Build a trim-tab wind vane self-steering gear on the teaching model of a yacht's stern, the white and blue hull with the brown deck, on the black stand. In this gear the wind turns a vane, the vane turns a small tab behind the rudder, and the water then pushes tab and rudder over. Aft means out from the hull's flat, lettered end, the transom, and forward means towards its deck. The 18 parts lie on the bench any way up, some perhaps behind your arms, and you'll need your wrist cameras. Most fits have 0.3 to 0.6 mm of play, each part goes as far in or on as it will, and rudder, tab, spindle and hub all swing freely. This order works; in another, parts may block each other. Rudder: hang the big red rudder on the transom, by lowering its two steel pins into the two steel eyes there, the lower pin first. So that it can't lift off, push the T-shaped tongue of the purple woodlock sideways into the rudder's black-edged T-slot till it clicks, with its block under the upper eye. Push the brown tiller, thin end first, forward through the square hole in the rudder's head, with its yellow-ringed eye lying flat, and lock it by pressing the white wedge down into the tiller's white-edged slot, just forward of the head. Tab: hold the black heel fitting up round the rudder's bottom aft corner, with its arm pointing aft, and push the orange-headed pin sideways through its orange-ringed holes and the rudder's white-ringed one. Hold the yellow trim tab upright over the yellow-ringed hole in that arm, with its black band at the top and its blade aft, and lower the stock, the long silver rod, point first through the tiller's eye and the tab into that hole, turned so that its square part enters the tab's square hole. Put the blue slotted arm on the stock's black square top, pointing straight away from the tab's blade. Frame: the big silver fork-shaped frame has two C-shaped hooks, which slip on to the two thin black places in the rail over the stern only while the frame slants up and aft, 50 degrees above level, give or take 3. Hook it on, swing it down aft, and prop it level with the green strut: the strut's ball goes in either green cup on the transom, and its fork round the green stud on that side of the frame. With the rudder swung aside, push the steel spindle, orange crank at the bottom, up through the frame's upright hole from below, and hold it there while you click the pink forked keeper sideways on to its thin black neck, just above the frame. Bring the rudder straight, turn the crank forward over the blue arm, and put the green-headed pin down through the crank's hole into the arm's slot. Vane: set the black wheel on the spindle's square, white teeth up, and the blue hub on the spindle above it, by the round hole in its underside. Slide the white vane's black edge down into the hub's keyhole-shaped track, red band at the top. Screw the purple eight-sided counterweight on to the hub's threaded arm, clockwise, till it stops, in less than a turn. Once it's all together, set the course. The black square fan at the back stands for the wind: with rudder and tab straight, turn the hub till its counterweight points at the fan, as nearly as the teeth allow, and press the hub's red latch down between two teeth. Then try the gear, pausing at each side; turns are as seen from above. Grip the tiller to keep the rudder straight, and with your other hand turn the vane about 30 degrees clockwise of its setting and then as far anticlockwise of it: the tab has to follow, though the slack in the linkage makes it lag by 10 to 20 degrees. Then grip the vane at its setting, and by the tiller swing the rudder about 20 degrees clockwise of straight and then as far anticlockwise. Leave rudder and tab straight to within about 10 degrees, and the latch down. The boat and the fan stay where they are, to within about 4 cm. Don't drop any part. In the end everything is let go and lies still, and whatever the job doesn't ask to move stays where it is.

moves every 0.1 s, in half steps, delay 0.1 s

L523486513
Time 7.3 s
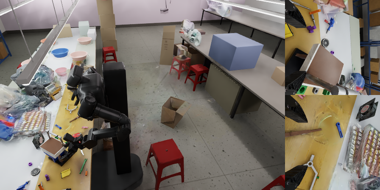C535 R309799631454584470446500584105e416744622 L339795468418556497494497600105e471727479

L548472525500502500500
L560468532e543420466
L555488543501514496488e530432435
L547508564503528494488
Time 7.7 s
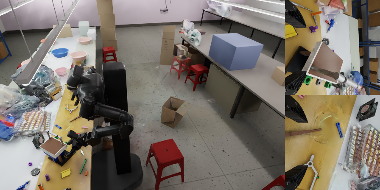C535 R309799631454584470446500584105e416744622 L347791473417556498496498600105e476718476

L528510540501518496489
L521522539501520496478
L519532553500530494483e487504444
L516528542500524494487e487506449
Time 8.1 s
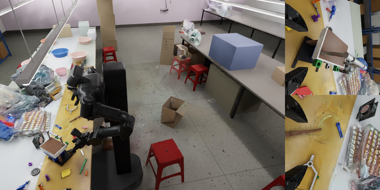C535 R309799631454584470446500584105e416744622 L352793483420559512513496599088e477713468

L513524545500524494493
L516530556500530494500
L513524542498524496500
L513526542497526494500
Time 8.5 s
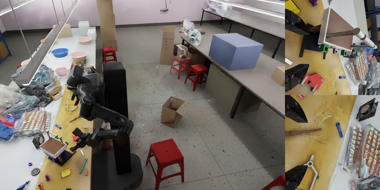C535 R309799631454584470446500584105e416744622 L356799492426562527531496595078e474715458

L516532556496532493500
L510524542497524494500
L511524543496524493500
L517534552491532492500
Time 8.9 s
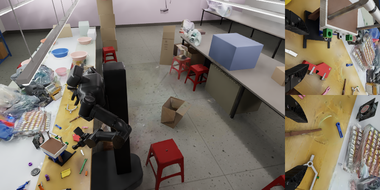C535 R309799631454584470446500584105e416744622 L359804501435566538547496588078e469719452

L508520538496522496500
L507522534494522495500
L514534541490532490500
L510540545485536489500
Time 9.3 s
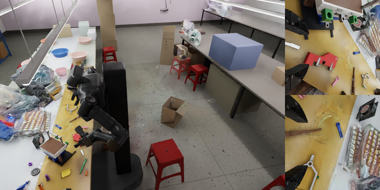C535 R309799631454584470446500584105e416744622 L362810509447572545563497578078e463725448

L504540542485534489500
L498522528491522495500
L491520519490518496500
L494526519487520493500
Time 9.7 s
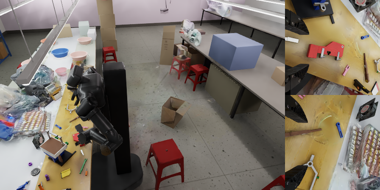C535 R309799631454584470446500584105e416744622 L363817516461579548577499564078e452734445

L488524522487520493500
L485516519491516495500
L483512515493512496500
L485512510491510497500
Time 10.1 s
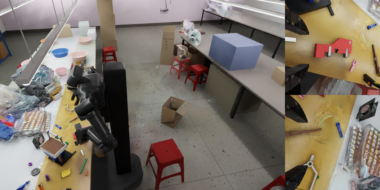C535 R309799631454584470446500584105e416744622 L362821519472584545584499554078e442741445

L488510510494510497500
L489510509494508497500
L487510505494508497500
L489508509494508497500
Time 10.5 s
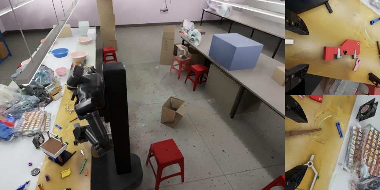C535 R309799631454584470446500584105e416744622 L360824521476587543587500549078e435745445

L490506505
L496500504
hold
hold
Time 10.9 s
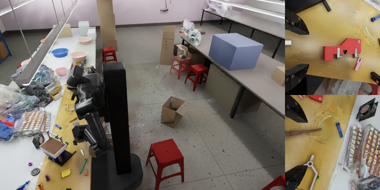C535 R309799631454584470446500584105e416744622 L359825521478588542589500546078e431748447

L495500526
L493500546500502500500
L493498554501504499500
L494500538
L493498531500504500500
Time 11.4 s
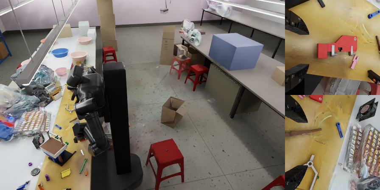C535 R309799631454584470446500584105e416744622 L358825529479588542589499545078e428751451

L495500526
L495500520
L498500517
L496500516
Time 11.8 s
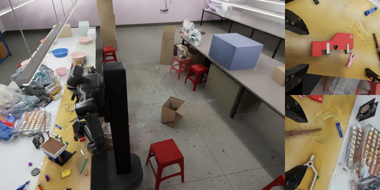C535 R309799631454584470446500584105e416744622 L358825533480589542590499544078e425753454

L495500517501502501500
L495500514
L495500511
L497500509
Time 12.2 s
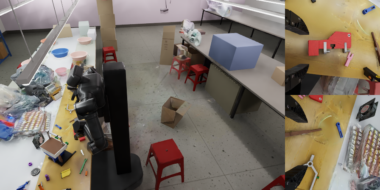C535 R309799631454584470446500584105e416744622 L357825536480588543590499543078e424754456

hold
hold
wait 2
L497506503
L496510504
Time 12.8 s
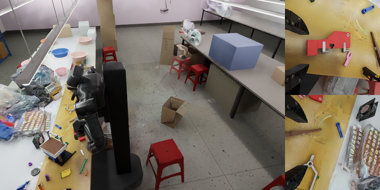C535 R309799631454584470446500584105e416744622 L357825537480588543590499543078e424754456

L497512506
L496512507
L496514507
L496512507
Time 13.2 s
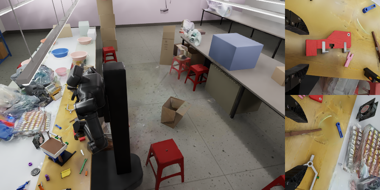C535 R309799631454584470446500584105e416744622 L356827538480588543590500543078e424754458

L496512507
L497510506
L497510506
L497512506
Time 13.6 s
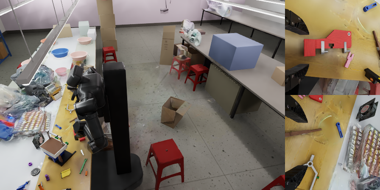C535 R309799631454584470446500584105e416744622 L356830539480588543590500543078e423755459

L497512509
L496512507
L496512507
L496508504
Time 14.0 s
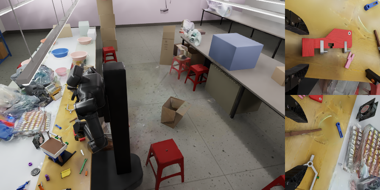C535 R309799631454584470446500584105e416744622 L355832540480588543590500543078e423755460

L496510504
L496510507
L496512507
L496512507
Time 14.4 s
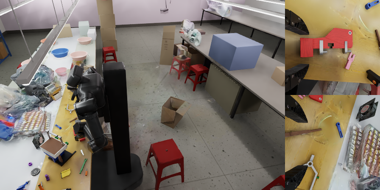C535 R309799631454584470446500584105e416744622 L355834541480588543590500543078e422756461

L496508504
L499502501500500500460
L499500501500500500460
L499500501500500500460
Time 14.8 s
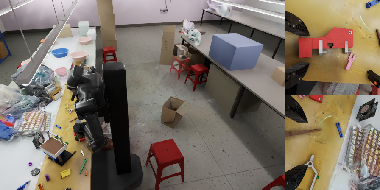C535 R309799631454584470446500584105e416744622 L354836542480588543590500543063e422756462

L500500503501500499460
L501500501501500499460
L501500501500500500460
L501500501500500500460
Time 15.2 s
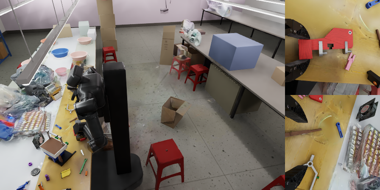C535 R309799631454584470446500584105e417744622 L354836542480588543590500543053e422756462

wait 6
R499480469507486504500 L500476500
R501460438514472508500 L499452499
R500448418517464511482 L490438496500504508490
R502450419517464511482e518464542 L484440491498506514490
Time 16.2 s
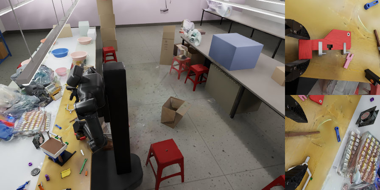C535 R309793623455584470437493577104e418742624 L355830542480589542590500543052e422756461

R501464438512474508460e511468541 L487458491498506514490
R506480459507482504460 L487472493499506513490
R503488470506486503469 L490482490499508513490
R502486472507486504484 L487480491498508514490
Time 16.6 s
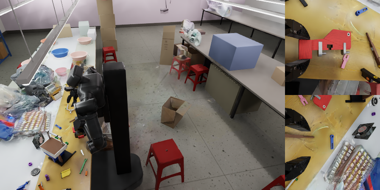C535 R309787613455584469425484565063e420738629 L353823540475587542592508539052e421755457

R500486470506488505494 L487480491498506514490
R502488472504488504500 L488480492499506513490
R500492470504486504500e498488517 L490482490499508513490
R500494470504486504500 L488480489498508514490
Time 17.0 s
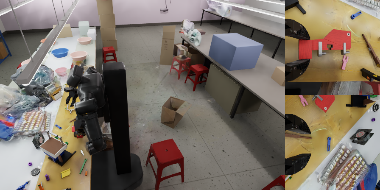C535 R309784607455584469421479557052e420736631 L351820538469586542592516535052e421753453

R503496467504486504500 L485478489498508514490
R500496467504486504500 L487478491498508514490
R502498466504484504500 L485478489498508517490
R501498476504488504500 L490484493499506513490
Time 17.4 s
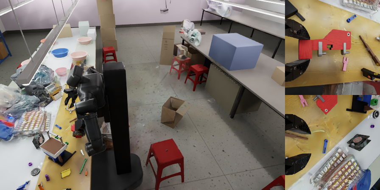C535 R309783601456583467417475549052e420734634 L349817535464583542592525530052e421751449

R502500477504490504500 L491484492499506510490
R502500472504488504500 L490482490498506511490
R502500466504486504500 L487480488496508516490
R502500466503484506500 L488480492498510514490
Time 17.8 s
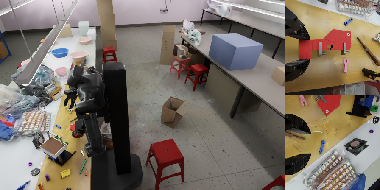C535 R309783597456583467414471541052e419734636 L348814533459581542591533525052e422749445

R502500466503484506500e496502502 L490480490496508513490
R502500477503490503500e497504497 L488482492496506510490
R501502476501490501500 L491484495496506510490
R499502472502488504500 L491484492496508513490
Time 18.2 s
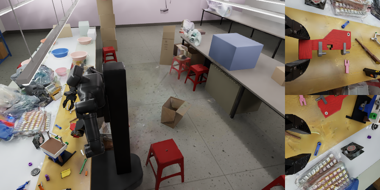C535 R309783591456583465411467533052e418733636 L346812532456579542590540520052e421748441

R499504469503486506500 L490482490496510513490
R502506469503486506500 L488482489496510513490
R502506469502486504500 L487480491496510513490
R502504477503490503500 L493484493496506510490
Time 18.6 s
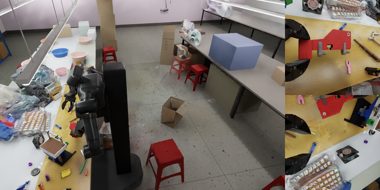C535 R309784585457582462410463524052e417733638 L345809530452577542587547513052e420745438

R499510480503490503500 L493484493496506510490
R499514477502488504500 L493484493495508511490
R499520477502488504500 L488482489493510513490
R501522476500490503500e493508496 L490482490495510511490
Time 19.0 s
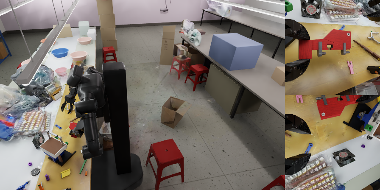C535 R309786581457581460410461516052e415733639 L344807528449575542584553507052e420744435

R501520476500490503500e493508496 L490482490495510511490
R499514483501492501500 L493486493496508510490
R499514483503492503500 L493484493496508510490
R498518479502490504500 L490482490493510513490
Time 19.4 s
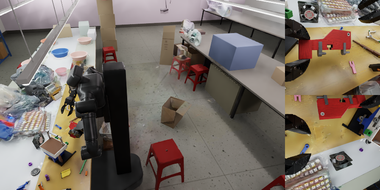C535 R309789577458581458410459510052e413734639 L343805526447573542581559500052e419741432

R501522476500490503500 L488480489492512514490
R499522477502490504500 L491480489491512513490
R499514483502492504500 L493484493493508510490
R501508493 L491482492491512513490
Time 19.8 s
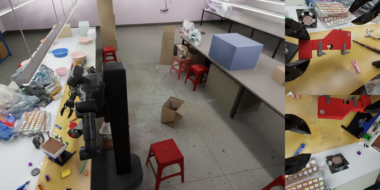C535 R309793573459580456410456504052e411734640 L341802524444571542576565491052e418739429

L488476486486516517490
L488478483486516517490
L488476486485516516490
L488476483482518516490
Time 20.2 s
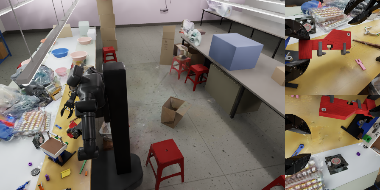C535 R309793572459580455410456503052e411734640 L340799522441569541567571478052e417736425

L488478486486514515490
L488478483485516516490
L487476485479518519490
L488480486483514515490
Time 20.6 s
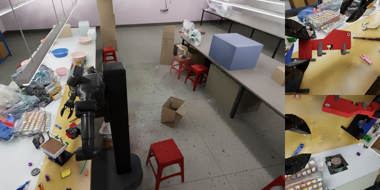C535 R309793572459580455410456503052e411734640 L338795518438568540556573462052e415732422

L490480488483514515490
L488476483478518518490
L488482489485512513490
L488482489482512513490
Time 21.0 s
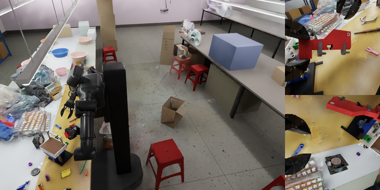C535 R309793572459580455410456503052e411734640 L336792516435567538544572447052e414729420

L488478486475518518490
L484474482471520519490
L484476482471518519490
L488482492482510513490
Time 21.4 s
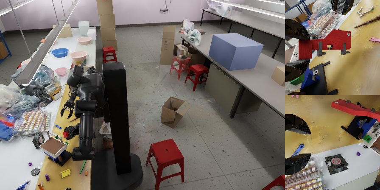C535 R309793572459580455410456503052e411734640 L334789513432566534529565430052e413727418

L490484493482510513490
L488480492478512515490
L488482492482510510490
L490484493481510512490
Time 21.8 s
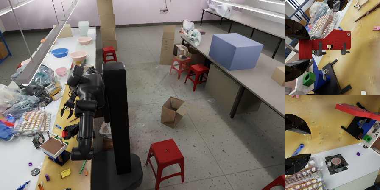C535 R309793572459580455410456503052e411734640 L333786511429564529518556419052e411726417

L487482493476510516490
L489484495482508513490
L490484499483510512490
L489484498479510513490
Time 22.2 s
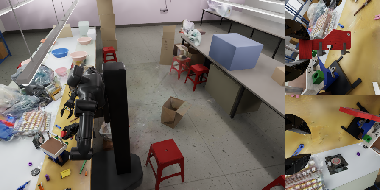C535 R309793572459580455410456503052e411734640 L331784510426562525508545411052e410726417

L487484496479508513490
L490488502489504509490
L493488502489504509490
L492488500483506509490
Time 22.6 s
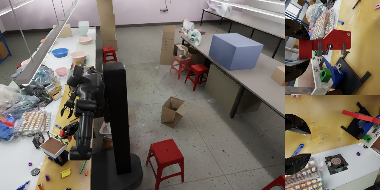C535 R309793572459580455410456503052e411734640 L330783509423560521501534406052e409726417

L492488500483508509490
L489486503488506510490
L490488502486506509490
L492490500485506510490
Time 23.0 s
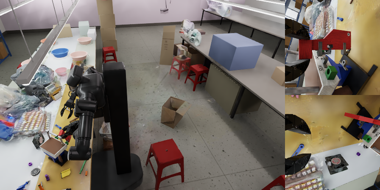C535 R309793572459580455410456503052e411734640 L329782509420558518495523403052e407727418

L490486499485506510490
L492488500485506510490
L492488503489504509490
L493490502490504507490
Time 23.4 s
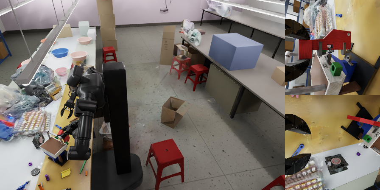C535 R309793572459580455410456503052e411734640 L327780508418555515490512401052e406728419

L492490500488504507490
L492488500485504510490
L492486503485506510490
L493490502490504507490
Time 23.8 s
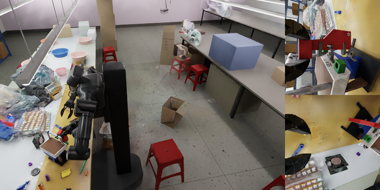C535 R309793572459580455410456503052e411734640 L326780508415552512487501401052e404729420

L493492502496502504490
L496494502
L497496500
L497496500
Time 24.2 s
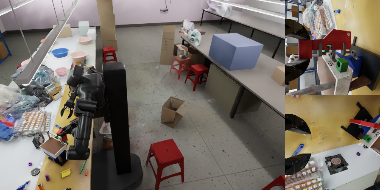C535 R309793572459580455410456503052e411734640 L326779509414550512485498401052e404730420

L497496500
L499496499
L499496499
L499496499
L499496499
L499496499
L499496499
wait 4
L497502497501502493490
L497504494504502487490
L496500496501502493490
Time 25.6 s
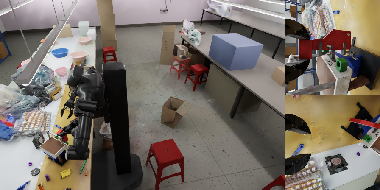C535 R309793572459580455410456503052e411734640 L326779508416553513485499401052e403729419

L499502499
L501508501
L500510500
L501514501
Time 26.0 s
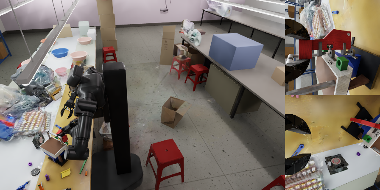C535 R309793572459580455410456503052e411734640 L325780508417554513484499401052e403728419

L503514503
L503516503
L501518501
L503522503
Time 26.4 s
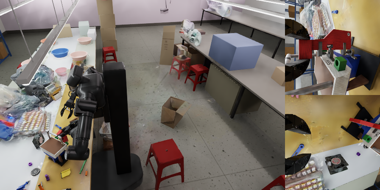C535 R309793572459580455410456503052e411734640 L325781508417554513484500401052e403728419

L500500500500500500490
L500500500
hold
hold
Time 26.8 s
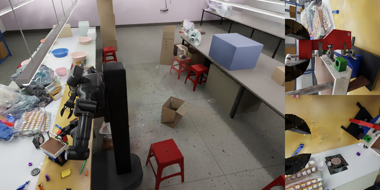C535 R309793572459580455410456503052e411734640 L324781508416553513484500401052e403729419

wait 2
L501500501
L501498501
L504498501
L507498501500498500490
L507498501501496499490
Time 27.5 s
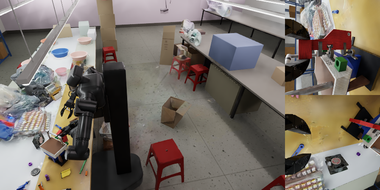C535 R309793572459580455410456503052e411734640 L325781508416553513484499401052e403729419

L509500503
L506500503
L503500503
hold
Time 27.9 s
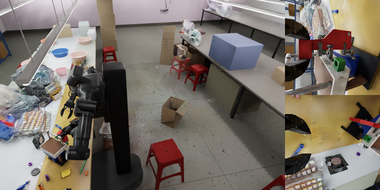C535 R309793572459580455410456503052e411734640 L326781508417554512486500401052e404729420

hold
L501506501
L501512501
L501516501
L500516503
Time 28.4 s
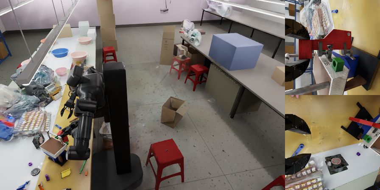C535 R309793572459580455410456503052e411734640 L326782508417554512486500401052e404730420

L500516503
L500514503
L501512501
L501510501
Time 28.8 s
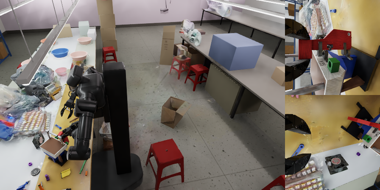C535 R309793572459580455410456503052e411734640 L326785508417554512486500401052e405730421

L501508501
L500508503
L500506503
L500506503
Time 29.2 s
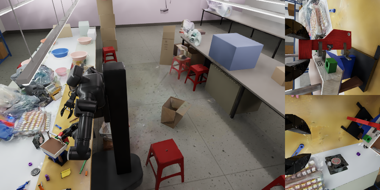C535 R309793572459580455410456503052e411734640 L326787508417554512486500401052e405731421

L501508501
L500500500
hold
hold
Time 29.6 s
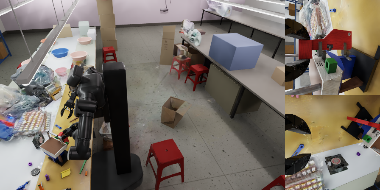C535 R309793572459580455410456503052e411734640 L326787508416554512486500401052e405731421

hold
hold
L500500500500492500490
L499500501500484500490
L499502501500482500490
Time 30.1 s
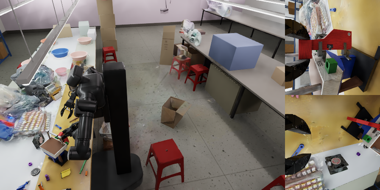C535 R309793572459580455410456503052e411734640 L325787508416554509489500401052e405732422

L499502501500482500490
L499502501500490500490
hold
hold
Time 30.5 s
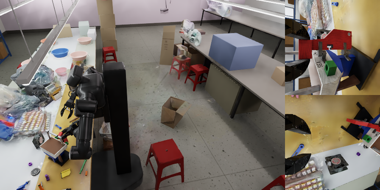C535 R309793572459580455410456503052e411734640 L325787508416554501499500400052e405737426

hold
L500500500500500500514
L500500500500500500509
L500500500500500500511
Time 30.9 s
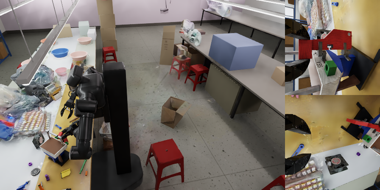C535 R309793572459580455410456503052e411734640 L325787508416554501499500400055e405737426

L501502499500500500505
hold
hold
hold
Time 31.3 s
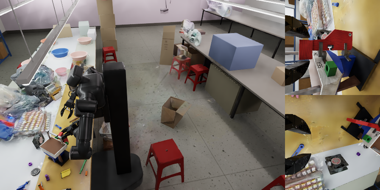C535 R309793572459580455410456503052e411734640 L325787508416554502498500400062e405737426

hold
L520490499
L540476499
L551472501
L551472501
L550484479503490497500
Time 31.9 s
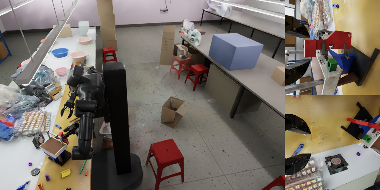C535 R309793572459580455410456503052e411734640 L332782507415553501499500400062e408735424

L549498453507482493500
L549506442507478490500
L531502461503486494500
L530502462505484494500
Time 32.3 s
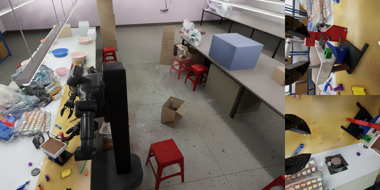C535 R309793572459580455410456503052e411734640 L341781499418557493510503401062e415730421

L536502446507478493500
L543504439505478491500
L532504437510474490500
L523504431512470490500
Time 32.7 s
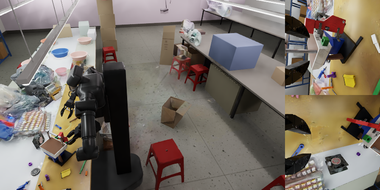C535 R309793572459580455410456503052e411734640 L348782488423561484525507403062e420725418

L513500451508478494500
L503502450508478491489
L495504438514470488489
L484500430517466491483
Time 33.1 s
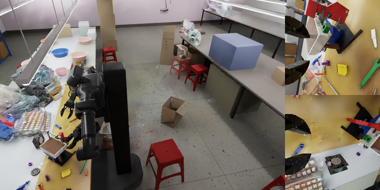C535 R309793572459580455410456503052e411734640 L350783477431568476543512411058e422720415

L479500434518466490488
L470500439518466490490
L464498442518468492494
L461500445520468494500
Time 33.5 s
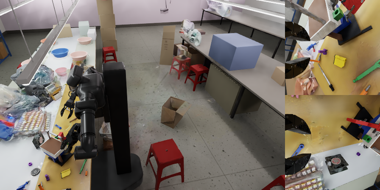C535 R309793572459580455410456503052e411734640 L346785464444578470565518426043e420714412

L460502446518468492500
L456502448518468492500
L452502449520468494500
L452502452522468494500
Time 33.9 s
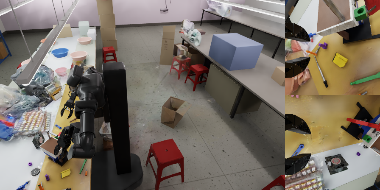C535 R309793572459580455410456503052e411734640 L340787454458586471581522446041e417711410

L453504453522468494500
L455504455521470495500
L456508459521470495500
L456510462522470494500
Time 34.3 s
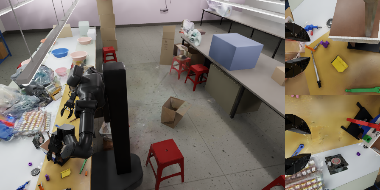C535 R309793572459580455410456503052e411734640 L332789445469593478592523469041e413708409

L455512466524470495500
L457514470525470496500
L462518473527470495500
L467520477527472495500
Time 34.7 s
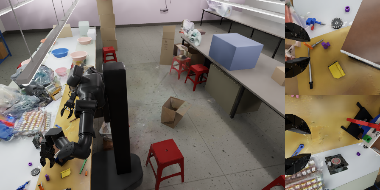C535 R309793572459580455410456503052e411734640 L325793439478597489598521494041e411709409

L470522480527472495500
L474528484527472495500
L478532488527472495500
L483536492528472496500
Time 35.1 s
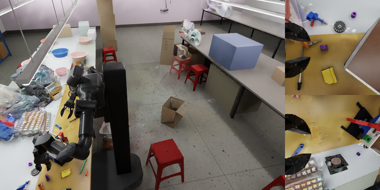C535 R309793572459580455410456503052e411734640 L320798435483598504597516517041e409713410

L484540496530472495500
L487542496530472495500
L487542499528474496500
L489542500524476498500
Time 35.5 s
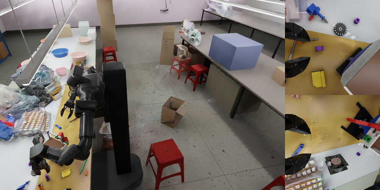C535 R309793572459580455410456503052e411734640 L317806434484596521592507538041e408719413

L490538505518482498500
L493528507513488498500
L493520510508494500500
L493518513
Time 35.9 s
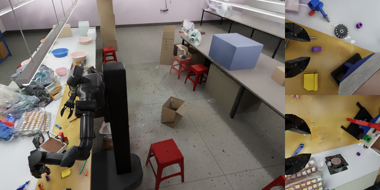C535 R309793572459580455410456503052e411734640 L316813434482594529587501549041e407724416

L495516511
L495514511503500500500
L493512510
L495512511
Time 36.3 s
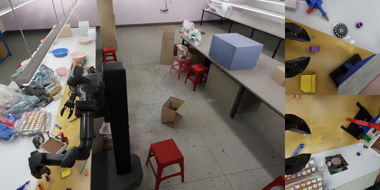C535 R309793572459580455410456503052e411734640 L315816436482593531587500550041e406726417

L495512511503498500500
L495508509
L495502506
L496500504
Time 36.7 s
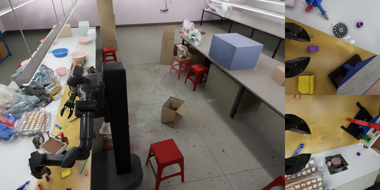C535 R309793572459580455410456503052e411734640 L315818437482593531586499551041e405728418

L497500506
L499500504
L497500506
L497500506
L497500506
L499498504
L499498504
L499498504
L499498504
L499498504
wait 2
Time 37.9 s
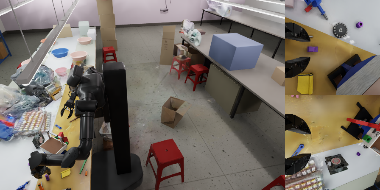C535 R309793572459580455410456503052e411734640 L314818437482593532586499551041e405728419

hold
L499506504
L497512506
L497516503
L497514503
L497514503
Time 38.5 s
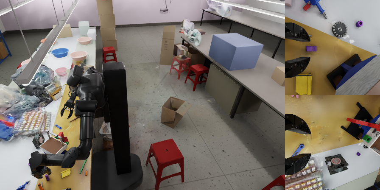C535 R309793572459580455410456503052e411734640 L314820438482593532586499551041e404729419

L497516503499500501500
L497516503
L499512501
L499512501
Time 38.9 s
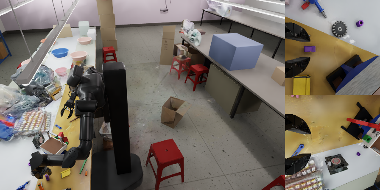C535 R309793572459580455410456503052e411734640 L313823439482593532586499551041e404730421

L496514502
L496516504
L499516504
L497514503
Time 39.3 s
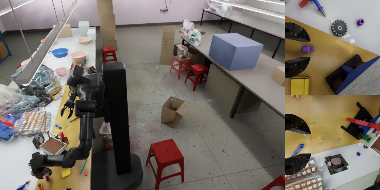C535 R309793572459580455410456503052e411734640 L313825440482593532586499551041e403732422

L499510501
L497510500
L497512500
L497516503
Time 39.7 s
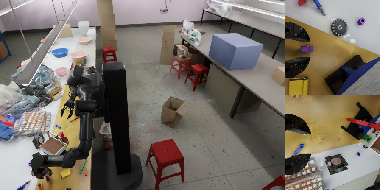C535 R309793572459580455410456503052e411734640 L313827441482593532586499551041e402733423

L497516503
L497510500497502500460
L499504499497500500460
L499500499499500501468
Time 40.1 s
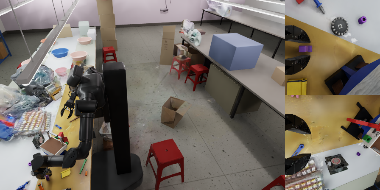C535 R309793572459580455410456503052e411734640 L312830442482593531586500550024e401734424

L500500500500500500486
L501500499500500500485
L501500499500500500485
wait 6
R505502489497500494494
R509504476494498492494
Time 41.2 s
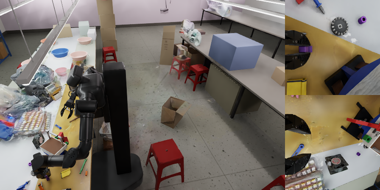C535 R309793572460580455410456503052e411735640 L312830442482593531586500550016e401734424

R510504469494498492495
R510506471494498492500
R512504470494498492500
R510506471494500492500
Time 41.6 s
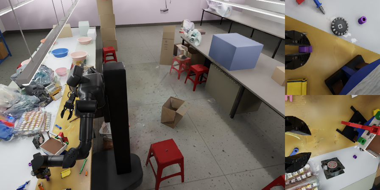C535 R311794567465580452408461503047e409737638 L312830442482593531586500550016e401734424

R510506469494500492500
R506504479494500495500
R506504479494498495494
R509506476494498492494
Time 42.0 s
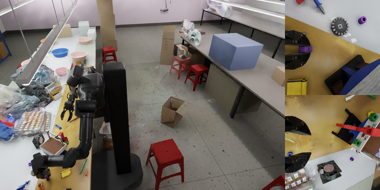C535 R313795562469580449406466504046e407739637 L312830442482593531586500550016e401734424

R510506471494498492500
R510504471494500492500
R512506470493498490500
R512506467493498490500
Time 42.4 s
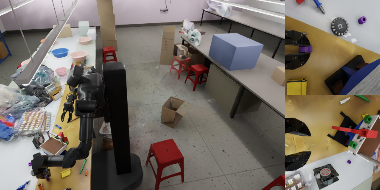C535 R315796557474579445404472504041e405741635 L312830442482593531586500550016e401734424

R510506471494498492500
R508502480497500494500
R508504480497500494494
R509504473494498492494
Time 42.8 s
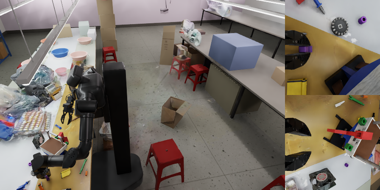C535 R316797552478579443403476504040e403744632 L312830442482593531586500550016e401734424

R510506469493498490500
R510506471494498492500
R512506470494498492500
R512504470493500490500
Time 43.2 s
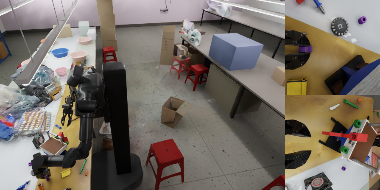C535 R319798547484578439402482503035e402746630 L312830442482593531586500550016e401734424

R510504471494500492500
R510504474494498495500
R509504476494498495500
R509506476494498492500
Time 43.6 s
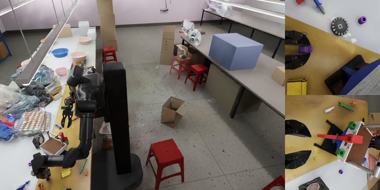C535 R320799542488576436401487503035e400748627 L312830442482593531586500550016e401734424

R509504476494498492500
R506504479496500493500
R506504481497500494500
R508502483
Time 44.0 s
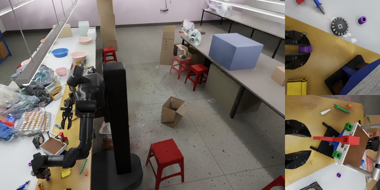C535 R322799538492574433400492503035e399749625 L312830442482593531586500550016e401734424

R507502484496498496500
R504502490
R501502493
R503500491500500497500
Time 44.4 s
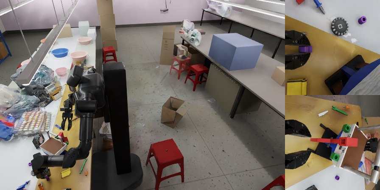C535 R323800535494573432400494502035e399750624 L312830442482593531586500550016e401734424

R504500487498500496500
R504500487
R504502490497500497500
R505502491
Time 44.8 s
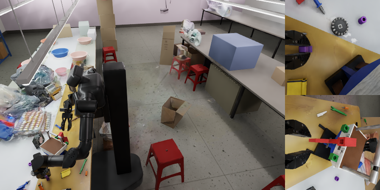C535 R323800534495573432400495502035e398751622 L312830442482593531586500550016e401734424

R503502491497500497500
R504502490
R504502490497500497500
R504502490
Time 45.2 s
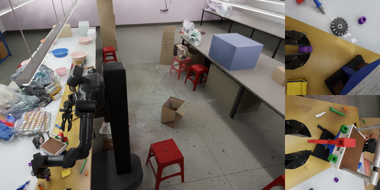C535 R324800532496572430400497502035e398751622 L312830442482593531586500550016e401734424

R503502491498500496500
R502500489
R502500489
R504500490497498497500
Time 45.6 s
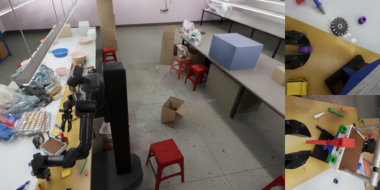C535 R324801531498571430400499502035e398752621 L312830442482593531586500550016e401734424

R503502494
hold
hold
hold
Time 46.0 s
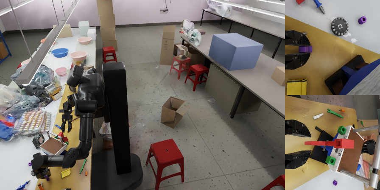C535 R325801530499571429400500501035e397752620 L312830442482593531586500550016e401734424

hold
R501506493500502500500
R502512486500504500500
R504516481
R505516483500504500500
R502512486
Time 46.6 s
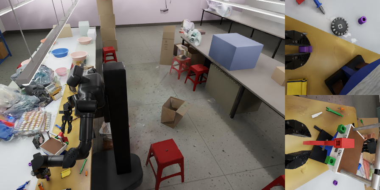C535 R325803528497571429400499504035e398753618 L312830442482593531586500550016e401734424

R507512487e496500502
R507512490501502499500e493500504
R504510493
R503508491
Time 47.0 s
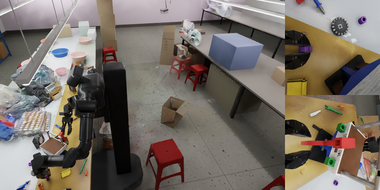C535 R325805525496571429400500505035e398753618 L312830442482593531586500550016e401734424

R501508493
R501508490
R500506492
R501506493
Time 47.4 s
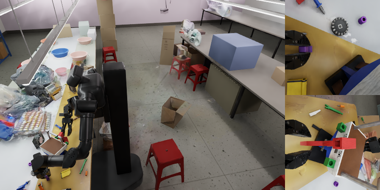C535 R325806524496571430400500505035e397753617 L312830442482593531586500550016e401734424

R501506493e490498507
R503504494e490498510
R501506499
R501506496
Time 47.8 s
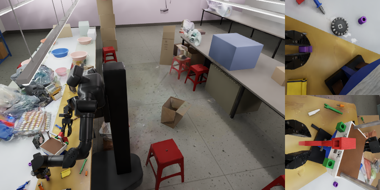C535 R325807523496571429400500506035e396753618 L312830442482593531586500550016e401734424

R500508494
R501506493
R501506493
R501506493
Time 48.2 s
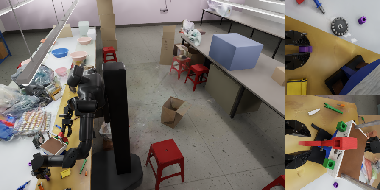C535 R325808522496571430400500505035e395753617 L312830442482593531586500550016e401734424

R501506493
R501504496
R501502496500502500464e492498509
R500500497500502500464e492498509
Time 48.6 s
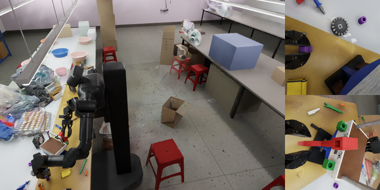C535 R325809521496571430400500506031e395754617 L312830442482593531586500550016e401734424

R503500500500498500474
R500498500500500500486
R500498500500500500486
R500498500500500500486
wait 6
L500480500
L500460500
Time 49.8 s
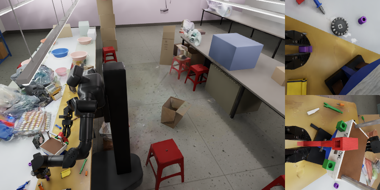C535 R325809521496571430400500506014e394753618 L312829442482593531586500550016e402734423

L497450500
L500450503
L512430490
L522408477
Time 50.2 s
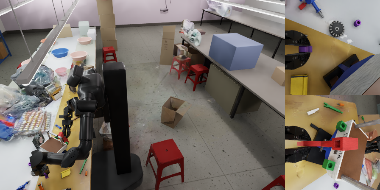C535 R325809521496571430400500506014e394753618 L313819442482593531586500550016e404729420

L540428483496504507490
L558460505493510510490
L558488514496510504490
L556498519496510507490
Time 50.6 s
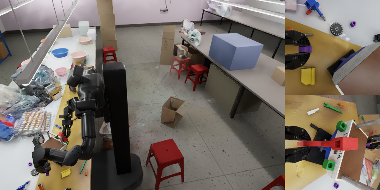C535 R325809521496571430400500506014e394753618 L321807440479593529588505547016e414719413

L560506526495510511490
L573510533493512510490
L569510540492514514490
L565510547489516520490
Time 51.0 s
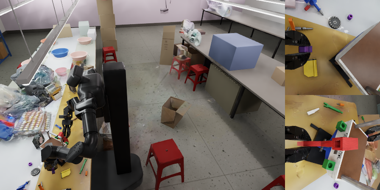C535 R325809521496571430400500506014e394753618 L331807444471592526590517541016e421707409

L552510538495512511490
L542508542495512514490
L528504546490512529490
L539508564491514530490
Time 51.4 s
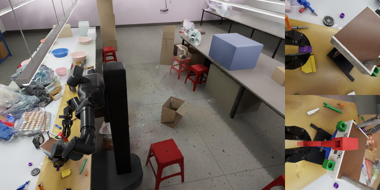C535 R325809521496571430400500506014e394753618 L338808451458588523589534532016e421696406

L537510562493514531490
L530508558494510533490
L524506556495510534490
L522506556498508534490
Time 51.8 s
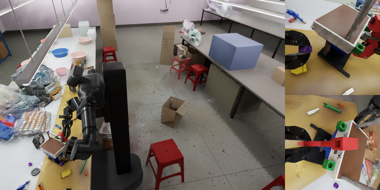C535 R325809521496571430400500506014e394753618 L342808463439576523579558520016e427700409

L523508552498506534490
L523508549497506535490
L523510549497506535490
L526512546497506535490
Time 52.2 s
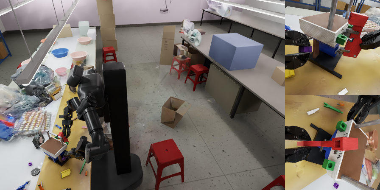C535 R325809521496571430400500506014e394753618 L345808473422558525562577514016e439711416

L528510543497506535490
L535512541494506536490
L541514541494506536490
L548516539494504536490
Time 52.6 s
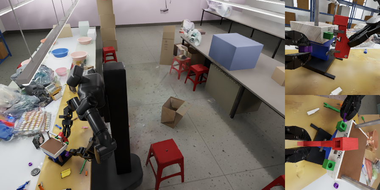C535 R325809521496571430400500506014e394753618 L351808482410535528538592508016e447720426

L551516537494504536490
L545516537494504533490
L538514536493504531490
L513506539494504527490
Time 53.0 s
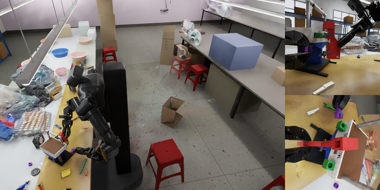C535 R325809521496571430400500506014e394753618 L360809489405512530513599503016e451730438

L493504543496504521490
L460492539498502514490
L443490537
L439484533
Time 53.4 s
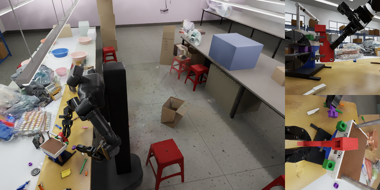C535 R325809521496571430400500506014e394753618 L357810497405501532501600500016e450737445

L443482532
L449484529
L456484524
L465488520
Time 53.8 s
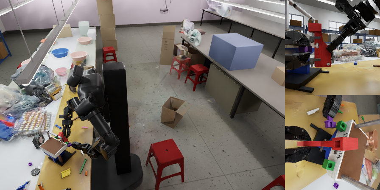C535 R325809521496571430400500506014e394753618 L347807503405501532501600500016e447740448

L471490517
L476492514
L481492512
L482494510
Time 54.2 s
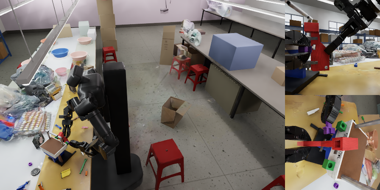C535 R325809521496571430400500506014e394753618 L342806505405500532501600500016e445742449

L482494510
L483494509
L485494510
L489496509
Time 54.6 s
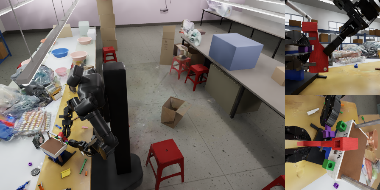C535 R325809521496571430400500506014e394753618 L339805507405500532501600500016e444743450

L492496506
L496498504
L497498503
L499498504
L497498503
L497498503
L497498503
L497498503
L497498503
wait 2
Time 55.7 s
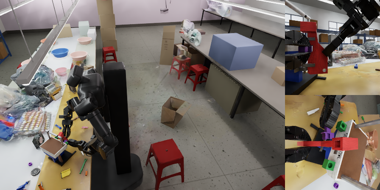C535 R325809521496571430400500506014e394753618 L338805507405500532500600500016e444744450

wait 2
L500498503
L500496503
L499496501
L499500501
L497502500
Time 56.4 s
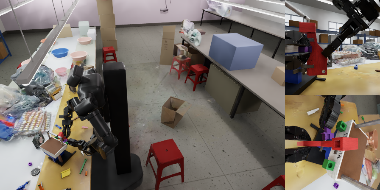C535 R325809521496571430400500506014e394753618 L337804508405500532500600501016e444744450

hold
L493502499
L489502500
L486500500
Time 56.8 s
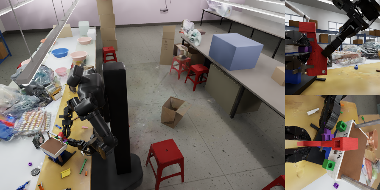C535 R325809521496571430400500506014e394753618 L336804508405500532500600500016e443744450

L484502499
L486500500
L486500500
L489500500
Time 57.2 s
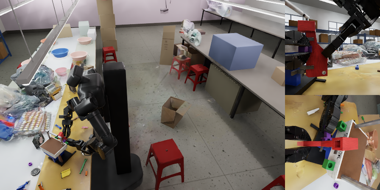C535 R325809521496571430400500506014e394753618 L334804508405500532500600500016e442745451

L492500500
L494500500
L494500500
L494500500
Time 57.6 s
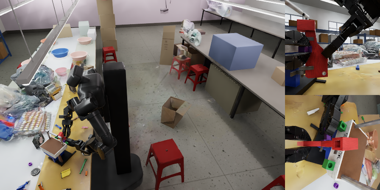C535 R325809521496571430400500506014e394753618 L332804508405500532500600500016e441745451

L493500499
L494500500
L494500500
L494500500
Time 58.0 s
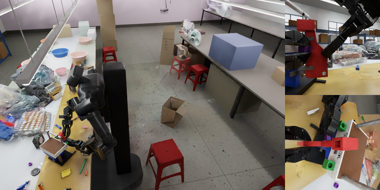C535 R325809521496571430400500506014e394753618 L332804508405500532500600500016e441746451

L500500500
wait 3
R500500500500500500514 L500500500500500500514
R500500500500500500509 L500500500500500500507
R500500500500500500510 L500500500500500500508
hold
hold
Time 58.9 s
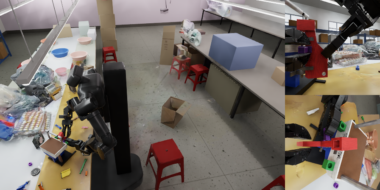C535 R325809521496571429400500506023e394753618 L332804508405500532500600500023e441746451

hold
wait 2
R500492508 L511500497
R502484518 L524500492
R501480525 L532502489
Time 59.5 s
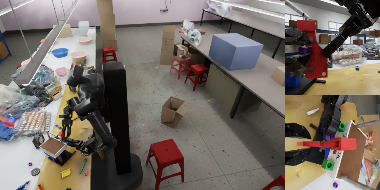C535 R325808522496571429400500506024e394753618 L333804508405500532500600501024e442745451

R502484524 L528502488
R502484521 L527502489
R504482523 L528502488
R502480524 L531502488
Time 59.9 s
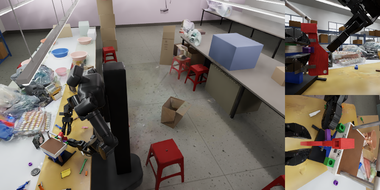C535 R325804526496571429400500506024e395752621 L338804507405500532500600500024e444743449

R501482523 L528502488
R502492527 L515502492
R501500531501502499500 L505502494
R501504534 L501502496
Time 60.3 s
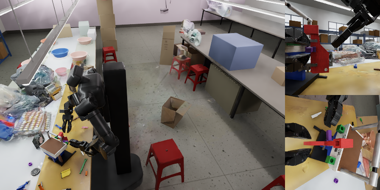C535 R325801530495571429400500506024e396750624 L342804505405500532500600500024e446741448

R500502533501502496500 L501502496
R501502534 L501502496
R498502534 L501502496
R501502534503502497500
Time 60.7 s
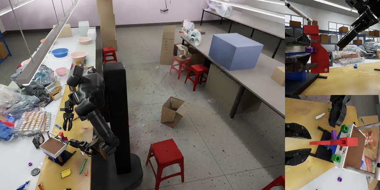C535 R325801536496571430400502507024e398748627 L342804505405500532500600500024e446741448

R501502528
R499502527
R501502531500502497500
R500504535
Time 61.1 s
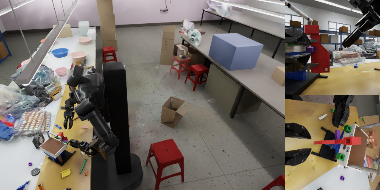C535 R325801541497571430400503508024e399747630 L342804505405500532500600500024e446741448

R500506535503502497500
R500508535503502497500
R501506534501504496500
R501506537
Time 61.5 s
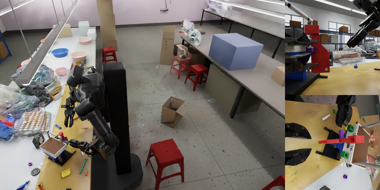C535 R325801547497572430401504509024e401745632 L342804505405500532500600500024e446741448

R502506530
R502506530503502497506
R504506531503502497506
R500506535503504497505
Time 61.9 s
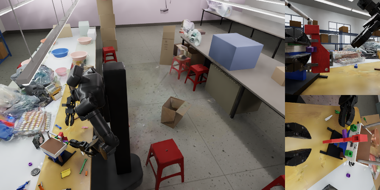C535 R325801552497572431401506510027e403743634 L342804505405500532500600500024e446741448

R503508535
R503508535501504496500
R503508535
R501506537501504499500
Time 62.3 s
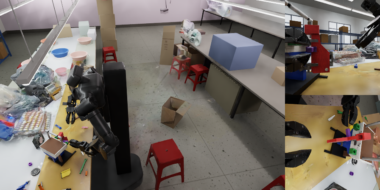C535 R325802558497572431401507512030e405741635 L342804505405500532500600500024e446741448

R502506530
R504508528501504496507
R504508531501504496507
R503508535501504499505
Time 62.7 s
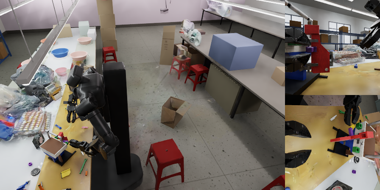C535 R325802564496573431401508514033e406739636 L342804505405500532500600500024e446741448

R503508535501504499500
R505510535501506496500
R504510534500506497500
R504508534
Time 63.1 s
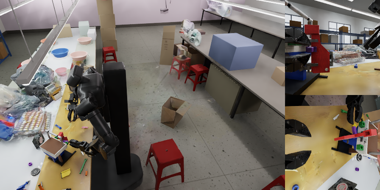C535 R325803570495573432402509517036e409738637 L342804505405500532500600500024e446741448

R502508530501504499500
R504508528
R505508530500504497500
R505510535500506497500
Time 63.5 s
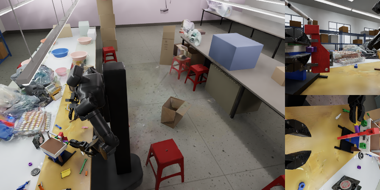C535 R326804575494573432402509519036e411736638 L342804505405500532500600500024e446741448

R504510534501508499500
R505508532501506499500
R504508534500506497500
R503510535500506497500
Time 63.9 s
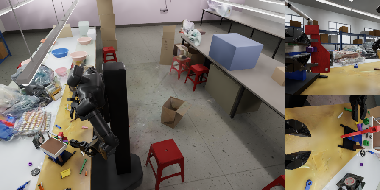C535 R326805581492573432403510522036e413735638 L342804505405500532500600500024e446741448

R504508528
R507508528501504499500
R507508531501506499500
R507510534500508497500
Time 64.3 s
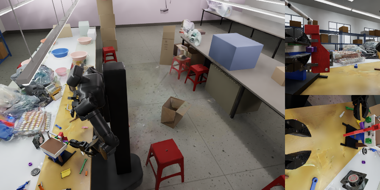C535 R326806586490573433404510525036e414734639 L342804505405500532500600500024e446741448

R505510532500508497500
R505510532501506499500
R505510532501506499500
R507510534501506499500
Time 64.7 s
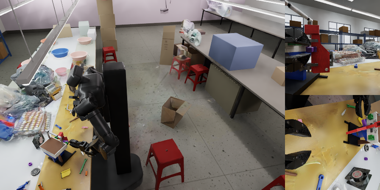C535 R327807592488573433405511529036e416733638 L342804505405500532500600500024e446741448

R507508528
R507510528500506500500
R505510530500508500500
R507512534501508499500
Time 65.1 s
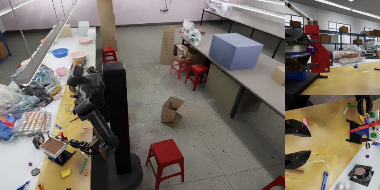C535 R328809597486574434406511532036e418732638 L342804505405500532500600500024e446741448

R505510532500508500500
R505512532500508500500
R507512534501508499500
R504510534501508499500
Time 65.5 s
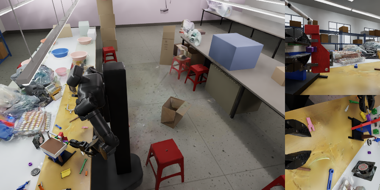C535 R328810603483574434407511536036e419731638 L342804505405500532500600500024e446741448

R504508528500506500500
R507510528500506500500
R508512529500508500500
R508514532500510500500
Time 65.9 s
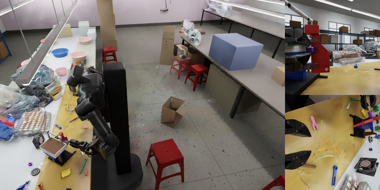C535 R329812608480573435409510539036e420731638 L342804505405500532500600500024e446741448

R507512534501510501500
R507512534503508500500
R507512534501508499500
R505512532500508500500
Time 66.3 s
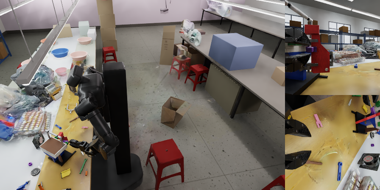C535 R330814613477574437411509544037e421731637 L342804505405500532500600500024e446741448

R505510527500508500500
R506512525501508501500
R508512529501508501500
R511516532501510501500
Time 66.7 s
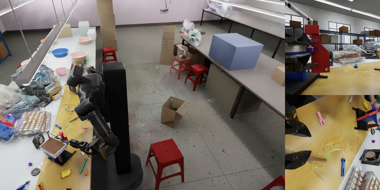C535 R331815618473574438413508548037e422731636 L342804505405500532500600500024e446741448

R508514532501510501500
R509514531501510501500
R508514532501510501500
R509516531501510501500
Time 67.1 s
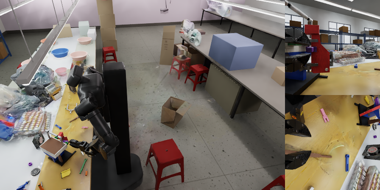C535 R332818624468574440415507553037e423731635 L342804505405500532500600500024e446741448

R508512527501508501500
R508512524501508501500
R506512525501510501500
R509514525501510501500
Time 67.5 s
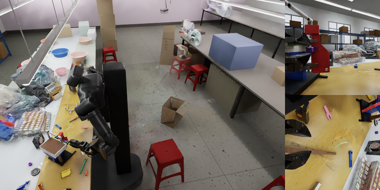C535 R333820628465574443418505557037e424731634 L342804505405500532500600500024e446741448

R506512522501508501500
R505512521501508501500
R503510520501508501500
R505510518501506501500
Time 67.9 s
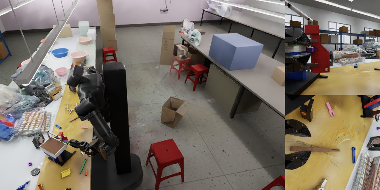C535 R334822632461574445421504561037e424732633 L342804505405500532500600500024e446741448

R505508515
R503508514501506501500
R503506514501506501500
R505506513e500492508
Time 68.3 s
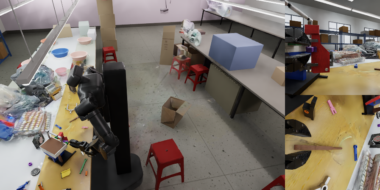C535 R335824634459574447423503563037e425732633 L342804505405500532500600500024e446741448

R503506514500504500500e499490513
R506508511500504500500
R506508508
R506508508
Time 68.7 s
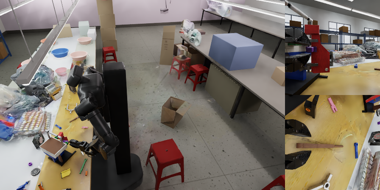C535 R335824637457574448424502565037e424731634 L342804505405500532500600500024e446741448

R504506507500504500500
R504506507
R503504508501504501500
R502506510
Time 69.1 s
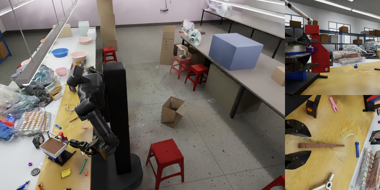C535 R336825638456574449425502566037e424731634 L342804505405500532500600500024e446741448

R503506508
R503506511500504500500e502494507
R502504510e502492507
R507506507
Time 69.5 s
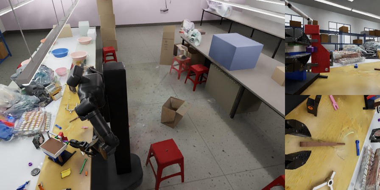C535 R336826639454573450426501568037e424731634 L342804505405500532500600500024e446741448

R506504505
R504502504
hold
hold
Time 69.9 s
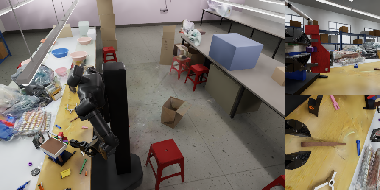C535 R336826639454573450427501568037e424731634 L342804505405500532500600500024e446741448

R500504500
R499506499
R497508497
R494506497
R494506497
R496508499
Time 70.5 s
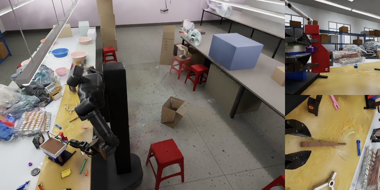C535 R336827639454573450427501568037e424731634 L342804505405500532500600500024e446741448

R496508499
R496508499
R494506497
R496506496
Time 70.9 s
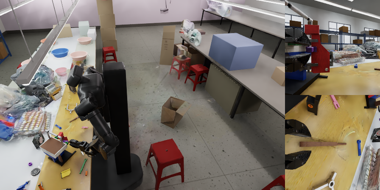C535 R335829638454573450427501568037e423732634 L342804505405500532500600500024e446741448

R496506496
R496508496
R494508497
R496508499
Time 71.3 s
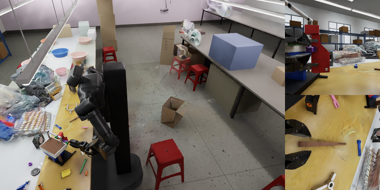C535 R334830637454573450427501568037e422733634 L342804505405500532500600500024e446741448

R496508499
R497508497
R496506496
R494506497
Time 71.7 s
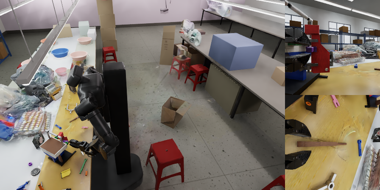C535 R333831637454573450427501568037e421734634 L342804505405500532500600500024e446741448

R494508497
R496508499
R497508497
R497508497
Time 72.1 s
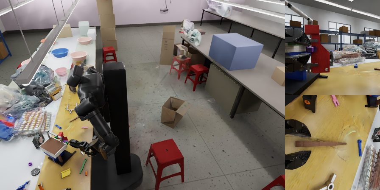C535 R333832636454573450427501568037e421734633 L342804505405500532500600500024e446741448

R496506496
R494506497
R494508497
R496506499
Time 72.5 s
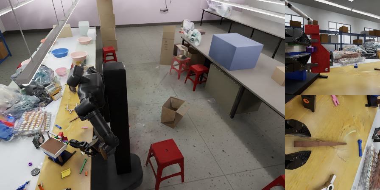C535 R332833635454573450427501568037e420735633 L342804505405500532500600500024e446741448

R497506497
R497506497
R497508497
R496508499
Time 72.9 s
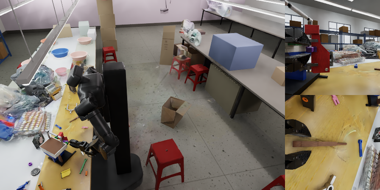C535 R331834635454573450427501568037e419736633 L342804505405500532500600500024e446741448

R496508496
R496506496
R496506496
R496508499
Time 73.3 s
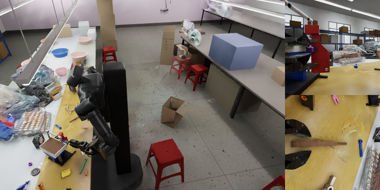C535 R331835634454573450427501568037e418736633 L342804505405500532500600500024e446741448

R496506499
R499504499501502501463
R500502500501500501463
R501500499500500500472e500494506
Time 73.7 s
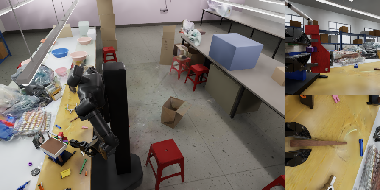C535 R330836634454573450427500568022e418737632 L342804505405500532500600500024e446741448

R503502500499500499484
R504502501501500499484
R503502500500500500484
hold
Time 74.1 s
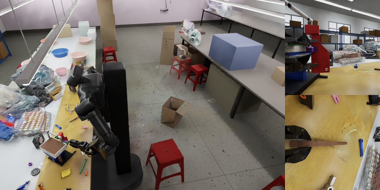C535 R330836633454573450427500568016e418736633 L342804505405500532500600500024e446741448

hold
hold
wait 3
R500480500 L519486515507504498500
R500460500 L538472530513508495500
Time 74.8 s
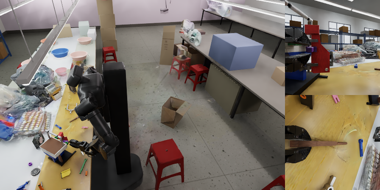C535 R330835633454573450427501568016e418736633 L343804505405500532500600501024e446741448

R500462503 L528470534513508495500
R503478503 L505476527510506495500
R503486503 L492478520508506497500
R502486504 L492478520507506498500
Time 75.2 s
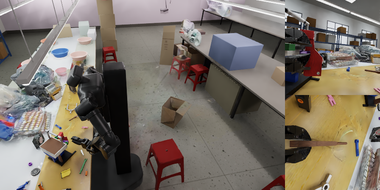C535 R330830633454573450427501568016e421733634 L346799510407500537504600508024e448738446

R500486503 L491476522507506498500
R501486501 L489476523508506497500
R501486501 L489476523510506498500
R503486503 L491478522508504500500
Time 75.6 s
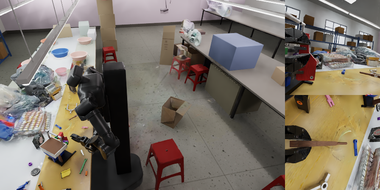C535 R330827633454573450427501568016e423732634 L345795515409500540506599513024e448737444

R500490503 L492478520506504500500
R500496503 L492476520504506498500
L491472519506506500500
L489472517506506500500
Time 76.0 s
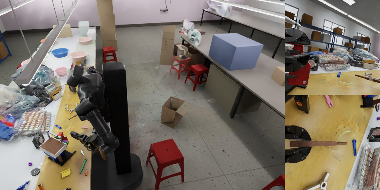C535 R330826633454573450427501568016e423732634 L344791518410499543507598517024e447737443

L491474519506506500500
L491474519506506500500
L491474519504508498500
L492474517503506500500
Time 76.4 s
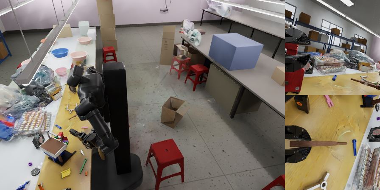C535 R330826633454573450427500568016e423732634 L342786522412499547509598520024e446737442

L489474512501506501500
L486474509500506503500
L482472505497506506500
L480472506497504506500
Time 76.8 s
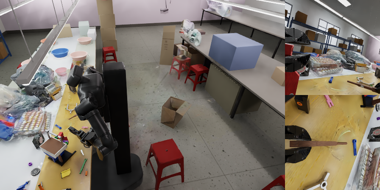C535 R330826634454573450427500568016e423732634 L340782524414498551509598519024e445737440

L480470506496504504500
L480470506496506504500
L482470505497506506500
L486478503
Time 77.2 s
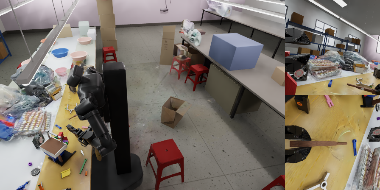C535 R330826634454573450427500568016e423732634 L337777525416497554507598517024e443736438

L486480500496502504500
L482478499492504506500
L477472495490504507500
L477472495490504507500
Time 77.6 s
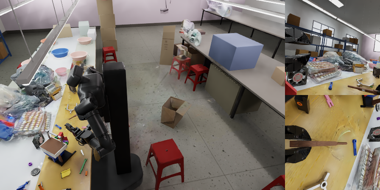C535 R330826634454573450427500568016e423732634 L334773525417497556505599513024e441736436

L479472496493502507500
L479472496493502507500
L479474496490504507500
L483480495492502506500
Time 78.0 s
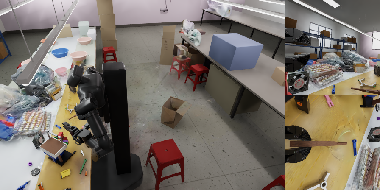C535 R330826634454573450427500568016e423732634 L330768525418497558501600507024e439736434

L484478496492502506500
L484476496490502507500
L479472494489502509500
L480474492490502507500
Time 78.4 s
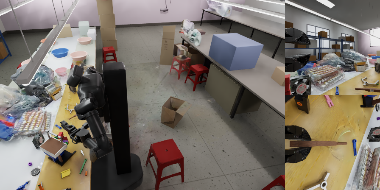C535 R330826634454573450427500568016e423732634 L327765524420498559497600500024e437735432

L480472492490502507500
L480472495488502507500
L486478498492502506500
L487478496492502506500
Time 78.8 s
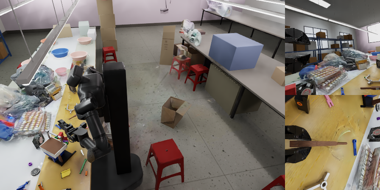C535 R330826634454573450427500568016e423732634 L323760522420499560493600493024e435734430

L486478492489502506500
L483470492488502507500
L483472492486502509500
L483470492488502510500
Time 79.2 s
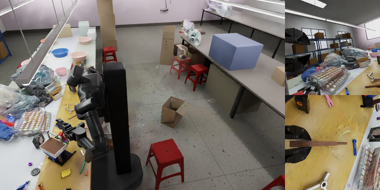C535 R330826634454573450427500568016e423732634 L321756521421501561489598486024e433733428

L484476493490502507500
L486476492489502506500
L485476489486502506500
L484474485485502508500
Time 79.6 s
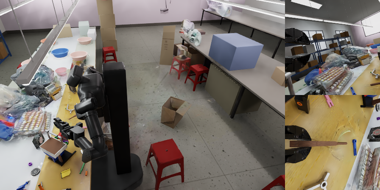C535 R330826634454573450427500568016e423732634 L318752519422502562485596478024e430731425

L484474485485500508500
L484474485485500508500
L490482493492500506500
L491484489489502506500
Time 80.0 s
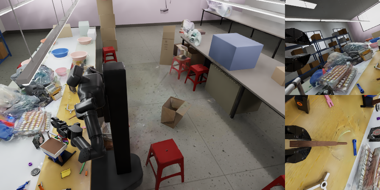C535 R330826634454573450427500568016e423732634 L315748516422505562481593468024e428727421

L490486482485502505500
L486480476482500505500
L488482478485500505500
L491482483487500505500
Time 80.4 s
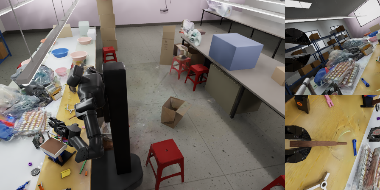C535 R330826634454573450427500568016e423732634 L313746513422510561479589459024e426723418

L492488479484502502500
L494490475483502501500
L492490471482502502500
L495490473482504502500
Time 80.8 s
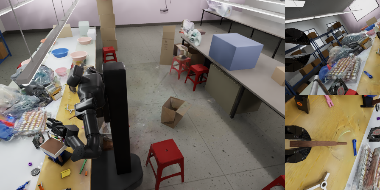C535 R330826634454573450427500568016e423732634 L312744508422516561477583450024e424716413

L495492479486502500500
L498492479484502499500
L499490475483504498500
L499490472482504499500
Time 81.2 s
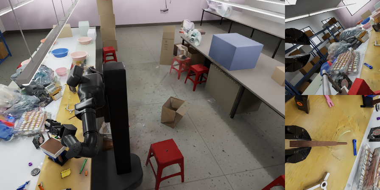C535 R330826634454573450427500568016e423732634 L311743503423523560477577441024e421706409

L501490473482504499500
L502494483487504499500
L501496484484504499500
L499500483483504498500
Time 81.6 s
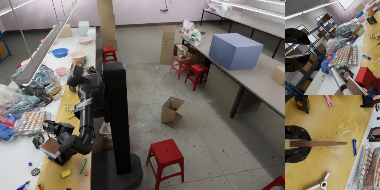C535 R330826634454573450427500568016e423732634 L311742498425531559476570433024e417692405

L497496480482504499500
R503496494503498500490 L497496489489502500500
R501492490506498500490 L500496497
R500490489507498501490
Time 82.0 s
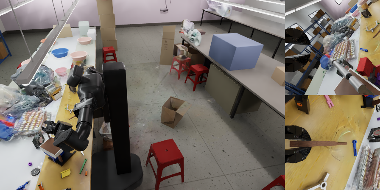C535 R330825633454574450426500568016e424731634 L311742495427537557475564427024e413683405

R500490489506498503490
R501492490504498501490e510486507
R501494493504498501490e507486510
R503496491506496500490
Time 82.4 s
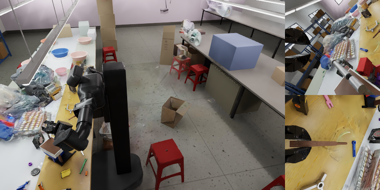C535 R330823631454575453426496567016e427729634 L311742495427537557475564427024e413682405

R503496491
R501494490503498500490
R501496493504498501490
R501496493
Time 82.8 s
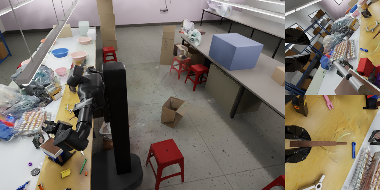C535 R330822630455576454425495566016e428727634 L311742495427537557475564427024e413682405

R501498493503498500490
R501498493
R500496492504498501490
R501496493
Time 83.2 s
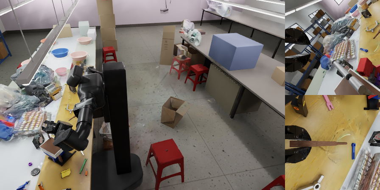C535 R330822629455577456424493565016e429727634 L311742495427537557475564427024e413682405

R501496490503498500490
R503498491e503488508
R500496492503498500490e503488508
R503500497
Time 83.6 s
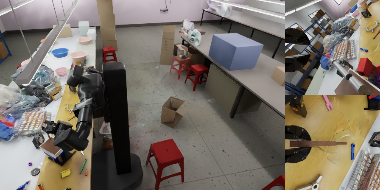C535 R331821627455578457424491564016e430726634 L311742495427537557475564427024e413682405

R500500497
hold
hold
R500494489506496503490
R501486479511494502490
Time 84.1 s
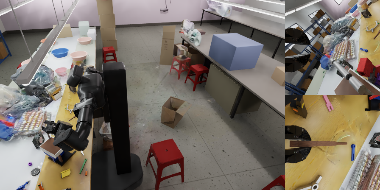C535 R331821627455579458423490563016e430725635 L311742495427537557475564427024e413682405

R503482473511494502490
R503482473510494504490
R503482473513494504490
R504486479509496503490
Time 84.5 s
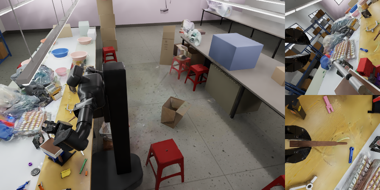C535 R331817623455581463421483559016e433722634 L311742495427537557475564427024e413682405

R502486474507494504490e510480507
R502488477511494505490e509476508
R503484470511492505490
R503482470511492505490
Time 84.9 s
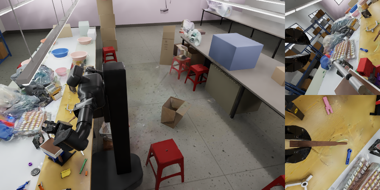C535 R331814619454582467420476554016e435719634 L311742495427537557475564427024e413682405

R503484473510492507490
R503484470510492507490
R505486472512492508490
R502484469510492510490e507478507
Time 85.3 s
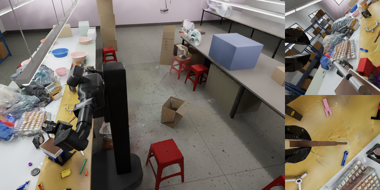C535 R331811614451583472418467547016e438716634 L311742495427537557475564427024e413682405

R503484470509492508490e505478510
R503488476507492507490
R502488474507492510490
R502486474509490511490
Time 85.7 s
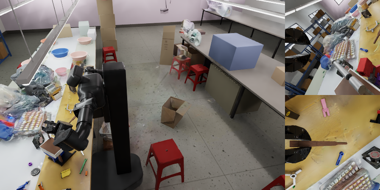C535 R331808609447581475418459540016e439712634 L311742495427537557475564427024e413682405

R503484467509490511490
R503486470509490511490
R502492477504494507490e499488507
R502492477504494507490e499488510
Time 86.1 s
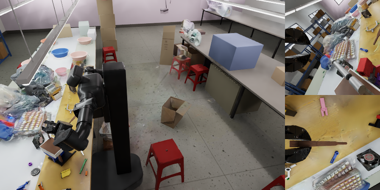C535 R331805604442578477420450532016e440710634 L311742495427537557475564427024e413682405

R501488473506490511490
R502486469506488514490
R503486470507488512490
R503486470506490514490
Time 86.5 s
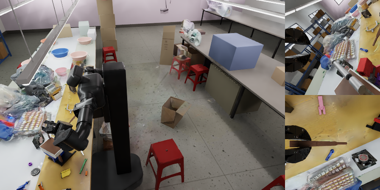C535 R331803600437574477422442524016e441708635 L311742495427537557475564427024e413682405

R500486467505490515490
R503490470506488514490
R503490473505490513490
R503492473503490514490
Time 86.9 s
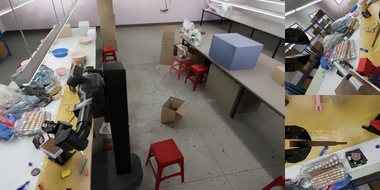C535 R330799594431568475428432515016e441707635 L311742495427537557475564427024e413682405

R502492472505488515490
R503492473505488515490
R503492476502490513490
R503494476502488513490
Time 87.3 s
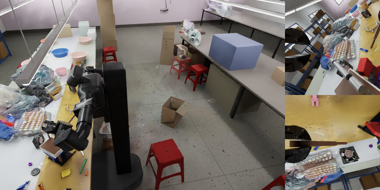C535 R330796589425560472435424508016e441707635 L311742495427537557475564427024e413682405

R502494474502488516490
R502492472503488517490
R501494476502490513490
R499494475500490514490
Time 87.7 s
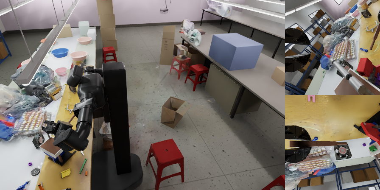C535 R330794584422553467444417502016e441707635 L311742495427537557475564427024e413682405

R498492473501488517490
R499492472499486518490
R498494479500488514490
R499496477500490514490
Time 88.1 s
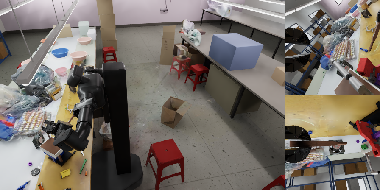C535 R330792579419543461454411497016e439709636 L311742495427537557475564427024e413682405

R498490473498488517490
R498492470498486517490
R497496480499490513490
R498496479498490514490
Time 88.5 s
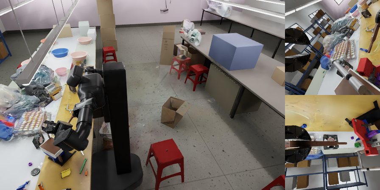C535 R329790575418533454465407495016e437712637 L311742495427537557475564427024e413682405

R498496476496488516490
R498498476496488516490
R497496480496490513490
R498496482496490513490
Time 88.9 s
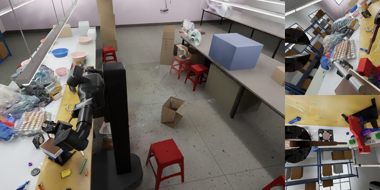C535 R329789570418523447475403495016e435715638 L311742495427537557475564427024e413682405

R498496482496490513490
R497500483498492511490
R497498486497492509490
R498498487497494509490
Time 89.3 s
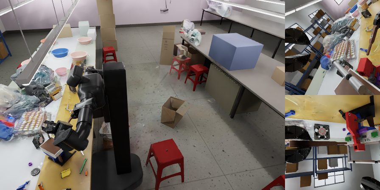C535 R328787567420515442484401496016e432718638 L311742495427537557475564427024e413682405

R498498487497494509490
R500500489497496506490
R498500490499496504490
R500500492500494506490
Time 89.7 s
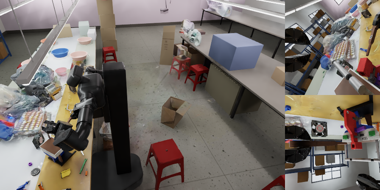C535 R328787565421510439489401498016e430721638 L311742495427537557475564427024e413682405

R498498493499494507490
R498500493497496506490
R498500490499496504490
R498500490499496504490
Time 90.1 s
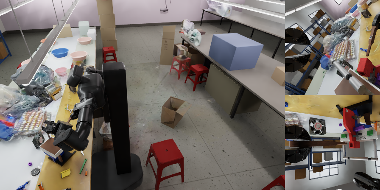C535 R328786563423507437493400498016e429722638 L311742495427537557475564427024e413682405

R498498490499496507490
R500500492499496507490
R498500493499496504490
R498500493499494504490
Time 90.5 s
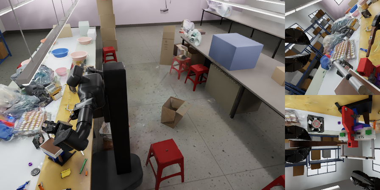C535 R328786562424503435497400499016e427724638 L311742495427537557475564427024e413682405

R500498492497494506490
R498500493499496504490
R500502494
hold
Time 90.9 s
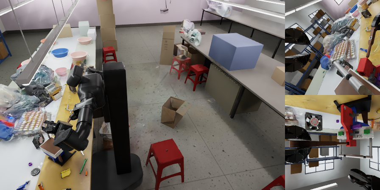C535 R327785561426500433500400500016e426725638 L311742495427537557475564427024e413682405

hold
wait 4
R501500499500502500490
R500500497499504499490
R500500494
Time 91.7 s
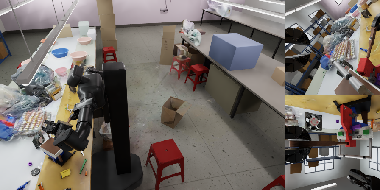C535 R327786560426500433500400500016e426726638 L311742495427537557475564427024e413682405

R500500494
R498498493
R497498492
R497496492
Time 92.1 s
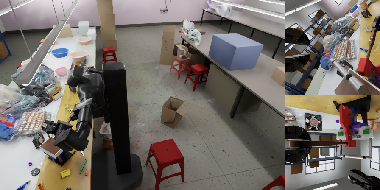C535 R328786559425500434499400500016e426726637 L311742495427537557475564427024e413682405

R497498492
R497498492
R497498492
R497498492
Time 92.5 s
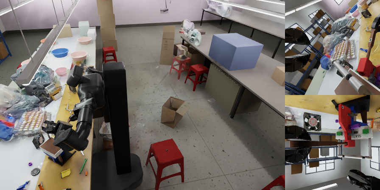C535 R328786558425500434499400501016e426727636 L311742495427537557475564427024e413682405

R497496492
R497496492
R497498492
R498498490
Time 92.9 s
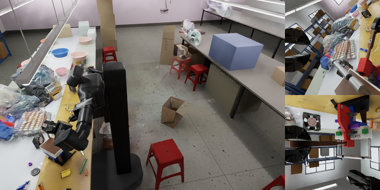C535 R327786556425500434499400500016e427727636 L311742495427537557475564427024e413682405

R497498492
R497498492
R497496492
R497496492
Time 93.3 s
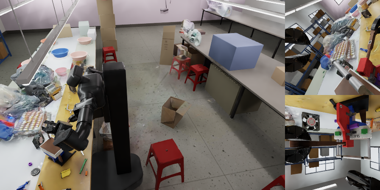C535 R327786554425500434499400500016e427728635 L311742495427537557475564427024e413682405

R497498492
R497498492
R497498492
R498498493
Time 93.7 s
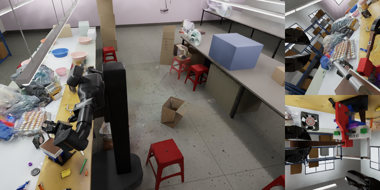C535 R327786553425500434499400501016e427729634 L311742495427537557475564427024e413682405

R497498492
R497498492
R497498492
R497498492
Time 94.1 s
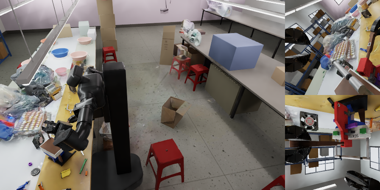C535 R327786551425500434499400501016e427729633 L311742495427537557475564427024e413682405

R497498492
R497496492
R497496492
R497496492
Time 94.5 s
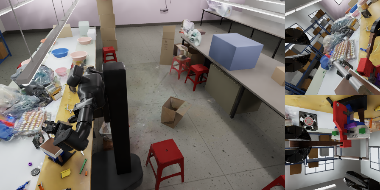C535 R327786550425500434499400500016e427730632 L311742495427537557475564427024e413682405

R497498492
R497498492
R497498492
R497498492
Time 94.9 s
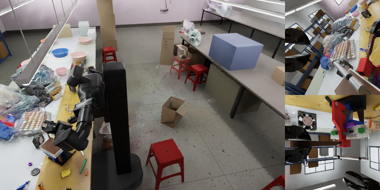C535 R327786548425500434500400501016e427731631 L311742495427537557475564427024e413682405

R497498492
R498498493
R498498493
R497498492
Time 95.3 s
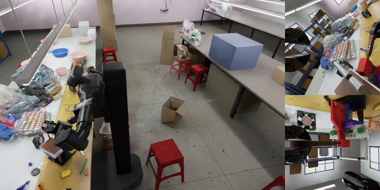C535 R327786547425500434500400501016e427731631 L311742495427537557475564427024e413682405

R497498492
R497498492
R497498492
R497498492
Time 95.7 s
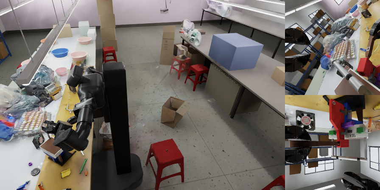C535 R327786545425500434500400501016e427732630 L311742495427537557475564427024e413682405

R497498492
R497498492
R498498493
R498498496
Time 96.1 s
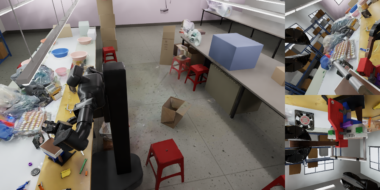C535 R327786544425500434500400501016e427733629 L311742495427537557475564427024e413682405

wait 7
R498500496
R498500493
R498500493
R498500493
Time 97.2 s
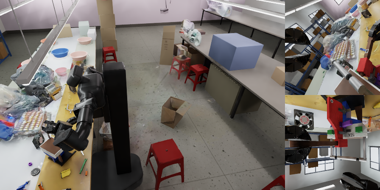C535 R326785542425500434500400501016e428733628 L311742495427537557475564427024e413682405

R498502493
R500502492
R501502493
R501502493
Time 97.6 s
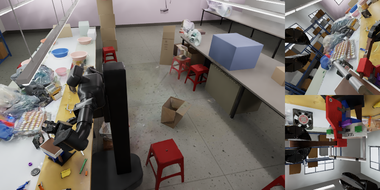C535 R326785541425500434500400501016e428734627 L311742495427537557475564427024e413682405

R500502494
R498502496
R500502494
R501500493
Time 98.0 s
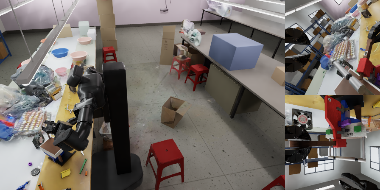C535 R326785540425500434500400501016e428734626 L311742495427537557475564427024e413682405

R501500493
R501500493
R500500492e492504506
R500500494e490504507
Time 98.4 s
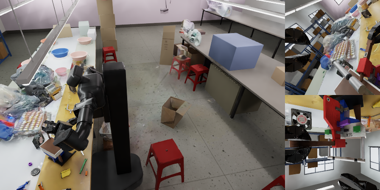C535 R326786539425500434499400500016e428735626 L311742495427537557475564427024e413682405

R501500493
R501500493
R500500492
R500500492
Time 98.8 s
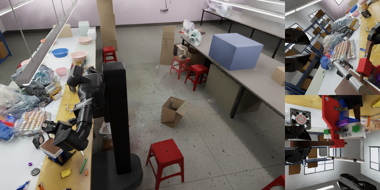C535 R326786537425500434499400500016e427735626 L311742495427537557475564427024e413682405

R500500492
R500500494
R500500494
R501500493
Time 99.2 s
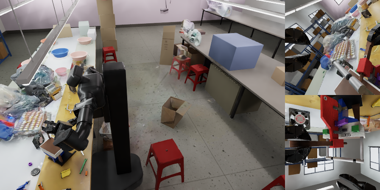C535 R326786536425500434499400500016e426736625 L311742495427537557475564427024e413682405

R500500492
R500500500
hold
hold
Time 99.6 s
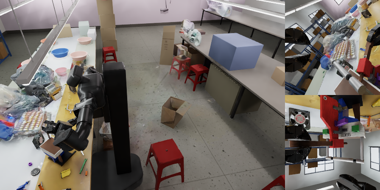C535 R325786536425500434500400500016e427736625 L311742495427537557475564427024e413682405

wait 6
R500500503
hold
R500500503
hold
R500500500
hold
R500500497
R500500494
R500500492
R498500490e492504503
R498500490e492504503
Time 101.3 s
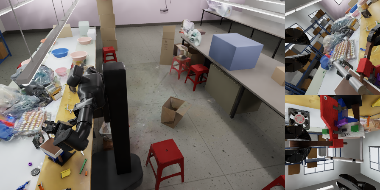C535 R325786535425500434500400501016e426736625 L311742495427537557475564427024e413682405

R500500489
R500500500
R500500500
hold
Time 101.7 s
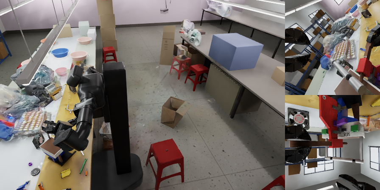C535 R325786535425500434499400501016e425737626 L311742495427537557475564427024e413682405

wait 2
R500500500
R500500503
hold
R497500503500496500490
hold
R496498502
R499498499
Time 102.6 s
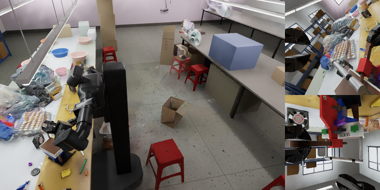C535 R325786535426500433499400501016e424737627 L311742495427537557475564427024e413682405

R497500497
R497500494
R498500493
R500500492
R500500489
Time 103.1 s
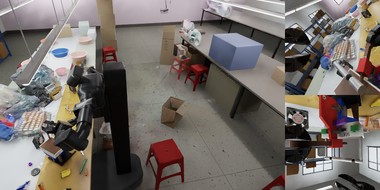C535 R325786534426500433500400500016e424737626 L311742495427537557475564427024e413682405

R500500489
R498500493
R498500493
R498500493
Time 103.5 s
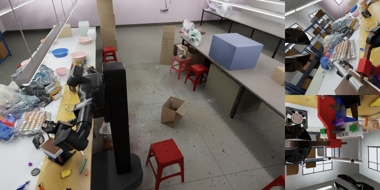C535 R325786533426500433500400500016e424738625 L311742495427537557475564427024e413682405

R500500492
R498500490
R500500489
R498500493
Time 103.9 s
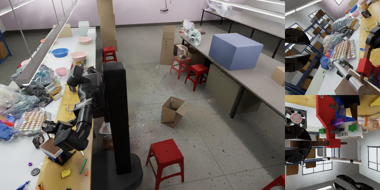C535 R325786532426500433500400500016e424738625 L311742495427537557475564427024e413682405

R498500493
R500500492
R498500490e492504503
R498500490e490504505
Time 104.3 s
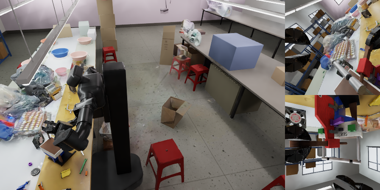C535 R325786530426500433499400500016e424739624 L311742495427537557475564427024e413682405

R500500489
R500500492
R500500492
R498500490
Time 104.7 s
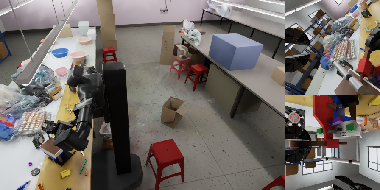C535 R325786529426500433500400500016e423739624 L311742495427537557475564427024e413682405

R500500489
R498500490
R498500493
R498500493
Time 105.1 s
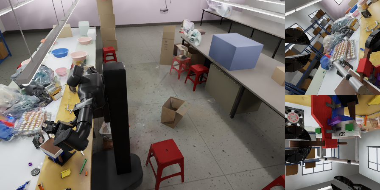C535 R325786527426500433500400500016e423740623 L311742495427537557475564427024e413682405

R500500492e490504505
R501500490e490504505
R500500489
R498500490
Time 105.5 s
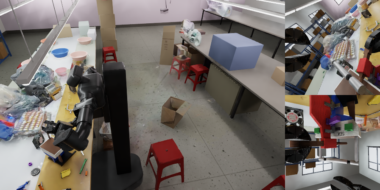C535 R325786526426500433499400501016e422740623 L311742495427537557475564427024e413682405

R498500490
R498500490
R500500489
R500500492
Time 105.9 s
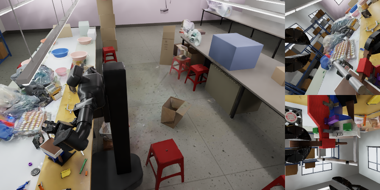C535 R325786525426500433500400500016e422741622 L311742495427537557475564427024e413682405

R500500492
R498500490
R500500489e489506503
R500500489e487506505
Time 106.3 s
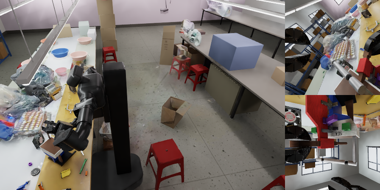C535 R325786523426500433499400501016e422742622 L311742495427537557475564427024e413682405

R500500489
R498500490
R500500494
R500500494
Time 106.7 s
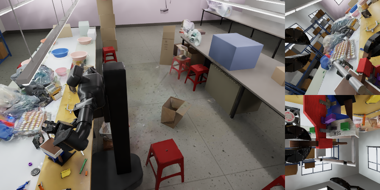C535 R324786522426500433500400501016e420742622 L311742495427537557475564427024e413682405

R500500492
R500500489
R500500492
R498500493
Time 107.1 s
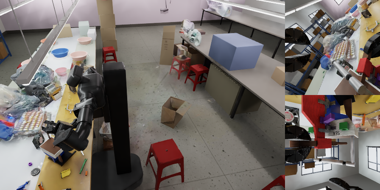C535 R325786521426500433500400501016e420743621 L311742495427537557475564427024e413682405

R500500492e487504505
R500500492e487504505
R500500492
R500500492
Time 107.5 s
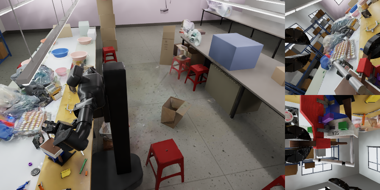C535 R324786519426500433499400501016e419743621 L311742495427537557475564427024e413682405

R500500492
R500500500
hold
hold
hold
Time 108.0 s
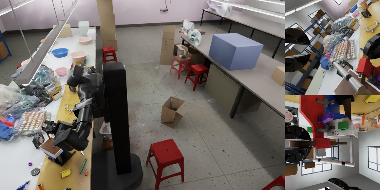C535 R324786519426500433500400501016e418744621 L311742495427537557475564427024e413682405

hold
R496500499500496500490
R493500499500490500490
R493500499501486501490
R493500499501490501490
R493500499500490500490
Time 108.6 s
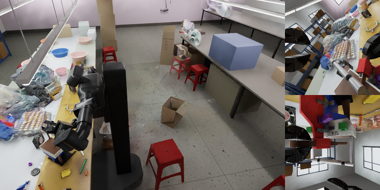C535 R324786519430500428500400501016e415744624 L311742495427537557475564427024e413682405

R493500499500488500490
R491500497501486501490
R493500499501490501490
R493500499500490500490
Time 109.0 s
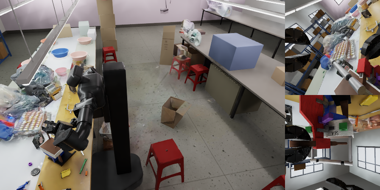C535 R322786519436500423499400500016e410744628 L311742495427537557475564427024e413682405

R493500499500488500490
R491500497501486501490
R493500499501490501490
hold
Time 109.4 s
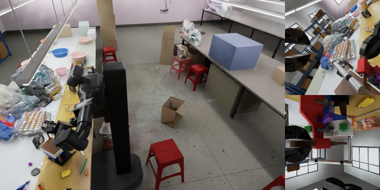C535 R321785519443500418499400500016e405744631 L311742495427537557475564427024e413682405

hold
hold
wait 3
R500500500500500500514 L505504491499496499500
R500500500500500500509 L512508481499490499500
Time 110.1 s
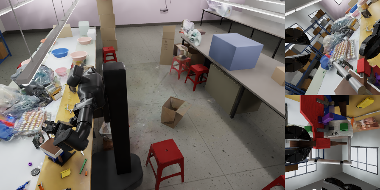C535 R321785519444500417500400500016e404744631 L311742495426537556476563427024e413681405

R500500500500500500507 L518512478498488496500
L521514478498488496500
L519512477497488497500
L519514477498488496500
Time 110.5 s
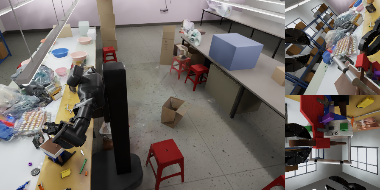C535 R321785519444500417500400500024e404744631 L314743490422539550483563424024e412674405

L512508487500492497500
L512508487499492499500
L513508480497490497500
L519514477498488496500
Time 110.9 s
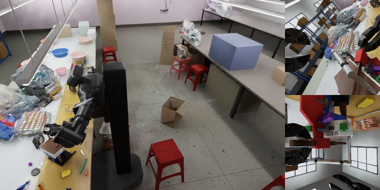C535 R321785519444500417500400500024e404744631 L316745486419540544489562422024e411672405

L518512478497488497500
L521514478498488496500
L519512477498488496500
L514510485500492497500
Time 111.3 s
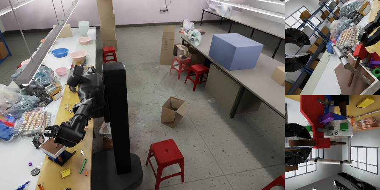C535 R321785519444500417500400500024e404744631 L319747481417542536497561421024e411670406

R504500507 L512510487500492497500
R509500511 L515510481499488499500
R512500517 L518512481498486496500
R510500515 L519514482501488496500
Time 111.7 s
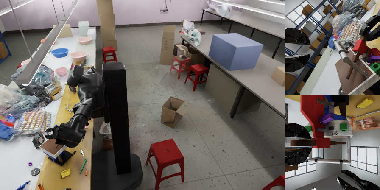C535 R322785520444500417500400500024e404743632 L321748477415544529503560420024e412670406

R509502517 L515510484500490497500
R509502514 L514514483500490497500
R507502512 L512510487500492497500
R504500507 L510508490500494497500
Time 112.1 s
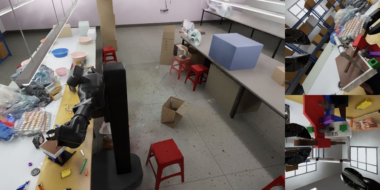C535 R324785523444500417500400500024e405742634 L324750474414545523510559420024e412672405

R503500508 L508506491501494499500
R505500510 L510506493501494499500
R506502511 L510510493501494499500
R506502508 L508508491501494499500
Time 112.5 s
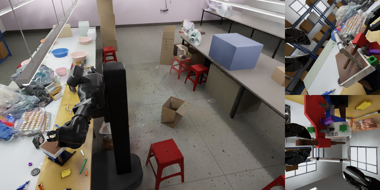C535 R325785524444500417500400500024e406741635 L326751472413546519514559420024e413673405

R506500508 L508508491501494499500
R503500508 L507508493500494500500
R503500508 L507508493500494500500
R503500506 L507508493501494499500
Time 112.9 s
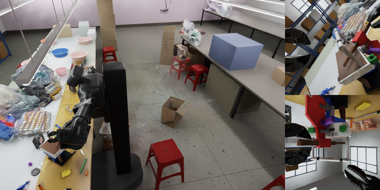C535 R326785525444500417500400500024e406740636 L327753470413546516517559421024e414675405

R503502506 L505506494
R503502506 L504506496501496499500
R503502508 L505506494
R504502507 L505506494501496499500
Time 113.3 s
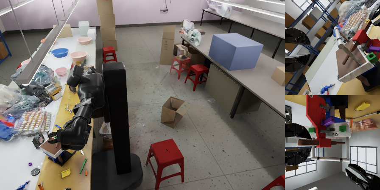C535 R326785526444500417500400500024e407739637 L328754469413547514520559422024e414676405

R503500506 L505506494
R503500506 L505504494499496499500
R502500507 L507504496
R503500506 L506506497501496499500
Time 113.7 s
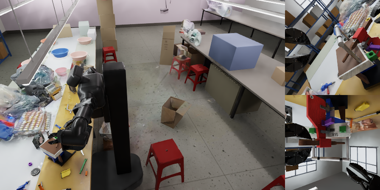C535 R327785527444500417500400500024e407738637 L329754468413547511522559422024e415677405

R503500506 L504506496
R503502506 L504504496501496499500
R502502504 L503504497
hold
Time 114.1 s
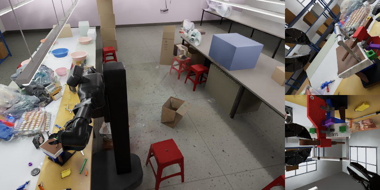C535 R327785528444500417500400500024e407738638 L329755467413548510524559423024e415678405

hold
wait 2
L516518482503486497507
L533536465507470496507
L530534474505478494506
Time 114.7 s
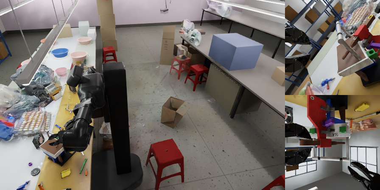C535 R327785528444500417500400500024e407738638 L331757465413548504530560425027e417682405

L532540478508478494507
L534544469511470494506
L529538481508478494500
L525538485508478494505
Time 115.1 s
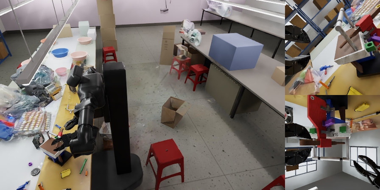C535 R327785528444500417500400500024e407738638 L337765459415552491545562436034e423694407

L530550479514470494500
L536564482520466491500
L536564485520468491500
L532566492521470489500
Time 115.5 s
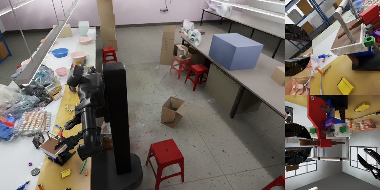C535 R327785528444500417500400500024e407738638 L343775455421557480559566453038e430706411

L531568496522470488500
L526564505524470489500
L523564511525472488500
L520564516525474488500
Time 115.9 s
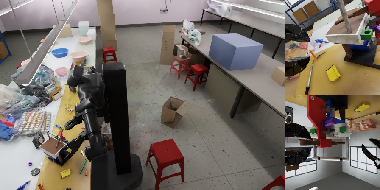C535 R327785528444500417500400500024e407738638 L350789455431568475573565478038e435717418

L516560521525474488500
L512558528528474488500
L511558532528476488500
L510554539528478485500e523540546
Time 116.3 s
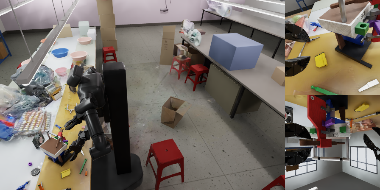C535 R327785528444500417500400500024e407738638 L354802460443579477581559504038e438726425

L510552545526480484500e523540549
L506530525517488491500
L507526531515490490500
L509532549522486485500
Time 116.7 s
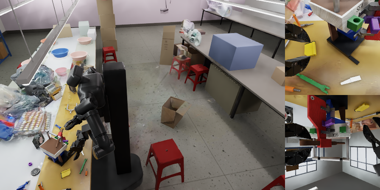C535 R327785528444500417500400500024e407738638 L356811468454587485585549522038e441732432

L503524541518490490500
L501518540517492488500
L506522555521492484500e503532544
L502518551518492487500e506528544
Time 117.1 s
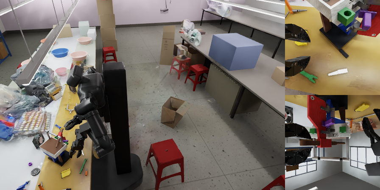C535 R327785528444500417500400500024e407738638 L359816478464593494587535534038e440738438

L504518551518492487500
L505520559521492484500
L502516551517494488500
L501514542515494490500
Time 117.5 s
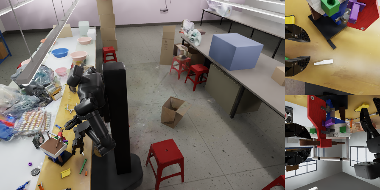C535 R327785528444500417500400500024e407738638 L360820489475597506588521542038e440744446

L506516544515494487500
L500512538512494490500
L499508527508496494500e501512528
L502508524508496494500e506508525
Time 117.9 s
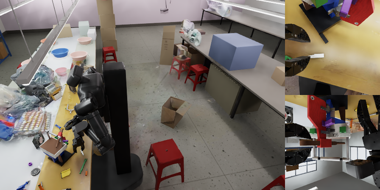C535 R327785528444500417500400500024e407738638 L361823497482597514588510547038e438747451

L503508520508496494500
L502508518507498496500
L500506514506498497500
L500504514504498496500
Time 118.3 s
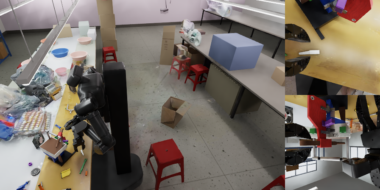C535 R327785528444500417500400500024e407738638 L362825501485597519587504549038e438748455

L500504514504498496500
L499504516506498497500
L500504511
hold
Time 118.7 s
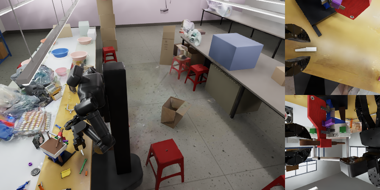C535 R327785528444500417500400500024e407738638 L362825504487597522587500550038e438749456

hold
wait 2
L499506501
L497512503
L500514503
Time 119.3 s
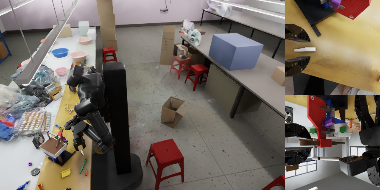C535 R327785528444500417500400500024e407738638 L362826505487597522586500550038e438750457

L500514503
L500514503
L497514503
L497514503
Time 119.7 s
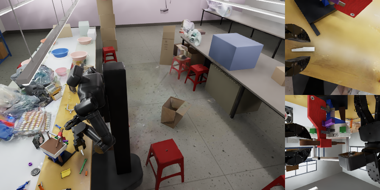C535 R327785528444500417500400500024e407738638 L362829505487597522586500550038e438750458

L497512503
L496512502
L496512502
L496514502
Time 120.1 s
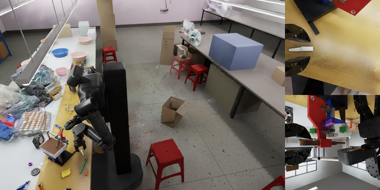C535 R327785528444500417500400500024e407738638 L362832506487597522586500550038e438750459

L497514503
L497514503
L497508500
L497508500
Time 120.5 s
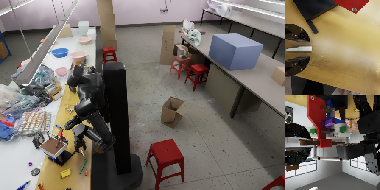C535 R327785528444500417500400500024e407738638 L361834506487597522586500550038e438751460

L496512502
L496514504
L494514503
L496508502
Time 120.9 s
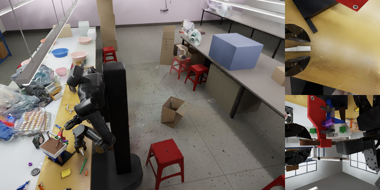C535 R327785528444500417500400500024e407738638 L361837507488597522586500550038e437751461

L496502499499500499463
L497500500500500500463
L499500499500500500471
L501500499500500500487
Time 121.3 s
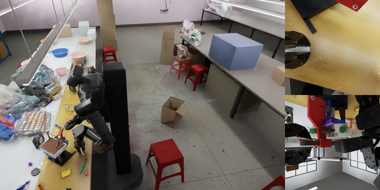C535 R327785528444500417500400500024e407738638 L360837507487597522586500550014e437752462

L501500499500502500487
L501500499500502500487
hold
hold
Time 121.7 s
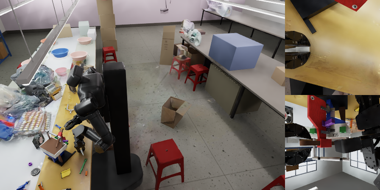C535 R327785528444500417500400500024e407738638 L361837507487597522587500550014e437751461

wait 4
L500480500
L500460500
L493448502
L494448503
L498432493503496508490
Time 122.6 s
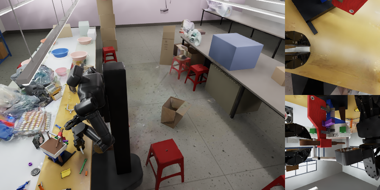C535 R327785528444500417500400500024e407738638 L361830507488597522587499550014e437751459

L499416483505494513490
L499422477509488520490
L494434480514482526490
L499442480514478529490
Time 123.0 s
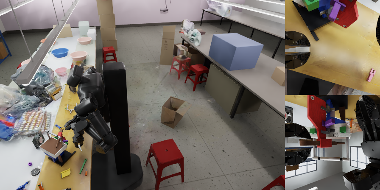C535 R327785528444500417500400500024e407738638 L360816504476593526583506555014e444745455

L498446479514478529490
L497448480515478528490
L492448479514478529490
L490450482514478529490
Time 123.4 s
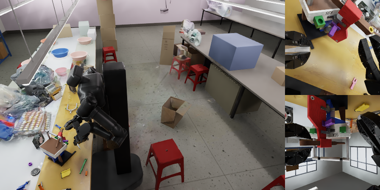C535 R327785528444500417500400500024e407738638 L357804502452582531572517567014e463731458

L490454485512478528490
L485456486512478528490
L487458491514478529490
L484460491514478529490
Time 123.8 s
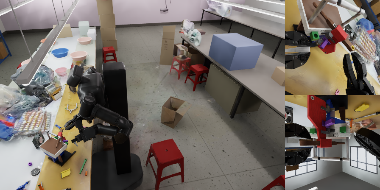C535 R327785528444500417500400500024e407738638 L353793500430565530556524579014e473718463

L484462493512480528490
L480462495512480528490
L479462496514478529490
L474464498514478529490
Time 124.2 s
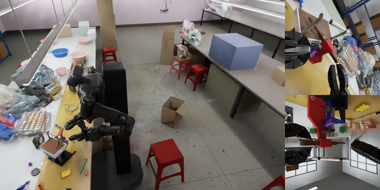C535 R327785528444500417500400500024e407738638 L349784499414546524538527588014e477714467

L472466501515480528490
L469466501515480531490
L469466501515480531490e477542504
L466470501515480531490e472550498
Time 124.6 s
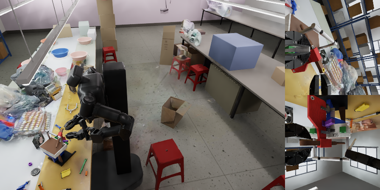C535 R327785528444500417500400500024e407738638 L343776499404524513519523595014e475719472

L463468504514482532490
L462474503515480531490
L460476501515480531490
L462480503514482529490e445566500
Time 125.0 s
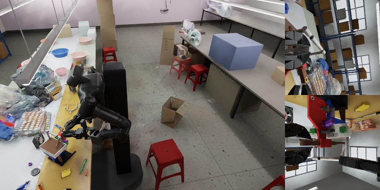C535 R327785528444500417500400500024e407738638 L336770499400501501501515599014e468729475

L466486501509484525490e444562486
L470488505508490521490
L482494505506494511490
L486494503503494508490e471524487
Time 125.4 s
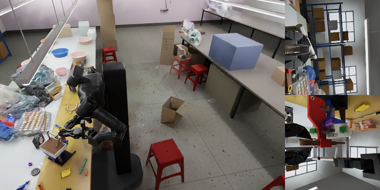C535 R327785528444500417500400500024e407738638 L330767499402486490489507599014e459740475

L486492500505494510490e467526480
L483492503503496511490
L484494502505494513490
L484494502505492513490
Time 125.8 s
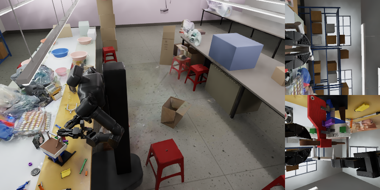C535 R327785528444500417500400500024e407738638 L328766498403480485484503599014e454744473

L484494502505494510490e463524487
L490494502503496506490e475514480
L496496504
hold
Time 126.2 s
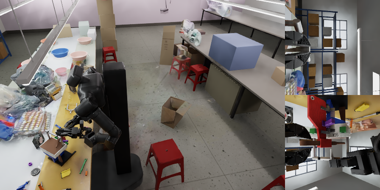C535 R327785528444500417500400500024e407738638 L326765498405475481481500598014e448748473

hold
hold
L496502502500506497490
L494502503500512494490
L497502500501508496490
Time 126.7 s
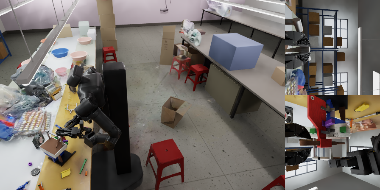C535 R327785528444500417500400500024e407738638 L325766499404476484483500599014e448747472

L500502500
L500504500e490504482
L500506500e487504479
L499508501
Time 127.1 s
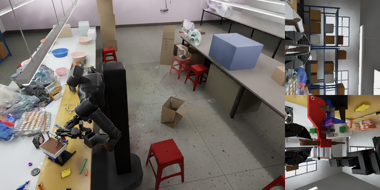C535 R327785528444500417500400500024e407738638 L325766499404477486485500599014e448747469

L499510501
L500510500
L500510500
L499510501
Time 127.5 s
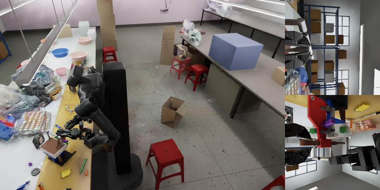C535 R327785528444500417500400500024e407738638 L325768499404477486486500599014e446748467

L497510500e486506492
L499510501e485506489
L499510501
L499510501
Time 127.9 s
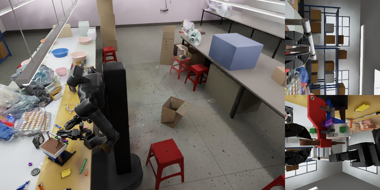C535 R327785528444500417500400500024e407738638 L325771499404477486486500599014e444749466

L499512499
L500512500
L499510501
L499508501
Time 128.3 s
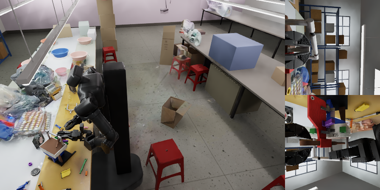C535 R327785528444500417500400500024e407738638 L325773499404477486486500599014e443750467

L499508501
L499510501e486506492
L499510501e484506491
L499508501
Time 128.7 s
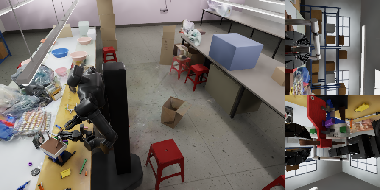C535 R327785528444500417500400500024e407738638 L325775499404477486485500599014e442750466

L500506500
L500506500
L500504500
L499506501
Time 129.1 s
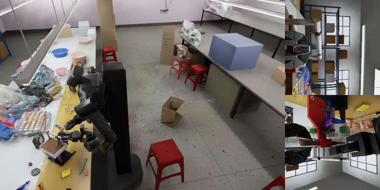C535 R327785528444500417500400500024e407738638 L325776499404477486486500599014e440751466

L499506501
L499508501
L500510500
L500512500e490504493
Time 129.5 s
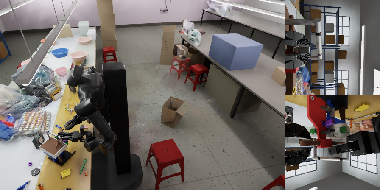C535 R327785528444500417500400500024e407738638 L325777499404476486486499599014e439751466

L499514501e488504492
L500514503
L500500500500500500490
hold
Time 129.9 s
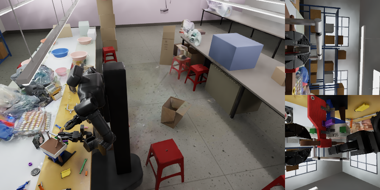C535 R327785528444500417500400500024e407737639 L325777499404476486485499599014e438752465

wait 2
R500504506516496501500 L500502500500500500514
R502508513531490502500 L500502500500500500507
R503502517535486503500 L500502500500500500508
R503502517535486503500
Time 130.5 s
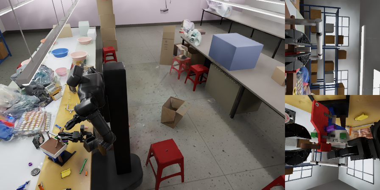C535 R328788530448512416500401485024e405735642 L325777499404476486486499599020e438752465

R503500511527490503500 L510500501
R502496507519492504500 L521504504
R503500506514494502500 L530508506
R502500507514494502500 L531510505
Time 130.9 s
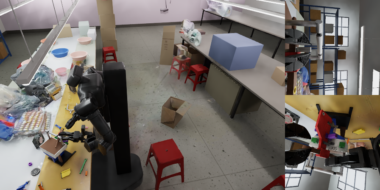C535 R328788532453527416503405467024e401730648 L327777499404475486485499599022e439752465

R502500504513494501500 L527508503
R502500504513494501500 L527508503
R500500503511496502500 L528508505
R500498503511496502500 L530510506
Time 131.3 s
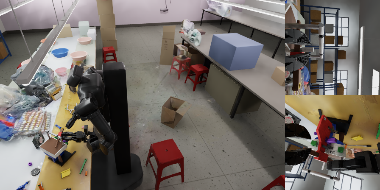C535 R329790534456535417505409459024e399727651 L333779500404475485485499599022e441751465

R500498503513494501500 L530510506
R500498506513494501500 L531510505
R497496503511496502500 L528508505
R499498504511496502500 L527508498498504496506
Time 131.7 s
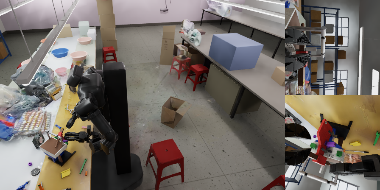C535 R329790535458543420507413450024e397726652 L338780501404475486485499599022e443750465

R500498503511494502500 L525508491497506494506
R499500504511494502500 L528510485497508494505
R499498504513494504500 L525508485497508494500
R497498506513494504500 L526508484494508495500
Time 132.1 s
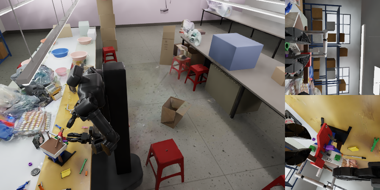C535 R330791536461549422509418443024e394724654 L343782499403478490490501599027e446747462

R499496504510496501500 L521506487496506496500
R499498504510496501500 L519506482497508494507
R500498503511496502500 L518504481496510493507
R499500504513494504500 L521506478494512492505
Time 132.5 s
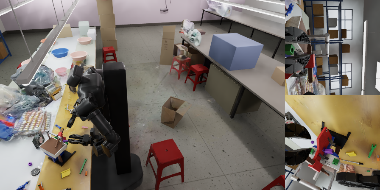C535 R330792537463556426512423437024e392723655 L348783496402482497496504600030e448744456

R500498506511494502500 L521506478496512493500
R499500507511494502500 L521506478496510493500
R499498504511496502500 L518504481494508495500
R499498504511496502500 L516506482494510495506
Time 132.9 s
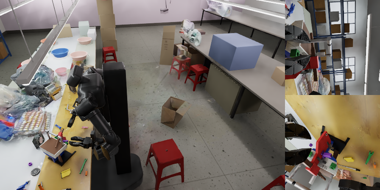C535 R330793539465562430515430431024e389722656 L352785492401487505504508600033e449739447

R502498504511494502500 L516508480494512492506
R502500507513494504500 L519508477494512492505
R502500507513494504500 L521506478494512492500
R504500507513494501500 L519506480494512492500
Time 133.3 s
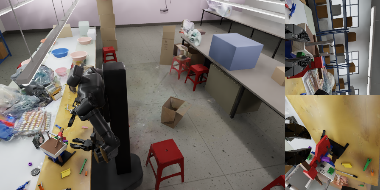C535 R331793541466568435518437425024e387722656 L355786488401493513512512599038e449734440

R503500503510496501500 L514504485496508496500
R502500504509494503507 L514506485497508494500
R503502508511494502507 L516508482496512493500
R503502511516494504505 L519510480494514492500
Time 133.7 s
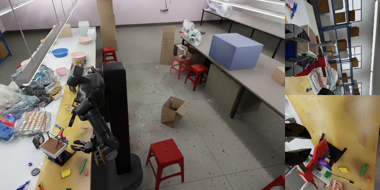C535 R331794543467573440521443420027e385721656 L358788485402497520520514597038e448729434

R504500507514492502500 L519510480493514490500
R503500506511492502500 L518510481494512492500
R500500511513494504505 L516510482494512492500
R505502513514494505505 L519512482494514492500
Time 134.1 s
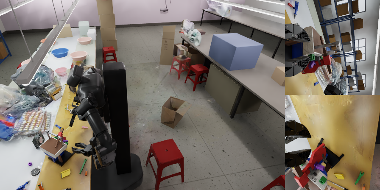C535 R332795546468578446526452416030e382722656 L361790481404504529529517594038e445724427

R505502513514492505500 L521512481493516490500
R506504514516492504500 L519512480493514490500
R502502510513494504500 L515508484496510493500
R505502510510494504500 L517510485496512493500
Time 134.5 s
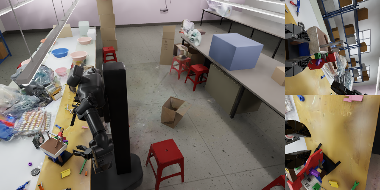C535 R333797549468583454531463412034e380722656 L365792477408511538539519590038e442718422

R506502514513492504500 L518514484493514490500
R506504520516492504500 L518514478491514489500
R505504518516492507500 L518512481493514490500
R503502511510494504500 L514510488496510493500
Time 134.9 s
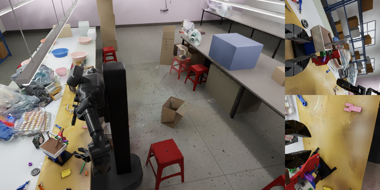C535 R334798553468586461536473411034e379722656 L368794473413519545549520585038e439714418

R507502512510494504509 L512512484496512493500
R505504521514492505508 L514512483494514492500
R511506524516490507506 L515516475493516490500
R506504522516492507500 L516516480493516490500
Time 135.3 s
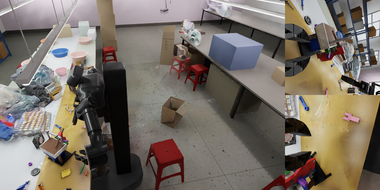C535 R335799557467589468541483410041e378722656 L371797470419526552557520579038e436710415

R506502514509494503500 L511510485494508495500
R505502513507494504500 L508508488494508495500
R506504522511492505500 L511512488494512492500
R511504527513492504500 L511514483494514492500
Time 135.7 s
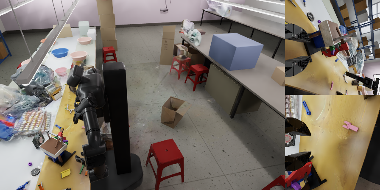C535 R336800561465590473546492411042e377721656 L374799468425532557565520574038e434707413

R511504527511492505500 L512516481494512492500
R511504527511492505500 L512514481494512492500
R514506526511494505500 L509512484493510493500
R511504527510494504500 L505512486494510495500
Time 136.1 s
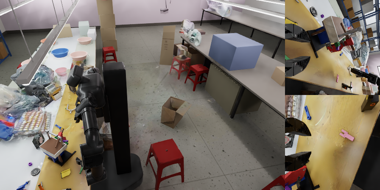C535 R337801567462590479550501413042e376718657 L376802464432539562572519567038e431705411

R514504526509494503500 L508512488496510493500
R509502528509492505500 L507512484496508493500
R512502528509492505500 L508512486494508495500
R515504528507494504500 L507512487494510495500
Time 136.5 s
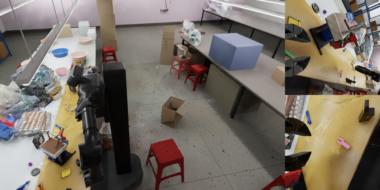C535 R338802573460590484554509416042e376714659 L378805462438544565577518561038e430703410

R512504522506494503500 L505510489496510496500
R515504522506494503500 L504512487496508496500
R514502524506496503500 L504512487497506494500
R516502526506496503500 L504512487497508494500
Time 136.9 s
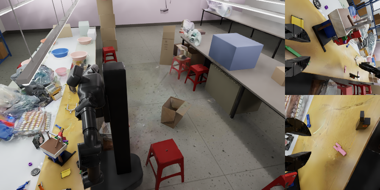C535 R340803578457589487556515419042e374708661 L379807460444548568582516555038e429703410

R514502526504494504500 L505512486494508495500
R516504526504494504500 L504512487494508495500
R517504529506494503500 L505510489496508496500
R517504529504494501500 L504510487496508496500
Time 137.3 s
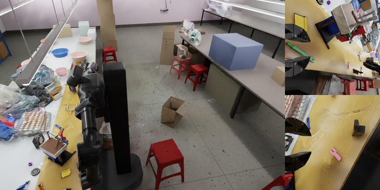C535 R341803584454588488558520421042e372702663 L381809458450552569585515550038e428702409

R512502522503496503500 L502510489496506496500
R515504525503496503500 L500510489496506496500
R515504528 L502512489496508496500
R518504531503498503500 L501514484496508496500
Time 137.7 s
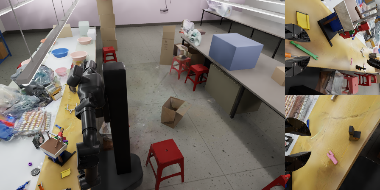C535 R343803588452587488560523423042e369696663 L382812456456556571588513545038e427702409

R517504529502496504500 L500514486496506496500
R519506532 L500514489496506496500
R518506533503496503500 L501514490496508496500
R517504532 L501514487496508496500
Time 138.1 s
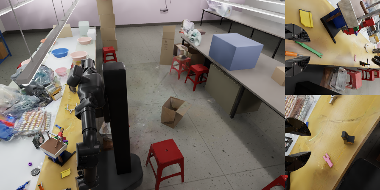C535 R345803594449585487561525425042e364690663 L383814454462559571591511539038e427703409

R517504529501498501500 L500512489497506497500
R514504529500498503500 L498514490497506497500
R517504529500498503500 L498514490497506494500
R519504532500500503500 L498516487496506496500
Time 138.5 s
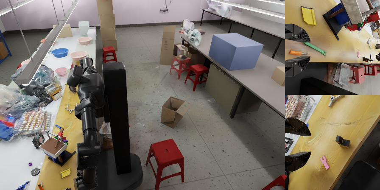C535 R347803599447584486561527426042e361686663 L385817451468562572594508534038e427705410

R517502532499500504500 L498516487496506496500
R518504533497498503500 L502516489496508496500
R518504533 L500514489496508496500
R519504532500498503500 L500516489496508496500
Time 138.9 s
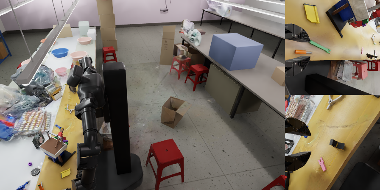C535 R349803604444582484561527426042e360685662 L385820449475565571596506529038e427706410

R513504521 L498512493
R518506522496502502500 L498512490497506497500
R518502522492504503500 L502516489497508494500
R525506529493502502500 L500518486496508496500
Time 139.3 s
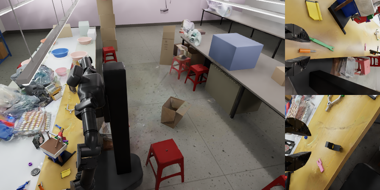C535 R352803608442579482560527425042e360684662 L386823447480567571597503524038e426708411

R524506528493502502500 L500520486494508495500
R524506528492502503500 L500520486494510495500
R522504523494502503500 L498514490496508496500
R523506522493504502500 L497508494
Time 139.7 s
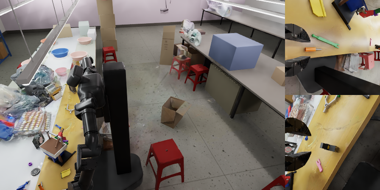C535 R355804613440577478559524423042e363686663 L387826444488571570599500517038e426711412

R523504519489506503500 L497502497
R528506523486506503500
R529508522486504503500
R525508520490504502500
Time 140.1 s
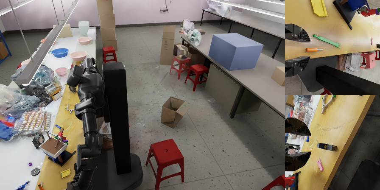C535 R359804616437573473556519419042e368689664 L387827444489571569599499517038e425712412

R526506519489506503500
R527506518484506502500
R530510520484506502500
R526508519485506505500
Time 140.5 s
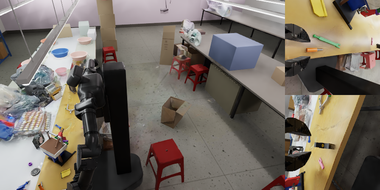C535 R364805619434568468552511416042e375694665 L387827444489571569599499516038e425712412

R523514516482508505500
R520522516479510502500
R513520512486508503500
R496516502494504503500
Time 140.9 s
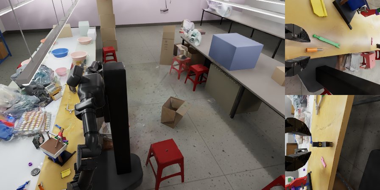C535 R368807622431562463547501412042e385700664 L387827444489571569599499516038e425712412

R483516492
R478516491
R481514488
R481512488
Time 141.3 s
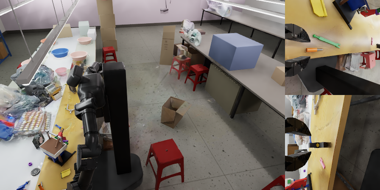C535 R366811622430561463547500412042e388703664 L387827444489571569599499516038e425712412

R483510489
R484510491
R484510491
R488506492
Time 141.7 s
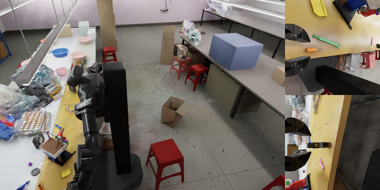C535 R363813620430561463547500412042e388704663 L387827444489571569599499516038e425712412

R490504493
R491506492
R488506492
R488504492
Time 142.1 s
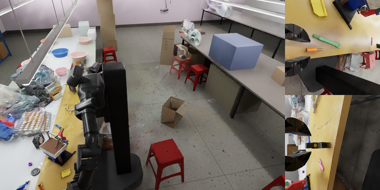C535 R362814620430561463547500412042e388704663 L387827444489571569599499516038e425712412

R490504493
R491504492
R493506493
R490504493
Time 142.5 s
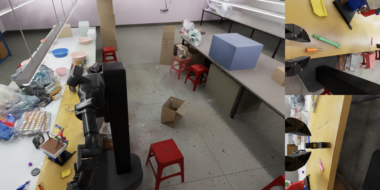C535 R360815619430561463547500412042e388705663 L387827444489571569599499516038e425712412

R491504495
R491504495
R491504495
R490506493
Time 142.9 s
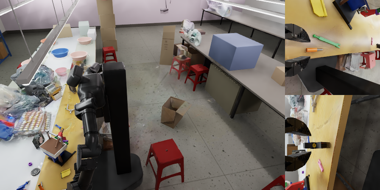C535 R359816618430561463547500412042e388705663 L387827444489571569599499516038e425712412

R490506493
R491504495
R491504495
R494502495
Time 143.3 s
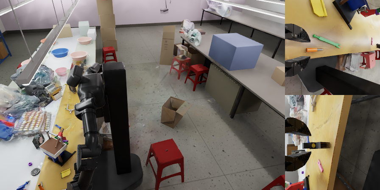C535 R358817618430561463547500412042e388706663 L387827444489571569599499516038e425712412

R496500496
R497500497
R497500497
R497500497
R497500497
R497500497
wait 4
R499502499500498500500 L500504503
R497504497 L502506504
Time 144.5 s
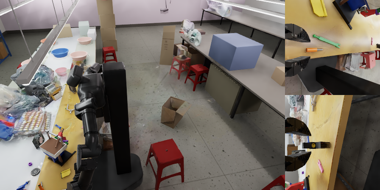C535 R358817617430561463547500412042e388706663 L387827444489571570599499516038e426712412

R496506496503498500500 L502506504
R496506496501496499500 L500506503
R494502495 L499508504
R494504497 L499508504
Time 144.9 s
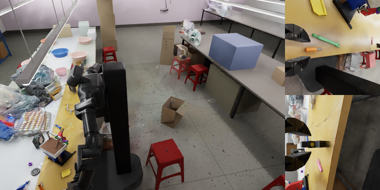C535 R357818616431561462548500412042e388706663 L387828445489571570599499516038e426713412

R497504497501498501500 L500506503
R496504496500496500500 L501506501
R496506499 L502508504
R494506500 L502508504
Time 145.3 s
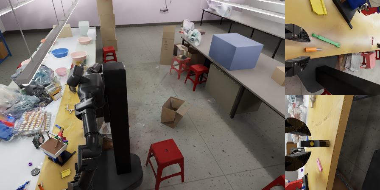C535 R356819615432561460550499413042e388707662 L387829446489571570599500516038e426714413

R496506499501496501500 L502508504
R497506497 L502508504
R496506499 L502506504
R497504497 L500504503
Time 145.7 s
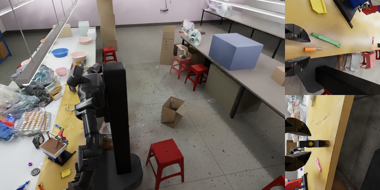C535 R355820615432561459551500414042e388707662 L387831447489571570599500516038e426715414

R496504499500498500500 L500506503
R497504497 L502506504500498500500
R496506499 L502508504
R496506499 L502508504
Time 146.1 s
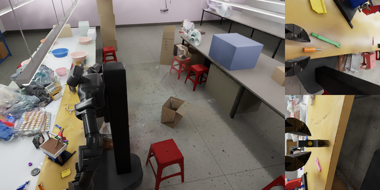C535 R355821614433561459552500415042e388708662 L386832447488571570599500517038e426716414

R494506497501498499500 L503508506
R494506497 L502506504
R494504497 L502506504
R494504497 L500506506
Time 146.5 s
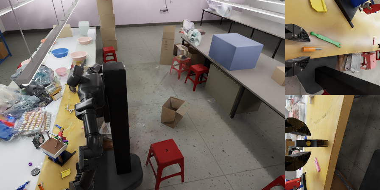C535 R354822613433562458553500415042e388708662 L387833448488571570599500517038e426717414

R494504497 L500506506
R494504497 L500506506
R496504496 L500506506
R496504496 L500508506
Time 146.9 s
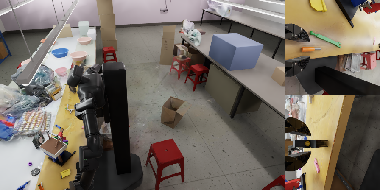C535 R353823613433562458553500415042e387709662 L387834449488571570599500517038e426718415

R494504497 L499508504
R494506497 L499506504
R494506497 L502506504
R494506497 L502506507
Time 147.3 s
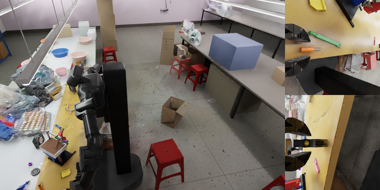C535 R352824612433562458553500415042e388709662 L386835450488571570599500517038e426719416

R496504499 L500506506
R499502501501498501460 L500502503500500500462
R501500501501498501460 L500500500500500500462
R500500503500500500467 L501500499500500500471
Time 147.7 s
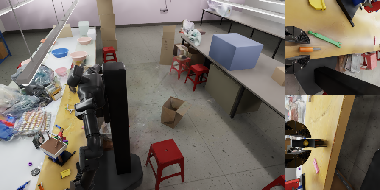C535 R351825611433562458554500416027e388710661 L386836451488571570599500517022e426720416

R499500501500500500479 L501500499500500500488
R500500500500500500478 L501500499500500500488
R500500500500500500478 L501500501501500499488
hold
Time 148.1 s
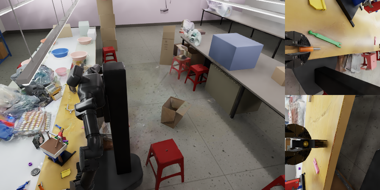C535 R351825611433562458553500415022e388710661 L386836451488571570599500517014e426720416

hold
hold
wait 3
R501476501 L500478500
R500452500 L500454500
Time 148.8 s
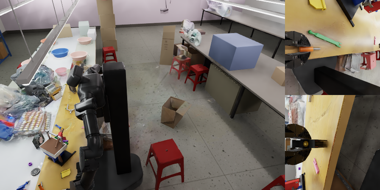C535 R351824612433562458553500415022e387709662 L386835451488570570599499517014e426719415

R501450493497502494490 L499448504501496499490
R501458484495506490490 L495452517504492498490
R498478482495508487490 L492470526507490501490
R501494482494508486490 L491486524508488500490
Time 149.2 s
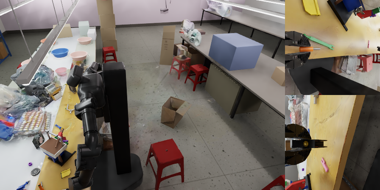C535 R350816610434563459550497414022e381702664 L384826453485569571598499522014e426710411

R498498482494506486490 L490496526508486500490
R495498482494506486490 L485496527508486500490
R494496483494506489490 L487496526507488498490
R495498482494508489490 L487496526506488500490
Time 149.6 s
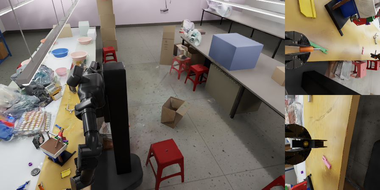C535 R349816607438568460545489411022e378699664 L381824458478565573595497531014e427710412

R494500480493508488490 L487496526507486501490
R491498478493506488490 L488496527508486500490
R488498481494506489490 L488496527508486497490
R490498482494508489490 L487496526507486498490
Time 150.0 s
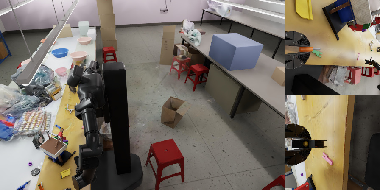C535 R348816604442572460538481410022e376698664 L378824463471561574592496540014e428711412

R491498480494508489490 L487496526507486498490
R492498479493508488490 L488498527507486498490
R489498479493508488490 L485498527508486497490
R489498479493506488490 L485498527510486498490
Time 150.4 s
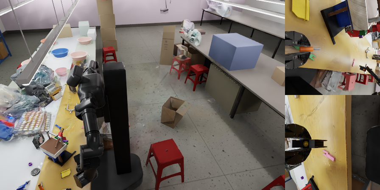C535 R346816600447575461530474408022e374697664 L375823467464558573587493549014e429712413

R488498481494506489490 L488496524507488498490
R490498482495506490490 L488498524507486498490
R489496479494508489490 L485498525508486497490
R489496479493508488490 L487498526508486497490
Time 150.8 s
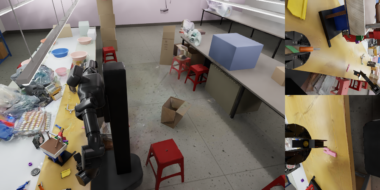C535 R345817597451578461522468408022e372696664 L371822472458554572582489556014e431714414

R487496479493508488490 L487498526507486496490
R488498483494506489490 L489498523507488496490
R488496481494506489490 L488498524508488497490
R490496482494506489490 L485500525507486496490
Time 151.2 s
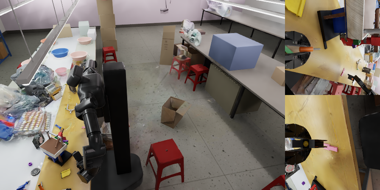C535 R343817594456580460513462409022e370695664 L368822477452552571576484563014e432716416

R488494478493508488490 L485500527508484494490
R489496479493508488490 L485496527510486495490
R488496481494506492490 L489498523507488496490
R488498483495506490490 L489500523506488497490e516510512
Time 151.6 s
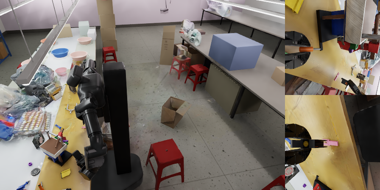C535 R342817590461582458504457410022e369694664 L365822481447549569568478569014e433718418

R490498482494508486490 L488500524507486496490e516514515
R486494476493508488490 L484498526508486494490
R487494479494508489490 L482498525508486494490
R490496482494506492490 L487498520507488496490
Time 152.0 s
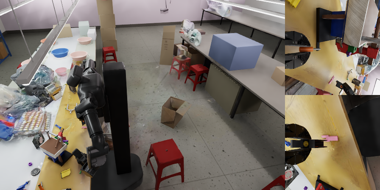C535 R340817587467584458494453412022e368694664 L362822486442548566561472574014e436721420

R490496482493506490490 L488498522507488496490
R490498482493508488490 L487500523508488494490
R485496481493508488490 L485498527508486494490
R487498479493508488490 L484498526508486494490
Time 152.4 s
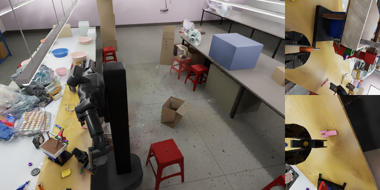C535 R339817583472585455485450415022e367694664 L359822490438547563553466578014e437723422

R487498485495506490490 L488498524507490496490
R487500485495506490490 L489500523508490494490
R487500485494508489490 L484500523508486494490
R487500485494510489490 L482500527508486494490
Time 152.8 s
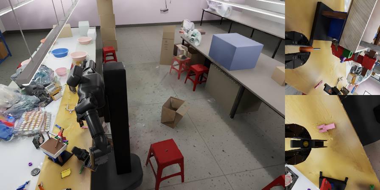C535 R337816579477585452476448418022e368696663 L356822494434546560544460580014e438726425

R487500485495508487490 L484498529510488493490
R490500488497506489490 L487498520507490493490
R484500488495508490490 L485498522505490494490
R488502486494508489490 L485500525508488494490
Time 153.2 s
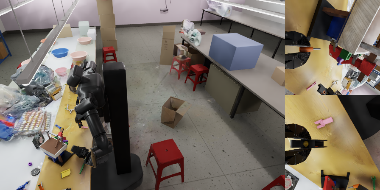C535 R335816576482585450467447422022e368699663 L353822499432546556535453581014e439729428

R487502485494508489490 L484498529510486493490
R487500485495510487490 L485500527510486493490
R488500486495508490490 L487498523507490496490
R488500486495506490490 L488500522505490494490
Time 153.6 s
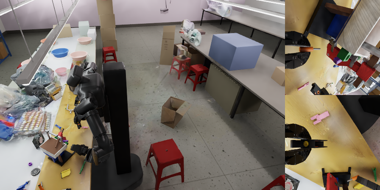C535 R334816573486584448457447427022e369703662 L351822504429546553525447581014e440732431

R490502488495508487490 L485500525507490493490
R487502485495508487490 L485498530510488493490e512518528
R487502485495508487490 L485500527510488493490e512518531
R487500485494508489490 L488500522508488494490
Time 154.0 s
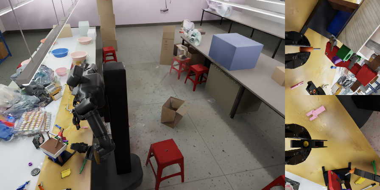C535 R332817570491583445449449431022e370707661 L348822509427547550516442580013e441735435

R488500486494508489490 L488500522507490493490
R490502485495508487490 L488500524508490491490
R488502483494510486490 L485500527510488493490
R488502483493510488490 L487500529510488493490
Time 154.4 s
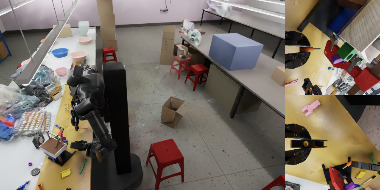C535 R331816566495581442440451437022e370711659 L345823514426549546507437577013e442738440

R490502488495508490490 L492502523507492493490
R491502486495508490490 L491502522505492494490
R491502483494508486490 L487500523508490494490
R490504482492508485490 L487500529510488493490
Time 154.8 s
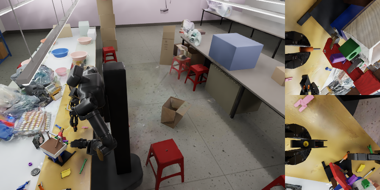C535 R329817563499579438432454443022e371716658 L343823518425550544498432574013e443741445

R487502482494510486490 L487504526508488491490
R493502490497506492490 L492502520505494494490
R494504486495508487490 L496500507
R492508479492512482490 L500500500
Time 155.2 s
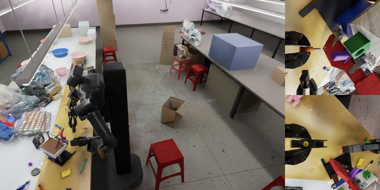C535 R327817559502576435425458449022e371721655 L341823523425551542491429570013e443744450

R489508473491512480490
R495506485494506486490
R492510485495508487490
R494514480494510483490
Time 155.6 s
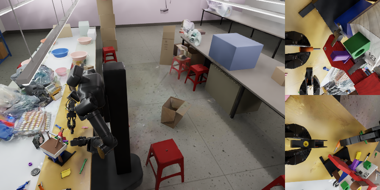C535 R325817555505572431417464457022e371726651 L341823523425551542491429570013e443744450

R494516475492512482490
R494512483494508486490
R495516485494508486490
R494520483494508486490e505532472
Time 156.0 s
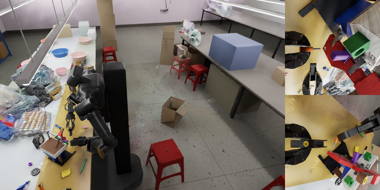C535 R323820551508567426411472465022e370732647 L341823523425551542491429570013e443744450

R497524480495508485490
R494522480492510485490
R495516487495508490490
R500518489497506489490
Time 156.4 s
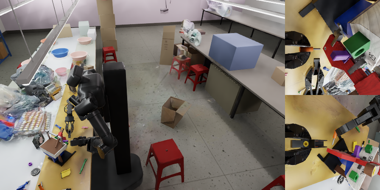C535 R322823547510563423406479471022e371738642 L341823523425551542491429570013e443744450

R498516487495506487490
R497518486495506487490
R498518487495506490490
R500516486497506492490
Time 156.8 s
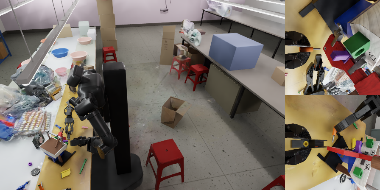C535 R321826544511559420404486477022e370741638 L341823523425551542491429570013e443744450

R501516490497504492490
R501512493498502493490
R500512494498502493490
R500510492498504493490
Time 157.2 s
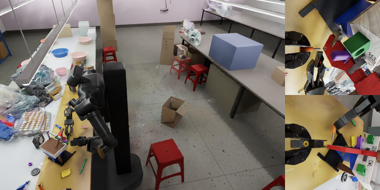C535 R320829542511557419403490480022e370744634 L341823523425551542491429570013e443744450

R503510491497504494490
R503510494497502494490
R501510496498502496490
R500508494498502496490
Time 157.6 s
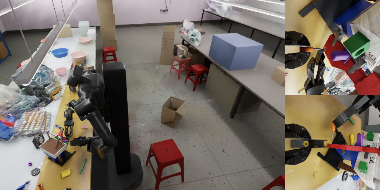C535 R320830541511555417402493483022e369745632 L341823523425551542491429570013e443744450

R501506493498502496490
R503506494500502494490
R504508496
R504508496498502496490
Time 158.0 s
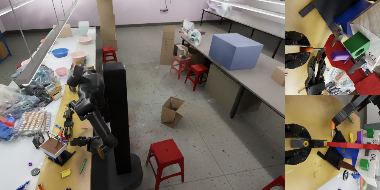C535 R319831540511554417401496485022e369746630 L341823523425551542491429570013e443744450

R503508494497502494490
R501508496
R501508496498500496490
R501506496498502496490
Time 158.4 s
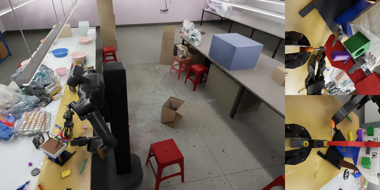C535 R319832539511552416401498486022e369747628 L341823523425551542491429570013e443744450

R503508494498502496490
R503506497
R503504500
hold
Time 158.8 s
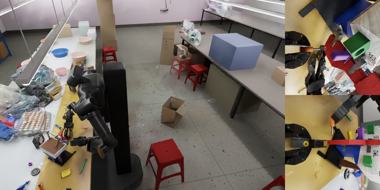C535 R319833538511551415401500487022e368748626 L341823523425551542491429570013e443744450

R504500498
R504500498
R504500498
R506500500
R506500500
R504500501
R504502501
R504502501
R504502501
R504502501
R504502501
R504502501
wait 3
R503502500
R507502498500504500490
R508504497
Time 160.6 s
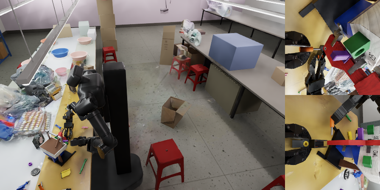C535 R319833538511551415401500488022e368748626 L341823523425551542491429570013e443744450

R507502498499504499490
R500498497
R500498494
R497496492
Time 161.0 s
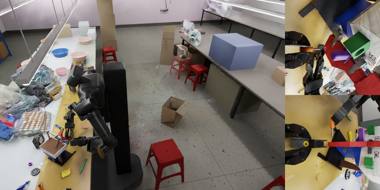C535 R321834538510551415401501489022e370748627 L341823523425551542491429570013e443744450

R497496492
R498496490
R500496489
R498496487
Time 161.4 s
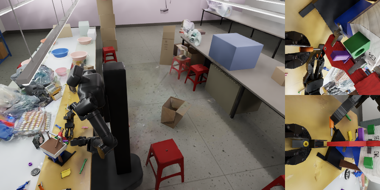C535 R321834537509551415401501490022e370748627 L341823523425551542491429570013e443744450

R501496487
R501496487
R500494489
R501496487
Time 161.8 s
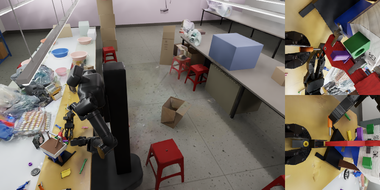C535 R321833535509551415401501490022e370748627 L341823523425551542491429570013e443744450

R501496487
R501496487
R500496489
R501496487
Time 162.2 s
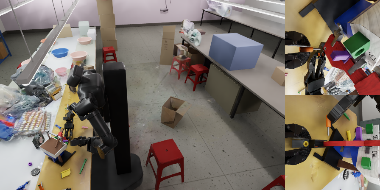C535 R321833534509551415401501490022e370749626 L341823523425551542491429570013e443744450

R501496487
R501496487
R500496489
R500496489
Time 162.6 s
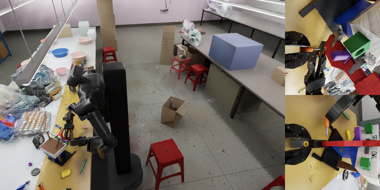C535 R321833532509551415401501490022e370749626 L341823523425551542491429570013e443744450

R500496489
R501496487
R500496486
R500494486
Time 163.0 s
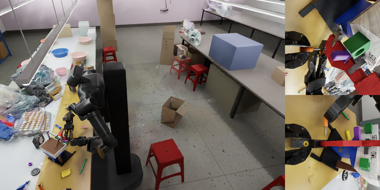C535 R321832531509551415401501490022e370749626 L341823523425551542491429570013e443744450

R498494487
R498494487
R500496489
R498494487
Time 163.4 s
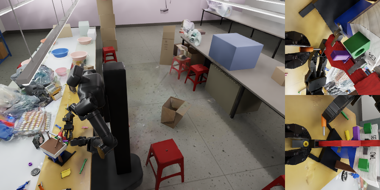C535 R322832529509551415401501490022e371749625 L341823523425551542491429570013e443744450

R498496487
R498494487
R498494487
R500494486
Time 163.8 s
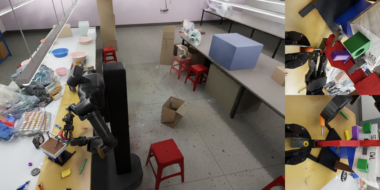C535 R322832528509551415401501490022e371749625 L341823523425551542491429570013e443744450

R500494486
R498494484
R500494486
R500494486
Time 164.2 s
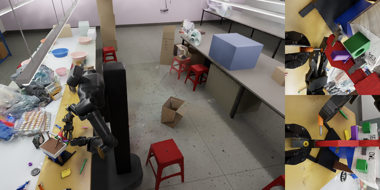C535 R322832527509551415401501490022e371750624 L341823523425551542491429570013e443744450

R500494486
R500494486
R498492487
R498494487
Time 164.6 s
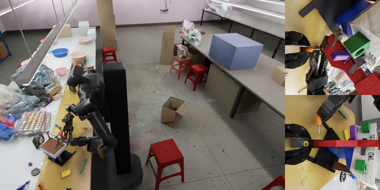C535 R322831525509551415401501490022e371750624 L341823523425551542491429570013e443744450

R498494487
R500494489
R500494489
R498494490
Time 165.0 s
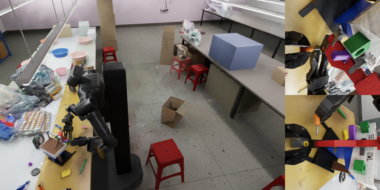C535 R322831524509551415401501490022e371750624 L341823523425551542491429570013e443744450

R498496493
R498496493
R498496493
R500496494
R498496496
R498496496
R498498496
R498498496
R498496496
R498496496
R498498496
R498498496
R498498496
R498498496
R498498496
R498498496
hold
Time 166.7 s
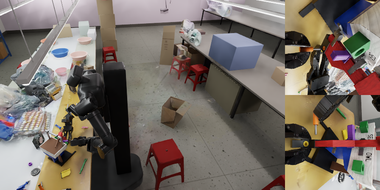C535 R322831523509551414401501490022e371750623 L341823523425551542491429570013e443744450

hold
R499498499
R500498500499500501490
R500498500496502502490
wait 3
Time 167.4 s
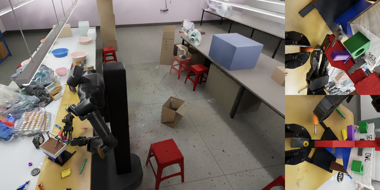C535 R322830523508550414400500490022e371750623 L341823523425551542491429570013e443744449

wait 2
L497502494499502501490
L494502492497504503490
L491502492
L489500495
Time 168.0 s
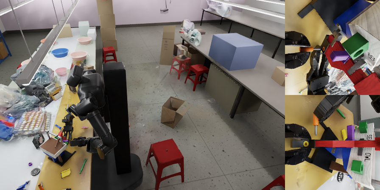C535 R322830523508550413400500490022e371750623 L341823522425551542492430571013e442744449

L489500498
L487500499
L487500499
L484500499
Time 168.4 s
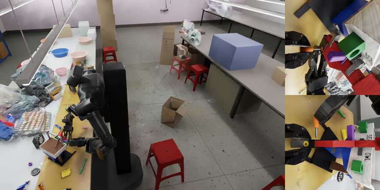C535 R322830523508549413400500491022e371750623 L339824522425551543493430571013e441744448

L482500499
L480500498
L480500498
L481500496
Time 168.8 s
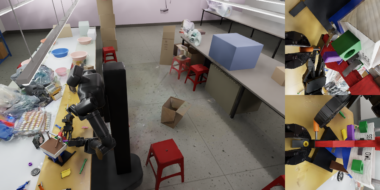C535 R322830523508550413400500491022e371750623 L336823521425550543493430571013e440745449

L483500498
L483500498
L483500498
L483500498
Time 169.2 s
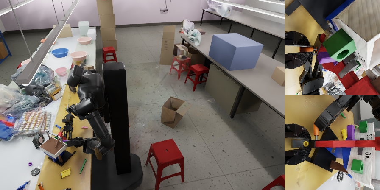C535 R322830523508550413400500491022e371750623 L334823521425551543493430571013e438746449

L487500499
L490500499
L491502497
L490500499
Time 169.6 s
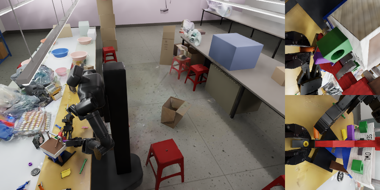C535 R322830523508550413400500491022e371750623 L332823521425550543493430571013e437747449

L490500499
L490500499
L493500499
L494500497
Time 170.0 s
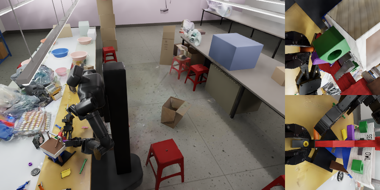C535 R322830523508550413400500491022e371750623 L331824521425551543493430571014e437747449

L494500497
L494500497
L494500497
L494500497
L494500497
L494500497
R500500500500500500514 L496500499500498500514
R500500500500500500507 L500500500500500500507
R500500500500500500508 L500500500500500500508
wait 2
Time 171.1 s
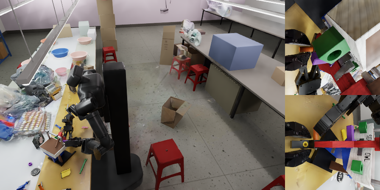C535 R322830523508549413400500490029e371750623 L331824521425551543493430571021e437747449

hold
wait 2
R497496509 L507496496
R496492516 L512492493
R498492520 L514490491
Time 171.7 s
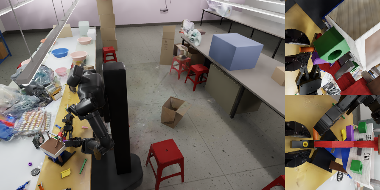C535 R322830524508549413400500491030e371750624 L332823521425551543493430571022e437746448

R499492518 L512490493
R499492516 L511492491
R499494516 L511494491
R499496513 L507494493
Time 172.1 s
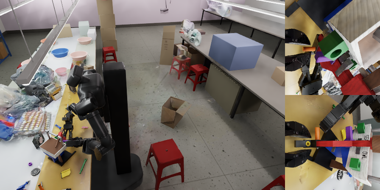C535 R322828527508549413400500491030e371749626 L334821519425551543493430571022e439744446

R500496511 L508494494
R499494510 L507494493
R500494511 L508496494
R499496510 L505496494
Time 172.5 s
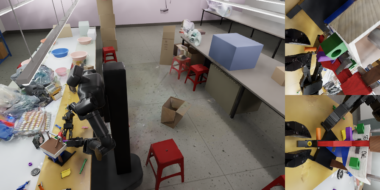C535 R321827529508549413400500491030e372748628 L336820518425551543493430571022e440743445

R500496508 L504496496
R500496508 L504496496
R499496510 L505496494
R499498510 L505496494
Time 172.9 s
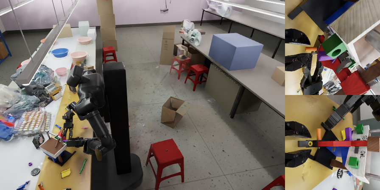C535 R321826530508549413400500491030e372747629 L337819518425551543493430571022e441742444

R500496508 L505496494
R500496508 L504496496
R500496508 L505496494
R499496510 L504496496
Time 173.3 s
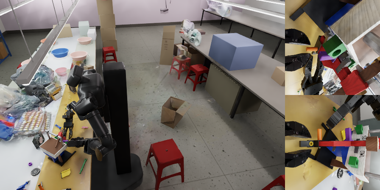C535 R321825531508549413400500491030e372747630 L338819517425551543493430571022e442741443

R500496508 L505496494
R500496508 L504496496
R500498506 L503498497
hold
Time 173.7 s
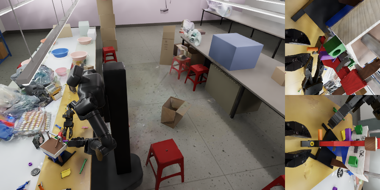C535 R321825533508549413400500491030e372746631 L339818516425551543493430571022e443739442

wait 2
L529478481501496499500
L558456461500492497500
L564454458501484490528
L551454466504476487528
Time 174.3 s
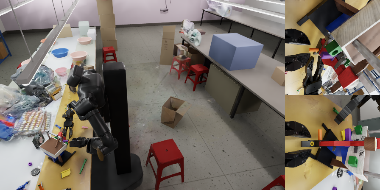C535 R321825533508549413400500491030e372746631 L346813511424552539488430571025e447734438

L539454468505470486540
L536458468504468484535
L531464464505466483540
L528468461507466484537
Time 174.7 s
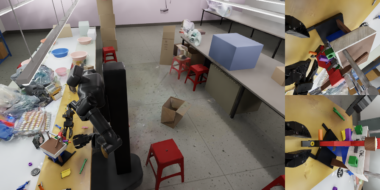C535 R321825533508549413400500491030e372746631 L353804503423559523466431564068e454725436

L523478455508466483526
L520486453506468481514
L517492447508468483505e527480515
L514496444509466481500e525482515
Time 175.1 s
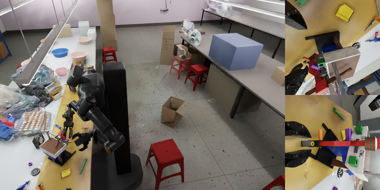C535 R321825533508549413400500491030e372746631 L358801493427568509444434551100e459721437

L512504440509466481500
L507504440511468483500
L506510438512470481500
L502512436514470483500
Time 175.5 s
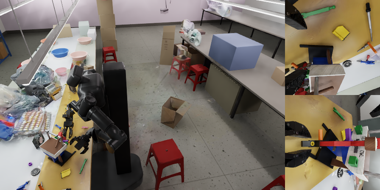C535 R321825533508549413400500491030e372746631 L361802482438578498425441530100e461718438

L497516436514472483500
L495520435515472481500
L488520437514472483500e490508493
L485522437515474484500e489512498
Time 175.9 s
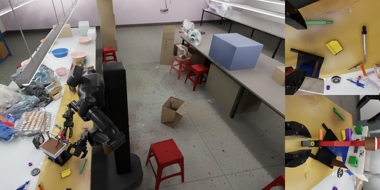C535 R321825533508549413400500491030e372746631 L362807469451587496413451507100e459718435

L481526441518474484500
L478528438518474481500
L473528444519476482500
L471528446521476484500
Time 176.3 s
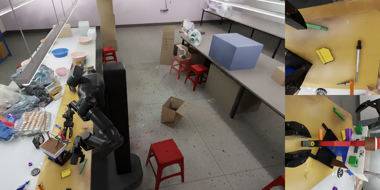C535 R321825533508549413400500491030e372746631 L361813459465594501407465485100e455721434

L466532454522476485500
L459534465522478485500
L455532477524482486500
L457526487521486489500
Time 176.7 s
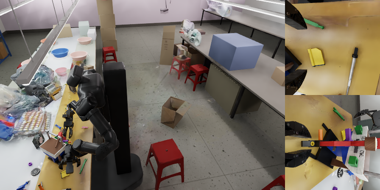C535 R321825533508549413400500491030e372746631 L355820452476596513408482466100e448728434

L464522491517488491500
L477512498510492495500
L482510499508494497500
L484514502510494495500
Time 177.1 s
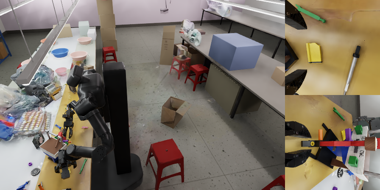C535 R321825533508549413400500491030e372746631 L350824451481596521410491458100e441734434

L482514499508494497500
L483510501508496497500
L486510500507496496500
L486510500507496496500
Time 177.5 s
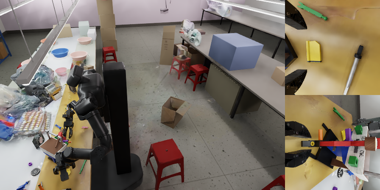C535 R321825533508549413400500491030e372746631 L347826450483595526411497454100e438737435

L486510503508494497500
L490508502506496497500
L496504502
hold
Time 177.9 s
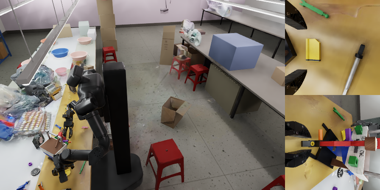C535 R321825533508549413400500491030e372746631 L346828450485594529412501452100e435739435

hold
hold
L499506504
L496512507
L495514506
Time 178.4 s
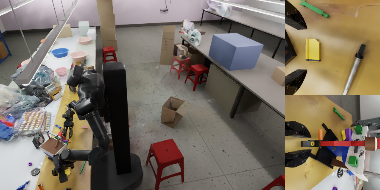C535 R321825533508549413400500491030e372746631 L346828451485594530412501452100e434739435

L495514506
L496514504
L496514504
L494514503
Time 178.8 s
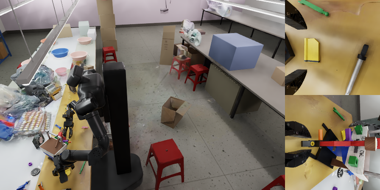C535 R321825533508549413400500491030e372746631 L345831452485594530412501452100e433740436

L494510503
L496510504
L496512504
L496516504
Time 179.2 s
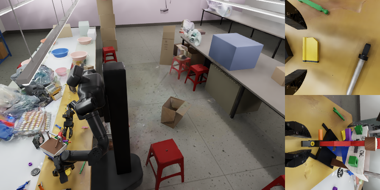C535 R321825533508549413400500491030e372746631 L344833453485594530412501452100e432741437

L496516504
L496514504
L497508503
L496508502
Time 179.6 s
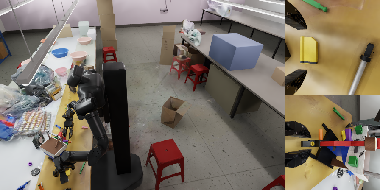C535 R321825533508549413400500491030e372746631 L344836453485594530412502452100e431743438

L494512503
L495514506
L496514504
L497508503499500501460
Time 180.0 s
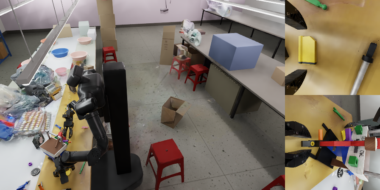C535 R321825533508549413400500491030e372746631 L344838454485594530412501452100e430743439

L497504500499500501460
L499500501500500500460
L499500501500500500460
L499500501500500500460
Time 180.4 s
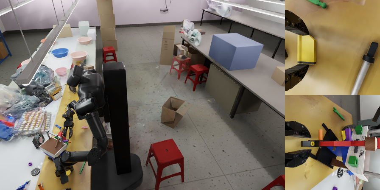C535 R321825533508549413400500491030e372746631 L343839454485594530412501452075e430744439

L499500501501500501460
L500500500500500500460
hold
hold
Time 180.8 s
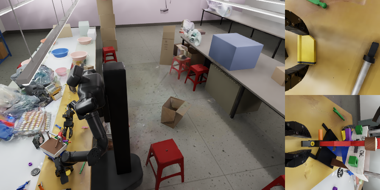C535 R321825533508549413400500491030e372746631 L343839454485594530412501452076e430744439

hold
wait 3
L500476500
L500452500
L484442493497502506490
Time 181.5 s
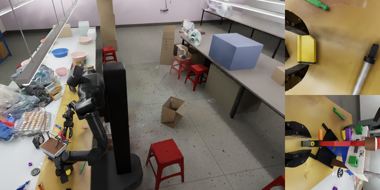C535 R321825533508549413400500491030e372746631 L344836455485594530413502452076e430743439

L470444491496504510490
L451456487493506513490
L436466484492508517490
L426468485491510519490
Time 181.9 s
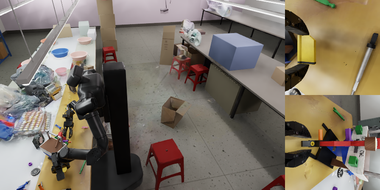C535 R321825533508549413400500491030e372746631 L337827453480594528411494454076e430742437

L451480487493508513490
L452480490493508513490e483508503
L443478488493508516490e480508503
L426468488492508520490
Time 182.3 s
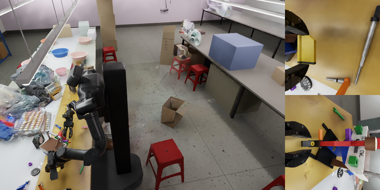C535 R321825533508549413400500491030e372746631 L326822451472593525410483461076e426743436

L449478488493506513490
L452480490493508513490
L442478486493510516490
L430470484491510519490
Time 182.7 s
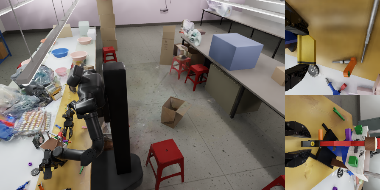C535 R321825533508549413400500491030e372746631 L314818450463590522410472466076e421744436

L451480487493506513490
L452480490493506513490
L440476488493508516490
L429468485491510519490
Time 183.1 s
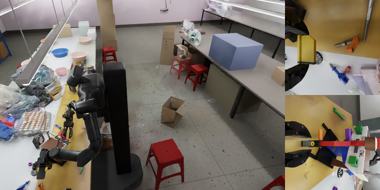C535 R321825533508549413400500491030e372746631 L303813448455587520412461473076e416744435

L453480489493506513490e476506505
L453478494493508513490e478506506
L440474496495510517490
L428464492492510520490
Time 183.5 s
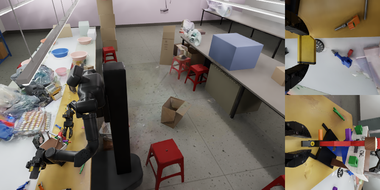C535 R321825533508549413400500491030e372746631 L292808446447583519415450480076e411744435

L457478496495506511490
L449466510495510517490
L430452519492518526490
L419434534490522531490
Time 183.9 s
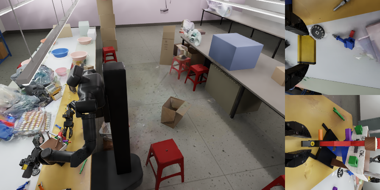C535 R321825533508549413400500491030e372746631 L281802447438576520421439489076e405744434

L423432541488522530490
L425430551490524531490
L427430549490524531490
L428430548490524531490
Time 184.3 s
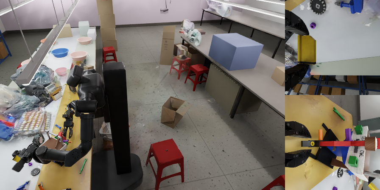C535 R321825533508549413400500491030e372746631 L265788455426563525436423506076e397743434

L428430550490524531490e448494512
L435432552490524531490e448494512
L442434556491526530490
L457442561490526529490
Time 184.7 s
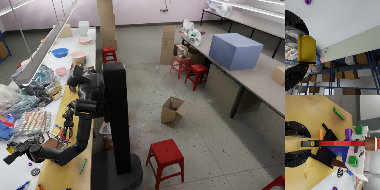C535 R321825533508549413400500491030e372746631 L252775466419548535458412522076e387741435

L470444567490528526490
L486470544495518514490
L495488511499504504490
hold
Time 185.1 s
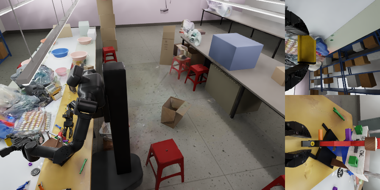C535 R321825533508549413400500491030e372746631 L247766476419538544474409532076e381739436

hold
hold
hold
L498484526496510510490
L497470552492520517490
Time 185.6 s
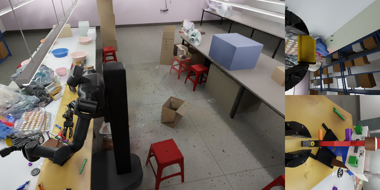C535 R321825533508549413400500491030e372746631 L247766477419538545476409532076e381739436

L499472554493520516490
L499472554493520516490
L501472561492524517490
L500472555493520516490
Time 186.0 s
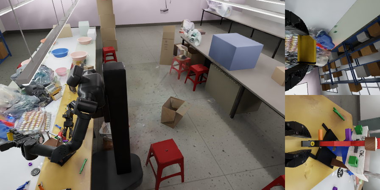C535 R321825533508549413400500491030e372746631 L247760487422530554492408539076e378737436

L499472554493520516490
L502470562492524517490
L500472555492520514490
L505478554492520514490
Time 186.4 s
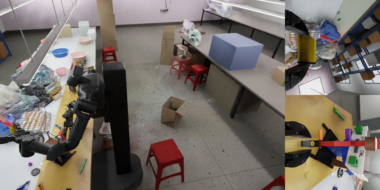C535 R321825533508549413400500491030e372746631 L247754499428524564509411544076e373735437

L512480563491526516490
L511486549492520512490
L517492546492522512490
L529500557488528513490
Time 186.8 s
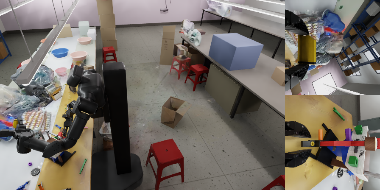C535 R321825533508549413400500491030e372746631 L249751510436522573524415546076e368732438

L520500543490520510490e483496512
L524504542490520510490e488498510
L536510550488526510490
L531510543490520507490
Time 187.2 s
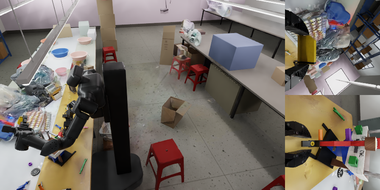C535 R321825533508549413400500491030e372746631 L254752519447523581539421548076e365731440

L531506543490522507490
L540512551488526510490
L531508543489522509490
L535514541488522507490
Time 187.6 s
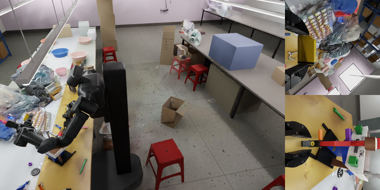C535 R321825533508549413400500491030e372746631 L261754528459526587551428546076e362729441

L541520547483526509490
L534514540489522506490
L535518533487522505490
L542532531480526506490
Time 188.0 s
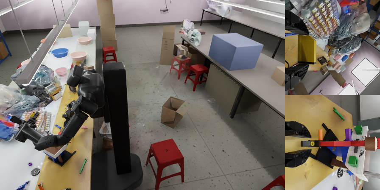C535 R321825533508549413400500491030e372746631 L268757536471533590562435543076e358726442

L533524529487520505490
L535528524486518503490
L543544518477522504490
L537532519482520502490
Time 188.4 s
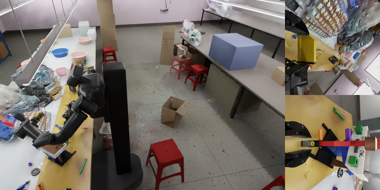C535 R321825533508549413400500491030e372746631 L275764541483542589570442541076e355724444

L536532514483518501490e488496516
L541548511477520501490e486496517
L536536514484516499490
L531530510486516500490
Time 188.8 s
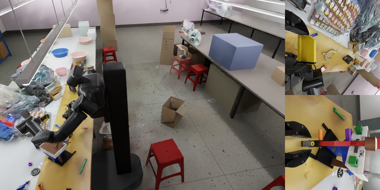C535 R321825533508549413400500491030e372746631 L283772544494554584576448539076e352723447

L530534506483516501490
L531532510483516501490
L521520506490510502490
L516516504492508500490
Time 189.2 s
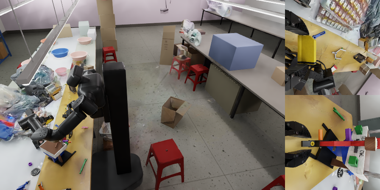C535 R321825533508549413400500491030e372746631 L289778546502562578580452536076e350721449

L514518502492508500490
L513516504493506499490
L513514501494504500490
L511512500494504500490
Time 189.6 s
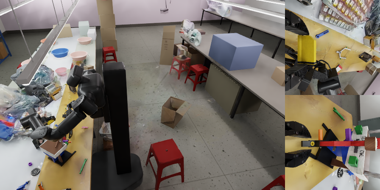C535 R321825533508549413400500491030e372746631 L292781547505566575582454534076e349720451

L510512501494506500490
L510512501494506500490
L507510501494504500490
L504506498
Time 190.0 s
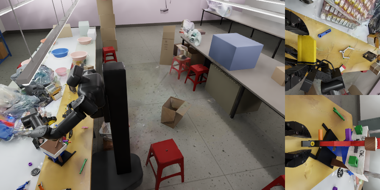C535 R321825533508549413400500491030e372746631 L294783547508569572583456533076e348720451

hold
hold
hold
R517472532503490511500
R533444564505480521500
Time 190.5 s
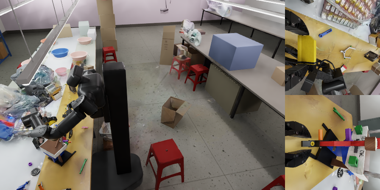C535 R322824534508550414401499489030e373744633 L294783547508569572584456533076e348720452

R534430581506476525500
R535430577506476525500
R521428569506476525500
R510428562506474525500
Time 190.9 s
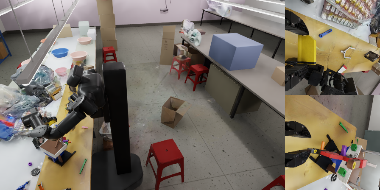C535 R328811549513555418405483473030e373731648 L294784547508569572584456533076e348720452

R488426551507474528500
R473426546507474528500e483440533
R459424535507474528495e481452520
R450426530508474529495
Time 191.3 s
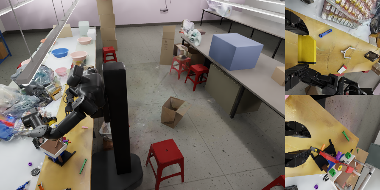C535 R325797559517562424416468455030e370718656 L294784547508569572584456533076e348720452

R441426522507474531495
R434426518507474531500
R430428511505474530500
R424430508505476530500
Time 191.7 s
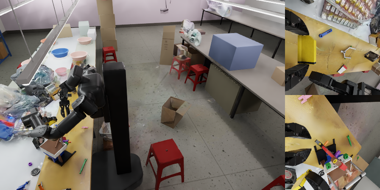C535 R316783564518570431434456439025e364713657 L294784547508569572584456533076e348720452

R424436500505476530500
R426438497507476531500
R432444488505476530500
R436448487505474530500e449530458
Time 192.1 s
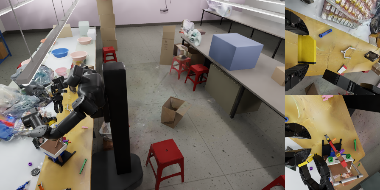C535 R302772565516577438456449426025e356716653 L294784547508569572584456533076e348720452

R447458480505474530500
R455464475504474528500
R472476474504476525500
R482486475504480523500
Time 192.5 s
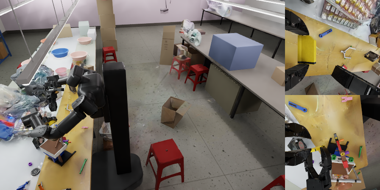C535 R293765562511582444481446418025e348720646 L294784547508569572584456533076e348720452

R492492479503484517500
R497496480503486514500
R499500480502488513500
R499500480500490511500
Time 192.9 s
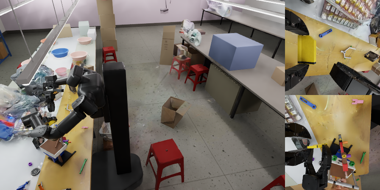C535 R291764559507585447496447415025e344721642 L294784547508569572584456533076e348720452

R499500480502490510500
R500498486500492506500
R502502489
R500506492
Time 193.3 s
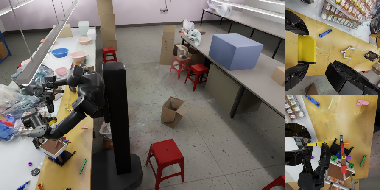C535 R291764557506586448504448415025e342722640 L294784547508569572584456533076e348720452

R500508492
R501508493
R501508493501500501500
R503508491
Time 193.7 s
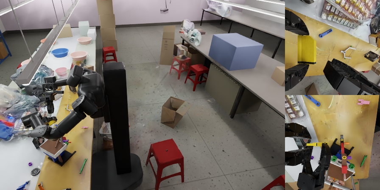C535 R291765556505586449504449414025e342723639 L294784547508569572584456533076e348720452

R504506490
R503506491
R503506491
R503508491497498500500
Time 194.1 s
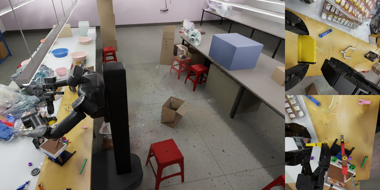C535 R291767555505586449504449414025e342724639 L294784547508569572584456533076e348720452

R501508493
R503508494
R501506493
R501506493
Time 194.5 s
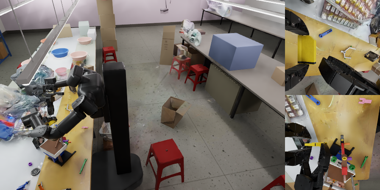C535 R291768554505586449505448414025e342725638 L294784547508569572584456533076e348720452

R500502494
hold
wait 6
R500508494
R500516489
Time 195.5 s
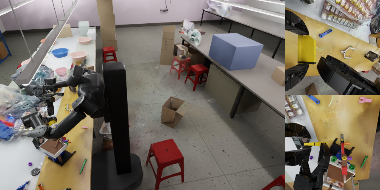C535 R291769553505585448505448415025e342726637 L294784547508569572584456533076e348720452

R501520487501498501500
R502518489
R502516489
R503514491
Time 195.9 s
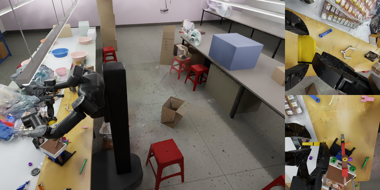C535 R291772551505586449506449414025e342727635 L294784547508569572584456533076e348720452

R503510494
R501508496
R501510496
R503512494
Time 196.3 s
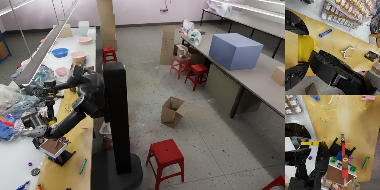C535 R291774549505586449506449414025e342728634 L294784547508569572584456533076e348720452

R503512494
R501510496
R501508496
R501508496
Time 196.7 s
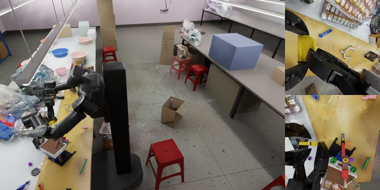C535 R291776548505586449506449414025e342729633 L294784547508569572584456533076e348720452

R501508496
R501508496
R503508497
R503508497
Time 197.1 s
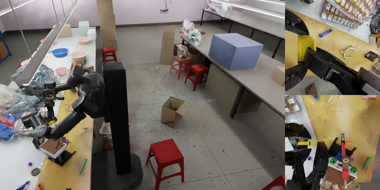C535 R291777547505586449506449414025e342730632 L294784547508569572584456533076e348720452

R500508497
R501508496
R501508496
R503506497
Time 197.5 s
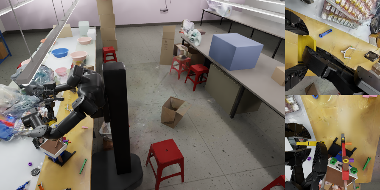C535 R291778547505586449506449414025e342731632 L294784547508569572584456533076e348720452

R501506499
R501506499
R500504500499500501475
R500502500499500501475
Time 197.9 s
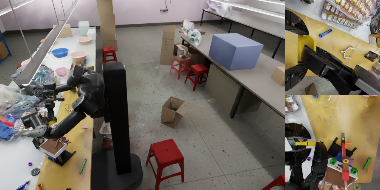C535 R292779546505586449506448415021e342731631 L294784547508569572584456533076e348720452

R500500500500500500483
R500498500500500500491
R500498500500500500491
R500498500500500500491
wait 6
L500500500500500500514
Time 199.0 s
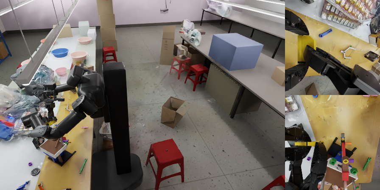C535 R292779546505586448506448415009e343731631 L294784547508569572584456533076e348720452

L500500497500500500509
L500500497500500500511
L500500500500500500506
hold
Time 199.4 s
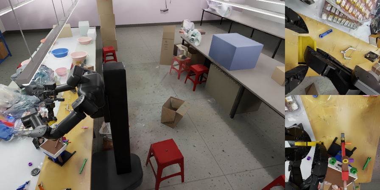C535 R292779546505585448507448415009e343731631 L294784546508570571583456533084e348720451

hold
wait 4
L498482484
L498468468
L493458455
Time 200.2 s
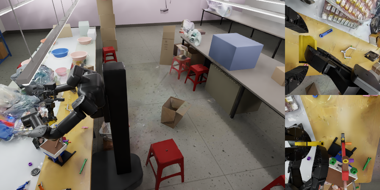C535 R292779546505586448507448415009e343731631 L294782545508570571584456533086e348719450

L494458456
L492440441
L490424422
L489420410503496503500
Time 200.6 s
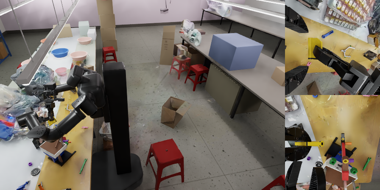C535 R292779546505586448507448415009e343731631 L293772534509569571583456533086e350713443

L494424410503494503500
L506446418506490503485
L510458430510486504485
L516472433511486502488e565514446
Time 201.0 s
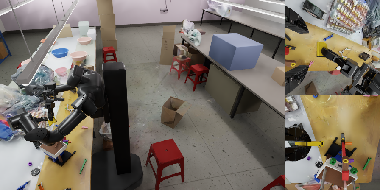C535 R292779546505586448507448415009e343731631 L293759518503567574582456536081e357707430

L520480431513484504476e576518445
L525484433516480504480
L527488430516478504484
L518494454509488503494
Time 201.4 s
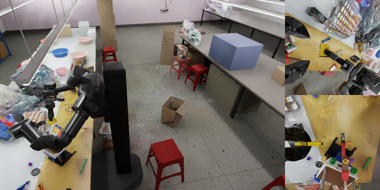C535 R292779546505586448507448415009e343731631 L296754504492559580579455542058e371709419

L521500454509486503483
L525498447513480504484
L530504427511476502487
L532510434509476503495
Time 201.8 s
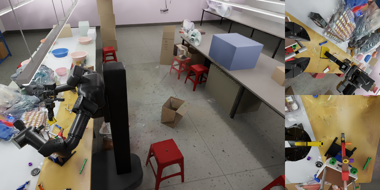C535 R292779546505586448507448415009e343731631 L300753494480553583575454548042e387707412

L532516434507474501500
L532520440507476501500
L535524439504474501500
L538530439503472500500
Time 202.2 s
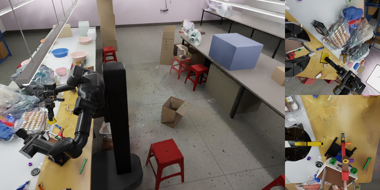C535 R292779546505586448507448415009e343731631 L305755481464547580567453558039e404700406

L536532444503476500500
L538536448501476499500
L538538445501474499500
L539540446500474497500
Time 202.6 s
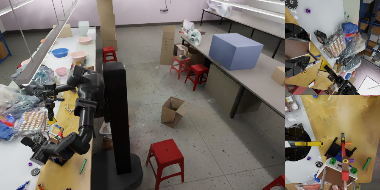C535 R292779546505586448507448415009e343731631 L310760469448545573556453569039e415689405

L541544448497474497500
L542546452496474499500
L544548450497474497500
L544550453494476497500e501474501
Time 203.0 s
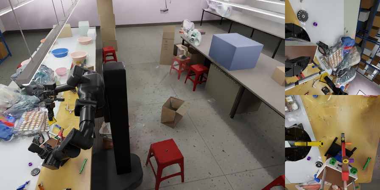C535 R292779546505586448507448415009e343731631 L317767458435546561542455579039e420681405

L544550450491476497500e499480501
L547552456493476496500
L532534475497486497500
L532534478496488499500
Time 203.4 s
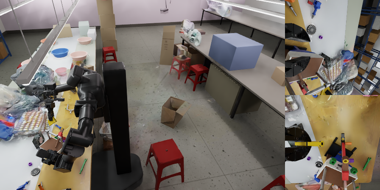C535 R292779546505586448507448415009e343731631 L324776449426549547528459587039e421679406

L533540465492484500500
L547558462491480497500
L533538476494486497500
L535538478494488497500
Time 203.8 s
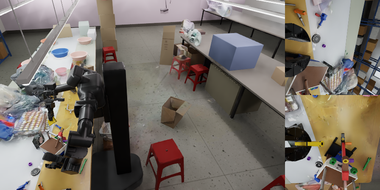C535 R292779546505586448507448415009e343731631 L330784442421551536518464591039e422681406

L536542471489484500500
L548558466489482498500
L535540480494488497500
L535540480491490497500
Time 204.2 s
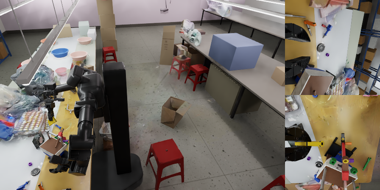C535 R292779546505586448507448415009e343731631 L336792437418553524508470595039e422686406

L539546476489488500500
L553558473489484498500
L538540483493490499500
L538538486493492499500
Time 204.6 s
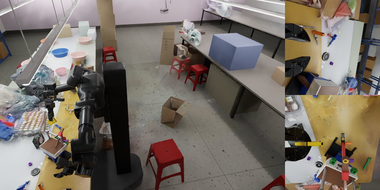C535 R292779546505586448507448415009e343731631 L343800432417554512500477597039e423693406

L543546480490490499500
L556558484489490498500
L538538489493494499500
L539538490493494499500
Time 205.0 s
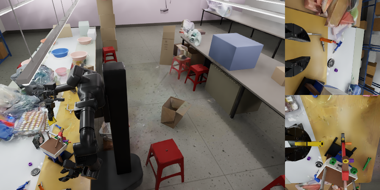C535 R292779546505586448507448415009e343731631 L351808429416555503493484598039e425701408

L545544484489492500500
L558558488490492499500
L538538492493496499500
L535534492493496499500
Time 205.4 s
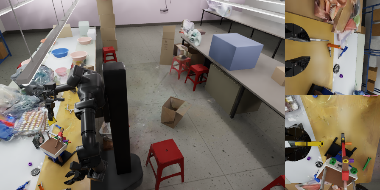C535 R292779546505586448507448415009e343731631 L359817426416554495488490599039e427710411

L535532489492494500500
L539538493493494499500
L531530493494496500500
L524524492496498499500
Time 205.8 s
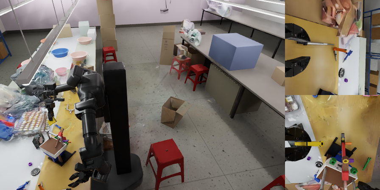C535 R292779546505586448507448415009e343731631 L365823424416553489485495599039e428716415

L521518495496498499500
L517514494e516512512
L516514498497498500500e516512512
L514512494
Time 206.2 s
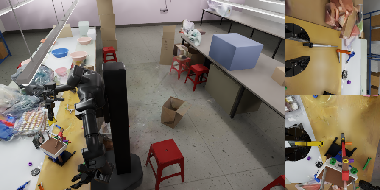C535 R292779546505586448507448415009e343731631 L369826423416553487483498599039e430720417

L513510498497498500500
L511510497
L510510498
L506504497
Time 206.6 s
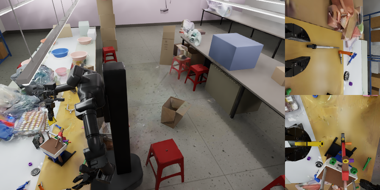C535 R292779546505586448507448415009e343731631 L371829423416553485482499598039e432722419

hold
hold
hold
R507510498497508492491
R515518495497516483491
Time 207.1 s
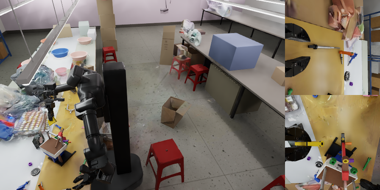C535 R292779546505585448505448415009e343732632 L371829423416553485482499598039e432722419

R523526496495518479491
R524524495495518479491
R522524494495518479491
R522524494497518480491
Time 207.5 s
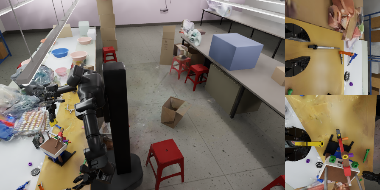C535 R295783545509583444487445417009e347734632 L371829422416553485482499598039e432722419

R522524494494518480491
R525522491492518479491
R524522492495518479491
R524522492495518479491
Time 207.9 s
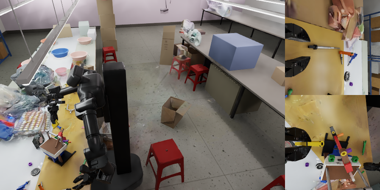C535 R298788544513579440469446422009e351736633 L371829422416553485482499598039e432722419

R522522491494518480491
R522524491494516480491
R524522492495516479491
R522524494495518479491
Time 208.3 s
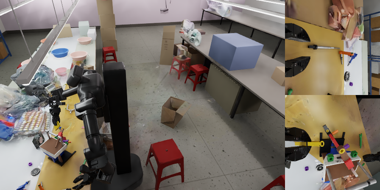C535 R302792543515575435452448429009e356739634 L371829422416553485482499598039e432722419

R522524494495518479491
R525522491495518479491
R522522491494518480491
R522522491494518480491
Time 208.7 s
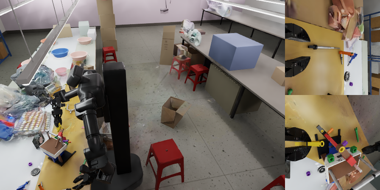C535 R305796542517570431436454438009e361741634 L371829422416553485482499598039e432722419

R524522492495518479491
R524522492495518479491
R522520491494518480491
R522522491494518480491
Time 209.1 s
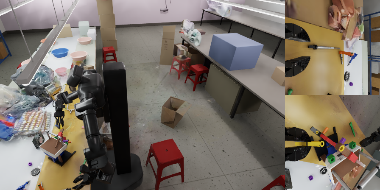C535 R309800540517565426423462449009e366743634 L371829422416553485482499598039e432722419

R524522492495518479491
R524522492495518479491
R521520492494516480491e534516488
R521518492495516482491e532516486
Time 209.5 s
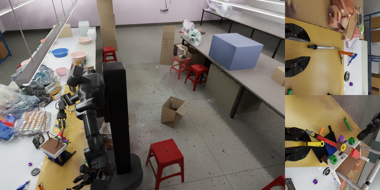C535 R312804539516561422413472460009e371745633 L371829422416553485482499598039e432722419

R518520495497516483491
R515514495495512487491
R514512494495510487491
R513514495497510486491
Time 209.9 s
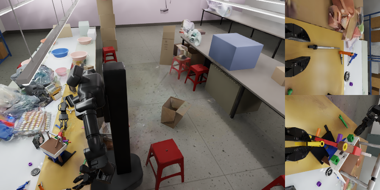C535 R315807538514557419407480470009e376747631 L371829422416553485482499598039e432722419

R513514495497510489491
R511512497498510490491
R513512498498508490491
R511508494497508492491
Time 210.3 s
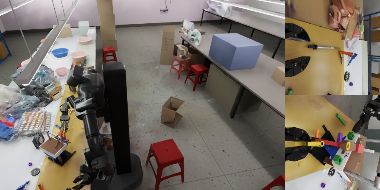C535 R317810538513555417404487476009e379748630 L371829422416553485482499598039e432722419

R508506497497506494491
R510506498498504493491
R507506498498506493491
R508508497498506493491
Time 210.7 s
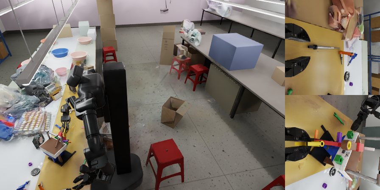C535 R318811537512553416402490480009e381748630 L371829422416553485482499598039e432722419

R508506497497506494491
R507506496497506494491
R508508497498504493491
R508508497498504493491
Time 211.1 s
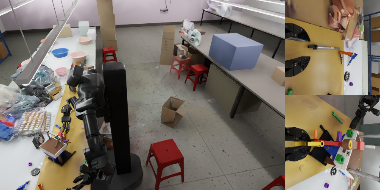C535 R319812537510551415401493484009e382748629 L371829422416553485482499598039e432722419

R508508497498506493491
R510508498498506493491
R510506498498504493491
R508506497498504493491
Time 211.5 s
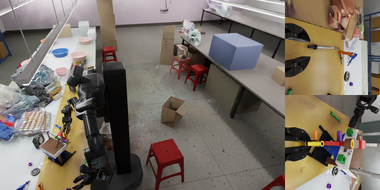C535 R320813536510550414401498487009e384749629 L371829422416553485482499598039e432722419

R506506497
R504504498
hold
hold
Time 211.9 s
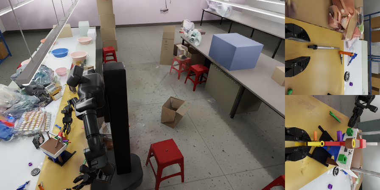C535 R320814536510550414401500489009e384749628 L371829422416553485482499598039e432722419

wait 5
L494504497500500494500
L490506496500500489500
L484504493501500487500
L486504495502502486500
L489502498501502490500
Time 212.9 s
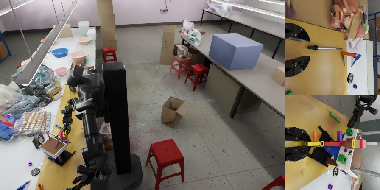C535 R321814536510550414401500489009e384749628 L370830421421560486482500598039e430718416

L487502496501502490500
L487506496502500489500
L484504493502500489500
L484504496502502489500
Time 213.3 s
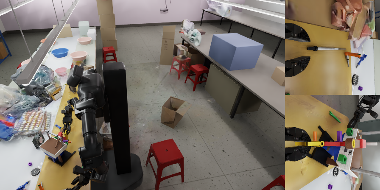C535 R321814536510550414401500489009e384749628 L368831420426566487483501599039e428713413

L486502495501502490500
L486502495500502494500
L486506498501502496500
L486508498500500494500
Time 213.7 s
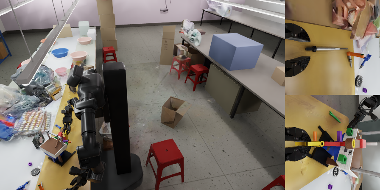C535 R321814536510550414401500489009e384749628 L366832420430571489485501599039e426710411

L483508495500500494500
L489504498
L490504496
L490508499
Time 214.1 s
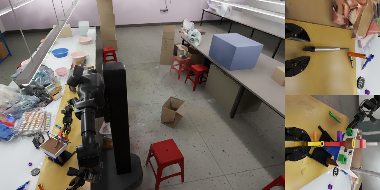C535 R321814536510550414401500489009e384749628 L364834419432573489485501599039e425710411

L487512499
L486512500
L490508499
L494504500500500500461
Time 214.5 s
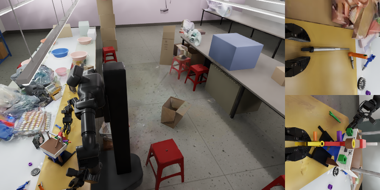C535 R321814536510550414401500489009e384749628 L362835419433573489485501599039e425711411

L499502501500500500461
L499502501500500500470
L499502501500500500489
L499502501500500500491
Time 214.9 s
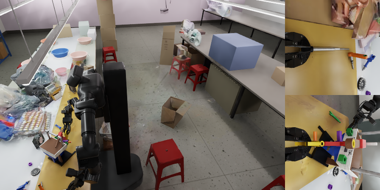C535 R321814536510550414401500489009e384749628 L362836418433573489485501599010e425711411

L499502501500500500491
L499502501500500500491
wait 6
L500478500
L500454500
L511434500
L524432503
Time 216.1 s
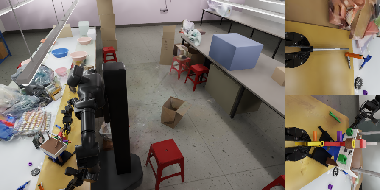C535 R321814536510550414401500489009e384749628 L362830418432573488484501599010e425706410

L541428511500502503491
L553424517499504507491
L539434523498510514491
L518444522496514519491
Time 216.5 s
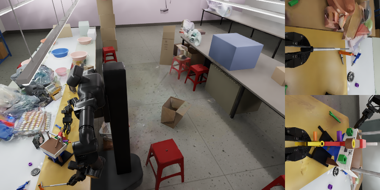C535 R321814536510550414401500489009e384749628 L368815421428569490487501599010e425696407

L496448521494518524491
L491450522492520529491
L484454523493522531491
L481456523493522531491
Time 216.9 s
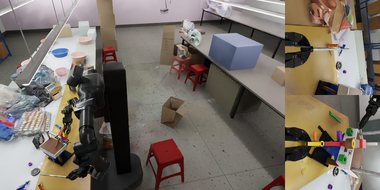C535 R321814536510550414401500489009e384749628 L367804426416554498500504600010e426697408

L475454521493522531491
L471452522494522533491
L471452522493520534491
L471452522493520534491
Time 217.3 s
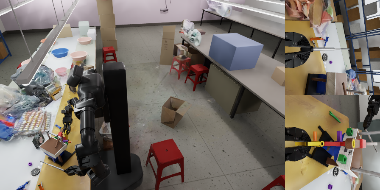C535 R321814536510550414401500489009e384749628 L362794431406534510514511598010e427702409

L471452522493522534491
L470450521491522533491
L471452522491522533491
L471452522491522533491
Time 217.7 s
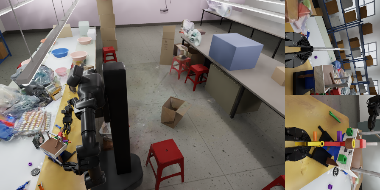C535 R321814536510550414401500489009e384749628 L358785437404512524526521594010e426708411

L471454522488522533491
L471452522488522533491
L472452524488522533491e496520507
L475454523488522533491e493520507
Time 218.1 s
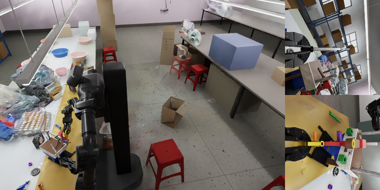C535 R321814536510550414401500489009e384749628 L353776443409493540536535587010e423713412

L478456523487520532491
L477456525487520532491
L475454526487522532491
L475454526487522532491
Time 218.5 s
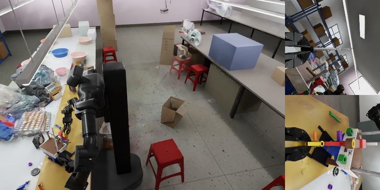C535 R321814536510550414401500489009e384749628 L349768449420479556540551576010e421716413

L474454525487522532491
L477454528488522533491
L477452528488522533491
L477454528487522532491
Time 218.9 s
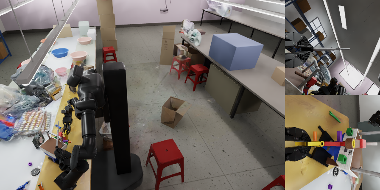C535 R321814536510550414401500489009e384749628 L346760454436470570538567564010e417717413

L478454529484522532491
L480456530484522532491
L480456530486522533491
L480458530486522533491
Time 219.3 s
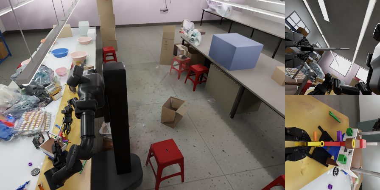C535 R321814536510550414401500489009e384749628 L342752460455467583532581550010e412717412

L485472519492512520491
L492486506499502507491
hold
hold
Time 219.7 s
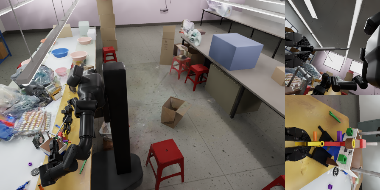C535 R321814536510550414401500489009e384749628 L340748463465466587525586544010e409717412

hold
L496486513492510512491
L488472524485518525491
L481458529483520533491
L481460532483520533491
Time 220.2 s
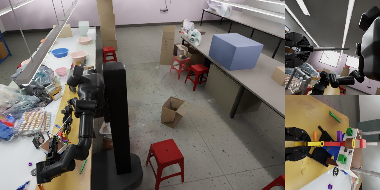C535 R321814536510550414401500489009e384749628 L339745466475470592520591535010e406717412

L483464530481520532491
L483464530483520533491e463478493
L483464530483520533491e463472493
L485466530480520530491
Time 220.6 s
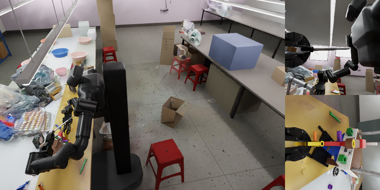C535 R321814536510550414401500489009e384749628 L336739473494478597502598522010e400714411

L485468530480518530491
L484468532481518532491
L484468532483518533491
L484468532481518535491e466472498
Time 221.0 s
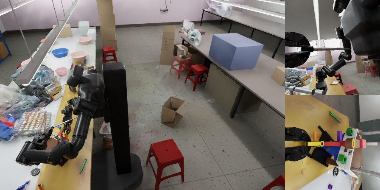C535 R321814536510550414401500489009e384749628 L333733479510493599483598509010e393711411

L484470532480516533491e467466497
L485474530480516533491
L485474530480514533491
L484474534481514535491
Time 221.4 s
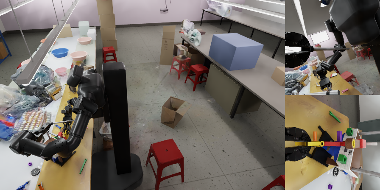C535 R321814536510550414401500489009e384749628 L330728485521510597461592499010e387706411

L484472532481514535491
L486474533481514535491e470466502
L486476533481514535491e473462499
L487478532481514535491
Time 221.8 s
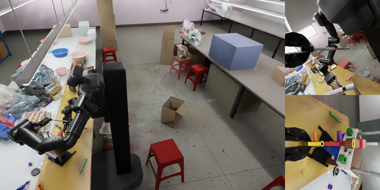C535 R321814536510550414401500489009e384749628 L326723492525528593440579492010e381702412

L487480534480512536491
L488480536483510536491
L488480536483510536491
L487484537483510536491
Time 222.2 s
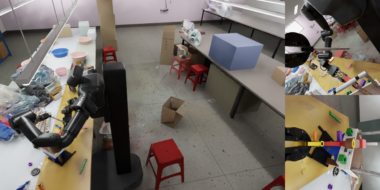C535 R321814536510550414401500489009e384749628 L324720498523546586422561488010e376698413

L489484539484508537491
L490486537486508539491e487474502
L491486538486508539491e490474502
L493490540484506537491
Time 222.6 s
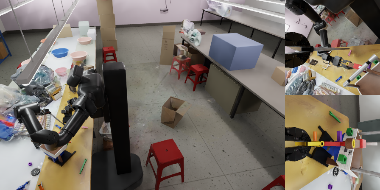C535 R321814536510550414401500489009e384749628 L321717506513560579408537487010e373695414

L494494541486506536491
L496496543488506536491
L499508542488506533491
L501518545490506529491
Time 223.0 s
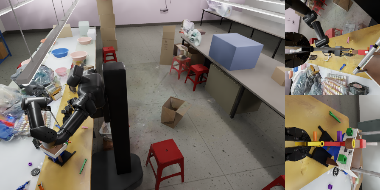C535 R321814536510550414401500489009e384749628 L319717514499569573401511488010e370693415

L507534539493504516491
L512544531
L514544524
L510534518e501508501
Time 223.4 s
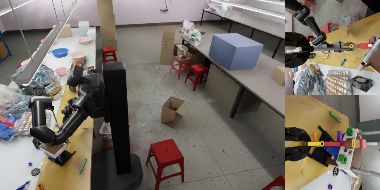C535 R321814536510550414401500489009e384749628 L320723521493571570401500489010e367695417

L509526514e503504500
L506522508
L506518508
L505516510
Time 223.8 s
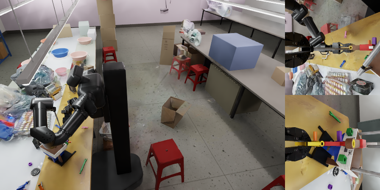C535 R321814536510550414401500489009e384749628 L321728524493571570401501489010e367697418

L505516510
L503516508
L504514507
L503510506
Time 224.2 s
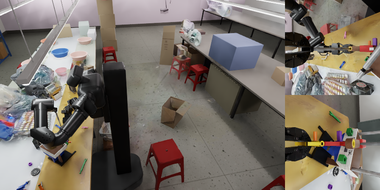C535 R321814536510550414401500489009e384749628 L322731526493571570401501490010e367699418

L502506504
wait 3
R500500497
R501502496
R501504493499502501491
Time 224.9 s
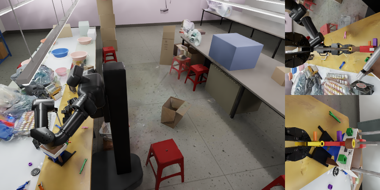C535 R321814536510550414401500489009e384749628 L323732526494571570401501490010e367699419

R500504492
R503506491
R501504493
R500502494
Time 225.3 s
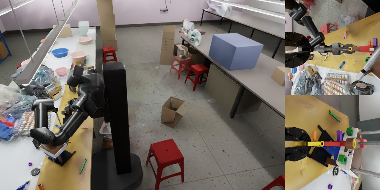C535 R321815535509549413401500490009e385750627 L323732526494571570401501490010e367699419

R498502496
R498504493
R500504492497500500491
R498502490
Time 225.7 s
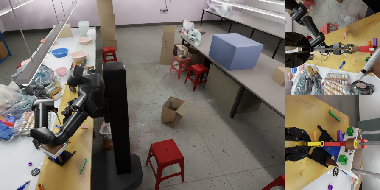C535 R321816534509549413401500490009e385750626 L323732526494571570401501490010e367699419

R498504493
R497502492
R500502494
R498502496
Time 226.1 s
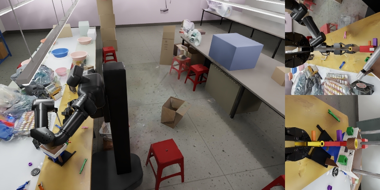C535 R321816532509548413400500490009e384751625 L323732526494571570401501490010e367699419

R500504497
R500504497
hold
hold
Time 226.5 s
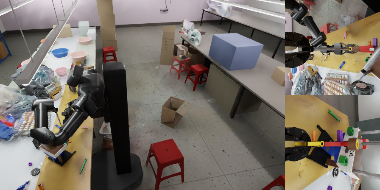C535 R321817532509548413400500490009e384751625 L323732526494571570401501490010e367700419

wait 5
L500502500
L499504501
L499504501
L499504501
L500506500
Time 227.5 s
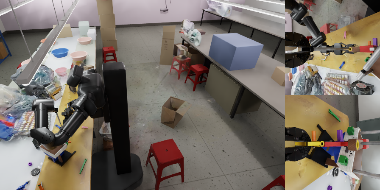C535 R321817532509548413401500490009e384751625 L323733527494571570401501490010e367700419

L500506500
L500510500
L499514499
L500514497
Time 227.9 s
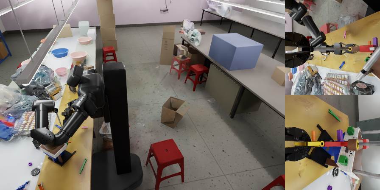C535 R321817532509548413401500490009e384751625 L322734527493571570401501490010e367701419

L501514496
L503514497
L503514497
L500514497
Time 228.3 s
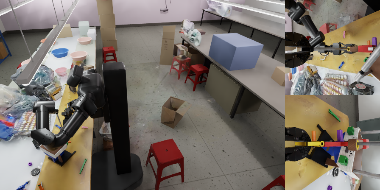C535 R321817532509548413401500490009e384751625 L322737527493571570401501490010e368702419

L500514497
L500514497
L501514496
L501516496
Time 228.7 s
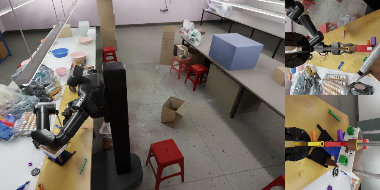C535 R321817532509548413401500490009e384751625 L322739527493571570401501490010e368703419

L503514497
L501514499
L500514497
L501514496
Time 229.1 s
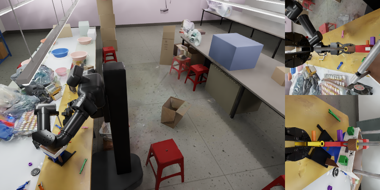C535 R321817532509548413401500490009e384751625 L322742527493571570401501490010e369704418

L501514496
L500514497
L501514499
L500514497
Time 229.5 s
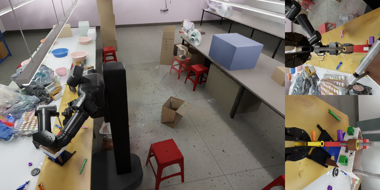C535 R321817532509548413401500490009e384751625 L322744527493571570400501490010e370705418

L500516497
L501514496
L501514496
L500514497
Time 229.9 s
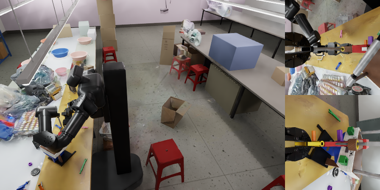C535 R321817532509548413401500490009e384751625 L322747527493571570401501490010e371706418

L500514497
L501514496
L501516496
L501514496
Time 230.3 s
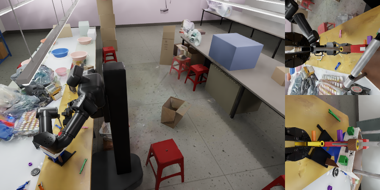C535 R321817532509548413401500490009e384751625 L322749527493571570400500490010e371707418

L500514497
L500516497
L501516496
L503516497
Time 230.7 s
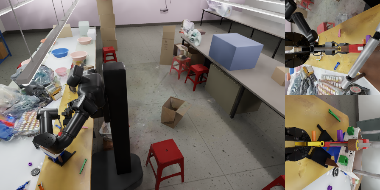C535 R321817532509548413401500490009e384751625 L322752527493571570401500490010e372708418

L503516497
L503514497
L500514497
L500516497
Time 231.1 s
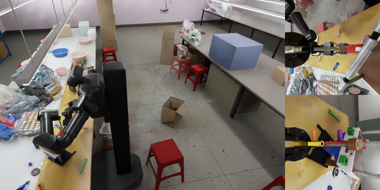C535 R321817532509548413401500490009e384751625 L322754527493571570401500490010e373709418

L501514496
L501508496
L500504497
L500502497
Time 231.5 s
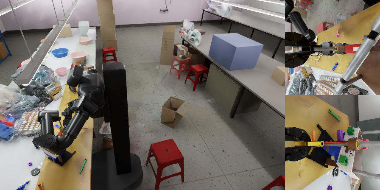C535 R321817532509548413401500490009e384751625 L322756527493571570401501490010e373709418

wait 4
R499500499
R499498499
R499498499497498500491
R499498499
hold
hold
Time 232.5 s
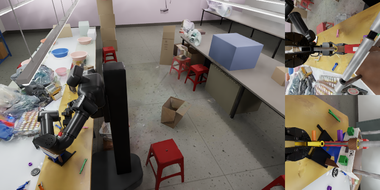C535 R321817532509548413401499489009e383751625 L322756527493571570401501490010e374709418

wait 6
L500506500501498501491
L500512500
L500516500
L500516500
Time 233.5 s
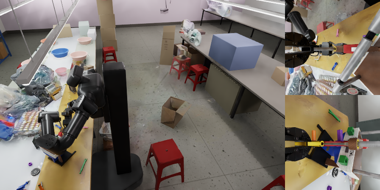C535 R321817532509548413401499489009e383751625 L322758527493571570401501489010e374710417

L499512501
L500512500
L500514500
L499514501
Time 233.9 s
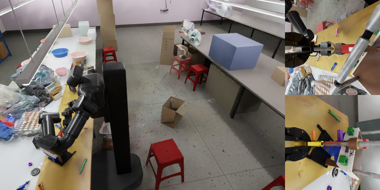C535 R321817532509548413401500489009e383751625 L322760527493570571401501489010e375711417

L499514501
L500514503
L501512501
L500512503
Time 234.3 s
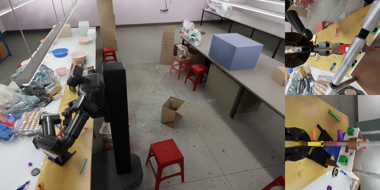C535 R321817532509547412401500489009e383751625 L322763527493571570401501489010e376712418

L499514501
L499514501
L500514503
L500514503
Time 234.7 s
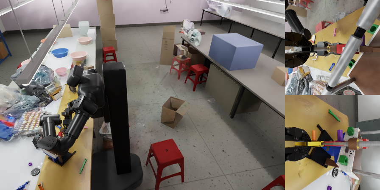C535 R321817532509547412401500489009e383751625 L322765527493571570401501489010e376712418

L500512503
L499512501
L499514501
L500512503
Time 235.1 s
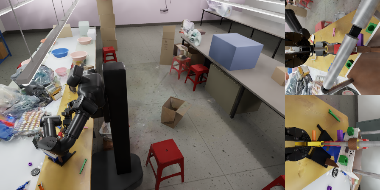C535 R321817532509547412401500489009e383751625 L322767526493571570401501489010e377713418

L501512501
L500514503
L499512501
L499512501
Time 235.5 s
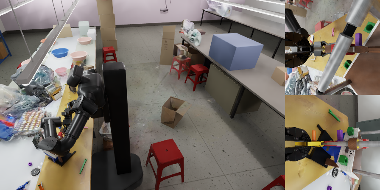C535 R321817532509547412401500489009e383751625 L322770526493571570401501489010e377714418

L500514503
L500514503
L500512503
L500514503
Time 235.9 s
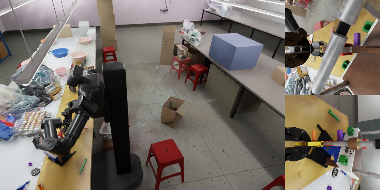C535 R321817532509547412401500489009e383751625 L322772526493571571401501489010e378715418

L500512503
L500514503
L500514503
L500512503
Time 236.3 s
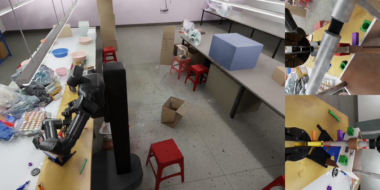C535 R321817532509547412401500489009e383751624 L322775526493570571401501489010e378716418

L499514501
L499518501
L501516501
L500514503
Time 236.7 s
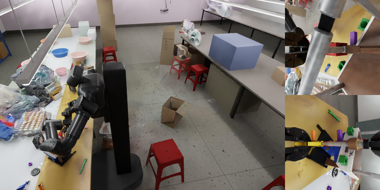C535 R321817532509547412401500489009e383751624 L322777526493570571401501489010e378716419

L500514503
L500512503
L501512501
L500500500
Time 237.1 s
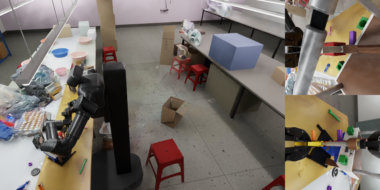C535 R321817532509547412401500489009e383751624 L322778527492570571401500489010e378717419

L500500500
hold
hold
hold
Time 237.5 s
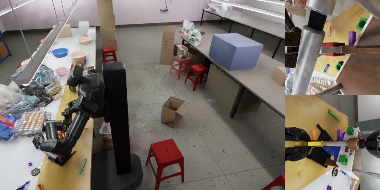C535 R321817532509547412401500489009e383751624 L322778526493570571401501489010e378717419

R500500500500500500514 L499502501
L499504501
L499506501
R499506507503500500494 L500508500
R499506507503500500490 L501508501
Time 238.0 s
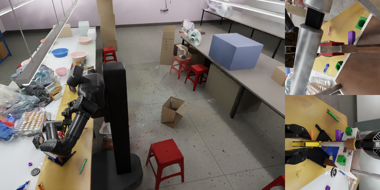C535 R321816531509546412401499489020e383751624 L322779526493570571401501489010e378717419

R497506506503500500492 L501508501
R499506507 L501506501
R500506506 L501506501
R500506506 L501506501
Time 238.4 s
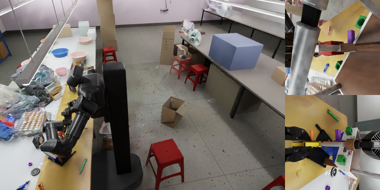C535 R321816531509546412401499489012e383751624 L322779526492570571401500489010e378717419

R502506507 L503506500
R500500500500500500500 L500500500
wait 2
R500504503
R500504503
R500504503501500499507 L500500500500500500514
R500502503500500500507 L500500500500500500507
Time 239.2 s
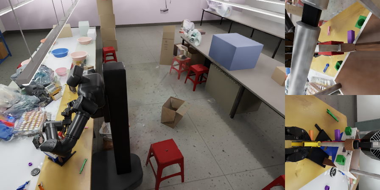C535 R321816531509546412401499489012e383751624 L322779526492570571401500489010e378717419

R500502503500500500506 L500500500500500500505
R500504503
R500504503
hold
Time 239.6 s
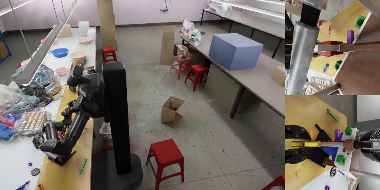C535 R321816531509546412401499489018e383751624 L322780526492571570401500489016e378717419

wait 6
R498494511 L501492493
R498488523 L502484483
R497486530 L498478476
R499488527 L496478477
R498488526 L498478479
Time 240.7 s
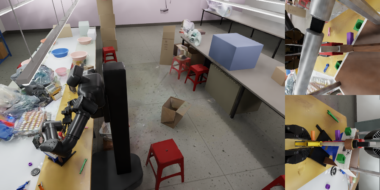C535 R320814534509546412401499489019e384750626 L323777524493570571401501489016e380715417

R498488528 L499480477
R497488530 L501478476
R499488527 L499480477
R492496523506494505500 L497488486
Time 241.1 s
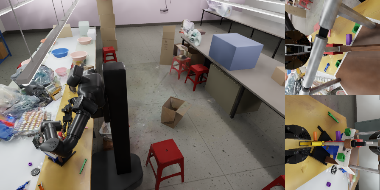C535 R319812540509546412401499489019e384748629 L323773520493570571401501489016e382712415

R484502523512490511500 L497496494
R477504522515488514500
R484504518512488511500
R482502516512488511500
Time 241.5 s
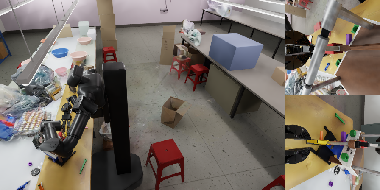C535 R317813544511553416402494483019e381747632 L323772519493570571401501489016e383711414

R479506519513488512500
R477506522513488512500
R484506518512490508500
R482506519513490509510
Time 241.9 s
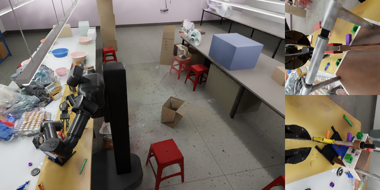C535 R313814548513561422404488474019e376746633 L323772519493570571401501489016e383711414

R481506520515488511510
R478504521513486512508
R481504518512488511500
R482506519513490509510
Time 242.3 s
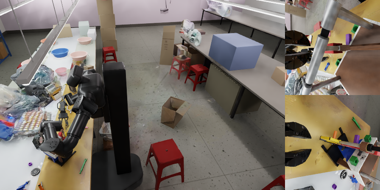C535 R309815551515569429407484466028e372744634 L323772519493570571401500489016e383711414

R481506520515490511509
R478506521516488512507
R482504516513490509500
R482502516512490508505
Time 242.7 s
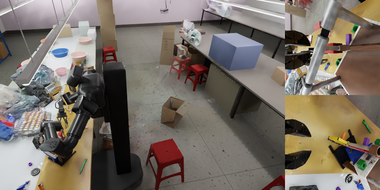C535 R305817555514577437411482458037e368743634 L323772519493570571401500489016e383711414

R481504520515488511500
R477506522516488512500
R482504519513490509500
R482504519513492509500
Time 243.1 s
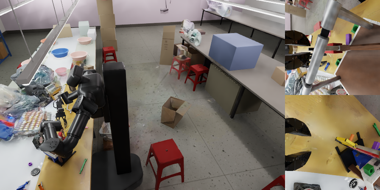C535 R302818559513583446416480449041e364742634 L323772519493570571401500489016e383711414

R479506522516490509500
R479504519517490511500
R482502516513492509500
R484504518513492509500
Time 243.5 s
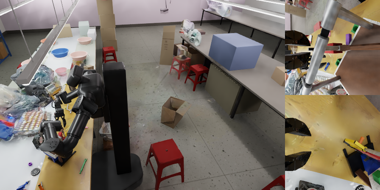C535 R298819563510589456421480442041e361741634 L323772519493570571401500489016e383711414

R481506520516490509500
R478504521517490511500
R481502518513492509500
R482504516514492508500
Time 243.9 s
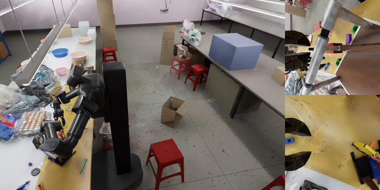C535 R294821567506594466426481436041e359740634 L323772519493570571401500489016e383711414

R481504520517490511500
R478504521517490511500
R482504516514492508500e494502492
R482504516514494508500e494504492
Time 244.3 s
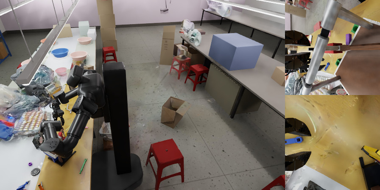C535 R290822571501597477431484429041e357739634 L323772519493570571401500489016e383711414

R482504516516494509500
R481504518516494509500
R483502512513494509500
R483504512512494508500
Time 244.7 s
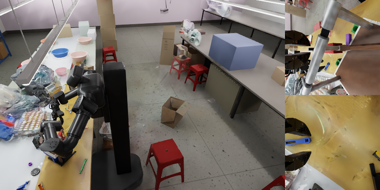C535 R286823575496599488435488425041e355739632 L323772519493570571401500489016e383711414

R486502512513494507500
R486502512513496507500
R489504509510496507500
R490502507509496505500
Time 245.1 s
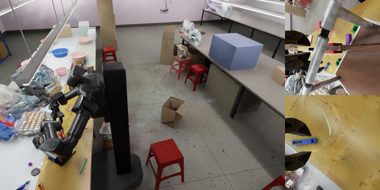C535 R283824578491600497438492422041e354739631 L323772519493570571401500489016e383711414

R492502506507496504500
R493500504506498503500
R495502506506498503500
R492502506507498504500
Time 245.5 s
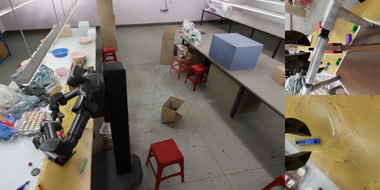C535 R282824579488599501439494421041e353739631 L323772519493570571401500489016e383711414

R492502506506498503500
R495502506506498503500
R495502506506498503500
R496502504506498503500
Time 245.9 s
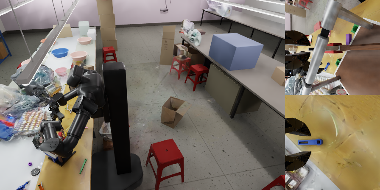C535 R280825581486599505441496420041e353739630 L323772519493570571401500489016e383711414

R493502504
R495502506504498504500
R495502506504498504500
R497502503504498501500
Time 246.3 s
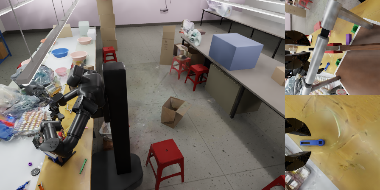C535 R279825582484598508442497419041e352740630 L323772519493570571401500489016e383711414

R496502504506498503500
R493500504506498503500
R496502504504498501500
R497500503
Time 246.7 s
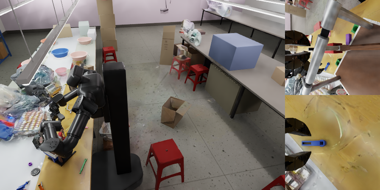C535 R278825583482598511443499418041e352740629 L323772519493570571401500489016e383711414

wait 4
R500502500
R499506501
R497508500
R499508501
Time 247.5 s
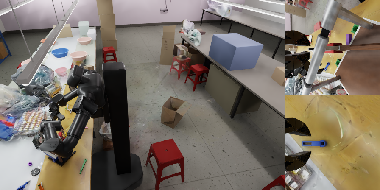C535 R278826583482598512443500418041e352740629 L323772519493570571401500489016e383711414

R500508500
R500510500
R500510500
R500510500
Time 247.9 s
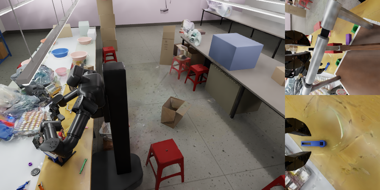C535 R278827583482598512443500418041e351740629 L323772519493570571401500489016e383711414

R499508501
R499508501
R499508501
R499508501
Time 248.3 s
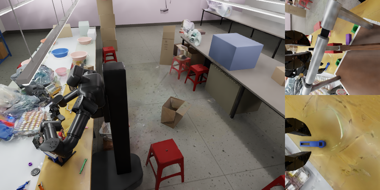C535 R277829584482598512443500418041e351740628 L323772519493570571401500489016e383711414

R500508500501500499500
R499508501
R500506500
R499506501
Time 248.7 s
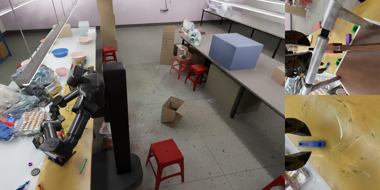C535 R277830584483598513443501418041e351740627 L323772519493570571401500489016e383711414

R499508499
R497508500
R499508501
R499508501
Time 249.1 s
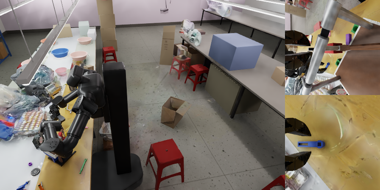C535 R277832584483598513443501418041e351741627 L323772519493570571401500489016e383711414

R499510501
R499510501
R499508501
R499508499
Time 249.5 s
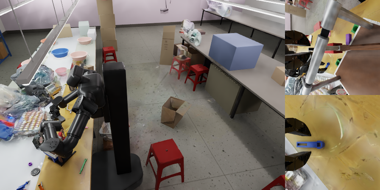C535 R277833585483598513443501418041e351741626 L323772519493570571401500489016e383711414

R499508499
R497508500
R499508501
R499508501
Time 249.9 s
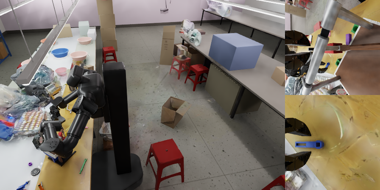C535 R277835585483598513443501418041e350741626 L323772519493570571401500489016e383711414

R499508501
R497508500
R497508500
R499508499
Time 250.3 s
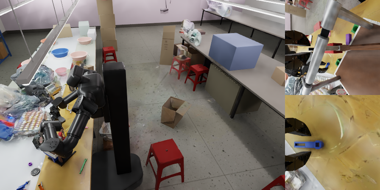C535 R277836585483598513443501418041e350741625 L323772519493570571401500489016e383711414

R499508501
R500504500500502500460
R500502500500502500460
R500500500500500500468
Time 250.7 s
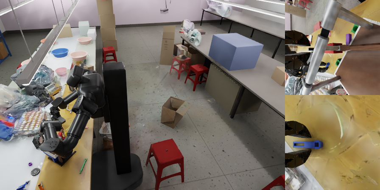C535 R276837585483598513442501418025e350742625 L323772519493570571401500489016e383711414

R500500500500500500483
R499500501500500500483
R499500501500500500483
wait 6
R500478500 L497476494516498498500
R500454503 L494452489531498496500
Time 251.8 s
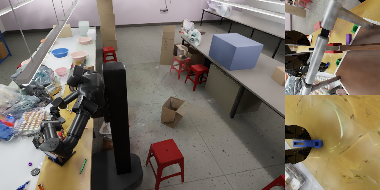C535 R277836585483598513443501418018e350741625 L323771519493569572401501489016e384711414

R499444499501494501490 L488448481537496493500
R501448493501488501490 L490450482537496493500
R505454477500476500490 L491450483537494493500
R502456472499468501490 L492450482535492492500
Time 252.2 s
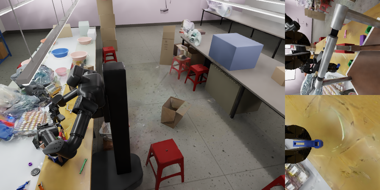C535 R277827584482598512448502415018e350739629 L321759516494548587401508489016e391709411

R502458466499462501490 L494452483535490492500
R506460464499462501490 L494454483534488493500
R506460462500460503490 L497456483534486493500
R507460463500460503490 L498456484534486493500
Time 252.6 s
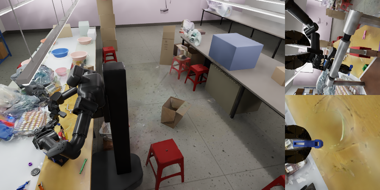C535 R278819577479598507472501404018e347735631 L320748514489525596402516485016e397709409

R510458463500460503490 L498462482534484493500
R510456463499462501490 L498466479531482493500
R513458460499460501490 L498472476529480492500
R513456463500460503490 L501474476529478492500
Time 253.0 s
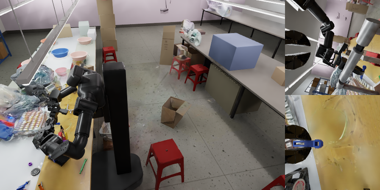C535 R281811569478598500500500400018e343731632 L319739510478503597406524478016e403708409

R512464470501468501490 L506484481522482494500
R509472476499476501490 L508494486517486494500
R509478481499480501490 L504494487515488495500
R512478481500480500490 L504494487514488497500
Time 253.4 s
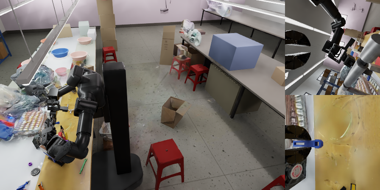C535 R283805564478597495521500402018e340729632 L319735506466489593410531470016e408707408

R509476481500480500490 L507496487513486495500
R508476480500480503490 L508498486513486495500
R511476477499480501490 L511500485513486495500
R513478477500480500490 L509500484513486495500
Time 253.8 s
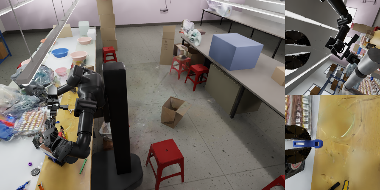C535 R285801561478597492534500406018e338727631 L320734503456482588414536465016e411707408

R507484484500488500490 L508502491507492496500
R508486486499488501490 L508504491507492496500
R512482484499484501490 L508504486510488495500
R513478480499480501490 L512508484511486494500
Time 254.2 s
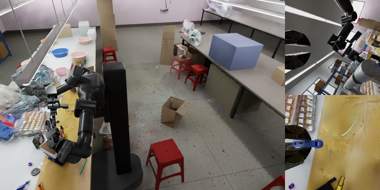C535 R287798558479597490543500410018e336726630 L321733500449477583417540461016e413706408

R511476480501480501490 L512508484510486495500
R508484483500486500490 L508506491507490496500
R507484484499488501490 L512508493507490496500
R512482484499484501490 L517506488508488497500
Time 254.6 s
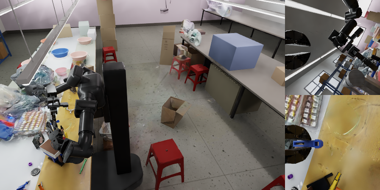C535 R289794555480597488553500415018e334724629 L322734497442474577422545456016e415707408

R515478478499480501490 L521512489508486497500
R515478478500480500490 L519512488507484496500
R509482484500486500490 L515510492507490496500
R507484487500488503490 L520510497506492497500
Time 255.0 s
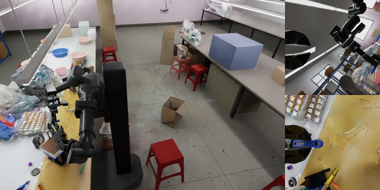C535 R292790551482597485563500422018e332723628 L325736494434472569428548451016e418708409

R509484487499486501490 L523514496506488497500
R514482483500484500490 L528520496507486496500
R512480481500484500490 L528520496507488496500
R511480483500484500490 L527518495505488494500
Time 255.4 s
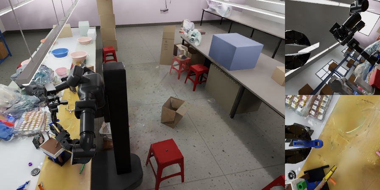C535 R294787549483597483570500429018e330722626 L329738493428470562433551447016e420710410

R507488490499490501490 L517514497503492497500
R508488488500490503490e486476500 L518514498503492497500e519514509
R514484485500486500490e482470499 L523514496503490497500
R511478485501482501490 L528518496506488497500
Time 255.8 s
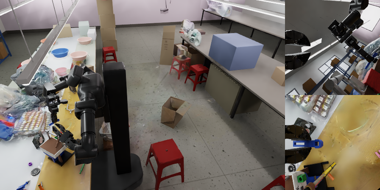C535 R296784546485597481576499435018e328719625 L333740492423471557438554443016e422712411

R511478485501482501490 L527518495506488497500
R514480483499484501490 L524518498504488496500
R514480483499484501490 L524518498504490496500
R516480482499484501490e483470495 L524516498504490496500
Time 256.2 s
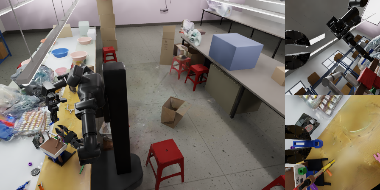C535 R298780544486597480583500444018e324715624 L338743491418471549444557440016e426716414

R516478480499482501490e479462494 L524516498503490497500
R512478487500482503490 L524516498504490498500
R511482488501484501490 L521516498503490497500
R515482484500486500490 L514510500503494497500
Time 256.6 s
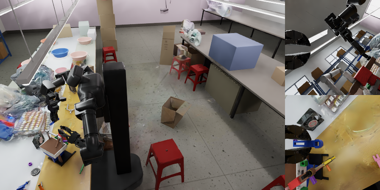C535 R302776541489597478589500454018e321710622 L342746490414471542449559437016e428719416

R515480484500484500490e484468491 L506502500
R515478484500482500490e483462492
R512476484500482503490
R514480485500484503490
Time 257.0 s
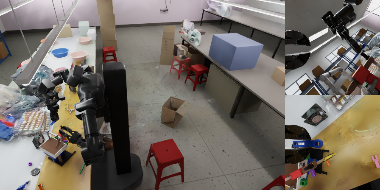C535 R305773538492597477593500464018e318706620 L343747490413471541450559437016e429720417

R518482484500484503490 Le513500504
R519480482499484501490e487464491 Le514500505
R519478482500484500490e484458491
R512476487500484503490
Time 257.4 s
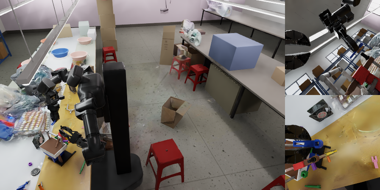C535 R308769534494597476597500475018e316702617 L343747490413471541451560437016e431720417

R517480485500482503490
R511486488499490501490e491470495
R512484487500490500490e491460495
R511482491501486501490
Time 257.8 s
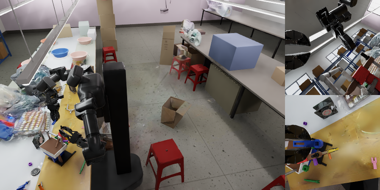C535 R311765532496597475599500484018e314696615 L343747490413471541451560437016e431720417

R517480485500484503490
R518480484499484501490e493468490
R519478482499484501490e493460490
R510484490500488503490
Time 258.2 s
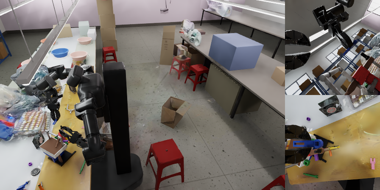C535 R314762530498597475600500494018e313691613 L343747490413471541451560437016e431720417

R514486488499488501490
R518484487500486500490e495470487
R522482482500484500490e495462485 Le511498502
R518482484500482503490 Le513498504
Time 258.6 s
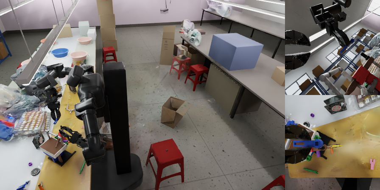C535 R317759527501597474600500502018e312686611 L343747490413471541451560437016e431720418

R517486485500486503490
R516496482499486501490e497476486
R516506480499486501490e497476486
R519512482501486501490
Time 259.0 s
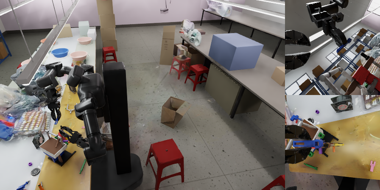C535 R320757524502597474599501512018e311682608 L343747490413471541451560437016e432720418

R515510487500490500490
R510518490
R507524493e501480496
R507528493e500472494
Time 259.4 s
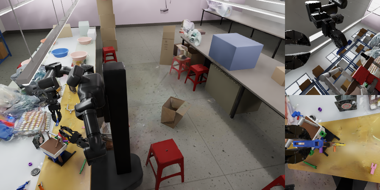C535 R322760521503596474599501517018e310682605 L343747490413471541451560437016e432720418

R500524500
R504522498
R504520496
R504520496e500492492
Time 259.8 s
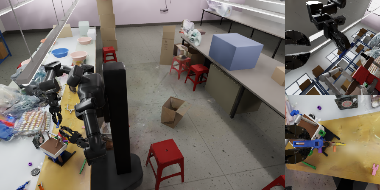C535 R322764520503597474598502518018e310679605 L343747490413471541451560437016e432720418

R504518496e500488492
R500510500
R501508499 Le510498504
R503510497 Le511498502
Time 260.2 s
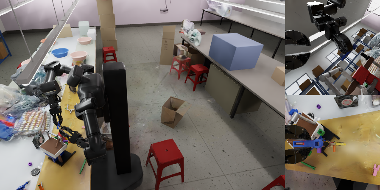C535 R322767520503597474598501517018e310678604 L343747490413471541451560437016e433720418

R504512496
R504512496
R501510496e500494492
R503510497e498494493
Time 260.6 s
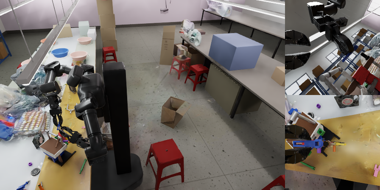C535 R322769519503597474598501518018e310679603 L343747490413471541451560437016e434720418

R500510500
R500510497
R503510497
R504510496
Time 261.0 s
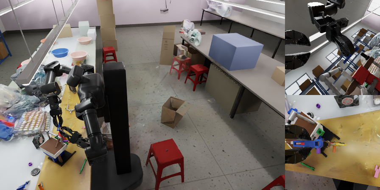C535 R322770519503597474598502518018e310678603 L343747490413471541451560437016e434720418

R503510497
R501510496
R503510497
R503510497
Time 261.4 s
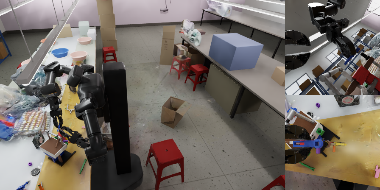C535 R322772518503597474598501518018e310679602 L343747490413471541451560437016e434720418

R503508497
R501506499
R501504499
hold
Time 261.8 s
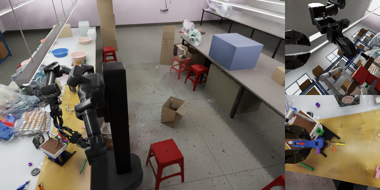C535 R322773518503597474598502518018e310680602 L343747490413471541451560437016e434720418

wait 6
R500500497501500499490
R501502496503502494490
R500504497
R499504501
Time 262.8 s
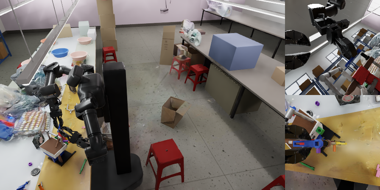C535 R323773517505597475599499517018e310680601 L343747490413471541451560437016e434720418

R501504501
R501504501
R501506501
R501508501
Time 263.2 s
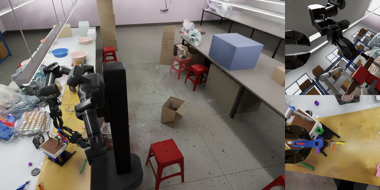C535 R323774517505597475599499517018e309681600 L343747490413471541451560437016e434720418

R500508500
R500508500
R501508501
R503508500
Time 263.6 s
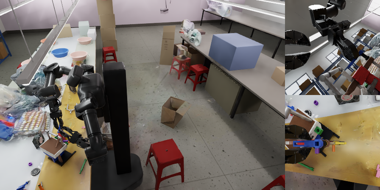C535 R322775518505597475599499517018e309682600 L343747490413471541451560437016e434720418

R503506500
R501506499
R500508500
R500508500
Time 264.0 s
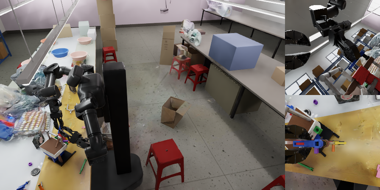C535 R323777518505597475599499517018e309683600 L343747490413471541451560437016e434720418

R503508500
R501508499
R501508499
R500506500
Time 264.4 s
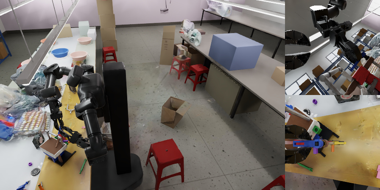C535 R323778518505597476599499517018e309684600 L343747490413471541451560437016e434720418

R501506499
R501506499
R501506499
R503504500
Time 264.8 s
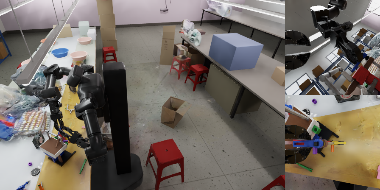C535 R322780517505597476599499517018e309684600 L343747490413471541451560437016e434720418

R503504500
R501506499
R501506499
R500500500
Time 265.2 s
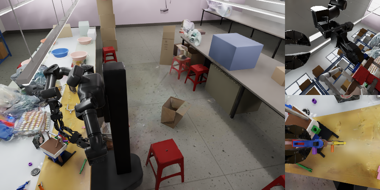C535 R322780517505597475599499517018e309685600 L343747490413471541451560437016e434720418

R500500500
R500498500
R499496501
hold
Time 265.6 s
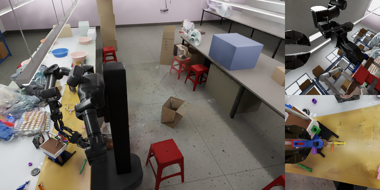C535 R322780517505597476599499517018e309685600 L343747490413471541451560437016e434720418

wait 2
R499498501500500500514 L506512497501498490500
R500498500500500500507 L511522494502494483500
R500500500501500501505 L515528492504492479500
L514520497504494484500
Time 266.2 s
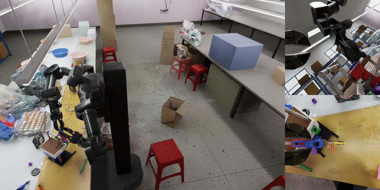C535 R322780518506597476599499517024e309684600 L344749489410478537458564436016e435718418

L513520498504494484500
L513524495502492480500
L515528495502492480500
L514520497501494484500
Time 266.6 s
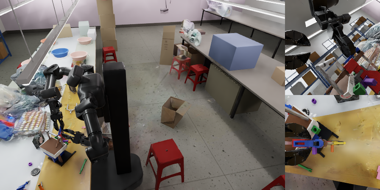C535 R322780518505597476599499517024e309684600 L346754488406489532470570436016e436717418

R499488504 L513518498502496486500
R499476507 L513518495502496486500
R497468506 L511522494502494483500
R497468506 L511522494502492483500
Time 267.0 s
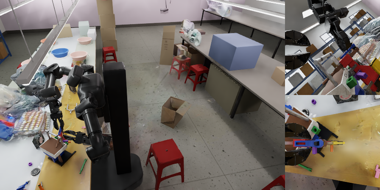C535 R322778519505597477599499517024e309683600 L348758487404498527480574436016e438715418

R499474504 L511516497502494486500
R499474504 L510516498502496489509
R500470506 L508516497502496489509
R497468506 L510518495501496487507
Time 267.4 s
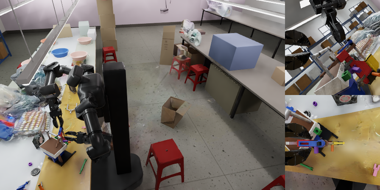C535 R322772520505597477599499517024e310679602 L350762486403507523490577437020e438714417

R497468506 L510518495501496487500
R499468507 L510518495502496486500
R500472506 L510516495502496489500
R499478513 L510516495502494489507e511492502
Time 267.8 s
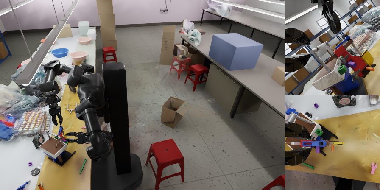C535 R321767521505597476599499517024e310676604 L352765485403515520499578438024e439713417

R501484523500500497500 L508520494502494486507
R501488528503502497500 L508520494502494486505
R499488527503502497500e508478518 L510520493502494486500
R499488527503500497500e508476518 L510520493502494486500
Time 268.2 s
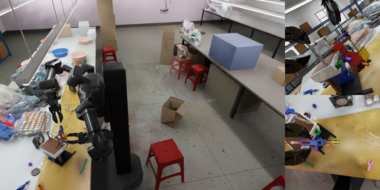C535 R321764526507597478599497516024e311674608 L353769484404524516509579439029e440712417

R498498528503500497506 L507516496501496487507
R501508528504502496506 L507514496501496487507
R504512531504502496505 L507514496501496490505
R504514531504500496500 L507514496501496490500
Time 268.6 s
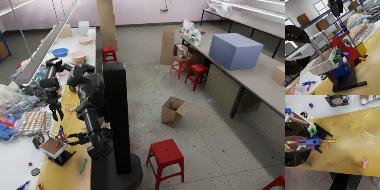C535 R321763531508598479599495515029e313672611 L354772483406532513518579441034e440711417

R505514530505500494500 L507516496501496490500
R505514530505502494500e506494511 L507514498501496490500
R505514530504502496500e506492514 L508516497502496489500
R502510524 L506510497503498491500
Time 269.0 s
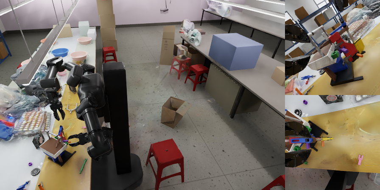C535 R321766536511598483599491514030e313672614 L356775482408538510525578442035e440711417

R504510523504500496500 L506510497501498493500
R504512525504500496500 L507514496500496492500
R501516528506502497500 L507514496501496490500
R504516531505502494500 L506512497503496491500
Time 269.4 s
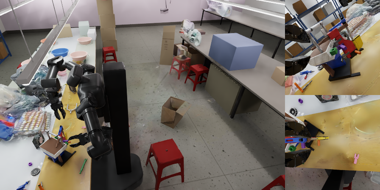C535 R321768541513598485599489513030e314672616 L357777481410543509531577444035e440711417

R505516530505502494500 L506514497501496490500
R505516530504502496500e505494513 L507516496501496490500
R505516530504500496500e506492511 L506512497503496491500
R501512528506500497500 L506512497503496491500
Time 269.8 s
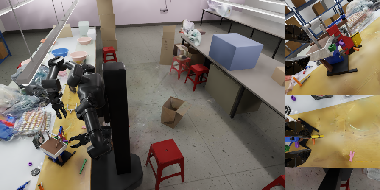C535 R322771547516598488598486512030e315672618 L358780480413549507538575446035e440710417

R502512527 L506512497501498490500
R502512527506500497500 L507512496501498490500
R504514528506500497500 L505512494500496492500
R501514528506500497500 L504514496500496492500
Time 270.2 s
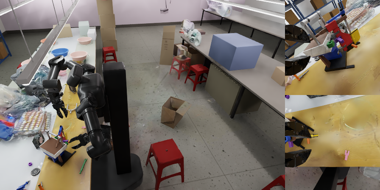C535 R321773552517598492598484511030e316672620 L359783480416554505544573448035e440710416

R504514531504500496500 L503512497503496491500
R505516530506500497500 L503512494503496491500
R507516528506500497500e503496506 L503510494501496493500
R504514525506500497500 L503510494500496492500
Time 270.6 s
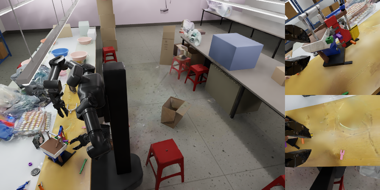C535 R321776557518598495598482510030e317673622 L360785479420560503550571450035e440710416

R501512525506500497500 L503512494500496492500
R499512527506500497500 L501512496503496491500
R500514530506500497500 L501512496503496491500
R500514530506500500500 L501510496501496493500
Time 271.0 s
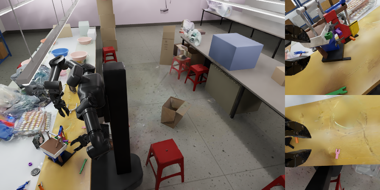C535 R321779562520598499598480510030e317672623 L361788478424565502556568453035e439710416

R501512528506500500500 L503512494500498492500
R502512530506500497500 L504512496501496490500
R502514530506500497500 L503510494501496493500
R502514527506500497500 L503510494501496493500
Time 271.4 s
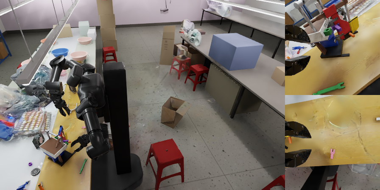C535 R320781568520598503597480509030e318673624 L362791478428570500562564455035e439711416

R501512525506498497500e501492499 L501512496501496493500
R499514527507498498500e501492499 L501512496503496491500
R498512528506500500500 L501512496503496491500
R499512527506500500500 L501510496500498492500
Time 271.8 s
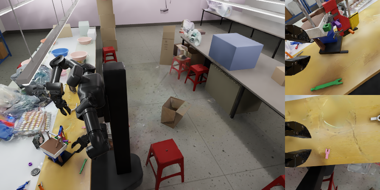C535 R320784573521597507597478509030e318672624 L363794477433574499567561458035e439711416

R501514528506500500500 L503512494500498492500
R501514528507498498500 L501512493501496493500
R502514530506498497500 L501512493501496493500
R502512527506500497500 L503512494500496492500
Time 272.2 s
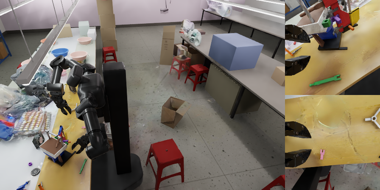C535 R319786578521597511597478509030e318673625 L364796476437578499572557460035e438711416

R501512525506500500500 L501510496500496492500
R497514527506498500500 L501512496503496491500
R498514528507498498500 L501512496503496491500
R501514528507500498500 L500510494501496493500
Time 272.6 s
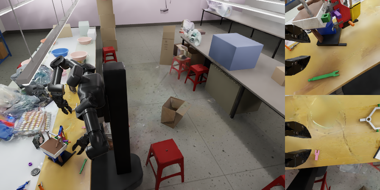C535 R319789584521597516597477509030e318673626 L365799475443582498577552463035e438712416

R498514528507500501500 L501512496501496493500
R500516530508498500500 L501512496501496493500
R501516528507498498500e497496492 L503512494501496490500
R501514525506498500500 L501510496501496493500
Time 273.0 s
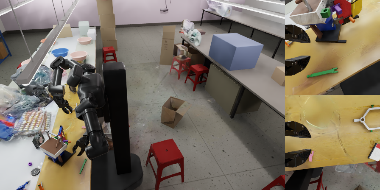C535 R318792589521596521597477509030e318674625 L366802474448586497581548466035e437713416

R497512527506498500500 L498510496501496493500
R495512526506498500500 L503514494501496490500
R497512527507500501500 L500512494501496493500
R498514526507498501500 L501512496501496493500
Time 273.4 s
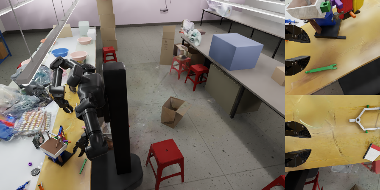C535 R317794594520595525597477509030e317674624 L367805474454589497585543468035e436714416

R499516527507498498500 L503514494500496492500
R501516528507498498500 L501514493500496492500
R501514528507498501500 L500514494503496491500
R501514525506498500500 L500512494501498493500
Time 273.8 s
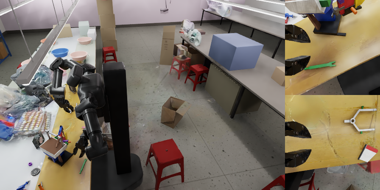C535 R316796600519594530597478509030e317675624 L369807473460592496588537472035e436715417

R499514527506498500500 L500510494500498494500e504504504
R499514527508500500500 L504514493500496492500e506506505
R499516527508498500500 L505516494501494490500
R497516527507498501500 L504516493501496490500
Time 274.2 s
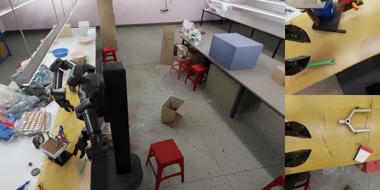C535 R315799605518592534597478509030e317676623 L369810473466594497591532474035e436716417

R498516528507498501500 L501514493501496493500
R498514528507498501500 L500514492501496493500
R499514527507498501500 L503516494500496492500
R499514527507498501500 L500512494500496492500
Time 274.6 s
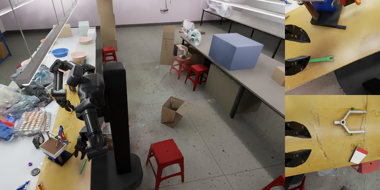C535 R314801610516591539597479509030e316678622 L371813472472596497594527477035e435717418

R498514526507498501500 L501514496501496493500
R497514527507498501500 L500514492501496493500
R498516528507498501500 L501516493500496492500
R498516528508498500500e492508485 L501514493500496492500
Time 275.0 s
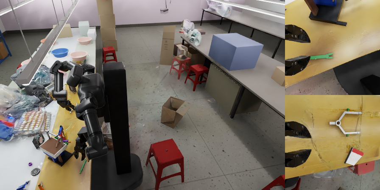C535 R313804615514589543597480510030e315680621 L372816471478598497596521480035e434719418

R498516528508498500500e492508482 L503514494503496491500
R495514528509498503500 L501514493501496493500
R498514528509498503500 L500514492500496492500
R499514524507498501500 L503514494500496492500
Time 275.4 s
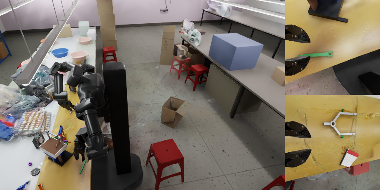C535 R311807621512587549598481510030e314681619 L373819471484599498597515483035e434721419

R498514526507498501500 L498514493501496493500
R497514527507498501500 L503516494503496491500
R498516528509496503500 L500514492500496492500
R497516527509496503500 L501514493500496492500
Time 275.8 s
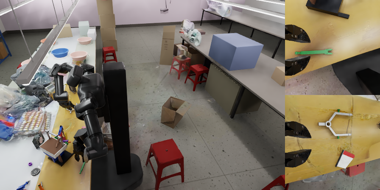C535 R310809626510584553598482511030e314684618 L374822470491600499599509486035e433723420

R499516527507498501500 L501516496500496492500
R495514528509498503500 L501516493500496492500
R497514530509498503500e494514483 L503516494503496491500
R499514524507498501500e495512482 L501514493501496493500
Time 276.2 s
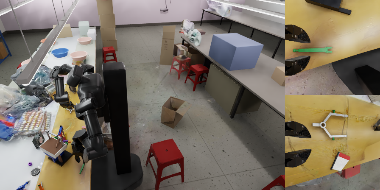C535 R309812631507581558598484511030e314688616 L375825470497600500599503489035e432725421

R497514524507498501500 L497506494
R495514526509498503500 L497502497
R495514528509498505500
R497516527507496504500
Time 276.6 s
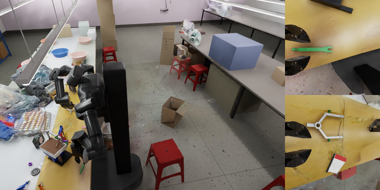C535 R307814636504578562598486512030e313691614 L375826469500600500599500490035e431726421

R498516526509498503500
R495516526509498503500e497520480
R495516526509498503500e497520480
R495512523507498504500
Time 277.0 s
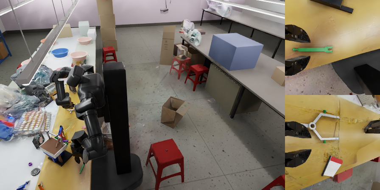C535 R305817641501575567598488513030e313695612 L375826469500600500599500490035e431726421

R498512526507498504500
R497514524507498504500
R494516524510498504500
R494516524510496504500e501526479
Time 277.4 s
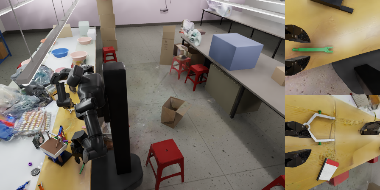C535 R304818646497571571599490514030e313699611 L374826469500600500599500490035e431726421

R495516523507496504500e502524480
R494514527509498505500
R495514528509498505500
R499512518506498503500
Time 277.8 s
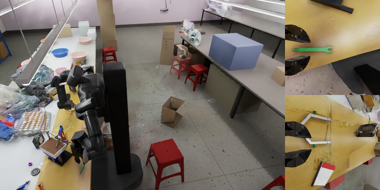C535 R302821651493566575599494515030e314704608 L375826469500600500599500490035e431726421

R499512516506498503500
R494512519507498504500
R496514521507498504500e505526480
R495512520507498504500e505524480
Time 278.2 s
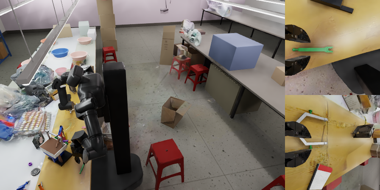C535 R301823655490562578599496516030e315709607 L375826469500600500599500490035e431726421

R494510519509496503500
R496510519506498503500
R499510516504498501500
R499508516504498501500
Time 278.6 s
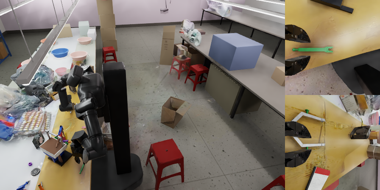C535 R299824659487558580598498518030e316713604 L375826469500600500599500490035e431726421

R502508510
R500508508501500501500
R500508508503500503500
R500508508
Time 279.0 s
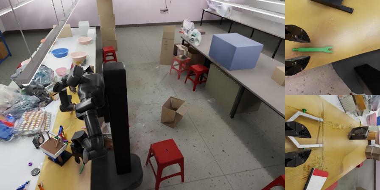C535 R298825661486556581598499518030e317715604 L375826469500600500599500490035e431726421

R502508507503498500500
R499506507
R503506508503500500500
R502506507
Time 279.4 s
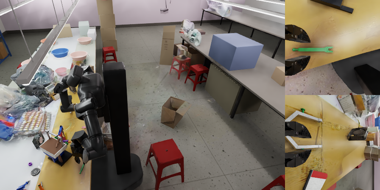C535 R297826663484555582598499519030e318717603 L375826469500600500599500490035e431726421

R503506506503500500500
R502506507504498501500
R503506508
R502506507
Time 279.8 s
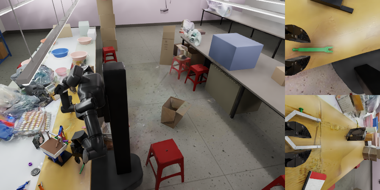C535 R297827664484553583598500519030e319719603 L375826469500600500599500490035e431726421

R500506506501500501500
R502506507
R503508506501500501500
R502506504
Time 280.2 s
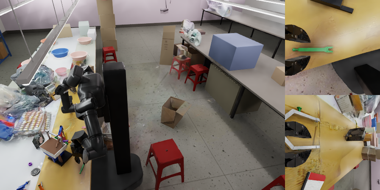C535 R296827665483551584598501519030e320721603 L375826469500600500599500490035e431726421

R503506503
R503504500
R503504500
R503504500
R503504500
R506504500
R506502500
R504502498
hold
R503502503 L500502500
R503504506 L500506500
R504506507 L500508500
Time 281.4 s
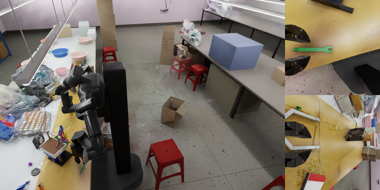C535 R296828666482551584598501520030e320722603 L375826469500600500599500490035e431726421

R505506510 L500508503
R506504511 L500508503
R506504511 L500508503
R506504511 L500508503
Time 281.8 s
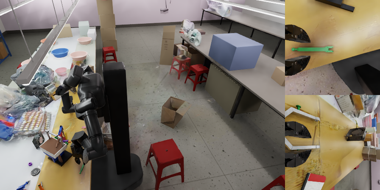C535 R297829667482551584598501520030e321722603 L375828468500600499599500490035e431726422

R505504510 L500508503
R505504510 L500508503
R505504510 L500508503
R506504511501502499500 L500508503
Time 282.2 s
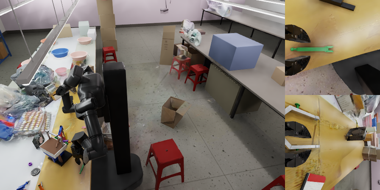C535 R297830668482551584598501520030e321723603 L375830468500600499599500490035e431727422

R505504513 L500508503
R505504510 L497508503
R504506507 L499508504
R504504507 L500506503
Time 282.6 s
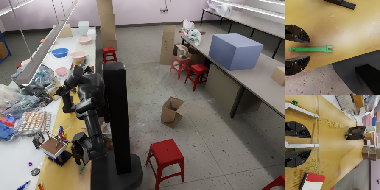C535 R297830670483551584598501519030e322724604 L375831468500600499599500490035e431728423

R503504508 L500506503
R503504508 L500508503
R505504510 L500508503
R505504510 L500508503
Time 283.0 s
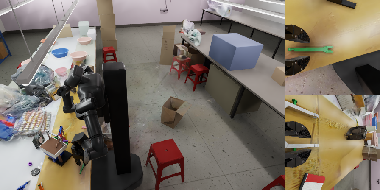C535 R297831671483551584598501519030e322725604 L375832468500600499599500490035e431728423

R505504513 L500508503
R505504513 L500508503
R505504513 L500508503
R505504510 L499508504
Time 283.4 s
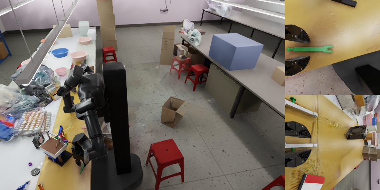C535 R297832672483551584598501519030e323725604 L375834468500600499599500490035e431729424

R505504510 L499508504
R505504510 L497508503
R503504511 L499508501
R503504511 L500508503
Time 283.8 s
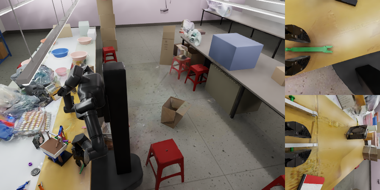C535 R297833673483551584598501519030e324726604 L375835468500600499599500490035e431730424

R503504511 L500508503
R503504511 L500508503
R503504511e509508514 L500508503
R503504511e509508514 L499508504
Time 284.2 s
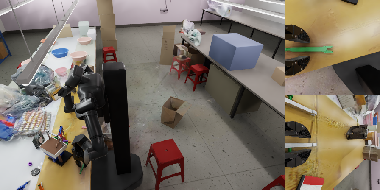C535 R297833674483551584598501520030e324727605 L375837468500600499599500490035e431730425

R509506511 L499508504
R504506507 L499508504
R503504506500502500470 L500504503499500499465
R504502504501502499470 L500502503500500500465
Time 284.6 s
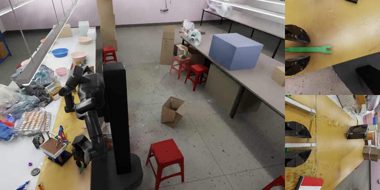C535 R297834676483551584598501519026e325728606 L375838468500600499599500490032e431731425

R503502503501500499478 L497502503500500500473
R503502500500500500490 L501502501500500500489
R503502500500500500490 L501502501500500500489
R503502500500500500490 L501502501500500500489
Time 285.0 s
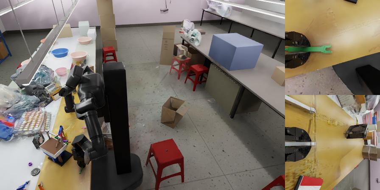C535 R297834676484550585598501519010e325728606 L374838468500600499599500490012e431731425

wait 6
R501478499 L501478501
R500454500 L500456500
R494442492 L496444516504502504490
R492446482 L495446528507504507490
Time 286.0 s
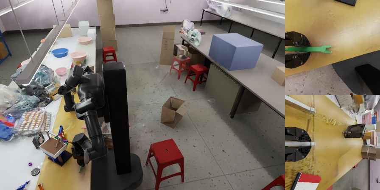C535 R298829676484550585598500519010e323724608 L375833469500600500599499490012e431729424

R496470475499502501490 L500464533509504505490
R495484479497504503490 L498482528509504505490
R497492480497504500490 L501490528509504505490
R497492480497504500490 L502490530509504505490
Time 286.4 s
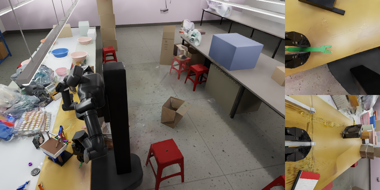C535 R298824672485551585599501517010e320718609 L374827475496600506599504487012e432727422

R497492480497504500490 L501490531510504504490
R497492480497506500490 L501490531509504503490
R495492479497506500490e488486481 L498490528507504504490
R494492480e488486481 L499492527507504504490
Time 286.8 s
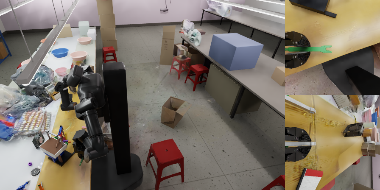C535 R299824668489553584599500513010e318716608 L374826481494599511599508485012e433726422

R487488485497502500490 L502492530509502505490
R493486488496508499490 L501490531510502504490
R493486488496510499490 L502488532510502504490
R491486489494508500490 L498488528509502505490
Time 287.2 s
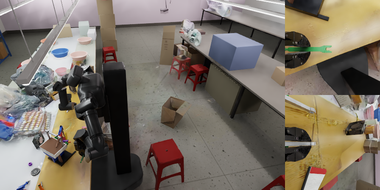C535 R298823664493556583600499509010e316713605 L374824486491598517598512484012e434726422

R493486488494506500490 L502490530510504504490
R494486489496508499490 L501490528510504504490
R494486489496510499490 L499488527509502505490
R491488492497506500490 L499490521507502504490
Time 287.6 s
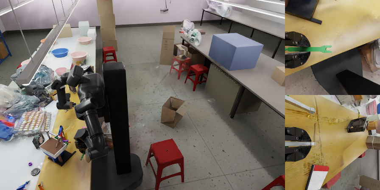C535 R298821662498559581600498503010e315709605 L374822492488596524597516483012e434725422

R491488492496506499490 L501490523507502504490
R495488490494508497490 L498490523509500505490
R490484490494510500490 L500488530511500505490
R493484490494510500490 L501488528510500504490
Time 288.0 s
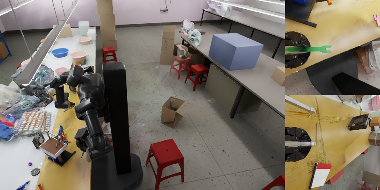C535 R297819659503562578600497498010e314706605 L374820497485594530597520483012e435725422

R493484490493510499490 L498486528510500504490
R494484489493510499490 L497486530511502505490
R491484495496508499490 L497488527511502505490
R494486492496510499490 L499488524510500504490
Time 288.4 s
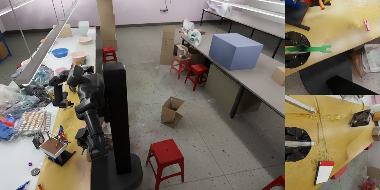C535 R297817656510566575600495491010e313702606 L373818503483591537596525484012e436724422

R493484490494510500490 L498486523510498504490
R487482488494512500490 L497484527511498505490
R490482488493512499490 L497484527513498507490
R488482489493510499490e499482516 L498486528511500505490
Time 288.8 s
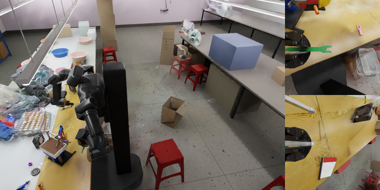C535 R297815653517569571598493484010e312698606 L373816508479587544595529488012e436724422

R490482490493512499490e501482517 L498486526511500505490
R494484486493514499490 L495484526513498507490
R488484483492512500490 L495484523511496505490
R487482485492514500490 L494484521511496505490e511498505
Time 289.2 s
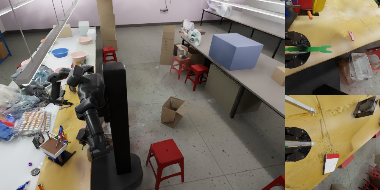C535 R296813651523572565597490477010e312695608 L372813513475582551594534491012e437723422

R490482485492514500490 L494480524514496505490
R488482486492514500490 L494482524514496505490
R491486489494510500490 L496488516509498503490
R488486489494510500490 L495486514510498504490
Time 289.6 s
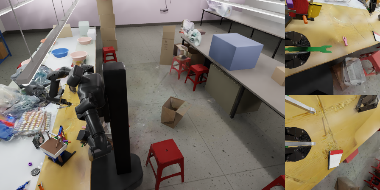C535 R295810647530575559594487469010e312692609 L371809518471577557593538497012e439723423

R492484485491512497490 L491480519513494507490
R487480485490514499490 L491480519513494507490
R487480485492516500490 L494480519514494505490
R490482488493514499490 L492482517513496504490
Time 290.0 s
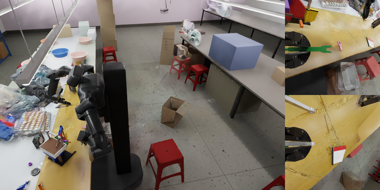C535 R294808644536578551591483462010e312690610 L369805522466570563591542504012e439722423

R486474474486520498490 L485470519520490508490
R483464465481530496490 L472456524527484512490
R476460461479534496490 L472454518530482512490
R479462458479534496490 L469454509530482512490
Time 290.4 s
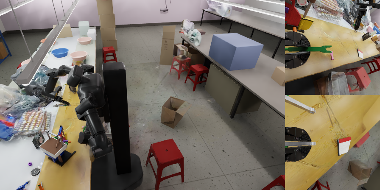C535 R293803637547581536582474450010e312688611 L365798526456556570587546518012e440722423

R480464460479534496490 L467456500530480512490
R482464458479534496490 L463456493530478509490
R483466460479534496490 L464460483529476508490
R487468461479534496490 L461462477529476510490
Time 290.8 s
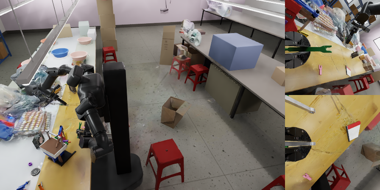C535 R291796628556582510567462436010e312688613 L358789526441536573579546541012e442721423

R489476471483526498490 L472476477520480508490
R491484480490520499490 L478486477513486504490
R495486482491516497490 L482486478513488504490
R497486483491516497490 L482486478513488504490
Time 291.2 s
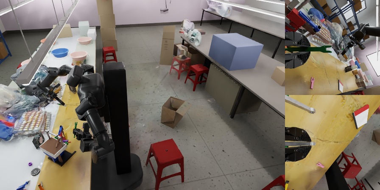C535 R289792622558581491555453431010e313689614 L352783521431523569571542557012e443722425

R495488487493514499490 L487492485509490503490
R497490489493512499490 L487492482509490503490
R497488486493512499490 L485492478509490503490
R497488486493514499490 L484494474509490503490
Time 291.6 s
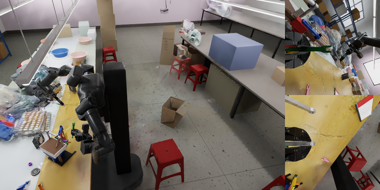C535 R289790618558579482548448429010e313690614 L349781518426517565565539565012e443723426

R497488486492516500490 L484492474510488504490
R497488486490514499490 L484492474510488504490e510508512
R495488490493510499490 L488496481507492501490
R494490489494510500490 L489496479507492501490
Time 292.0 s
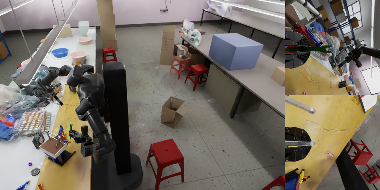C535 R289788615557577472540444428010e313690616 L346780513421511560560536572012e444724427

R497488486493514499490 L488494478509490503490
R497486483491516497490 L485494475509488503490
R497486483491516497490 L484492474509488503490
R497488486491514497490 L485492475509490503490
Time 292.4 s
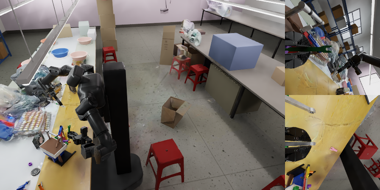C535 R289786612555575463533439428010e314691617 L344779508417507555554533577012e445725428

R497486486490514499490 L485492475509490503490
R497486483490516499490 L484492474509490503490
R497484480490518499490 L482492472510488504490
R495484479490518499490 L482492472510488504490
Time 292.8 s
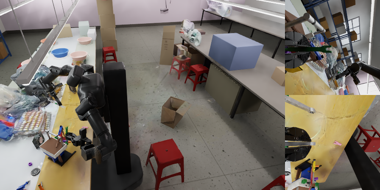C535 R288784608552571452525434429010e315691618 L341778503413502549548528583012e445726430

R495488487493512499490e500494500 L487494482506492503490
R495486485491512497490e500494500 L494496492
R495484485491516497490 L497498497
R495482482490518499490
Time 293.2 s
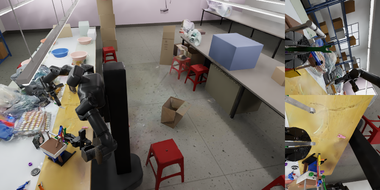C535 R288781604548566443516429431010e315691619 L339777500411500546544526586012e445728431

R495484485490516499490
R495484482491514497490 L499496501
R497486483491514497490 L499496501
R498488484493514499490
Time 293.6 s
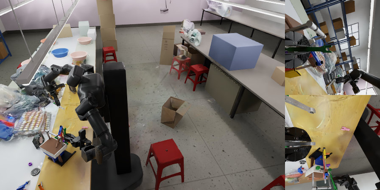C535 R287779601542562434508425435010e316690622 L339777500411500546544526586012e445728431

R498488487493512499490
R495486487493510499490
R495488487494510500490
R498490490496508499490
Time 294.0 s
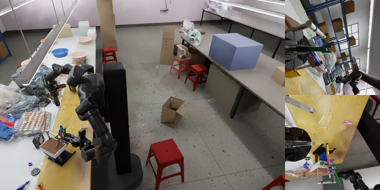C535 R287777598537559428502422437010e317690625 L339777500411499545544526586012e446728431

R497488492496506499490
R497490492496506499490
R498492493496506499490
R498492493497506500490
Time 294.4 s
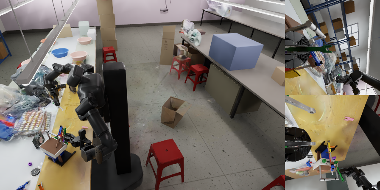C535 R287776597535556425498420439010e318689626 L339777500411499545544526586012e446728431

R498492493497506500490
R497490492496506499490
R497492492496506499490
R498492493497506500490e509502517
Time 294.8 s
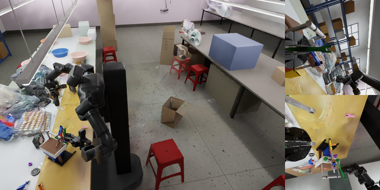C535 R287775595532555423495419441010e319689628 L339777500411499545544526586012e446728431

R500494494497508500490e510502518
R497490489494508500490
R500492492496506499490
R498492493496506499490
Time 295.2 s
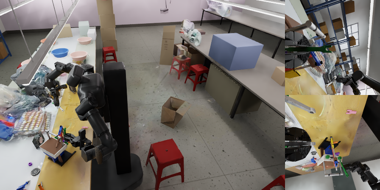C535 R287775594529553420492418443010e320689630 L339777500411499545544526586012e446728431

R497492494
R498494496
R499496499
R499496499
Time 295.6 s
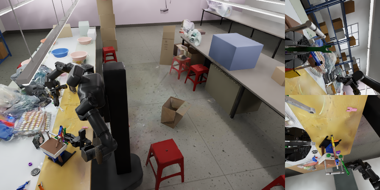C535 R287774593527552419491418444010e320689631 L339777500411499545544526586012e446728431

R497496500
hold
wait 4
R500492489496510499490
R499486477493518496490
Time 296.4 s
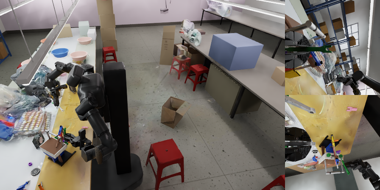C535 R287774592526551418490417445010e321689631 L339777500411499545544526586012e446728431

R501482476489522495490
R501486482491516497490
R502488483493516496490
R502484474491518495490
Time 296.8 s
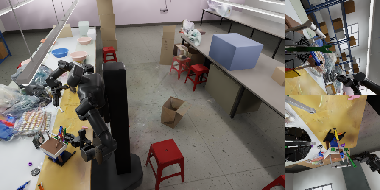C535 R286771588516546413480415451010e325688637 L339777500411499545544526586012e446728431

R502482474491520495490
R502486483493516496490
R501486482493516496490
R502486474493518496490
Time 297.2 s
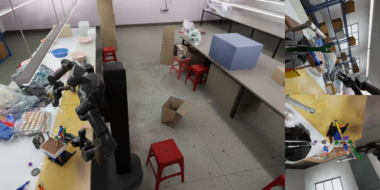C535 R286768584506541409472413459010e330688643 L339777500411499545544526586012e446728431

R505486474491522495490
R506488481494516495490
R508488483494516495490
R503486476493520496490
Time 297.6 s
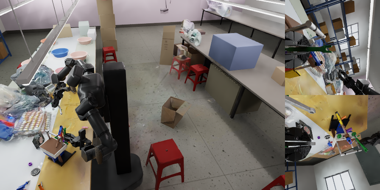C535 R286766579495537407464413467010e337687649 L339777500411499545544526586012e446728431

R508486474493522493490
R506488479494514495490
R506486479493514496490
R503486476493520493490
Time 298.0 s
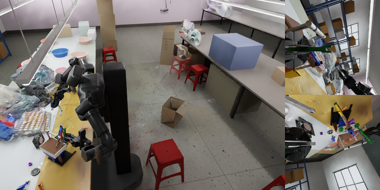C535 R286764575484533407457413476010e345687655 L339777500411499545544526586012e446728431

R509484473491522492490
R508486477493516496490
R506486476494514495490
R505486474494518492490
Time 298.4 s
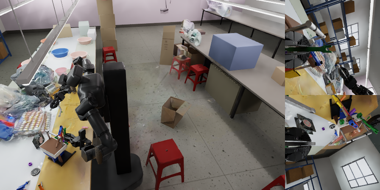C535 R287762571473530409451414486010e353688659 L339777500411499545544526586012e446728431

R508484471493520493490
R509486476494516495490
R509486476496516493490
R506486473497518492490
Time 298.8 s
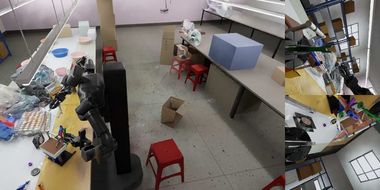C535 R287760566462529412446416495010e360690662 L339777500411499545544526586012e446728431

R510482469495518490490
R509482473496514493490
R508484474496514493490
R506484473497516492490
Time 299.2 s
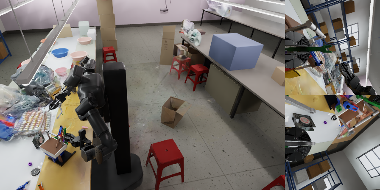C535 R288758562453530417441420504010e367691664 L339777500411499545544526586012e446728431

R512484467497518489490
R512486473497514492490
R513486471498512490490
R510488474500516489490
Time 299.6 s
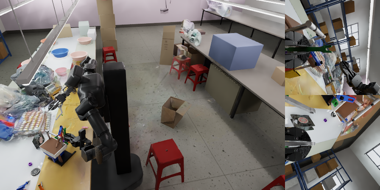C535 R288756557446533423436424512010e369691664 L339777500411499545544526586012e446728431

R514482467500516489490
R512482470498514490490e480490498
R512482467498512490490e470488494
R514490467501512487490
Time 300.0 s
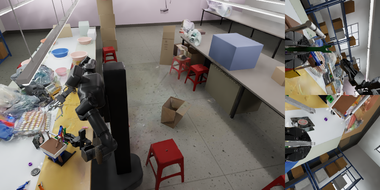C535 R289754553439538430432429521010e367691664 L339777500411499545544526586012e446728431

R517486464501512487490
R514484467501510490490
R512482467501510490490
R510484469502512489490
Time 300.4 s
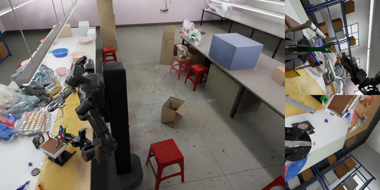C535 R291753548436545437428436528010e358688661 L339777500411499545544526586012e446728431

R512480464502512489490
R510480466501510490490
R510482466503508491490
R510486469504510490490
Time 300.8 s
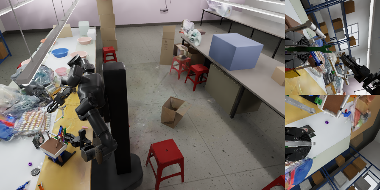C535 R293752543435552445425443534010e344684654 L339777500411499545544526586012e446728431

R509484467502510489490
R505484472502508489490
R505486472504508490490
R506488470505510489490
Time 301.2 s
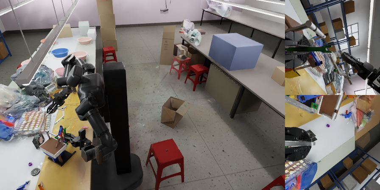C535 R296751538436560452423450539010e333679645 L339777500411499545544526586012e446728431

R509488467505508486490
R506486470502506489490e469488460
R506488473502506489490e472490463
R513496474505506483490
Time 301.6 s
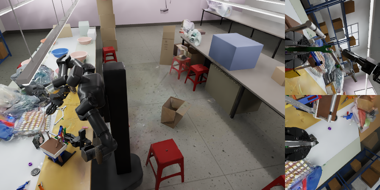C535 R298749533440568458421456542010e324675636 L339777500411499545544526586012e446728431

R513494471507506484490
R506488473505506489490
R509492473505504486490
R512494473505504483490
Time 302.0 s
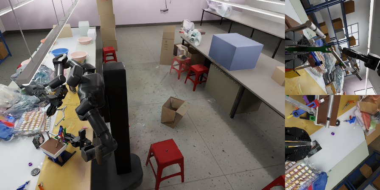C535 R301749529447577464418464544010e319671627 L339777500411499545544526586012e446728431

R513494471505502483490
R512494476505502486490
R512494476507502484490
R515496475508502483490
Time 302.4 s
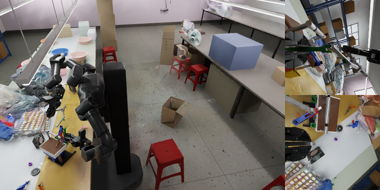C535 R305749524457585469415473545010e316667619 L339777500411499545544526586012e446728431

R515496473506502481490e487492458
R513496474505500483490e489496462
R515500473506502481490
R516502474506502481490
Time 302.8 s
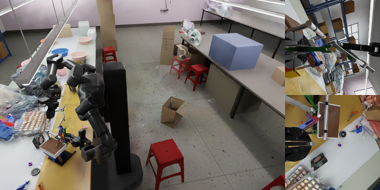C535 R308749520468591474412482545010e314665611 L339777500411499545544526586012e446728431

R513500474507502484490
R512498478507502484490
R507498487503500491490
R502502489501500493490
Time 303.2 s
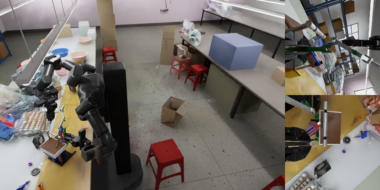C535 R311749515478595479411490545010e313663603 L339777500411499545544526586012e446728431

R509506487504500490490
R509506484505502489490
R508506486505502489490
R507506487504500490490
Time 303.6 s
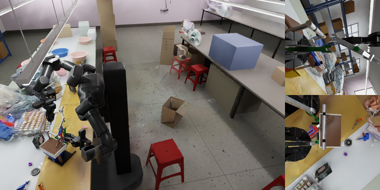C535 R312749513484597482411494546010e312662599 L339777500411499545544526586012e446728431

R507506490503500491490
R505508494
R501510496
R501512496
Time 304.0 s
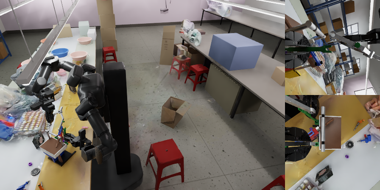C535 R312750511488598483411497546010e312663596 L339777500411499545544526586012e446728431

R500512497
R501510499
R503508497
R501508496
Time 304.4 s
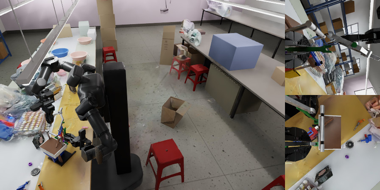C535 R312752510488598483411497546010e312664595 L339777500411499545544526586012e446728431

R501510496
R500510497501500496490
R503510497
R500508497
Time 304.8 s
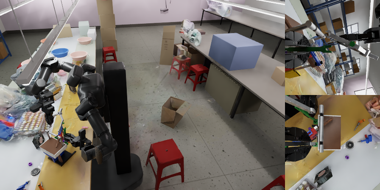C535 R312753509489598483411498546010e311665594 L339777500411499545544526586012e446728431

R503510497
R500510497e496516499
R503508497e496516499
R503504497
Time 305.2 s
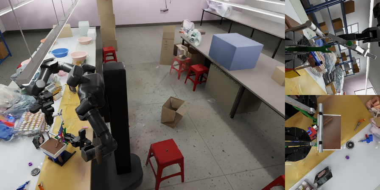C535 R311755509490598484411498546010e311666593 L339777500411499545544526586012e446728431

hold
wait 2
R503502497
R503504494500500497490
R503506494500500494490
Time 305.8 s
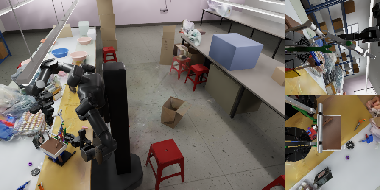C535 R311756508490598484411499546010e311667592 L339777500411499545544526586012e446728431

R501504496
R501504496
R500506494
R500506494
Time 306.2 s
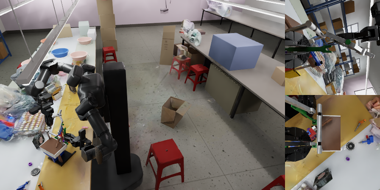C535 R311756507492598484411500546010e310668591 L339777500411499545544526586012e446728431

R501506496
R501506496
R500506494
R498506496
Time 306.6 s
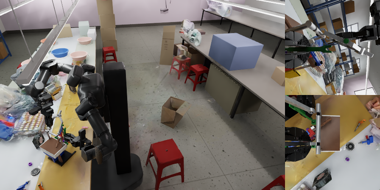C535 R311757506492598484411500546010e310669590 L339777500411499545544526586012e446728431

R500506497
R500508497e497516497
R500508497e497518497
R501508496
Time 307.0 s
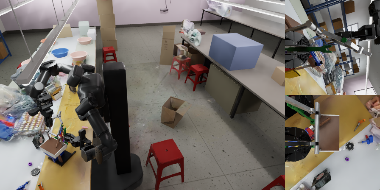C535 R310759506492598484411500546010e310670590 L339777500411499545544526586012e446728431

R500506494
R500506494
R500506494
R500506494
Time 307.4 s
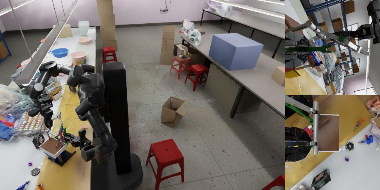C535 R310760505492598484411500546010e310672589 L339777500411499545544526586012e446728431

R501506496
R500506497
R500506497
R500508494
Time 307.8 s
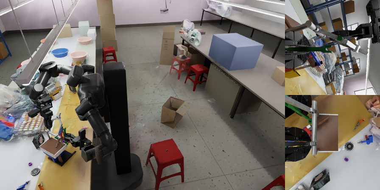C535 R310761504492598484411500546010e310672588 L339777500411499545544526586012e446728431

R500506494
R501506496
R500506497e499518499
R500506497e497518500
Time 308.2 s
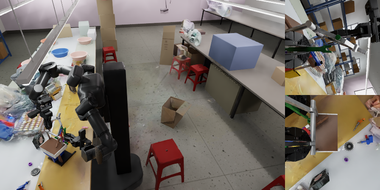C535 R309762503492598484411500546010e310673587 L339777500411499545544526586012e446728431

R501506496
R501504496
R501504496
R500504497
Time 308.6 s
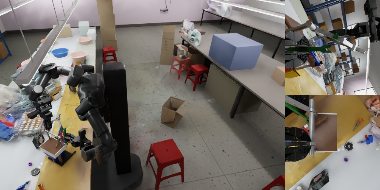C535 R309763503492598484411500546010e309675587 L339777500411499545544526586012e446728431

R501504499
hold
hold
R500500500
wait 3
L500502500500500497490
L500504500
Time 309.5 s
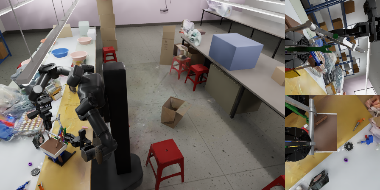C535 R309763503492598484411501546010e309676586 L339777500411500545544526586012e446728431

L501506499
L501508499
L500508500
L499508501
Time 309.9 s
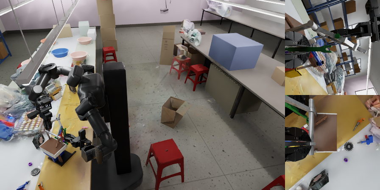C535 R309763503492598484411501546010e309676586 L339778500411501545544526586012e446728431

L500510500
L501512501
L501512501
L500514500
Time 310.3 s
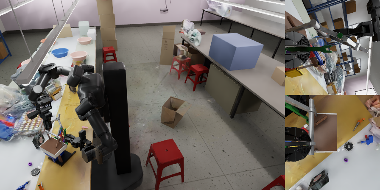C535 R309763503492598484411501546010e309676586 L339780500411500545544525586012e445729432

L499514499
L500500500
L500500500
hold
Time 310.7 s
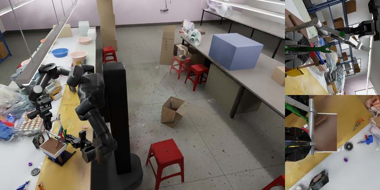C535 R309763503492598484411501546010e309676586 L339781501411500545544525586012e445730433

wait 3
L500500500
L500498500
L499496499
L497496497
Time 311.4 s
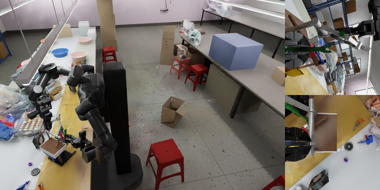C535 R309763503492598484411501546010e309676586 L339781501411500545544526586012e445730433

L498498496
L500502497
hold
hold
L499504499
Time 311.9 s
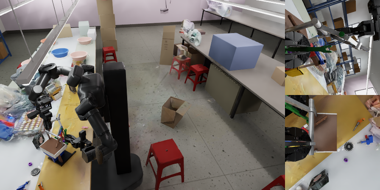C535 R309763503492598484411501546010e309676586 L339781501411500546544526586012e445730433

L499506499
L499508499
L499506499
L499506499
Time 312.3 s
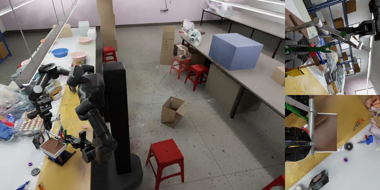C535 R309763503492598484411501546010e309676586 L339782500411501546544526586012e445731433

L499506499
L500506500
L500506500
L500506500
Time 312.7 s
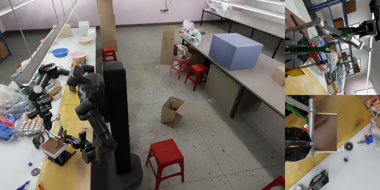C535 R309763503492598484411501546010e309676586 L339783500411500545544526586012e445731434

L500500500
hold
hold
hold
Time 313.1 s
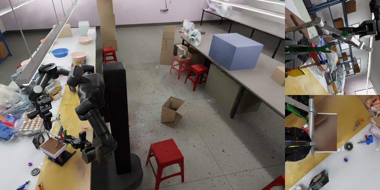C535 R309763503492598484411501546010e309676587 L339783500411500545544526586012e445732434

hold
R501500501499500501490 L500500497503500500490
R501500501496500504490
R501500501492500506490 L500500497504500498490
R503500503490500505490 L498500496506498497490
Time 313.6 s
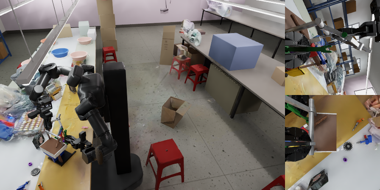C535 R309763503490598482411500546010e309676588 L339783500411500546544524586012e445732434

R502500504487500505490
R502502504485500508490
R503502503483502509490
R504502504483502509490
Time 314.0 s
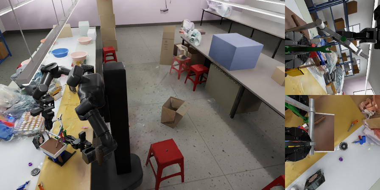C535 R309763503486595473411500546010e309679596 L339783500411500545544522587012e445732434

R504502504483500509490
R503502503482500508490
R503502503482500508490
R503502503482500508490
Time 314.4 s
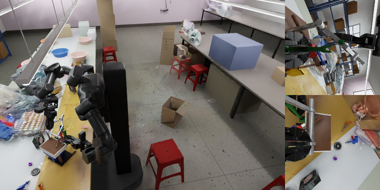C535 R309763504480590461411500545010e310684606 L339783500411500545544522587012e445732434

R503502503483500509490
R503502503483502509490
R503502503482502508490e518540545
R504504504482500508490e521540545
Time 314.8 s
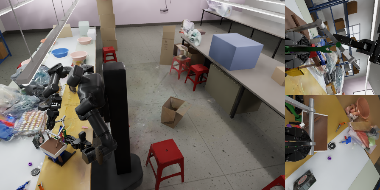C535 R310764504474583451411499545010e313689614 L339783500411500545544522587012e445732434

R503504503482500508490
R503504503483502506490
R503504503487502505490
R503502503489502506490
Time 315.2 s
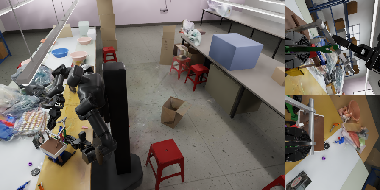C535 R310764504470575441411500545010e317696622 L339783500411500545544522587012e445732434

R503502503494500503490
hold
hold
hold
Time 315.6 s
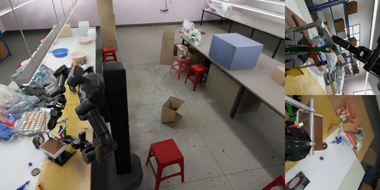C535 R310764505468572439411500546010e318698625 L339783500411500545544522587012e445732434

R501500501496500502490
R501500501492500503490
R501502501490502505490
R501502501489502506490
R503502503486500506490
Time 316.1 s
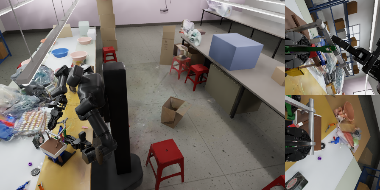C535 R310765505466568435411499546010e320700628 L339783500411500545544522587012e445732434

R503504503486500506490 L501500501499502501490
R503504503486502506490
R503504503487502505490 L501500501497500503490
R503504503487500505490
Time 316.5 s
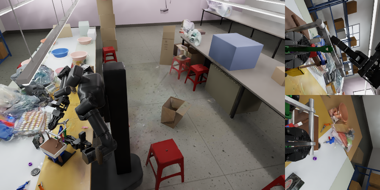C535 R310765505463560429411499546010e324703632 L339783500411499545544523587012e445732434

R501504501486500506490 L500500503496500502490
R500502503489502506490
R501502501492502503490
R501502501492500503490
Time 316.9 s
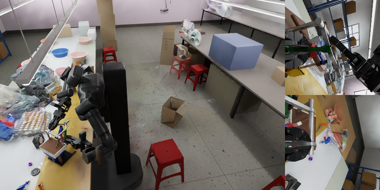C535 R310765505461552424411499546010e328706635 L339783500411499545543525587012e445732434

R501502501492500503490
hold
R501502501496500502490
hold
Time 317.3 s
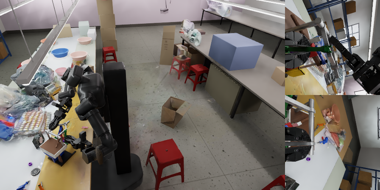C535 R310766505460548422411500546010e330708637 L339783500411500545544525586012e445732434

hold
hold
hold
R500500500500500500514 L500500500500500500514
R500500500500500500507 L500500500500500500507
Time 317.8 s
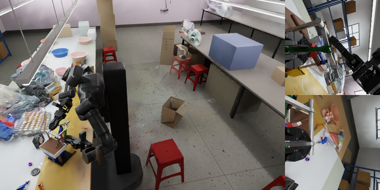C535 R310766505460547421411500546010e330708637 L339783500411500545544525586012e445732434

R500500500500500500508 L500500500501500501508
hold
hold
L500496503
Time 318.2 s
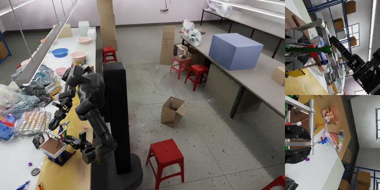C535 R310766505460547421411500545018e330708637 L339783500411500545544525586020e445732434

L500496503
hold
R505494510 L511498497
R509488520 L522498491
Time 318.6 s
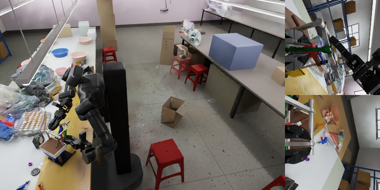C535 R310766506460547421411500546018e330708638 L339783500411499545543525587020e445732434

R514484524 L529504486
R513484521 L528504485
R512486519 L522502488
R512484519 L520498491499502499500
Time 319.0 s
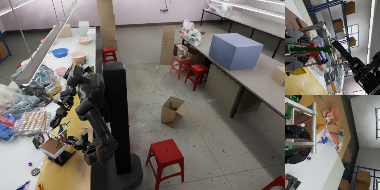C535 R313763510460547422411500546018e333705642 L344783498411499545543525587020e446730433

R512484519 L517496494497504500500
R512482519 L515494495499506501500
R512482522 L513494495499506501500
R512482522 L514496494497506500500
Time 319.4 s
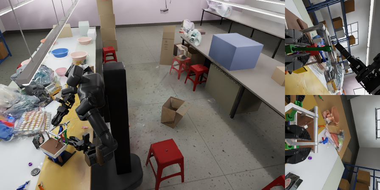C535 R315760514460547421411500546018e337703646 L347782496412499547546526585020e446727431

R511484521 L514496494
R512482519 L510492498497506503500
R511480521 L506490503497510503500
R513480521 L503490503494510503500
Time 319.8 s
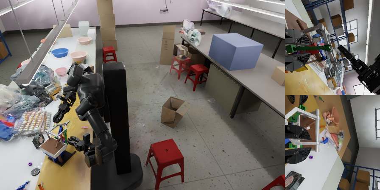C535 R317757519460547421411500546018e341700651 L350781496414499551549528583020e446725429

R512480522 L499488501496510504500
R512482522 L500488503497510503500
R511480521 L500490500497510503500
R511480521 L500490503496510502500
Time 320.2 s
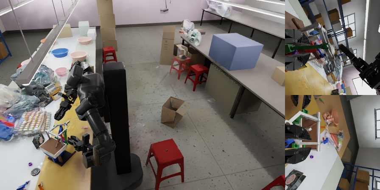C535 R319754523460547421411500546018e347696655 L350780496418499557554531578020e443723426

R510482518 L499490501496508502500
R509488520501504499500 L500488503497510503500
R512492522503504497500 L502488504496512504500
R514494526503504497500 L501486501493514504500
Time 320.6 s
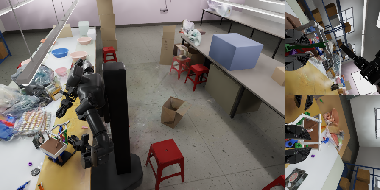C535 R321751527459548422412500547018e353693659 L350778497422499563559534573020e441722423

R514494526501504496500 L503486503493516504500
R514494526503506494500 L502484504495516506500
R509496517 L499490501497508503500
R506504514503504497512 L500494500496508502500
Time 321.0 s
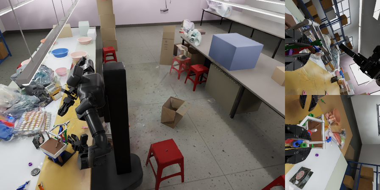C535 R324751532458551425413503550018e359690662 L351775498429500570565538566020e438719420

R506512517503508494512 L506494503494512503500
R511520521505512491509 L504492501493516504500
R512520519507510490500 L506492503492516503500
R510516515505508491500 L504494501492512503500
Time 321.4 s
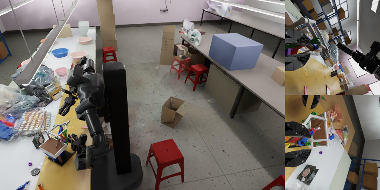C535 R325753536456554429417505555029e361690662 L352775499435502576570542558020e436718418

R506518517504508493509 L504496504494512503506
R509522517504510490509 L506500503493514504506
R509526517505512489507 L507502501492514503505
R509524514505510489500 L510502501492514503500
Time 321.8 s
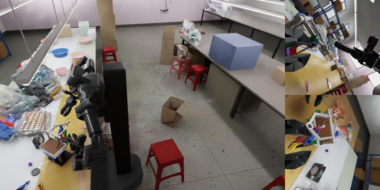C535 R326757540454560434421508561037e362690663 L353774499442505582574546549024e434716416

R510524512504510490500 L509500503492514503500
R505516510503506494500 L506500503494508503500
R509518511504506493500 L507502501494508503505
R508522515507508490500 L510506501493512502505
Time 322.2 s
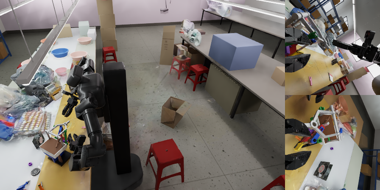C535 R327761542454564439426511566038e361691662 L355775500449508586576550541026e432715415

R510526515507510490500 L511508500492514503500
R508526515505510491500 L510508501492512503500
R510528515505510489500 L511508502492512503500
R505518510504506493500 L507504501493508502500
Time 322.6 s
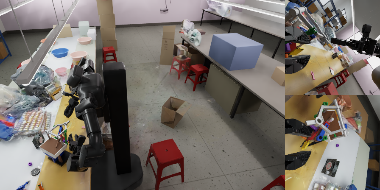C535 R329766546454570445432513572038e360692662 L357776500456512589579553532029e430714414

R506516508504506493500 L507506498493508502505
R507520512505508491500 L510510498492512503505
R510524515505510489500 L510512495490514505500
R510526515505510489500 L508512497489512503500
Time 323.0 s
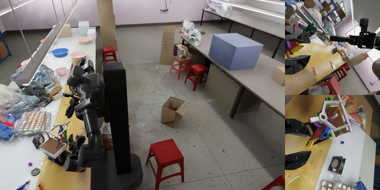C535 R330770548456574450437514576038e359693661 L359778500463516591580556523033e429713413

R509526517507510490500 L510512498490512502500
R506518508504506493500 L507506498493508502500
R506516508504506493500 L504508496493508502500
R507522512505508491500 L505512494490510502500
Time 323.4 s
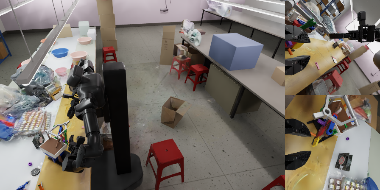C535 R331774551458579455443515580038e357694661 L361780499469521593580558514034e427713413

R510526515505508489500 L507514493489510503500
R510526515507508487500 L508516491489512503500
R508524515508510488500 L507514493489512503500
R504514507503506494500 L501508496494506503500
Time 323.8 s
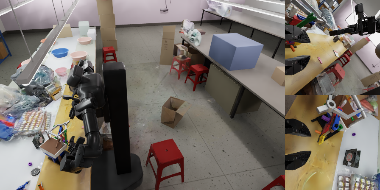C535 R333779554462584461449516585038e356695660 L362783498476528593580560503034e426712412

R506516508503506494500e503510500 L503510494493506502500
R509522514507508490500 L505516491490510502500
R509526517507508487500 L505518489487510502500
R506524514505508489500 L505518489489510503500
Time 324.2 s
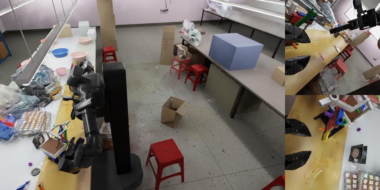C535 R335782557465587466455516588038e355697659 L363786497481533592579561495034e425713412

R505524515505510491500 L505516489489510503500
R504516507503506494500 L501510493493506502500
R509518508504504493500 L501512493493506502500
R509522511505506489500 L502516489490510502500
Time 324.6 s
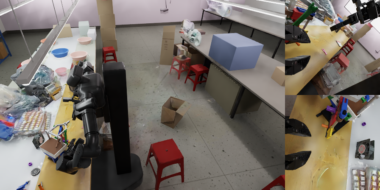C535 R336786559469590470460516590038e354698658 L364789495485539591578561486034e424712412

R510526515507508487500 L501518484487510502500
R505524515507508490500 L500518486487510502500
R506524514505508489500 L502518486487510502500
R505516510504506493500 L498512490493506502500
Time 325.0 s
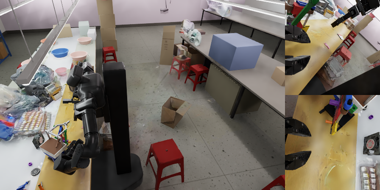C535 R338791562475594476467515593038e353699658 L365793492492547588576560475034e423713412

R505516510504506493500 L500512489493504502500
R509522511504506490500 L500516486490506502500
R508526515505508489500 L498518482486508503500
R509526514505508489500 L494516480486508503500
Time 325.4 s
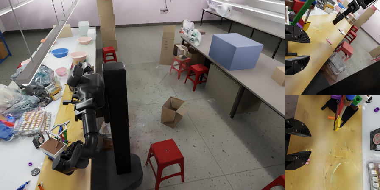C535 R340795565480596480472514595038e352700657 L365796489495552585574559468034e422713412

R509526514505508489500 L495516479487510502500
R506518511505506491500 L495512485490506502500
R506518511505506491500 L494510486492506503500
R507522512504506490500e503512497 L492512482490506502500
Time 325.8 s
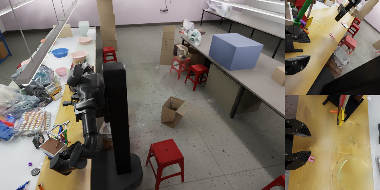C535 R342799567487598484478513597038e351701656 L364799486498559581571557459034e421713411

R508526515505506489500e503514497 L489514476487506502500
R509526514505508489500 L489516479487506502500
R506524511505508489500 L489516479487508502500
R505518510504506493500 L491512483490506502500
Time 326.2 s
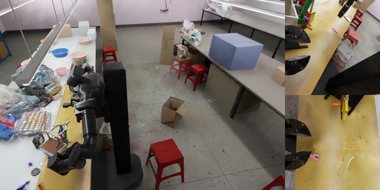C535 R344804570494599488484511598038e351703655 L363802481502566575569554451034e419714411

R502518510504504493500 L490510482490504502500
R506522511504504490500 L489512479490504502500
R503524511504506490500 L486512476489504500500
R503522511503506491500 L486512476489506500500
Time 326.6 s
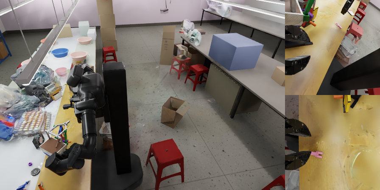C535 R345808573501600491489509599038e350705655 L361804477504572570566550445034e418715412

R506522511504506490500 L485510478489506503500
R507524512504506490500 L485510478489506503500
R504518507501504493500 L490508485493504502500
R504516507501504493500 L487508485493502502500
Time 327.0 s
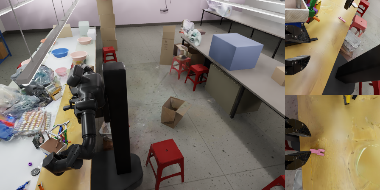C535 R346813575507600493494507600038e349706654 L358807472505577564564546438034e416716412

R506518508503504491500 L488510481489504500500
R506522508504504490500 L485510478489504500500
R507522510504504490500 L484510476490504502500
R506520508503504491500 L486512476490504502500
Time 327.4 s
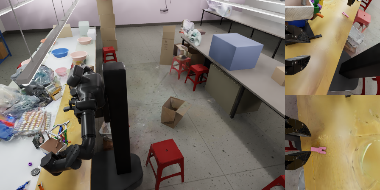C535 R347816577512599495498506600038e348707653 L356809468507581558562542434034e414717412

R506518508503504491500 L487510479490504502500
R504516507503504494500 L490508485490504502500
R504514504501502496500 L488504486493504502500
R507512504500502494500 L487504488494502500500
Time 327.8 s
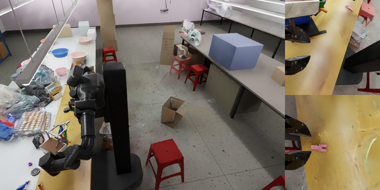C535 R348820579517598496501504600038e347708652 L354811463507585552560538429034e413718412

R504510504500502494500 L488504486494502500500
R503510506501502496500 L490502490494502500500
R503508503501502496500 L490502490494502500500
R504508501 L491502492
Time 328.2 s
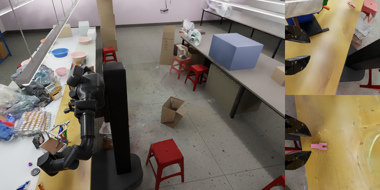C535 R349821580520598497503503600038e347709651 L352811461508587548559535427034e411718413

R503508500501502496500 L491504492496502502500
R504506501 L494504492
R501506501 L494502495497502500500
R503506503 L496502493
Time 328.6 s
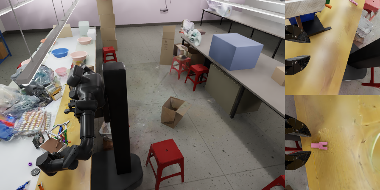C535 R349823581522597497504502600038e346710651 L350812459508589546558533425034e410719413

R503506500500500497500 L496500496497500500500
R503504500 L496502496
R500504500500502497500 L496502496496502502500
R500504500 L496502493
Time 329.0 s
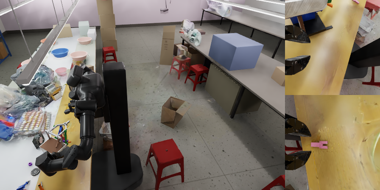C535 R350824581523597497504502600038e346710650 L349812458508590544558532425034e410719413

R500504500 L494500497
R503504500501500499500 L496500496497502500500
R503504500 L496502496
R503504500501500496500 L494502497
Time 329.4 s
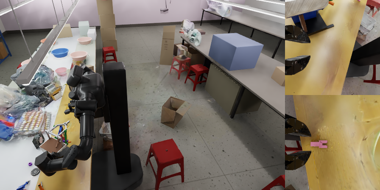C535 R350824581524597497505501600038e346710650 L348812456508590542557530423034e409720413

R501506501 L494502495497500500500
R500504500 L497502494
hold
hold
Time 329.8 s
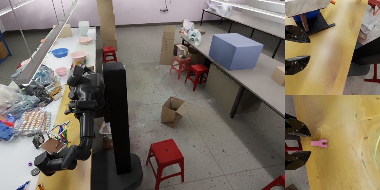C535 R350825582526597498506500600038e346711650 L348813455508591541557529423034e408720414

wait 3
L480500481492502500500
L456500459482504502500
L442498448477504504500
L464496469487502502500
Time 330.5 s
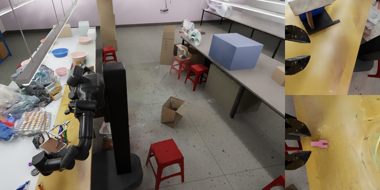C535 R350825582526597498505501600038e346711650 L343813450509594532555522420034e405721414

L462496470490500502500
L455498458484502502500
L443494449480502503500
L462494467487500502500
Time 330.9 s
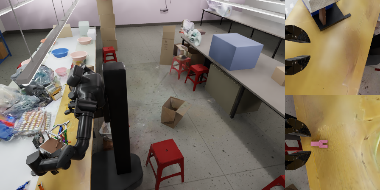C535 R350825582526597498505501600038e346711650 L334813442508597522554514417034e399723416

L461496466486500500500
L453498456483502501500
L442494451480502503500
L462494467487500502500
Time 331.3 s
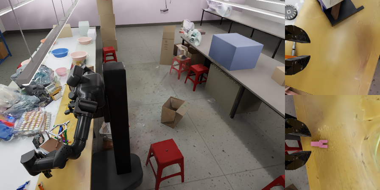C535 R350825582526597498505501600038e346711650 L325812434507599510553505415034e392724418

L467494474489500500500
L466498469487502499500
L464496469487502502500
L471496473490500502500
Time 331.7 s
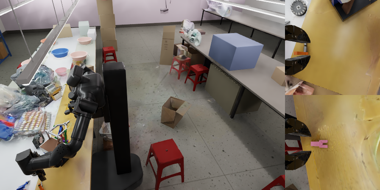C535 R350825582526597498505501600038e346711650 L318811427507600501552497415034e385724420

L478496479493500502500
L481498485494502500500
L484498488494502500500
L485498489
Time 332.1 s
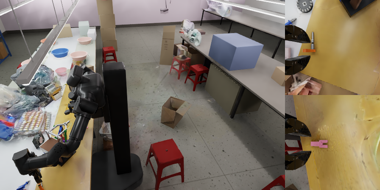C535 R350825582526597498505501600038e346711650 L314811423506600495552493415034e381723421

L488500489497500500500
L488500489494500500500
L488498492
L493498493
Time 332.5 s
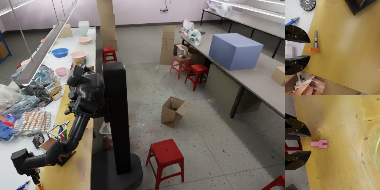C535 R350825582526597498505501600038e346711650 L311811421506600492551490415034e378723422

L497500494
hold
hold
hold
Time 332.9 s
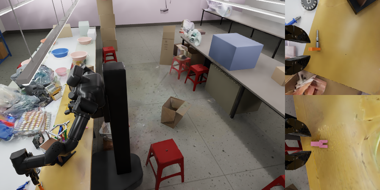C535 R350825582526597498505501600038e346711649 L311811420506599492551490415034e377722423

hold
R500502500 L500502500
R501506501 L500506500
R501508501 L500508500
R503510503 L501508501
R503510503 L503508500
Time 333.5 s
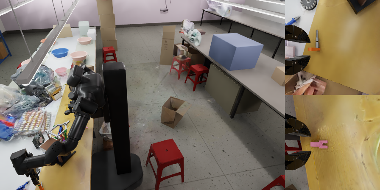C535 R350826581526597498505501600038e346711649 L311812420506599492551490415034e377723423

R503510506 L503508500499500501500
R502510504 L503510500
R503510503 L501508499
R503510503 L501508496
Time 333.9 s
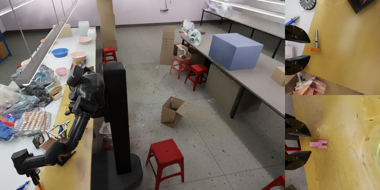C535 R351827581526597498505501600038e345712649 L311813420505599491551490415034e378723423

R503510506 L501508499
R502510504 L503508500
R503510503 L501508499
R503510503 L501510499
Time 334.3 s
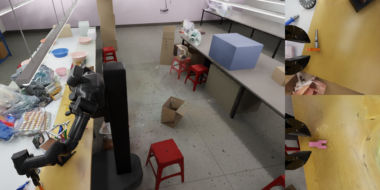C535 R351829581526597498505501600038e345713648 L311815420505599491551490415034e377723423

R503510506 L503510500
R502508504 L500506500
R502508504 L501506499
R503508503 L501508499
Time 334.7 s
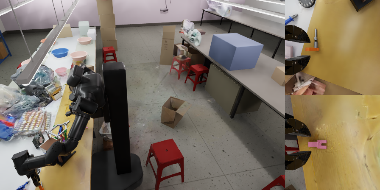C535 R351830581526597498505501600038e345714648 L311816419505599491551490415034e377724424

R503510506 L500508500
R503510503 L500508500
R502510504 L500508500
R503510503 L501508499
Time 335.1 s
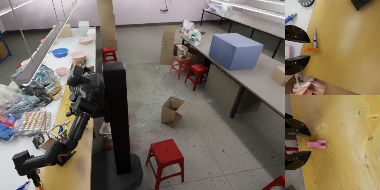C535 R352832581526597498505501600038e345714647 L311818419505599491551490415034e377724424

R503510506 L500508500
R503510503 L501508499
R502510504 L501508499
R503510503 L501508499
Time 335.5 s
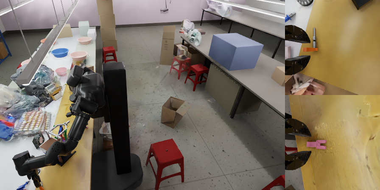C535 R352833581526597498505501600038e345715647 L311819419505599491551490415034e376724425

R502506504 L500504500
R502506504 L500504500
R502508504 L500508500
R504510504 L500508500
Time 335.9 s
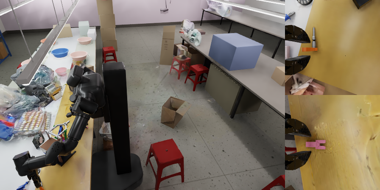C535 R352834581526597498505501600038e345716646 L312820419505599491551490415034e376724425

R503510503 L500508497
R502510504 L500508497
R502510504 L500508500
R503510506 L500508500
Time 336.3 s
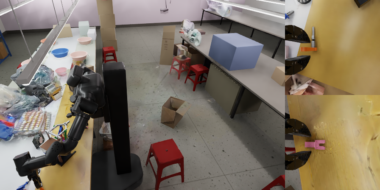C535 R353836581526597497505501600038e345716646 L312822419505599491551490415034e376725425

R503510503 L499506499
R502506504501500501461 L500504497499500501467
R502504504501500501461 L500500500499500501467
R503502503501500501471 L501500499500500500475
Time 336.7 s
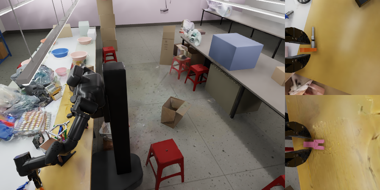C535 R353837581525597498505501600022e345717646 L311823419504599491551490415019e375725426

R502502504501500499485 L501500496500498500490
R502500504501500499485 L500500497500498500490
R500502503500500500485 L501500499500500500490
hold
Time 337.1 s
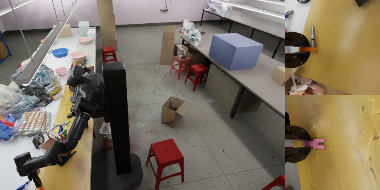C535 R353837581525597498505501600015e345717645 L311823419505599491551490415011e376725425

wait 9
L500476500
L500452500
L494432500
R499500504 L494424503
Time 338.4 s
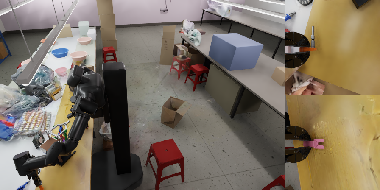C535 R353837581525597498504501600015e345717645 L312817419505599491551489415011e378724423

R499500504 L493408507
R499502504 L493396510
L506416520504498507490
L522444529509498511490
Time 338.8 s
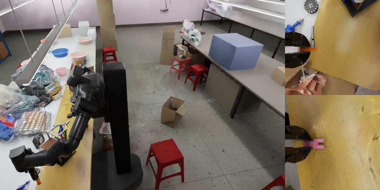C535 R353837581525597498505501600015e345717646 L312799421505600492551491415011e383720419

L548488534512496508490
L556514539515496511490
L555524535513496509490
L556528531512496508490
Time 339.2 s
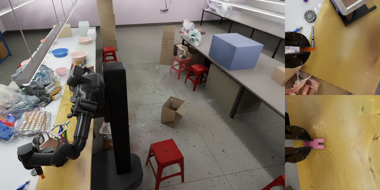C535 R353837581525597498505501600015e345717646 L320796428497600501554502416011e397716413

L555530535513496509490
L562534536512496508490
L543522524507496504490
L540522527509496505490
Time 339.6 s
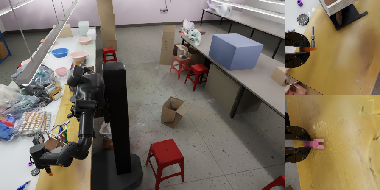C535 R353837581525597498505501600015e345717646 L330802435490599509556513418011e409710409

L539526537513496512490
L557534545515496511490
L542522531510498504490
L536520534510498507490
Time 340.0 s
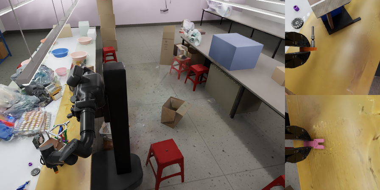C535 R353837581525597498505501600015e345717646 L338807442482597518557525422011e416702407

L533524547515494514490
L551532556517496511490
L539522537511498505490
L534518537510496507490
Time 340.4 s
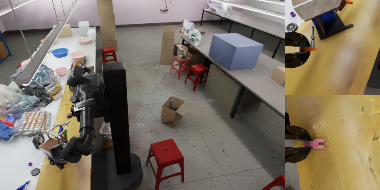C535 R353837581525597498505501600015e345717646 L344811451474593527557537427011e418696406

L530520550516494515490
L545526566519496515490
L532518539510498507490
L528512543513496509490
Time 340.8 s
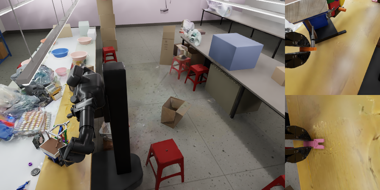C535 R353837581525597498505501600015e345717646 L350814460464587535555549433011e419695406

L524510556519494518490
L539514564520494513490
L535510563519494515490
L529504568520492519490
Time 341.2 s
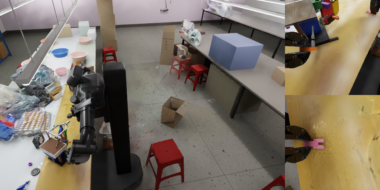C535 R353837581525597498505501600015e345717646 L354816470454578543551563441011e422699407

L530504558519494515490
L529500557519492515490
L520496560522490521490
L523498552517494514490
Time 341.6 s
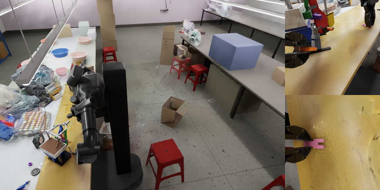C535 R353837581525597498505501600015e345717646 L358815482441564550543577453011e428706410

L520492546518492516490
L513480556521490525490
L517490546516492515490
L510486539516492515490
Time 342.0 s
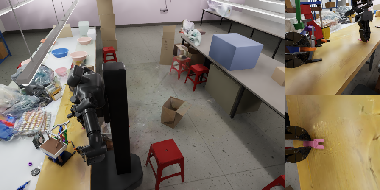C535 R353837581525597498505501600015e345717646 L362812493431548555534588467011e435714416

L502470548521488525490
L499462562525486526490
L489462558522486526490
L471456552521484528490e537552562
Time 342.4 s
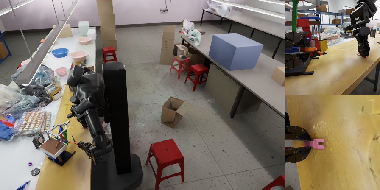C535 R353837581525597498505501600015e345717646 L362805503421527554521596482011e441722424

L465454549521484528490e532554568
L460462539516486524490
L464474529510490515490
L468480522507494512490
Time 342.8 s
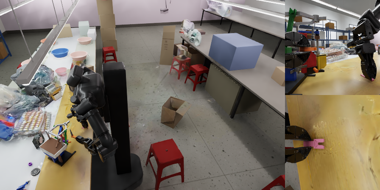C535 R353837581525597498505501600015e345717646 L355797512413506549505600496011e446731435

L478486515506496508490
L481494512
L481496512
L481498512
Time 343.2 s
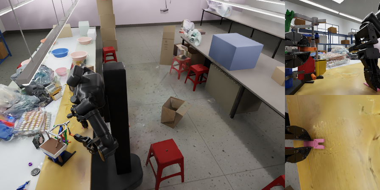C535 R353837581525597498505501600015e345717646 L351795515411501547501600499011e446735439

L482496510
L483498509
L483496509
L485496510
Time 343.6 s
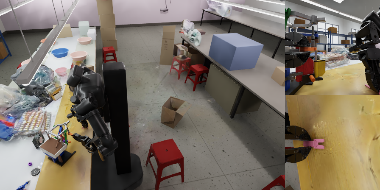C535 R353837581525597498505501600015e345717646 L348795516411501546501600499011e445736440

L488496507
L493498504
L497498503
L497498503
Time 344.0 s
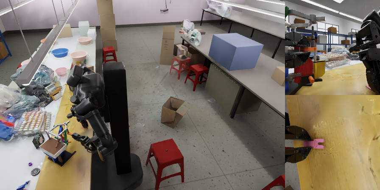C535 R353837581525597498505501600015e345717646 L346795517411501546501600499011e444737440

L497498503
L497498503
L497498503
L497498503
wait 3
R501476501
R501452501
R497440492496498504490
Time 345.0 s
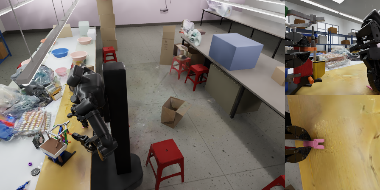C535 R354834582526597498505500600015e346716647 L346795518411500546500600500011e444738441

R488440486493496510490
R482442481489492520490
R477442475484490529490
R479442470478490532490
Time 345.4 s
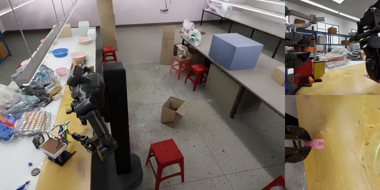C535 R351823579515599494500506600015e349709652 L346795518411500546500600500011e444738441

R482444472480488530490
R488444475481488529490
R485444475480488530490
R488446475480488530490
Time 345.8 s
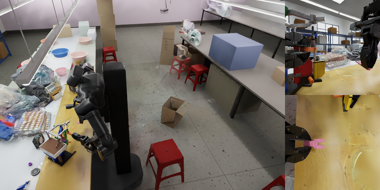C535 R346812574493598480488519597015e356702658 L346795518411500546500600500011e444738441

R488448475480488530490
R489450476480488528490
R489452479481486526490
R488454478481484526490
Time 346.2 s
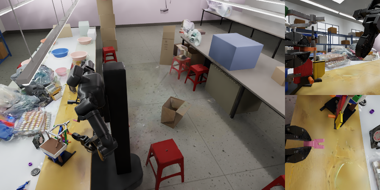C535 R341802568474589464472529592015e363695662 L346795518411500546500600500011e444738441

R488458478481482526490
R489462479482480525490
R491464480482480525490
R488466483484480526490
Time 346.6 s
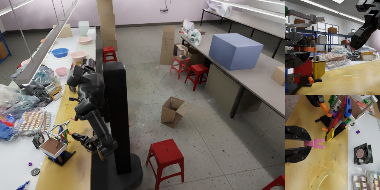C535 R338792562464577447453534581015e367691664 L346795518411500546500600500011e444738441

R490470485485478525490
R488470483484478523490
R487470485484476523490
R488472486485476525490
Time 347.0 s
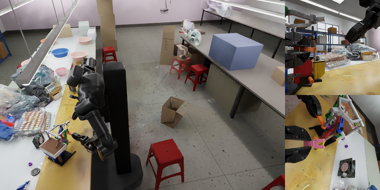C535 R336785558462562431434534567015e369688665 L346795518411500546500600500011e444738441

R485472483485476525490
R487472482485474525490
R484470479485474525490
R482472481487474526490
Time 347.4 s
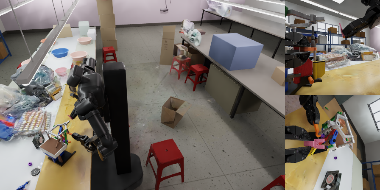C535 R335779554467547418417528549015e369689664 L346795518411500546500600500011e444738441

R484472479487472526490
R484472479487472526490
R482472481487472526490
R484474479488472524490
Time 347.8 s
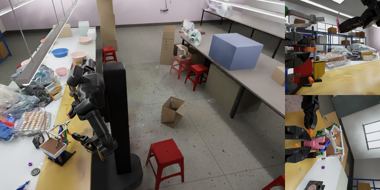C535 R334773550478534408405516528015e366692663 L346795518411500546500600500011e444738441

R484474479490472526490
R484472479490470526490
R484474479491470524490
R484474479492470526490
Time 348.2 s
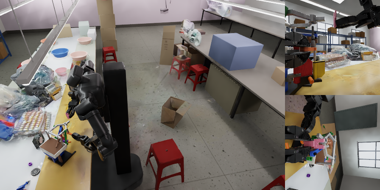C535 R332769546494524403400501506015e361697661 L346795518411500546500600500011e444738441

R485474478492470526490
R484474479492470526490e480532484
R485476481492468526490e480534484
R488478481492470526490
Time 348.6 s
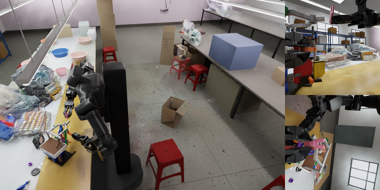C535 R331764542513520403403484483015e356701658 L346795518411500546500600500011e444738441

R489480479492470526490
R488484486495484514490
R487490493497496506490
R496496499
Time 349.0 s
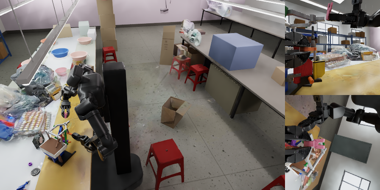C535 R330762539526519405409471469015e351706655 L346795518411500546500600500011e444738441

R497496497
R497496497
R497496497
R496496499
R496496499
R497496497
R497494497
R497494497
R497494497
R497494497
R497496497
R497496497
hold
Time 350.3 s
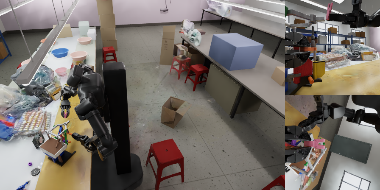C535 R330761539526519405410471469015e351706654 L346795518411500546500600500011e444738441

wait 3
R500492492499488510490
R498486484498476520490
R491482480497470527490
R491484483497470527490
R491484483497470527490
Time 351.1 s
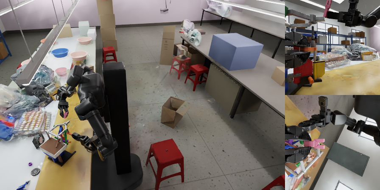C535 R330759536540522411421459455015e346708651 L346795518411500546500600500011e444738441

R491486483499470527490
R490486482499472527490
R491484483498472528490
R494486483500472530490
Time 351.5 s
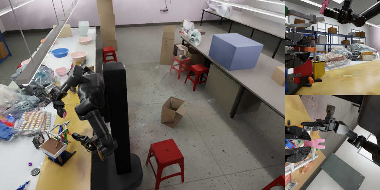C535 R330756533553530421441446440015e338711644 L346795518411500546500600500011e444738441

R492488482501472528490
R494488483501472528490e469510460
R494488483502472530490e469508460
R495488482500472530490
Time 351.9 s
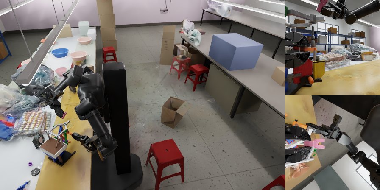C535 R330754530561543434467437429015e331712636 L346795518411500546500600500011e444738441

R495490482500472530490
R494492483501474531490
R494490483502476532490
R497490483502476532490
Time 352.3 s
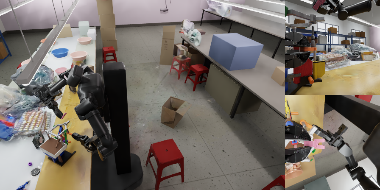C535 R329753527562557446495434425015e325711629 L346795518411500546500600500011e444738441

R502492483502476532490
R502494483502476532490
R501494484502476532490
R501494484501476534490
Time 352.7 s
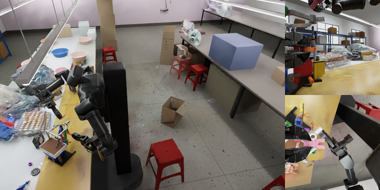C535 R329752524555572458523438425015e320708622 L346795518411500546500600500011e444738441

R501494484501478534490e486496471
R502494483501478534490e488498472
R504496481501480534490
R505498483503480535490
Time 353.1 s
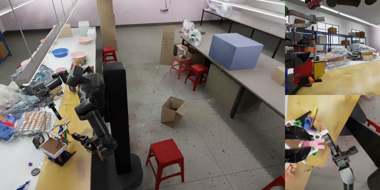C535 R329752521542584467548448429015e317707616 L346795518411500546500600500011e444738441

R504498484501480537490
R505500483500480535490
R505500486501482534490
R504502484501482534490
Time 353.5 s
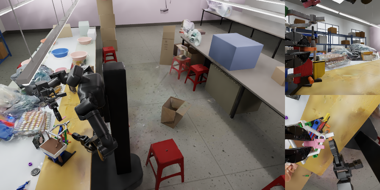C535 R329752518523593472568464437015e315705611 L346795518411500546500600500011e444738441

R504504484501482534490
R505508483502484532490
R505508483502484532490
R504512484501484528490
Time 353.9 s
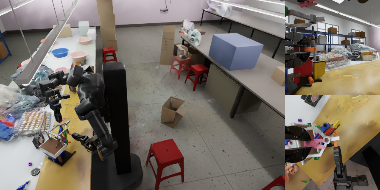C535 R329753514503597475582483445015e313703606 L346795518411500546500600500011e444738441

R501516484501486525490e491482475
R501512490502492516490e491474486
R500510494503494508490
R494514492502496507490
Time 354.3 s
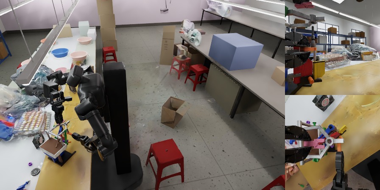C535 R329755512490596475587496451015e312701602 L346795518411500546500600500011e444738441

R495518490500496506490
R497518492
R498516496503498503490e498492493
R497516497e497490494
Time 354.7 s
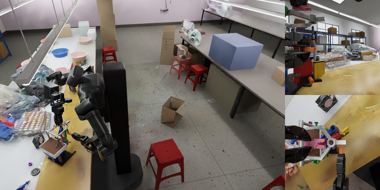C535 R328757510487596475588499453015e311701600 L346795518411500546500600500011e444738441

R496512496
R493512496
R496512496
R497512497
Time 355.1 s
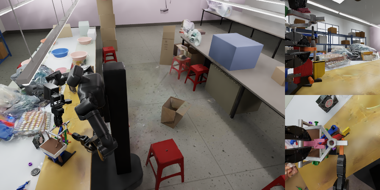C535 R327759509486596475589501454015e311700599 L346795518411500546500600500011e444738441

R499512499
R499512499
R499512499
R499512499
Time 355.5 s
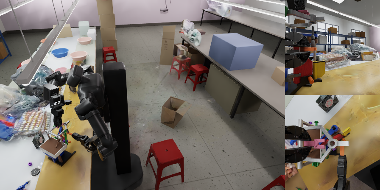C535 R326760508486596475589501454015e311701598 L346795518411500546500600500011e444738441

R499512499
R499512499
R499512499
R499512499
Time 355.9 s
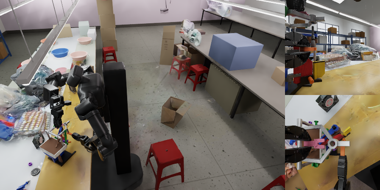C535 R326762507486596475589501454015e311701597 L346795518411500546500600500011e444738441

R500512497
R500510497
R500508500
R499506501
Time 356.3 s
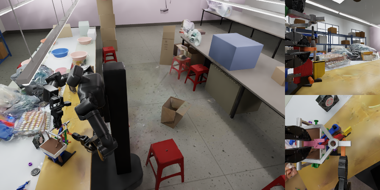C535 R326763507486596475589501454015e311702597 L346795518411500546500600500011e444738441

R500506503
R500506503
R501506501
R501504501
R501504501
R501504501
R500504503
R500504503
R501504501
R501504501
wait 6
L501494499499498501490
L503488500
L504478501499498499490
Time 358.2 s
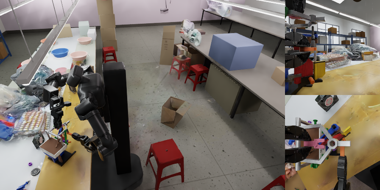C535 R326764507486596476589501454015e311702597 L346794517411500546500600499011e445737441

L503474500
L503472500
L501472499
L501470499
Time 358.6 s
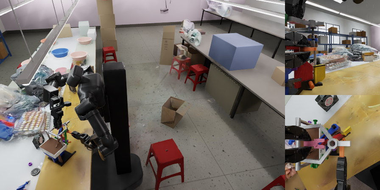C535 R326764507486596476589501454015e311702597 L346789518411501545501600499011e446735439

L501470499
L501470499
L501472499
L501482499
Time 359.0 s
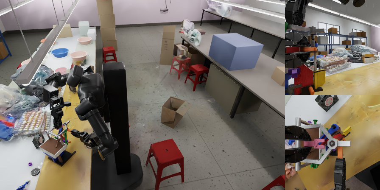C535 R326764507487596476589501454015e311702597 L346783518411501545501600499011e447733437

L501494499
hold
hold
L501494499
L501488499
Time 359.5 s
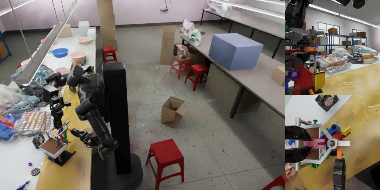C535 R326764507487596476589501454015e311702597 L346782518411501545501600499011e447732436

L501484499
L501486499
L500486500
L500484500
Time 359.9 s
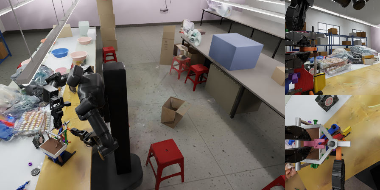C535 R326764507487596476589501454015e311702597 L347779518411501545501600499011e447731435

L500490500
L501496499
hold
hold
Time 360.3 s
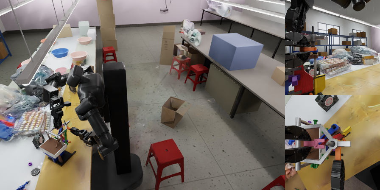C535 R326764507487596476589501454015e311702597 L347778518411501545501600499011e447730435

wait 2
L500492500
L500486500
L500488500
L500490500
L500488500
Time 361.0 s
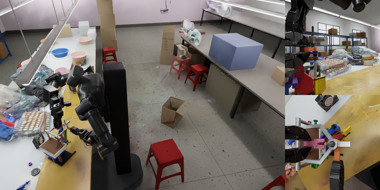C535 R326764507487596476589501454015e311702597 L347776518411501545500600499011e447729434

L500488500
L500488500
L500486500
L500488500
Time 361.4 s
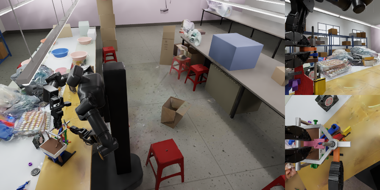C535 R326764507487596476589501454015e311702597 L347773518411501545501600498011e447728433

L500494500
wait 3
R500498503
R503498506500500497490
R504498507
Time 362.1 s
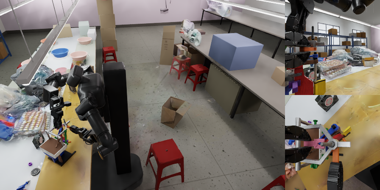C535 R326764507487596476589500453015e311702597 L347772518411501545501600498011e448728433

R506496505
R506496505
R503496506
R502498507
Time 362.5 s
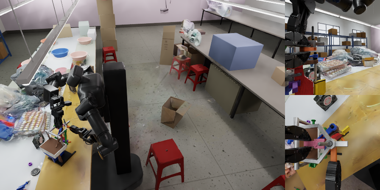C535 R327764508488596476589499454015e312702598 L347772518411501545501600498011e448728433

R504498507
R503498506
R500500500
hold
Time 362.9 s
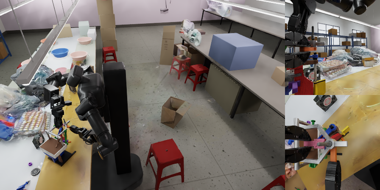C535 R327763509487596475588500453015e312702599 L347772518411501545500600498011e448728433

hold
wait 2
R503500503
R506500505
R507500507
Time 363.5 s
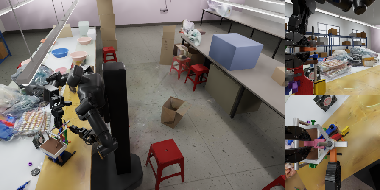C535 R326763509487596475588500453015e312702599 L347772518411501545500600498011e448728433

R509500508
R509500511
R506502511
R503500508
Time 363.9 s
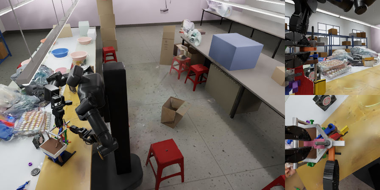C535 R328763510488596475589499454015e312703600 L347772518411501545501600498011e448728433

R503500508
R503500508
R503500508
R502500507
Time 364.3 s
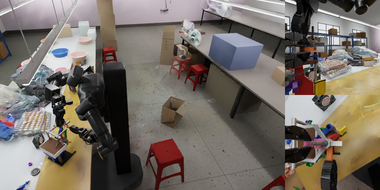C535 R329763511488596476589499454015e312703601 L347772518411501545501600498011e448728433

R502500507
R503500508
R503500508
R503500508
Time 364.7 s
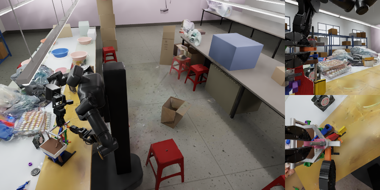C535 R329763512488596476589500454015e312703602 L347772518411501545501600498011e448728433

R503500508
R503500508
R503500506
R503500506
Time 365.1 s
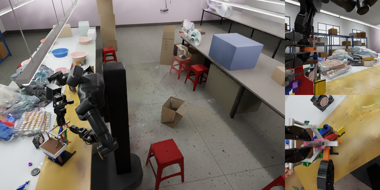C535 R330763514488596476589499454015e313703603 L347772518411501545501600498011e448728433

R503500506
R503500508
R503500508
R503500506
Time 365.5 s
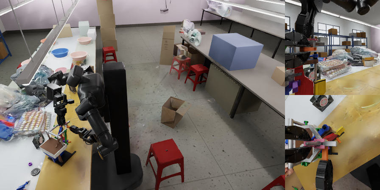C535 R330763515488596476589500454015e313703604 L347772518411501545501600498011e448728433

R503500506
R503500506
R503502506
R503502506
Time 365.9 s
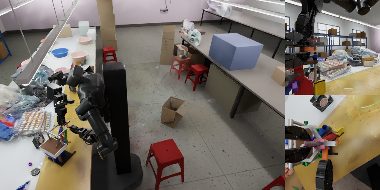C535 R330763515487596475588500453015e313703605 L347772518411501545500600498011e448728433

R503502506
R503502506
R503502506
R503502506
R503502506
R503500503500500500514 L500500500500500500514
R501500501500500500507 L500500500500500500507
R503500500500500500508 L500500500500500500508
R499498499
hold
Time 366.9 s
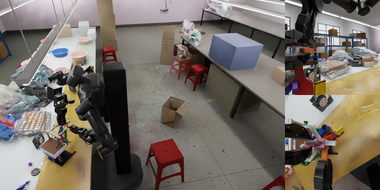C535 R331763515488596475588499453023e313703605 L346772518411501545500600499018e448728433

hold
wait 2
R500488503 L513502495
R500478506 L524502489
R502470507 L529502486
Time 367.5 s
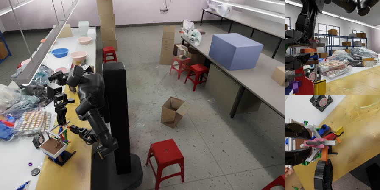C535 R331762515488596476588499453024e313703605 L348772517411501545500600498019e448727432

R502470507 L528502485
R500474506 L522500488
R497478506496502502500 L524500489
R496478507e499476518 L525500488
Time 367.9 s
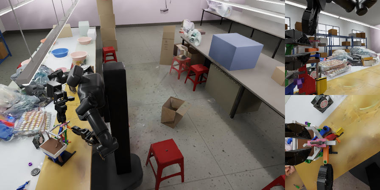C535 R331757517488596475588499453024e312699606 L353772514411501545500600498019e449723430

R497478509496502502500e501474520 L529502486
R496478510 L529502486
R498480511497502500500 L529502486
R496480507 L527504489
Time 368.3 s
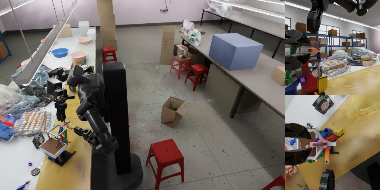C535 R331753518487595473588499452024e312696610 L358772512411500545500600498019e449720428

R492480512492504500500 L525508485
R486480515487508502500 L522510479500496497500
R484482518487508502500 L522510477498496496500
R488484516487508502500 L522510479498496496500
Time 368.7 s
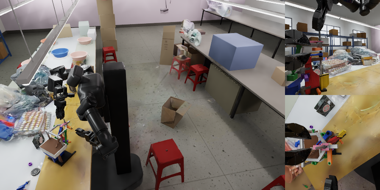C535 R329749521485594468586497449024e314695616 L362773509410501544500600498019e450717426

R485484516487508502500 L522510479
R491488513490506502500 L518508484499496499500
R491488513490506502500 L504512481497494497505
R492488512490506502500 L492514479497492494505
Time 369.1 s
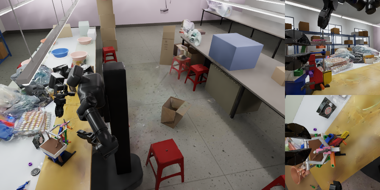C535 R326746523482591462583494445024e318695624 L366774505409503542502600497020e450715425

R489488515490506502500 L486514476497490494500
R491488513489506500500 L485512478497490494500
R489488515489506500500 L485514478497490494500
R489488515490506502500 L485514478497490494500
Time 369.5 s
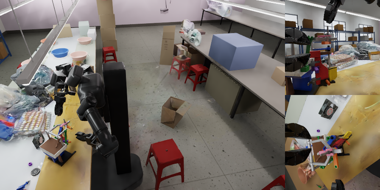C535 R324744526479588456581490442024e322695631 L363777500407507536506600494024e450715425

R491488513493506502500 L487512482498492496500
R492490512492506500500 L485510481498492496505
R493492510492504500500 L481512479497492494505
R493494513492506500500 L479512478497490494500
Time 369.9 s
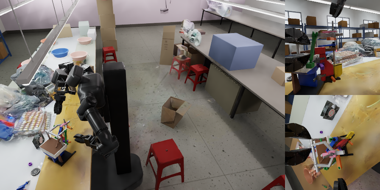C535 R321742528477585452579487440024e326695637 L361780496406512531510599493025e451715426

R495492511492506500500 L481510479498490496500
R493494513492506500500 L481510479498490496500
R493494513493506502500 L479512478498492496500
R493494513493506502500 L478512479498492496500
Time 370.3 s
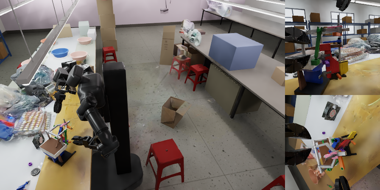C535 R320740530475582448576484438024e331694643 L357783492405516525514599491028e451717427

R496492510492504500500 L481510482498492496500
R495494511492504500500 L482508481498490496500
R495496511492506500500 L482508478498490493500
R496498513492506500500 L482508475498490493500
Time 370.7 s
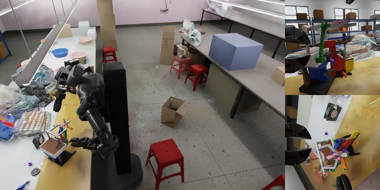C535 R318739532472578444574481436024e336693648 L354785488404520520518598491028e451718427

R499498513492506500500 L482508475500492494500
R498498514493506502500 L482508475500492494500
R499498513492506500500 L481508477498492493500
R498498511492506500500 L482508475498492493500
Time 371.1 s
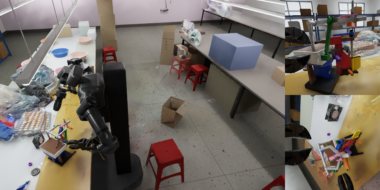C535 R317738534469575441572477434024e343691653 L350787483404525514524597491028e450718427

R499500510494506500500 L487504482498494496500
R500500508494506500500 L487504482501494496500e504500504
R502500510492506500500 L487506479501492493500e504498501
R502502513492506500500 L486506474501492493500
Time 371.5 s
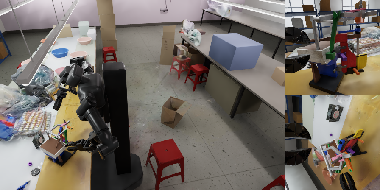C535 R316738536466571438569474432024e349689657 L347789479405529509528596491028e450718427

R502504513492506500500 L486504474501492493500
R502504513492506500500 L485504472500492492500
R503506514493506499500 L485504475500492492500
R505506513493506499500 L485504475501492493500
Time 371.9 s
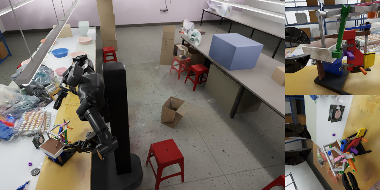C535 R315738538463567435566470431024e356685661 L345791474406535504534594493028e449718426

R505508513491506497500 L484502474503492491500
R507510512490508499500 L485502472502492489500
R506510514490510499500 L484500474502492489500
R512512511490508496500 L484500474503492491500
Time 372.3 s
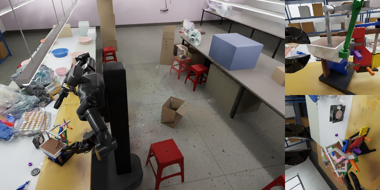C535 R315738540459562433563466430024e363682663 L342792469409542499542591497028e447717424

R510512512491508497500 L484500474503492491500
R509512511491506497500 L488500475503494491500
R512514511489508498500 L486496476504494490500
R513516512489512498500 L488498475505494486500
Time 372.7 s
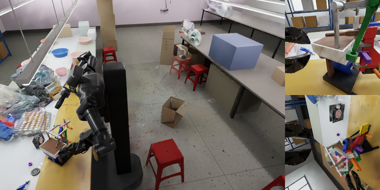C535 R315739542455557431559461429024e369678665 L340792463412548496548588501028e445716422

R522522512489512495500 L486496474507494484500
R520520511487510496500 L488494472505492486500
R516518509490508496500 L491494480504494490500
R520520508490510496500 L492496485505496489500
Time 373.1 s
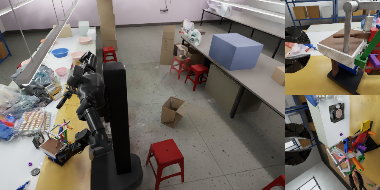C535 R317742544450551430553455429024e373677665 L338792458418557494557582506028e441712418

R524520506487512496500 L492496485507496484500
R531528507487512493500 L490488482507496484500
R531530507487512493500 L490488482507496484500
R519524506491508495500 L491492489503498491500e494492495
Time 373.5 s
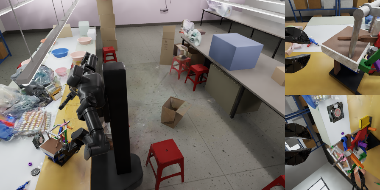C535 R320744546444544430548449429024e373678665 L336792455426567494566574512028e438709415

R519524504494506495500 L493492496503498494500e500498500
R517522502494508497500 L500496500505498489500
R523530502496508496500 L496490496507498487500
R526530502493508496500 L494488495505498489500
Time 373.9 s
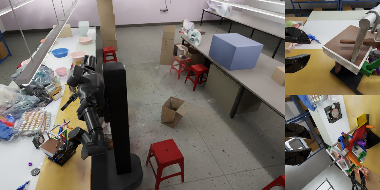C535 R323748546441542431543445429024e371684665 L336791453431572495571569515028e436707413

R523530502493508496500 L494490495505500489500
R523530502496506496500 L496492499505500489500
R518526501497504497500 L494490500505500491500e501500501
R518528501497504497500 L496490502505500491500e503504503
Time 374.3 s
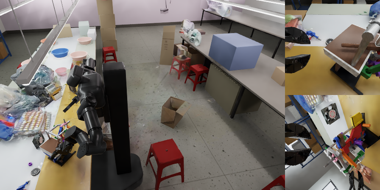C535 R327753547438539432540441429024e368691664 L335789453438578498577562518028e434704412

R518530501497504497500 L496490502505500491500
R520532499497504497500 L496492504505500491500
R518530498499504499500 L496490504505500491500
R518530498499504499500 L496488504504500490500
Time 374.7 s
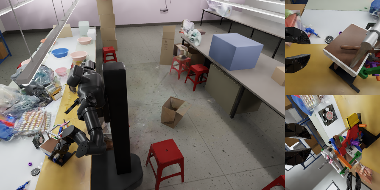C535 R330758546436538434537440429024e366698663 L335788453443582501581555520028e433704412

R518530498497504497500 L494488503503500491500
R514522500 L494492503e499506501
R514520500e510522495 L497494506504500496500e500508503
R514522500500504500500e511528494 L499496510505500491500
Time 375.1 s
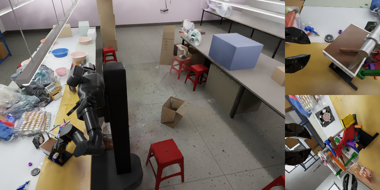C535 R332763546435538434535438429024e365705661 L334786453448585502584550521028e431705411

R516528498 L493492507505502491500
R516528498497504497500 L493490507505502491500
R514528500 L495490506504500490500
R517528499499504499500 L495490506504500490500
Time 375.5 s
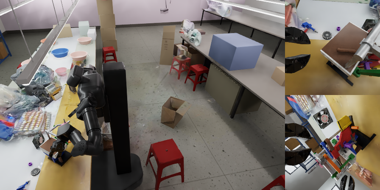C535 R335768546433537436533438429024e366710659 L334785455454589506587543522028e429705410

R517530499 L495490509505502491500
R513522498 L496494504503502494500
R511520500499502499500 L496494510503502494500
R514522500 L498492517505502489500e479520502
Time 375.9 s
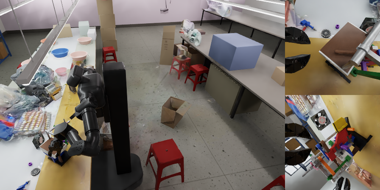C535 R337772546432537437532437429024e367716657 L333784456460591509590538523028e425706409

R518528498499504499500 L492490520505504489500
R517530499 L487488520505504489500
R518528498499502499500 L491490522505502489500
R514524500499502501500 L489488517505502491500
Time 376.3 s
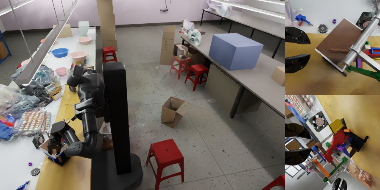C535 R340778545431537438530436429024e368721654 L333782460469594513594528521028e420710410

R513522498497504500500 L492490520505504491500
R511522500 L491490522505504489500
R511520500 L491490524505504489500
R508518500500502500500 L489490520505502491500
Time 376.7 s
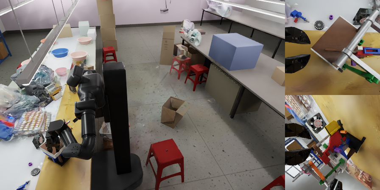C535 R342782545430536439528435429024e370725652 L332780464477596517596519520028e414714411

R507514498 L492492517504502493500
R507512498 L493494516504502493500
R507510501500502500500 L493494516504502493500
R506506500 L495494514503502494500
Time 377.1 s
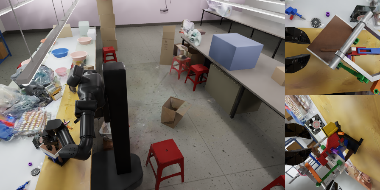C535 R344785545429536439528435429024e371728650 L331779467483597520597513519028e409717412

R503502500 L496496513504502496500
L498496511504502496500
L498496511503502494500
L496496513
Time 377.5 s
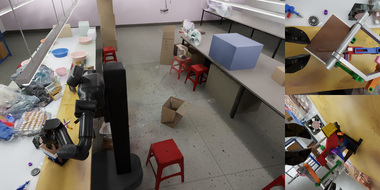C535 R344786545429536440527435429024e371729650 L330778469487597522598509518028e406719413

L496498510501500496500
L499498510503502494500
L497498509
L497498509503502497500
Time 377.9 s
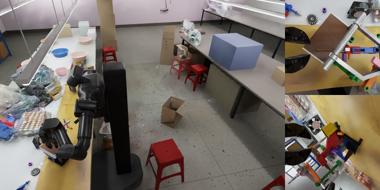C535 R344786545429536440527435429024e371729650 L330777471490597523598506517028e403720414

L499498510504502496500
L499498510
L498496511501502496500
L499498510503502494500
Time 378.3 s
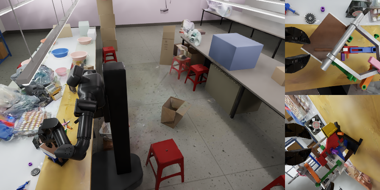C535 R344786545429536440527435429024e371729650 L330777472493597524599503516028e401721414

L496498510
L499498510501500496500
L499498507e486490498
L499500504e491488495
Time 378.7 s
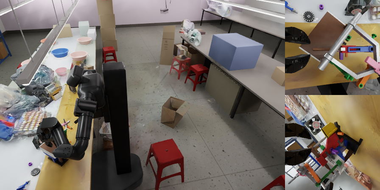C535 R344785545429536440527435429024e371729650 L329776474496597525599500516028e399721415

hold
hold
hold
hold
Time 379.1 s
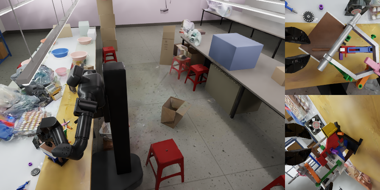C535 R344785545429536440527435429024e371729650 L329776474496597525599500516028e398720415

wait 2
L500518506
L502534510
L505540513
L503524508
L500520508
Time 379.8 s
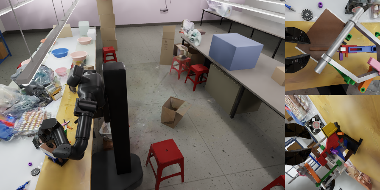C535 R344785545429536440527435429024e371729650 L329781475496597525599500516028e398722415

L499520507
L502520507
L500514506
L499514507
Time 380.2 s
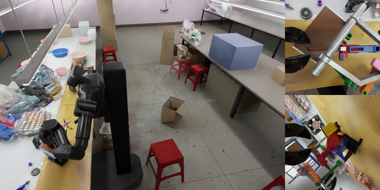C535 R344785545429536440527435429024e371729650 L329785476496597525599500516028e398723416

L499516507
L500516506
L499514504
L499508504500500500473
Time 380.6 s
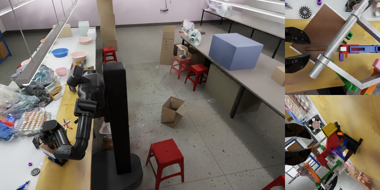C535 R344785545429536440527435429024e371729650 L329787477496597525599500516028e398725417

L500504503500500500473
L500502503500500500480
L500500503501500501491
L500500503501500501491
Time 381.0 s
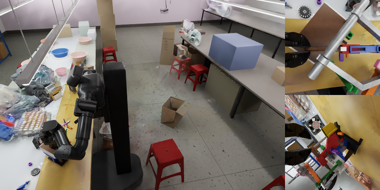C535 R344785545429536440527435429024e371729650 L329788477496597525599500516010e398725417

L500500503500502500491
hold
hold
hold
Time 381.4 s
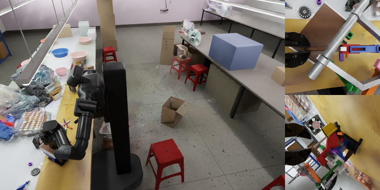C535 R344785545429536440527435429024e371729650 L329788477496597525599500516010e398725417

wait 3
L490500502500510500491
L480500501500520500491
L476500499501524499491
L476500499503526500491
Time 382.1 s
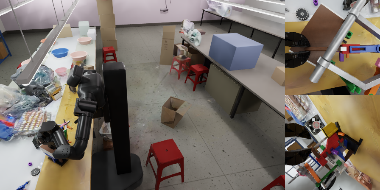C535 R344785545429536440527435429024e371729650 L327788477498597525600500506010e397724417

L476500502501526501491
L476500502500524500491
L476500505500524500491
L476500505501526499491
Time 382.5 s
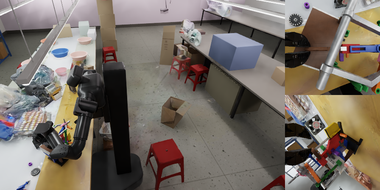C535 R344785545429536440527435429024e371729650 L322788477503597525599500488010e392724418

L478500506501526499491
L478500506500524500491
L486500506500514500491
L489500506500512497491e477488501
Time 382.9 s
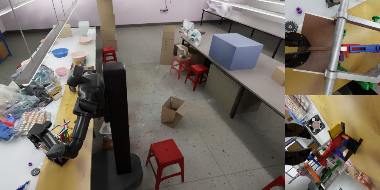C535 R344785545429536440527435429024e371729650 L317788478507597524596500471010e387724419

L486500506501516499491e475486501
L486500506500516500491
L488500507500514500491
L488500507500514500491
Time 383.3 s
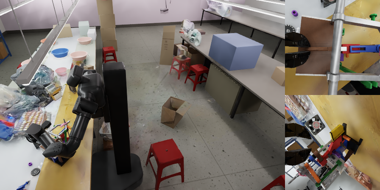C535 R344785545429536440527435429024e371729650 L314788479510597523592500462010e383722420

L488500507500516500491
L490500507500512500491
L496500504e489486498
Le494486495
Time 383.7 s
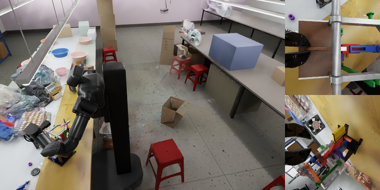C535 R344785545429536440527435429024e371729650 L312788480512597522589500454010e379722422

hold
hold
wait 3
L500500500500500500514
L501498499499500501509
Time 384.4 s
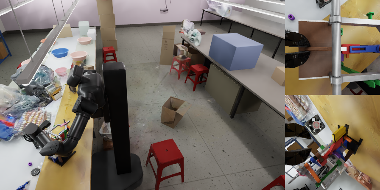C535 R344785545429536440527435429024e371729650 L312788480512597522589500454011e378721421

L500498497499500501510
L496500493499500501505
L495502490
L497502492
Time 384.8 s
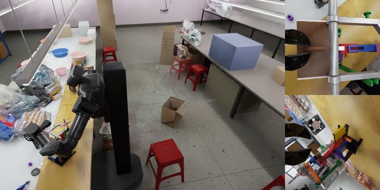C535 R344785545429536440527435429024e371729650 L313788481512597523588500453020e379721421

L496500493
L496500493
L493478488
L491458483
L487442479
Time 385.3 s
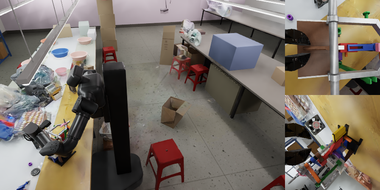C535 R344785545429536440527435429024e371729650 L313786480513597523588500452021e378720420

L487442479e491462483
L474470470504482504500e508468480
L463498457510468507500
L467516450514462505500
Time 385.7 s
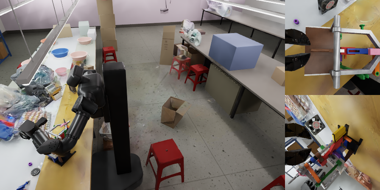C535 R344785545429536440527435429024e371729650 L309778477509596527591503459021e379715417

L470516450514462505500
L473518453513460504517
L474520454511460502517
L480526457511460502540
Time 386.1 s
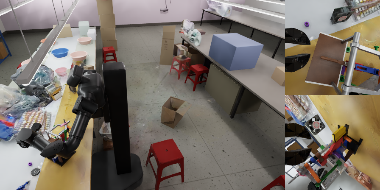C535 R344785545429536440527435429024e371729650 L303781469497592538598509485028e386714415

L484528458509460503535
L489532459507460501540
L489532465507460501535
L490534466504460498524
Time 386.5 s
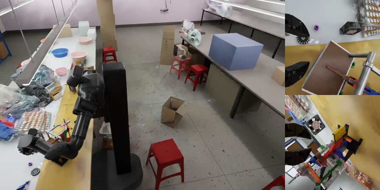C535 R344785545429536440527435429024e371729650 L300787463484589542598511514072e391715413

L492536468503460497513
L489538473503460497505
L489542476504460496500
L487546482503462494500
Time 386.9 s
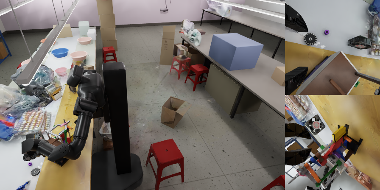C535 R344785545429536440527435429024e371729650 L298794458474588539590509542090e394719414

L484550479498460493500
L481554485498460490500
L478556485497462489500
L471560490495464487500e459554555
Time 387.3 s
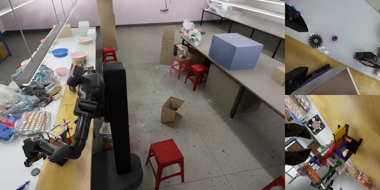C535 R344785545429536440527435429024e371729650 L295805455469590530576504565090e391726420

L467562494494464486500e448554564
L474542498497476492500
L476534497496482493500
L471534490494482492500
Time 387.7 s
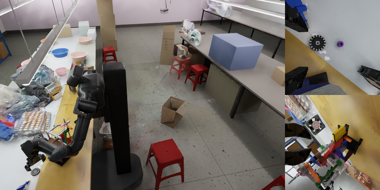C535 R344785545429536440527435429024e371729650 L290816455472593521561501579090e383734430

L473534499497484492500
L481524494497488494500
L486520492496490496500
L487518493496490496500
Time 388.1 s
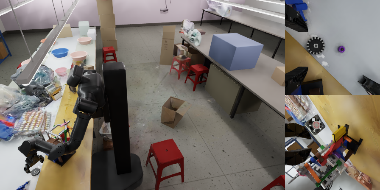C535 R344785545429536440527435429024e371729650 L286822455474595517554499584090e376737436

L487516496496492496500
L489512495497492497500
L490512493497494497500
L490512493498494496500
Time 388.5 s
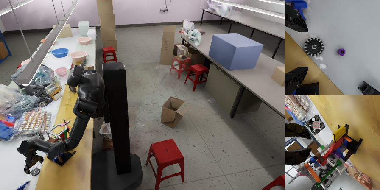C535 R344785545429536440527435429024e371729650 L284825455476596514550499587090e372738440

L488512492497494497500
L491508495497494497500
L494502495
L496498493
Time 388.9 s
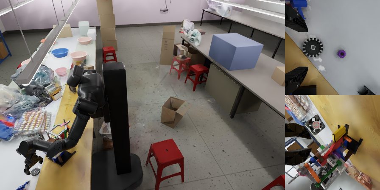C535 R344785545429536440527435429024e371729650 L283827456478597513547499588090e370738443

L497498492
L500500492
L498500493
L498500493
L498500493
L498500493
L498500493
L498498496
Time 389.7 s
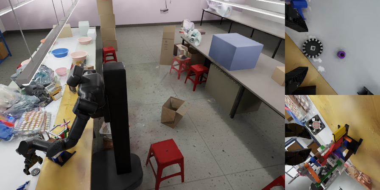C535 R344785545429536440527435429024e371729650 L283827455478597512546499589090e369737444

hold
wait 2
L499504499
L496510499
L496516502
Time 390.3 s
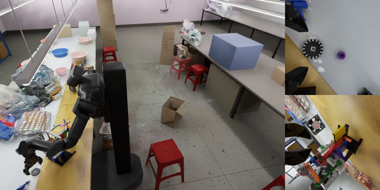C535 R344785545429536440527435429024e371729650 L283827455478597512546500589090e369737444

L496516502
L496516502
L496514502500500503500
L496516502
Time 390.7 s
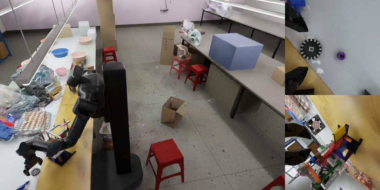C535 R344785545429536440527435429024e371729650 L281830455478597512546500589090e368738446

L499516501
L499516501
L497514500
L496514502
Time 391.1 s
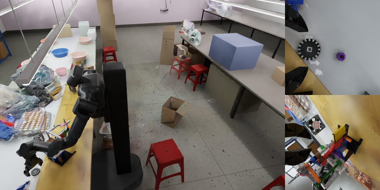C535 R344785545429536440527435429024e371729650 L281833455477596512546500589090e367738447

L496516502
L496516502
L499512501
L497512500
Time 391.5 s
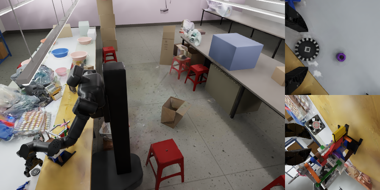C535 R344785545429536440527435429024e371729650 L280836456477597512546500589090e366738449

L496514502
L499516501
L499516501
L497510500
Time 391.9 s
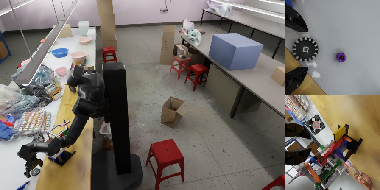C535 R344785545429536440527435429024e371729650 L279838456477596512546500589090e365738450

L499504499500500500460
L499500499500500500460
L500500500500500500460
L500500500500500500460
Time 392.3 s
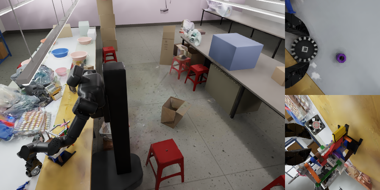C535 R344785545429536440527435429024e371729650 L279839456477596512546500589069e364738451

L503502500500500500460
L503502500500500500460
L503502500500500500460
hold
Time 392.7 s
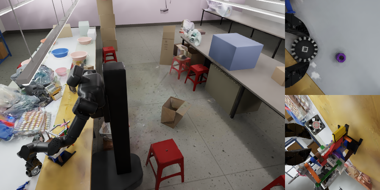C535 R344785545429536440527435429024e371728650 L279839456477596512546500589068e364738451

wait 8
R494464519493502513500 L500478500
R486428539487506529500 L500456500
R485414549491508530500 L499438501
R486410544494506527500 L500432503
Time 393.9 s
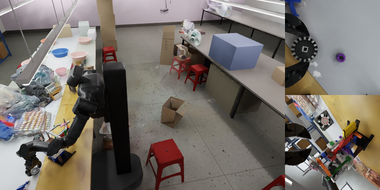C535 R342775549424523440534435432024e372726652 L280834456477597512545500589068e366738448

R485414525499504518500 L507414501501504501490
R487426505505504510500 L513398504
R493454496 L503432503
R496484499e509492505 L495474506
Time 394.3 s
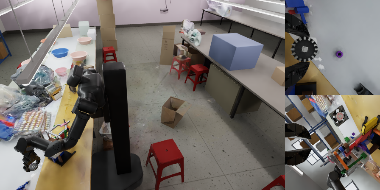C535 R340760553420514442540439431024e373720656 L282818455478597512546500589068e369736441

Re510498504 L499498504
hold
hold
hold
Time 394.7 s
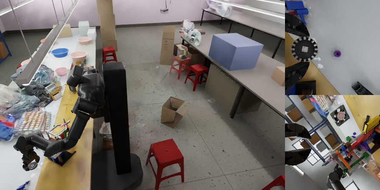C535 R340759553420514442539440431024e374719657 L282817455477597512547500588068e369735440

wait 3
L502458518500510500490
L505418535500518500490
L497396547499524504490
L497400552499528504490
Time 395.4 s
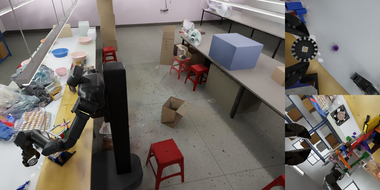C535 R340759553420514442540440431024e374719657 L283807460479597515554499584068e368731437

L502402557499530501490
L503402555499528501490
L510404556499530501490
L516408559499532501490
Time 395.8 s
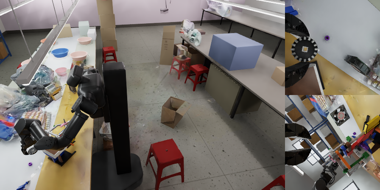C535 R340759553420514442540440431024e374719657 L285787472482596520570498572068e363722433

L522412559497534503490
L526414560497536503490
L533418561499536501490
L536422564499536501490
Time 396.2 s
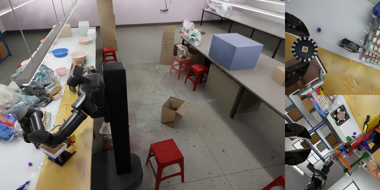C535 R340759553420514442540440431024e374719657 L291770485487596523585499553068e358709430

L542428564499538501490
L547432566499540501490
L547446561499536501490
L544458552499532501490
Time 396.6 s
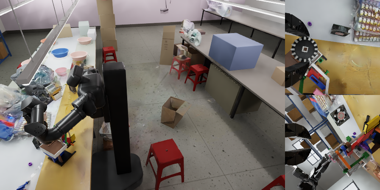C535 R340759553420514442540440431024e374719657 L300757498494596526596498529068e354699430

L540470543499526501490e489458503
L542474542500526503490e490462505
L545472542500528503490
L545478542499526501490
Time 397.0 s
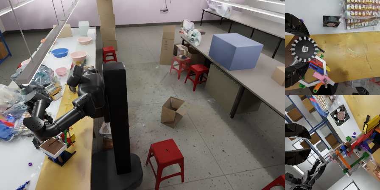C535 R340759553420514442540440431024e374719657 L309750507499597526599499510068e352692431

L549486541499526501490
L558492541500526500490
L559496539500526500490
L552500535500524500490
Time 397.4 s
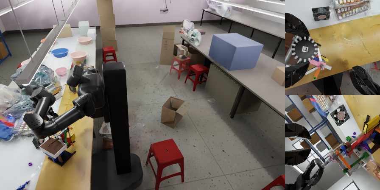C535 R340759553420514442540440431024e374719657 L320748515503597525600499493068e350689432

L545502528500520500490e493484507
L539504523500516500490e495482506
L525500518501512501490
L522502515501510501490
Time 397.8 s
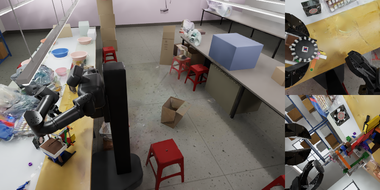C535 R340759553420514442540440431024e374719657 L329748520507597525598499480068e348687434

L519502512500508500490
L519502512500506500490
L516502509500506500490e496484504
L513502509500506500490e497478503
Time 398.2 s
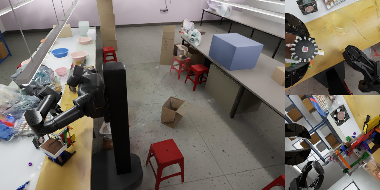C535 R340759553420514442540440431024e374719657 L333749522508597525597498475068e347687435

L507498507499506501490
L510500510
L509500508501504501490
L503500506e501488499
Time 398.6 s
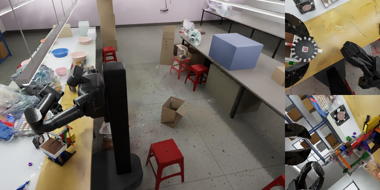C535 R340759553420514442540440431024e374719657 L335749523508597524596499472068e347684436

Le503488497
L496500499
hold
hold
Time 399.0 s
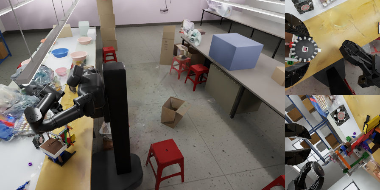C535 R340759553420514442540440431024e374719657 L335749524508597525596499471068e347683436

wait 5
L499502499
L499506499
L500508500
L501508501
L501508501e500482500
L501510501e500478500
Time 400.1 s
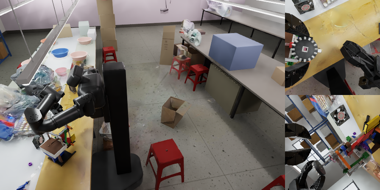C535 R340759553420514442540440431024e374719657 L335751524508597525596499471068e347684436

L497510497
L499512499
L500510500
L500512500
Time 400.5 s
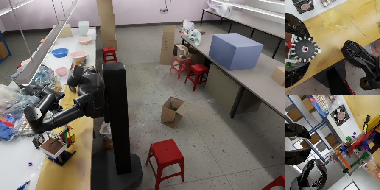C535 R340759553420514442540440431024e374719657 L335753524508597525596499471068e347681435

L500514500e500490500
L503512500e500486500
L500510497
L500512500
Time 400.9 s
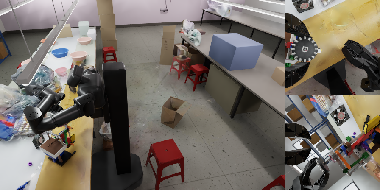C535 R340759553420514442540440431024e374719657 L335755524508597525596499471068e347681435

L500510500
L501512501
L501514501
L501512501e499492501
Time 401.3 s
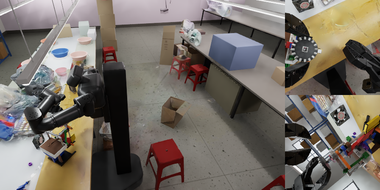C535 R340759553420514442540440431024e374719657 L335758524508597525596499471068e347681435

L501512501e499490501
L499512499
L503510500
L501510501
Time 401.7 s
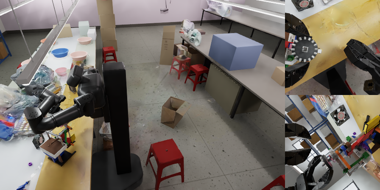C535 R340759553420514442540440431024e374719657 L335760524508597525596499471068e347681435

L501512501
L501512501
L501508501
L501506501
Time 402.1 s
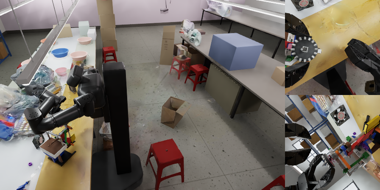C535 R340759553420514442540440431024e374719657 L335762524508597525596499471068e347682435

L500508500
L500508500
L500506500e497492503
L500500500
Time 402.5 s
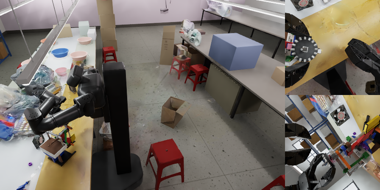C535 R340759553420514442540440431024e374719657 L335763524508596525596500471068e347682435

hold
hold
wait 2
L500502500500512500490
L500500500500524500490
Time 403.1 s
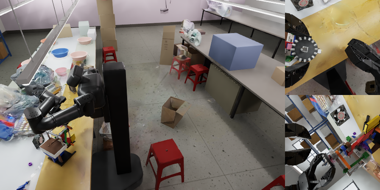C535 R340759553420514442540440431024e374719657 L335763524509597525595499469068e347681435

L500500500500528500490
L500502500500528500490
L500502500501528501490
L500502500501528501490
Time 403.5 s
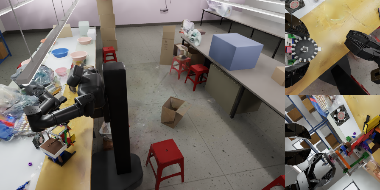C535 R340759553420514442540440431024e374719657 L335763524513597523588499452068e348676435

L500500500500528500490
L500500500500528500490
L500502500500530500490
L500502500500530500490
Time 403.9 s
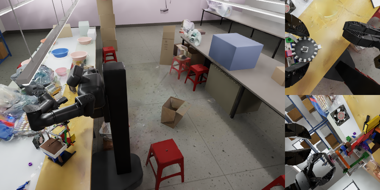C535 R340759553420514442540440431024e374719657 L335763524517596520576500435068e348674435

L500500500500528500490e497508503
L500500500500528500490e497512503
L501502501501528499490
L501502501501528499490
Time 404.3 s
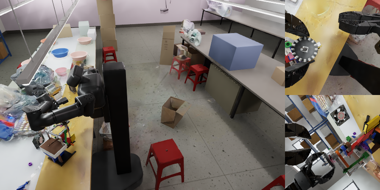C535 R340759553420514442540440431024e374719657 L335763524521596516561500421068e347675436

L500502500500528500490
L500500500500528500490
L500500500500528500490
L500502500500530500490
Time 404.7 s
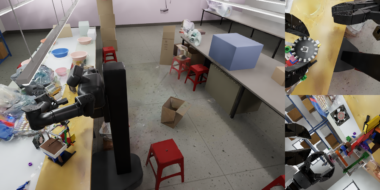C535 R340759553420514442540440431024e374719657 L335763524524596512544500410068e346675438

L501502501500530500490
L501500501500528500490
L500500500500528500490
L500502500500530500490e488518516
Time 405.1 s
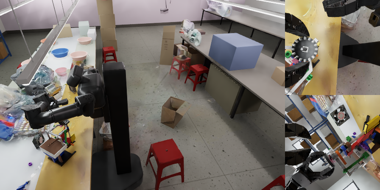C535 R340759553420514442540440431024e374719657 L335763524526596507524500403068e344676441

L500502500499530499490e489520517
L501500501500528500490
L501500501500528500490
L501500501500528500490
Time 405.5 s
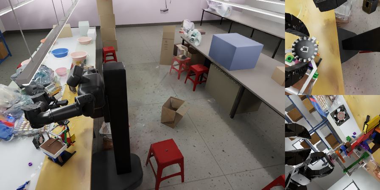C535 R340759553420514442540440431024e374719657 L335763523527596501504500400068e342679445

L499502501500530500490
L499502501500530500490
L500500500500528500490
L500500500500528500490e491522519
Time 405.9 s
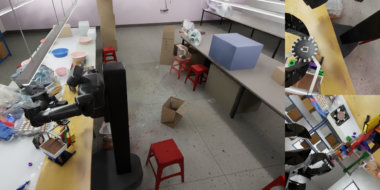C535 R340759553420514442540440431024e374719657 L335763524527596495483500401068e339680449

L500500500500518500490e495520511
hold
hold
hold
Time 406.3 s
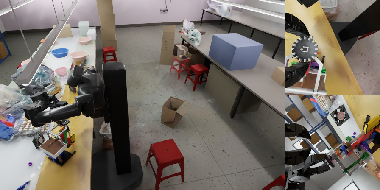C535 R340759553420514442540440431024e374719657 L335763523526596493474500403068e338682451

L500500500500500500514
L500500500500500500509
L500500500500500500511
L500500500500500500506
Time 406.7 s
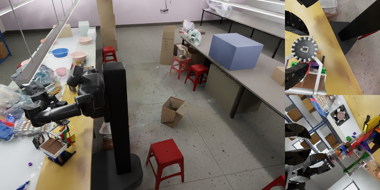C535 R340759553420514442540440431024e374719657 L335763523526596493474500403075e338682451

hold
hold
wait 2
L493478502
L489456503
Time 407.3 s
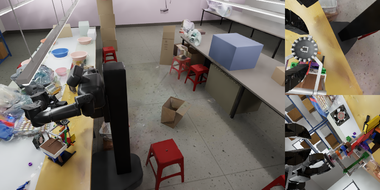C535 R340759553420514442540440431024e374719657 L335762523527596493474500403079e338682451

L483444506
L483444506
L479432499503500503500
L477418492506498503500
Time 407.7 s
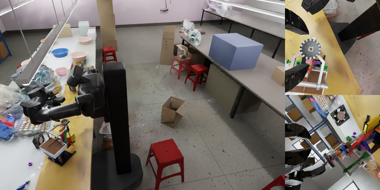C535 R340759553420514442540440431024e374719657 L333752524527596493474500404079e339677451

L485448464514494502492
L494484439523492502492
L502504445517492499493e541504426
L510510449517492499488e544512432
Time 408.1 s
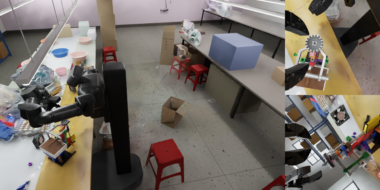C535 R340759553420514442540440431024e374719657 L330744517525597504478510403073e345675440

L511516439521494501490
L510522428523492499492
L510514457514494500500
L509514459514494500490
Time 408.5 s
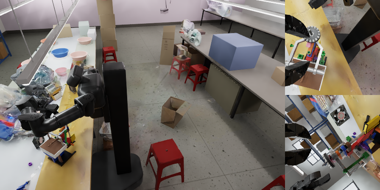C535 R340759553420514442540440431024e374719657 L332747505524595518482523404063e355679426

L510516446521494501491
L510522428523490499492
L506512456514492500500
L506514456514492500490
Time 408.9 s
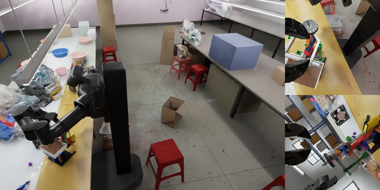C535 R340759553420514442540440431024e374719657 L333751495523592531486535407055e366684417

L510516446521494501491
L509524426523490499493
L506514456514492500500
L506514456513490501492e543526483
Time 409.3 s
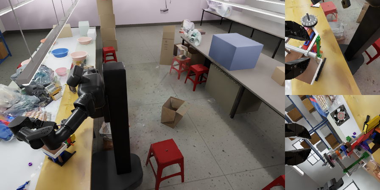C535 R340759553420514442540440431024e374719657 L335754484521587544490546412047e376689412

L510516446518488501492
L510526428520484499494
L506514459511490500500
L507514460510488501500
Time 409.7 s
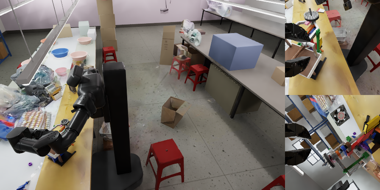C535 R340759553420514442540440431024e374719657 L336758474517582554496556417040e385694409

L512520449516484501500
L516528427517480499500
L513526433517478499500
L513526433516478501500
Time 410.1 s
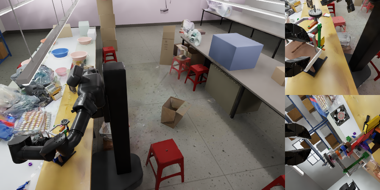C535 R340759553420514442540440431024e374719657 L339762463510576565504564424040e393696407

L516528436516478501500
L516526436514478500500
L518528434514478500500
L515528434513478501500e535480495
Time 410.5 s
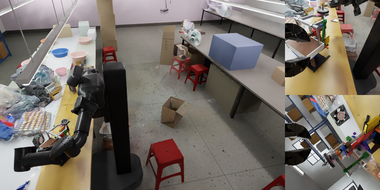C535 R340759553420514442540440431024e374719657 L341768450499568573514573433040e402697406

L519530436510478498500e532476495
L523532434507476498500
L522534436507476498500
L525536436503476497500
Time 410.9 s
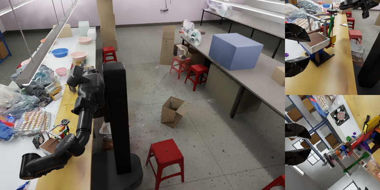C535 R340759553420514442540440431024e374719657 L344773438486562577524578442040e408694405

L526538437501474496500
L526536437503474497500
L528538438501474496500
L526540437498472496500
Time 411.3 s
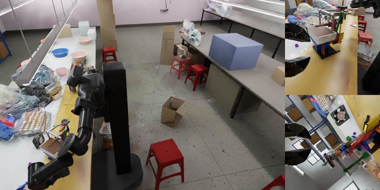C535 R340759553420514442540440431024e374719657 L348780425474561575534579449040e412693405

L525536438498472496500
L529538440496474496500
L529540440494476495500
L532540442493478493500
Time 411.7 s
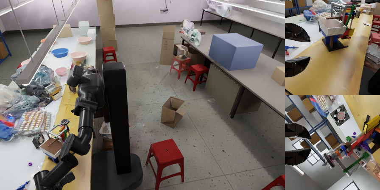C535 R340759553420514442540440431024e374719657 L352788413462563568545577455040e414693405

L528540447490478493500
L531542447486478492500
L534540449486480492500
L535540451487480491500
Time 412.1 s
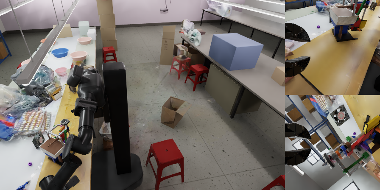C535 R340759553420514442540440431024e374719657 L357796403455569556555571456040e416693405

L537544449484480491500
L534540455484482491500
L538542462483484489500
L538546462480484487500
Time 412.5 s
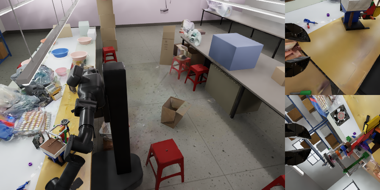C535 R340759553420514442540440431024e374719657 L363805393452578541565563457040e418691405

L537538469484488488500
L537540478481492488500
L542548476475492485500
L535536489484494488500
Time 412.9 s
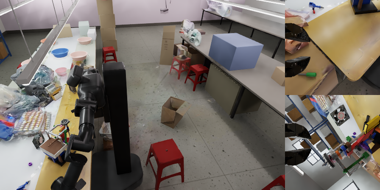C535 R340759553420514442540440431024e374719657 L370814386457587525574550454040e420689406

L532532495487496488500
L528532488484496488500
L528530493485496489500
L518518495491498495500
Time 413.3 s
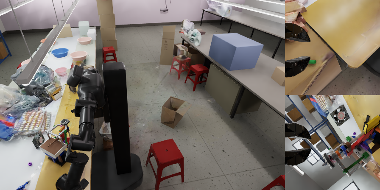C535 R340759553420514442540440431024e374719657 L376821383464593513579537451040e421688406

L517514497493498496500
L515514492491498495500
L516514498494498495500
L511510497496498496500
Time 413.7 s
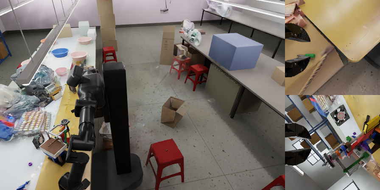C535 R340759553420514442540440431024e374719657 L379824382468594507581531450040e422688406

L510512498496498496500
L508512500496498496500
L510512501496498496500
L507508501
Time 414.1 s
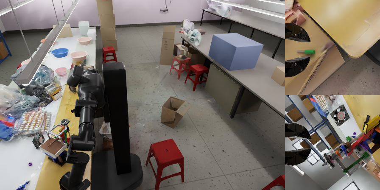C535 R340759553420514442540440431024e374719657 L381826381470595503582527450040e422688406

L503506506
L500502503
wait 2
L500506500
L499512499
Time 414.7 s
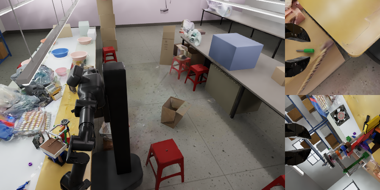C535 R340759553420514442540440431024e374719657 L382827381471596502582526450040e422689406

L497516500
L496514499499500501500
L496514499
L497514497
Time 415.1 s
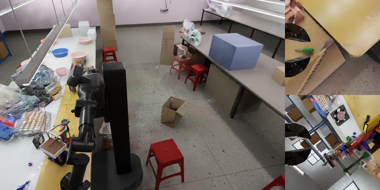C535 R340759553420514442540440431024e374719657 L381830380471596501582526450040e421692406

L497516497
L497514497
L496512499
L493512499
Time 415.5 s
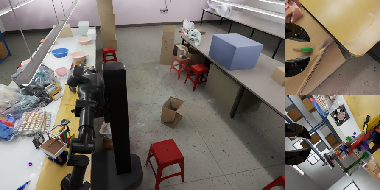C535 R340759553420514442540440431024e374719657 L381833380471596501583526450040e420695406

L493514499
L493514499
L493514499
L493510499
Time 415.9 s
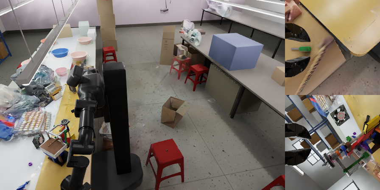C535 R340759553420514442540440431024e374719657 L380836379471596501583526450040e419698406

L492510500
L491512497
L490514502
L492512500
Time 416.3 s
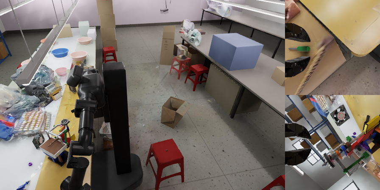C535 R340759553420514442540440431024e374719657 L379838379471596501583526450040e418700407

L494508500
L494502500500500500461
L494502500500500500461
L492500503499500501470
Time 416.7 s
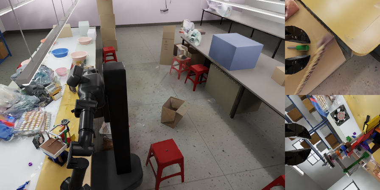C535 R340759553420514442540440431024e374719657 L379840379472596501583525450023e418702407

L496500502499500501487
L499498501500500500487
L501498499500500500487
hold
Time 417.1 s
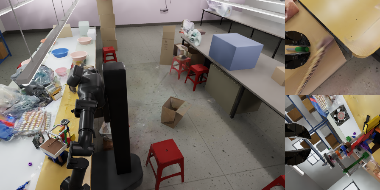C535 R340759553420514442540440431024e374719657 L378840379471596500582525449015e418701407

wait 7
L499480501
L499462501
L497452497
L494450500
L474444536513502495490
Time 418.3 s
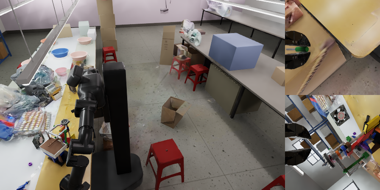C535 R340759553420514442540440431024e374719657 L379833379471596500583525449015e420695406

L458438571524502489490
L439432585527504489490
L440432584527504489490
L440432584528504488490
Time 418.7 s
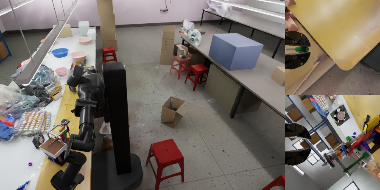C535 R340759553420514442540440431024e374719657 L373821393480597516584525452015e420689405

L442432583526504486490
L438432581525504488490
L439432583525504488490
L440432581525504488490
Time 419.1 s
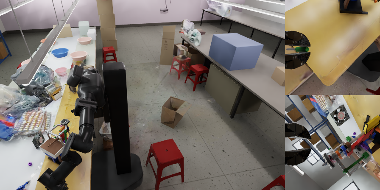C535 R340759553420514442540440431024e374719657 L364807410492594534586524455014e418690405

L440432581526504486490
L442434580526504486490
L442434583525504488490
L443434584524504486490
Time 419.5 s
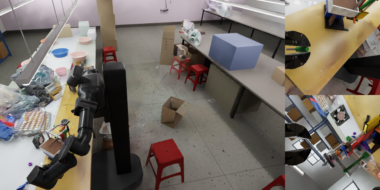C535 R340759553420514442540440431024e374719657 L354794427504586551588522457014e412696406

L443432584525506485490
L442432585525506485490e465548511
L443432584525504485490e464546513
L448432588526504484490
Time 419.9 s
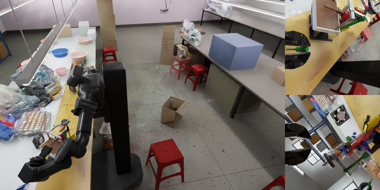C535 R340759553420514442540440431024e374719657 L343780443516575565589518458015e406703407

L448434585525504482490
L443430587524504484490
L446430587524504484490
L448430588525504482490
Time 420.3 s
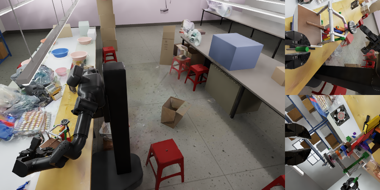C535 R340759553420514442540440431024e374719657 L334767460526559576590512459015e397710410

L449434587525504482490
L450436588525504479490
L452436586525504479490
L459446576519504482490
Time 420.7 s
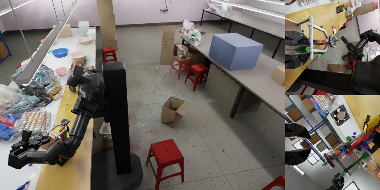C535 R340759553420514442540440431024e374719657 L324754478535541584591506459015e385715415

L468456566517502485490e451500523
L474462557515502487490e458496518
L492482561511502488490
L508494570508502491490
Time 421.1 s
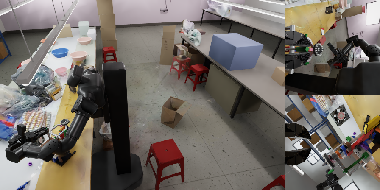C535 R340759553420514442540440431024e374719657 L318746491540526588591501459015e376717420

L515500555505502494490
L523508543
L529516536
L532520533
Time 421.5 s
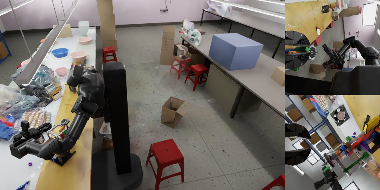C535 R340759553420514442540440431024e374719657 L321746501541522589591500458015e376719421

L525516523
L519512518
L516510515
L513508515
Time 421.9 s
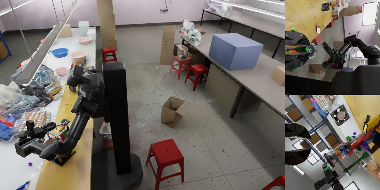C535 R340759553420514442540440431024e374719657 L325749506541522588591499458015e378720421

L510508512
L510508510e497494497
L510506510e497492497
L510504510
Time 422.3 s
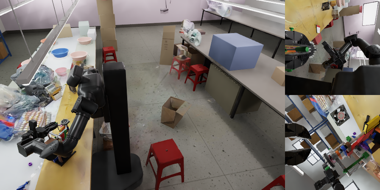C535 R340759553420514442540440431024e374719657 L327751508541522588591499458015e379720420

L506502508
L503502503
hold
hold
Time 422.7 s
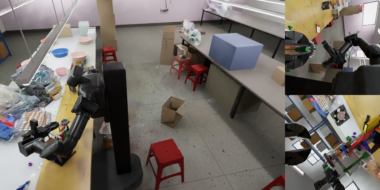C535 R340759553420514442540440431024e374719657 L328751510541522588591499458015e379720420

hold
L500502500501502501490
L500504500501504501490
L500506503
L500506503
L500506503
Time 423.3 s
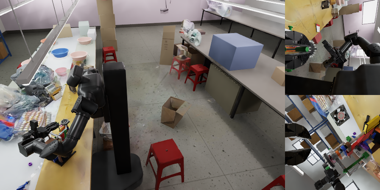C535 R340759553420514442540440431024e374719657 L328752509542522588590500457015e378720421

L501506501
L501510501
L500514500
L500512503
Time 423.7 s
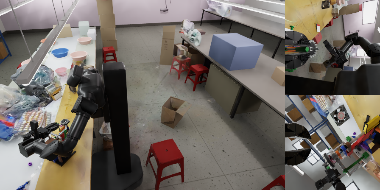C535 R340759553420514442540440431024e374719657 L328754509542522588590500457015e378721421

L500512503
L500514503
L501512501
L501512501
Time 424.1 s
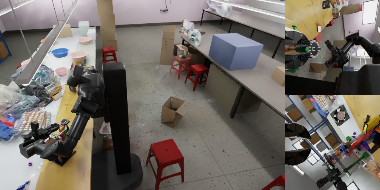C535 R340759553420514442540440431024e374719657 L328757509542522588590500457015e378722422

L500514503
L500512503
L501510501e493496502
L501512501e493496502
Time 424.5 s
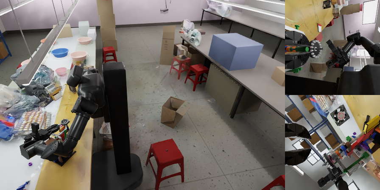C535 R340759553420514442540440431024e374719657 L328759509542522588590500457015e378723423

L500510500
L499504501
hold
hold
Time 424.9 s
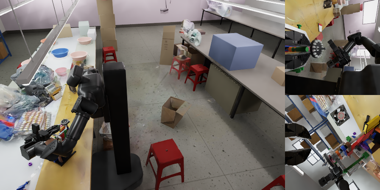C535 R340759553420514442540440431024e374719657 L328761509542522588590500457015e377723423

hold
hold
L499500501
L497502503
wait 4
L501504501
L500508500
L500512500
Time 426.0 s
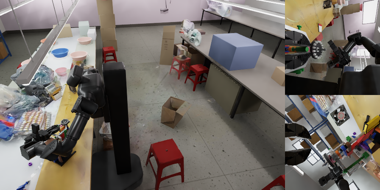C535 R340759553420514442540440431024e374719657 L328761510542522588590500456015e376723424

L503514500
L503512500
L503510500
L500508500
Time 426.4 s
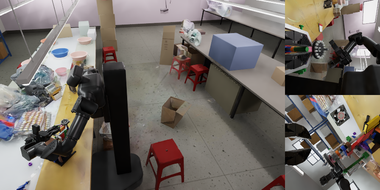C535 R340759553420514442540440431024e374719657 L328763510542522588590500456015e376724424

L500508500
L501508501
L503508500
L503508500
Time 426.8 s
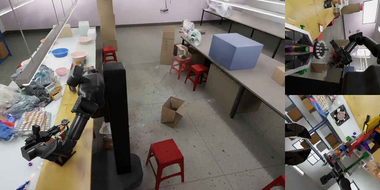C535 R340759553420514442540440431024e374719657 L328764510543522588590500456015e376724425

L503510500
L500500500
L500500500500500500490
hold
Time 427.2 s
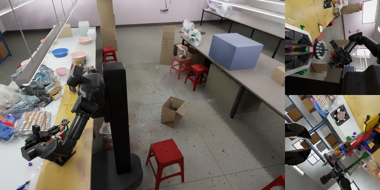C535 R340759553420514442540440431024e374719657 L328764510543522588590501456015e376725425

hold
hold
hold
L500500500500500500514
L500500500500500500507
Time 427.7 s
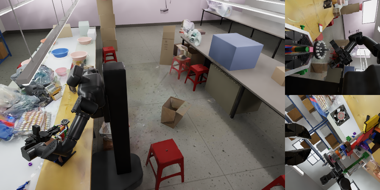C535 R340759553420514442540440431024e374719657 L328764510543522588590501456015e376725425

L500500500500500500508
hold
hold
hold
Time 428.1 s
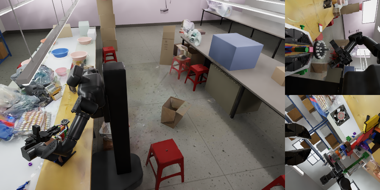C535 R340759553420514442540440431024e374719657 L328764510543522588590501456022e376725425

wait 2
L489496479
L480492460
L472486451
L472484451
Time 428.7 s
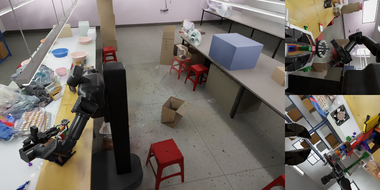C535 R340759553420514442540440431024e374719657 L326763505543522588590501456023e375724425

L480468462493504513500
L488452475487510526500
L492438476483514533500
L495440476481516532500e495440470
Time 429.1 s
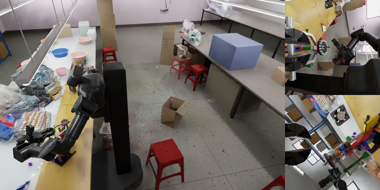C535 R340759553420514442540440431024e374719657 L323757498544532584587508451023e374719422

L495444476481516532500e494440475
L495448476481516532500
L495454473481516532500
L493458472483516533500
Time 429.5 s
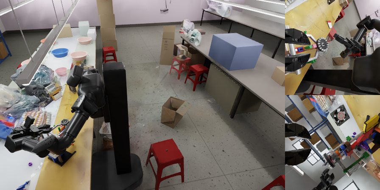C535 R340759553420514442540440431024e374719657 L322747493544552573578518440023e373709418

L491466472483514533508
L489472471483514533508
L491480469481516532512
L489484468483516530509e502458489
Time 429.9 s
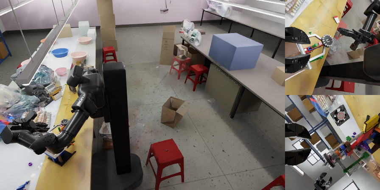C535 R340759553420514442540440431024e374719657 L321741487537570560565526429029e374702415

L489490468484514529512e502460489
L489496468484512526509
L492498479489510520506
L494500483492506514508
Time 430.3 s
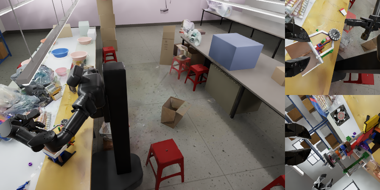C535 R340759553420514442540440431024e374719657 L319740481528583548552529420040e374696414

L494502483493504513506
L494500486493506513505e505476494
L494500486493506513500e503472494
L494502483492506512500
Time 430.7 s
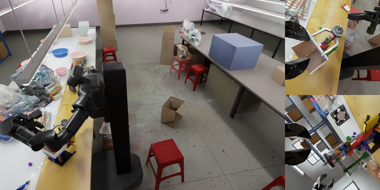C535 R340759553420514442540440431024e374719657 L317741478522588543546530416046e375694413

L497502489496504507500
hold
hold
hold
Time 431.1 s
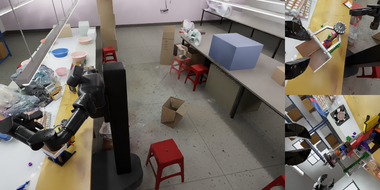C535 R340759553420514442540440431024e374719657 L317741476519589540543529415047e375692412

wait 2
L494508483491506513500
L489516468484512526500
L485518464483516530500
L483520462483516530500
L485526461484514529500
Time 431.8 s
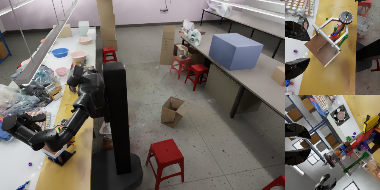C535 R340759553420514442540440431024e374719657 L314745470506596529530526408047e378692411

L484530458484514529500
L484538458483516530500
L483540460483516530500
L484546458484516529500
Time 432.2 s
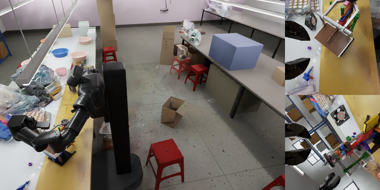C535 R340759553420514442540440431024e374719657 L310751461486598517515519403047e383692409

L483550460484514529500
L484554458482514527500
L485554461484514526500
L492538473491510516500
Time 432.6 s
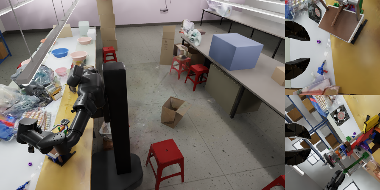C535 R340759553420514442540440431024e374719657 L305762452467594507501508400047e391694407

L494540475491508516500
L485548467487510523500
L494542475491508516500
L495546479491508513500
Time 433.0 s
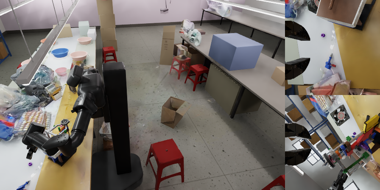C535 R340759553420514442540440431024e374719657 L302770445454589502494499400047e398695406

L485554469488510519500
L495556473491510516500
L496558475492508514500
L491562472491508516500
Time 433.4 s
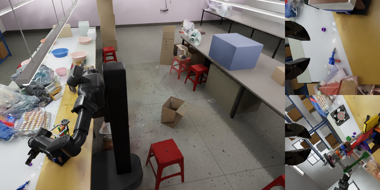C535 R340759553420514442540440431024e374719657 L298779439442582499488490401047e402696406

L495570470491508513500
L493570469491508513500
L491572469492508514500
L491574472492508514500
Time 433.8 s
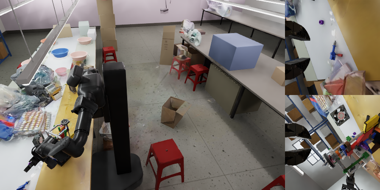C535 R340759553420514442540440431024e374719657 L295790433432574497483481403047e404699406

L498550482496504507500
L497550483496504507500
L484554476492506514500
L492572471491508513500
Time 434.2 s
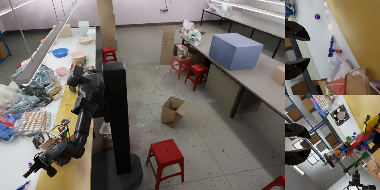C535 R340759553420514442540440431024e374719657 L292800428426567497481474405047e403705408

L495568473492508512500e495554520
L494558475492504512500e495550520
L494548480495502509500
L495536485496504507500
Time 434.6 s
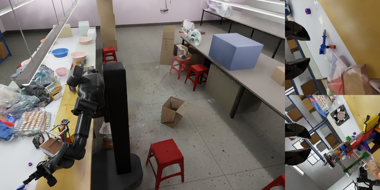C535 R340759553420514442540440431024e374719657 L290811423420559497479466408047e402714411

L495528487497504506500
L498526490497502506500
L497522494
L498520496497500503500
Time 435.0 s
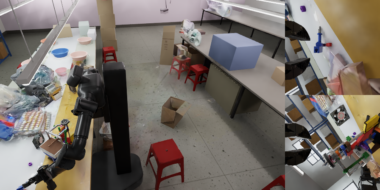C535 R340759553420514442540440431024e374719657 L289816420417556497479463410047e400718413

L498516496
L498516496499502504500
L498516496
L500514497
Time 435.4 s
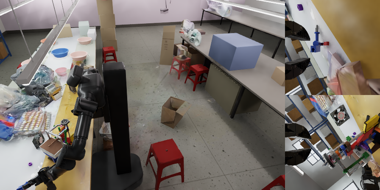C535 R340759553420514442540440431024e374719657 L288819418415553497479461410047e399721415

L500508503
L499502504
L500502506
L499502504
L499502504
L500502503
hold
L500502503
L502502504
L500502506
L499500504
L499500504
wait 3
L494504503
L489506500
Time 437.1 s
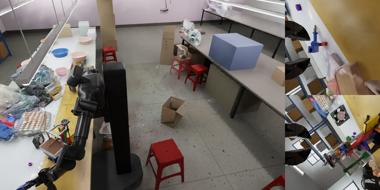C535 R340759553420514442540440431024e374719657 L288820418415553497479461410047e398722416

L486508498
L486506495
L484504496
L484504496
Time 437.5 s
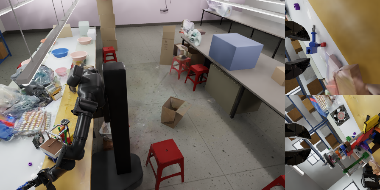C535 R340759553420514442540440431024e374719657 L286822418416554497478462410047e396724417

L484504496
L486506498
L484504496
L484504496
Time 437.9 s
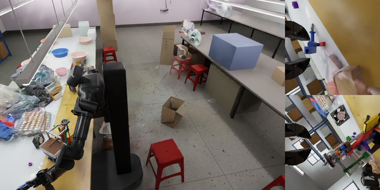C535 R340759553420514442540440431024e374719657 L284824418416554497478462410047e394726419

L484504496
L486506498
L484504496499502501500
L484504496
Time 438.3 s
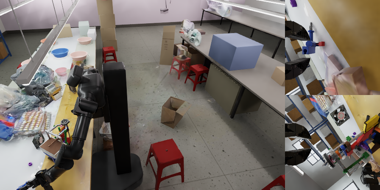C535 R340759553420514442540440431024e374719657 L281825418416554498478461410047e392728421

L486504495
L486504498
L486504498
L483504498
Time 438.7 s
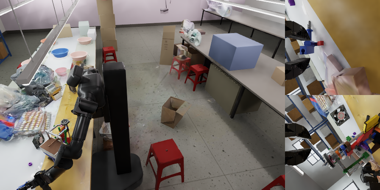C535 R340759553420514442540440431024e374719657 L279827418415553498478461411047e390730423

L489504498
L494500497501500501460
L497498497500500500460
L498498496500498500462
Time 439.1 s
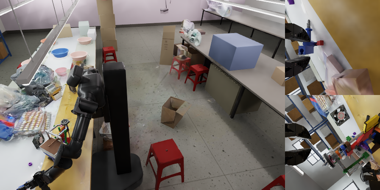C535 R340759553420514442540440431024e374719657 L277828418415553498478461411031e388731424

L499498499500500500478
L500498497500500500478
L500498497500500500478
hold
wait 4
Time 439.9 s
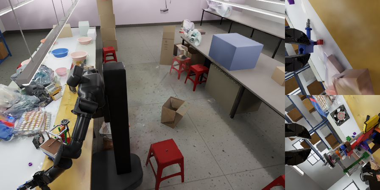C535 R340759553420514442540440431024e374719657 L277827418415553498478461411023e388731424

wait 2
L500480500
L500462500
L499448499
L500448503
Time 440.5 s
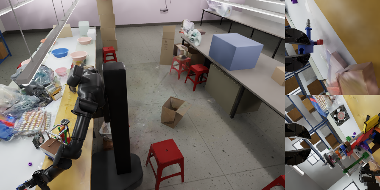C535 R340759553420514442540440431024e374719657 L277823417416553498478461411023e391727421

L524438512501496501490
L547428520501492501490
L537416540504484504490
L516408556506478505490
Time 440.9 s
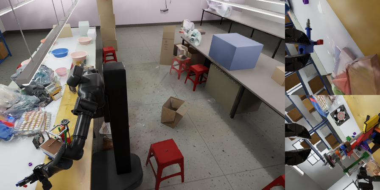C535 R340759553420514442540440431024e374719657 L283810418415553493483461410023e397718413

L498398572507476507490
L492394567507474507490
L492398572510474504490
L495400575514474502490
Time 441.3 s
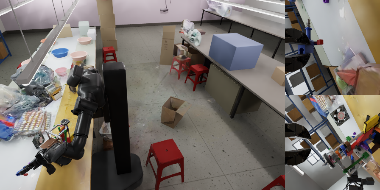C535 R340759553420514442540440431024e374719657 L284791430417551478503465407023e400712410

L497402582518476501490
L500406588520478499490e473516511
L503410588520478497490e465522517
L507414589522478494490
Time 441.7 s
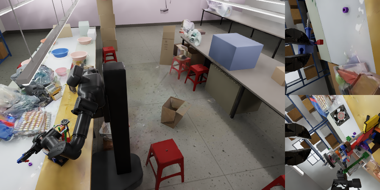C535 R340759553420514442540440431024e374719657 L285773444423556468521475405023e395712411

L511416587524480489490
L514416587525482488490
L517420587525484482490
L521424588525484479490
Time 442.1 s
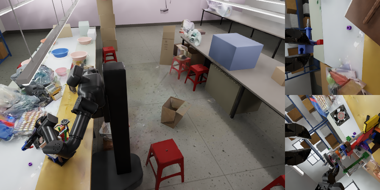C535 R340759553420514442540440431024e374719657 L290758461435569467534488407023e384715416

L525426587523488478490
L532434585523490475490
L532446574519494477490
L531454554509498478490
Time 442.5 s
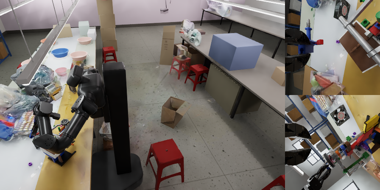C535 R340759553420514442540440431024e374719657 L297746478453585476541497409023e369711421

L531466549508498480490e458416507
L533468550509500481490
L538472553509502478490
L538474553509504478490e471454517
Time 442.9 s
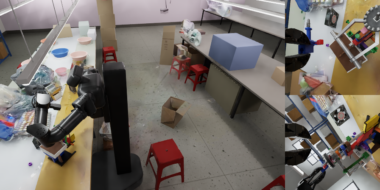C535 R340759553420514442540440431024e374719657 L305739489467593483541498409023e361695422

L540480551509506481490
L546488551508506483490
L548492551508506483490e478474518
L551496551507510484490e482468516
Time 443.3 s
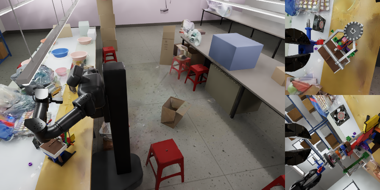C535 R340759553420514442540440431024e374719657 L314736499481598490538498407023e356690426

L552502546504512487490
L555508549505514486490
L552508546505512486490
L545506540505510489490e486470515
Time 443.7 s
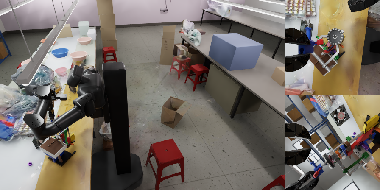C535 R340759553420514442540440431024e374719657 L325736508490599495530498405023e353686429

L539506534505508491490e490458510
L526502519500506494490
L522504518500506494490
L519504518501504496490e495470509
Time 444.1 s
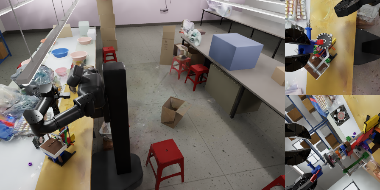C535 R340759553420514442540440431024e374719657 L331737514496600498525499403023e351681431

L517504514501504496490e497460506
L512500508
L512502508500502497490
L513504512501504496490
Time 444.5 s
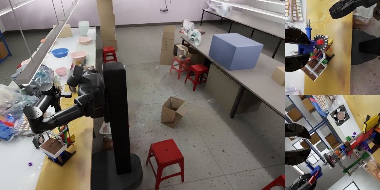C535 R340759553420514442540440431024e374719657 L334737517499600499523500403023e350676432

L513504512e499468507
L510502510e502460507
hold
hold
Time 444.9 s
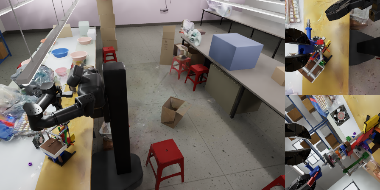C535 R340759553420514442540440431024e374719657 L336738519500600500522500402023e350673433

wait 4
L501502501
L501506501501498499490
L500508500
L500508500e503486500
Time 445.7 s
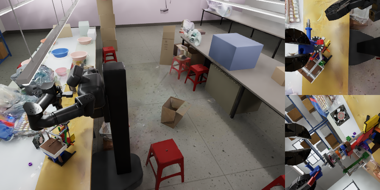C535 R340759553420514442540440431024e374719657 L337738519501600500522500402023e350672434

L499508499e504480501
L497508497
L499510499
L499512499
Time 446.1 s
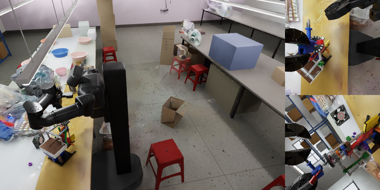C535 R340759553420514442540440431024e374719657 L337740519501600500522500403023e350670434

L499516499
L500516500
L500516500
L500516500
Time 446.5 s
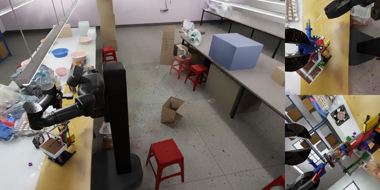C535 R340759553420514442540440431024e374719657 L337743519501600500522500403023e350671434

L500516500e499496501
L501516501e499496501
L501514499
L500514500
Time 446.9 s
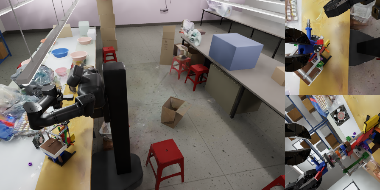C535 R340759553420514442540440431024e374719657 L337746519501600500522500403023e349671434

L500514500
L500512500
L500510500
L500508500
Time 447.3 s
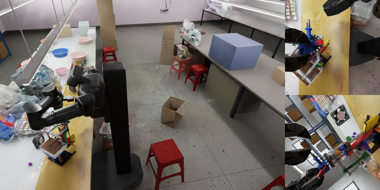C535 R340759553420514442540440431024e374719657 L337748519501600500522500403023e349672434

L500506500
L500506500
L500506500
L500508500
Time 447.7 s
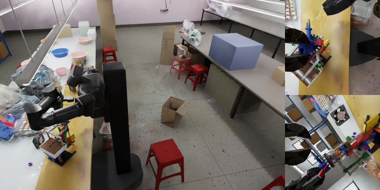C535 R340759553420514442540440431024e374719657 L337749519501600500522500403023e349672434

L500508500
L500500500
hold
L500498500
hold
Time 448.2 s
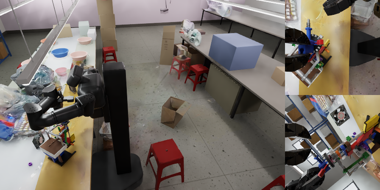C535 R340759553420514442540440431024e374719657 L336749519501600500522500403023e349672434

hold
L500500500500500500514
L500500500500500500507
L500500500500500500508
hold
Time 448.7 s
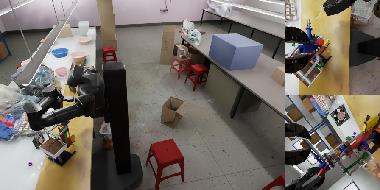C535 R340759553420514442540440431024e374719657 L337749519501600500522500403029e349672434

hold
hold
hold
L500478500
L500456500
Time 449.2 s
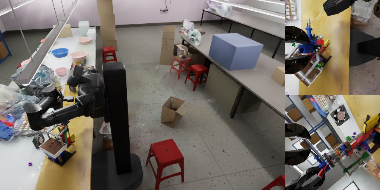C535 R340759553420514442540440431024e374719657 L337748519501600500522500403031e349672434

L494442500
L493440499
L471460481507490501500
L448480465513482498500
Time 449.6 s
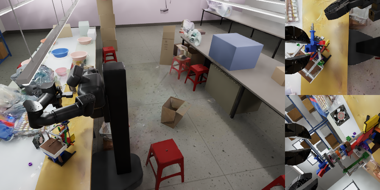C535 R340759553420514442540440431024e374719657 L336738518501600501523500403031e351669433

L438492455513478495500
L462496473508486497500
L464496471508486497500
L452494463513482495500
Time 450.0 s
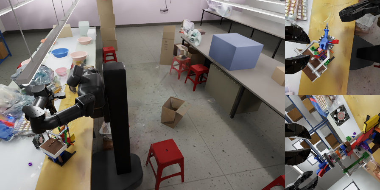C535 R340759553420514442540440431024e374719657 L327736512503600508533507406031e357671426

L436492454514476494500
L461494472508486497500
L462498473510484498500
L452500463514478497500
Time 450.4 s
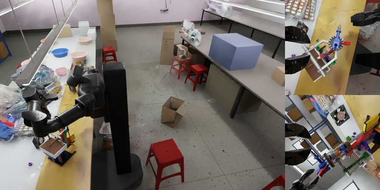C535 R340759553420514442540440431024e374719657 L318735505504599516544512411031e361674422

L448502459513476495500
L448508462513476495507
L445512462517472497507
L459512467511478497506
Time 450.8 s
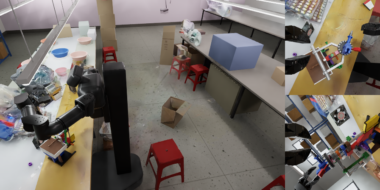C535 R340759553420514442540440431024e374719657 L308736498503597526558519421034e364677419

L461516469511476497509
L451520468517470497507
L443530458518464495511
L448534459517464497508e515538490
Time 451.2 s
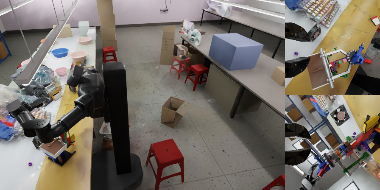C535 R340759553420514442540440431024e374719657 L298739492499593536572525436042e367681417

L451538462515464495507e515538490
L452542463515462495500
L456544467515462495500
L458548466514464497500
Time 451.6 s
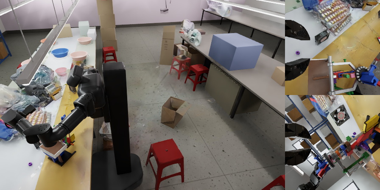C535 R340759553420514442540440431024e374719657 L288746486491589545586529459049e369687415

L461552469514464497500
L464554469513462495500
L466558469511462494500
L467560471511462494500
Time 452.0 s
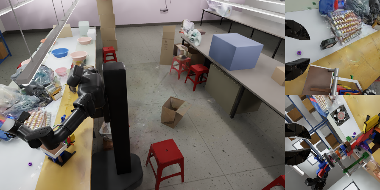C535 R340759553420514442540440431024e374719657 L280756480480584550594530486050e371691415

L469564474511462494500
L472566477510464493500
L475570480508464494500e499542510
L475570482508464494500e498544511
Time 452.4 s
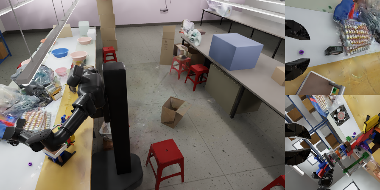C535 R340759553420514442540440431024e374719657 L273768475470582550595527514050e371697415

L488548492505478494500
L488546492504478493500
L480556487505470494500
L490550490504478496500
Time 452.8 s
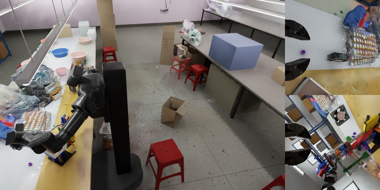C535 R340759553420514442540440431024e374719657 L269779473463581546592522533050e370703417

L493552493504480493500
L486560492505474491500
L493558493504478493500
L497560494503478491500
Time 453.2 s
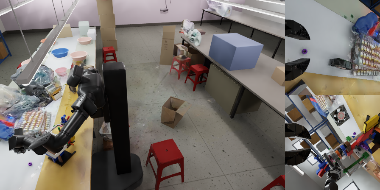C535 R340759553420514442540440431024e374719657 L267790471460581543586517549050e368708421

L493566496504474490500
L497564500504478490500e490542529
L499566499501478490500e493544531
L496570499502474489500
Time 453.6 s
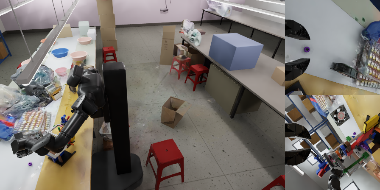C535 R340759553420514442540440431024e374719657 L266802471458583538578511562050e366715425

L499564504504478490500
L499558499503480491500
L498552496503482491500
L499546499501484493500
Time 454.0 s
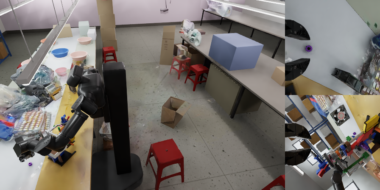C535 R340759553420514442540440431024e374719657 L265814471458585533568505573050e364721432

L498534496500488494500
L500528500501490496500
L500524497501490496500
L500522497501492496500
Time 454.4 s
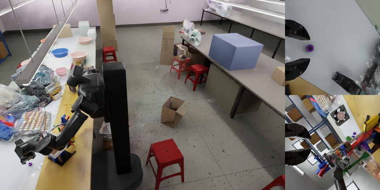C535 R340759553420514442540440431024e374719657 L265821471459586531562502579050e362724436

L499518499500494497500
L499516499500494497500
L500516500500494497500
L500516497500494497500
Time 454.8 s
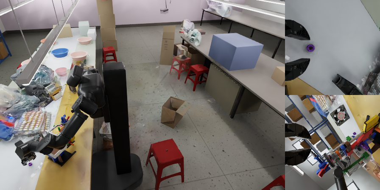C535 R340759553420514442540440431024e374719657 L264824471459587529558500581050e361726439

L501512499
L501506499
hold
hold
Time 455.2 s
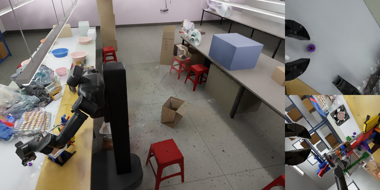C535 R340759553420514442540440431024e374719657 L265826471460587528557499582050e360727440

hold
L496506502
L493510502500498500500
L493512504500496500500
L493514502
L493514504
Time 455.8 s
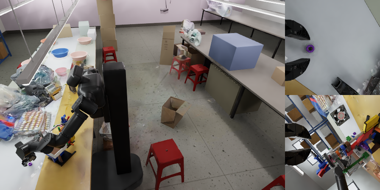C535 R340759553420514442540440431024e374719657 L263828472459587528555499583050e359727443

L492514503500498500500
L494514503
L494512503500498500500
L494512503
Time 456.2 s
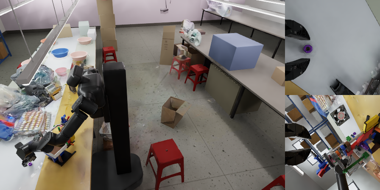C535 R340759553420514442540440431024e374719657 L262830472459587528554499584050e357728446

L494512503499498501500
L494514503
L494514503
L494514503500498500500
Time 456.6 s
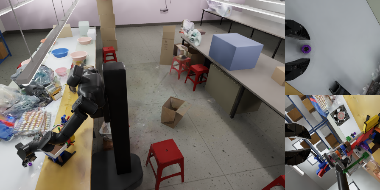C535 R340759553420514442540440431024e374719657 L260833473458587527553499585050e356729449

L496512502
L496512502
L493512502
L493512502
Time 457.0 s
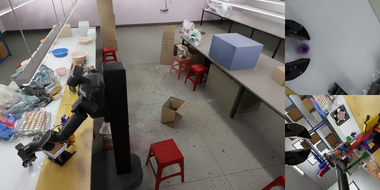C535 R340759553420514442540440431024e374719657 L259835474458587527552499586050e355730453

L493512502
L494508500
L497502500499500499460
L497498497499500499460
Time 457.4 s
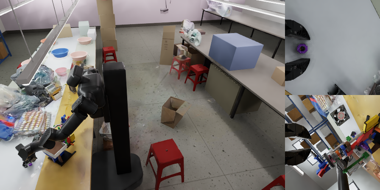C535 R340759553420514442540440431024e374719657 L258837475458587527552499586046e353730458

L499498499500502500460
L500500497499502501476
L500500497499500501475
L501500496499500499475
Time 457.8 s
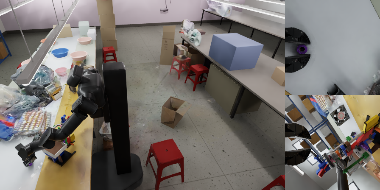C535 R340759553420514442540440431024e374719657 L258837475458587527552499585026e352730458

L501500496
L498500496
hold
hold
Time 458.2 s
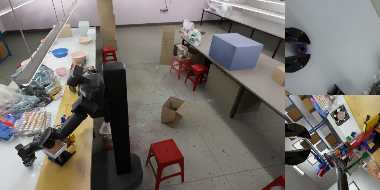C535 R340759553420514442540440431024e374719657 L258837475458587526552499586026e352730458

hold
hold
R496496502496498507500 L501488499
R490492505493498516500 L500476500
R486490506492498520500 L497468500
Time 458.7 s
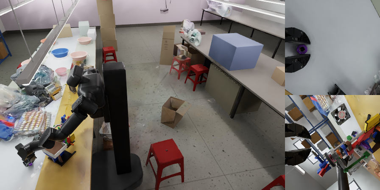C535 R340758554420510441542440432024e374719656 L259836475459587526552499585026e353730457

R487492505491498519500 L496466502
R489492503492498517500 L493466504
R489492503492498517500 L493468507503500503490
R487492505492498517500 L492466509
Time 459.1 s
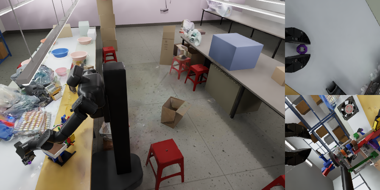C535 R338756555420497440550441436024e374722655 L258830475459587526552499585026e354728451

R487494505494498519500e514514494 L495468506504500501490
R490494502495498514500e517510497 L493472507
R492498506496500510500 L492474512506498503490
R493496504496498510500 L492474514506498503490
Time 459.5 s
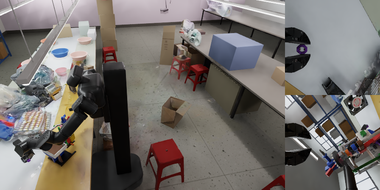C535 R335754556422485439557444440024e375725653 L257825477458586528552498585026e355727448

R494496503496498510500 L492476517506500503490
R493494502496498510500 L492476517506500503490
R492492500496498510500e517508497 L489472517507498504490
R490492502498500511500e520508497 L489472515509498503490
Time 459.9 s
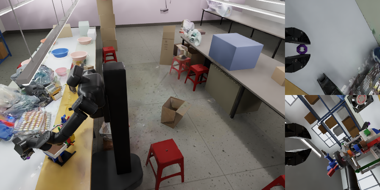C535 R334753556424478438562447443024e376727652 L256821481456584532552495585026e355726447

R493496507497502509500 L492474517507500501490
R493498504497500509500 L493478513504500501490
R493496502497498509509 L491476516506500503490
R490492502496498510509 L491476516506498503490
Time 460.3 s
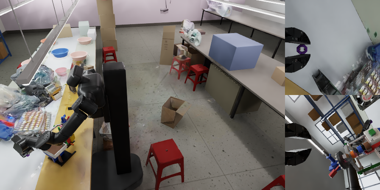C535 R333752557426473439565450444025e378728651 L255817484455582535552492585026e355726446

R490492505498500511507e514510494 L492472517507498504490
R492494503498500511500e518510495 L492472517507500504490
R492496506496500510500 L493476516507500501490
R490494505496500510500 L494476519507500501490
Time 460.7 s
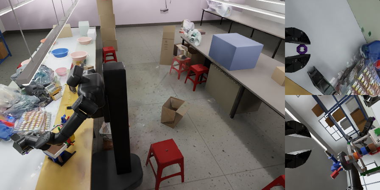C535 R332751558429466438570453445033e379730650 L253812488454580538552490585026e356726445

R489494503498500511500 L491472522507500504490
R492492503499498510500 L492474520506500503490
R490492502499498510509e508506497 L495476514506500503490
R489492503499498510509e511508494 L495474514507500501490
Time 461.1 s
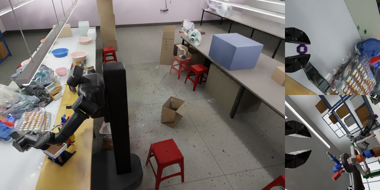C535 R330749558432460438573458447034e378732648 L252808492453578542552487584026e355725445

R490494505497500509506 L495472517507500501490
R490494505498500511500 L495472517507500501490
R489492503498500511500 L496472519506498503490e506506500
R487492505498500511500 L496472516506498503490e506508500
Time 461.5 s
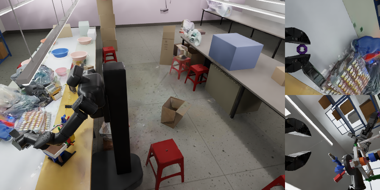C535 R328748559436455438576462448040e379733647 L252803495452575545552483583026e356725444

R489490503498500511500 L496474519507500501490
R490494502499500510500 L496478516507500501490
R489492503499500510500 L498476520507500501490
R489492503499500510500 L501474523507500501490
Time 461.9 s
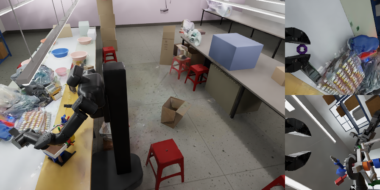C535 R326746560440449439579467449040e378735646 L251799498451573548552481583026e356726444

R487492505499500510500 L501474520506500500490
R487492505499500510500 L501474517506500500490
R489492506499500510500 L499472518507500501490
R489492506499500510500 L498470520507500501490
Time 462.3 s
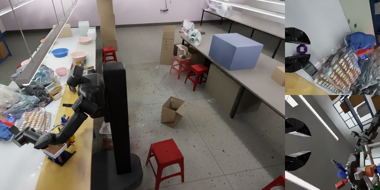C535 R324745560444445438582473450040e380736645 L251795502452571551552477582026e356725444

R487492505499500510500 L501472517507500501490
R489492503500500508500 L500476514
R489492503500500508500 L502476516506500500490
R486492503500500511500 L505476515506500500490
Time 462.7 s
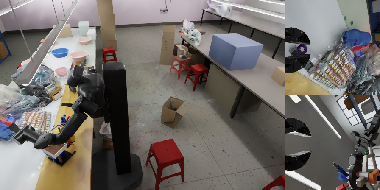C535 R322743561448441438584478450040e381737644 L251790506451569554553474581026e356725444

R483490503500502511500 L503472517507500501490
R482490502500502511500 L503474517507500501490
R484490502500500511500 L505476515506500500490
R483488503499500513500 L506474517507502498490
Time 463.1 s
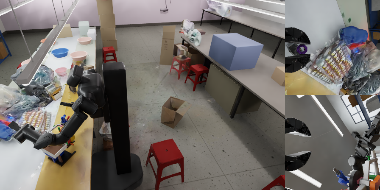C535 R319742562452438438585484450040e380739642 L252785510451566557553471580026e357725443

R483488503500500511500e507510490 L505472518508502500490
R484490502499500510500e510510490 L500474514
R484492502500500508500 L503476514506500500490
R483494498502500510500 L508476515
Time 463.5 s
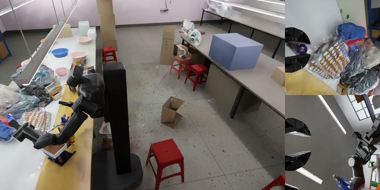C535 R316740562457434438587491451040e380740640 L253781513452564560553467578026e357725443

R477494498503502511500 L508472518506500500490
R477492498502502510500e509512487 L509472520507500498490
R480492498502500510500e515512487 L509474517507500498490
R480492503500502508500 L508474518507502498490
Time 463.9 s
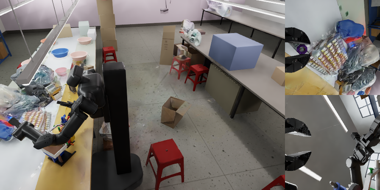C535 R313739561462433436587498451040e379742638 L255776516453563562553464577026e357726443

R480492501502500510500 L509474520506502500490e504510507
R482494499503500508500 L508476518506500500490e504510507
R483496495503500506500e515514484 L509474520508500500490
R484500493503500506500e523518478 L512476517507502498490
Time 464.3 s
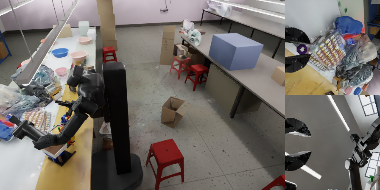C535 R309738561466432435587504451040e378743636 L256772520454560565553460575026e357727444

R483498498502502504500 L512476517504502498490
R481500496503502506500 L510474515504500498490
R484502493503500506500 L512472519507502498490
R483502492503500506500e505514477 L513474521507502498490
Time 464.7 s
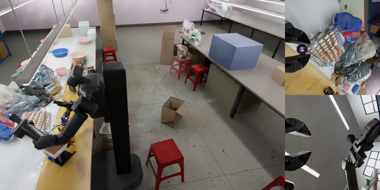C535 R307738560468432433587507451040e380746633 L259768523455559567553457573026e357727444

R481502494503498506500e509516476 L512474519507502498490
R484500499 L510476518507502498490
R483502498503502503500 L512478517
R486504492 L515478517506500497490
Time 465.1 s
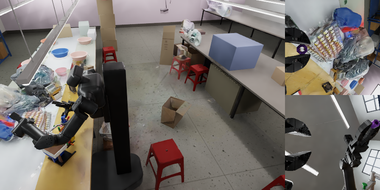C535 R304738558471433432587511452040e380748630 L261764526456557570553454571026e357727444

R483504492503500503500 L516474521507502496490
R484506491504498504500 L515474517506502497490
R484504491e499512480 L516474518507502498490
R484504491503500503500e502512477 L516474518507502498490
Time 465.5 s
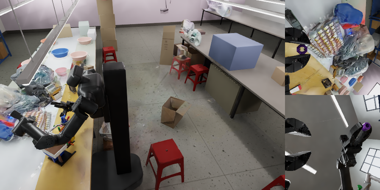C535 R301739557473434430587514454040e378749628 L264759529458555572552450569026e357728445

R484504493503502503500 L516476518506502497490
R486506495 L515476517
R493502496 L515478517506502497490
L518478516506502497490
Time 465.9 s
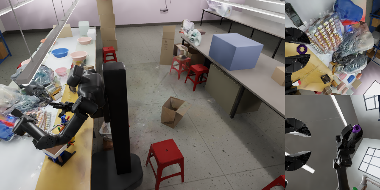C535 R299740555474435429587516454040e378750625 L267755532460554574552447567026e358728445

L519478515506502497490
L520476516506502497490
L519476515506502497490
L519476518506502497490
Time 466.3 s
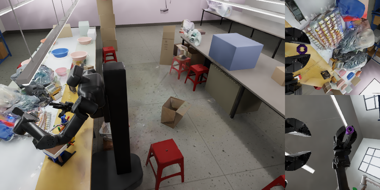C535 R299740555474435429587516453040e378751625 L270752535462552576551443565026e358729446

Re508506491 L519478515504502496490
Re508506491 L519480515504502496490
L516478512506502497490
L520478513506502497490
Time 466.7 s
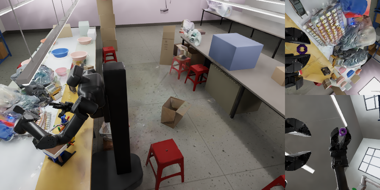C535 R298740555474435429587517453040e378751624 L274748538464551578550440562026e358729447

L523480513504502496490
L525480515505502494490
L523478513505502494490
L523478513504502496490
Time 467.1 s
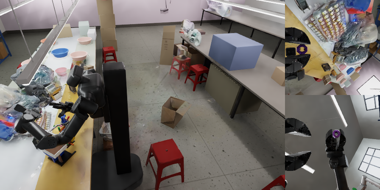C535 R298740555474435429587517453040e379751624 L278745540467550580548436560026e358730447

L522478515504502496490
L519482512504502496490
L517484511504502496490
L520482511504502496490
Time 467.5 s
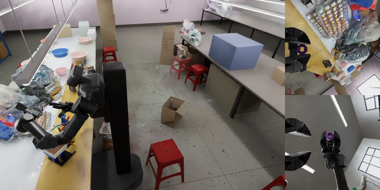C535 R298740555474435429587516453040e379751624 L282741542470550581546433558026e358730448

L522482512
L520484511503502497490
L520488508504502496490e501494490
L514490505e501492487
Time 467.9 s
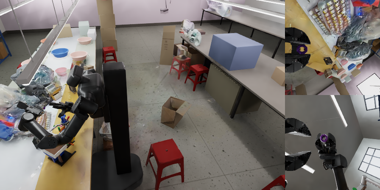C535 R298740555474435429587516453040e379751624 L286738545472549583545430556026e359731447

L513490504500502497490
L513488504501502496490
L507492501
L506496500
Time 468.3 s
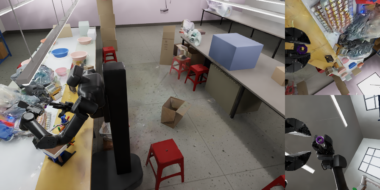C535 R298740555474435429587516453040e379751624 L288737546474548584543428555026e359730446

L509494503
L510492504501502499490
L509494503
Re507504493 L507494501501500499490
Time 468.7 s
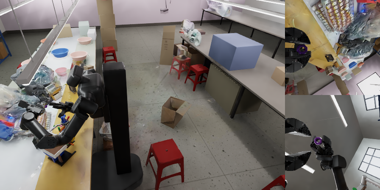C535 R298740555474435429587516453040e379751624 L290736546475548584543428554026e359730446

Re507504493 L507494501
L509494503501500499490
L507496501
L507496501501502499490
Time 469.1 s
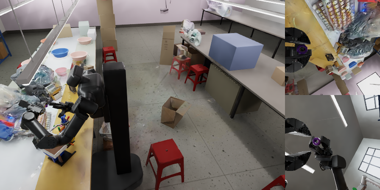C535 R298740555474435429587517453040e380752623 L291735547475548584543427554026e359730446

L507496501
L507494501501500499490
L507494501
L508494500501500499490
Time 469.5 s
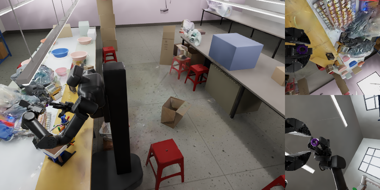C535 R298740555474435429587517453040e380752623 L292734547476547585542426553026e359730446

L508494500501502496490
L507496501
hold
hold
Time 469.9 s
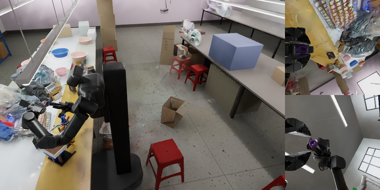C535 R298740555474435429587517453040e380752623 L293733548478547585541425552026e359730446

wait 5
R494484483
R490468466
R489464468
R489468473
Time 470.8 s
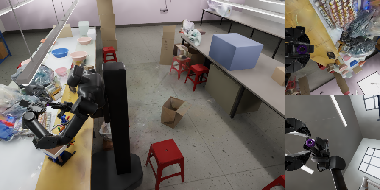C535 R297737551474435428587516454040e379752623 L293733548478547585541425552026e359730445

R489476479
R492478482
R494486489
R496492496
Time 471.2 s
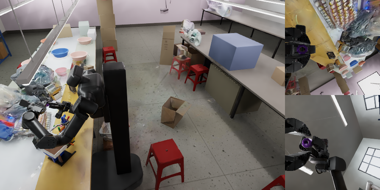C535 R296733547474435428587516454040e378752623 L293733548478547585541425552026e359730445

R497496500499502499460
R497496500499502499460
R500498500500500500469
R501500499500500500474
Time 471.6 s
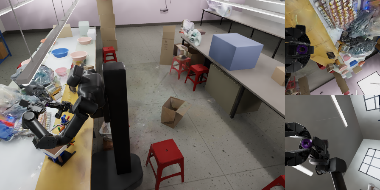C535 R295732547473435429587516453026e378752623 L293733548478547585541425552026e359730445

R501500499500500500474
R501500499500500500474
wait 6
L500500500500500500514
L501498501500500500509
L501498501500500500511
L500498500500500500505
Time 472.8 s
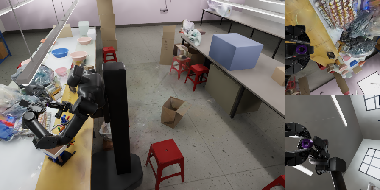C535 R296732546473435429587516453026e379752622 L293733548478547585541425552033e359730445

hold
hold
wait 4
L504494490
L505490480
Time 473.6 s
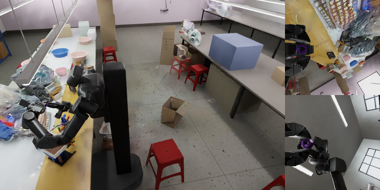C535 R295732546473435429587516453026e379752622 L294733547478547585541425552036e359729445

L505486472
L505486474
L506486476
L506486476
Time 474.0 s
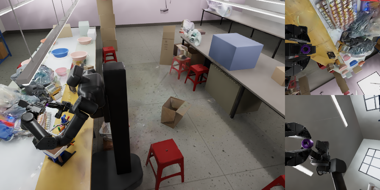C535 R295732546473435429587516453026e379752622 L295730543478547585541425552036e360728442

L506484473
L505486474
R510506501506496505490 L502494483499506507500
R520514502513494509490 L503502491499512513500
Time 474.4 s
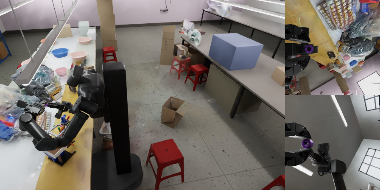C535 R296732546474435428587516453026e379752623 L296728538478547585542426552036e361727439

R521516506515496511490 L498504493498514514500
R523516505515496511490 L500504494499514513500
R523518505515496511490 L498502493499514513500
R524518506515494511490 L500504494498516514500e491484495
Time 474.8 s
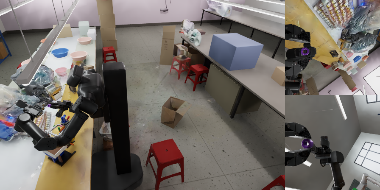C535 R301735546482441422587527459026e378750626 L296729537482547587554431548036e360726440

R524518506516494512490 L500502494498516514500e493478488
R521518506515496511490 L501506490496514513500
R520518505515496511490 L501508493498514514500
R523518505516494509490 L501504496499514516500
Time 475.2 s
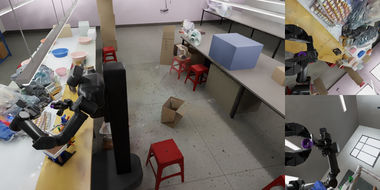C535 R306738547490448415586538466026e377748629 L296730535488547588565437543036e358723439

R523516505516494509490 L503504497498516514500e501474476
R523514505513494509490 L503504497498514511500e502462463
R521514504513494512490 L498512490495514514500
R523516502516494512490 L501512493498516514500
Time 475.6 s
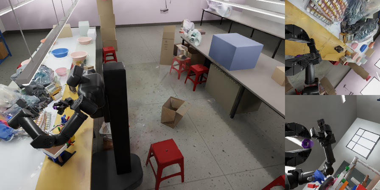C535 R311742547498456410585547475026e377746633 L296731535492546588575444536036e358719436

R523516505516494512490 L501510493498516514500
R520510505513496509490 L500510494496514513500e502476480
R521512504513494509490 L501510496498514514500e501476482
R523514502513494509490 L500512494498514514500
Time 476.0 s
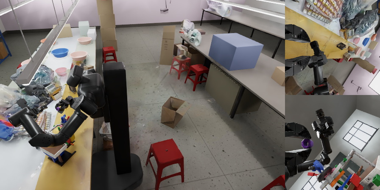C535 R316745548505466406581556484026e377744636 L296733534497546589583452528036e358716433

R526514502517494511490 L500514494498516514500
R520510502513494509490 L498510496498514511500
R519510504513494509490 L500510494498514511500
R521514501515494511490 L497512494498514514500
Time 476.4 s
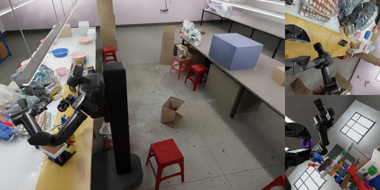C535 R321748548512477403578562495026e377741639 L296735533502547588590460519036e358713431

R523512502516494509490 L496514493498516514500
R518510501512494508490 L498512493498514511500
R518510501513494509490 L497512494499512513500
R523514499515492511490 L497512494499514516500
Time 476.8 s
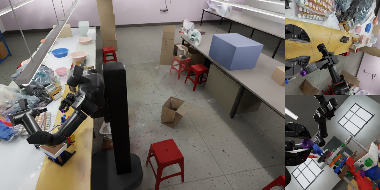C535 R325751547518488402574567505026e377738642 L295736532507548587595470509036e358712431

R523512502516494512490 L497516494498516514500
R518512501513494509490 L497512494499514510500
R507502501506498503490 L497514494499518516500
Re510506495 L494520495499526524500
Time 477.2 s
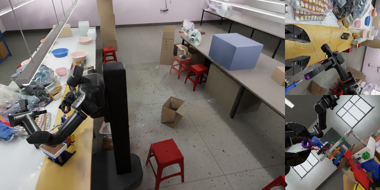C535 R329754547523499403569571515026e378736644 L295739531512550586598479499036e357711431

Re512508493 L494524495498530526500
L494526495498528526500
L493526496498528526500
L494528495499528524500
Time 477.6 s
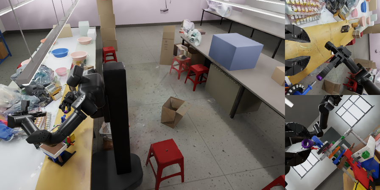C535 R330754547523499403569571516026e379737644 L294743529519553582598498479036e355712434

L494528497501528525500
L493528496499528527500
L494530497499528524500
L494526497499524521500
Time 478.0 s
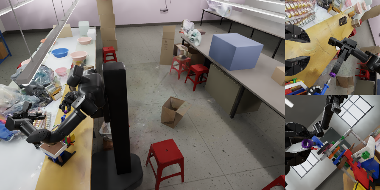C535 R329754547523499403569571515026e379737644 L292748528525558578590516459036e353714438

Re508508491 L496522499500516514500
Re508510491 L499520499500516514500
L499520499500516514500
L497520500500516514500
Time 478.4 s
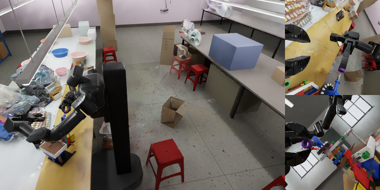C535 R329754547523499403569571515026e380738643 L292752528528561574581527448036e350715443

L499516501499512510500
L500516500499510510500
L500514500500510511500
L500514500500510508500
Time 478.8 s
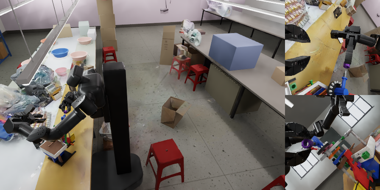C535 R329754547523499403569571515026e380738643 L291754528529563572573534441036e348715446

L500514500499510507500
L500512500499508507500
Re507508493 L499510501500508508500
Re508508491 L499508501500506506500
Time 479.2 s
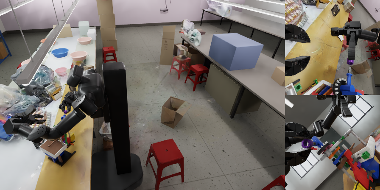C535 R329754547523499403569571515026e380738643 L291757528530565570567538437036e347716449

L500508500499506504500e492488506
L500508500500506506500e490486505
L499508499499506507500
L500510500500506506500
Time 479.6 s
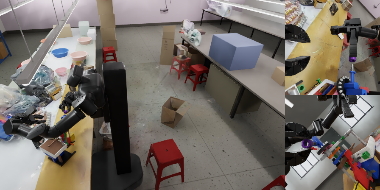C535 R329754547523499403569571515026e381739642 L291758527530566569563541434036e346714450

L499508501500508506500
L500510500500508506500
L499510501499506507500
L497508500499506507500
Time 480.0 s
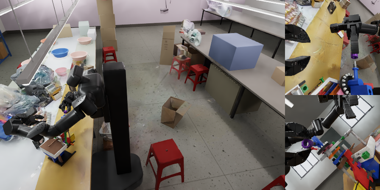C535 R329754547523499403569571515026e381739642 L291760527530567568558544431036e345714453

L499506501500506506500
Le493490504
Re507506493 Le496490499
Re507506493
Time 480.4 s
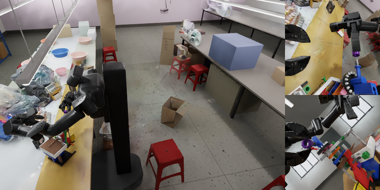C535 R329754547523499403569571515026e381739641 L290761528530567567554546430036e344714454

hold
hold
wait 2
R501500499500502500490
R503500494497504500490
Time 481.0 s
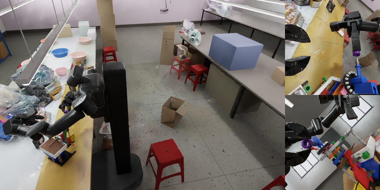C535 R329754547522499403569571515026e382740641 L290761527530568567554546430036e343713454

R503500494
R503500494
R500500494
R501498493
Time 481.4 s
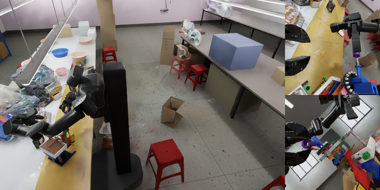C535 R330754546521498402569571513026e384741640 L290761527530568567554546430036e343713454

R501498493e512508490
R501498493e512510487
R500498492
R501500493
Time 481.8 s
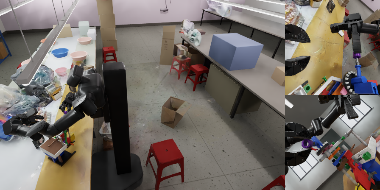C535 R330753545521498402569571513026e385742638 L290761527530568567554546430036e343713454

R503500491
R503500491
R501500493
R500500494
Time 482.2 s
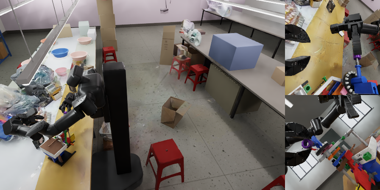C535 R331754543521498402569571513026e385743637 L290761527530568567554546430036e343713454

R501498493
R501498490e512510487
R501498493e512510487
R500498494
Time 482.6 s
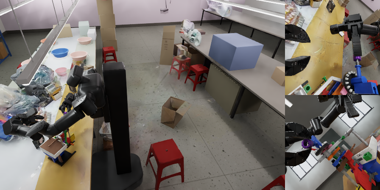C535 R331754542521498402569571513026e386744636 L290761527530568567554546430036e343713454

R500500497
R501500496
R501500496
R503500494
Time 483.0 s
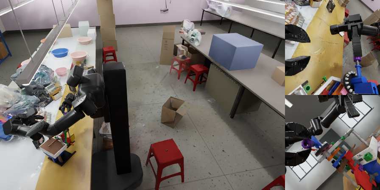C535 R331753541521498402569571513026e387745635 L290761527530568567554546430036e343713454

R501500493
R501500493
R500500494e510506490
R500500494e510506490
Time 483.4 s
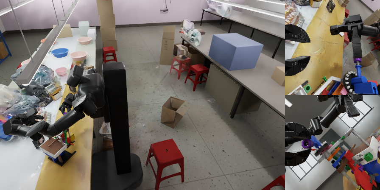C535 R331754540521498402569571513026e387745634 L290761527530568567554546430036e343713454

R500498494
R501500496
R501500496
R500500494
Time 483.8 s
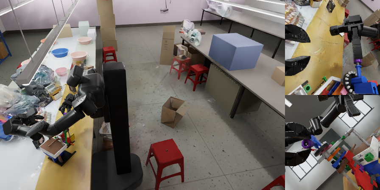C535 R331754539521498402569571513026e388746633 L290761527530568567554546430036e343713454

R501498493
R501498496
hold
hold
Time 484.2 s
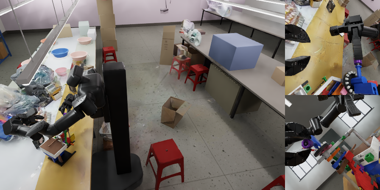C535 R332753539521498402569571513026e388746633 L290761527530568567554546430036e343713454

hold
R499500499502502483490
R499500499506500467490
R506502500509498462490
R507502498509498462490
R507500498510498460490
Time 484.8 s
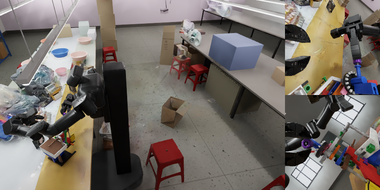C535 R331753539519497402583554515026e389743637 L290761527530568567554546430036e343713454

R504500498510496460490
R504500498509496462490
R504502498509498462490
R504502498509498462490
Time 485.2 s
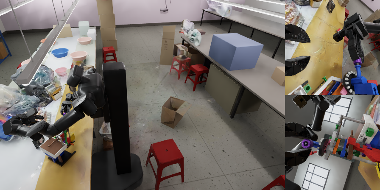C535 R331753538520497402595527518026e389738643 L290761527530568567554546430036e343713454

R506502500509498462490
R504502498509498462490
R504502498509498462490e478468529
R504502498509498462490e475468526
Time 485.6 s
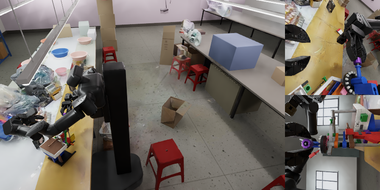C535 R331753538519497402598498519026e387733647 L290761527530568567554546430036e343713454

R504502498510496463490
R503500497509496462490
R501500499509496462490
R503502500510498463490
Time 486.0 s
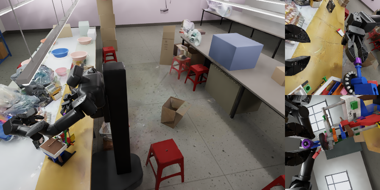C535 R331753538520497402593469520026e382728652 L290761527530568567554546430036e343713454

R501502499510498463490
R501502499509498462490
R501502499510498463490
R501502499510498463490
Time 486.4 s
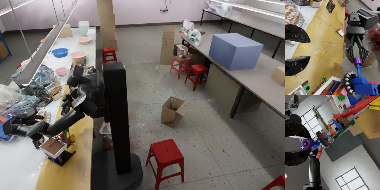C535 R331753538519497402580442518026e378725653 L290761527530568567554546430036e343713454

R501502499509496462490
R500502500509498462490
R500502500510498463490
R500502500509498462490
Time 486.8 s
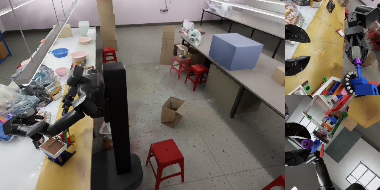C535 R331753538520497402560421514026e374723654 L290761527530568567554546430036e343713454

R500504500509498462490
R499504501509498462490
R500504500509498462490
R499502499509498462490
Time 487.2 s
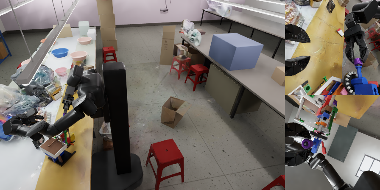C535 R331753538520497402535407510026e370723653 L290761527530568567554546430036e343713454

R497502500507498463490
R497502500507498463490
R499502499509500462490
R497504500509500462490
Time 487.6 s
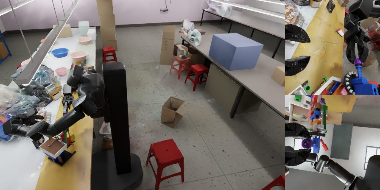C535 R331753537520497402508400504026e366724652 L290761527530568567554546430036e343713454

R500504500509498462490
R500504500509498462490
R500504500509498462490
R500504500509498462490
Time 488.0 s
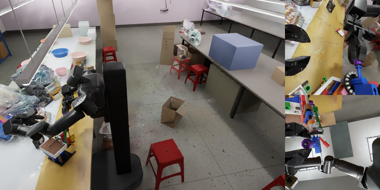C535 R331754537520498402480402498026e363724651 L290761527530568567554546430036e343713454

R499504501509498462490
R500504500509498462490
R501504501509498462490
R501504501509498462490
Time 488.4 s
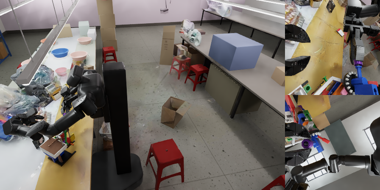C535 R331753537520497402453412493026e360723650 L290761527530568567554546430036e343713454

R501506501510500460490
R500504500510500460490
R503504500509498462490
R503502500504498479490
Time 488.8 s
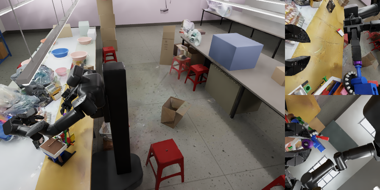C535 R331754537520498402430430487026e358721651 L290761527530568567554546430036e343713454

R503502500501500493490
hold
hold
R500502500504500484490
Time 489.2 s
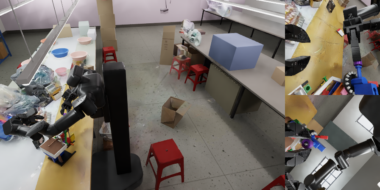C535 R331754537520497402426434487026e358720651 L290761527530568567554546430036e343713454

R500502500507498469490
R503502500509498462490
R503502500509498462490
R506502500509498462490
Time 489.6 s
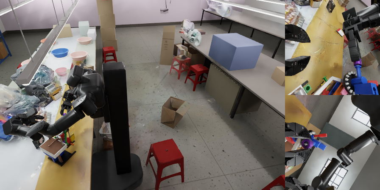C535 R331754537520497402413453484026e358718652 L290761527530568567554546430036e343713454

R506500500509498462490
R503500500509498462490
R503500500509498462490
R503500500509498462490
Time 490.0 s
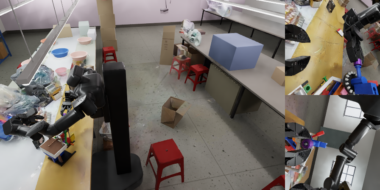C535 R331754537520497402404481481026e358715654 L290761527530568567554546430036e343713454

R503500500509498462490
R503500500509498462490
R503500500509498462490
R503500500507498463490
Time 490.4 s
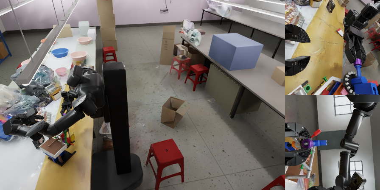C535 R331754537520497402403510480026e358712656 L290761527530568567554546430036e343713454

R503500500509500464490
R503500500510498463490
R503498500509498462490
R503498500509498462490
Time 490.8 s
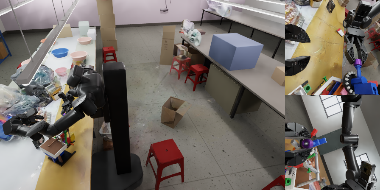C535 R332754537520497402410538481026e358709657 L290761527530568567554546430036e343713454

R503498500509498462490
R500498500509498464490
R500498500509498464490
R499498499509498464490
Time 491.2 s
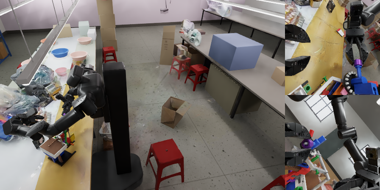C535 R332754537520497402425563483026e358706658 L290761527530568567554546430036e343713454

R500498500509498462490
R499498501509500462490
R497500500509500464490
R497498500509498464490
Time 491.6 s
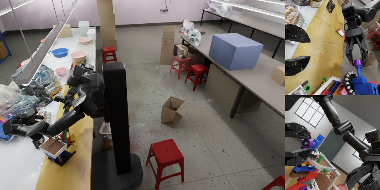C535 R333754537520497402446583487026e357705658 L290761527530568567554546430036e343713454

R494498500509498464490
R493498499509500464490
R493500499507500463490
R494500500507500463490
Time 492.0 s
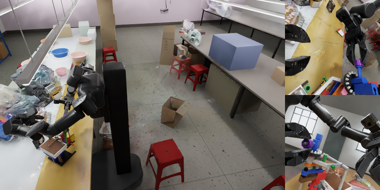C535 R333754537520497402472596492026e356705657 L290761527530568567554546430036e343713454

R494500500509500464490
R494500500510498463490
R493500499507498463490e495520490
R493500499507500463490e497520492
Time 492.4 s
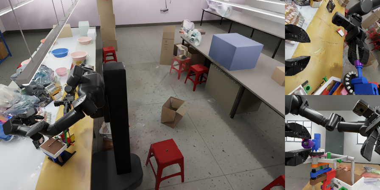C535 R333754537521498402500600497026e354707656 L290761527530568567554546430036e343713454

R494500500509500462490
R496500502509500462490
R496500502507500463490
R497502500507498463490
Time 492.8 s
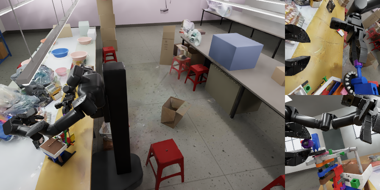C535 R332753537520498402528596503026e353710654 L290761527530568567554546430036e343713454

R499502499509498462490
R500500500500500500490
R500500500500500500490
R497498500503500491490
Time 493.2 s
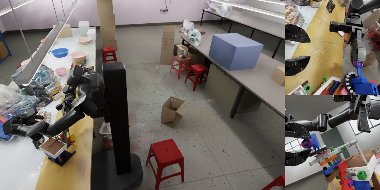C535 R332753537520498402541591507026e352711653 L290761527530568567554546430036e343713454

hold
hold
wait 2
R500498500500500500514
R500498500500500500509
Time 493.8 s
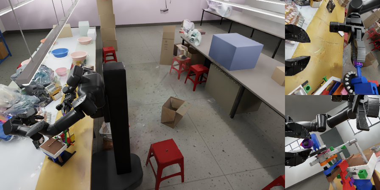C535 R332753537520498402544589507026e352711653 L290761527530568567554546430036e343713454

R500498500500500500510
R499500499499500501505
hold
hold
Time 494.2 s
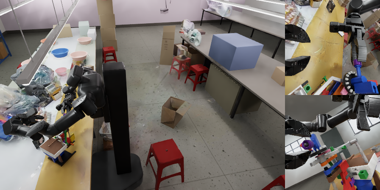C535 R332753536520497402544589507036e352711653 L290761527530568567554546430036e343713454

hold
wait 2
R496500513
R494500524
R493502531
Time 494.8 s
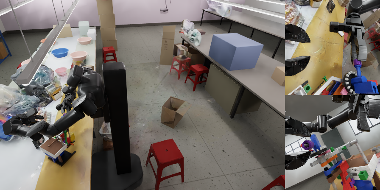C535 R332753538520497402544590506037e352711653 L290761527530568567554546430036e343713454

R492504529
R492504529
R491502530
R493502531
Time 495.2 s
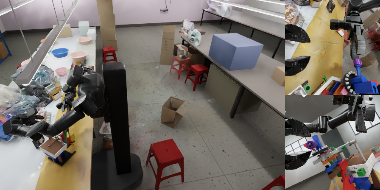C535 R331753543520497402544590506037e353709654 L290761527530568567554546430036e343713454

R492502529
R497508527506500500500
R499514527508500500500
R501516528510500501500
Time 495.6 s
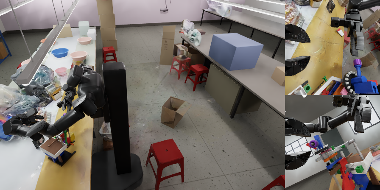C535 R330754548520499402544589508037e354707655 L290761527530568567554546430036e343713454

R501516528510500501500
R502516530508500500500
R502518530510500498500
R501518528510502498500
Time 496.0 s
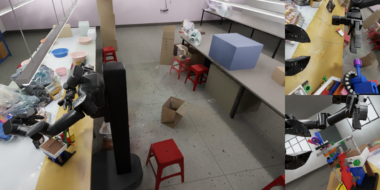C535 R330757554521504402543589513037e355705657 L290761527530568567554546430036e343713454

R502516524508500500500
R505516524508500500500
R505516527508500500500
R505520530510500498500
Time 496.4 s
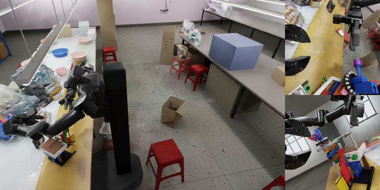C535 R330759558520510403543588518037e356702658 L290761527530568567554546430036e343713454

R504518528510500498500
R504518528510500498500
R504518531508500500500
R504520531508500500500
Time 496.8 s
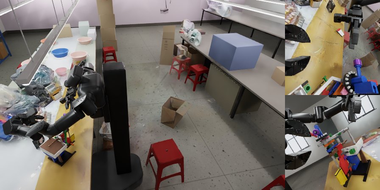C535 R331762564520515403544587523037e357700659 L290761527530568567554546430036e343713454

R504516525507500498500
R504514525507500498509
R505516527510500498509
R504518528510500498507
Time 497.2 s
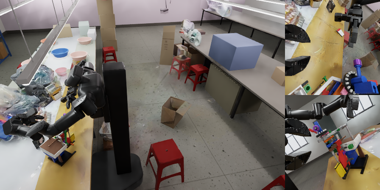C535 R331765568521520404544586527041e357699660 L290761527530568567554546430036e343713454

R505518530508500500500
R504518531508500500500
R502516530510502498500
R504518528510502498500
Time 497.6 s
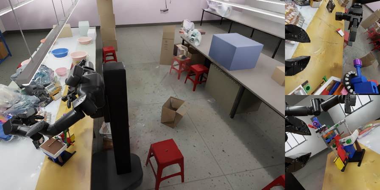C535 R331768574521526406544584532046e358697660 L290761527530568567554546430036e343713454

R504516525508500500500
R504516525508500500526
R504516528508500500526
R505518530510500498520
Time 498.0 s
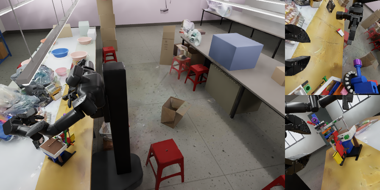C535 R331771578520531407544582537058e359695661 L290761527530568567554546430036e343713454

R505516530508500497507
R505516530508500500500
R504518531508500500500
R504516528508500500500
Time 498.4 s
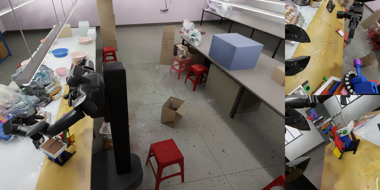C535 R332774584521536409544580541071e359694661 L290761527530568567554546430036e343713454

R504514525507500498500
R504514525508502500526
R504516528510502498526
R508518529510500498520
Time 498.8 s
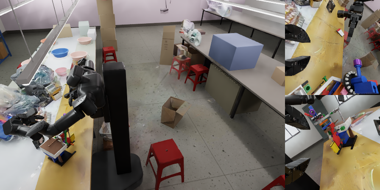C535 R332777589520541411544578545083e360693661 L290761527530568567554546430036e343713454

R507518528510500498508
R505516530510500498500
R504516531508500500500
R504518531508500500500
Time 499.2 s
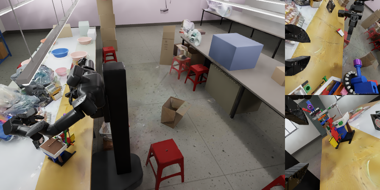C535 R333780594521546413544575550097e360692662 L290761527530568567554546430036e343713454

R504514525507500498500
R506514525507500498507
R505516527508500500507
R505516530510500498506
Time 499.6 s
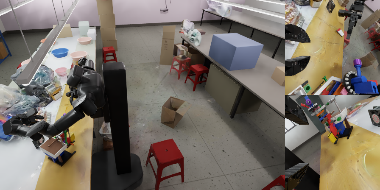C535 R333783599521550416544572553100e360692662 L290761527530568567554546430036e343713454

R504518531510500498500
R504516531510500498500
R505516530508500500500
R505516530508500500500
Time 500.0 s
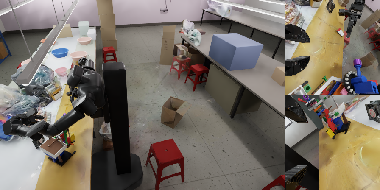C535 R333786604521555419544569558104e361691662 L290761527530568567554546430036e343713454

R504514525508502500500
R505514527508502500500
R505516530508500500500
R505518530510500498500
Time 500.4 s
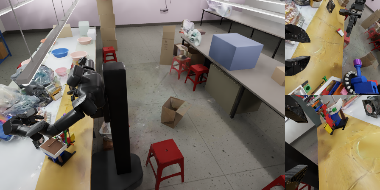C535 R334788609520559422544566561104e361691662 L290761527530568567554546430036e343713454

R504516528508500497500
R505514527507500498500
R502516527508500500500
R502516527508500500500
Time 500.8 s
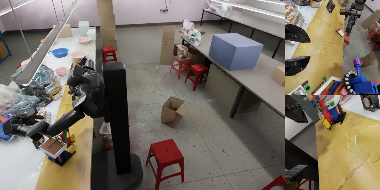C535 R334791614521563425544562565104e361691662 L290761527530568567554546430036e343713454

R505514527508500500500
R505514524508500500500
R507516528508500500500
R505516532508500500500
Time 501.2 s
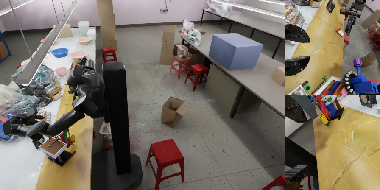C535 R334794619521567429544559568104e361691662 L290761527530568567554546430036e343713454

R504516531510502498500
R504516528510502498500
R505516530508500500500
R507516531508500500500
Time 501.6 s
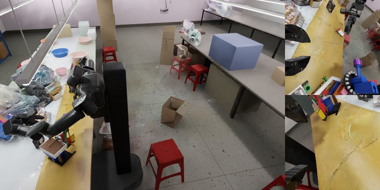C535 R334797624521571433544554571104e361691662 L290761527530568567554546430036e343713454

R505514524507500498500
R506514525507500498500
R505516527508500500500
R504516528508500500500
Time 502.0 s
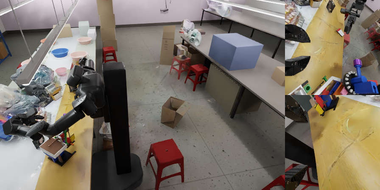C535 R335800629521574437544551574104e361691662 L290761527530568567554546430036e343713454

R507516531510500498500
R507516528510500498500
R505518527507500498500
R507518528507500498500
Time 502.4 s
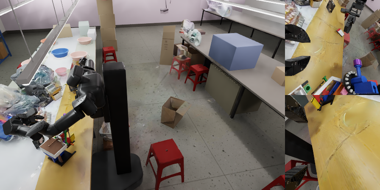C535 R335803635521578441544546577104e361692662 L290761527530568567554546430036e343713454

R505514524507500498500
R505514524508500500500
R505516527508500500500
R507516528510500498500
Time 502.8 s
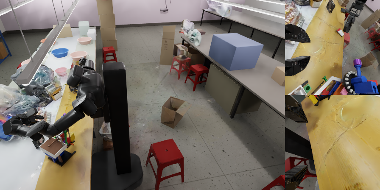C535 R335805640521581445544542579104e361693662 L290761527530568567554546430036e343713454

R507516528510500498500
R505516527508500500500
R508518529508500500500
R508516529508500500500
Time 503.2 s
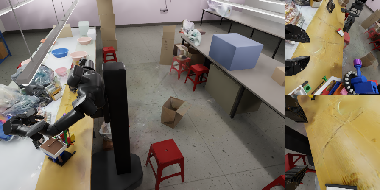C535 R336808645521584450544537582104e361693662 L290761527530568567554546430036e343713454

R508514524507500498500
R505514524507500498500
R505516527508500497500
R507516528510500498500
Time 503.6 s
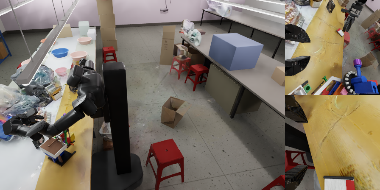C535 R336811650521586454544533583104e360694662 L290761527530568567554546430036e343713454

R502516527508500500500
R504516528508500500500
R507516528508500500500
R507516528508500500500
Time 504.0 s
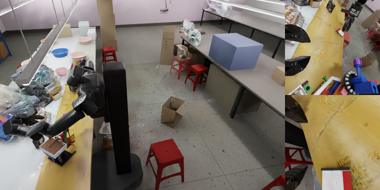C535 R336814655521589459544528585104e360696661 L290761527530568567554546430036e343713454

R508514527507500498500
R506514525507500498500
R505516524507500498500
R505516527510500498500
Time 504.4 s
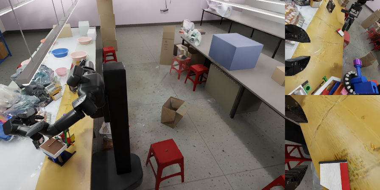C535 R337817660521591464544524586104e360697661 L290761527530568567554546430036e343713454

R505516530510500498500
R504516528508500500500
R505516527508500500500
R505516527508500500500
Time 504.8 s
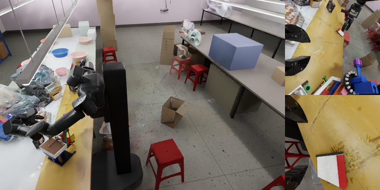C535 R337820665522593469544519588104e359699660 L290761527530568567554546430036e343713454

R508512524507500498500
R506512522507500498500
R506514525507500498500
R505514524508500500500
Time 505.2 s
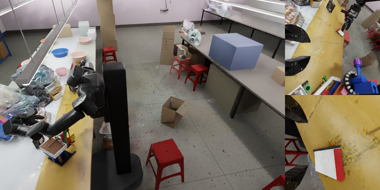C535 R338822670522594474544514589104e359700660 L290761527530568567554546430036e343713454

R503512520507500501500
R506510520e507514498
R508510521504500498500e504516498
R502510513504502498500
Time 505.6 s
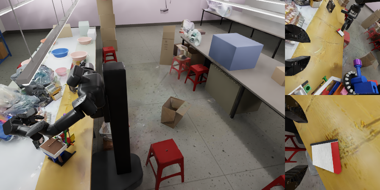C535 R338824675522595478544510589104e359702659 L290761527530568567554546430036e343713454

R503508514506500500500
R500504508
R503504508
R503504511504500498500
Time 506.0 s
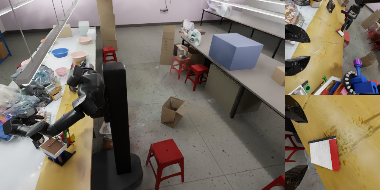C535 R338826676522596480544508589104e359704659 L290761527530568567554546430036e343713454

R502506510
R500504508
R500504508503500500500
R502504507
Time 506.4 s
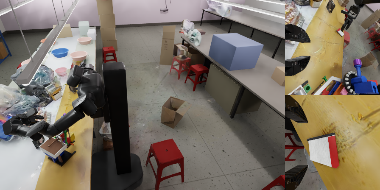C535 R338826679522596482544506589104e358705658 L290761527530568567554546430036e343713454

R503504506
R504504507503500500500
R503506508
R505504510
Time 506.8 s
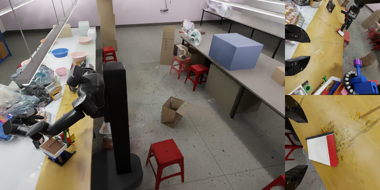C535 R338827680521596484544505589104e358705658 L290761527530568567554546430036e343713454

R503504508501500499500
R502504507503500500500
R500504506
R506504508504500498500
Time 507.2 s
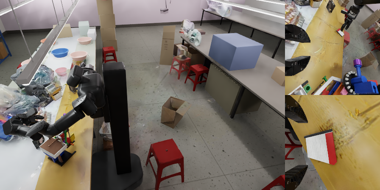C535 R338828681521597485544504589104e358706658 L290761527530568567554546430036e343713454

R504502507
R503502503
hold
hold
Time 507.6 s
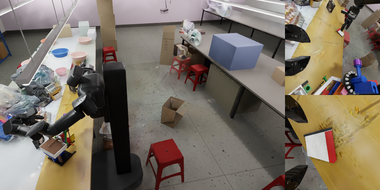C535 R339828682522597486545503589104e358706658 L290761527530568567554546430036e343713454

hold
R504504501
R506506500
R506508500
R507508498
R507508498
R507506498
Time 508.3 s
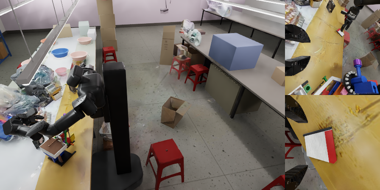C535 R339830682522597486545503589104e358707658 L290761527530568567554546430036e343713454

R507508498
R507508498
R508508497
R508508500
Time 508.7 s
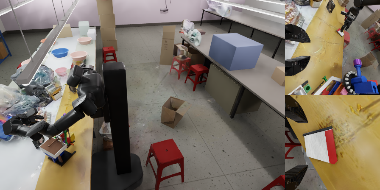C535 R340831681522597486545503589104e358708657 L290761527530568567554546430036e343713454

R508508500
R507508498
R507506498
R507506498
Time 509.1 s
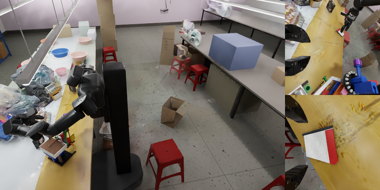C535 R341832681522597486545503589104e359708657 L290761527530568567554546430036e343713454

R508508500
R507506498
R507506498
R506506500
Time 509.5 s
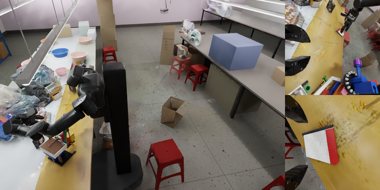C535 R341833681522597486545503589104e359709657 L290761527530568567554546430036e343713454

R506508500
R506508500
R506508500
R506508500
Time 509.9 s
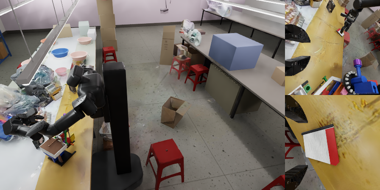C535 R342835681522597486545502589104e359709657 L290761527530568567554546430036e343713454

R507508498
R507508498
R507508498
R507508498
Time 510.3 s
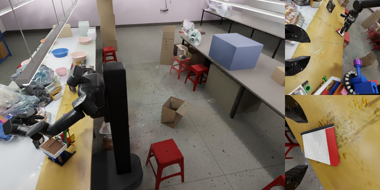C535 R342836680522597486545503589104e359710657 L290761527530568567554546430036e343713454

R506508500
R506508500
R504508501
R504508501
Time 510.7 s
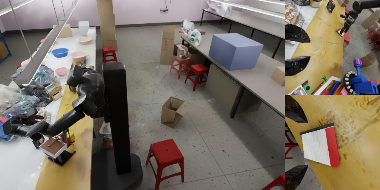C535 R343837680522597486545502590104e359711656 L290761527530568567554546430036e343713454

R503508500
R501508499
R501508499
R501508499
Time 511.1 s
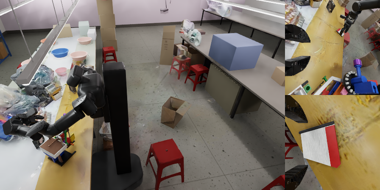C535 R344839680522597486545502589104e359713655 L290761527530568567554546430036e343713454

R501508499
R500506500
R500502500500500500460
R499500501500500500460
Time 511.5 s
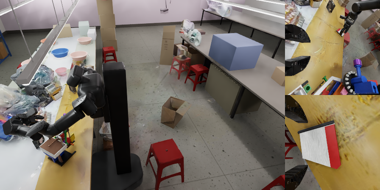C535 R344840680522597486545502590103e358714655 L290761527530568567554546430036e343713454

R499500501500500500460
R499500499499500501460
R500502494499500501460
R498502496500500500460
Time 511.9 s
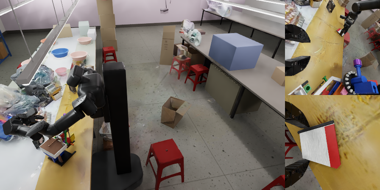C535 R344840680522597487545502589084e358714655 L290761527530568567554546430036e343713454

R500502494500500500460
R500502494
R501502496
R500502494
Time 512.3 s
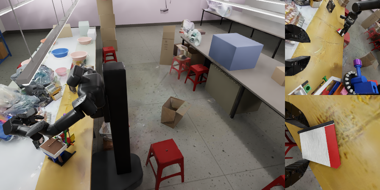C535 R344840680522597487545502589084e359713655 L290761527530568567554546430036e343713454

R500502494
R500502494
R500502494
R500502494
R500502494
R501502496
R500502494
R498490496
R497478497
R487464496
R480456492
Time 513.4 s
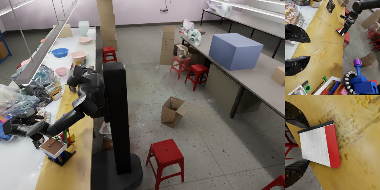C535 R343837680522597487545502589084e359711656 L290761527530568567554546430036e343713454

R473450482
R470448483
R480466489
R491488495
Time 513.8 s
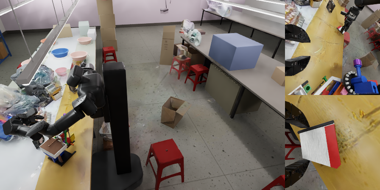C535 R339829677522597487545502589084e360704659 L290761527530568567554546430036e343713454

hold
hold
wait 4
R498496496499498504490 L506490503501502501500
R495492490496496504490 L511480505
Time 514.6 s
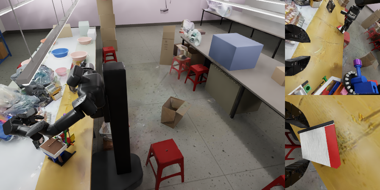C535 R338828676521597486545503589084e360702660 L291761527530568567554546429036e344713454

R501488487493494504490 L514472508500504503500
R501490484493494504490 L514470508500506503500
R502490489495494506490 L513472509502506504500
R501492487493494504490 L513474507
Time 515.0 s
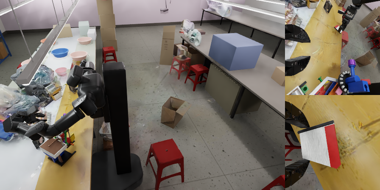C535 R337826674518597483541508591084e361698661 L293756529531568566551547428036e344712450

R501490487493494504490 L513474507500504503500
R501492487496494504490 L513474507500504503500
R502490489496494504490 L511474505500504503492
R502490486493494504490 L511472502502502504492
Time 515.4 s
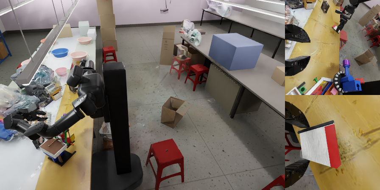C535 R336824671515597480537513592084e362695662 L296751530532569566549548427036e345710448

R501490487493494504490 L513470504502502504493e504480479
R501492487493494504490 L513470504e504480481
R501492487493494504490 L513474504
R501490487495494506490 L513474504501502501500
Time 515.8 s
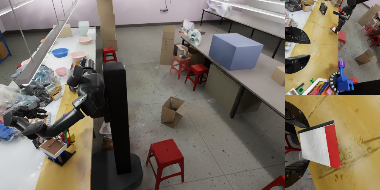C535 R336822669512596476532519593084e363691663 L298746531531569566547549427029e346707444

R501490487495494506490 L513472504
R502492489494494503490 L511472502
R502492489494494503490 L511472502501502501494
R500490486493494504490 L511472502501502501494
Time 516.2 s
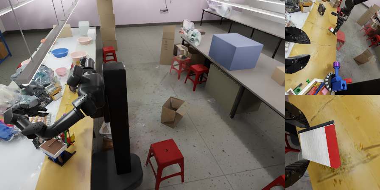C535 R335820666509596473528524593084e364688663 L301741531531568566546550426028e347705441

R501490487493494504490 L513472501501500501495
R501492487495494506490 L511470500
R501490487495494506490 L513470501
R504490487493494504490 L513470501501500501500
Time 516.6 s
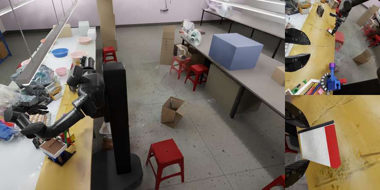C535 R334818663506595469523529593084e364686663 L303735532531568566546551427024e348703439

R501490487493494504490 L513470501
R502492489494494503490 L511474500
R502492489494494503490 L513474501503498503500
R501492487495494506490 L516474501
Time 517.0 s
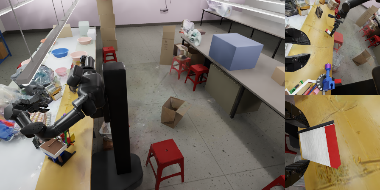C535 R334816661504594465518534593084e364683664 L306730532530568567545551427024e349701436

R501490487495494506490 L516472501
R502490486493494504490 L517472502501498501500
R501490487493494504490 L516472501
R501490487493494504490 L517472499501498501500
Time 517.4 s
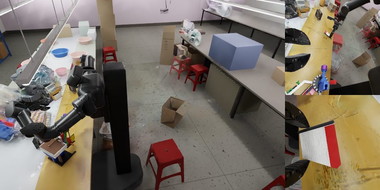C535 R333814658502592461512538592084e365681664 L309725532529567568546553429024e351699433

R501490487493494504490 L516472501501496501500
R501492487496494504490 L514474500
R501490487495494506490 L517476502503496500500
R501488484492492506490 L521478506503494500500
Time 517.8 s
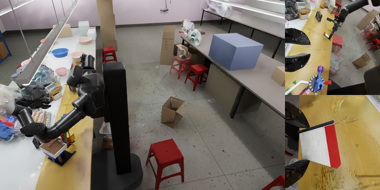C535 R333812656500591458507542590084e365679664 L312720532527567569548553430024e353697430

R501488484492492506490 L524480506503492500500
R499488483492492506490 L524480506503492500500e519500482
R502488483493492504490 L523480505501492499500e518502484
R502488483493492504490 L524482506503494500500
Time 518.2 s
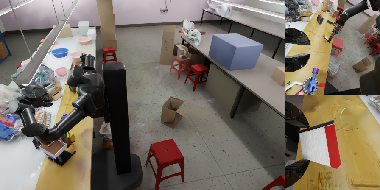C535 R332810652498588453500547588084e366678664 L316716533523566572552554434024e357696426

R499484480490490507490 L526490510504492498500
R499482477489488509490 L526498513503488497500
R499482477490488510490 L527502515503486497500
R499482475489488509490 L529504516503486497500
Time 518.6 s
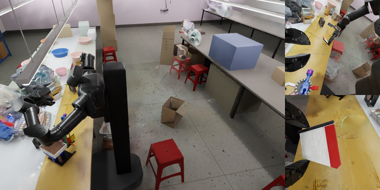C535 R331806648497585447490553584084e366676664 L320715535518564575558555440024e360695422

R501488482492492506490 L522504512503492497500
R497488483493492507490 L511502505
R498484479490490507490
R496480475489488509490
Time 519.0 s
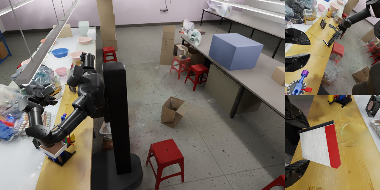C535 R331804644496581442482557580084e366675664 L323715537515563577561555443024e363695420

R496480475489488509490
R497486483493492507490
R497488483493492507490
R498484479490488507490
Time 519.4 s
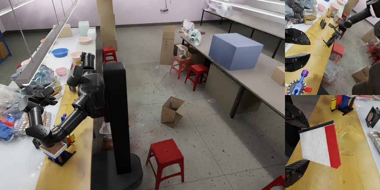C535 R330800640496577436473560575084e367674664 L323715537515562577561555443024e363695420

R498480476489488509490
R496480475489488509490
R499486480492492506490
R497486480493492507490
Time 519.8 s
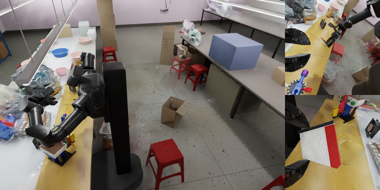C535 R330797636497572431463563568084e367674664 L323715537515562577561555443024e363695420

R498484479492488509490
R498480476489486509490
R496482475489488509490
R497488480493492507490
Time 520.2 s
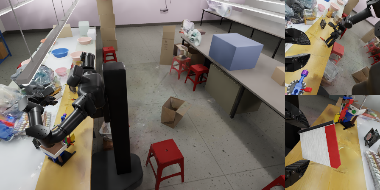C535 R329793632499568427454565561084e367673664 L323715537515562577561555443024e363695420

R498486479493490507490
R499482477490488507490
R496480475489488509490
R495482473490486510490
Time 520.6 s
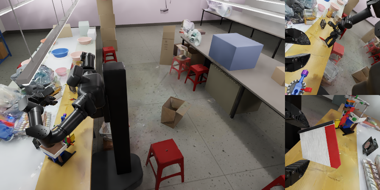C535 R329790628501564423446565554084e367674664 L323715537515562577561555443024e363695420

R498488479493490507490
R496486477493490507490
R496482475492488509490
R493480472490486510490
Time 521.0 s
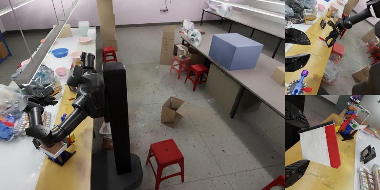C535 R329787624503560420439564546084e367674664 L323715537515562577561555443024e363695420

R495480473490486510490
R496484477493490507490
R496484477493490507490
R496482475492486509490
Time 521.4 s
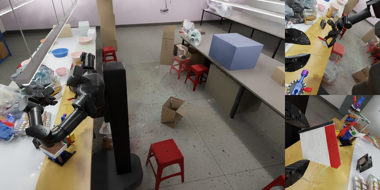C535 R328784619507557418432563538084e367674664 L323715537515562577561555443024e363695420

R493480472490486510490
R493480472490486510490
R496484477493490507490
R495484476493490507490
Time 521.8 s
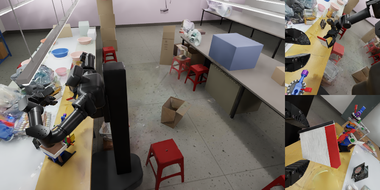C535 R328781615511553416425560528084e367675664 L323715537515562577561555443024e363695420

R496482475492486509490
R493480472490486510490
R495480473492486509490
R496484477493488507490
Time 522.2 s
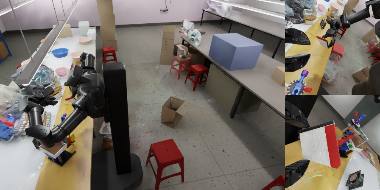C535 R328778611515549414420557518084e367676664 L323715537515562577561555443024e363695420

R495484476495488509490
R496482475493488510490
R496478472493486510490
R496480472493486510490
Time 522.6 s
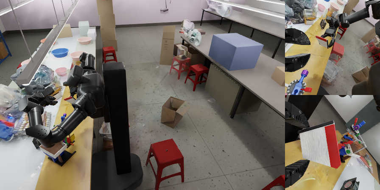C535 R327774606520547414415553510084e366677664 L323715537515562577561555443024e363695420

R495482476493488507490
R496482477493488507490
R496482475495486509490
R496480472495486511490
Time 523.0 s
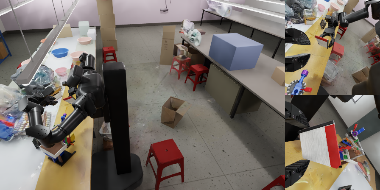C535 R327771602525545414412548500084e366678664 L323715537515562577561555443024e363695420

R496478472495486511490
R496482477495488509490
R495480476495488509490
R496480475496486510490
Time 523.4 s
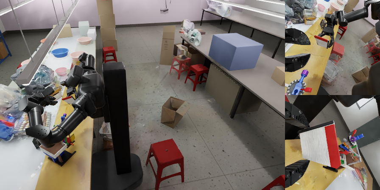C535 R327768598529545415410542491084e365678664 L323715537515562577561555443024e363695420

R496478472495486511490
R496480472495486511490
R498482476496488510490
R496480475496488510490
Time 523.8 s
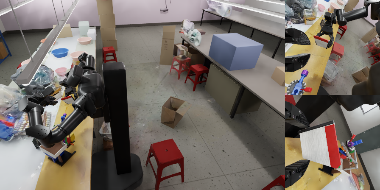C535 R326764593534545417408535482084e365679664 L323715537515562577561555443024e363695420

R496480475496486510490
R496480472496484510490
R495480473496486510490
R496480475496488510490
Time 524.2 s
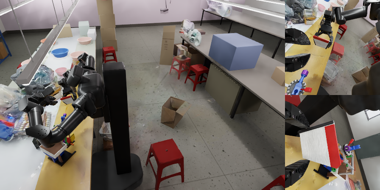C535 R326761588538546420408529473084e364680663 L323715537515562577561555443024e363695420

R498480476497488509490
R499480475497486509490
R498480473496486510490
R496480475498486511490
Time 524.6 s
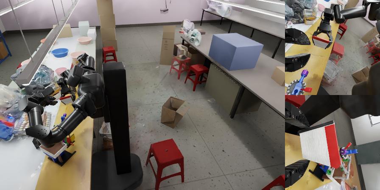C535 R326758584542547422409523464084e363681663 L323715537515562577561555443024e363695420

R496480475498488511490
R496478475498488511490
R498480473499488510490
R498480473499486510490
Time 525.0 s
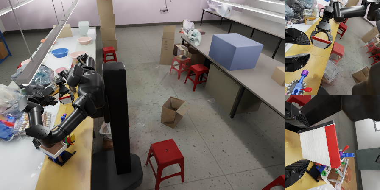C535 R325754579545549426411516457084e362683663 L323715537515562577561555443024e363695420

R498478473499486510490
R496478475498488511490
R498484482497492509490
R498486482500492508490
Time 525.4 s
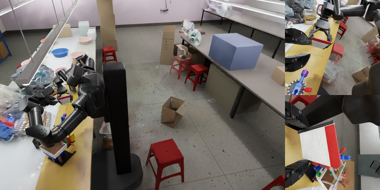C535 R325751575548552429414510450084e361685662 L323715537515562577561555443024e363695420

R498484479502490510490
R498478473500488511490
R499480475500488511490
R498480473500490511490
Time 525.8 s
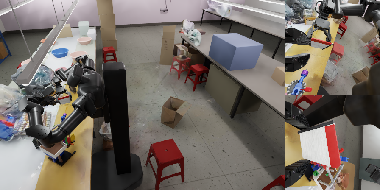C535 R325748571549556433417505444084e359687662 L323715537515562577561555443024e363695420

R497484480500492508490
R498482482500492508490
R499482477502490510490
R499480475500488511490
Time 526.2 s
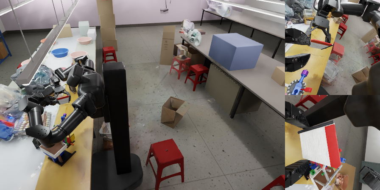C535 R325745567549559436420501440084e358689661 L323715537515562577561555443024e363695420

R498478473500488511490
R496478475502490513490
R498482479500492508490
R498484482500492508490e488530492
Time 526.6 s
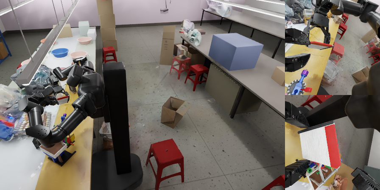C535 R325742562549564440425496434084e355692660 L323715537515562577561555443024e363695420

R498486482502492510490e487532488
R502484477500492508490
R501486482502492507490
R498484482500492508490
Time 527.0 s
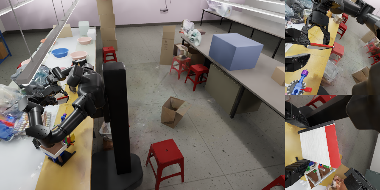C535 R324739559549567444429493430084e352697658 L323715537515562577561555443024e363695420

R497484483499494507490
R500486486500494506490
R500492492
R498492490500496506490
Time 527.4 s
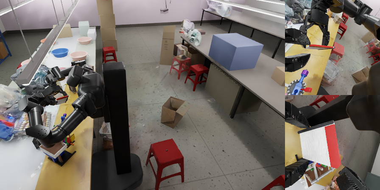C535 R324737556548569446432491427084e350699656 L323715537515562577561555443024e363695420

R498494490502496504490
R501492490500496503490
R500492492500496503490
R500494492502496504490
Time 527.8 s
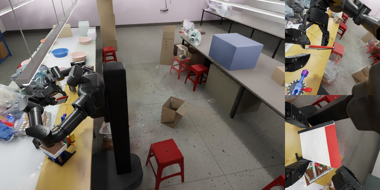C535 R324736555547571448434489426084e348701654 L323715537515562577561555443024e363695420

R500494492
R501494493500496503490
R501494493
R501494493500496503490e491492497
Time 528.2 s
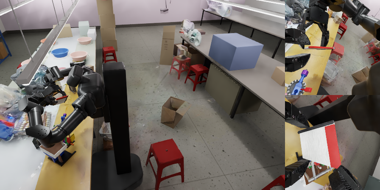C535 R324735553547572449435488424084e346702653 L323715537515562577561555443024e363695420

R500496494e491490497
R497496494502498504490
R498494493502498504490
R500494492
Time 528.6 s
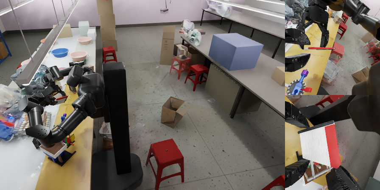C535 R324734552546573450437487423084e345701653 L323715537515562577561555443024e363695420

R501494493500496503490
R500496494
R500496494
R500500497
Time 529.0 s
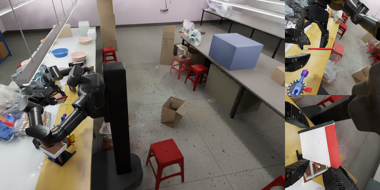C535 R324733551546574451438486422084e344702652 L323715537515562577561555443024e363695420

hold
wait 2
L503512514
L505522527
L511524532
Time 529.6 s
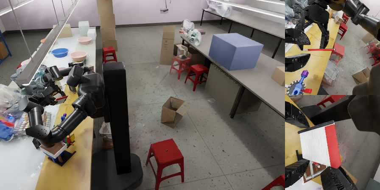C535 R324733551546574451439487422084e343702651 L323716538514562577562555444024e363696421

L509520525499502499500
L508516521
L506514517
L506512514
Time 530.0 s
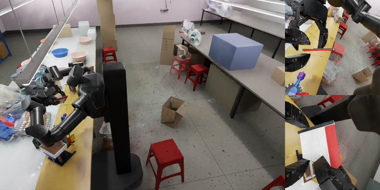C535 R324733551546574451439486422084e343702651 L324720543515563577562555443024e360697423

L505510513
L505510515
L505510515
L505508510
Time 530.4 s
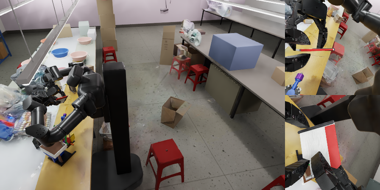C535 R324733551546574451439486422084e343702651 L325722545515563577562555443024e359698424

L503506506
L503504506
L503502506499502501477
L503502503499502501477
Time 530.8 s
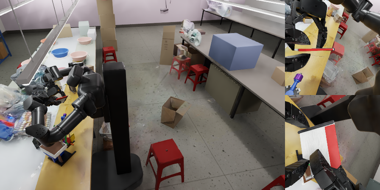C535 R324733551546574451439486422084e343702651 L325723546515563576562555443020e359698424

L501500501500500500484
hold
hold
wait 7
R500498500500500500514
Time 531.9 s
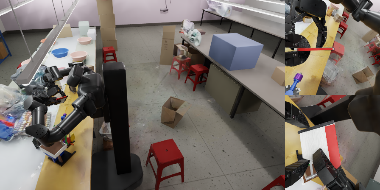C535 R324733551546574451439487422084e343702651 L325723546515563576561554443005e359698425

R500498500500500500509
R500500500500500500510
R500500500500500500505
hold
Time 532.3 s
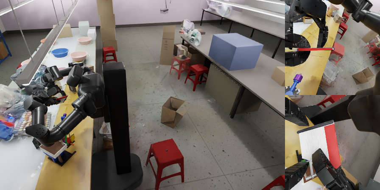C535 R324733551546574451439487422093e343702651 L325723547515563577562555443005e359698425

hold
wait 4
R495490506
R489482512
R483476515
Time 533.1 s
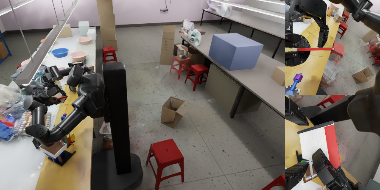C535 R324732551547574451439487422094e343702651 L325723546515563576561555443005e359698425

R483478515
R485478516
R484478518e502478507
R482476516e500476506
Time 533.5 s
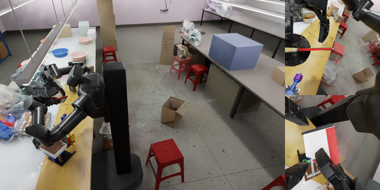C535 R321728554547574451439487422094e343700651 L325723546515563576561555443005e359698425

R482480516
R479492513501506496483 L507498490501494496496
R475504512504512490483 L511498480501488490496
R473510511505514486485 L510498471501484487496
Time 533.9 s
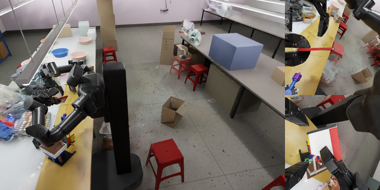C535 R317725556546573450437488424087e342698652 L326722545515562577564553445005e360698423

R476510508504512487494 L509498476502486489496
R477510501502512486474 L509498476502486489496
R479510496502512486475 L509498473502484489496
R477510495501512484480e488498492 L509498470502482489496
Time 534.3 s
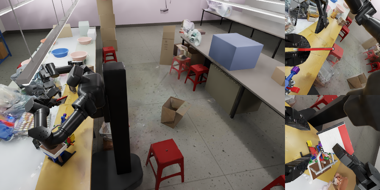C535 R313727557549570448429496429066e341699651 L328722541512559579574548453005e367698418

R480508495501512487493e490494493 L509498473501484490496
R479512494502512486500 L509500473501486490496
R480512489501512484500 L508500471502484489496
R480514487501512484500 L506502470501484487496
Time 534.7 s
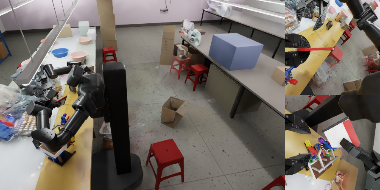C535 R309729556551565444424504436053e339699649 L331721535508557581582542462005e374696414

R480514489500510486500 L506502473501486490496
R483514486500508486500 L505502474501486490496
R484518485500510486500e487502488 L505502472501486490496
R485520483500510486500e487500488 L503502473501486490496
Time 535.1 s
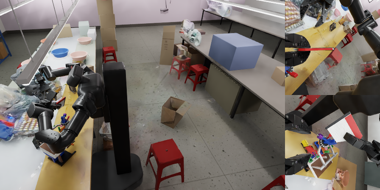C535 R305732553553560440420512441053e336702646 L332721530505556583588536470005e381695410

R483520486502510486500 L503504473501486490496e539500487
R485516486502506489500 L504504479503488491496e534502490
R492514485500504492500 L505502477503486491496
R499516483500504494500 L505504472502484489496
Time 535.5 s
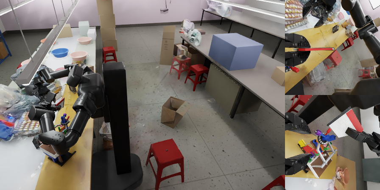C535 R302735550555555437418519446053e334703643 L333721526501554584593530479005e388694408

R504520481501506493500 L505506469501484487496
R506520481500504492500 L505506469501484487496
R514518483 L506506470501484490496
R516518482 L505506469501484490496
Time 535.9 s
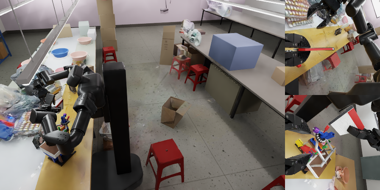C535 R303738546555553435418523448053e333705642 L335722520497553585597522489005e396691406

R522516482 L505506472502486489496
R522514482 L503506473502486489496
R515510490 L502506483501490493496
R508506497 L502506483500490494496
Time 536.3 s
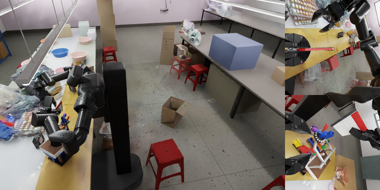C535 R306741543555553435418523448053e333706641 L336723515493552585599515499005e404689405

R503502500 L505508480500490492496
L504508479500488492496
L504508481501490493496
L504508481501492493496
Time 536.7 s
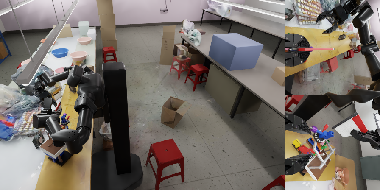C535 R306741542555553435418523448053e333706641 L336724512490552585599510505005e409687404

Re499490504 L502508483501492493496
Re499490504 L501506487500492494496
L502504489501494496496
L502504489501494496496
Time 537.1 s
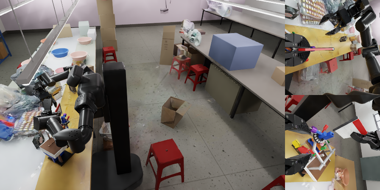C535 R307742542556552436418524448053e333705642 L337725510488552585599506510005e413685404

L502506489501494496496
L501506490500494494496
L503506491500494494496
L501504490500494497496
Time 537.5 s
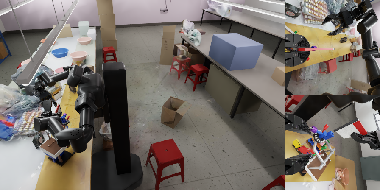C535 R306742542556552436418523448053e333705642 L338725508487551585599503514005e415684405

L501504490
L500504492500496497496
L501506490501494496496
L501506490501494496496
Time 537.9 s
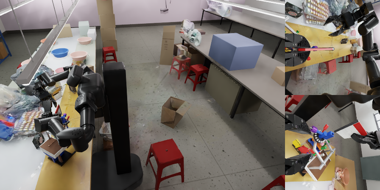C535 R306742542556552436418523448053e333705642 L338726507485551585599501516005e417683405

L501506490500496497496
L501504493500496497496
L503504491500494497496
L503504491500494497496
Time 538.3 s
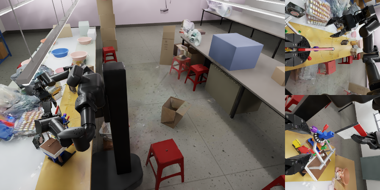C535 R306742542556552436418523448053e333705642 L338726505484551584598499519005e419682405

L501504493
L500502497
hold
hold
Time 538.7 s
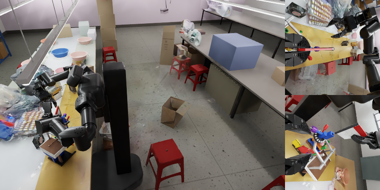C535 R306742542556552436418523448053e333705642 L338727504483551584598498521005e420682405

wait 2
L500504500499500499496
L501506501496500499496
L503508503
L501508501
L500510500
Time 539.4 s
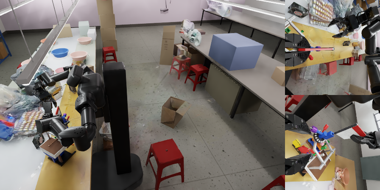C535 R306742542556552436418523448053e333705642 L339728504483553583598498521005e420682405

L500512500
L499512499
L499514499
L499514499
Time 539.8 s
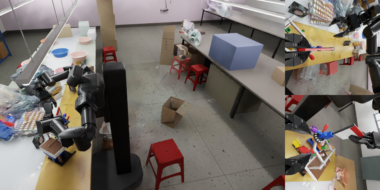C535 R306742542556552436418523448053e333705642 L339730504483553583598498521005e420682405

L500514500
L500514500
L499514499
L497510500
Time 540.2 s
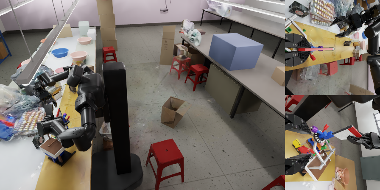C535 R306742542556552436418523448053e333705642 L339733504483553583598498521005e420683405

L497504500
hold
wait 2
L499506499
L500512500
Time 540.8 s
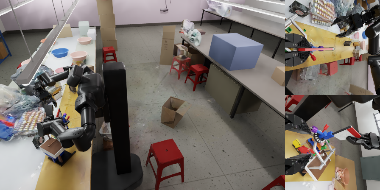C535 R306742542556552436418523448053e333705642 L339733504483553583598498521005e420683405

L500514500
L500516500
L500516500
L500516500
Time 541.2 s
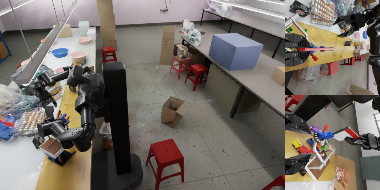C535 R306742542556552436418523448053e333705642 L339736504483553583598498521005e419683405

L500514500
L500516500
L501516499
L501516499
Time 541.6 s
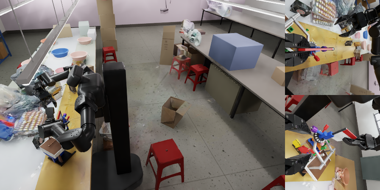C535 R306742542556552436418523448053e333705642 L339739504483553583598498521005e419684405

L500514500
L500514500
L500510500
L500508500
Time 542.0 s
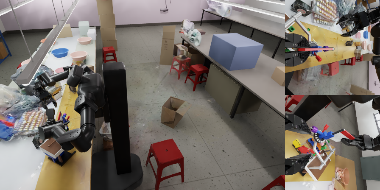C535 R306742542556552436418523448053e333705642 L339742504483553583598498521005e418685405

L500506500
L500506500
L500508500
L500508500
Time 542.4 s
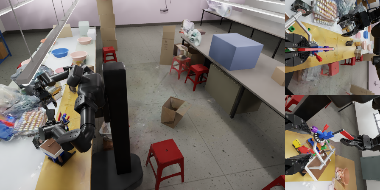C535 R306742542556552436418523448053e333705642 L339742504483553583598498521005e418685405

L501508499
L501508499
L501508499
L501508499
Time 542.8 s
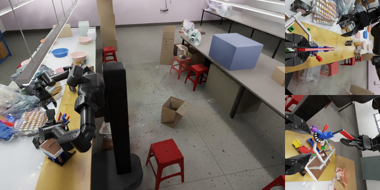C535 R306742542556552436418523448053e333705642 L339742504483552584598498521005e418685405

L501506499
L501506499
L501508499
L501508499
R507494493503502503500 L501506499500498497514
R514488485504504504500 L501506499500500497509
R521482481504504507500 L501502499499500499507
R519480480504504507500
R521480481504502507500
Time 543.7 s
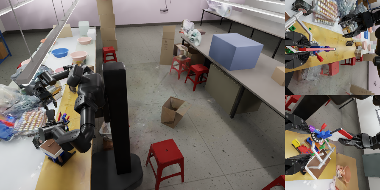C535 R309740540552556435415523452053e333704643 L339743504483553583598497521013e418685405

R518480481504502507500 L500496500
R518480481504502507500 L499496499
R514484485
R515486487502502504474
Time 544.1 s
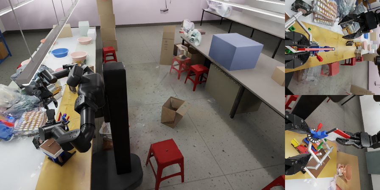C535 R312737536548560436413521455053e333702643 L339743504483553583598498521013e418685405

R516484482504504504474
R519480480504502507480
R518480478504502507492
R519480480504502507500
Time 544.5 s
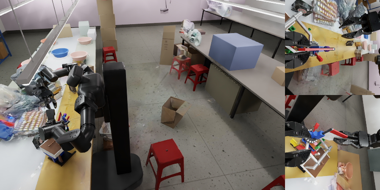C535 R314734533544563436411519458028e331700642 L339743504483553583598498521013e418685405

R519480480504502507500
R521480478504502507500
R515486484
R515484484502502504500 L503496494
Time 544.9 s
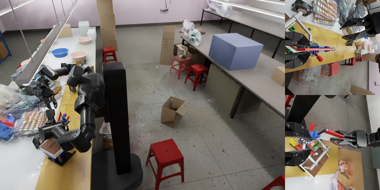C535 R317731529540567438410518461027e329699640 L339743504483553583598498521013e418685405

R516484482503504506500 L502492489
R521480481504502507500 L502488486
R519480480504502507500e478504471 L501488484
R518480478504502507500e478504468 L501490484
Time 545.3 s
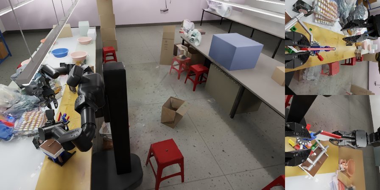C535 R320728526536570439408516464026e326698637 L340741502483553583598497521013e420684405

R521480478503502506500 L501490484
R519480480504502507500 L502488486
R514484485502502507500 L501492490
R515484484502502507500 L498494490503502500500
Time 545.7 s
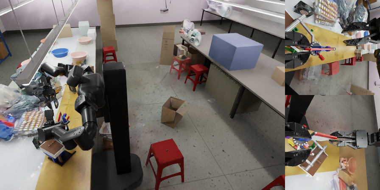C535 R323725523532574440406514467026e322697630 L340740499483553583598497521013e423682406

R516484482503502506500e482472478 L495494490504504501500
R521480478503502506500e479462475 L494494489
R511482480504504507500 L497496492503504500500
R513484480506504505500 L497494492
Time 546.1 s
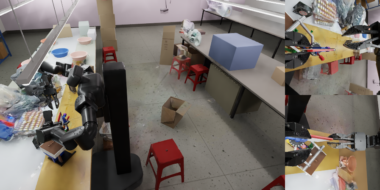C535 R327722519527576441405511470026e318693626 L339738497485552584598497519013e423682406

R516482480504504507500 L493494490504504501500
R515480478504502507500e488444481 L494492492504504501500
R515486478504502507500e493430490 L484500496508508500509
R511496483506506508500 L479504502511512500509
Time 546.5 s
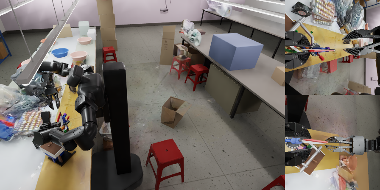C535 R331719515523579443404508473026e315687619 L338737494487549586599497516013e422683406

R515502481507506507500 L473510502511514500507
R519500477507504507500 L473508499511514500500
R514500483506502505500e501440490 L480508501508510500500
R512506484506502505500e505442494 L482512502508512500513
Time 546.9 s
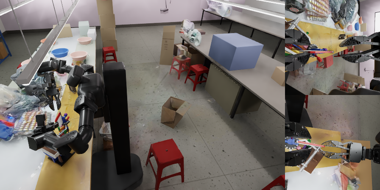C535 R334718511517582445403505477026e313677615 L333738494495542591600496507021e413689405

R512512487507504507500 L480516506511516500513
R519516482507504507500 L476520505511516500510
R518514481504504507500 L477522504511516500500
R512510490 L479524505508516500500
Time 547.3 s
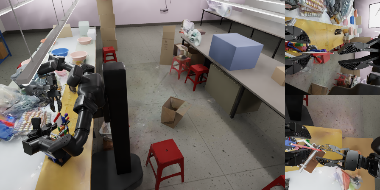C535 R336720507512584448402502481026e314669613 L329740495505535593600496496032e404695405

R507506498e504482496 L482528508506518500500
R503502500e504484501 L486528509507518501500
L486528509507516501500
L489524506504512498500
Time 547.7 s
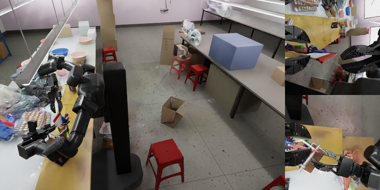C535 R337721506511585448402501481026e314666612 L326744496517531594599497483032e394703408

R503502503 L493522507503512500500
R503502503 L495524509503514500500e471536519
L496526510503512500500e471536522
L495522509504510501500
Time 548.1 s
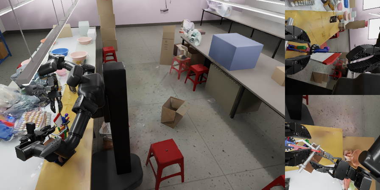C535 R337721507511585448402501481026e314665612 L324749496525529592597497474032e387708412

Re503488500 L496520507503510500500
Re503488500 L497518509503510500500
L499518507501510501500
L499518507500508500500
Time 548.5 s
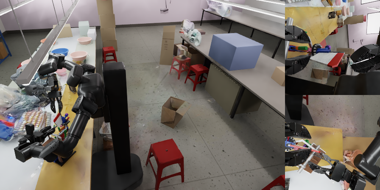C535 R337721507511585448402501481026e315664612 L324752497531527591595498468032e382713415

L499516507500506500500
L502512507501506501500
L503512506501506501500
L503512506500506500500
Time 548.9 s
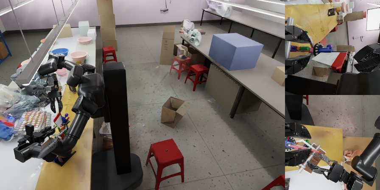C535 R337721507511585448402501481026e315664612 L323754498535527590593499464032e380715417

L500512506
L500510506500506500500
L503510506500506500500
L502510507501506501500
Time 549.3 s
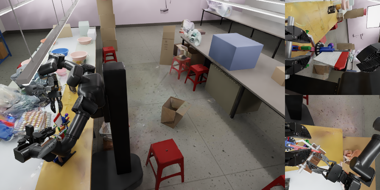C535 R337721507511585448402501481026e315664612 L323756498538527589592498461032e378716419

L502510504
Re503490500 L500510506500504500500
Re503488500 L503512506500506500500
L502510507
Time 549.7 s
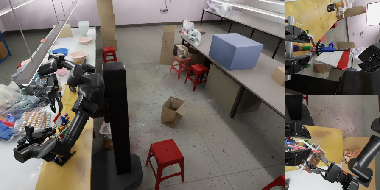C535 R337721507511585448402501481026e315664613 L323758499540526588591499459032e376717420

L500510506500504500500
L502510504500506500500e485496508
L503508506e487494505
L502504504
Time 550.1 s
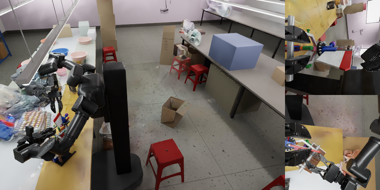C535 R337721507511585448402501481026e315663613 L323759499543526586590499456032e374718422

hold
hold
hold
hold
hold
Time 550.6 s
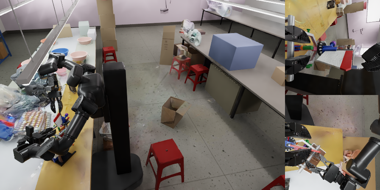C535 R337721507511585448402501481026e315663613 L323759499543526586589499455032e373718422

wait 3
R496506496501508501500 L505502510500502500500
R491510492501514501500 L508506521500506500500
R491514492501516499500 L511508527497508500500
R491514492501514499500 L511508524497508500500
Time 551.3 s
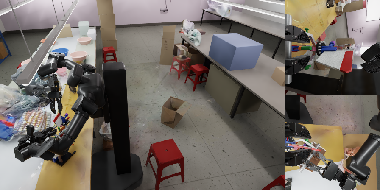C535 R336722506507585448401500487026e315662612 L324760502545526585588499453032e372718423

R491514492501512501500 L509506520499506501500
R496508493501508501500 L506504514
R497510494500510500500 L506504511
R494512492500512500500 L507504512
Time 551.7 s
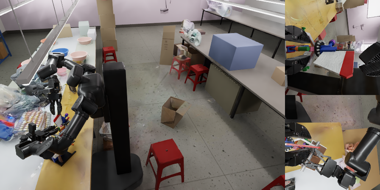C535 R335724504503585448400500496026e315661611 L325761506548527584587499451032e371719424

R494514495500512500500 L510506512499502499500
R496512493501510501500 L510506510e492492500
R497512494501510501500 L507506510e492492500
R498508496 L504502504
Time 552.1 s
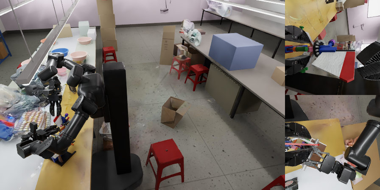C535 R333726503498585448400500504026e315661611 L327762508548527583587499450032e370718424

R500508497 L504502504
R500508494 L504502507
R500510494501502499500 L507504507
R498510496 L507506507
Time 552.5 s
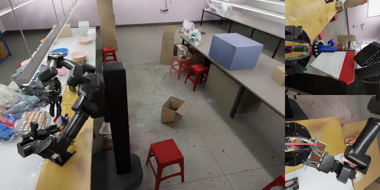C535 R333728502497585448400500506026e315661610 L327762509548527583587499450032e370718424

R497508494 L507506504
R498508493 L507506504
R500508494500502500500 L504504504
R498508496 L504504501499502499468
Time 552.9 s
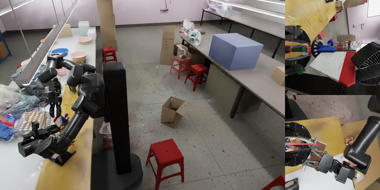C535 R333729501497585448400500507026e314662609 L328762511548527583587499450032e370718424

R501508496 L503504500499502499468
R501508496 L503504500500500500476
R501510496 L501502499500500500487
R501510496 L501502499500500500487e494490497
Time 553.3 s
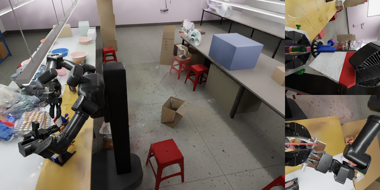C535 R333730500496585448400500507026e314663608 L328762511549527583586499450014e370718425

R501510496 L503502497499500499487e494490497
R501508496 L503502497
R500506497500500500473
R500502497500500500473
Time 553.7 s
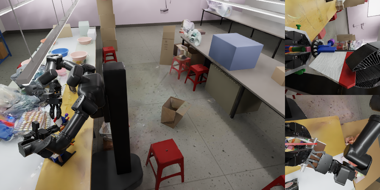C535 R333732500496585448400500507022e313663607 L328762511549527583586499450014e369717424

R500502500500500500482
R500502500500500500496
R500502500500500500495
R500502500500500500495
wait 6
R511500500500490500495
R520500499500478500495
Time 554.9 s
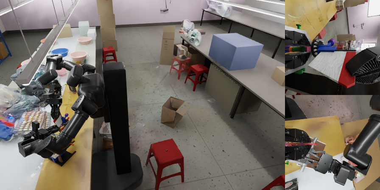C535 R333732500497585448400500506005e313664607 L328762511549527583586498450014e369717424

R524500501500472500495
R524500501500472500495
R524500503500474500495
R524500503500474500495
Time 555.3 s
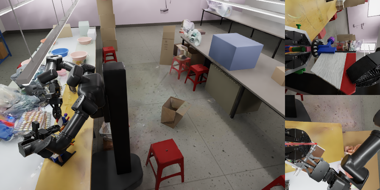C535 R337732500506585448401499487005e313666607 L328762511549527583586498450014e369717424

R526500505500472500495
R524500506500472500495
R526500508500472500495
R524500509500472500495
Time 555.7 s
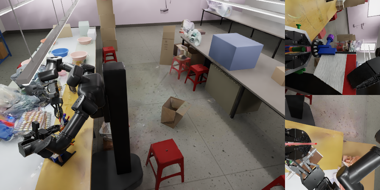C535 R342732501516585450405499468005e312668606 L328762511549527583586498450014e369717424

R526500510500472500495
R524500512501474501495e496522496
R522500512500474500495e497522497
R523500513500472500495
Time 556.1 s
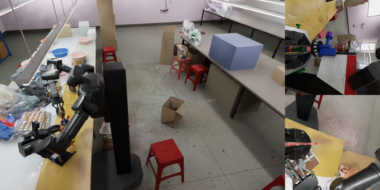C535 R346732503525585454413499450005e311672606 L328762511549527583586498450014e369717424

R522500515500474500495
R522500515500474500495
R520500516500472500495
R519500518500472500495
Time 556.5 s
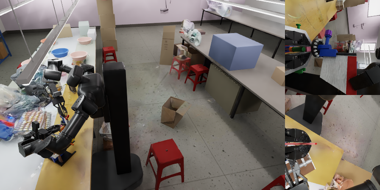C535 R350732506533585459425498434005e311673607 L328762511549527583586498450014e369717424

R518500516500474500495
R516500518500474500495
R516500521500472500495
R515500522500472500495e500512508
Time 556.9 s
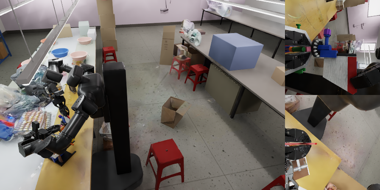C535 R354732509541585466439498421005e312674609 L328762511549527583586498450014e369717424

R513500521500474500495e500514506
R512500519500476500495
R507500512500484500495
R506500511501486499495
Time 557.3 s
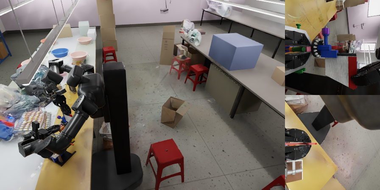C535 R356732513545585474454497411005e312676611 L328762511549527583586498450014e369717424

R506498514501482499495
R506498514500484500495
R505500513500486500495
R503500514500484500495
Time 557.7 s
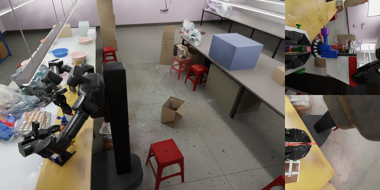C535 R357732515548585479464497407005e312676611 L328762511549527583586498450014e369717424

R503500511501486499495
R502500510501490499495
R502500510500490500495
R502500510500490500495
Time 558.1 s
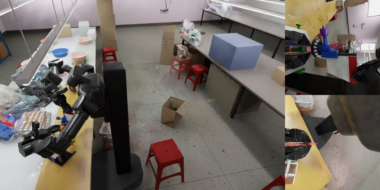C535 R358732518549585484474497404005e312677611 L328762511549527583586498450014e369717424

R500498508501490499495e499512499
R500498508501490499495e499514499
R502498507500492500495
R502500504500492500495
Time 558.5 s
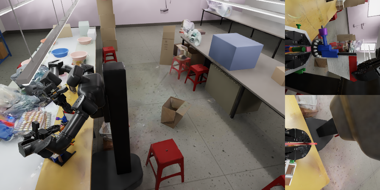C535 R358732520550586488480497402005e312678611 L328762511549527583586498450014e369717424

R502498507500492500495
R502498507501492499495
R500500508501490499495
R500500508500490500495
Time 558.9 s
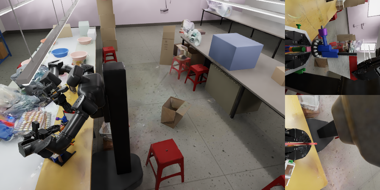C535 R359732521551586490486497401005e312679611 L328762511549527583586498450014e369717424

R502500507500490500495
R502500507500490500495
hold
hold
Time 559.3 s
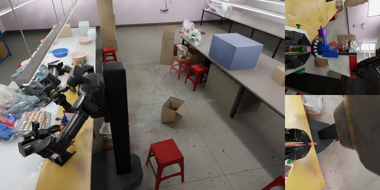C535 R359732522551586493493497400005e312679611 L328762511549527583586498450014e369717424

hold
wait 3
L501502499500500500514
L501502499500500497509
L501502499500500497510
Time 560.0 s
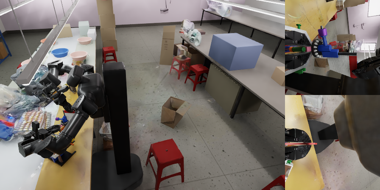C535 R359732522551586494493497400005e312679611 L329763511549527583586498450018e369717424

L500496503501500499505
L500494503
L500494503
L500494503
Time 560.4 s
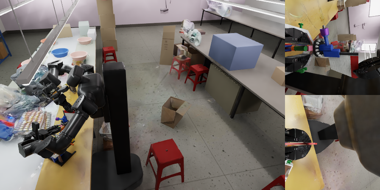C535 R359732522551586494493497400005e312679611 L329764510549528583586497450024e369717424

L500494503
L490488485
L478484465
L466482457
L466480457
L491462492487504499500
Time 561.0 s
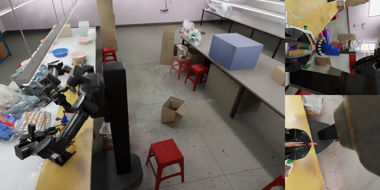C535 R359732522551586494493497400005e312679611 L325761503550527582586496449025e369715424

L514446524473510494500
L523432543466514493483
L519436548466514493483
L516440556467514491485
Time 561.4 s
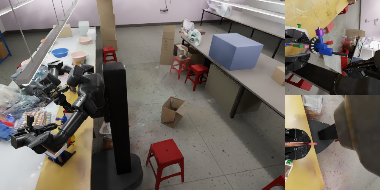C535 R359732522551586494493497400005e312679611 L327752507556539573583481447017e365706422

L513444565467514491495
L512454563471512492500
L507468554479510494500
L507480542484508493500
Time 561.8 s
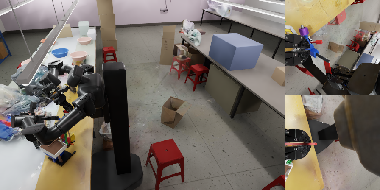C535 R359732522551586494493497400005e312679611 L329742518564549559576464447004e355696428

L504484531489506495500
L504488525491504497500
L505492524494502497500
L505494521496502499500
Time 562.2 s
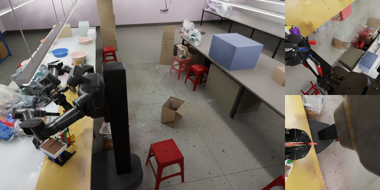C535 R359732522551586494493497400005e312679611 L330740524568551553573457448003e349693434

L505494518496502499500e485480516
L505494518496502499500e485478516
L503496517496504499500
L503496517496502499500
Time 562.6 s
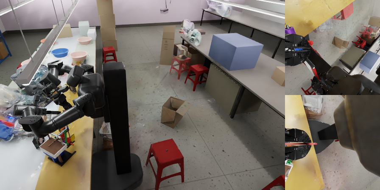C535 R359732522551586494493497400005e312679611 L331739527569552550572454448003e347690436

L502496513
L502498507
L502498504
L502498504
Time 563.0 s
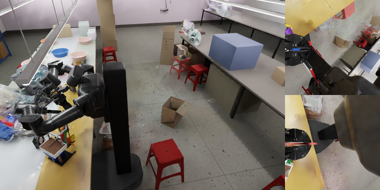C535 R359732522551586494493497400005e312679611 L331739529570553549572453449003e345689438

L502498504
L502498504
L502498504
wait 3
L507516504499502499500
L514532508
L520544508
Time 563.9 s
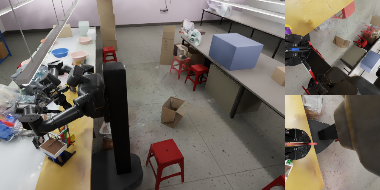C535 R359732522551586494493497400005e312679611 L332740530570553548571453448003e345690439

L521542506
L517538511
L512532514
L507520510
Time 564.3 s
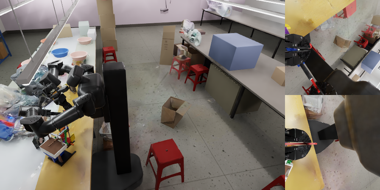C535 R359732522551586494493497400005e312679611 L335748532570553548571452448003e345693439

L505514510
L502514513
L502514516
L502510510
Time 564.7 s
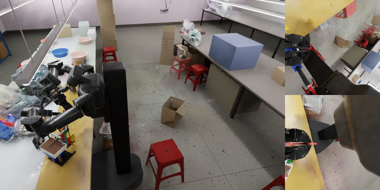C535 R359732522551586494493497400005e312679611 L336750534570552548571452448003e344695441

L502510507
L502512507
L503514508
L503514511
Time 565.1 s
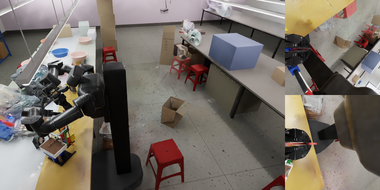C535 R359732522551586494493497400005e312679611 L336752536570553548571452448003e344696442

L503510508
L503506503
L501504499
L501504499
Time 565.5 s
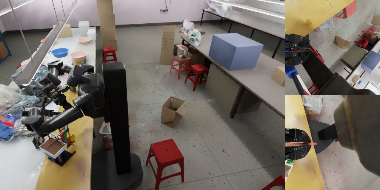C535 R359732522551586494493497400005e312679611 L336753538570552548571452448003e343697443

L501504499
L501504499
hold
hold
hold
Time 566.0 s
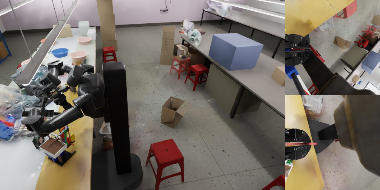C535 R359732522551586494493497400005e312679611 L337753537570552548571452448003e343697443

L499506501
L500510506
L500512506
L502512507
L500512506
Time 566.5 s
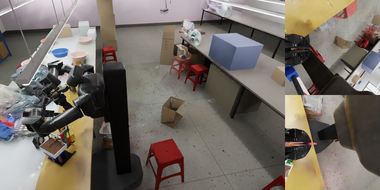C535 R359732522551586494493497400005e312679611 L337755538570552548571452448003e343698444

L500512506
L500500500
L500500500
hold
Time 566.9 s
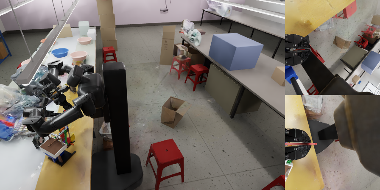C535 R359732522551586494493497400005e312679611 L337756539570552548571453448002e343698444

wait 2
L493482496
L484464493
L479450494
L477448495503500503500
L457456490
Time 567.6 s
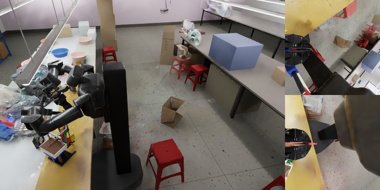C535 R359732522551586494493497400005e312679611 L334750537571552547571452448002e342695445

L437464485
L426472485
L450480492
L451480485500500506506
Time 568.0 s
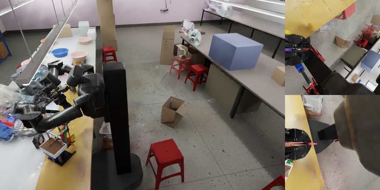C535 R359732522551586494493497400005e312679611 L324744534571552548571452448002e340692447

L444478472499504510506
L451480479500502508505
L475492468499506518519
L489500451497510530518
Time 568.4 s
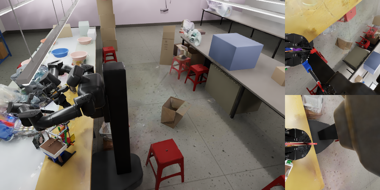C535 R359732522551586494493497400005e312679611 L316741529569557546572456446007e340689449

L494504434497510535521
L501510429496510537513
L503508453498506523508e527468457
L501510455498504520500e528470458
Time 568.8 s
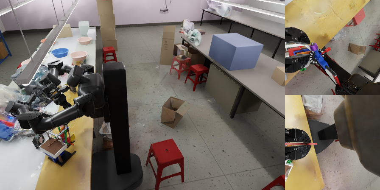C535 R359732522551586494493497400005e312679611 L315743517556572540577472443028e345685438

L501520441494502527500
L501516441495500526500
L502518445495500523500
L499524439494498524500
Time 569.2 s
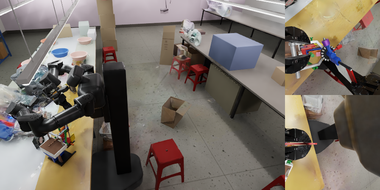C535 R359732522551586494493497400005e312679611 L315747507544582536580483443029e352681429

L501526435491496524500
L498528438491494522500
L498532438489492520500
L497536436489490520500
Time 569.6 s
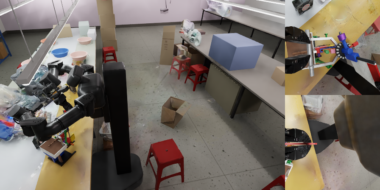C535 R359732522551586494493497400005e312679611 L314754494528591532584492446029e362680421

L500520462493494513500
L499526466492492509500e526516484
L494538459489488512500e528520482
L499540460492488509500
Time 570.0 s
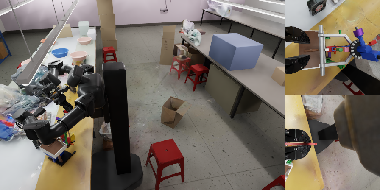C535 R359732522551586494493497400005e312679611 L313760484517595526588497452029e368682416

L504540481496494504500
L504540496497496503500
L506538500
L504520501
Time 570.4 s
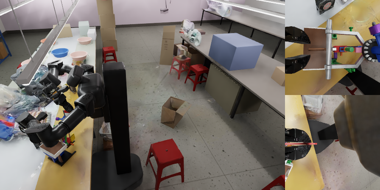C535 R359732522551586494493497400005e312679611 L313768481512596523590499456029e371685414

L502516504
L500518506
L503520506
L502516504
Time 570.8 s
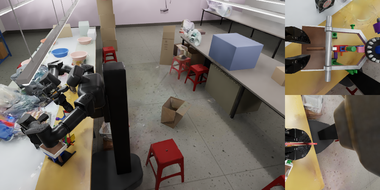C535 R359732522551586494493497400005e312679611 L314773481512596523590499456029e370686415

L499514504
L499514504
L499514504
L500510503
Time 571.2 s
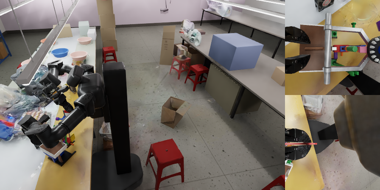C535 R359732522551586494493497400005e312679611 L314776482513596523590499456029e370687415

L499504501
hold
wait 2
L500518506
L503532508
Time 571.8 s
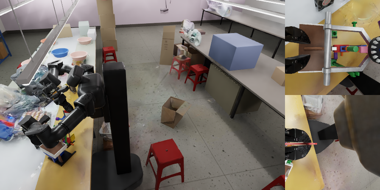C535 R359732522551586494493497400005e312679611 L314777482512596523590499456029e369688415

L509538508500498500500
L504524504
L504518504
L503518506
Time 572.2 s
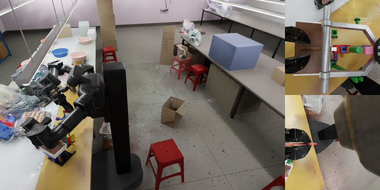C535 R359732522551586494493497400005e312679611 L315783483512596524590500457029e369690416

L504518504
L503512503
L500512503
L500514503
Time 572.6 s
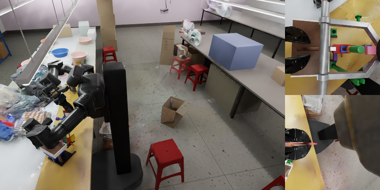C535 R359732522551586494493497400005e312679611 L315786484512596524590500457029e368692416

L503516503
L503512503
L501506501500500500471
L499502501500500500471
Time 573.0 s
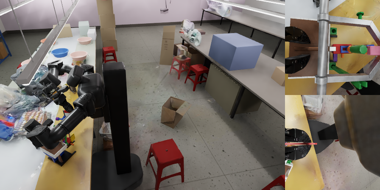C535 R359732522551586494493497400005e312679611 L316788485512596524590500457026e367693417

L499500501500500500479
L500500500500500500491
L500500500500500500491
L500500500500500500491
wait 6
R498500490500512500495 L499500501500504500491
R498500482501522499495 L494500503500508500491
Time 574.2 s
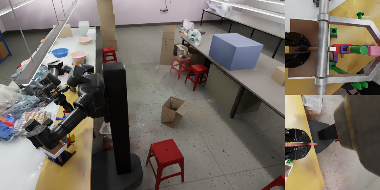C535 R359732522551586493492497400005e312679611 L316788485512597524590500457011e367693417

R497500480500526500495 L496500502500506500491
R495500482500524500495
R498500490500514500495
R498500490500514500495
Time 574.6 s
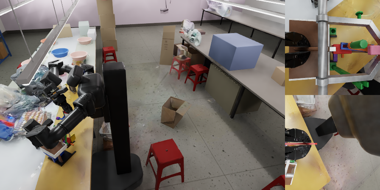C535 R358732518550585485476497403005e312678611 L315788485512596523589500454011e366693418

R495500487500518500495
R497500489500516500495
R495500490500514500495
R495500490500514500495
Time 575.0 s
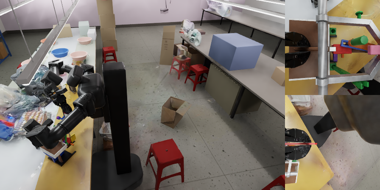C535 R357732515549585479465497406005e312678611 L315788485512596523589500454011e366693418

R495500490500514500495e498510496
R497500492501512501495e498510496
R500500492500510500495
R501500493500508500495
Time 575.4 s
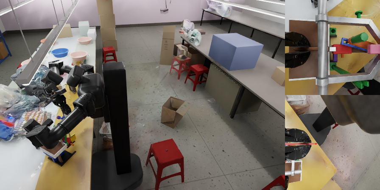C535 R356732514546585475456498410005e312679611 L315788485512596523589500454011e366693418

R500500494500508500495
R500500494500508500495
R498500493500508500495
R500500494500506500495
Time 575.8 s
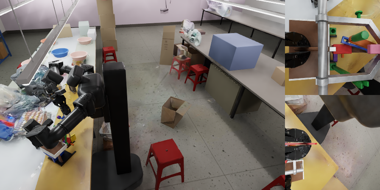C535 R355732512544585473450498413005e311679610 L315788485512596523589500454011e366693418

R500500494499508499495
R498500493499508499495
R497500494500508500495
R497500494500510500495
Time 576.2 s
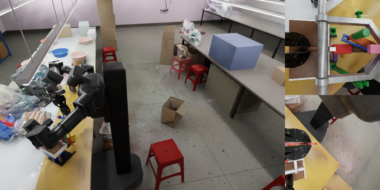C535 R355732511543585470446498416005e311679609 L315788485512596523589500454011e366693418

R497500494500510500495
R498500496500506500495
hold
hold
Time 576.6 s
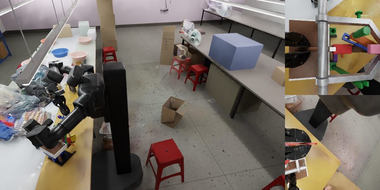C535 R354732510541585468441498419005e311679609 L315788485512596523589500454011e366693418

hold
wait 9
R506500508500490500495
R510500515500478500495
R511502521500474500495
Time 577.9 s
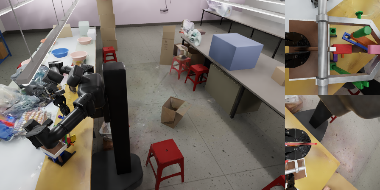C535 R355732511543585469445497416005e311679609 L315788485512596523589500454011e366693418

R508502521500474500495
R506502522500474500495
R505502521500474500495
R504502523500474500495
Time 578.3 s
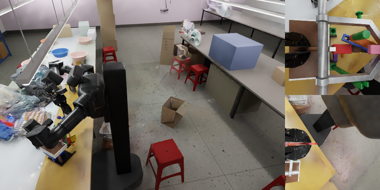C535 R358732515548585478463497407005e312680611 L315788485512596523589500454011e366693418

R504502523500474500495
R502500521500476500495
R502500521500476500495e498520496
R501502523500474500495e498522496
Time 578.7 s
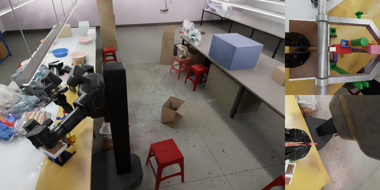C535 R359732520550585488482497402005e312681611 L315788485512596523589500454011e366693418

R501502523501474499495
R498502523501474499495
R498502520500474500495
R499502513500484500495
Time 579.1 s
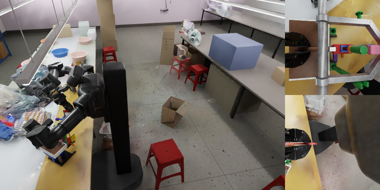C535 R359732524552585498501497400005e311684610 L315788485512596523589500454011e366693418

R498502511500486500495
R496502516500484500495
R496502513501484499495
R496502513501484499495e498486493
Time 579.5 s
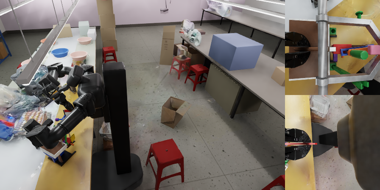C535 R359732527552586503513496401005e311684610 L315788485512596523589500454011e366693418

R496502513501486501495e498480496
R495502511501488501495
R495500511501488501495
R495502509500488500495
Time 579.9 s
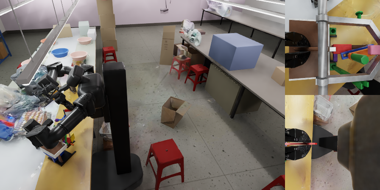C535 R358732530551586509523497403005e311683608 L315788485512596523589500454011e366693418

R495502509500490500495e500480497
R495502509500492500495e500472497
R493502507501492501495
R493502507501492501495
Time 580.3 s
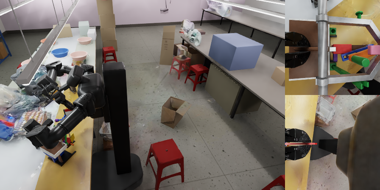C535 R358732531550586513530496405005e311680608 L315788485512596523589500454011e366693418

R495502506501492501495
R493502507500492500495e501476496
R493500507500492500495e501470496
R493500507501492501495
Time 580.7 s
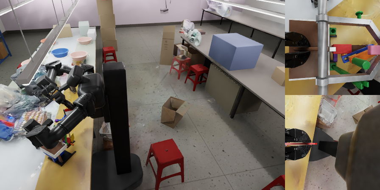C535 R358732533549586516536496407005e311679607 L315788485512596523589500454011e366693418

R493500507501492501495
R493502507500492500495
R493502507500492500495e501476493
R496502504e503476494
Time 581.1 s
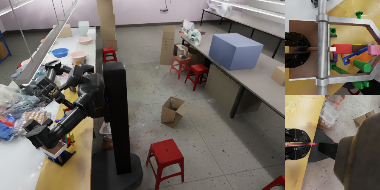C535 R357732534548586519542496409005e311676606 L315788485512596523589500454011e366693418

R496500502
hold
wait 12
R503500491500510500495
R507500484500520500495
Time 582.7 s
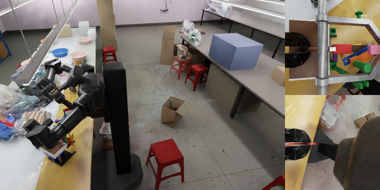C535 R356732534548586519542497409005e311674606 L315788485512596523589500454011e366693418

R509500481500524500495
R508500480500524500495
R505500489500516500495
R504500490500514500495
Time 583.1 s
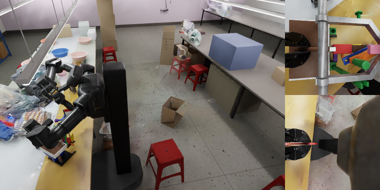C535 R358732531551585512527497404005e312672607 L315788485512596523589500454011e366693418

R504500487500516500495e504484507
R504500487500516500495e504484507
R502500489500514500495
R502500489500514500495
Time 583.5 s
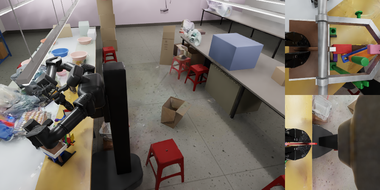C535 R358732528552585506517497401005e312670609 L315788485512596523589500454011e366693418

R504500490499514501495
R503500491499512501495
R501500493500510500495
R501500493500510500495
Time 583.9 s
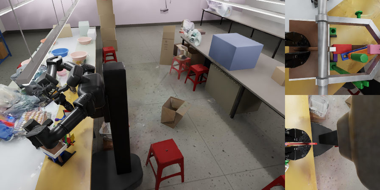C535 R359732526552585502508497400005e313668610 L315788485512596523589500454011e366693418

R503500491500510500495
R503500491500510500495
R501500493500508500495
R501500496500506500495
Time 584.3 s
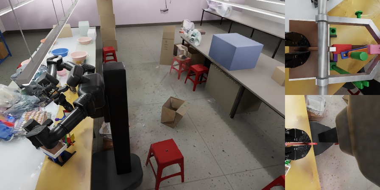C535 R359732524552585498501497400005e313668610 L315788485512596523589500454011e366693418

R501498493500508500495
R501498493499508501495
R501498493499508501495e500508506
R500498492500510500495e500508506
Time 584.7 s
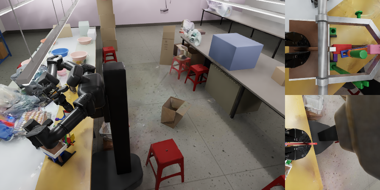C535 R359732523552585496495498400005e313667611 L315788485512596523589500454011e366693418

R501498490499510499495
R501500493499508499495
R503500497
hold
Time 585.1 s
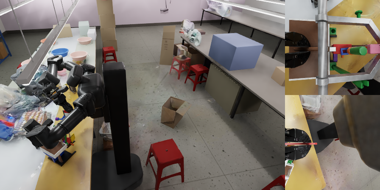C535 R358732522552585492490498401005e313668611 L315788485512596523589500454011e366693418

hold
hold
L493500504500512500491
L486500509500522500491
L485500510499526499491
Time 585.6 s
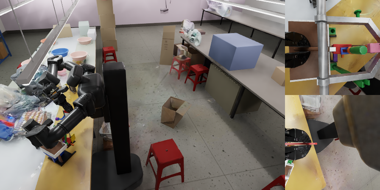C535 R359732522552585492489497401005e313668611 L314788486513597523586500449011e365693419

L485500510499524499491
L486500512500522500491
L488502510500520500491
L492502509500516500491
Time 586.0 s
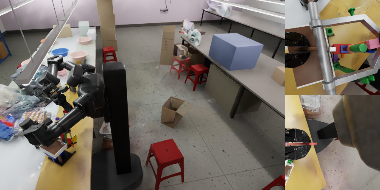C535 R359732522552585492489497401005e313668611 L311788488517597519576499436011e360693423

L492502509500516500491
L490502510500518500491
L492502509501516499491
L497502506501508499491
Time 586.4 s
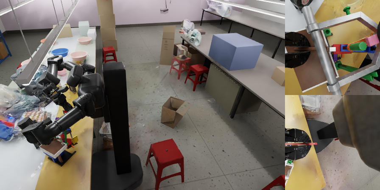C535 R359732522552585492489497401005e313668611 L309788490519597517568500427011e356693426

hold
hold
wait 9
L505500494500488500491
L512500487500476500491
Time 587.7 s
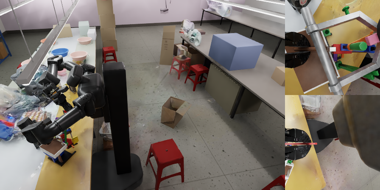C535 R359732522552585492489497401005e313668611 L309789490520596517568499426011e356693426

L517498485500472500491
L518498487500472500491
L518498487501472501491
L519498488501472501491
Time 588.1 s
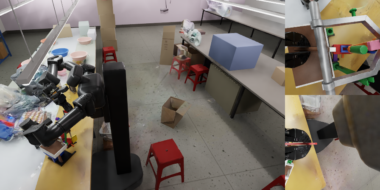C535 R359732522552585492489497401005e313668611 L312789487516596521581499441011e361693422

L519498488500470500491
L521498489500470500491
L520498491499472501491
L521498492500472503491
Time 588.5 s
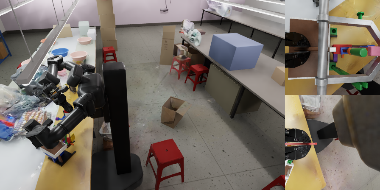C535 R359732522552585492489497401005e313668611 L316789485512597523591499459011e367693417

L520498494501474501491e532512483
L518498495500478500491e526514486
L514498497500482500491
L514500497501482501491
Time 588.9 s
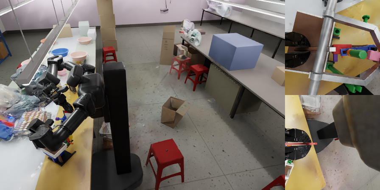C535 R359732522552585492489497401005e313668611 L320789483507597524597499476011e372695414

L514500497501482501491
L516498498500482500491
L510498498500488500491
hold
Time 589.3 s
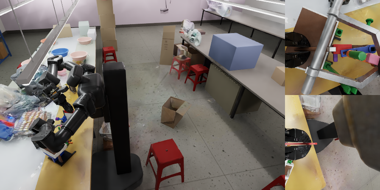C535 R359732522552585492489497401005e313668611 L322789483504597525599500488011e375695413

hold
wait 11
L492500503500512500491
L483500503500522500491
L480502503500526500491
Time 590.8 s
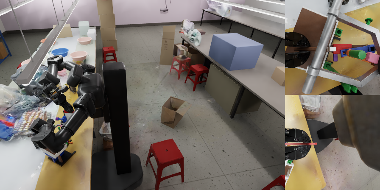C535 R359732522552585492489497401005e313668611 L321788483504597526599500484011e375695413

L482502505500526500491
L489502503499516499491
L490502505499514499491
L487502505500516500491
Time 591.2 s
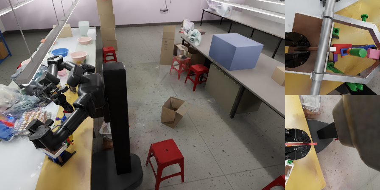C535 R359732522552585492489497401005e313668611 L318788484508597525595500469011e371695415

L487502505500516500491
L489502506500518500491
L486502506500520500491
L489502506500518500491
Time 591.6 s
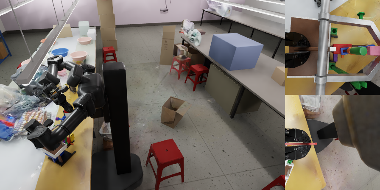C535 R359732522552585492489497401005e313668611 L316788485511596524591500458011e369694416

L493502504499508499491
hold
hold
hold
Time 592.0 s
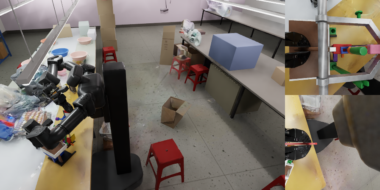C535 R359732522552585492489497401005e313668611 L315788485513596523588499453011e367694418

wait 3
R500500500500500500518 L500500500500500500518
R500500500500500500518 L500500500500500500518
R500500500500500500518 L500500500500500500519
R500500500500500500509 L500500500500500500510
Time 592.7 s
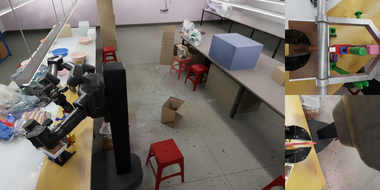C535 R359732522552585492489497401018e313668611 L315788485513596523588499453023e366694418

L500500500500500500505
hold
hold
hold
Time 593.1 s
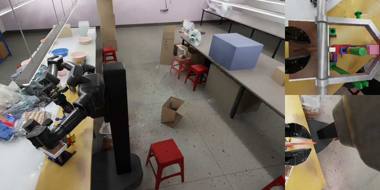C535 R359732522552585492489497401024e313668611 L315788486513596523588499453030e366694418

hold
R487480502 L496478493
R476460505 L494456489
R465448500 L490442485
R465446500 L490440485
R465448500 L490440485
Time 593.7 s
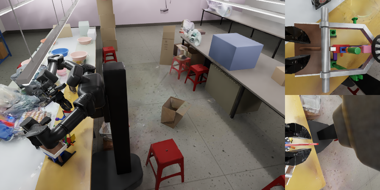C535 R355725523552585493490498401024e314666613 L314780484514596523588498453030e368691417

R463448501e503498506 L490440485
R476468499e500504503 L493464490
R490488496 L496488496
hold
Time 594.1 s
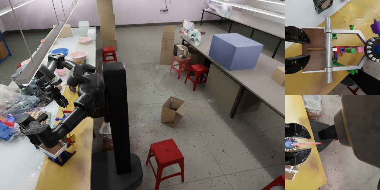C535 R350717523552585492489497401024e315665614 L312772482513596523588499453030e369688415

hold
hold
hold
hold
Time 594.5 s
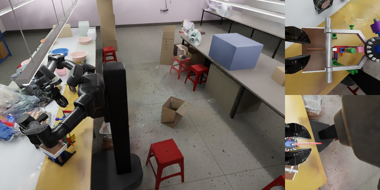C535 R350717523552585492489497401024e315665614 L312772482513596523588499453030e369688415

hold
hold
hold
hold
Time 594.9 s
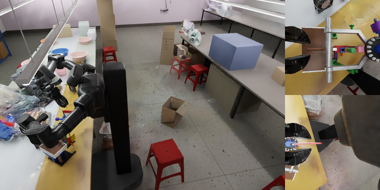C535 R350717523552585492489497401024e315665614 L312772481513596523588499453030e369688415

hold
hold
hold
hold
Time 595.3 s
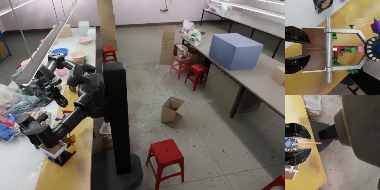C535 R350717523552585492489497401024e315665614 L313772481513596523588499453030e369688415

done
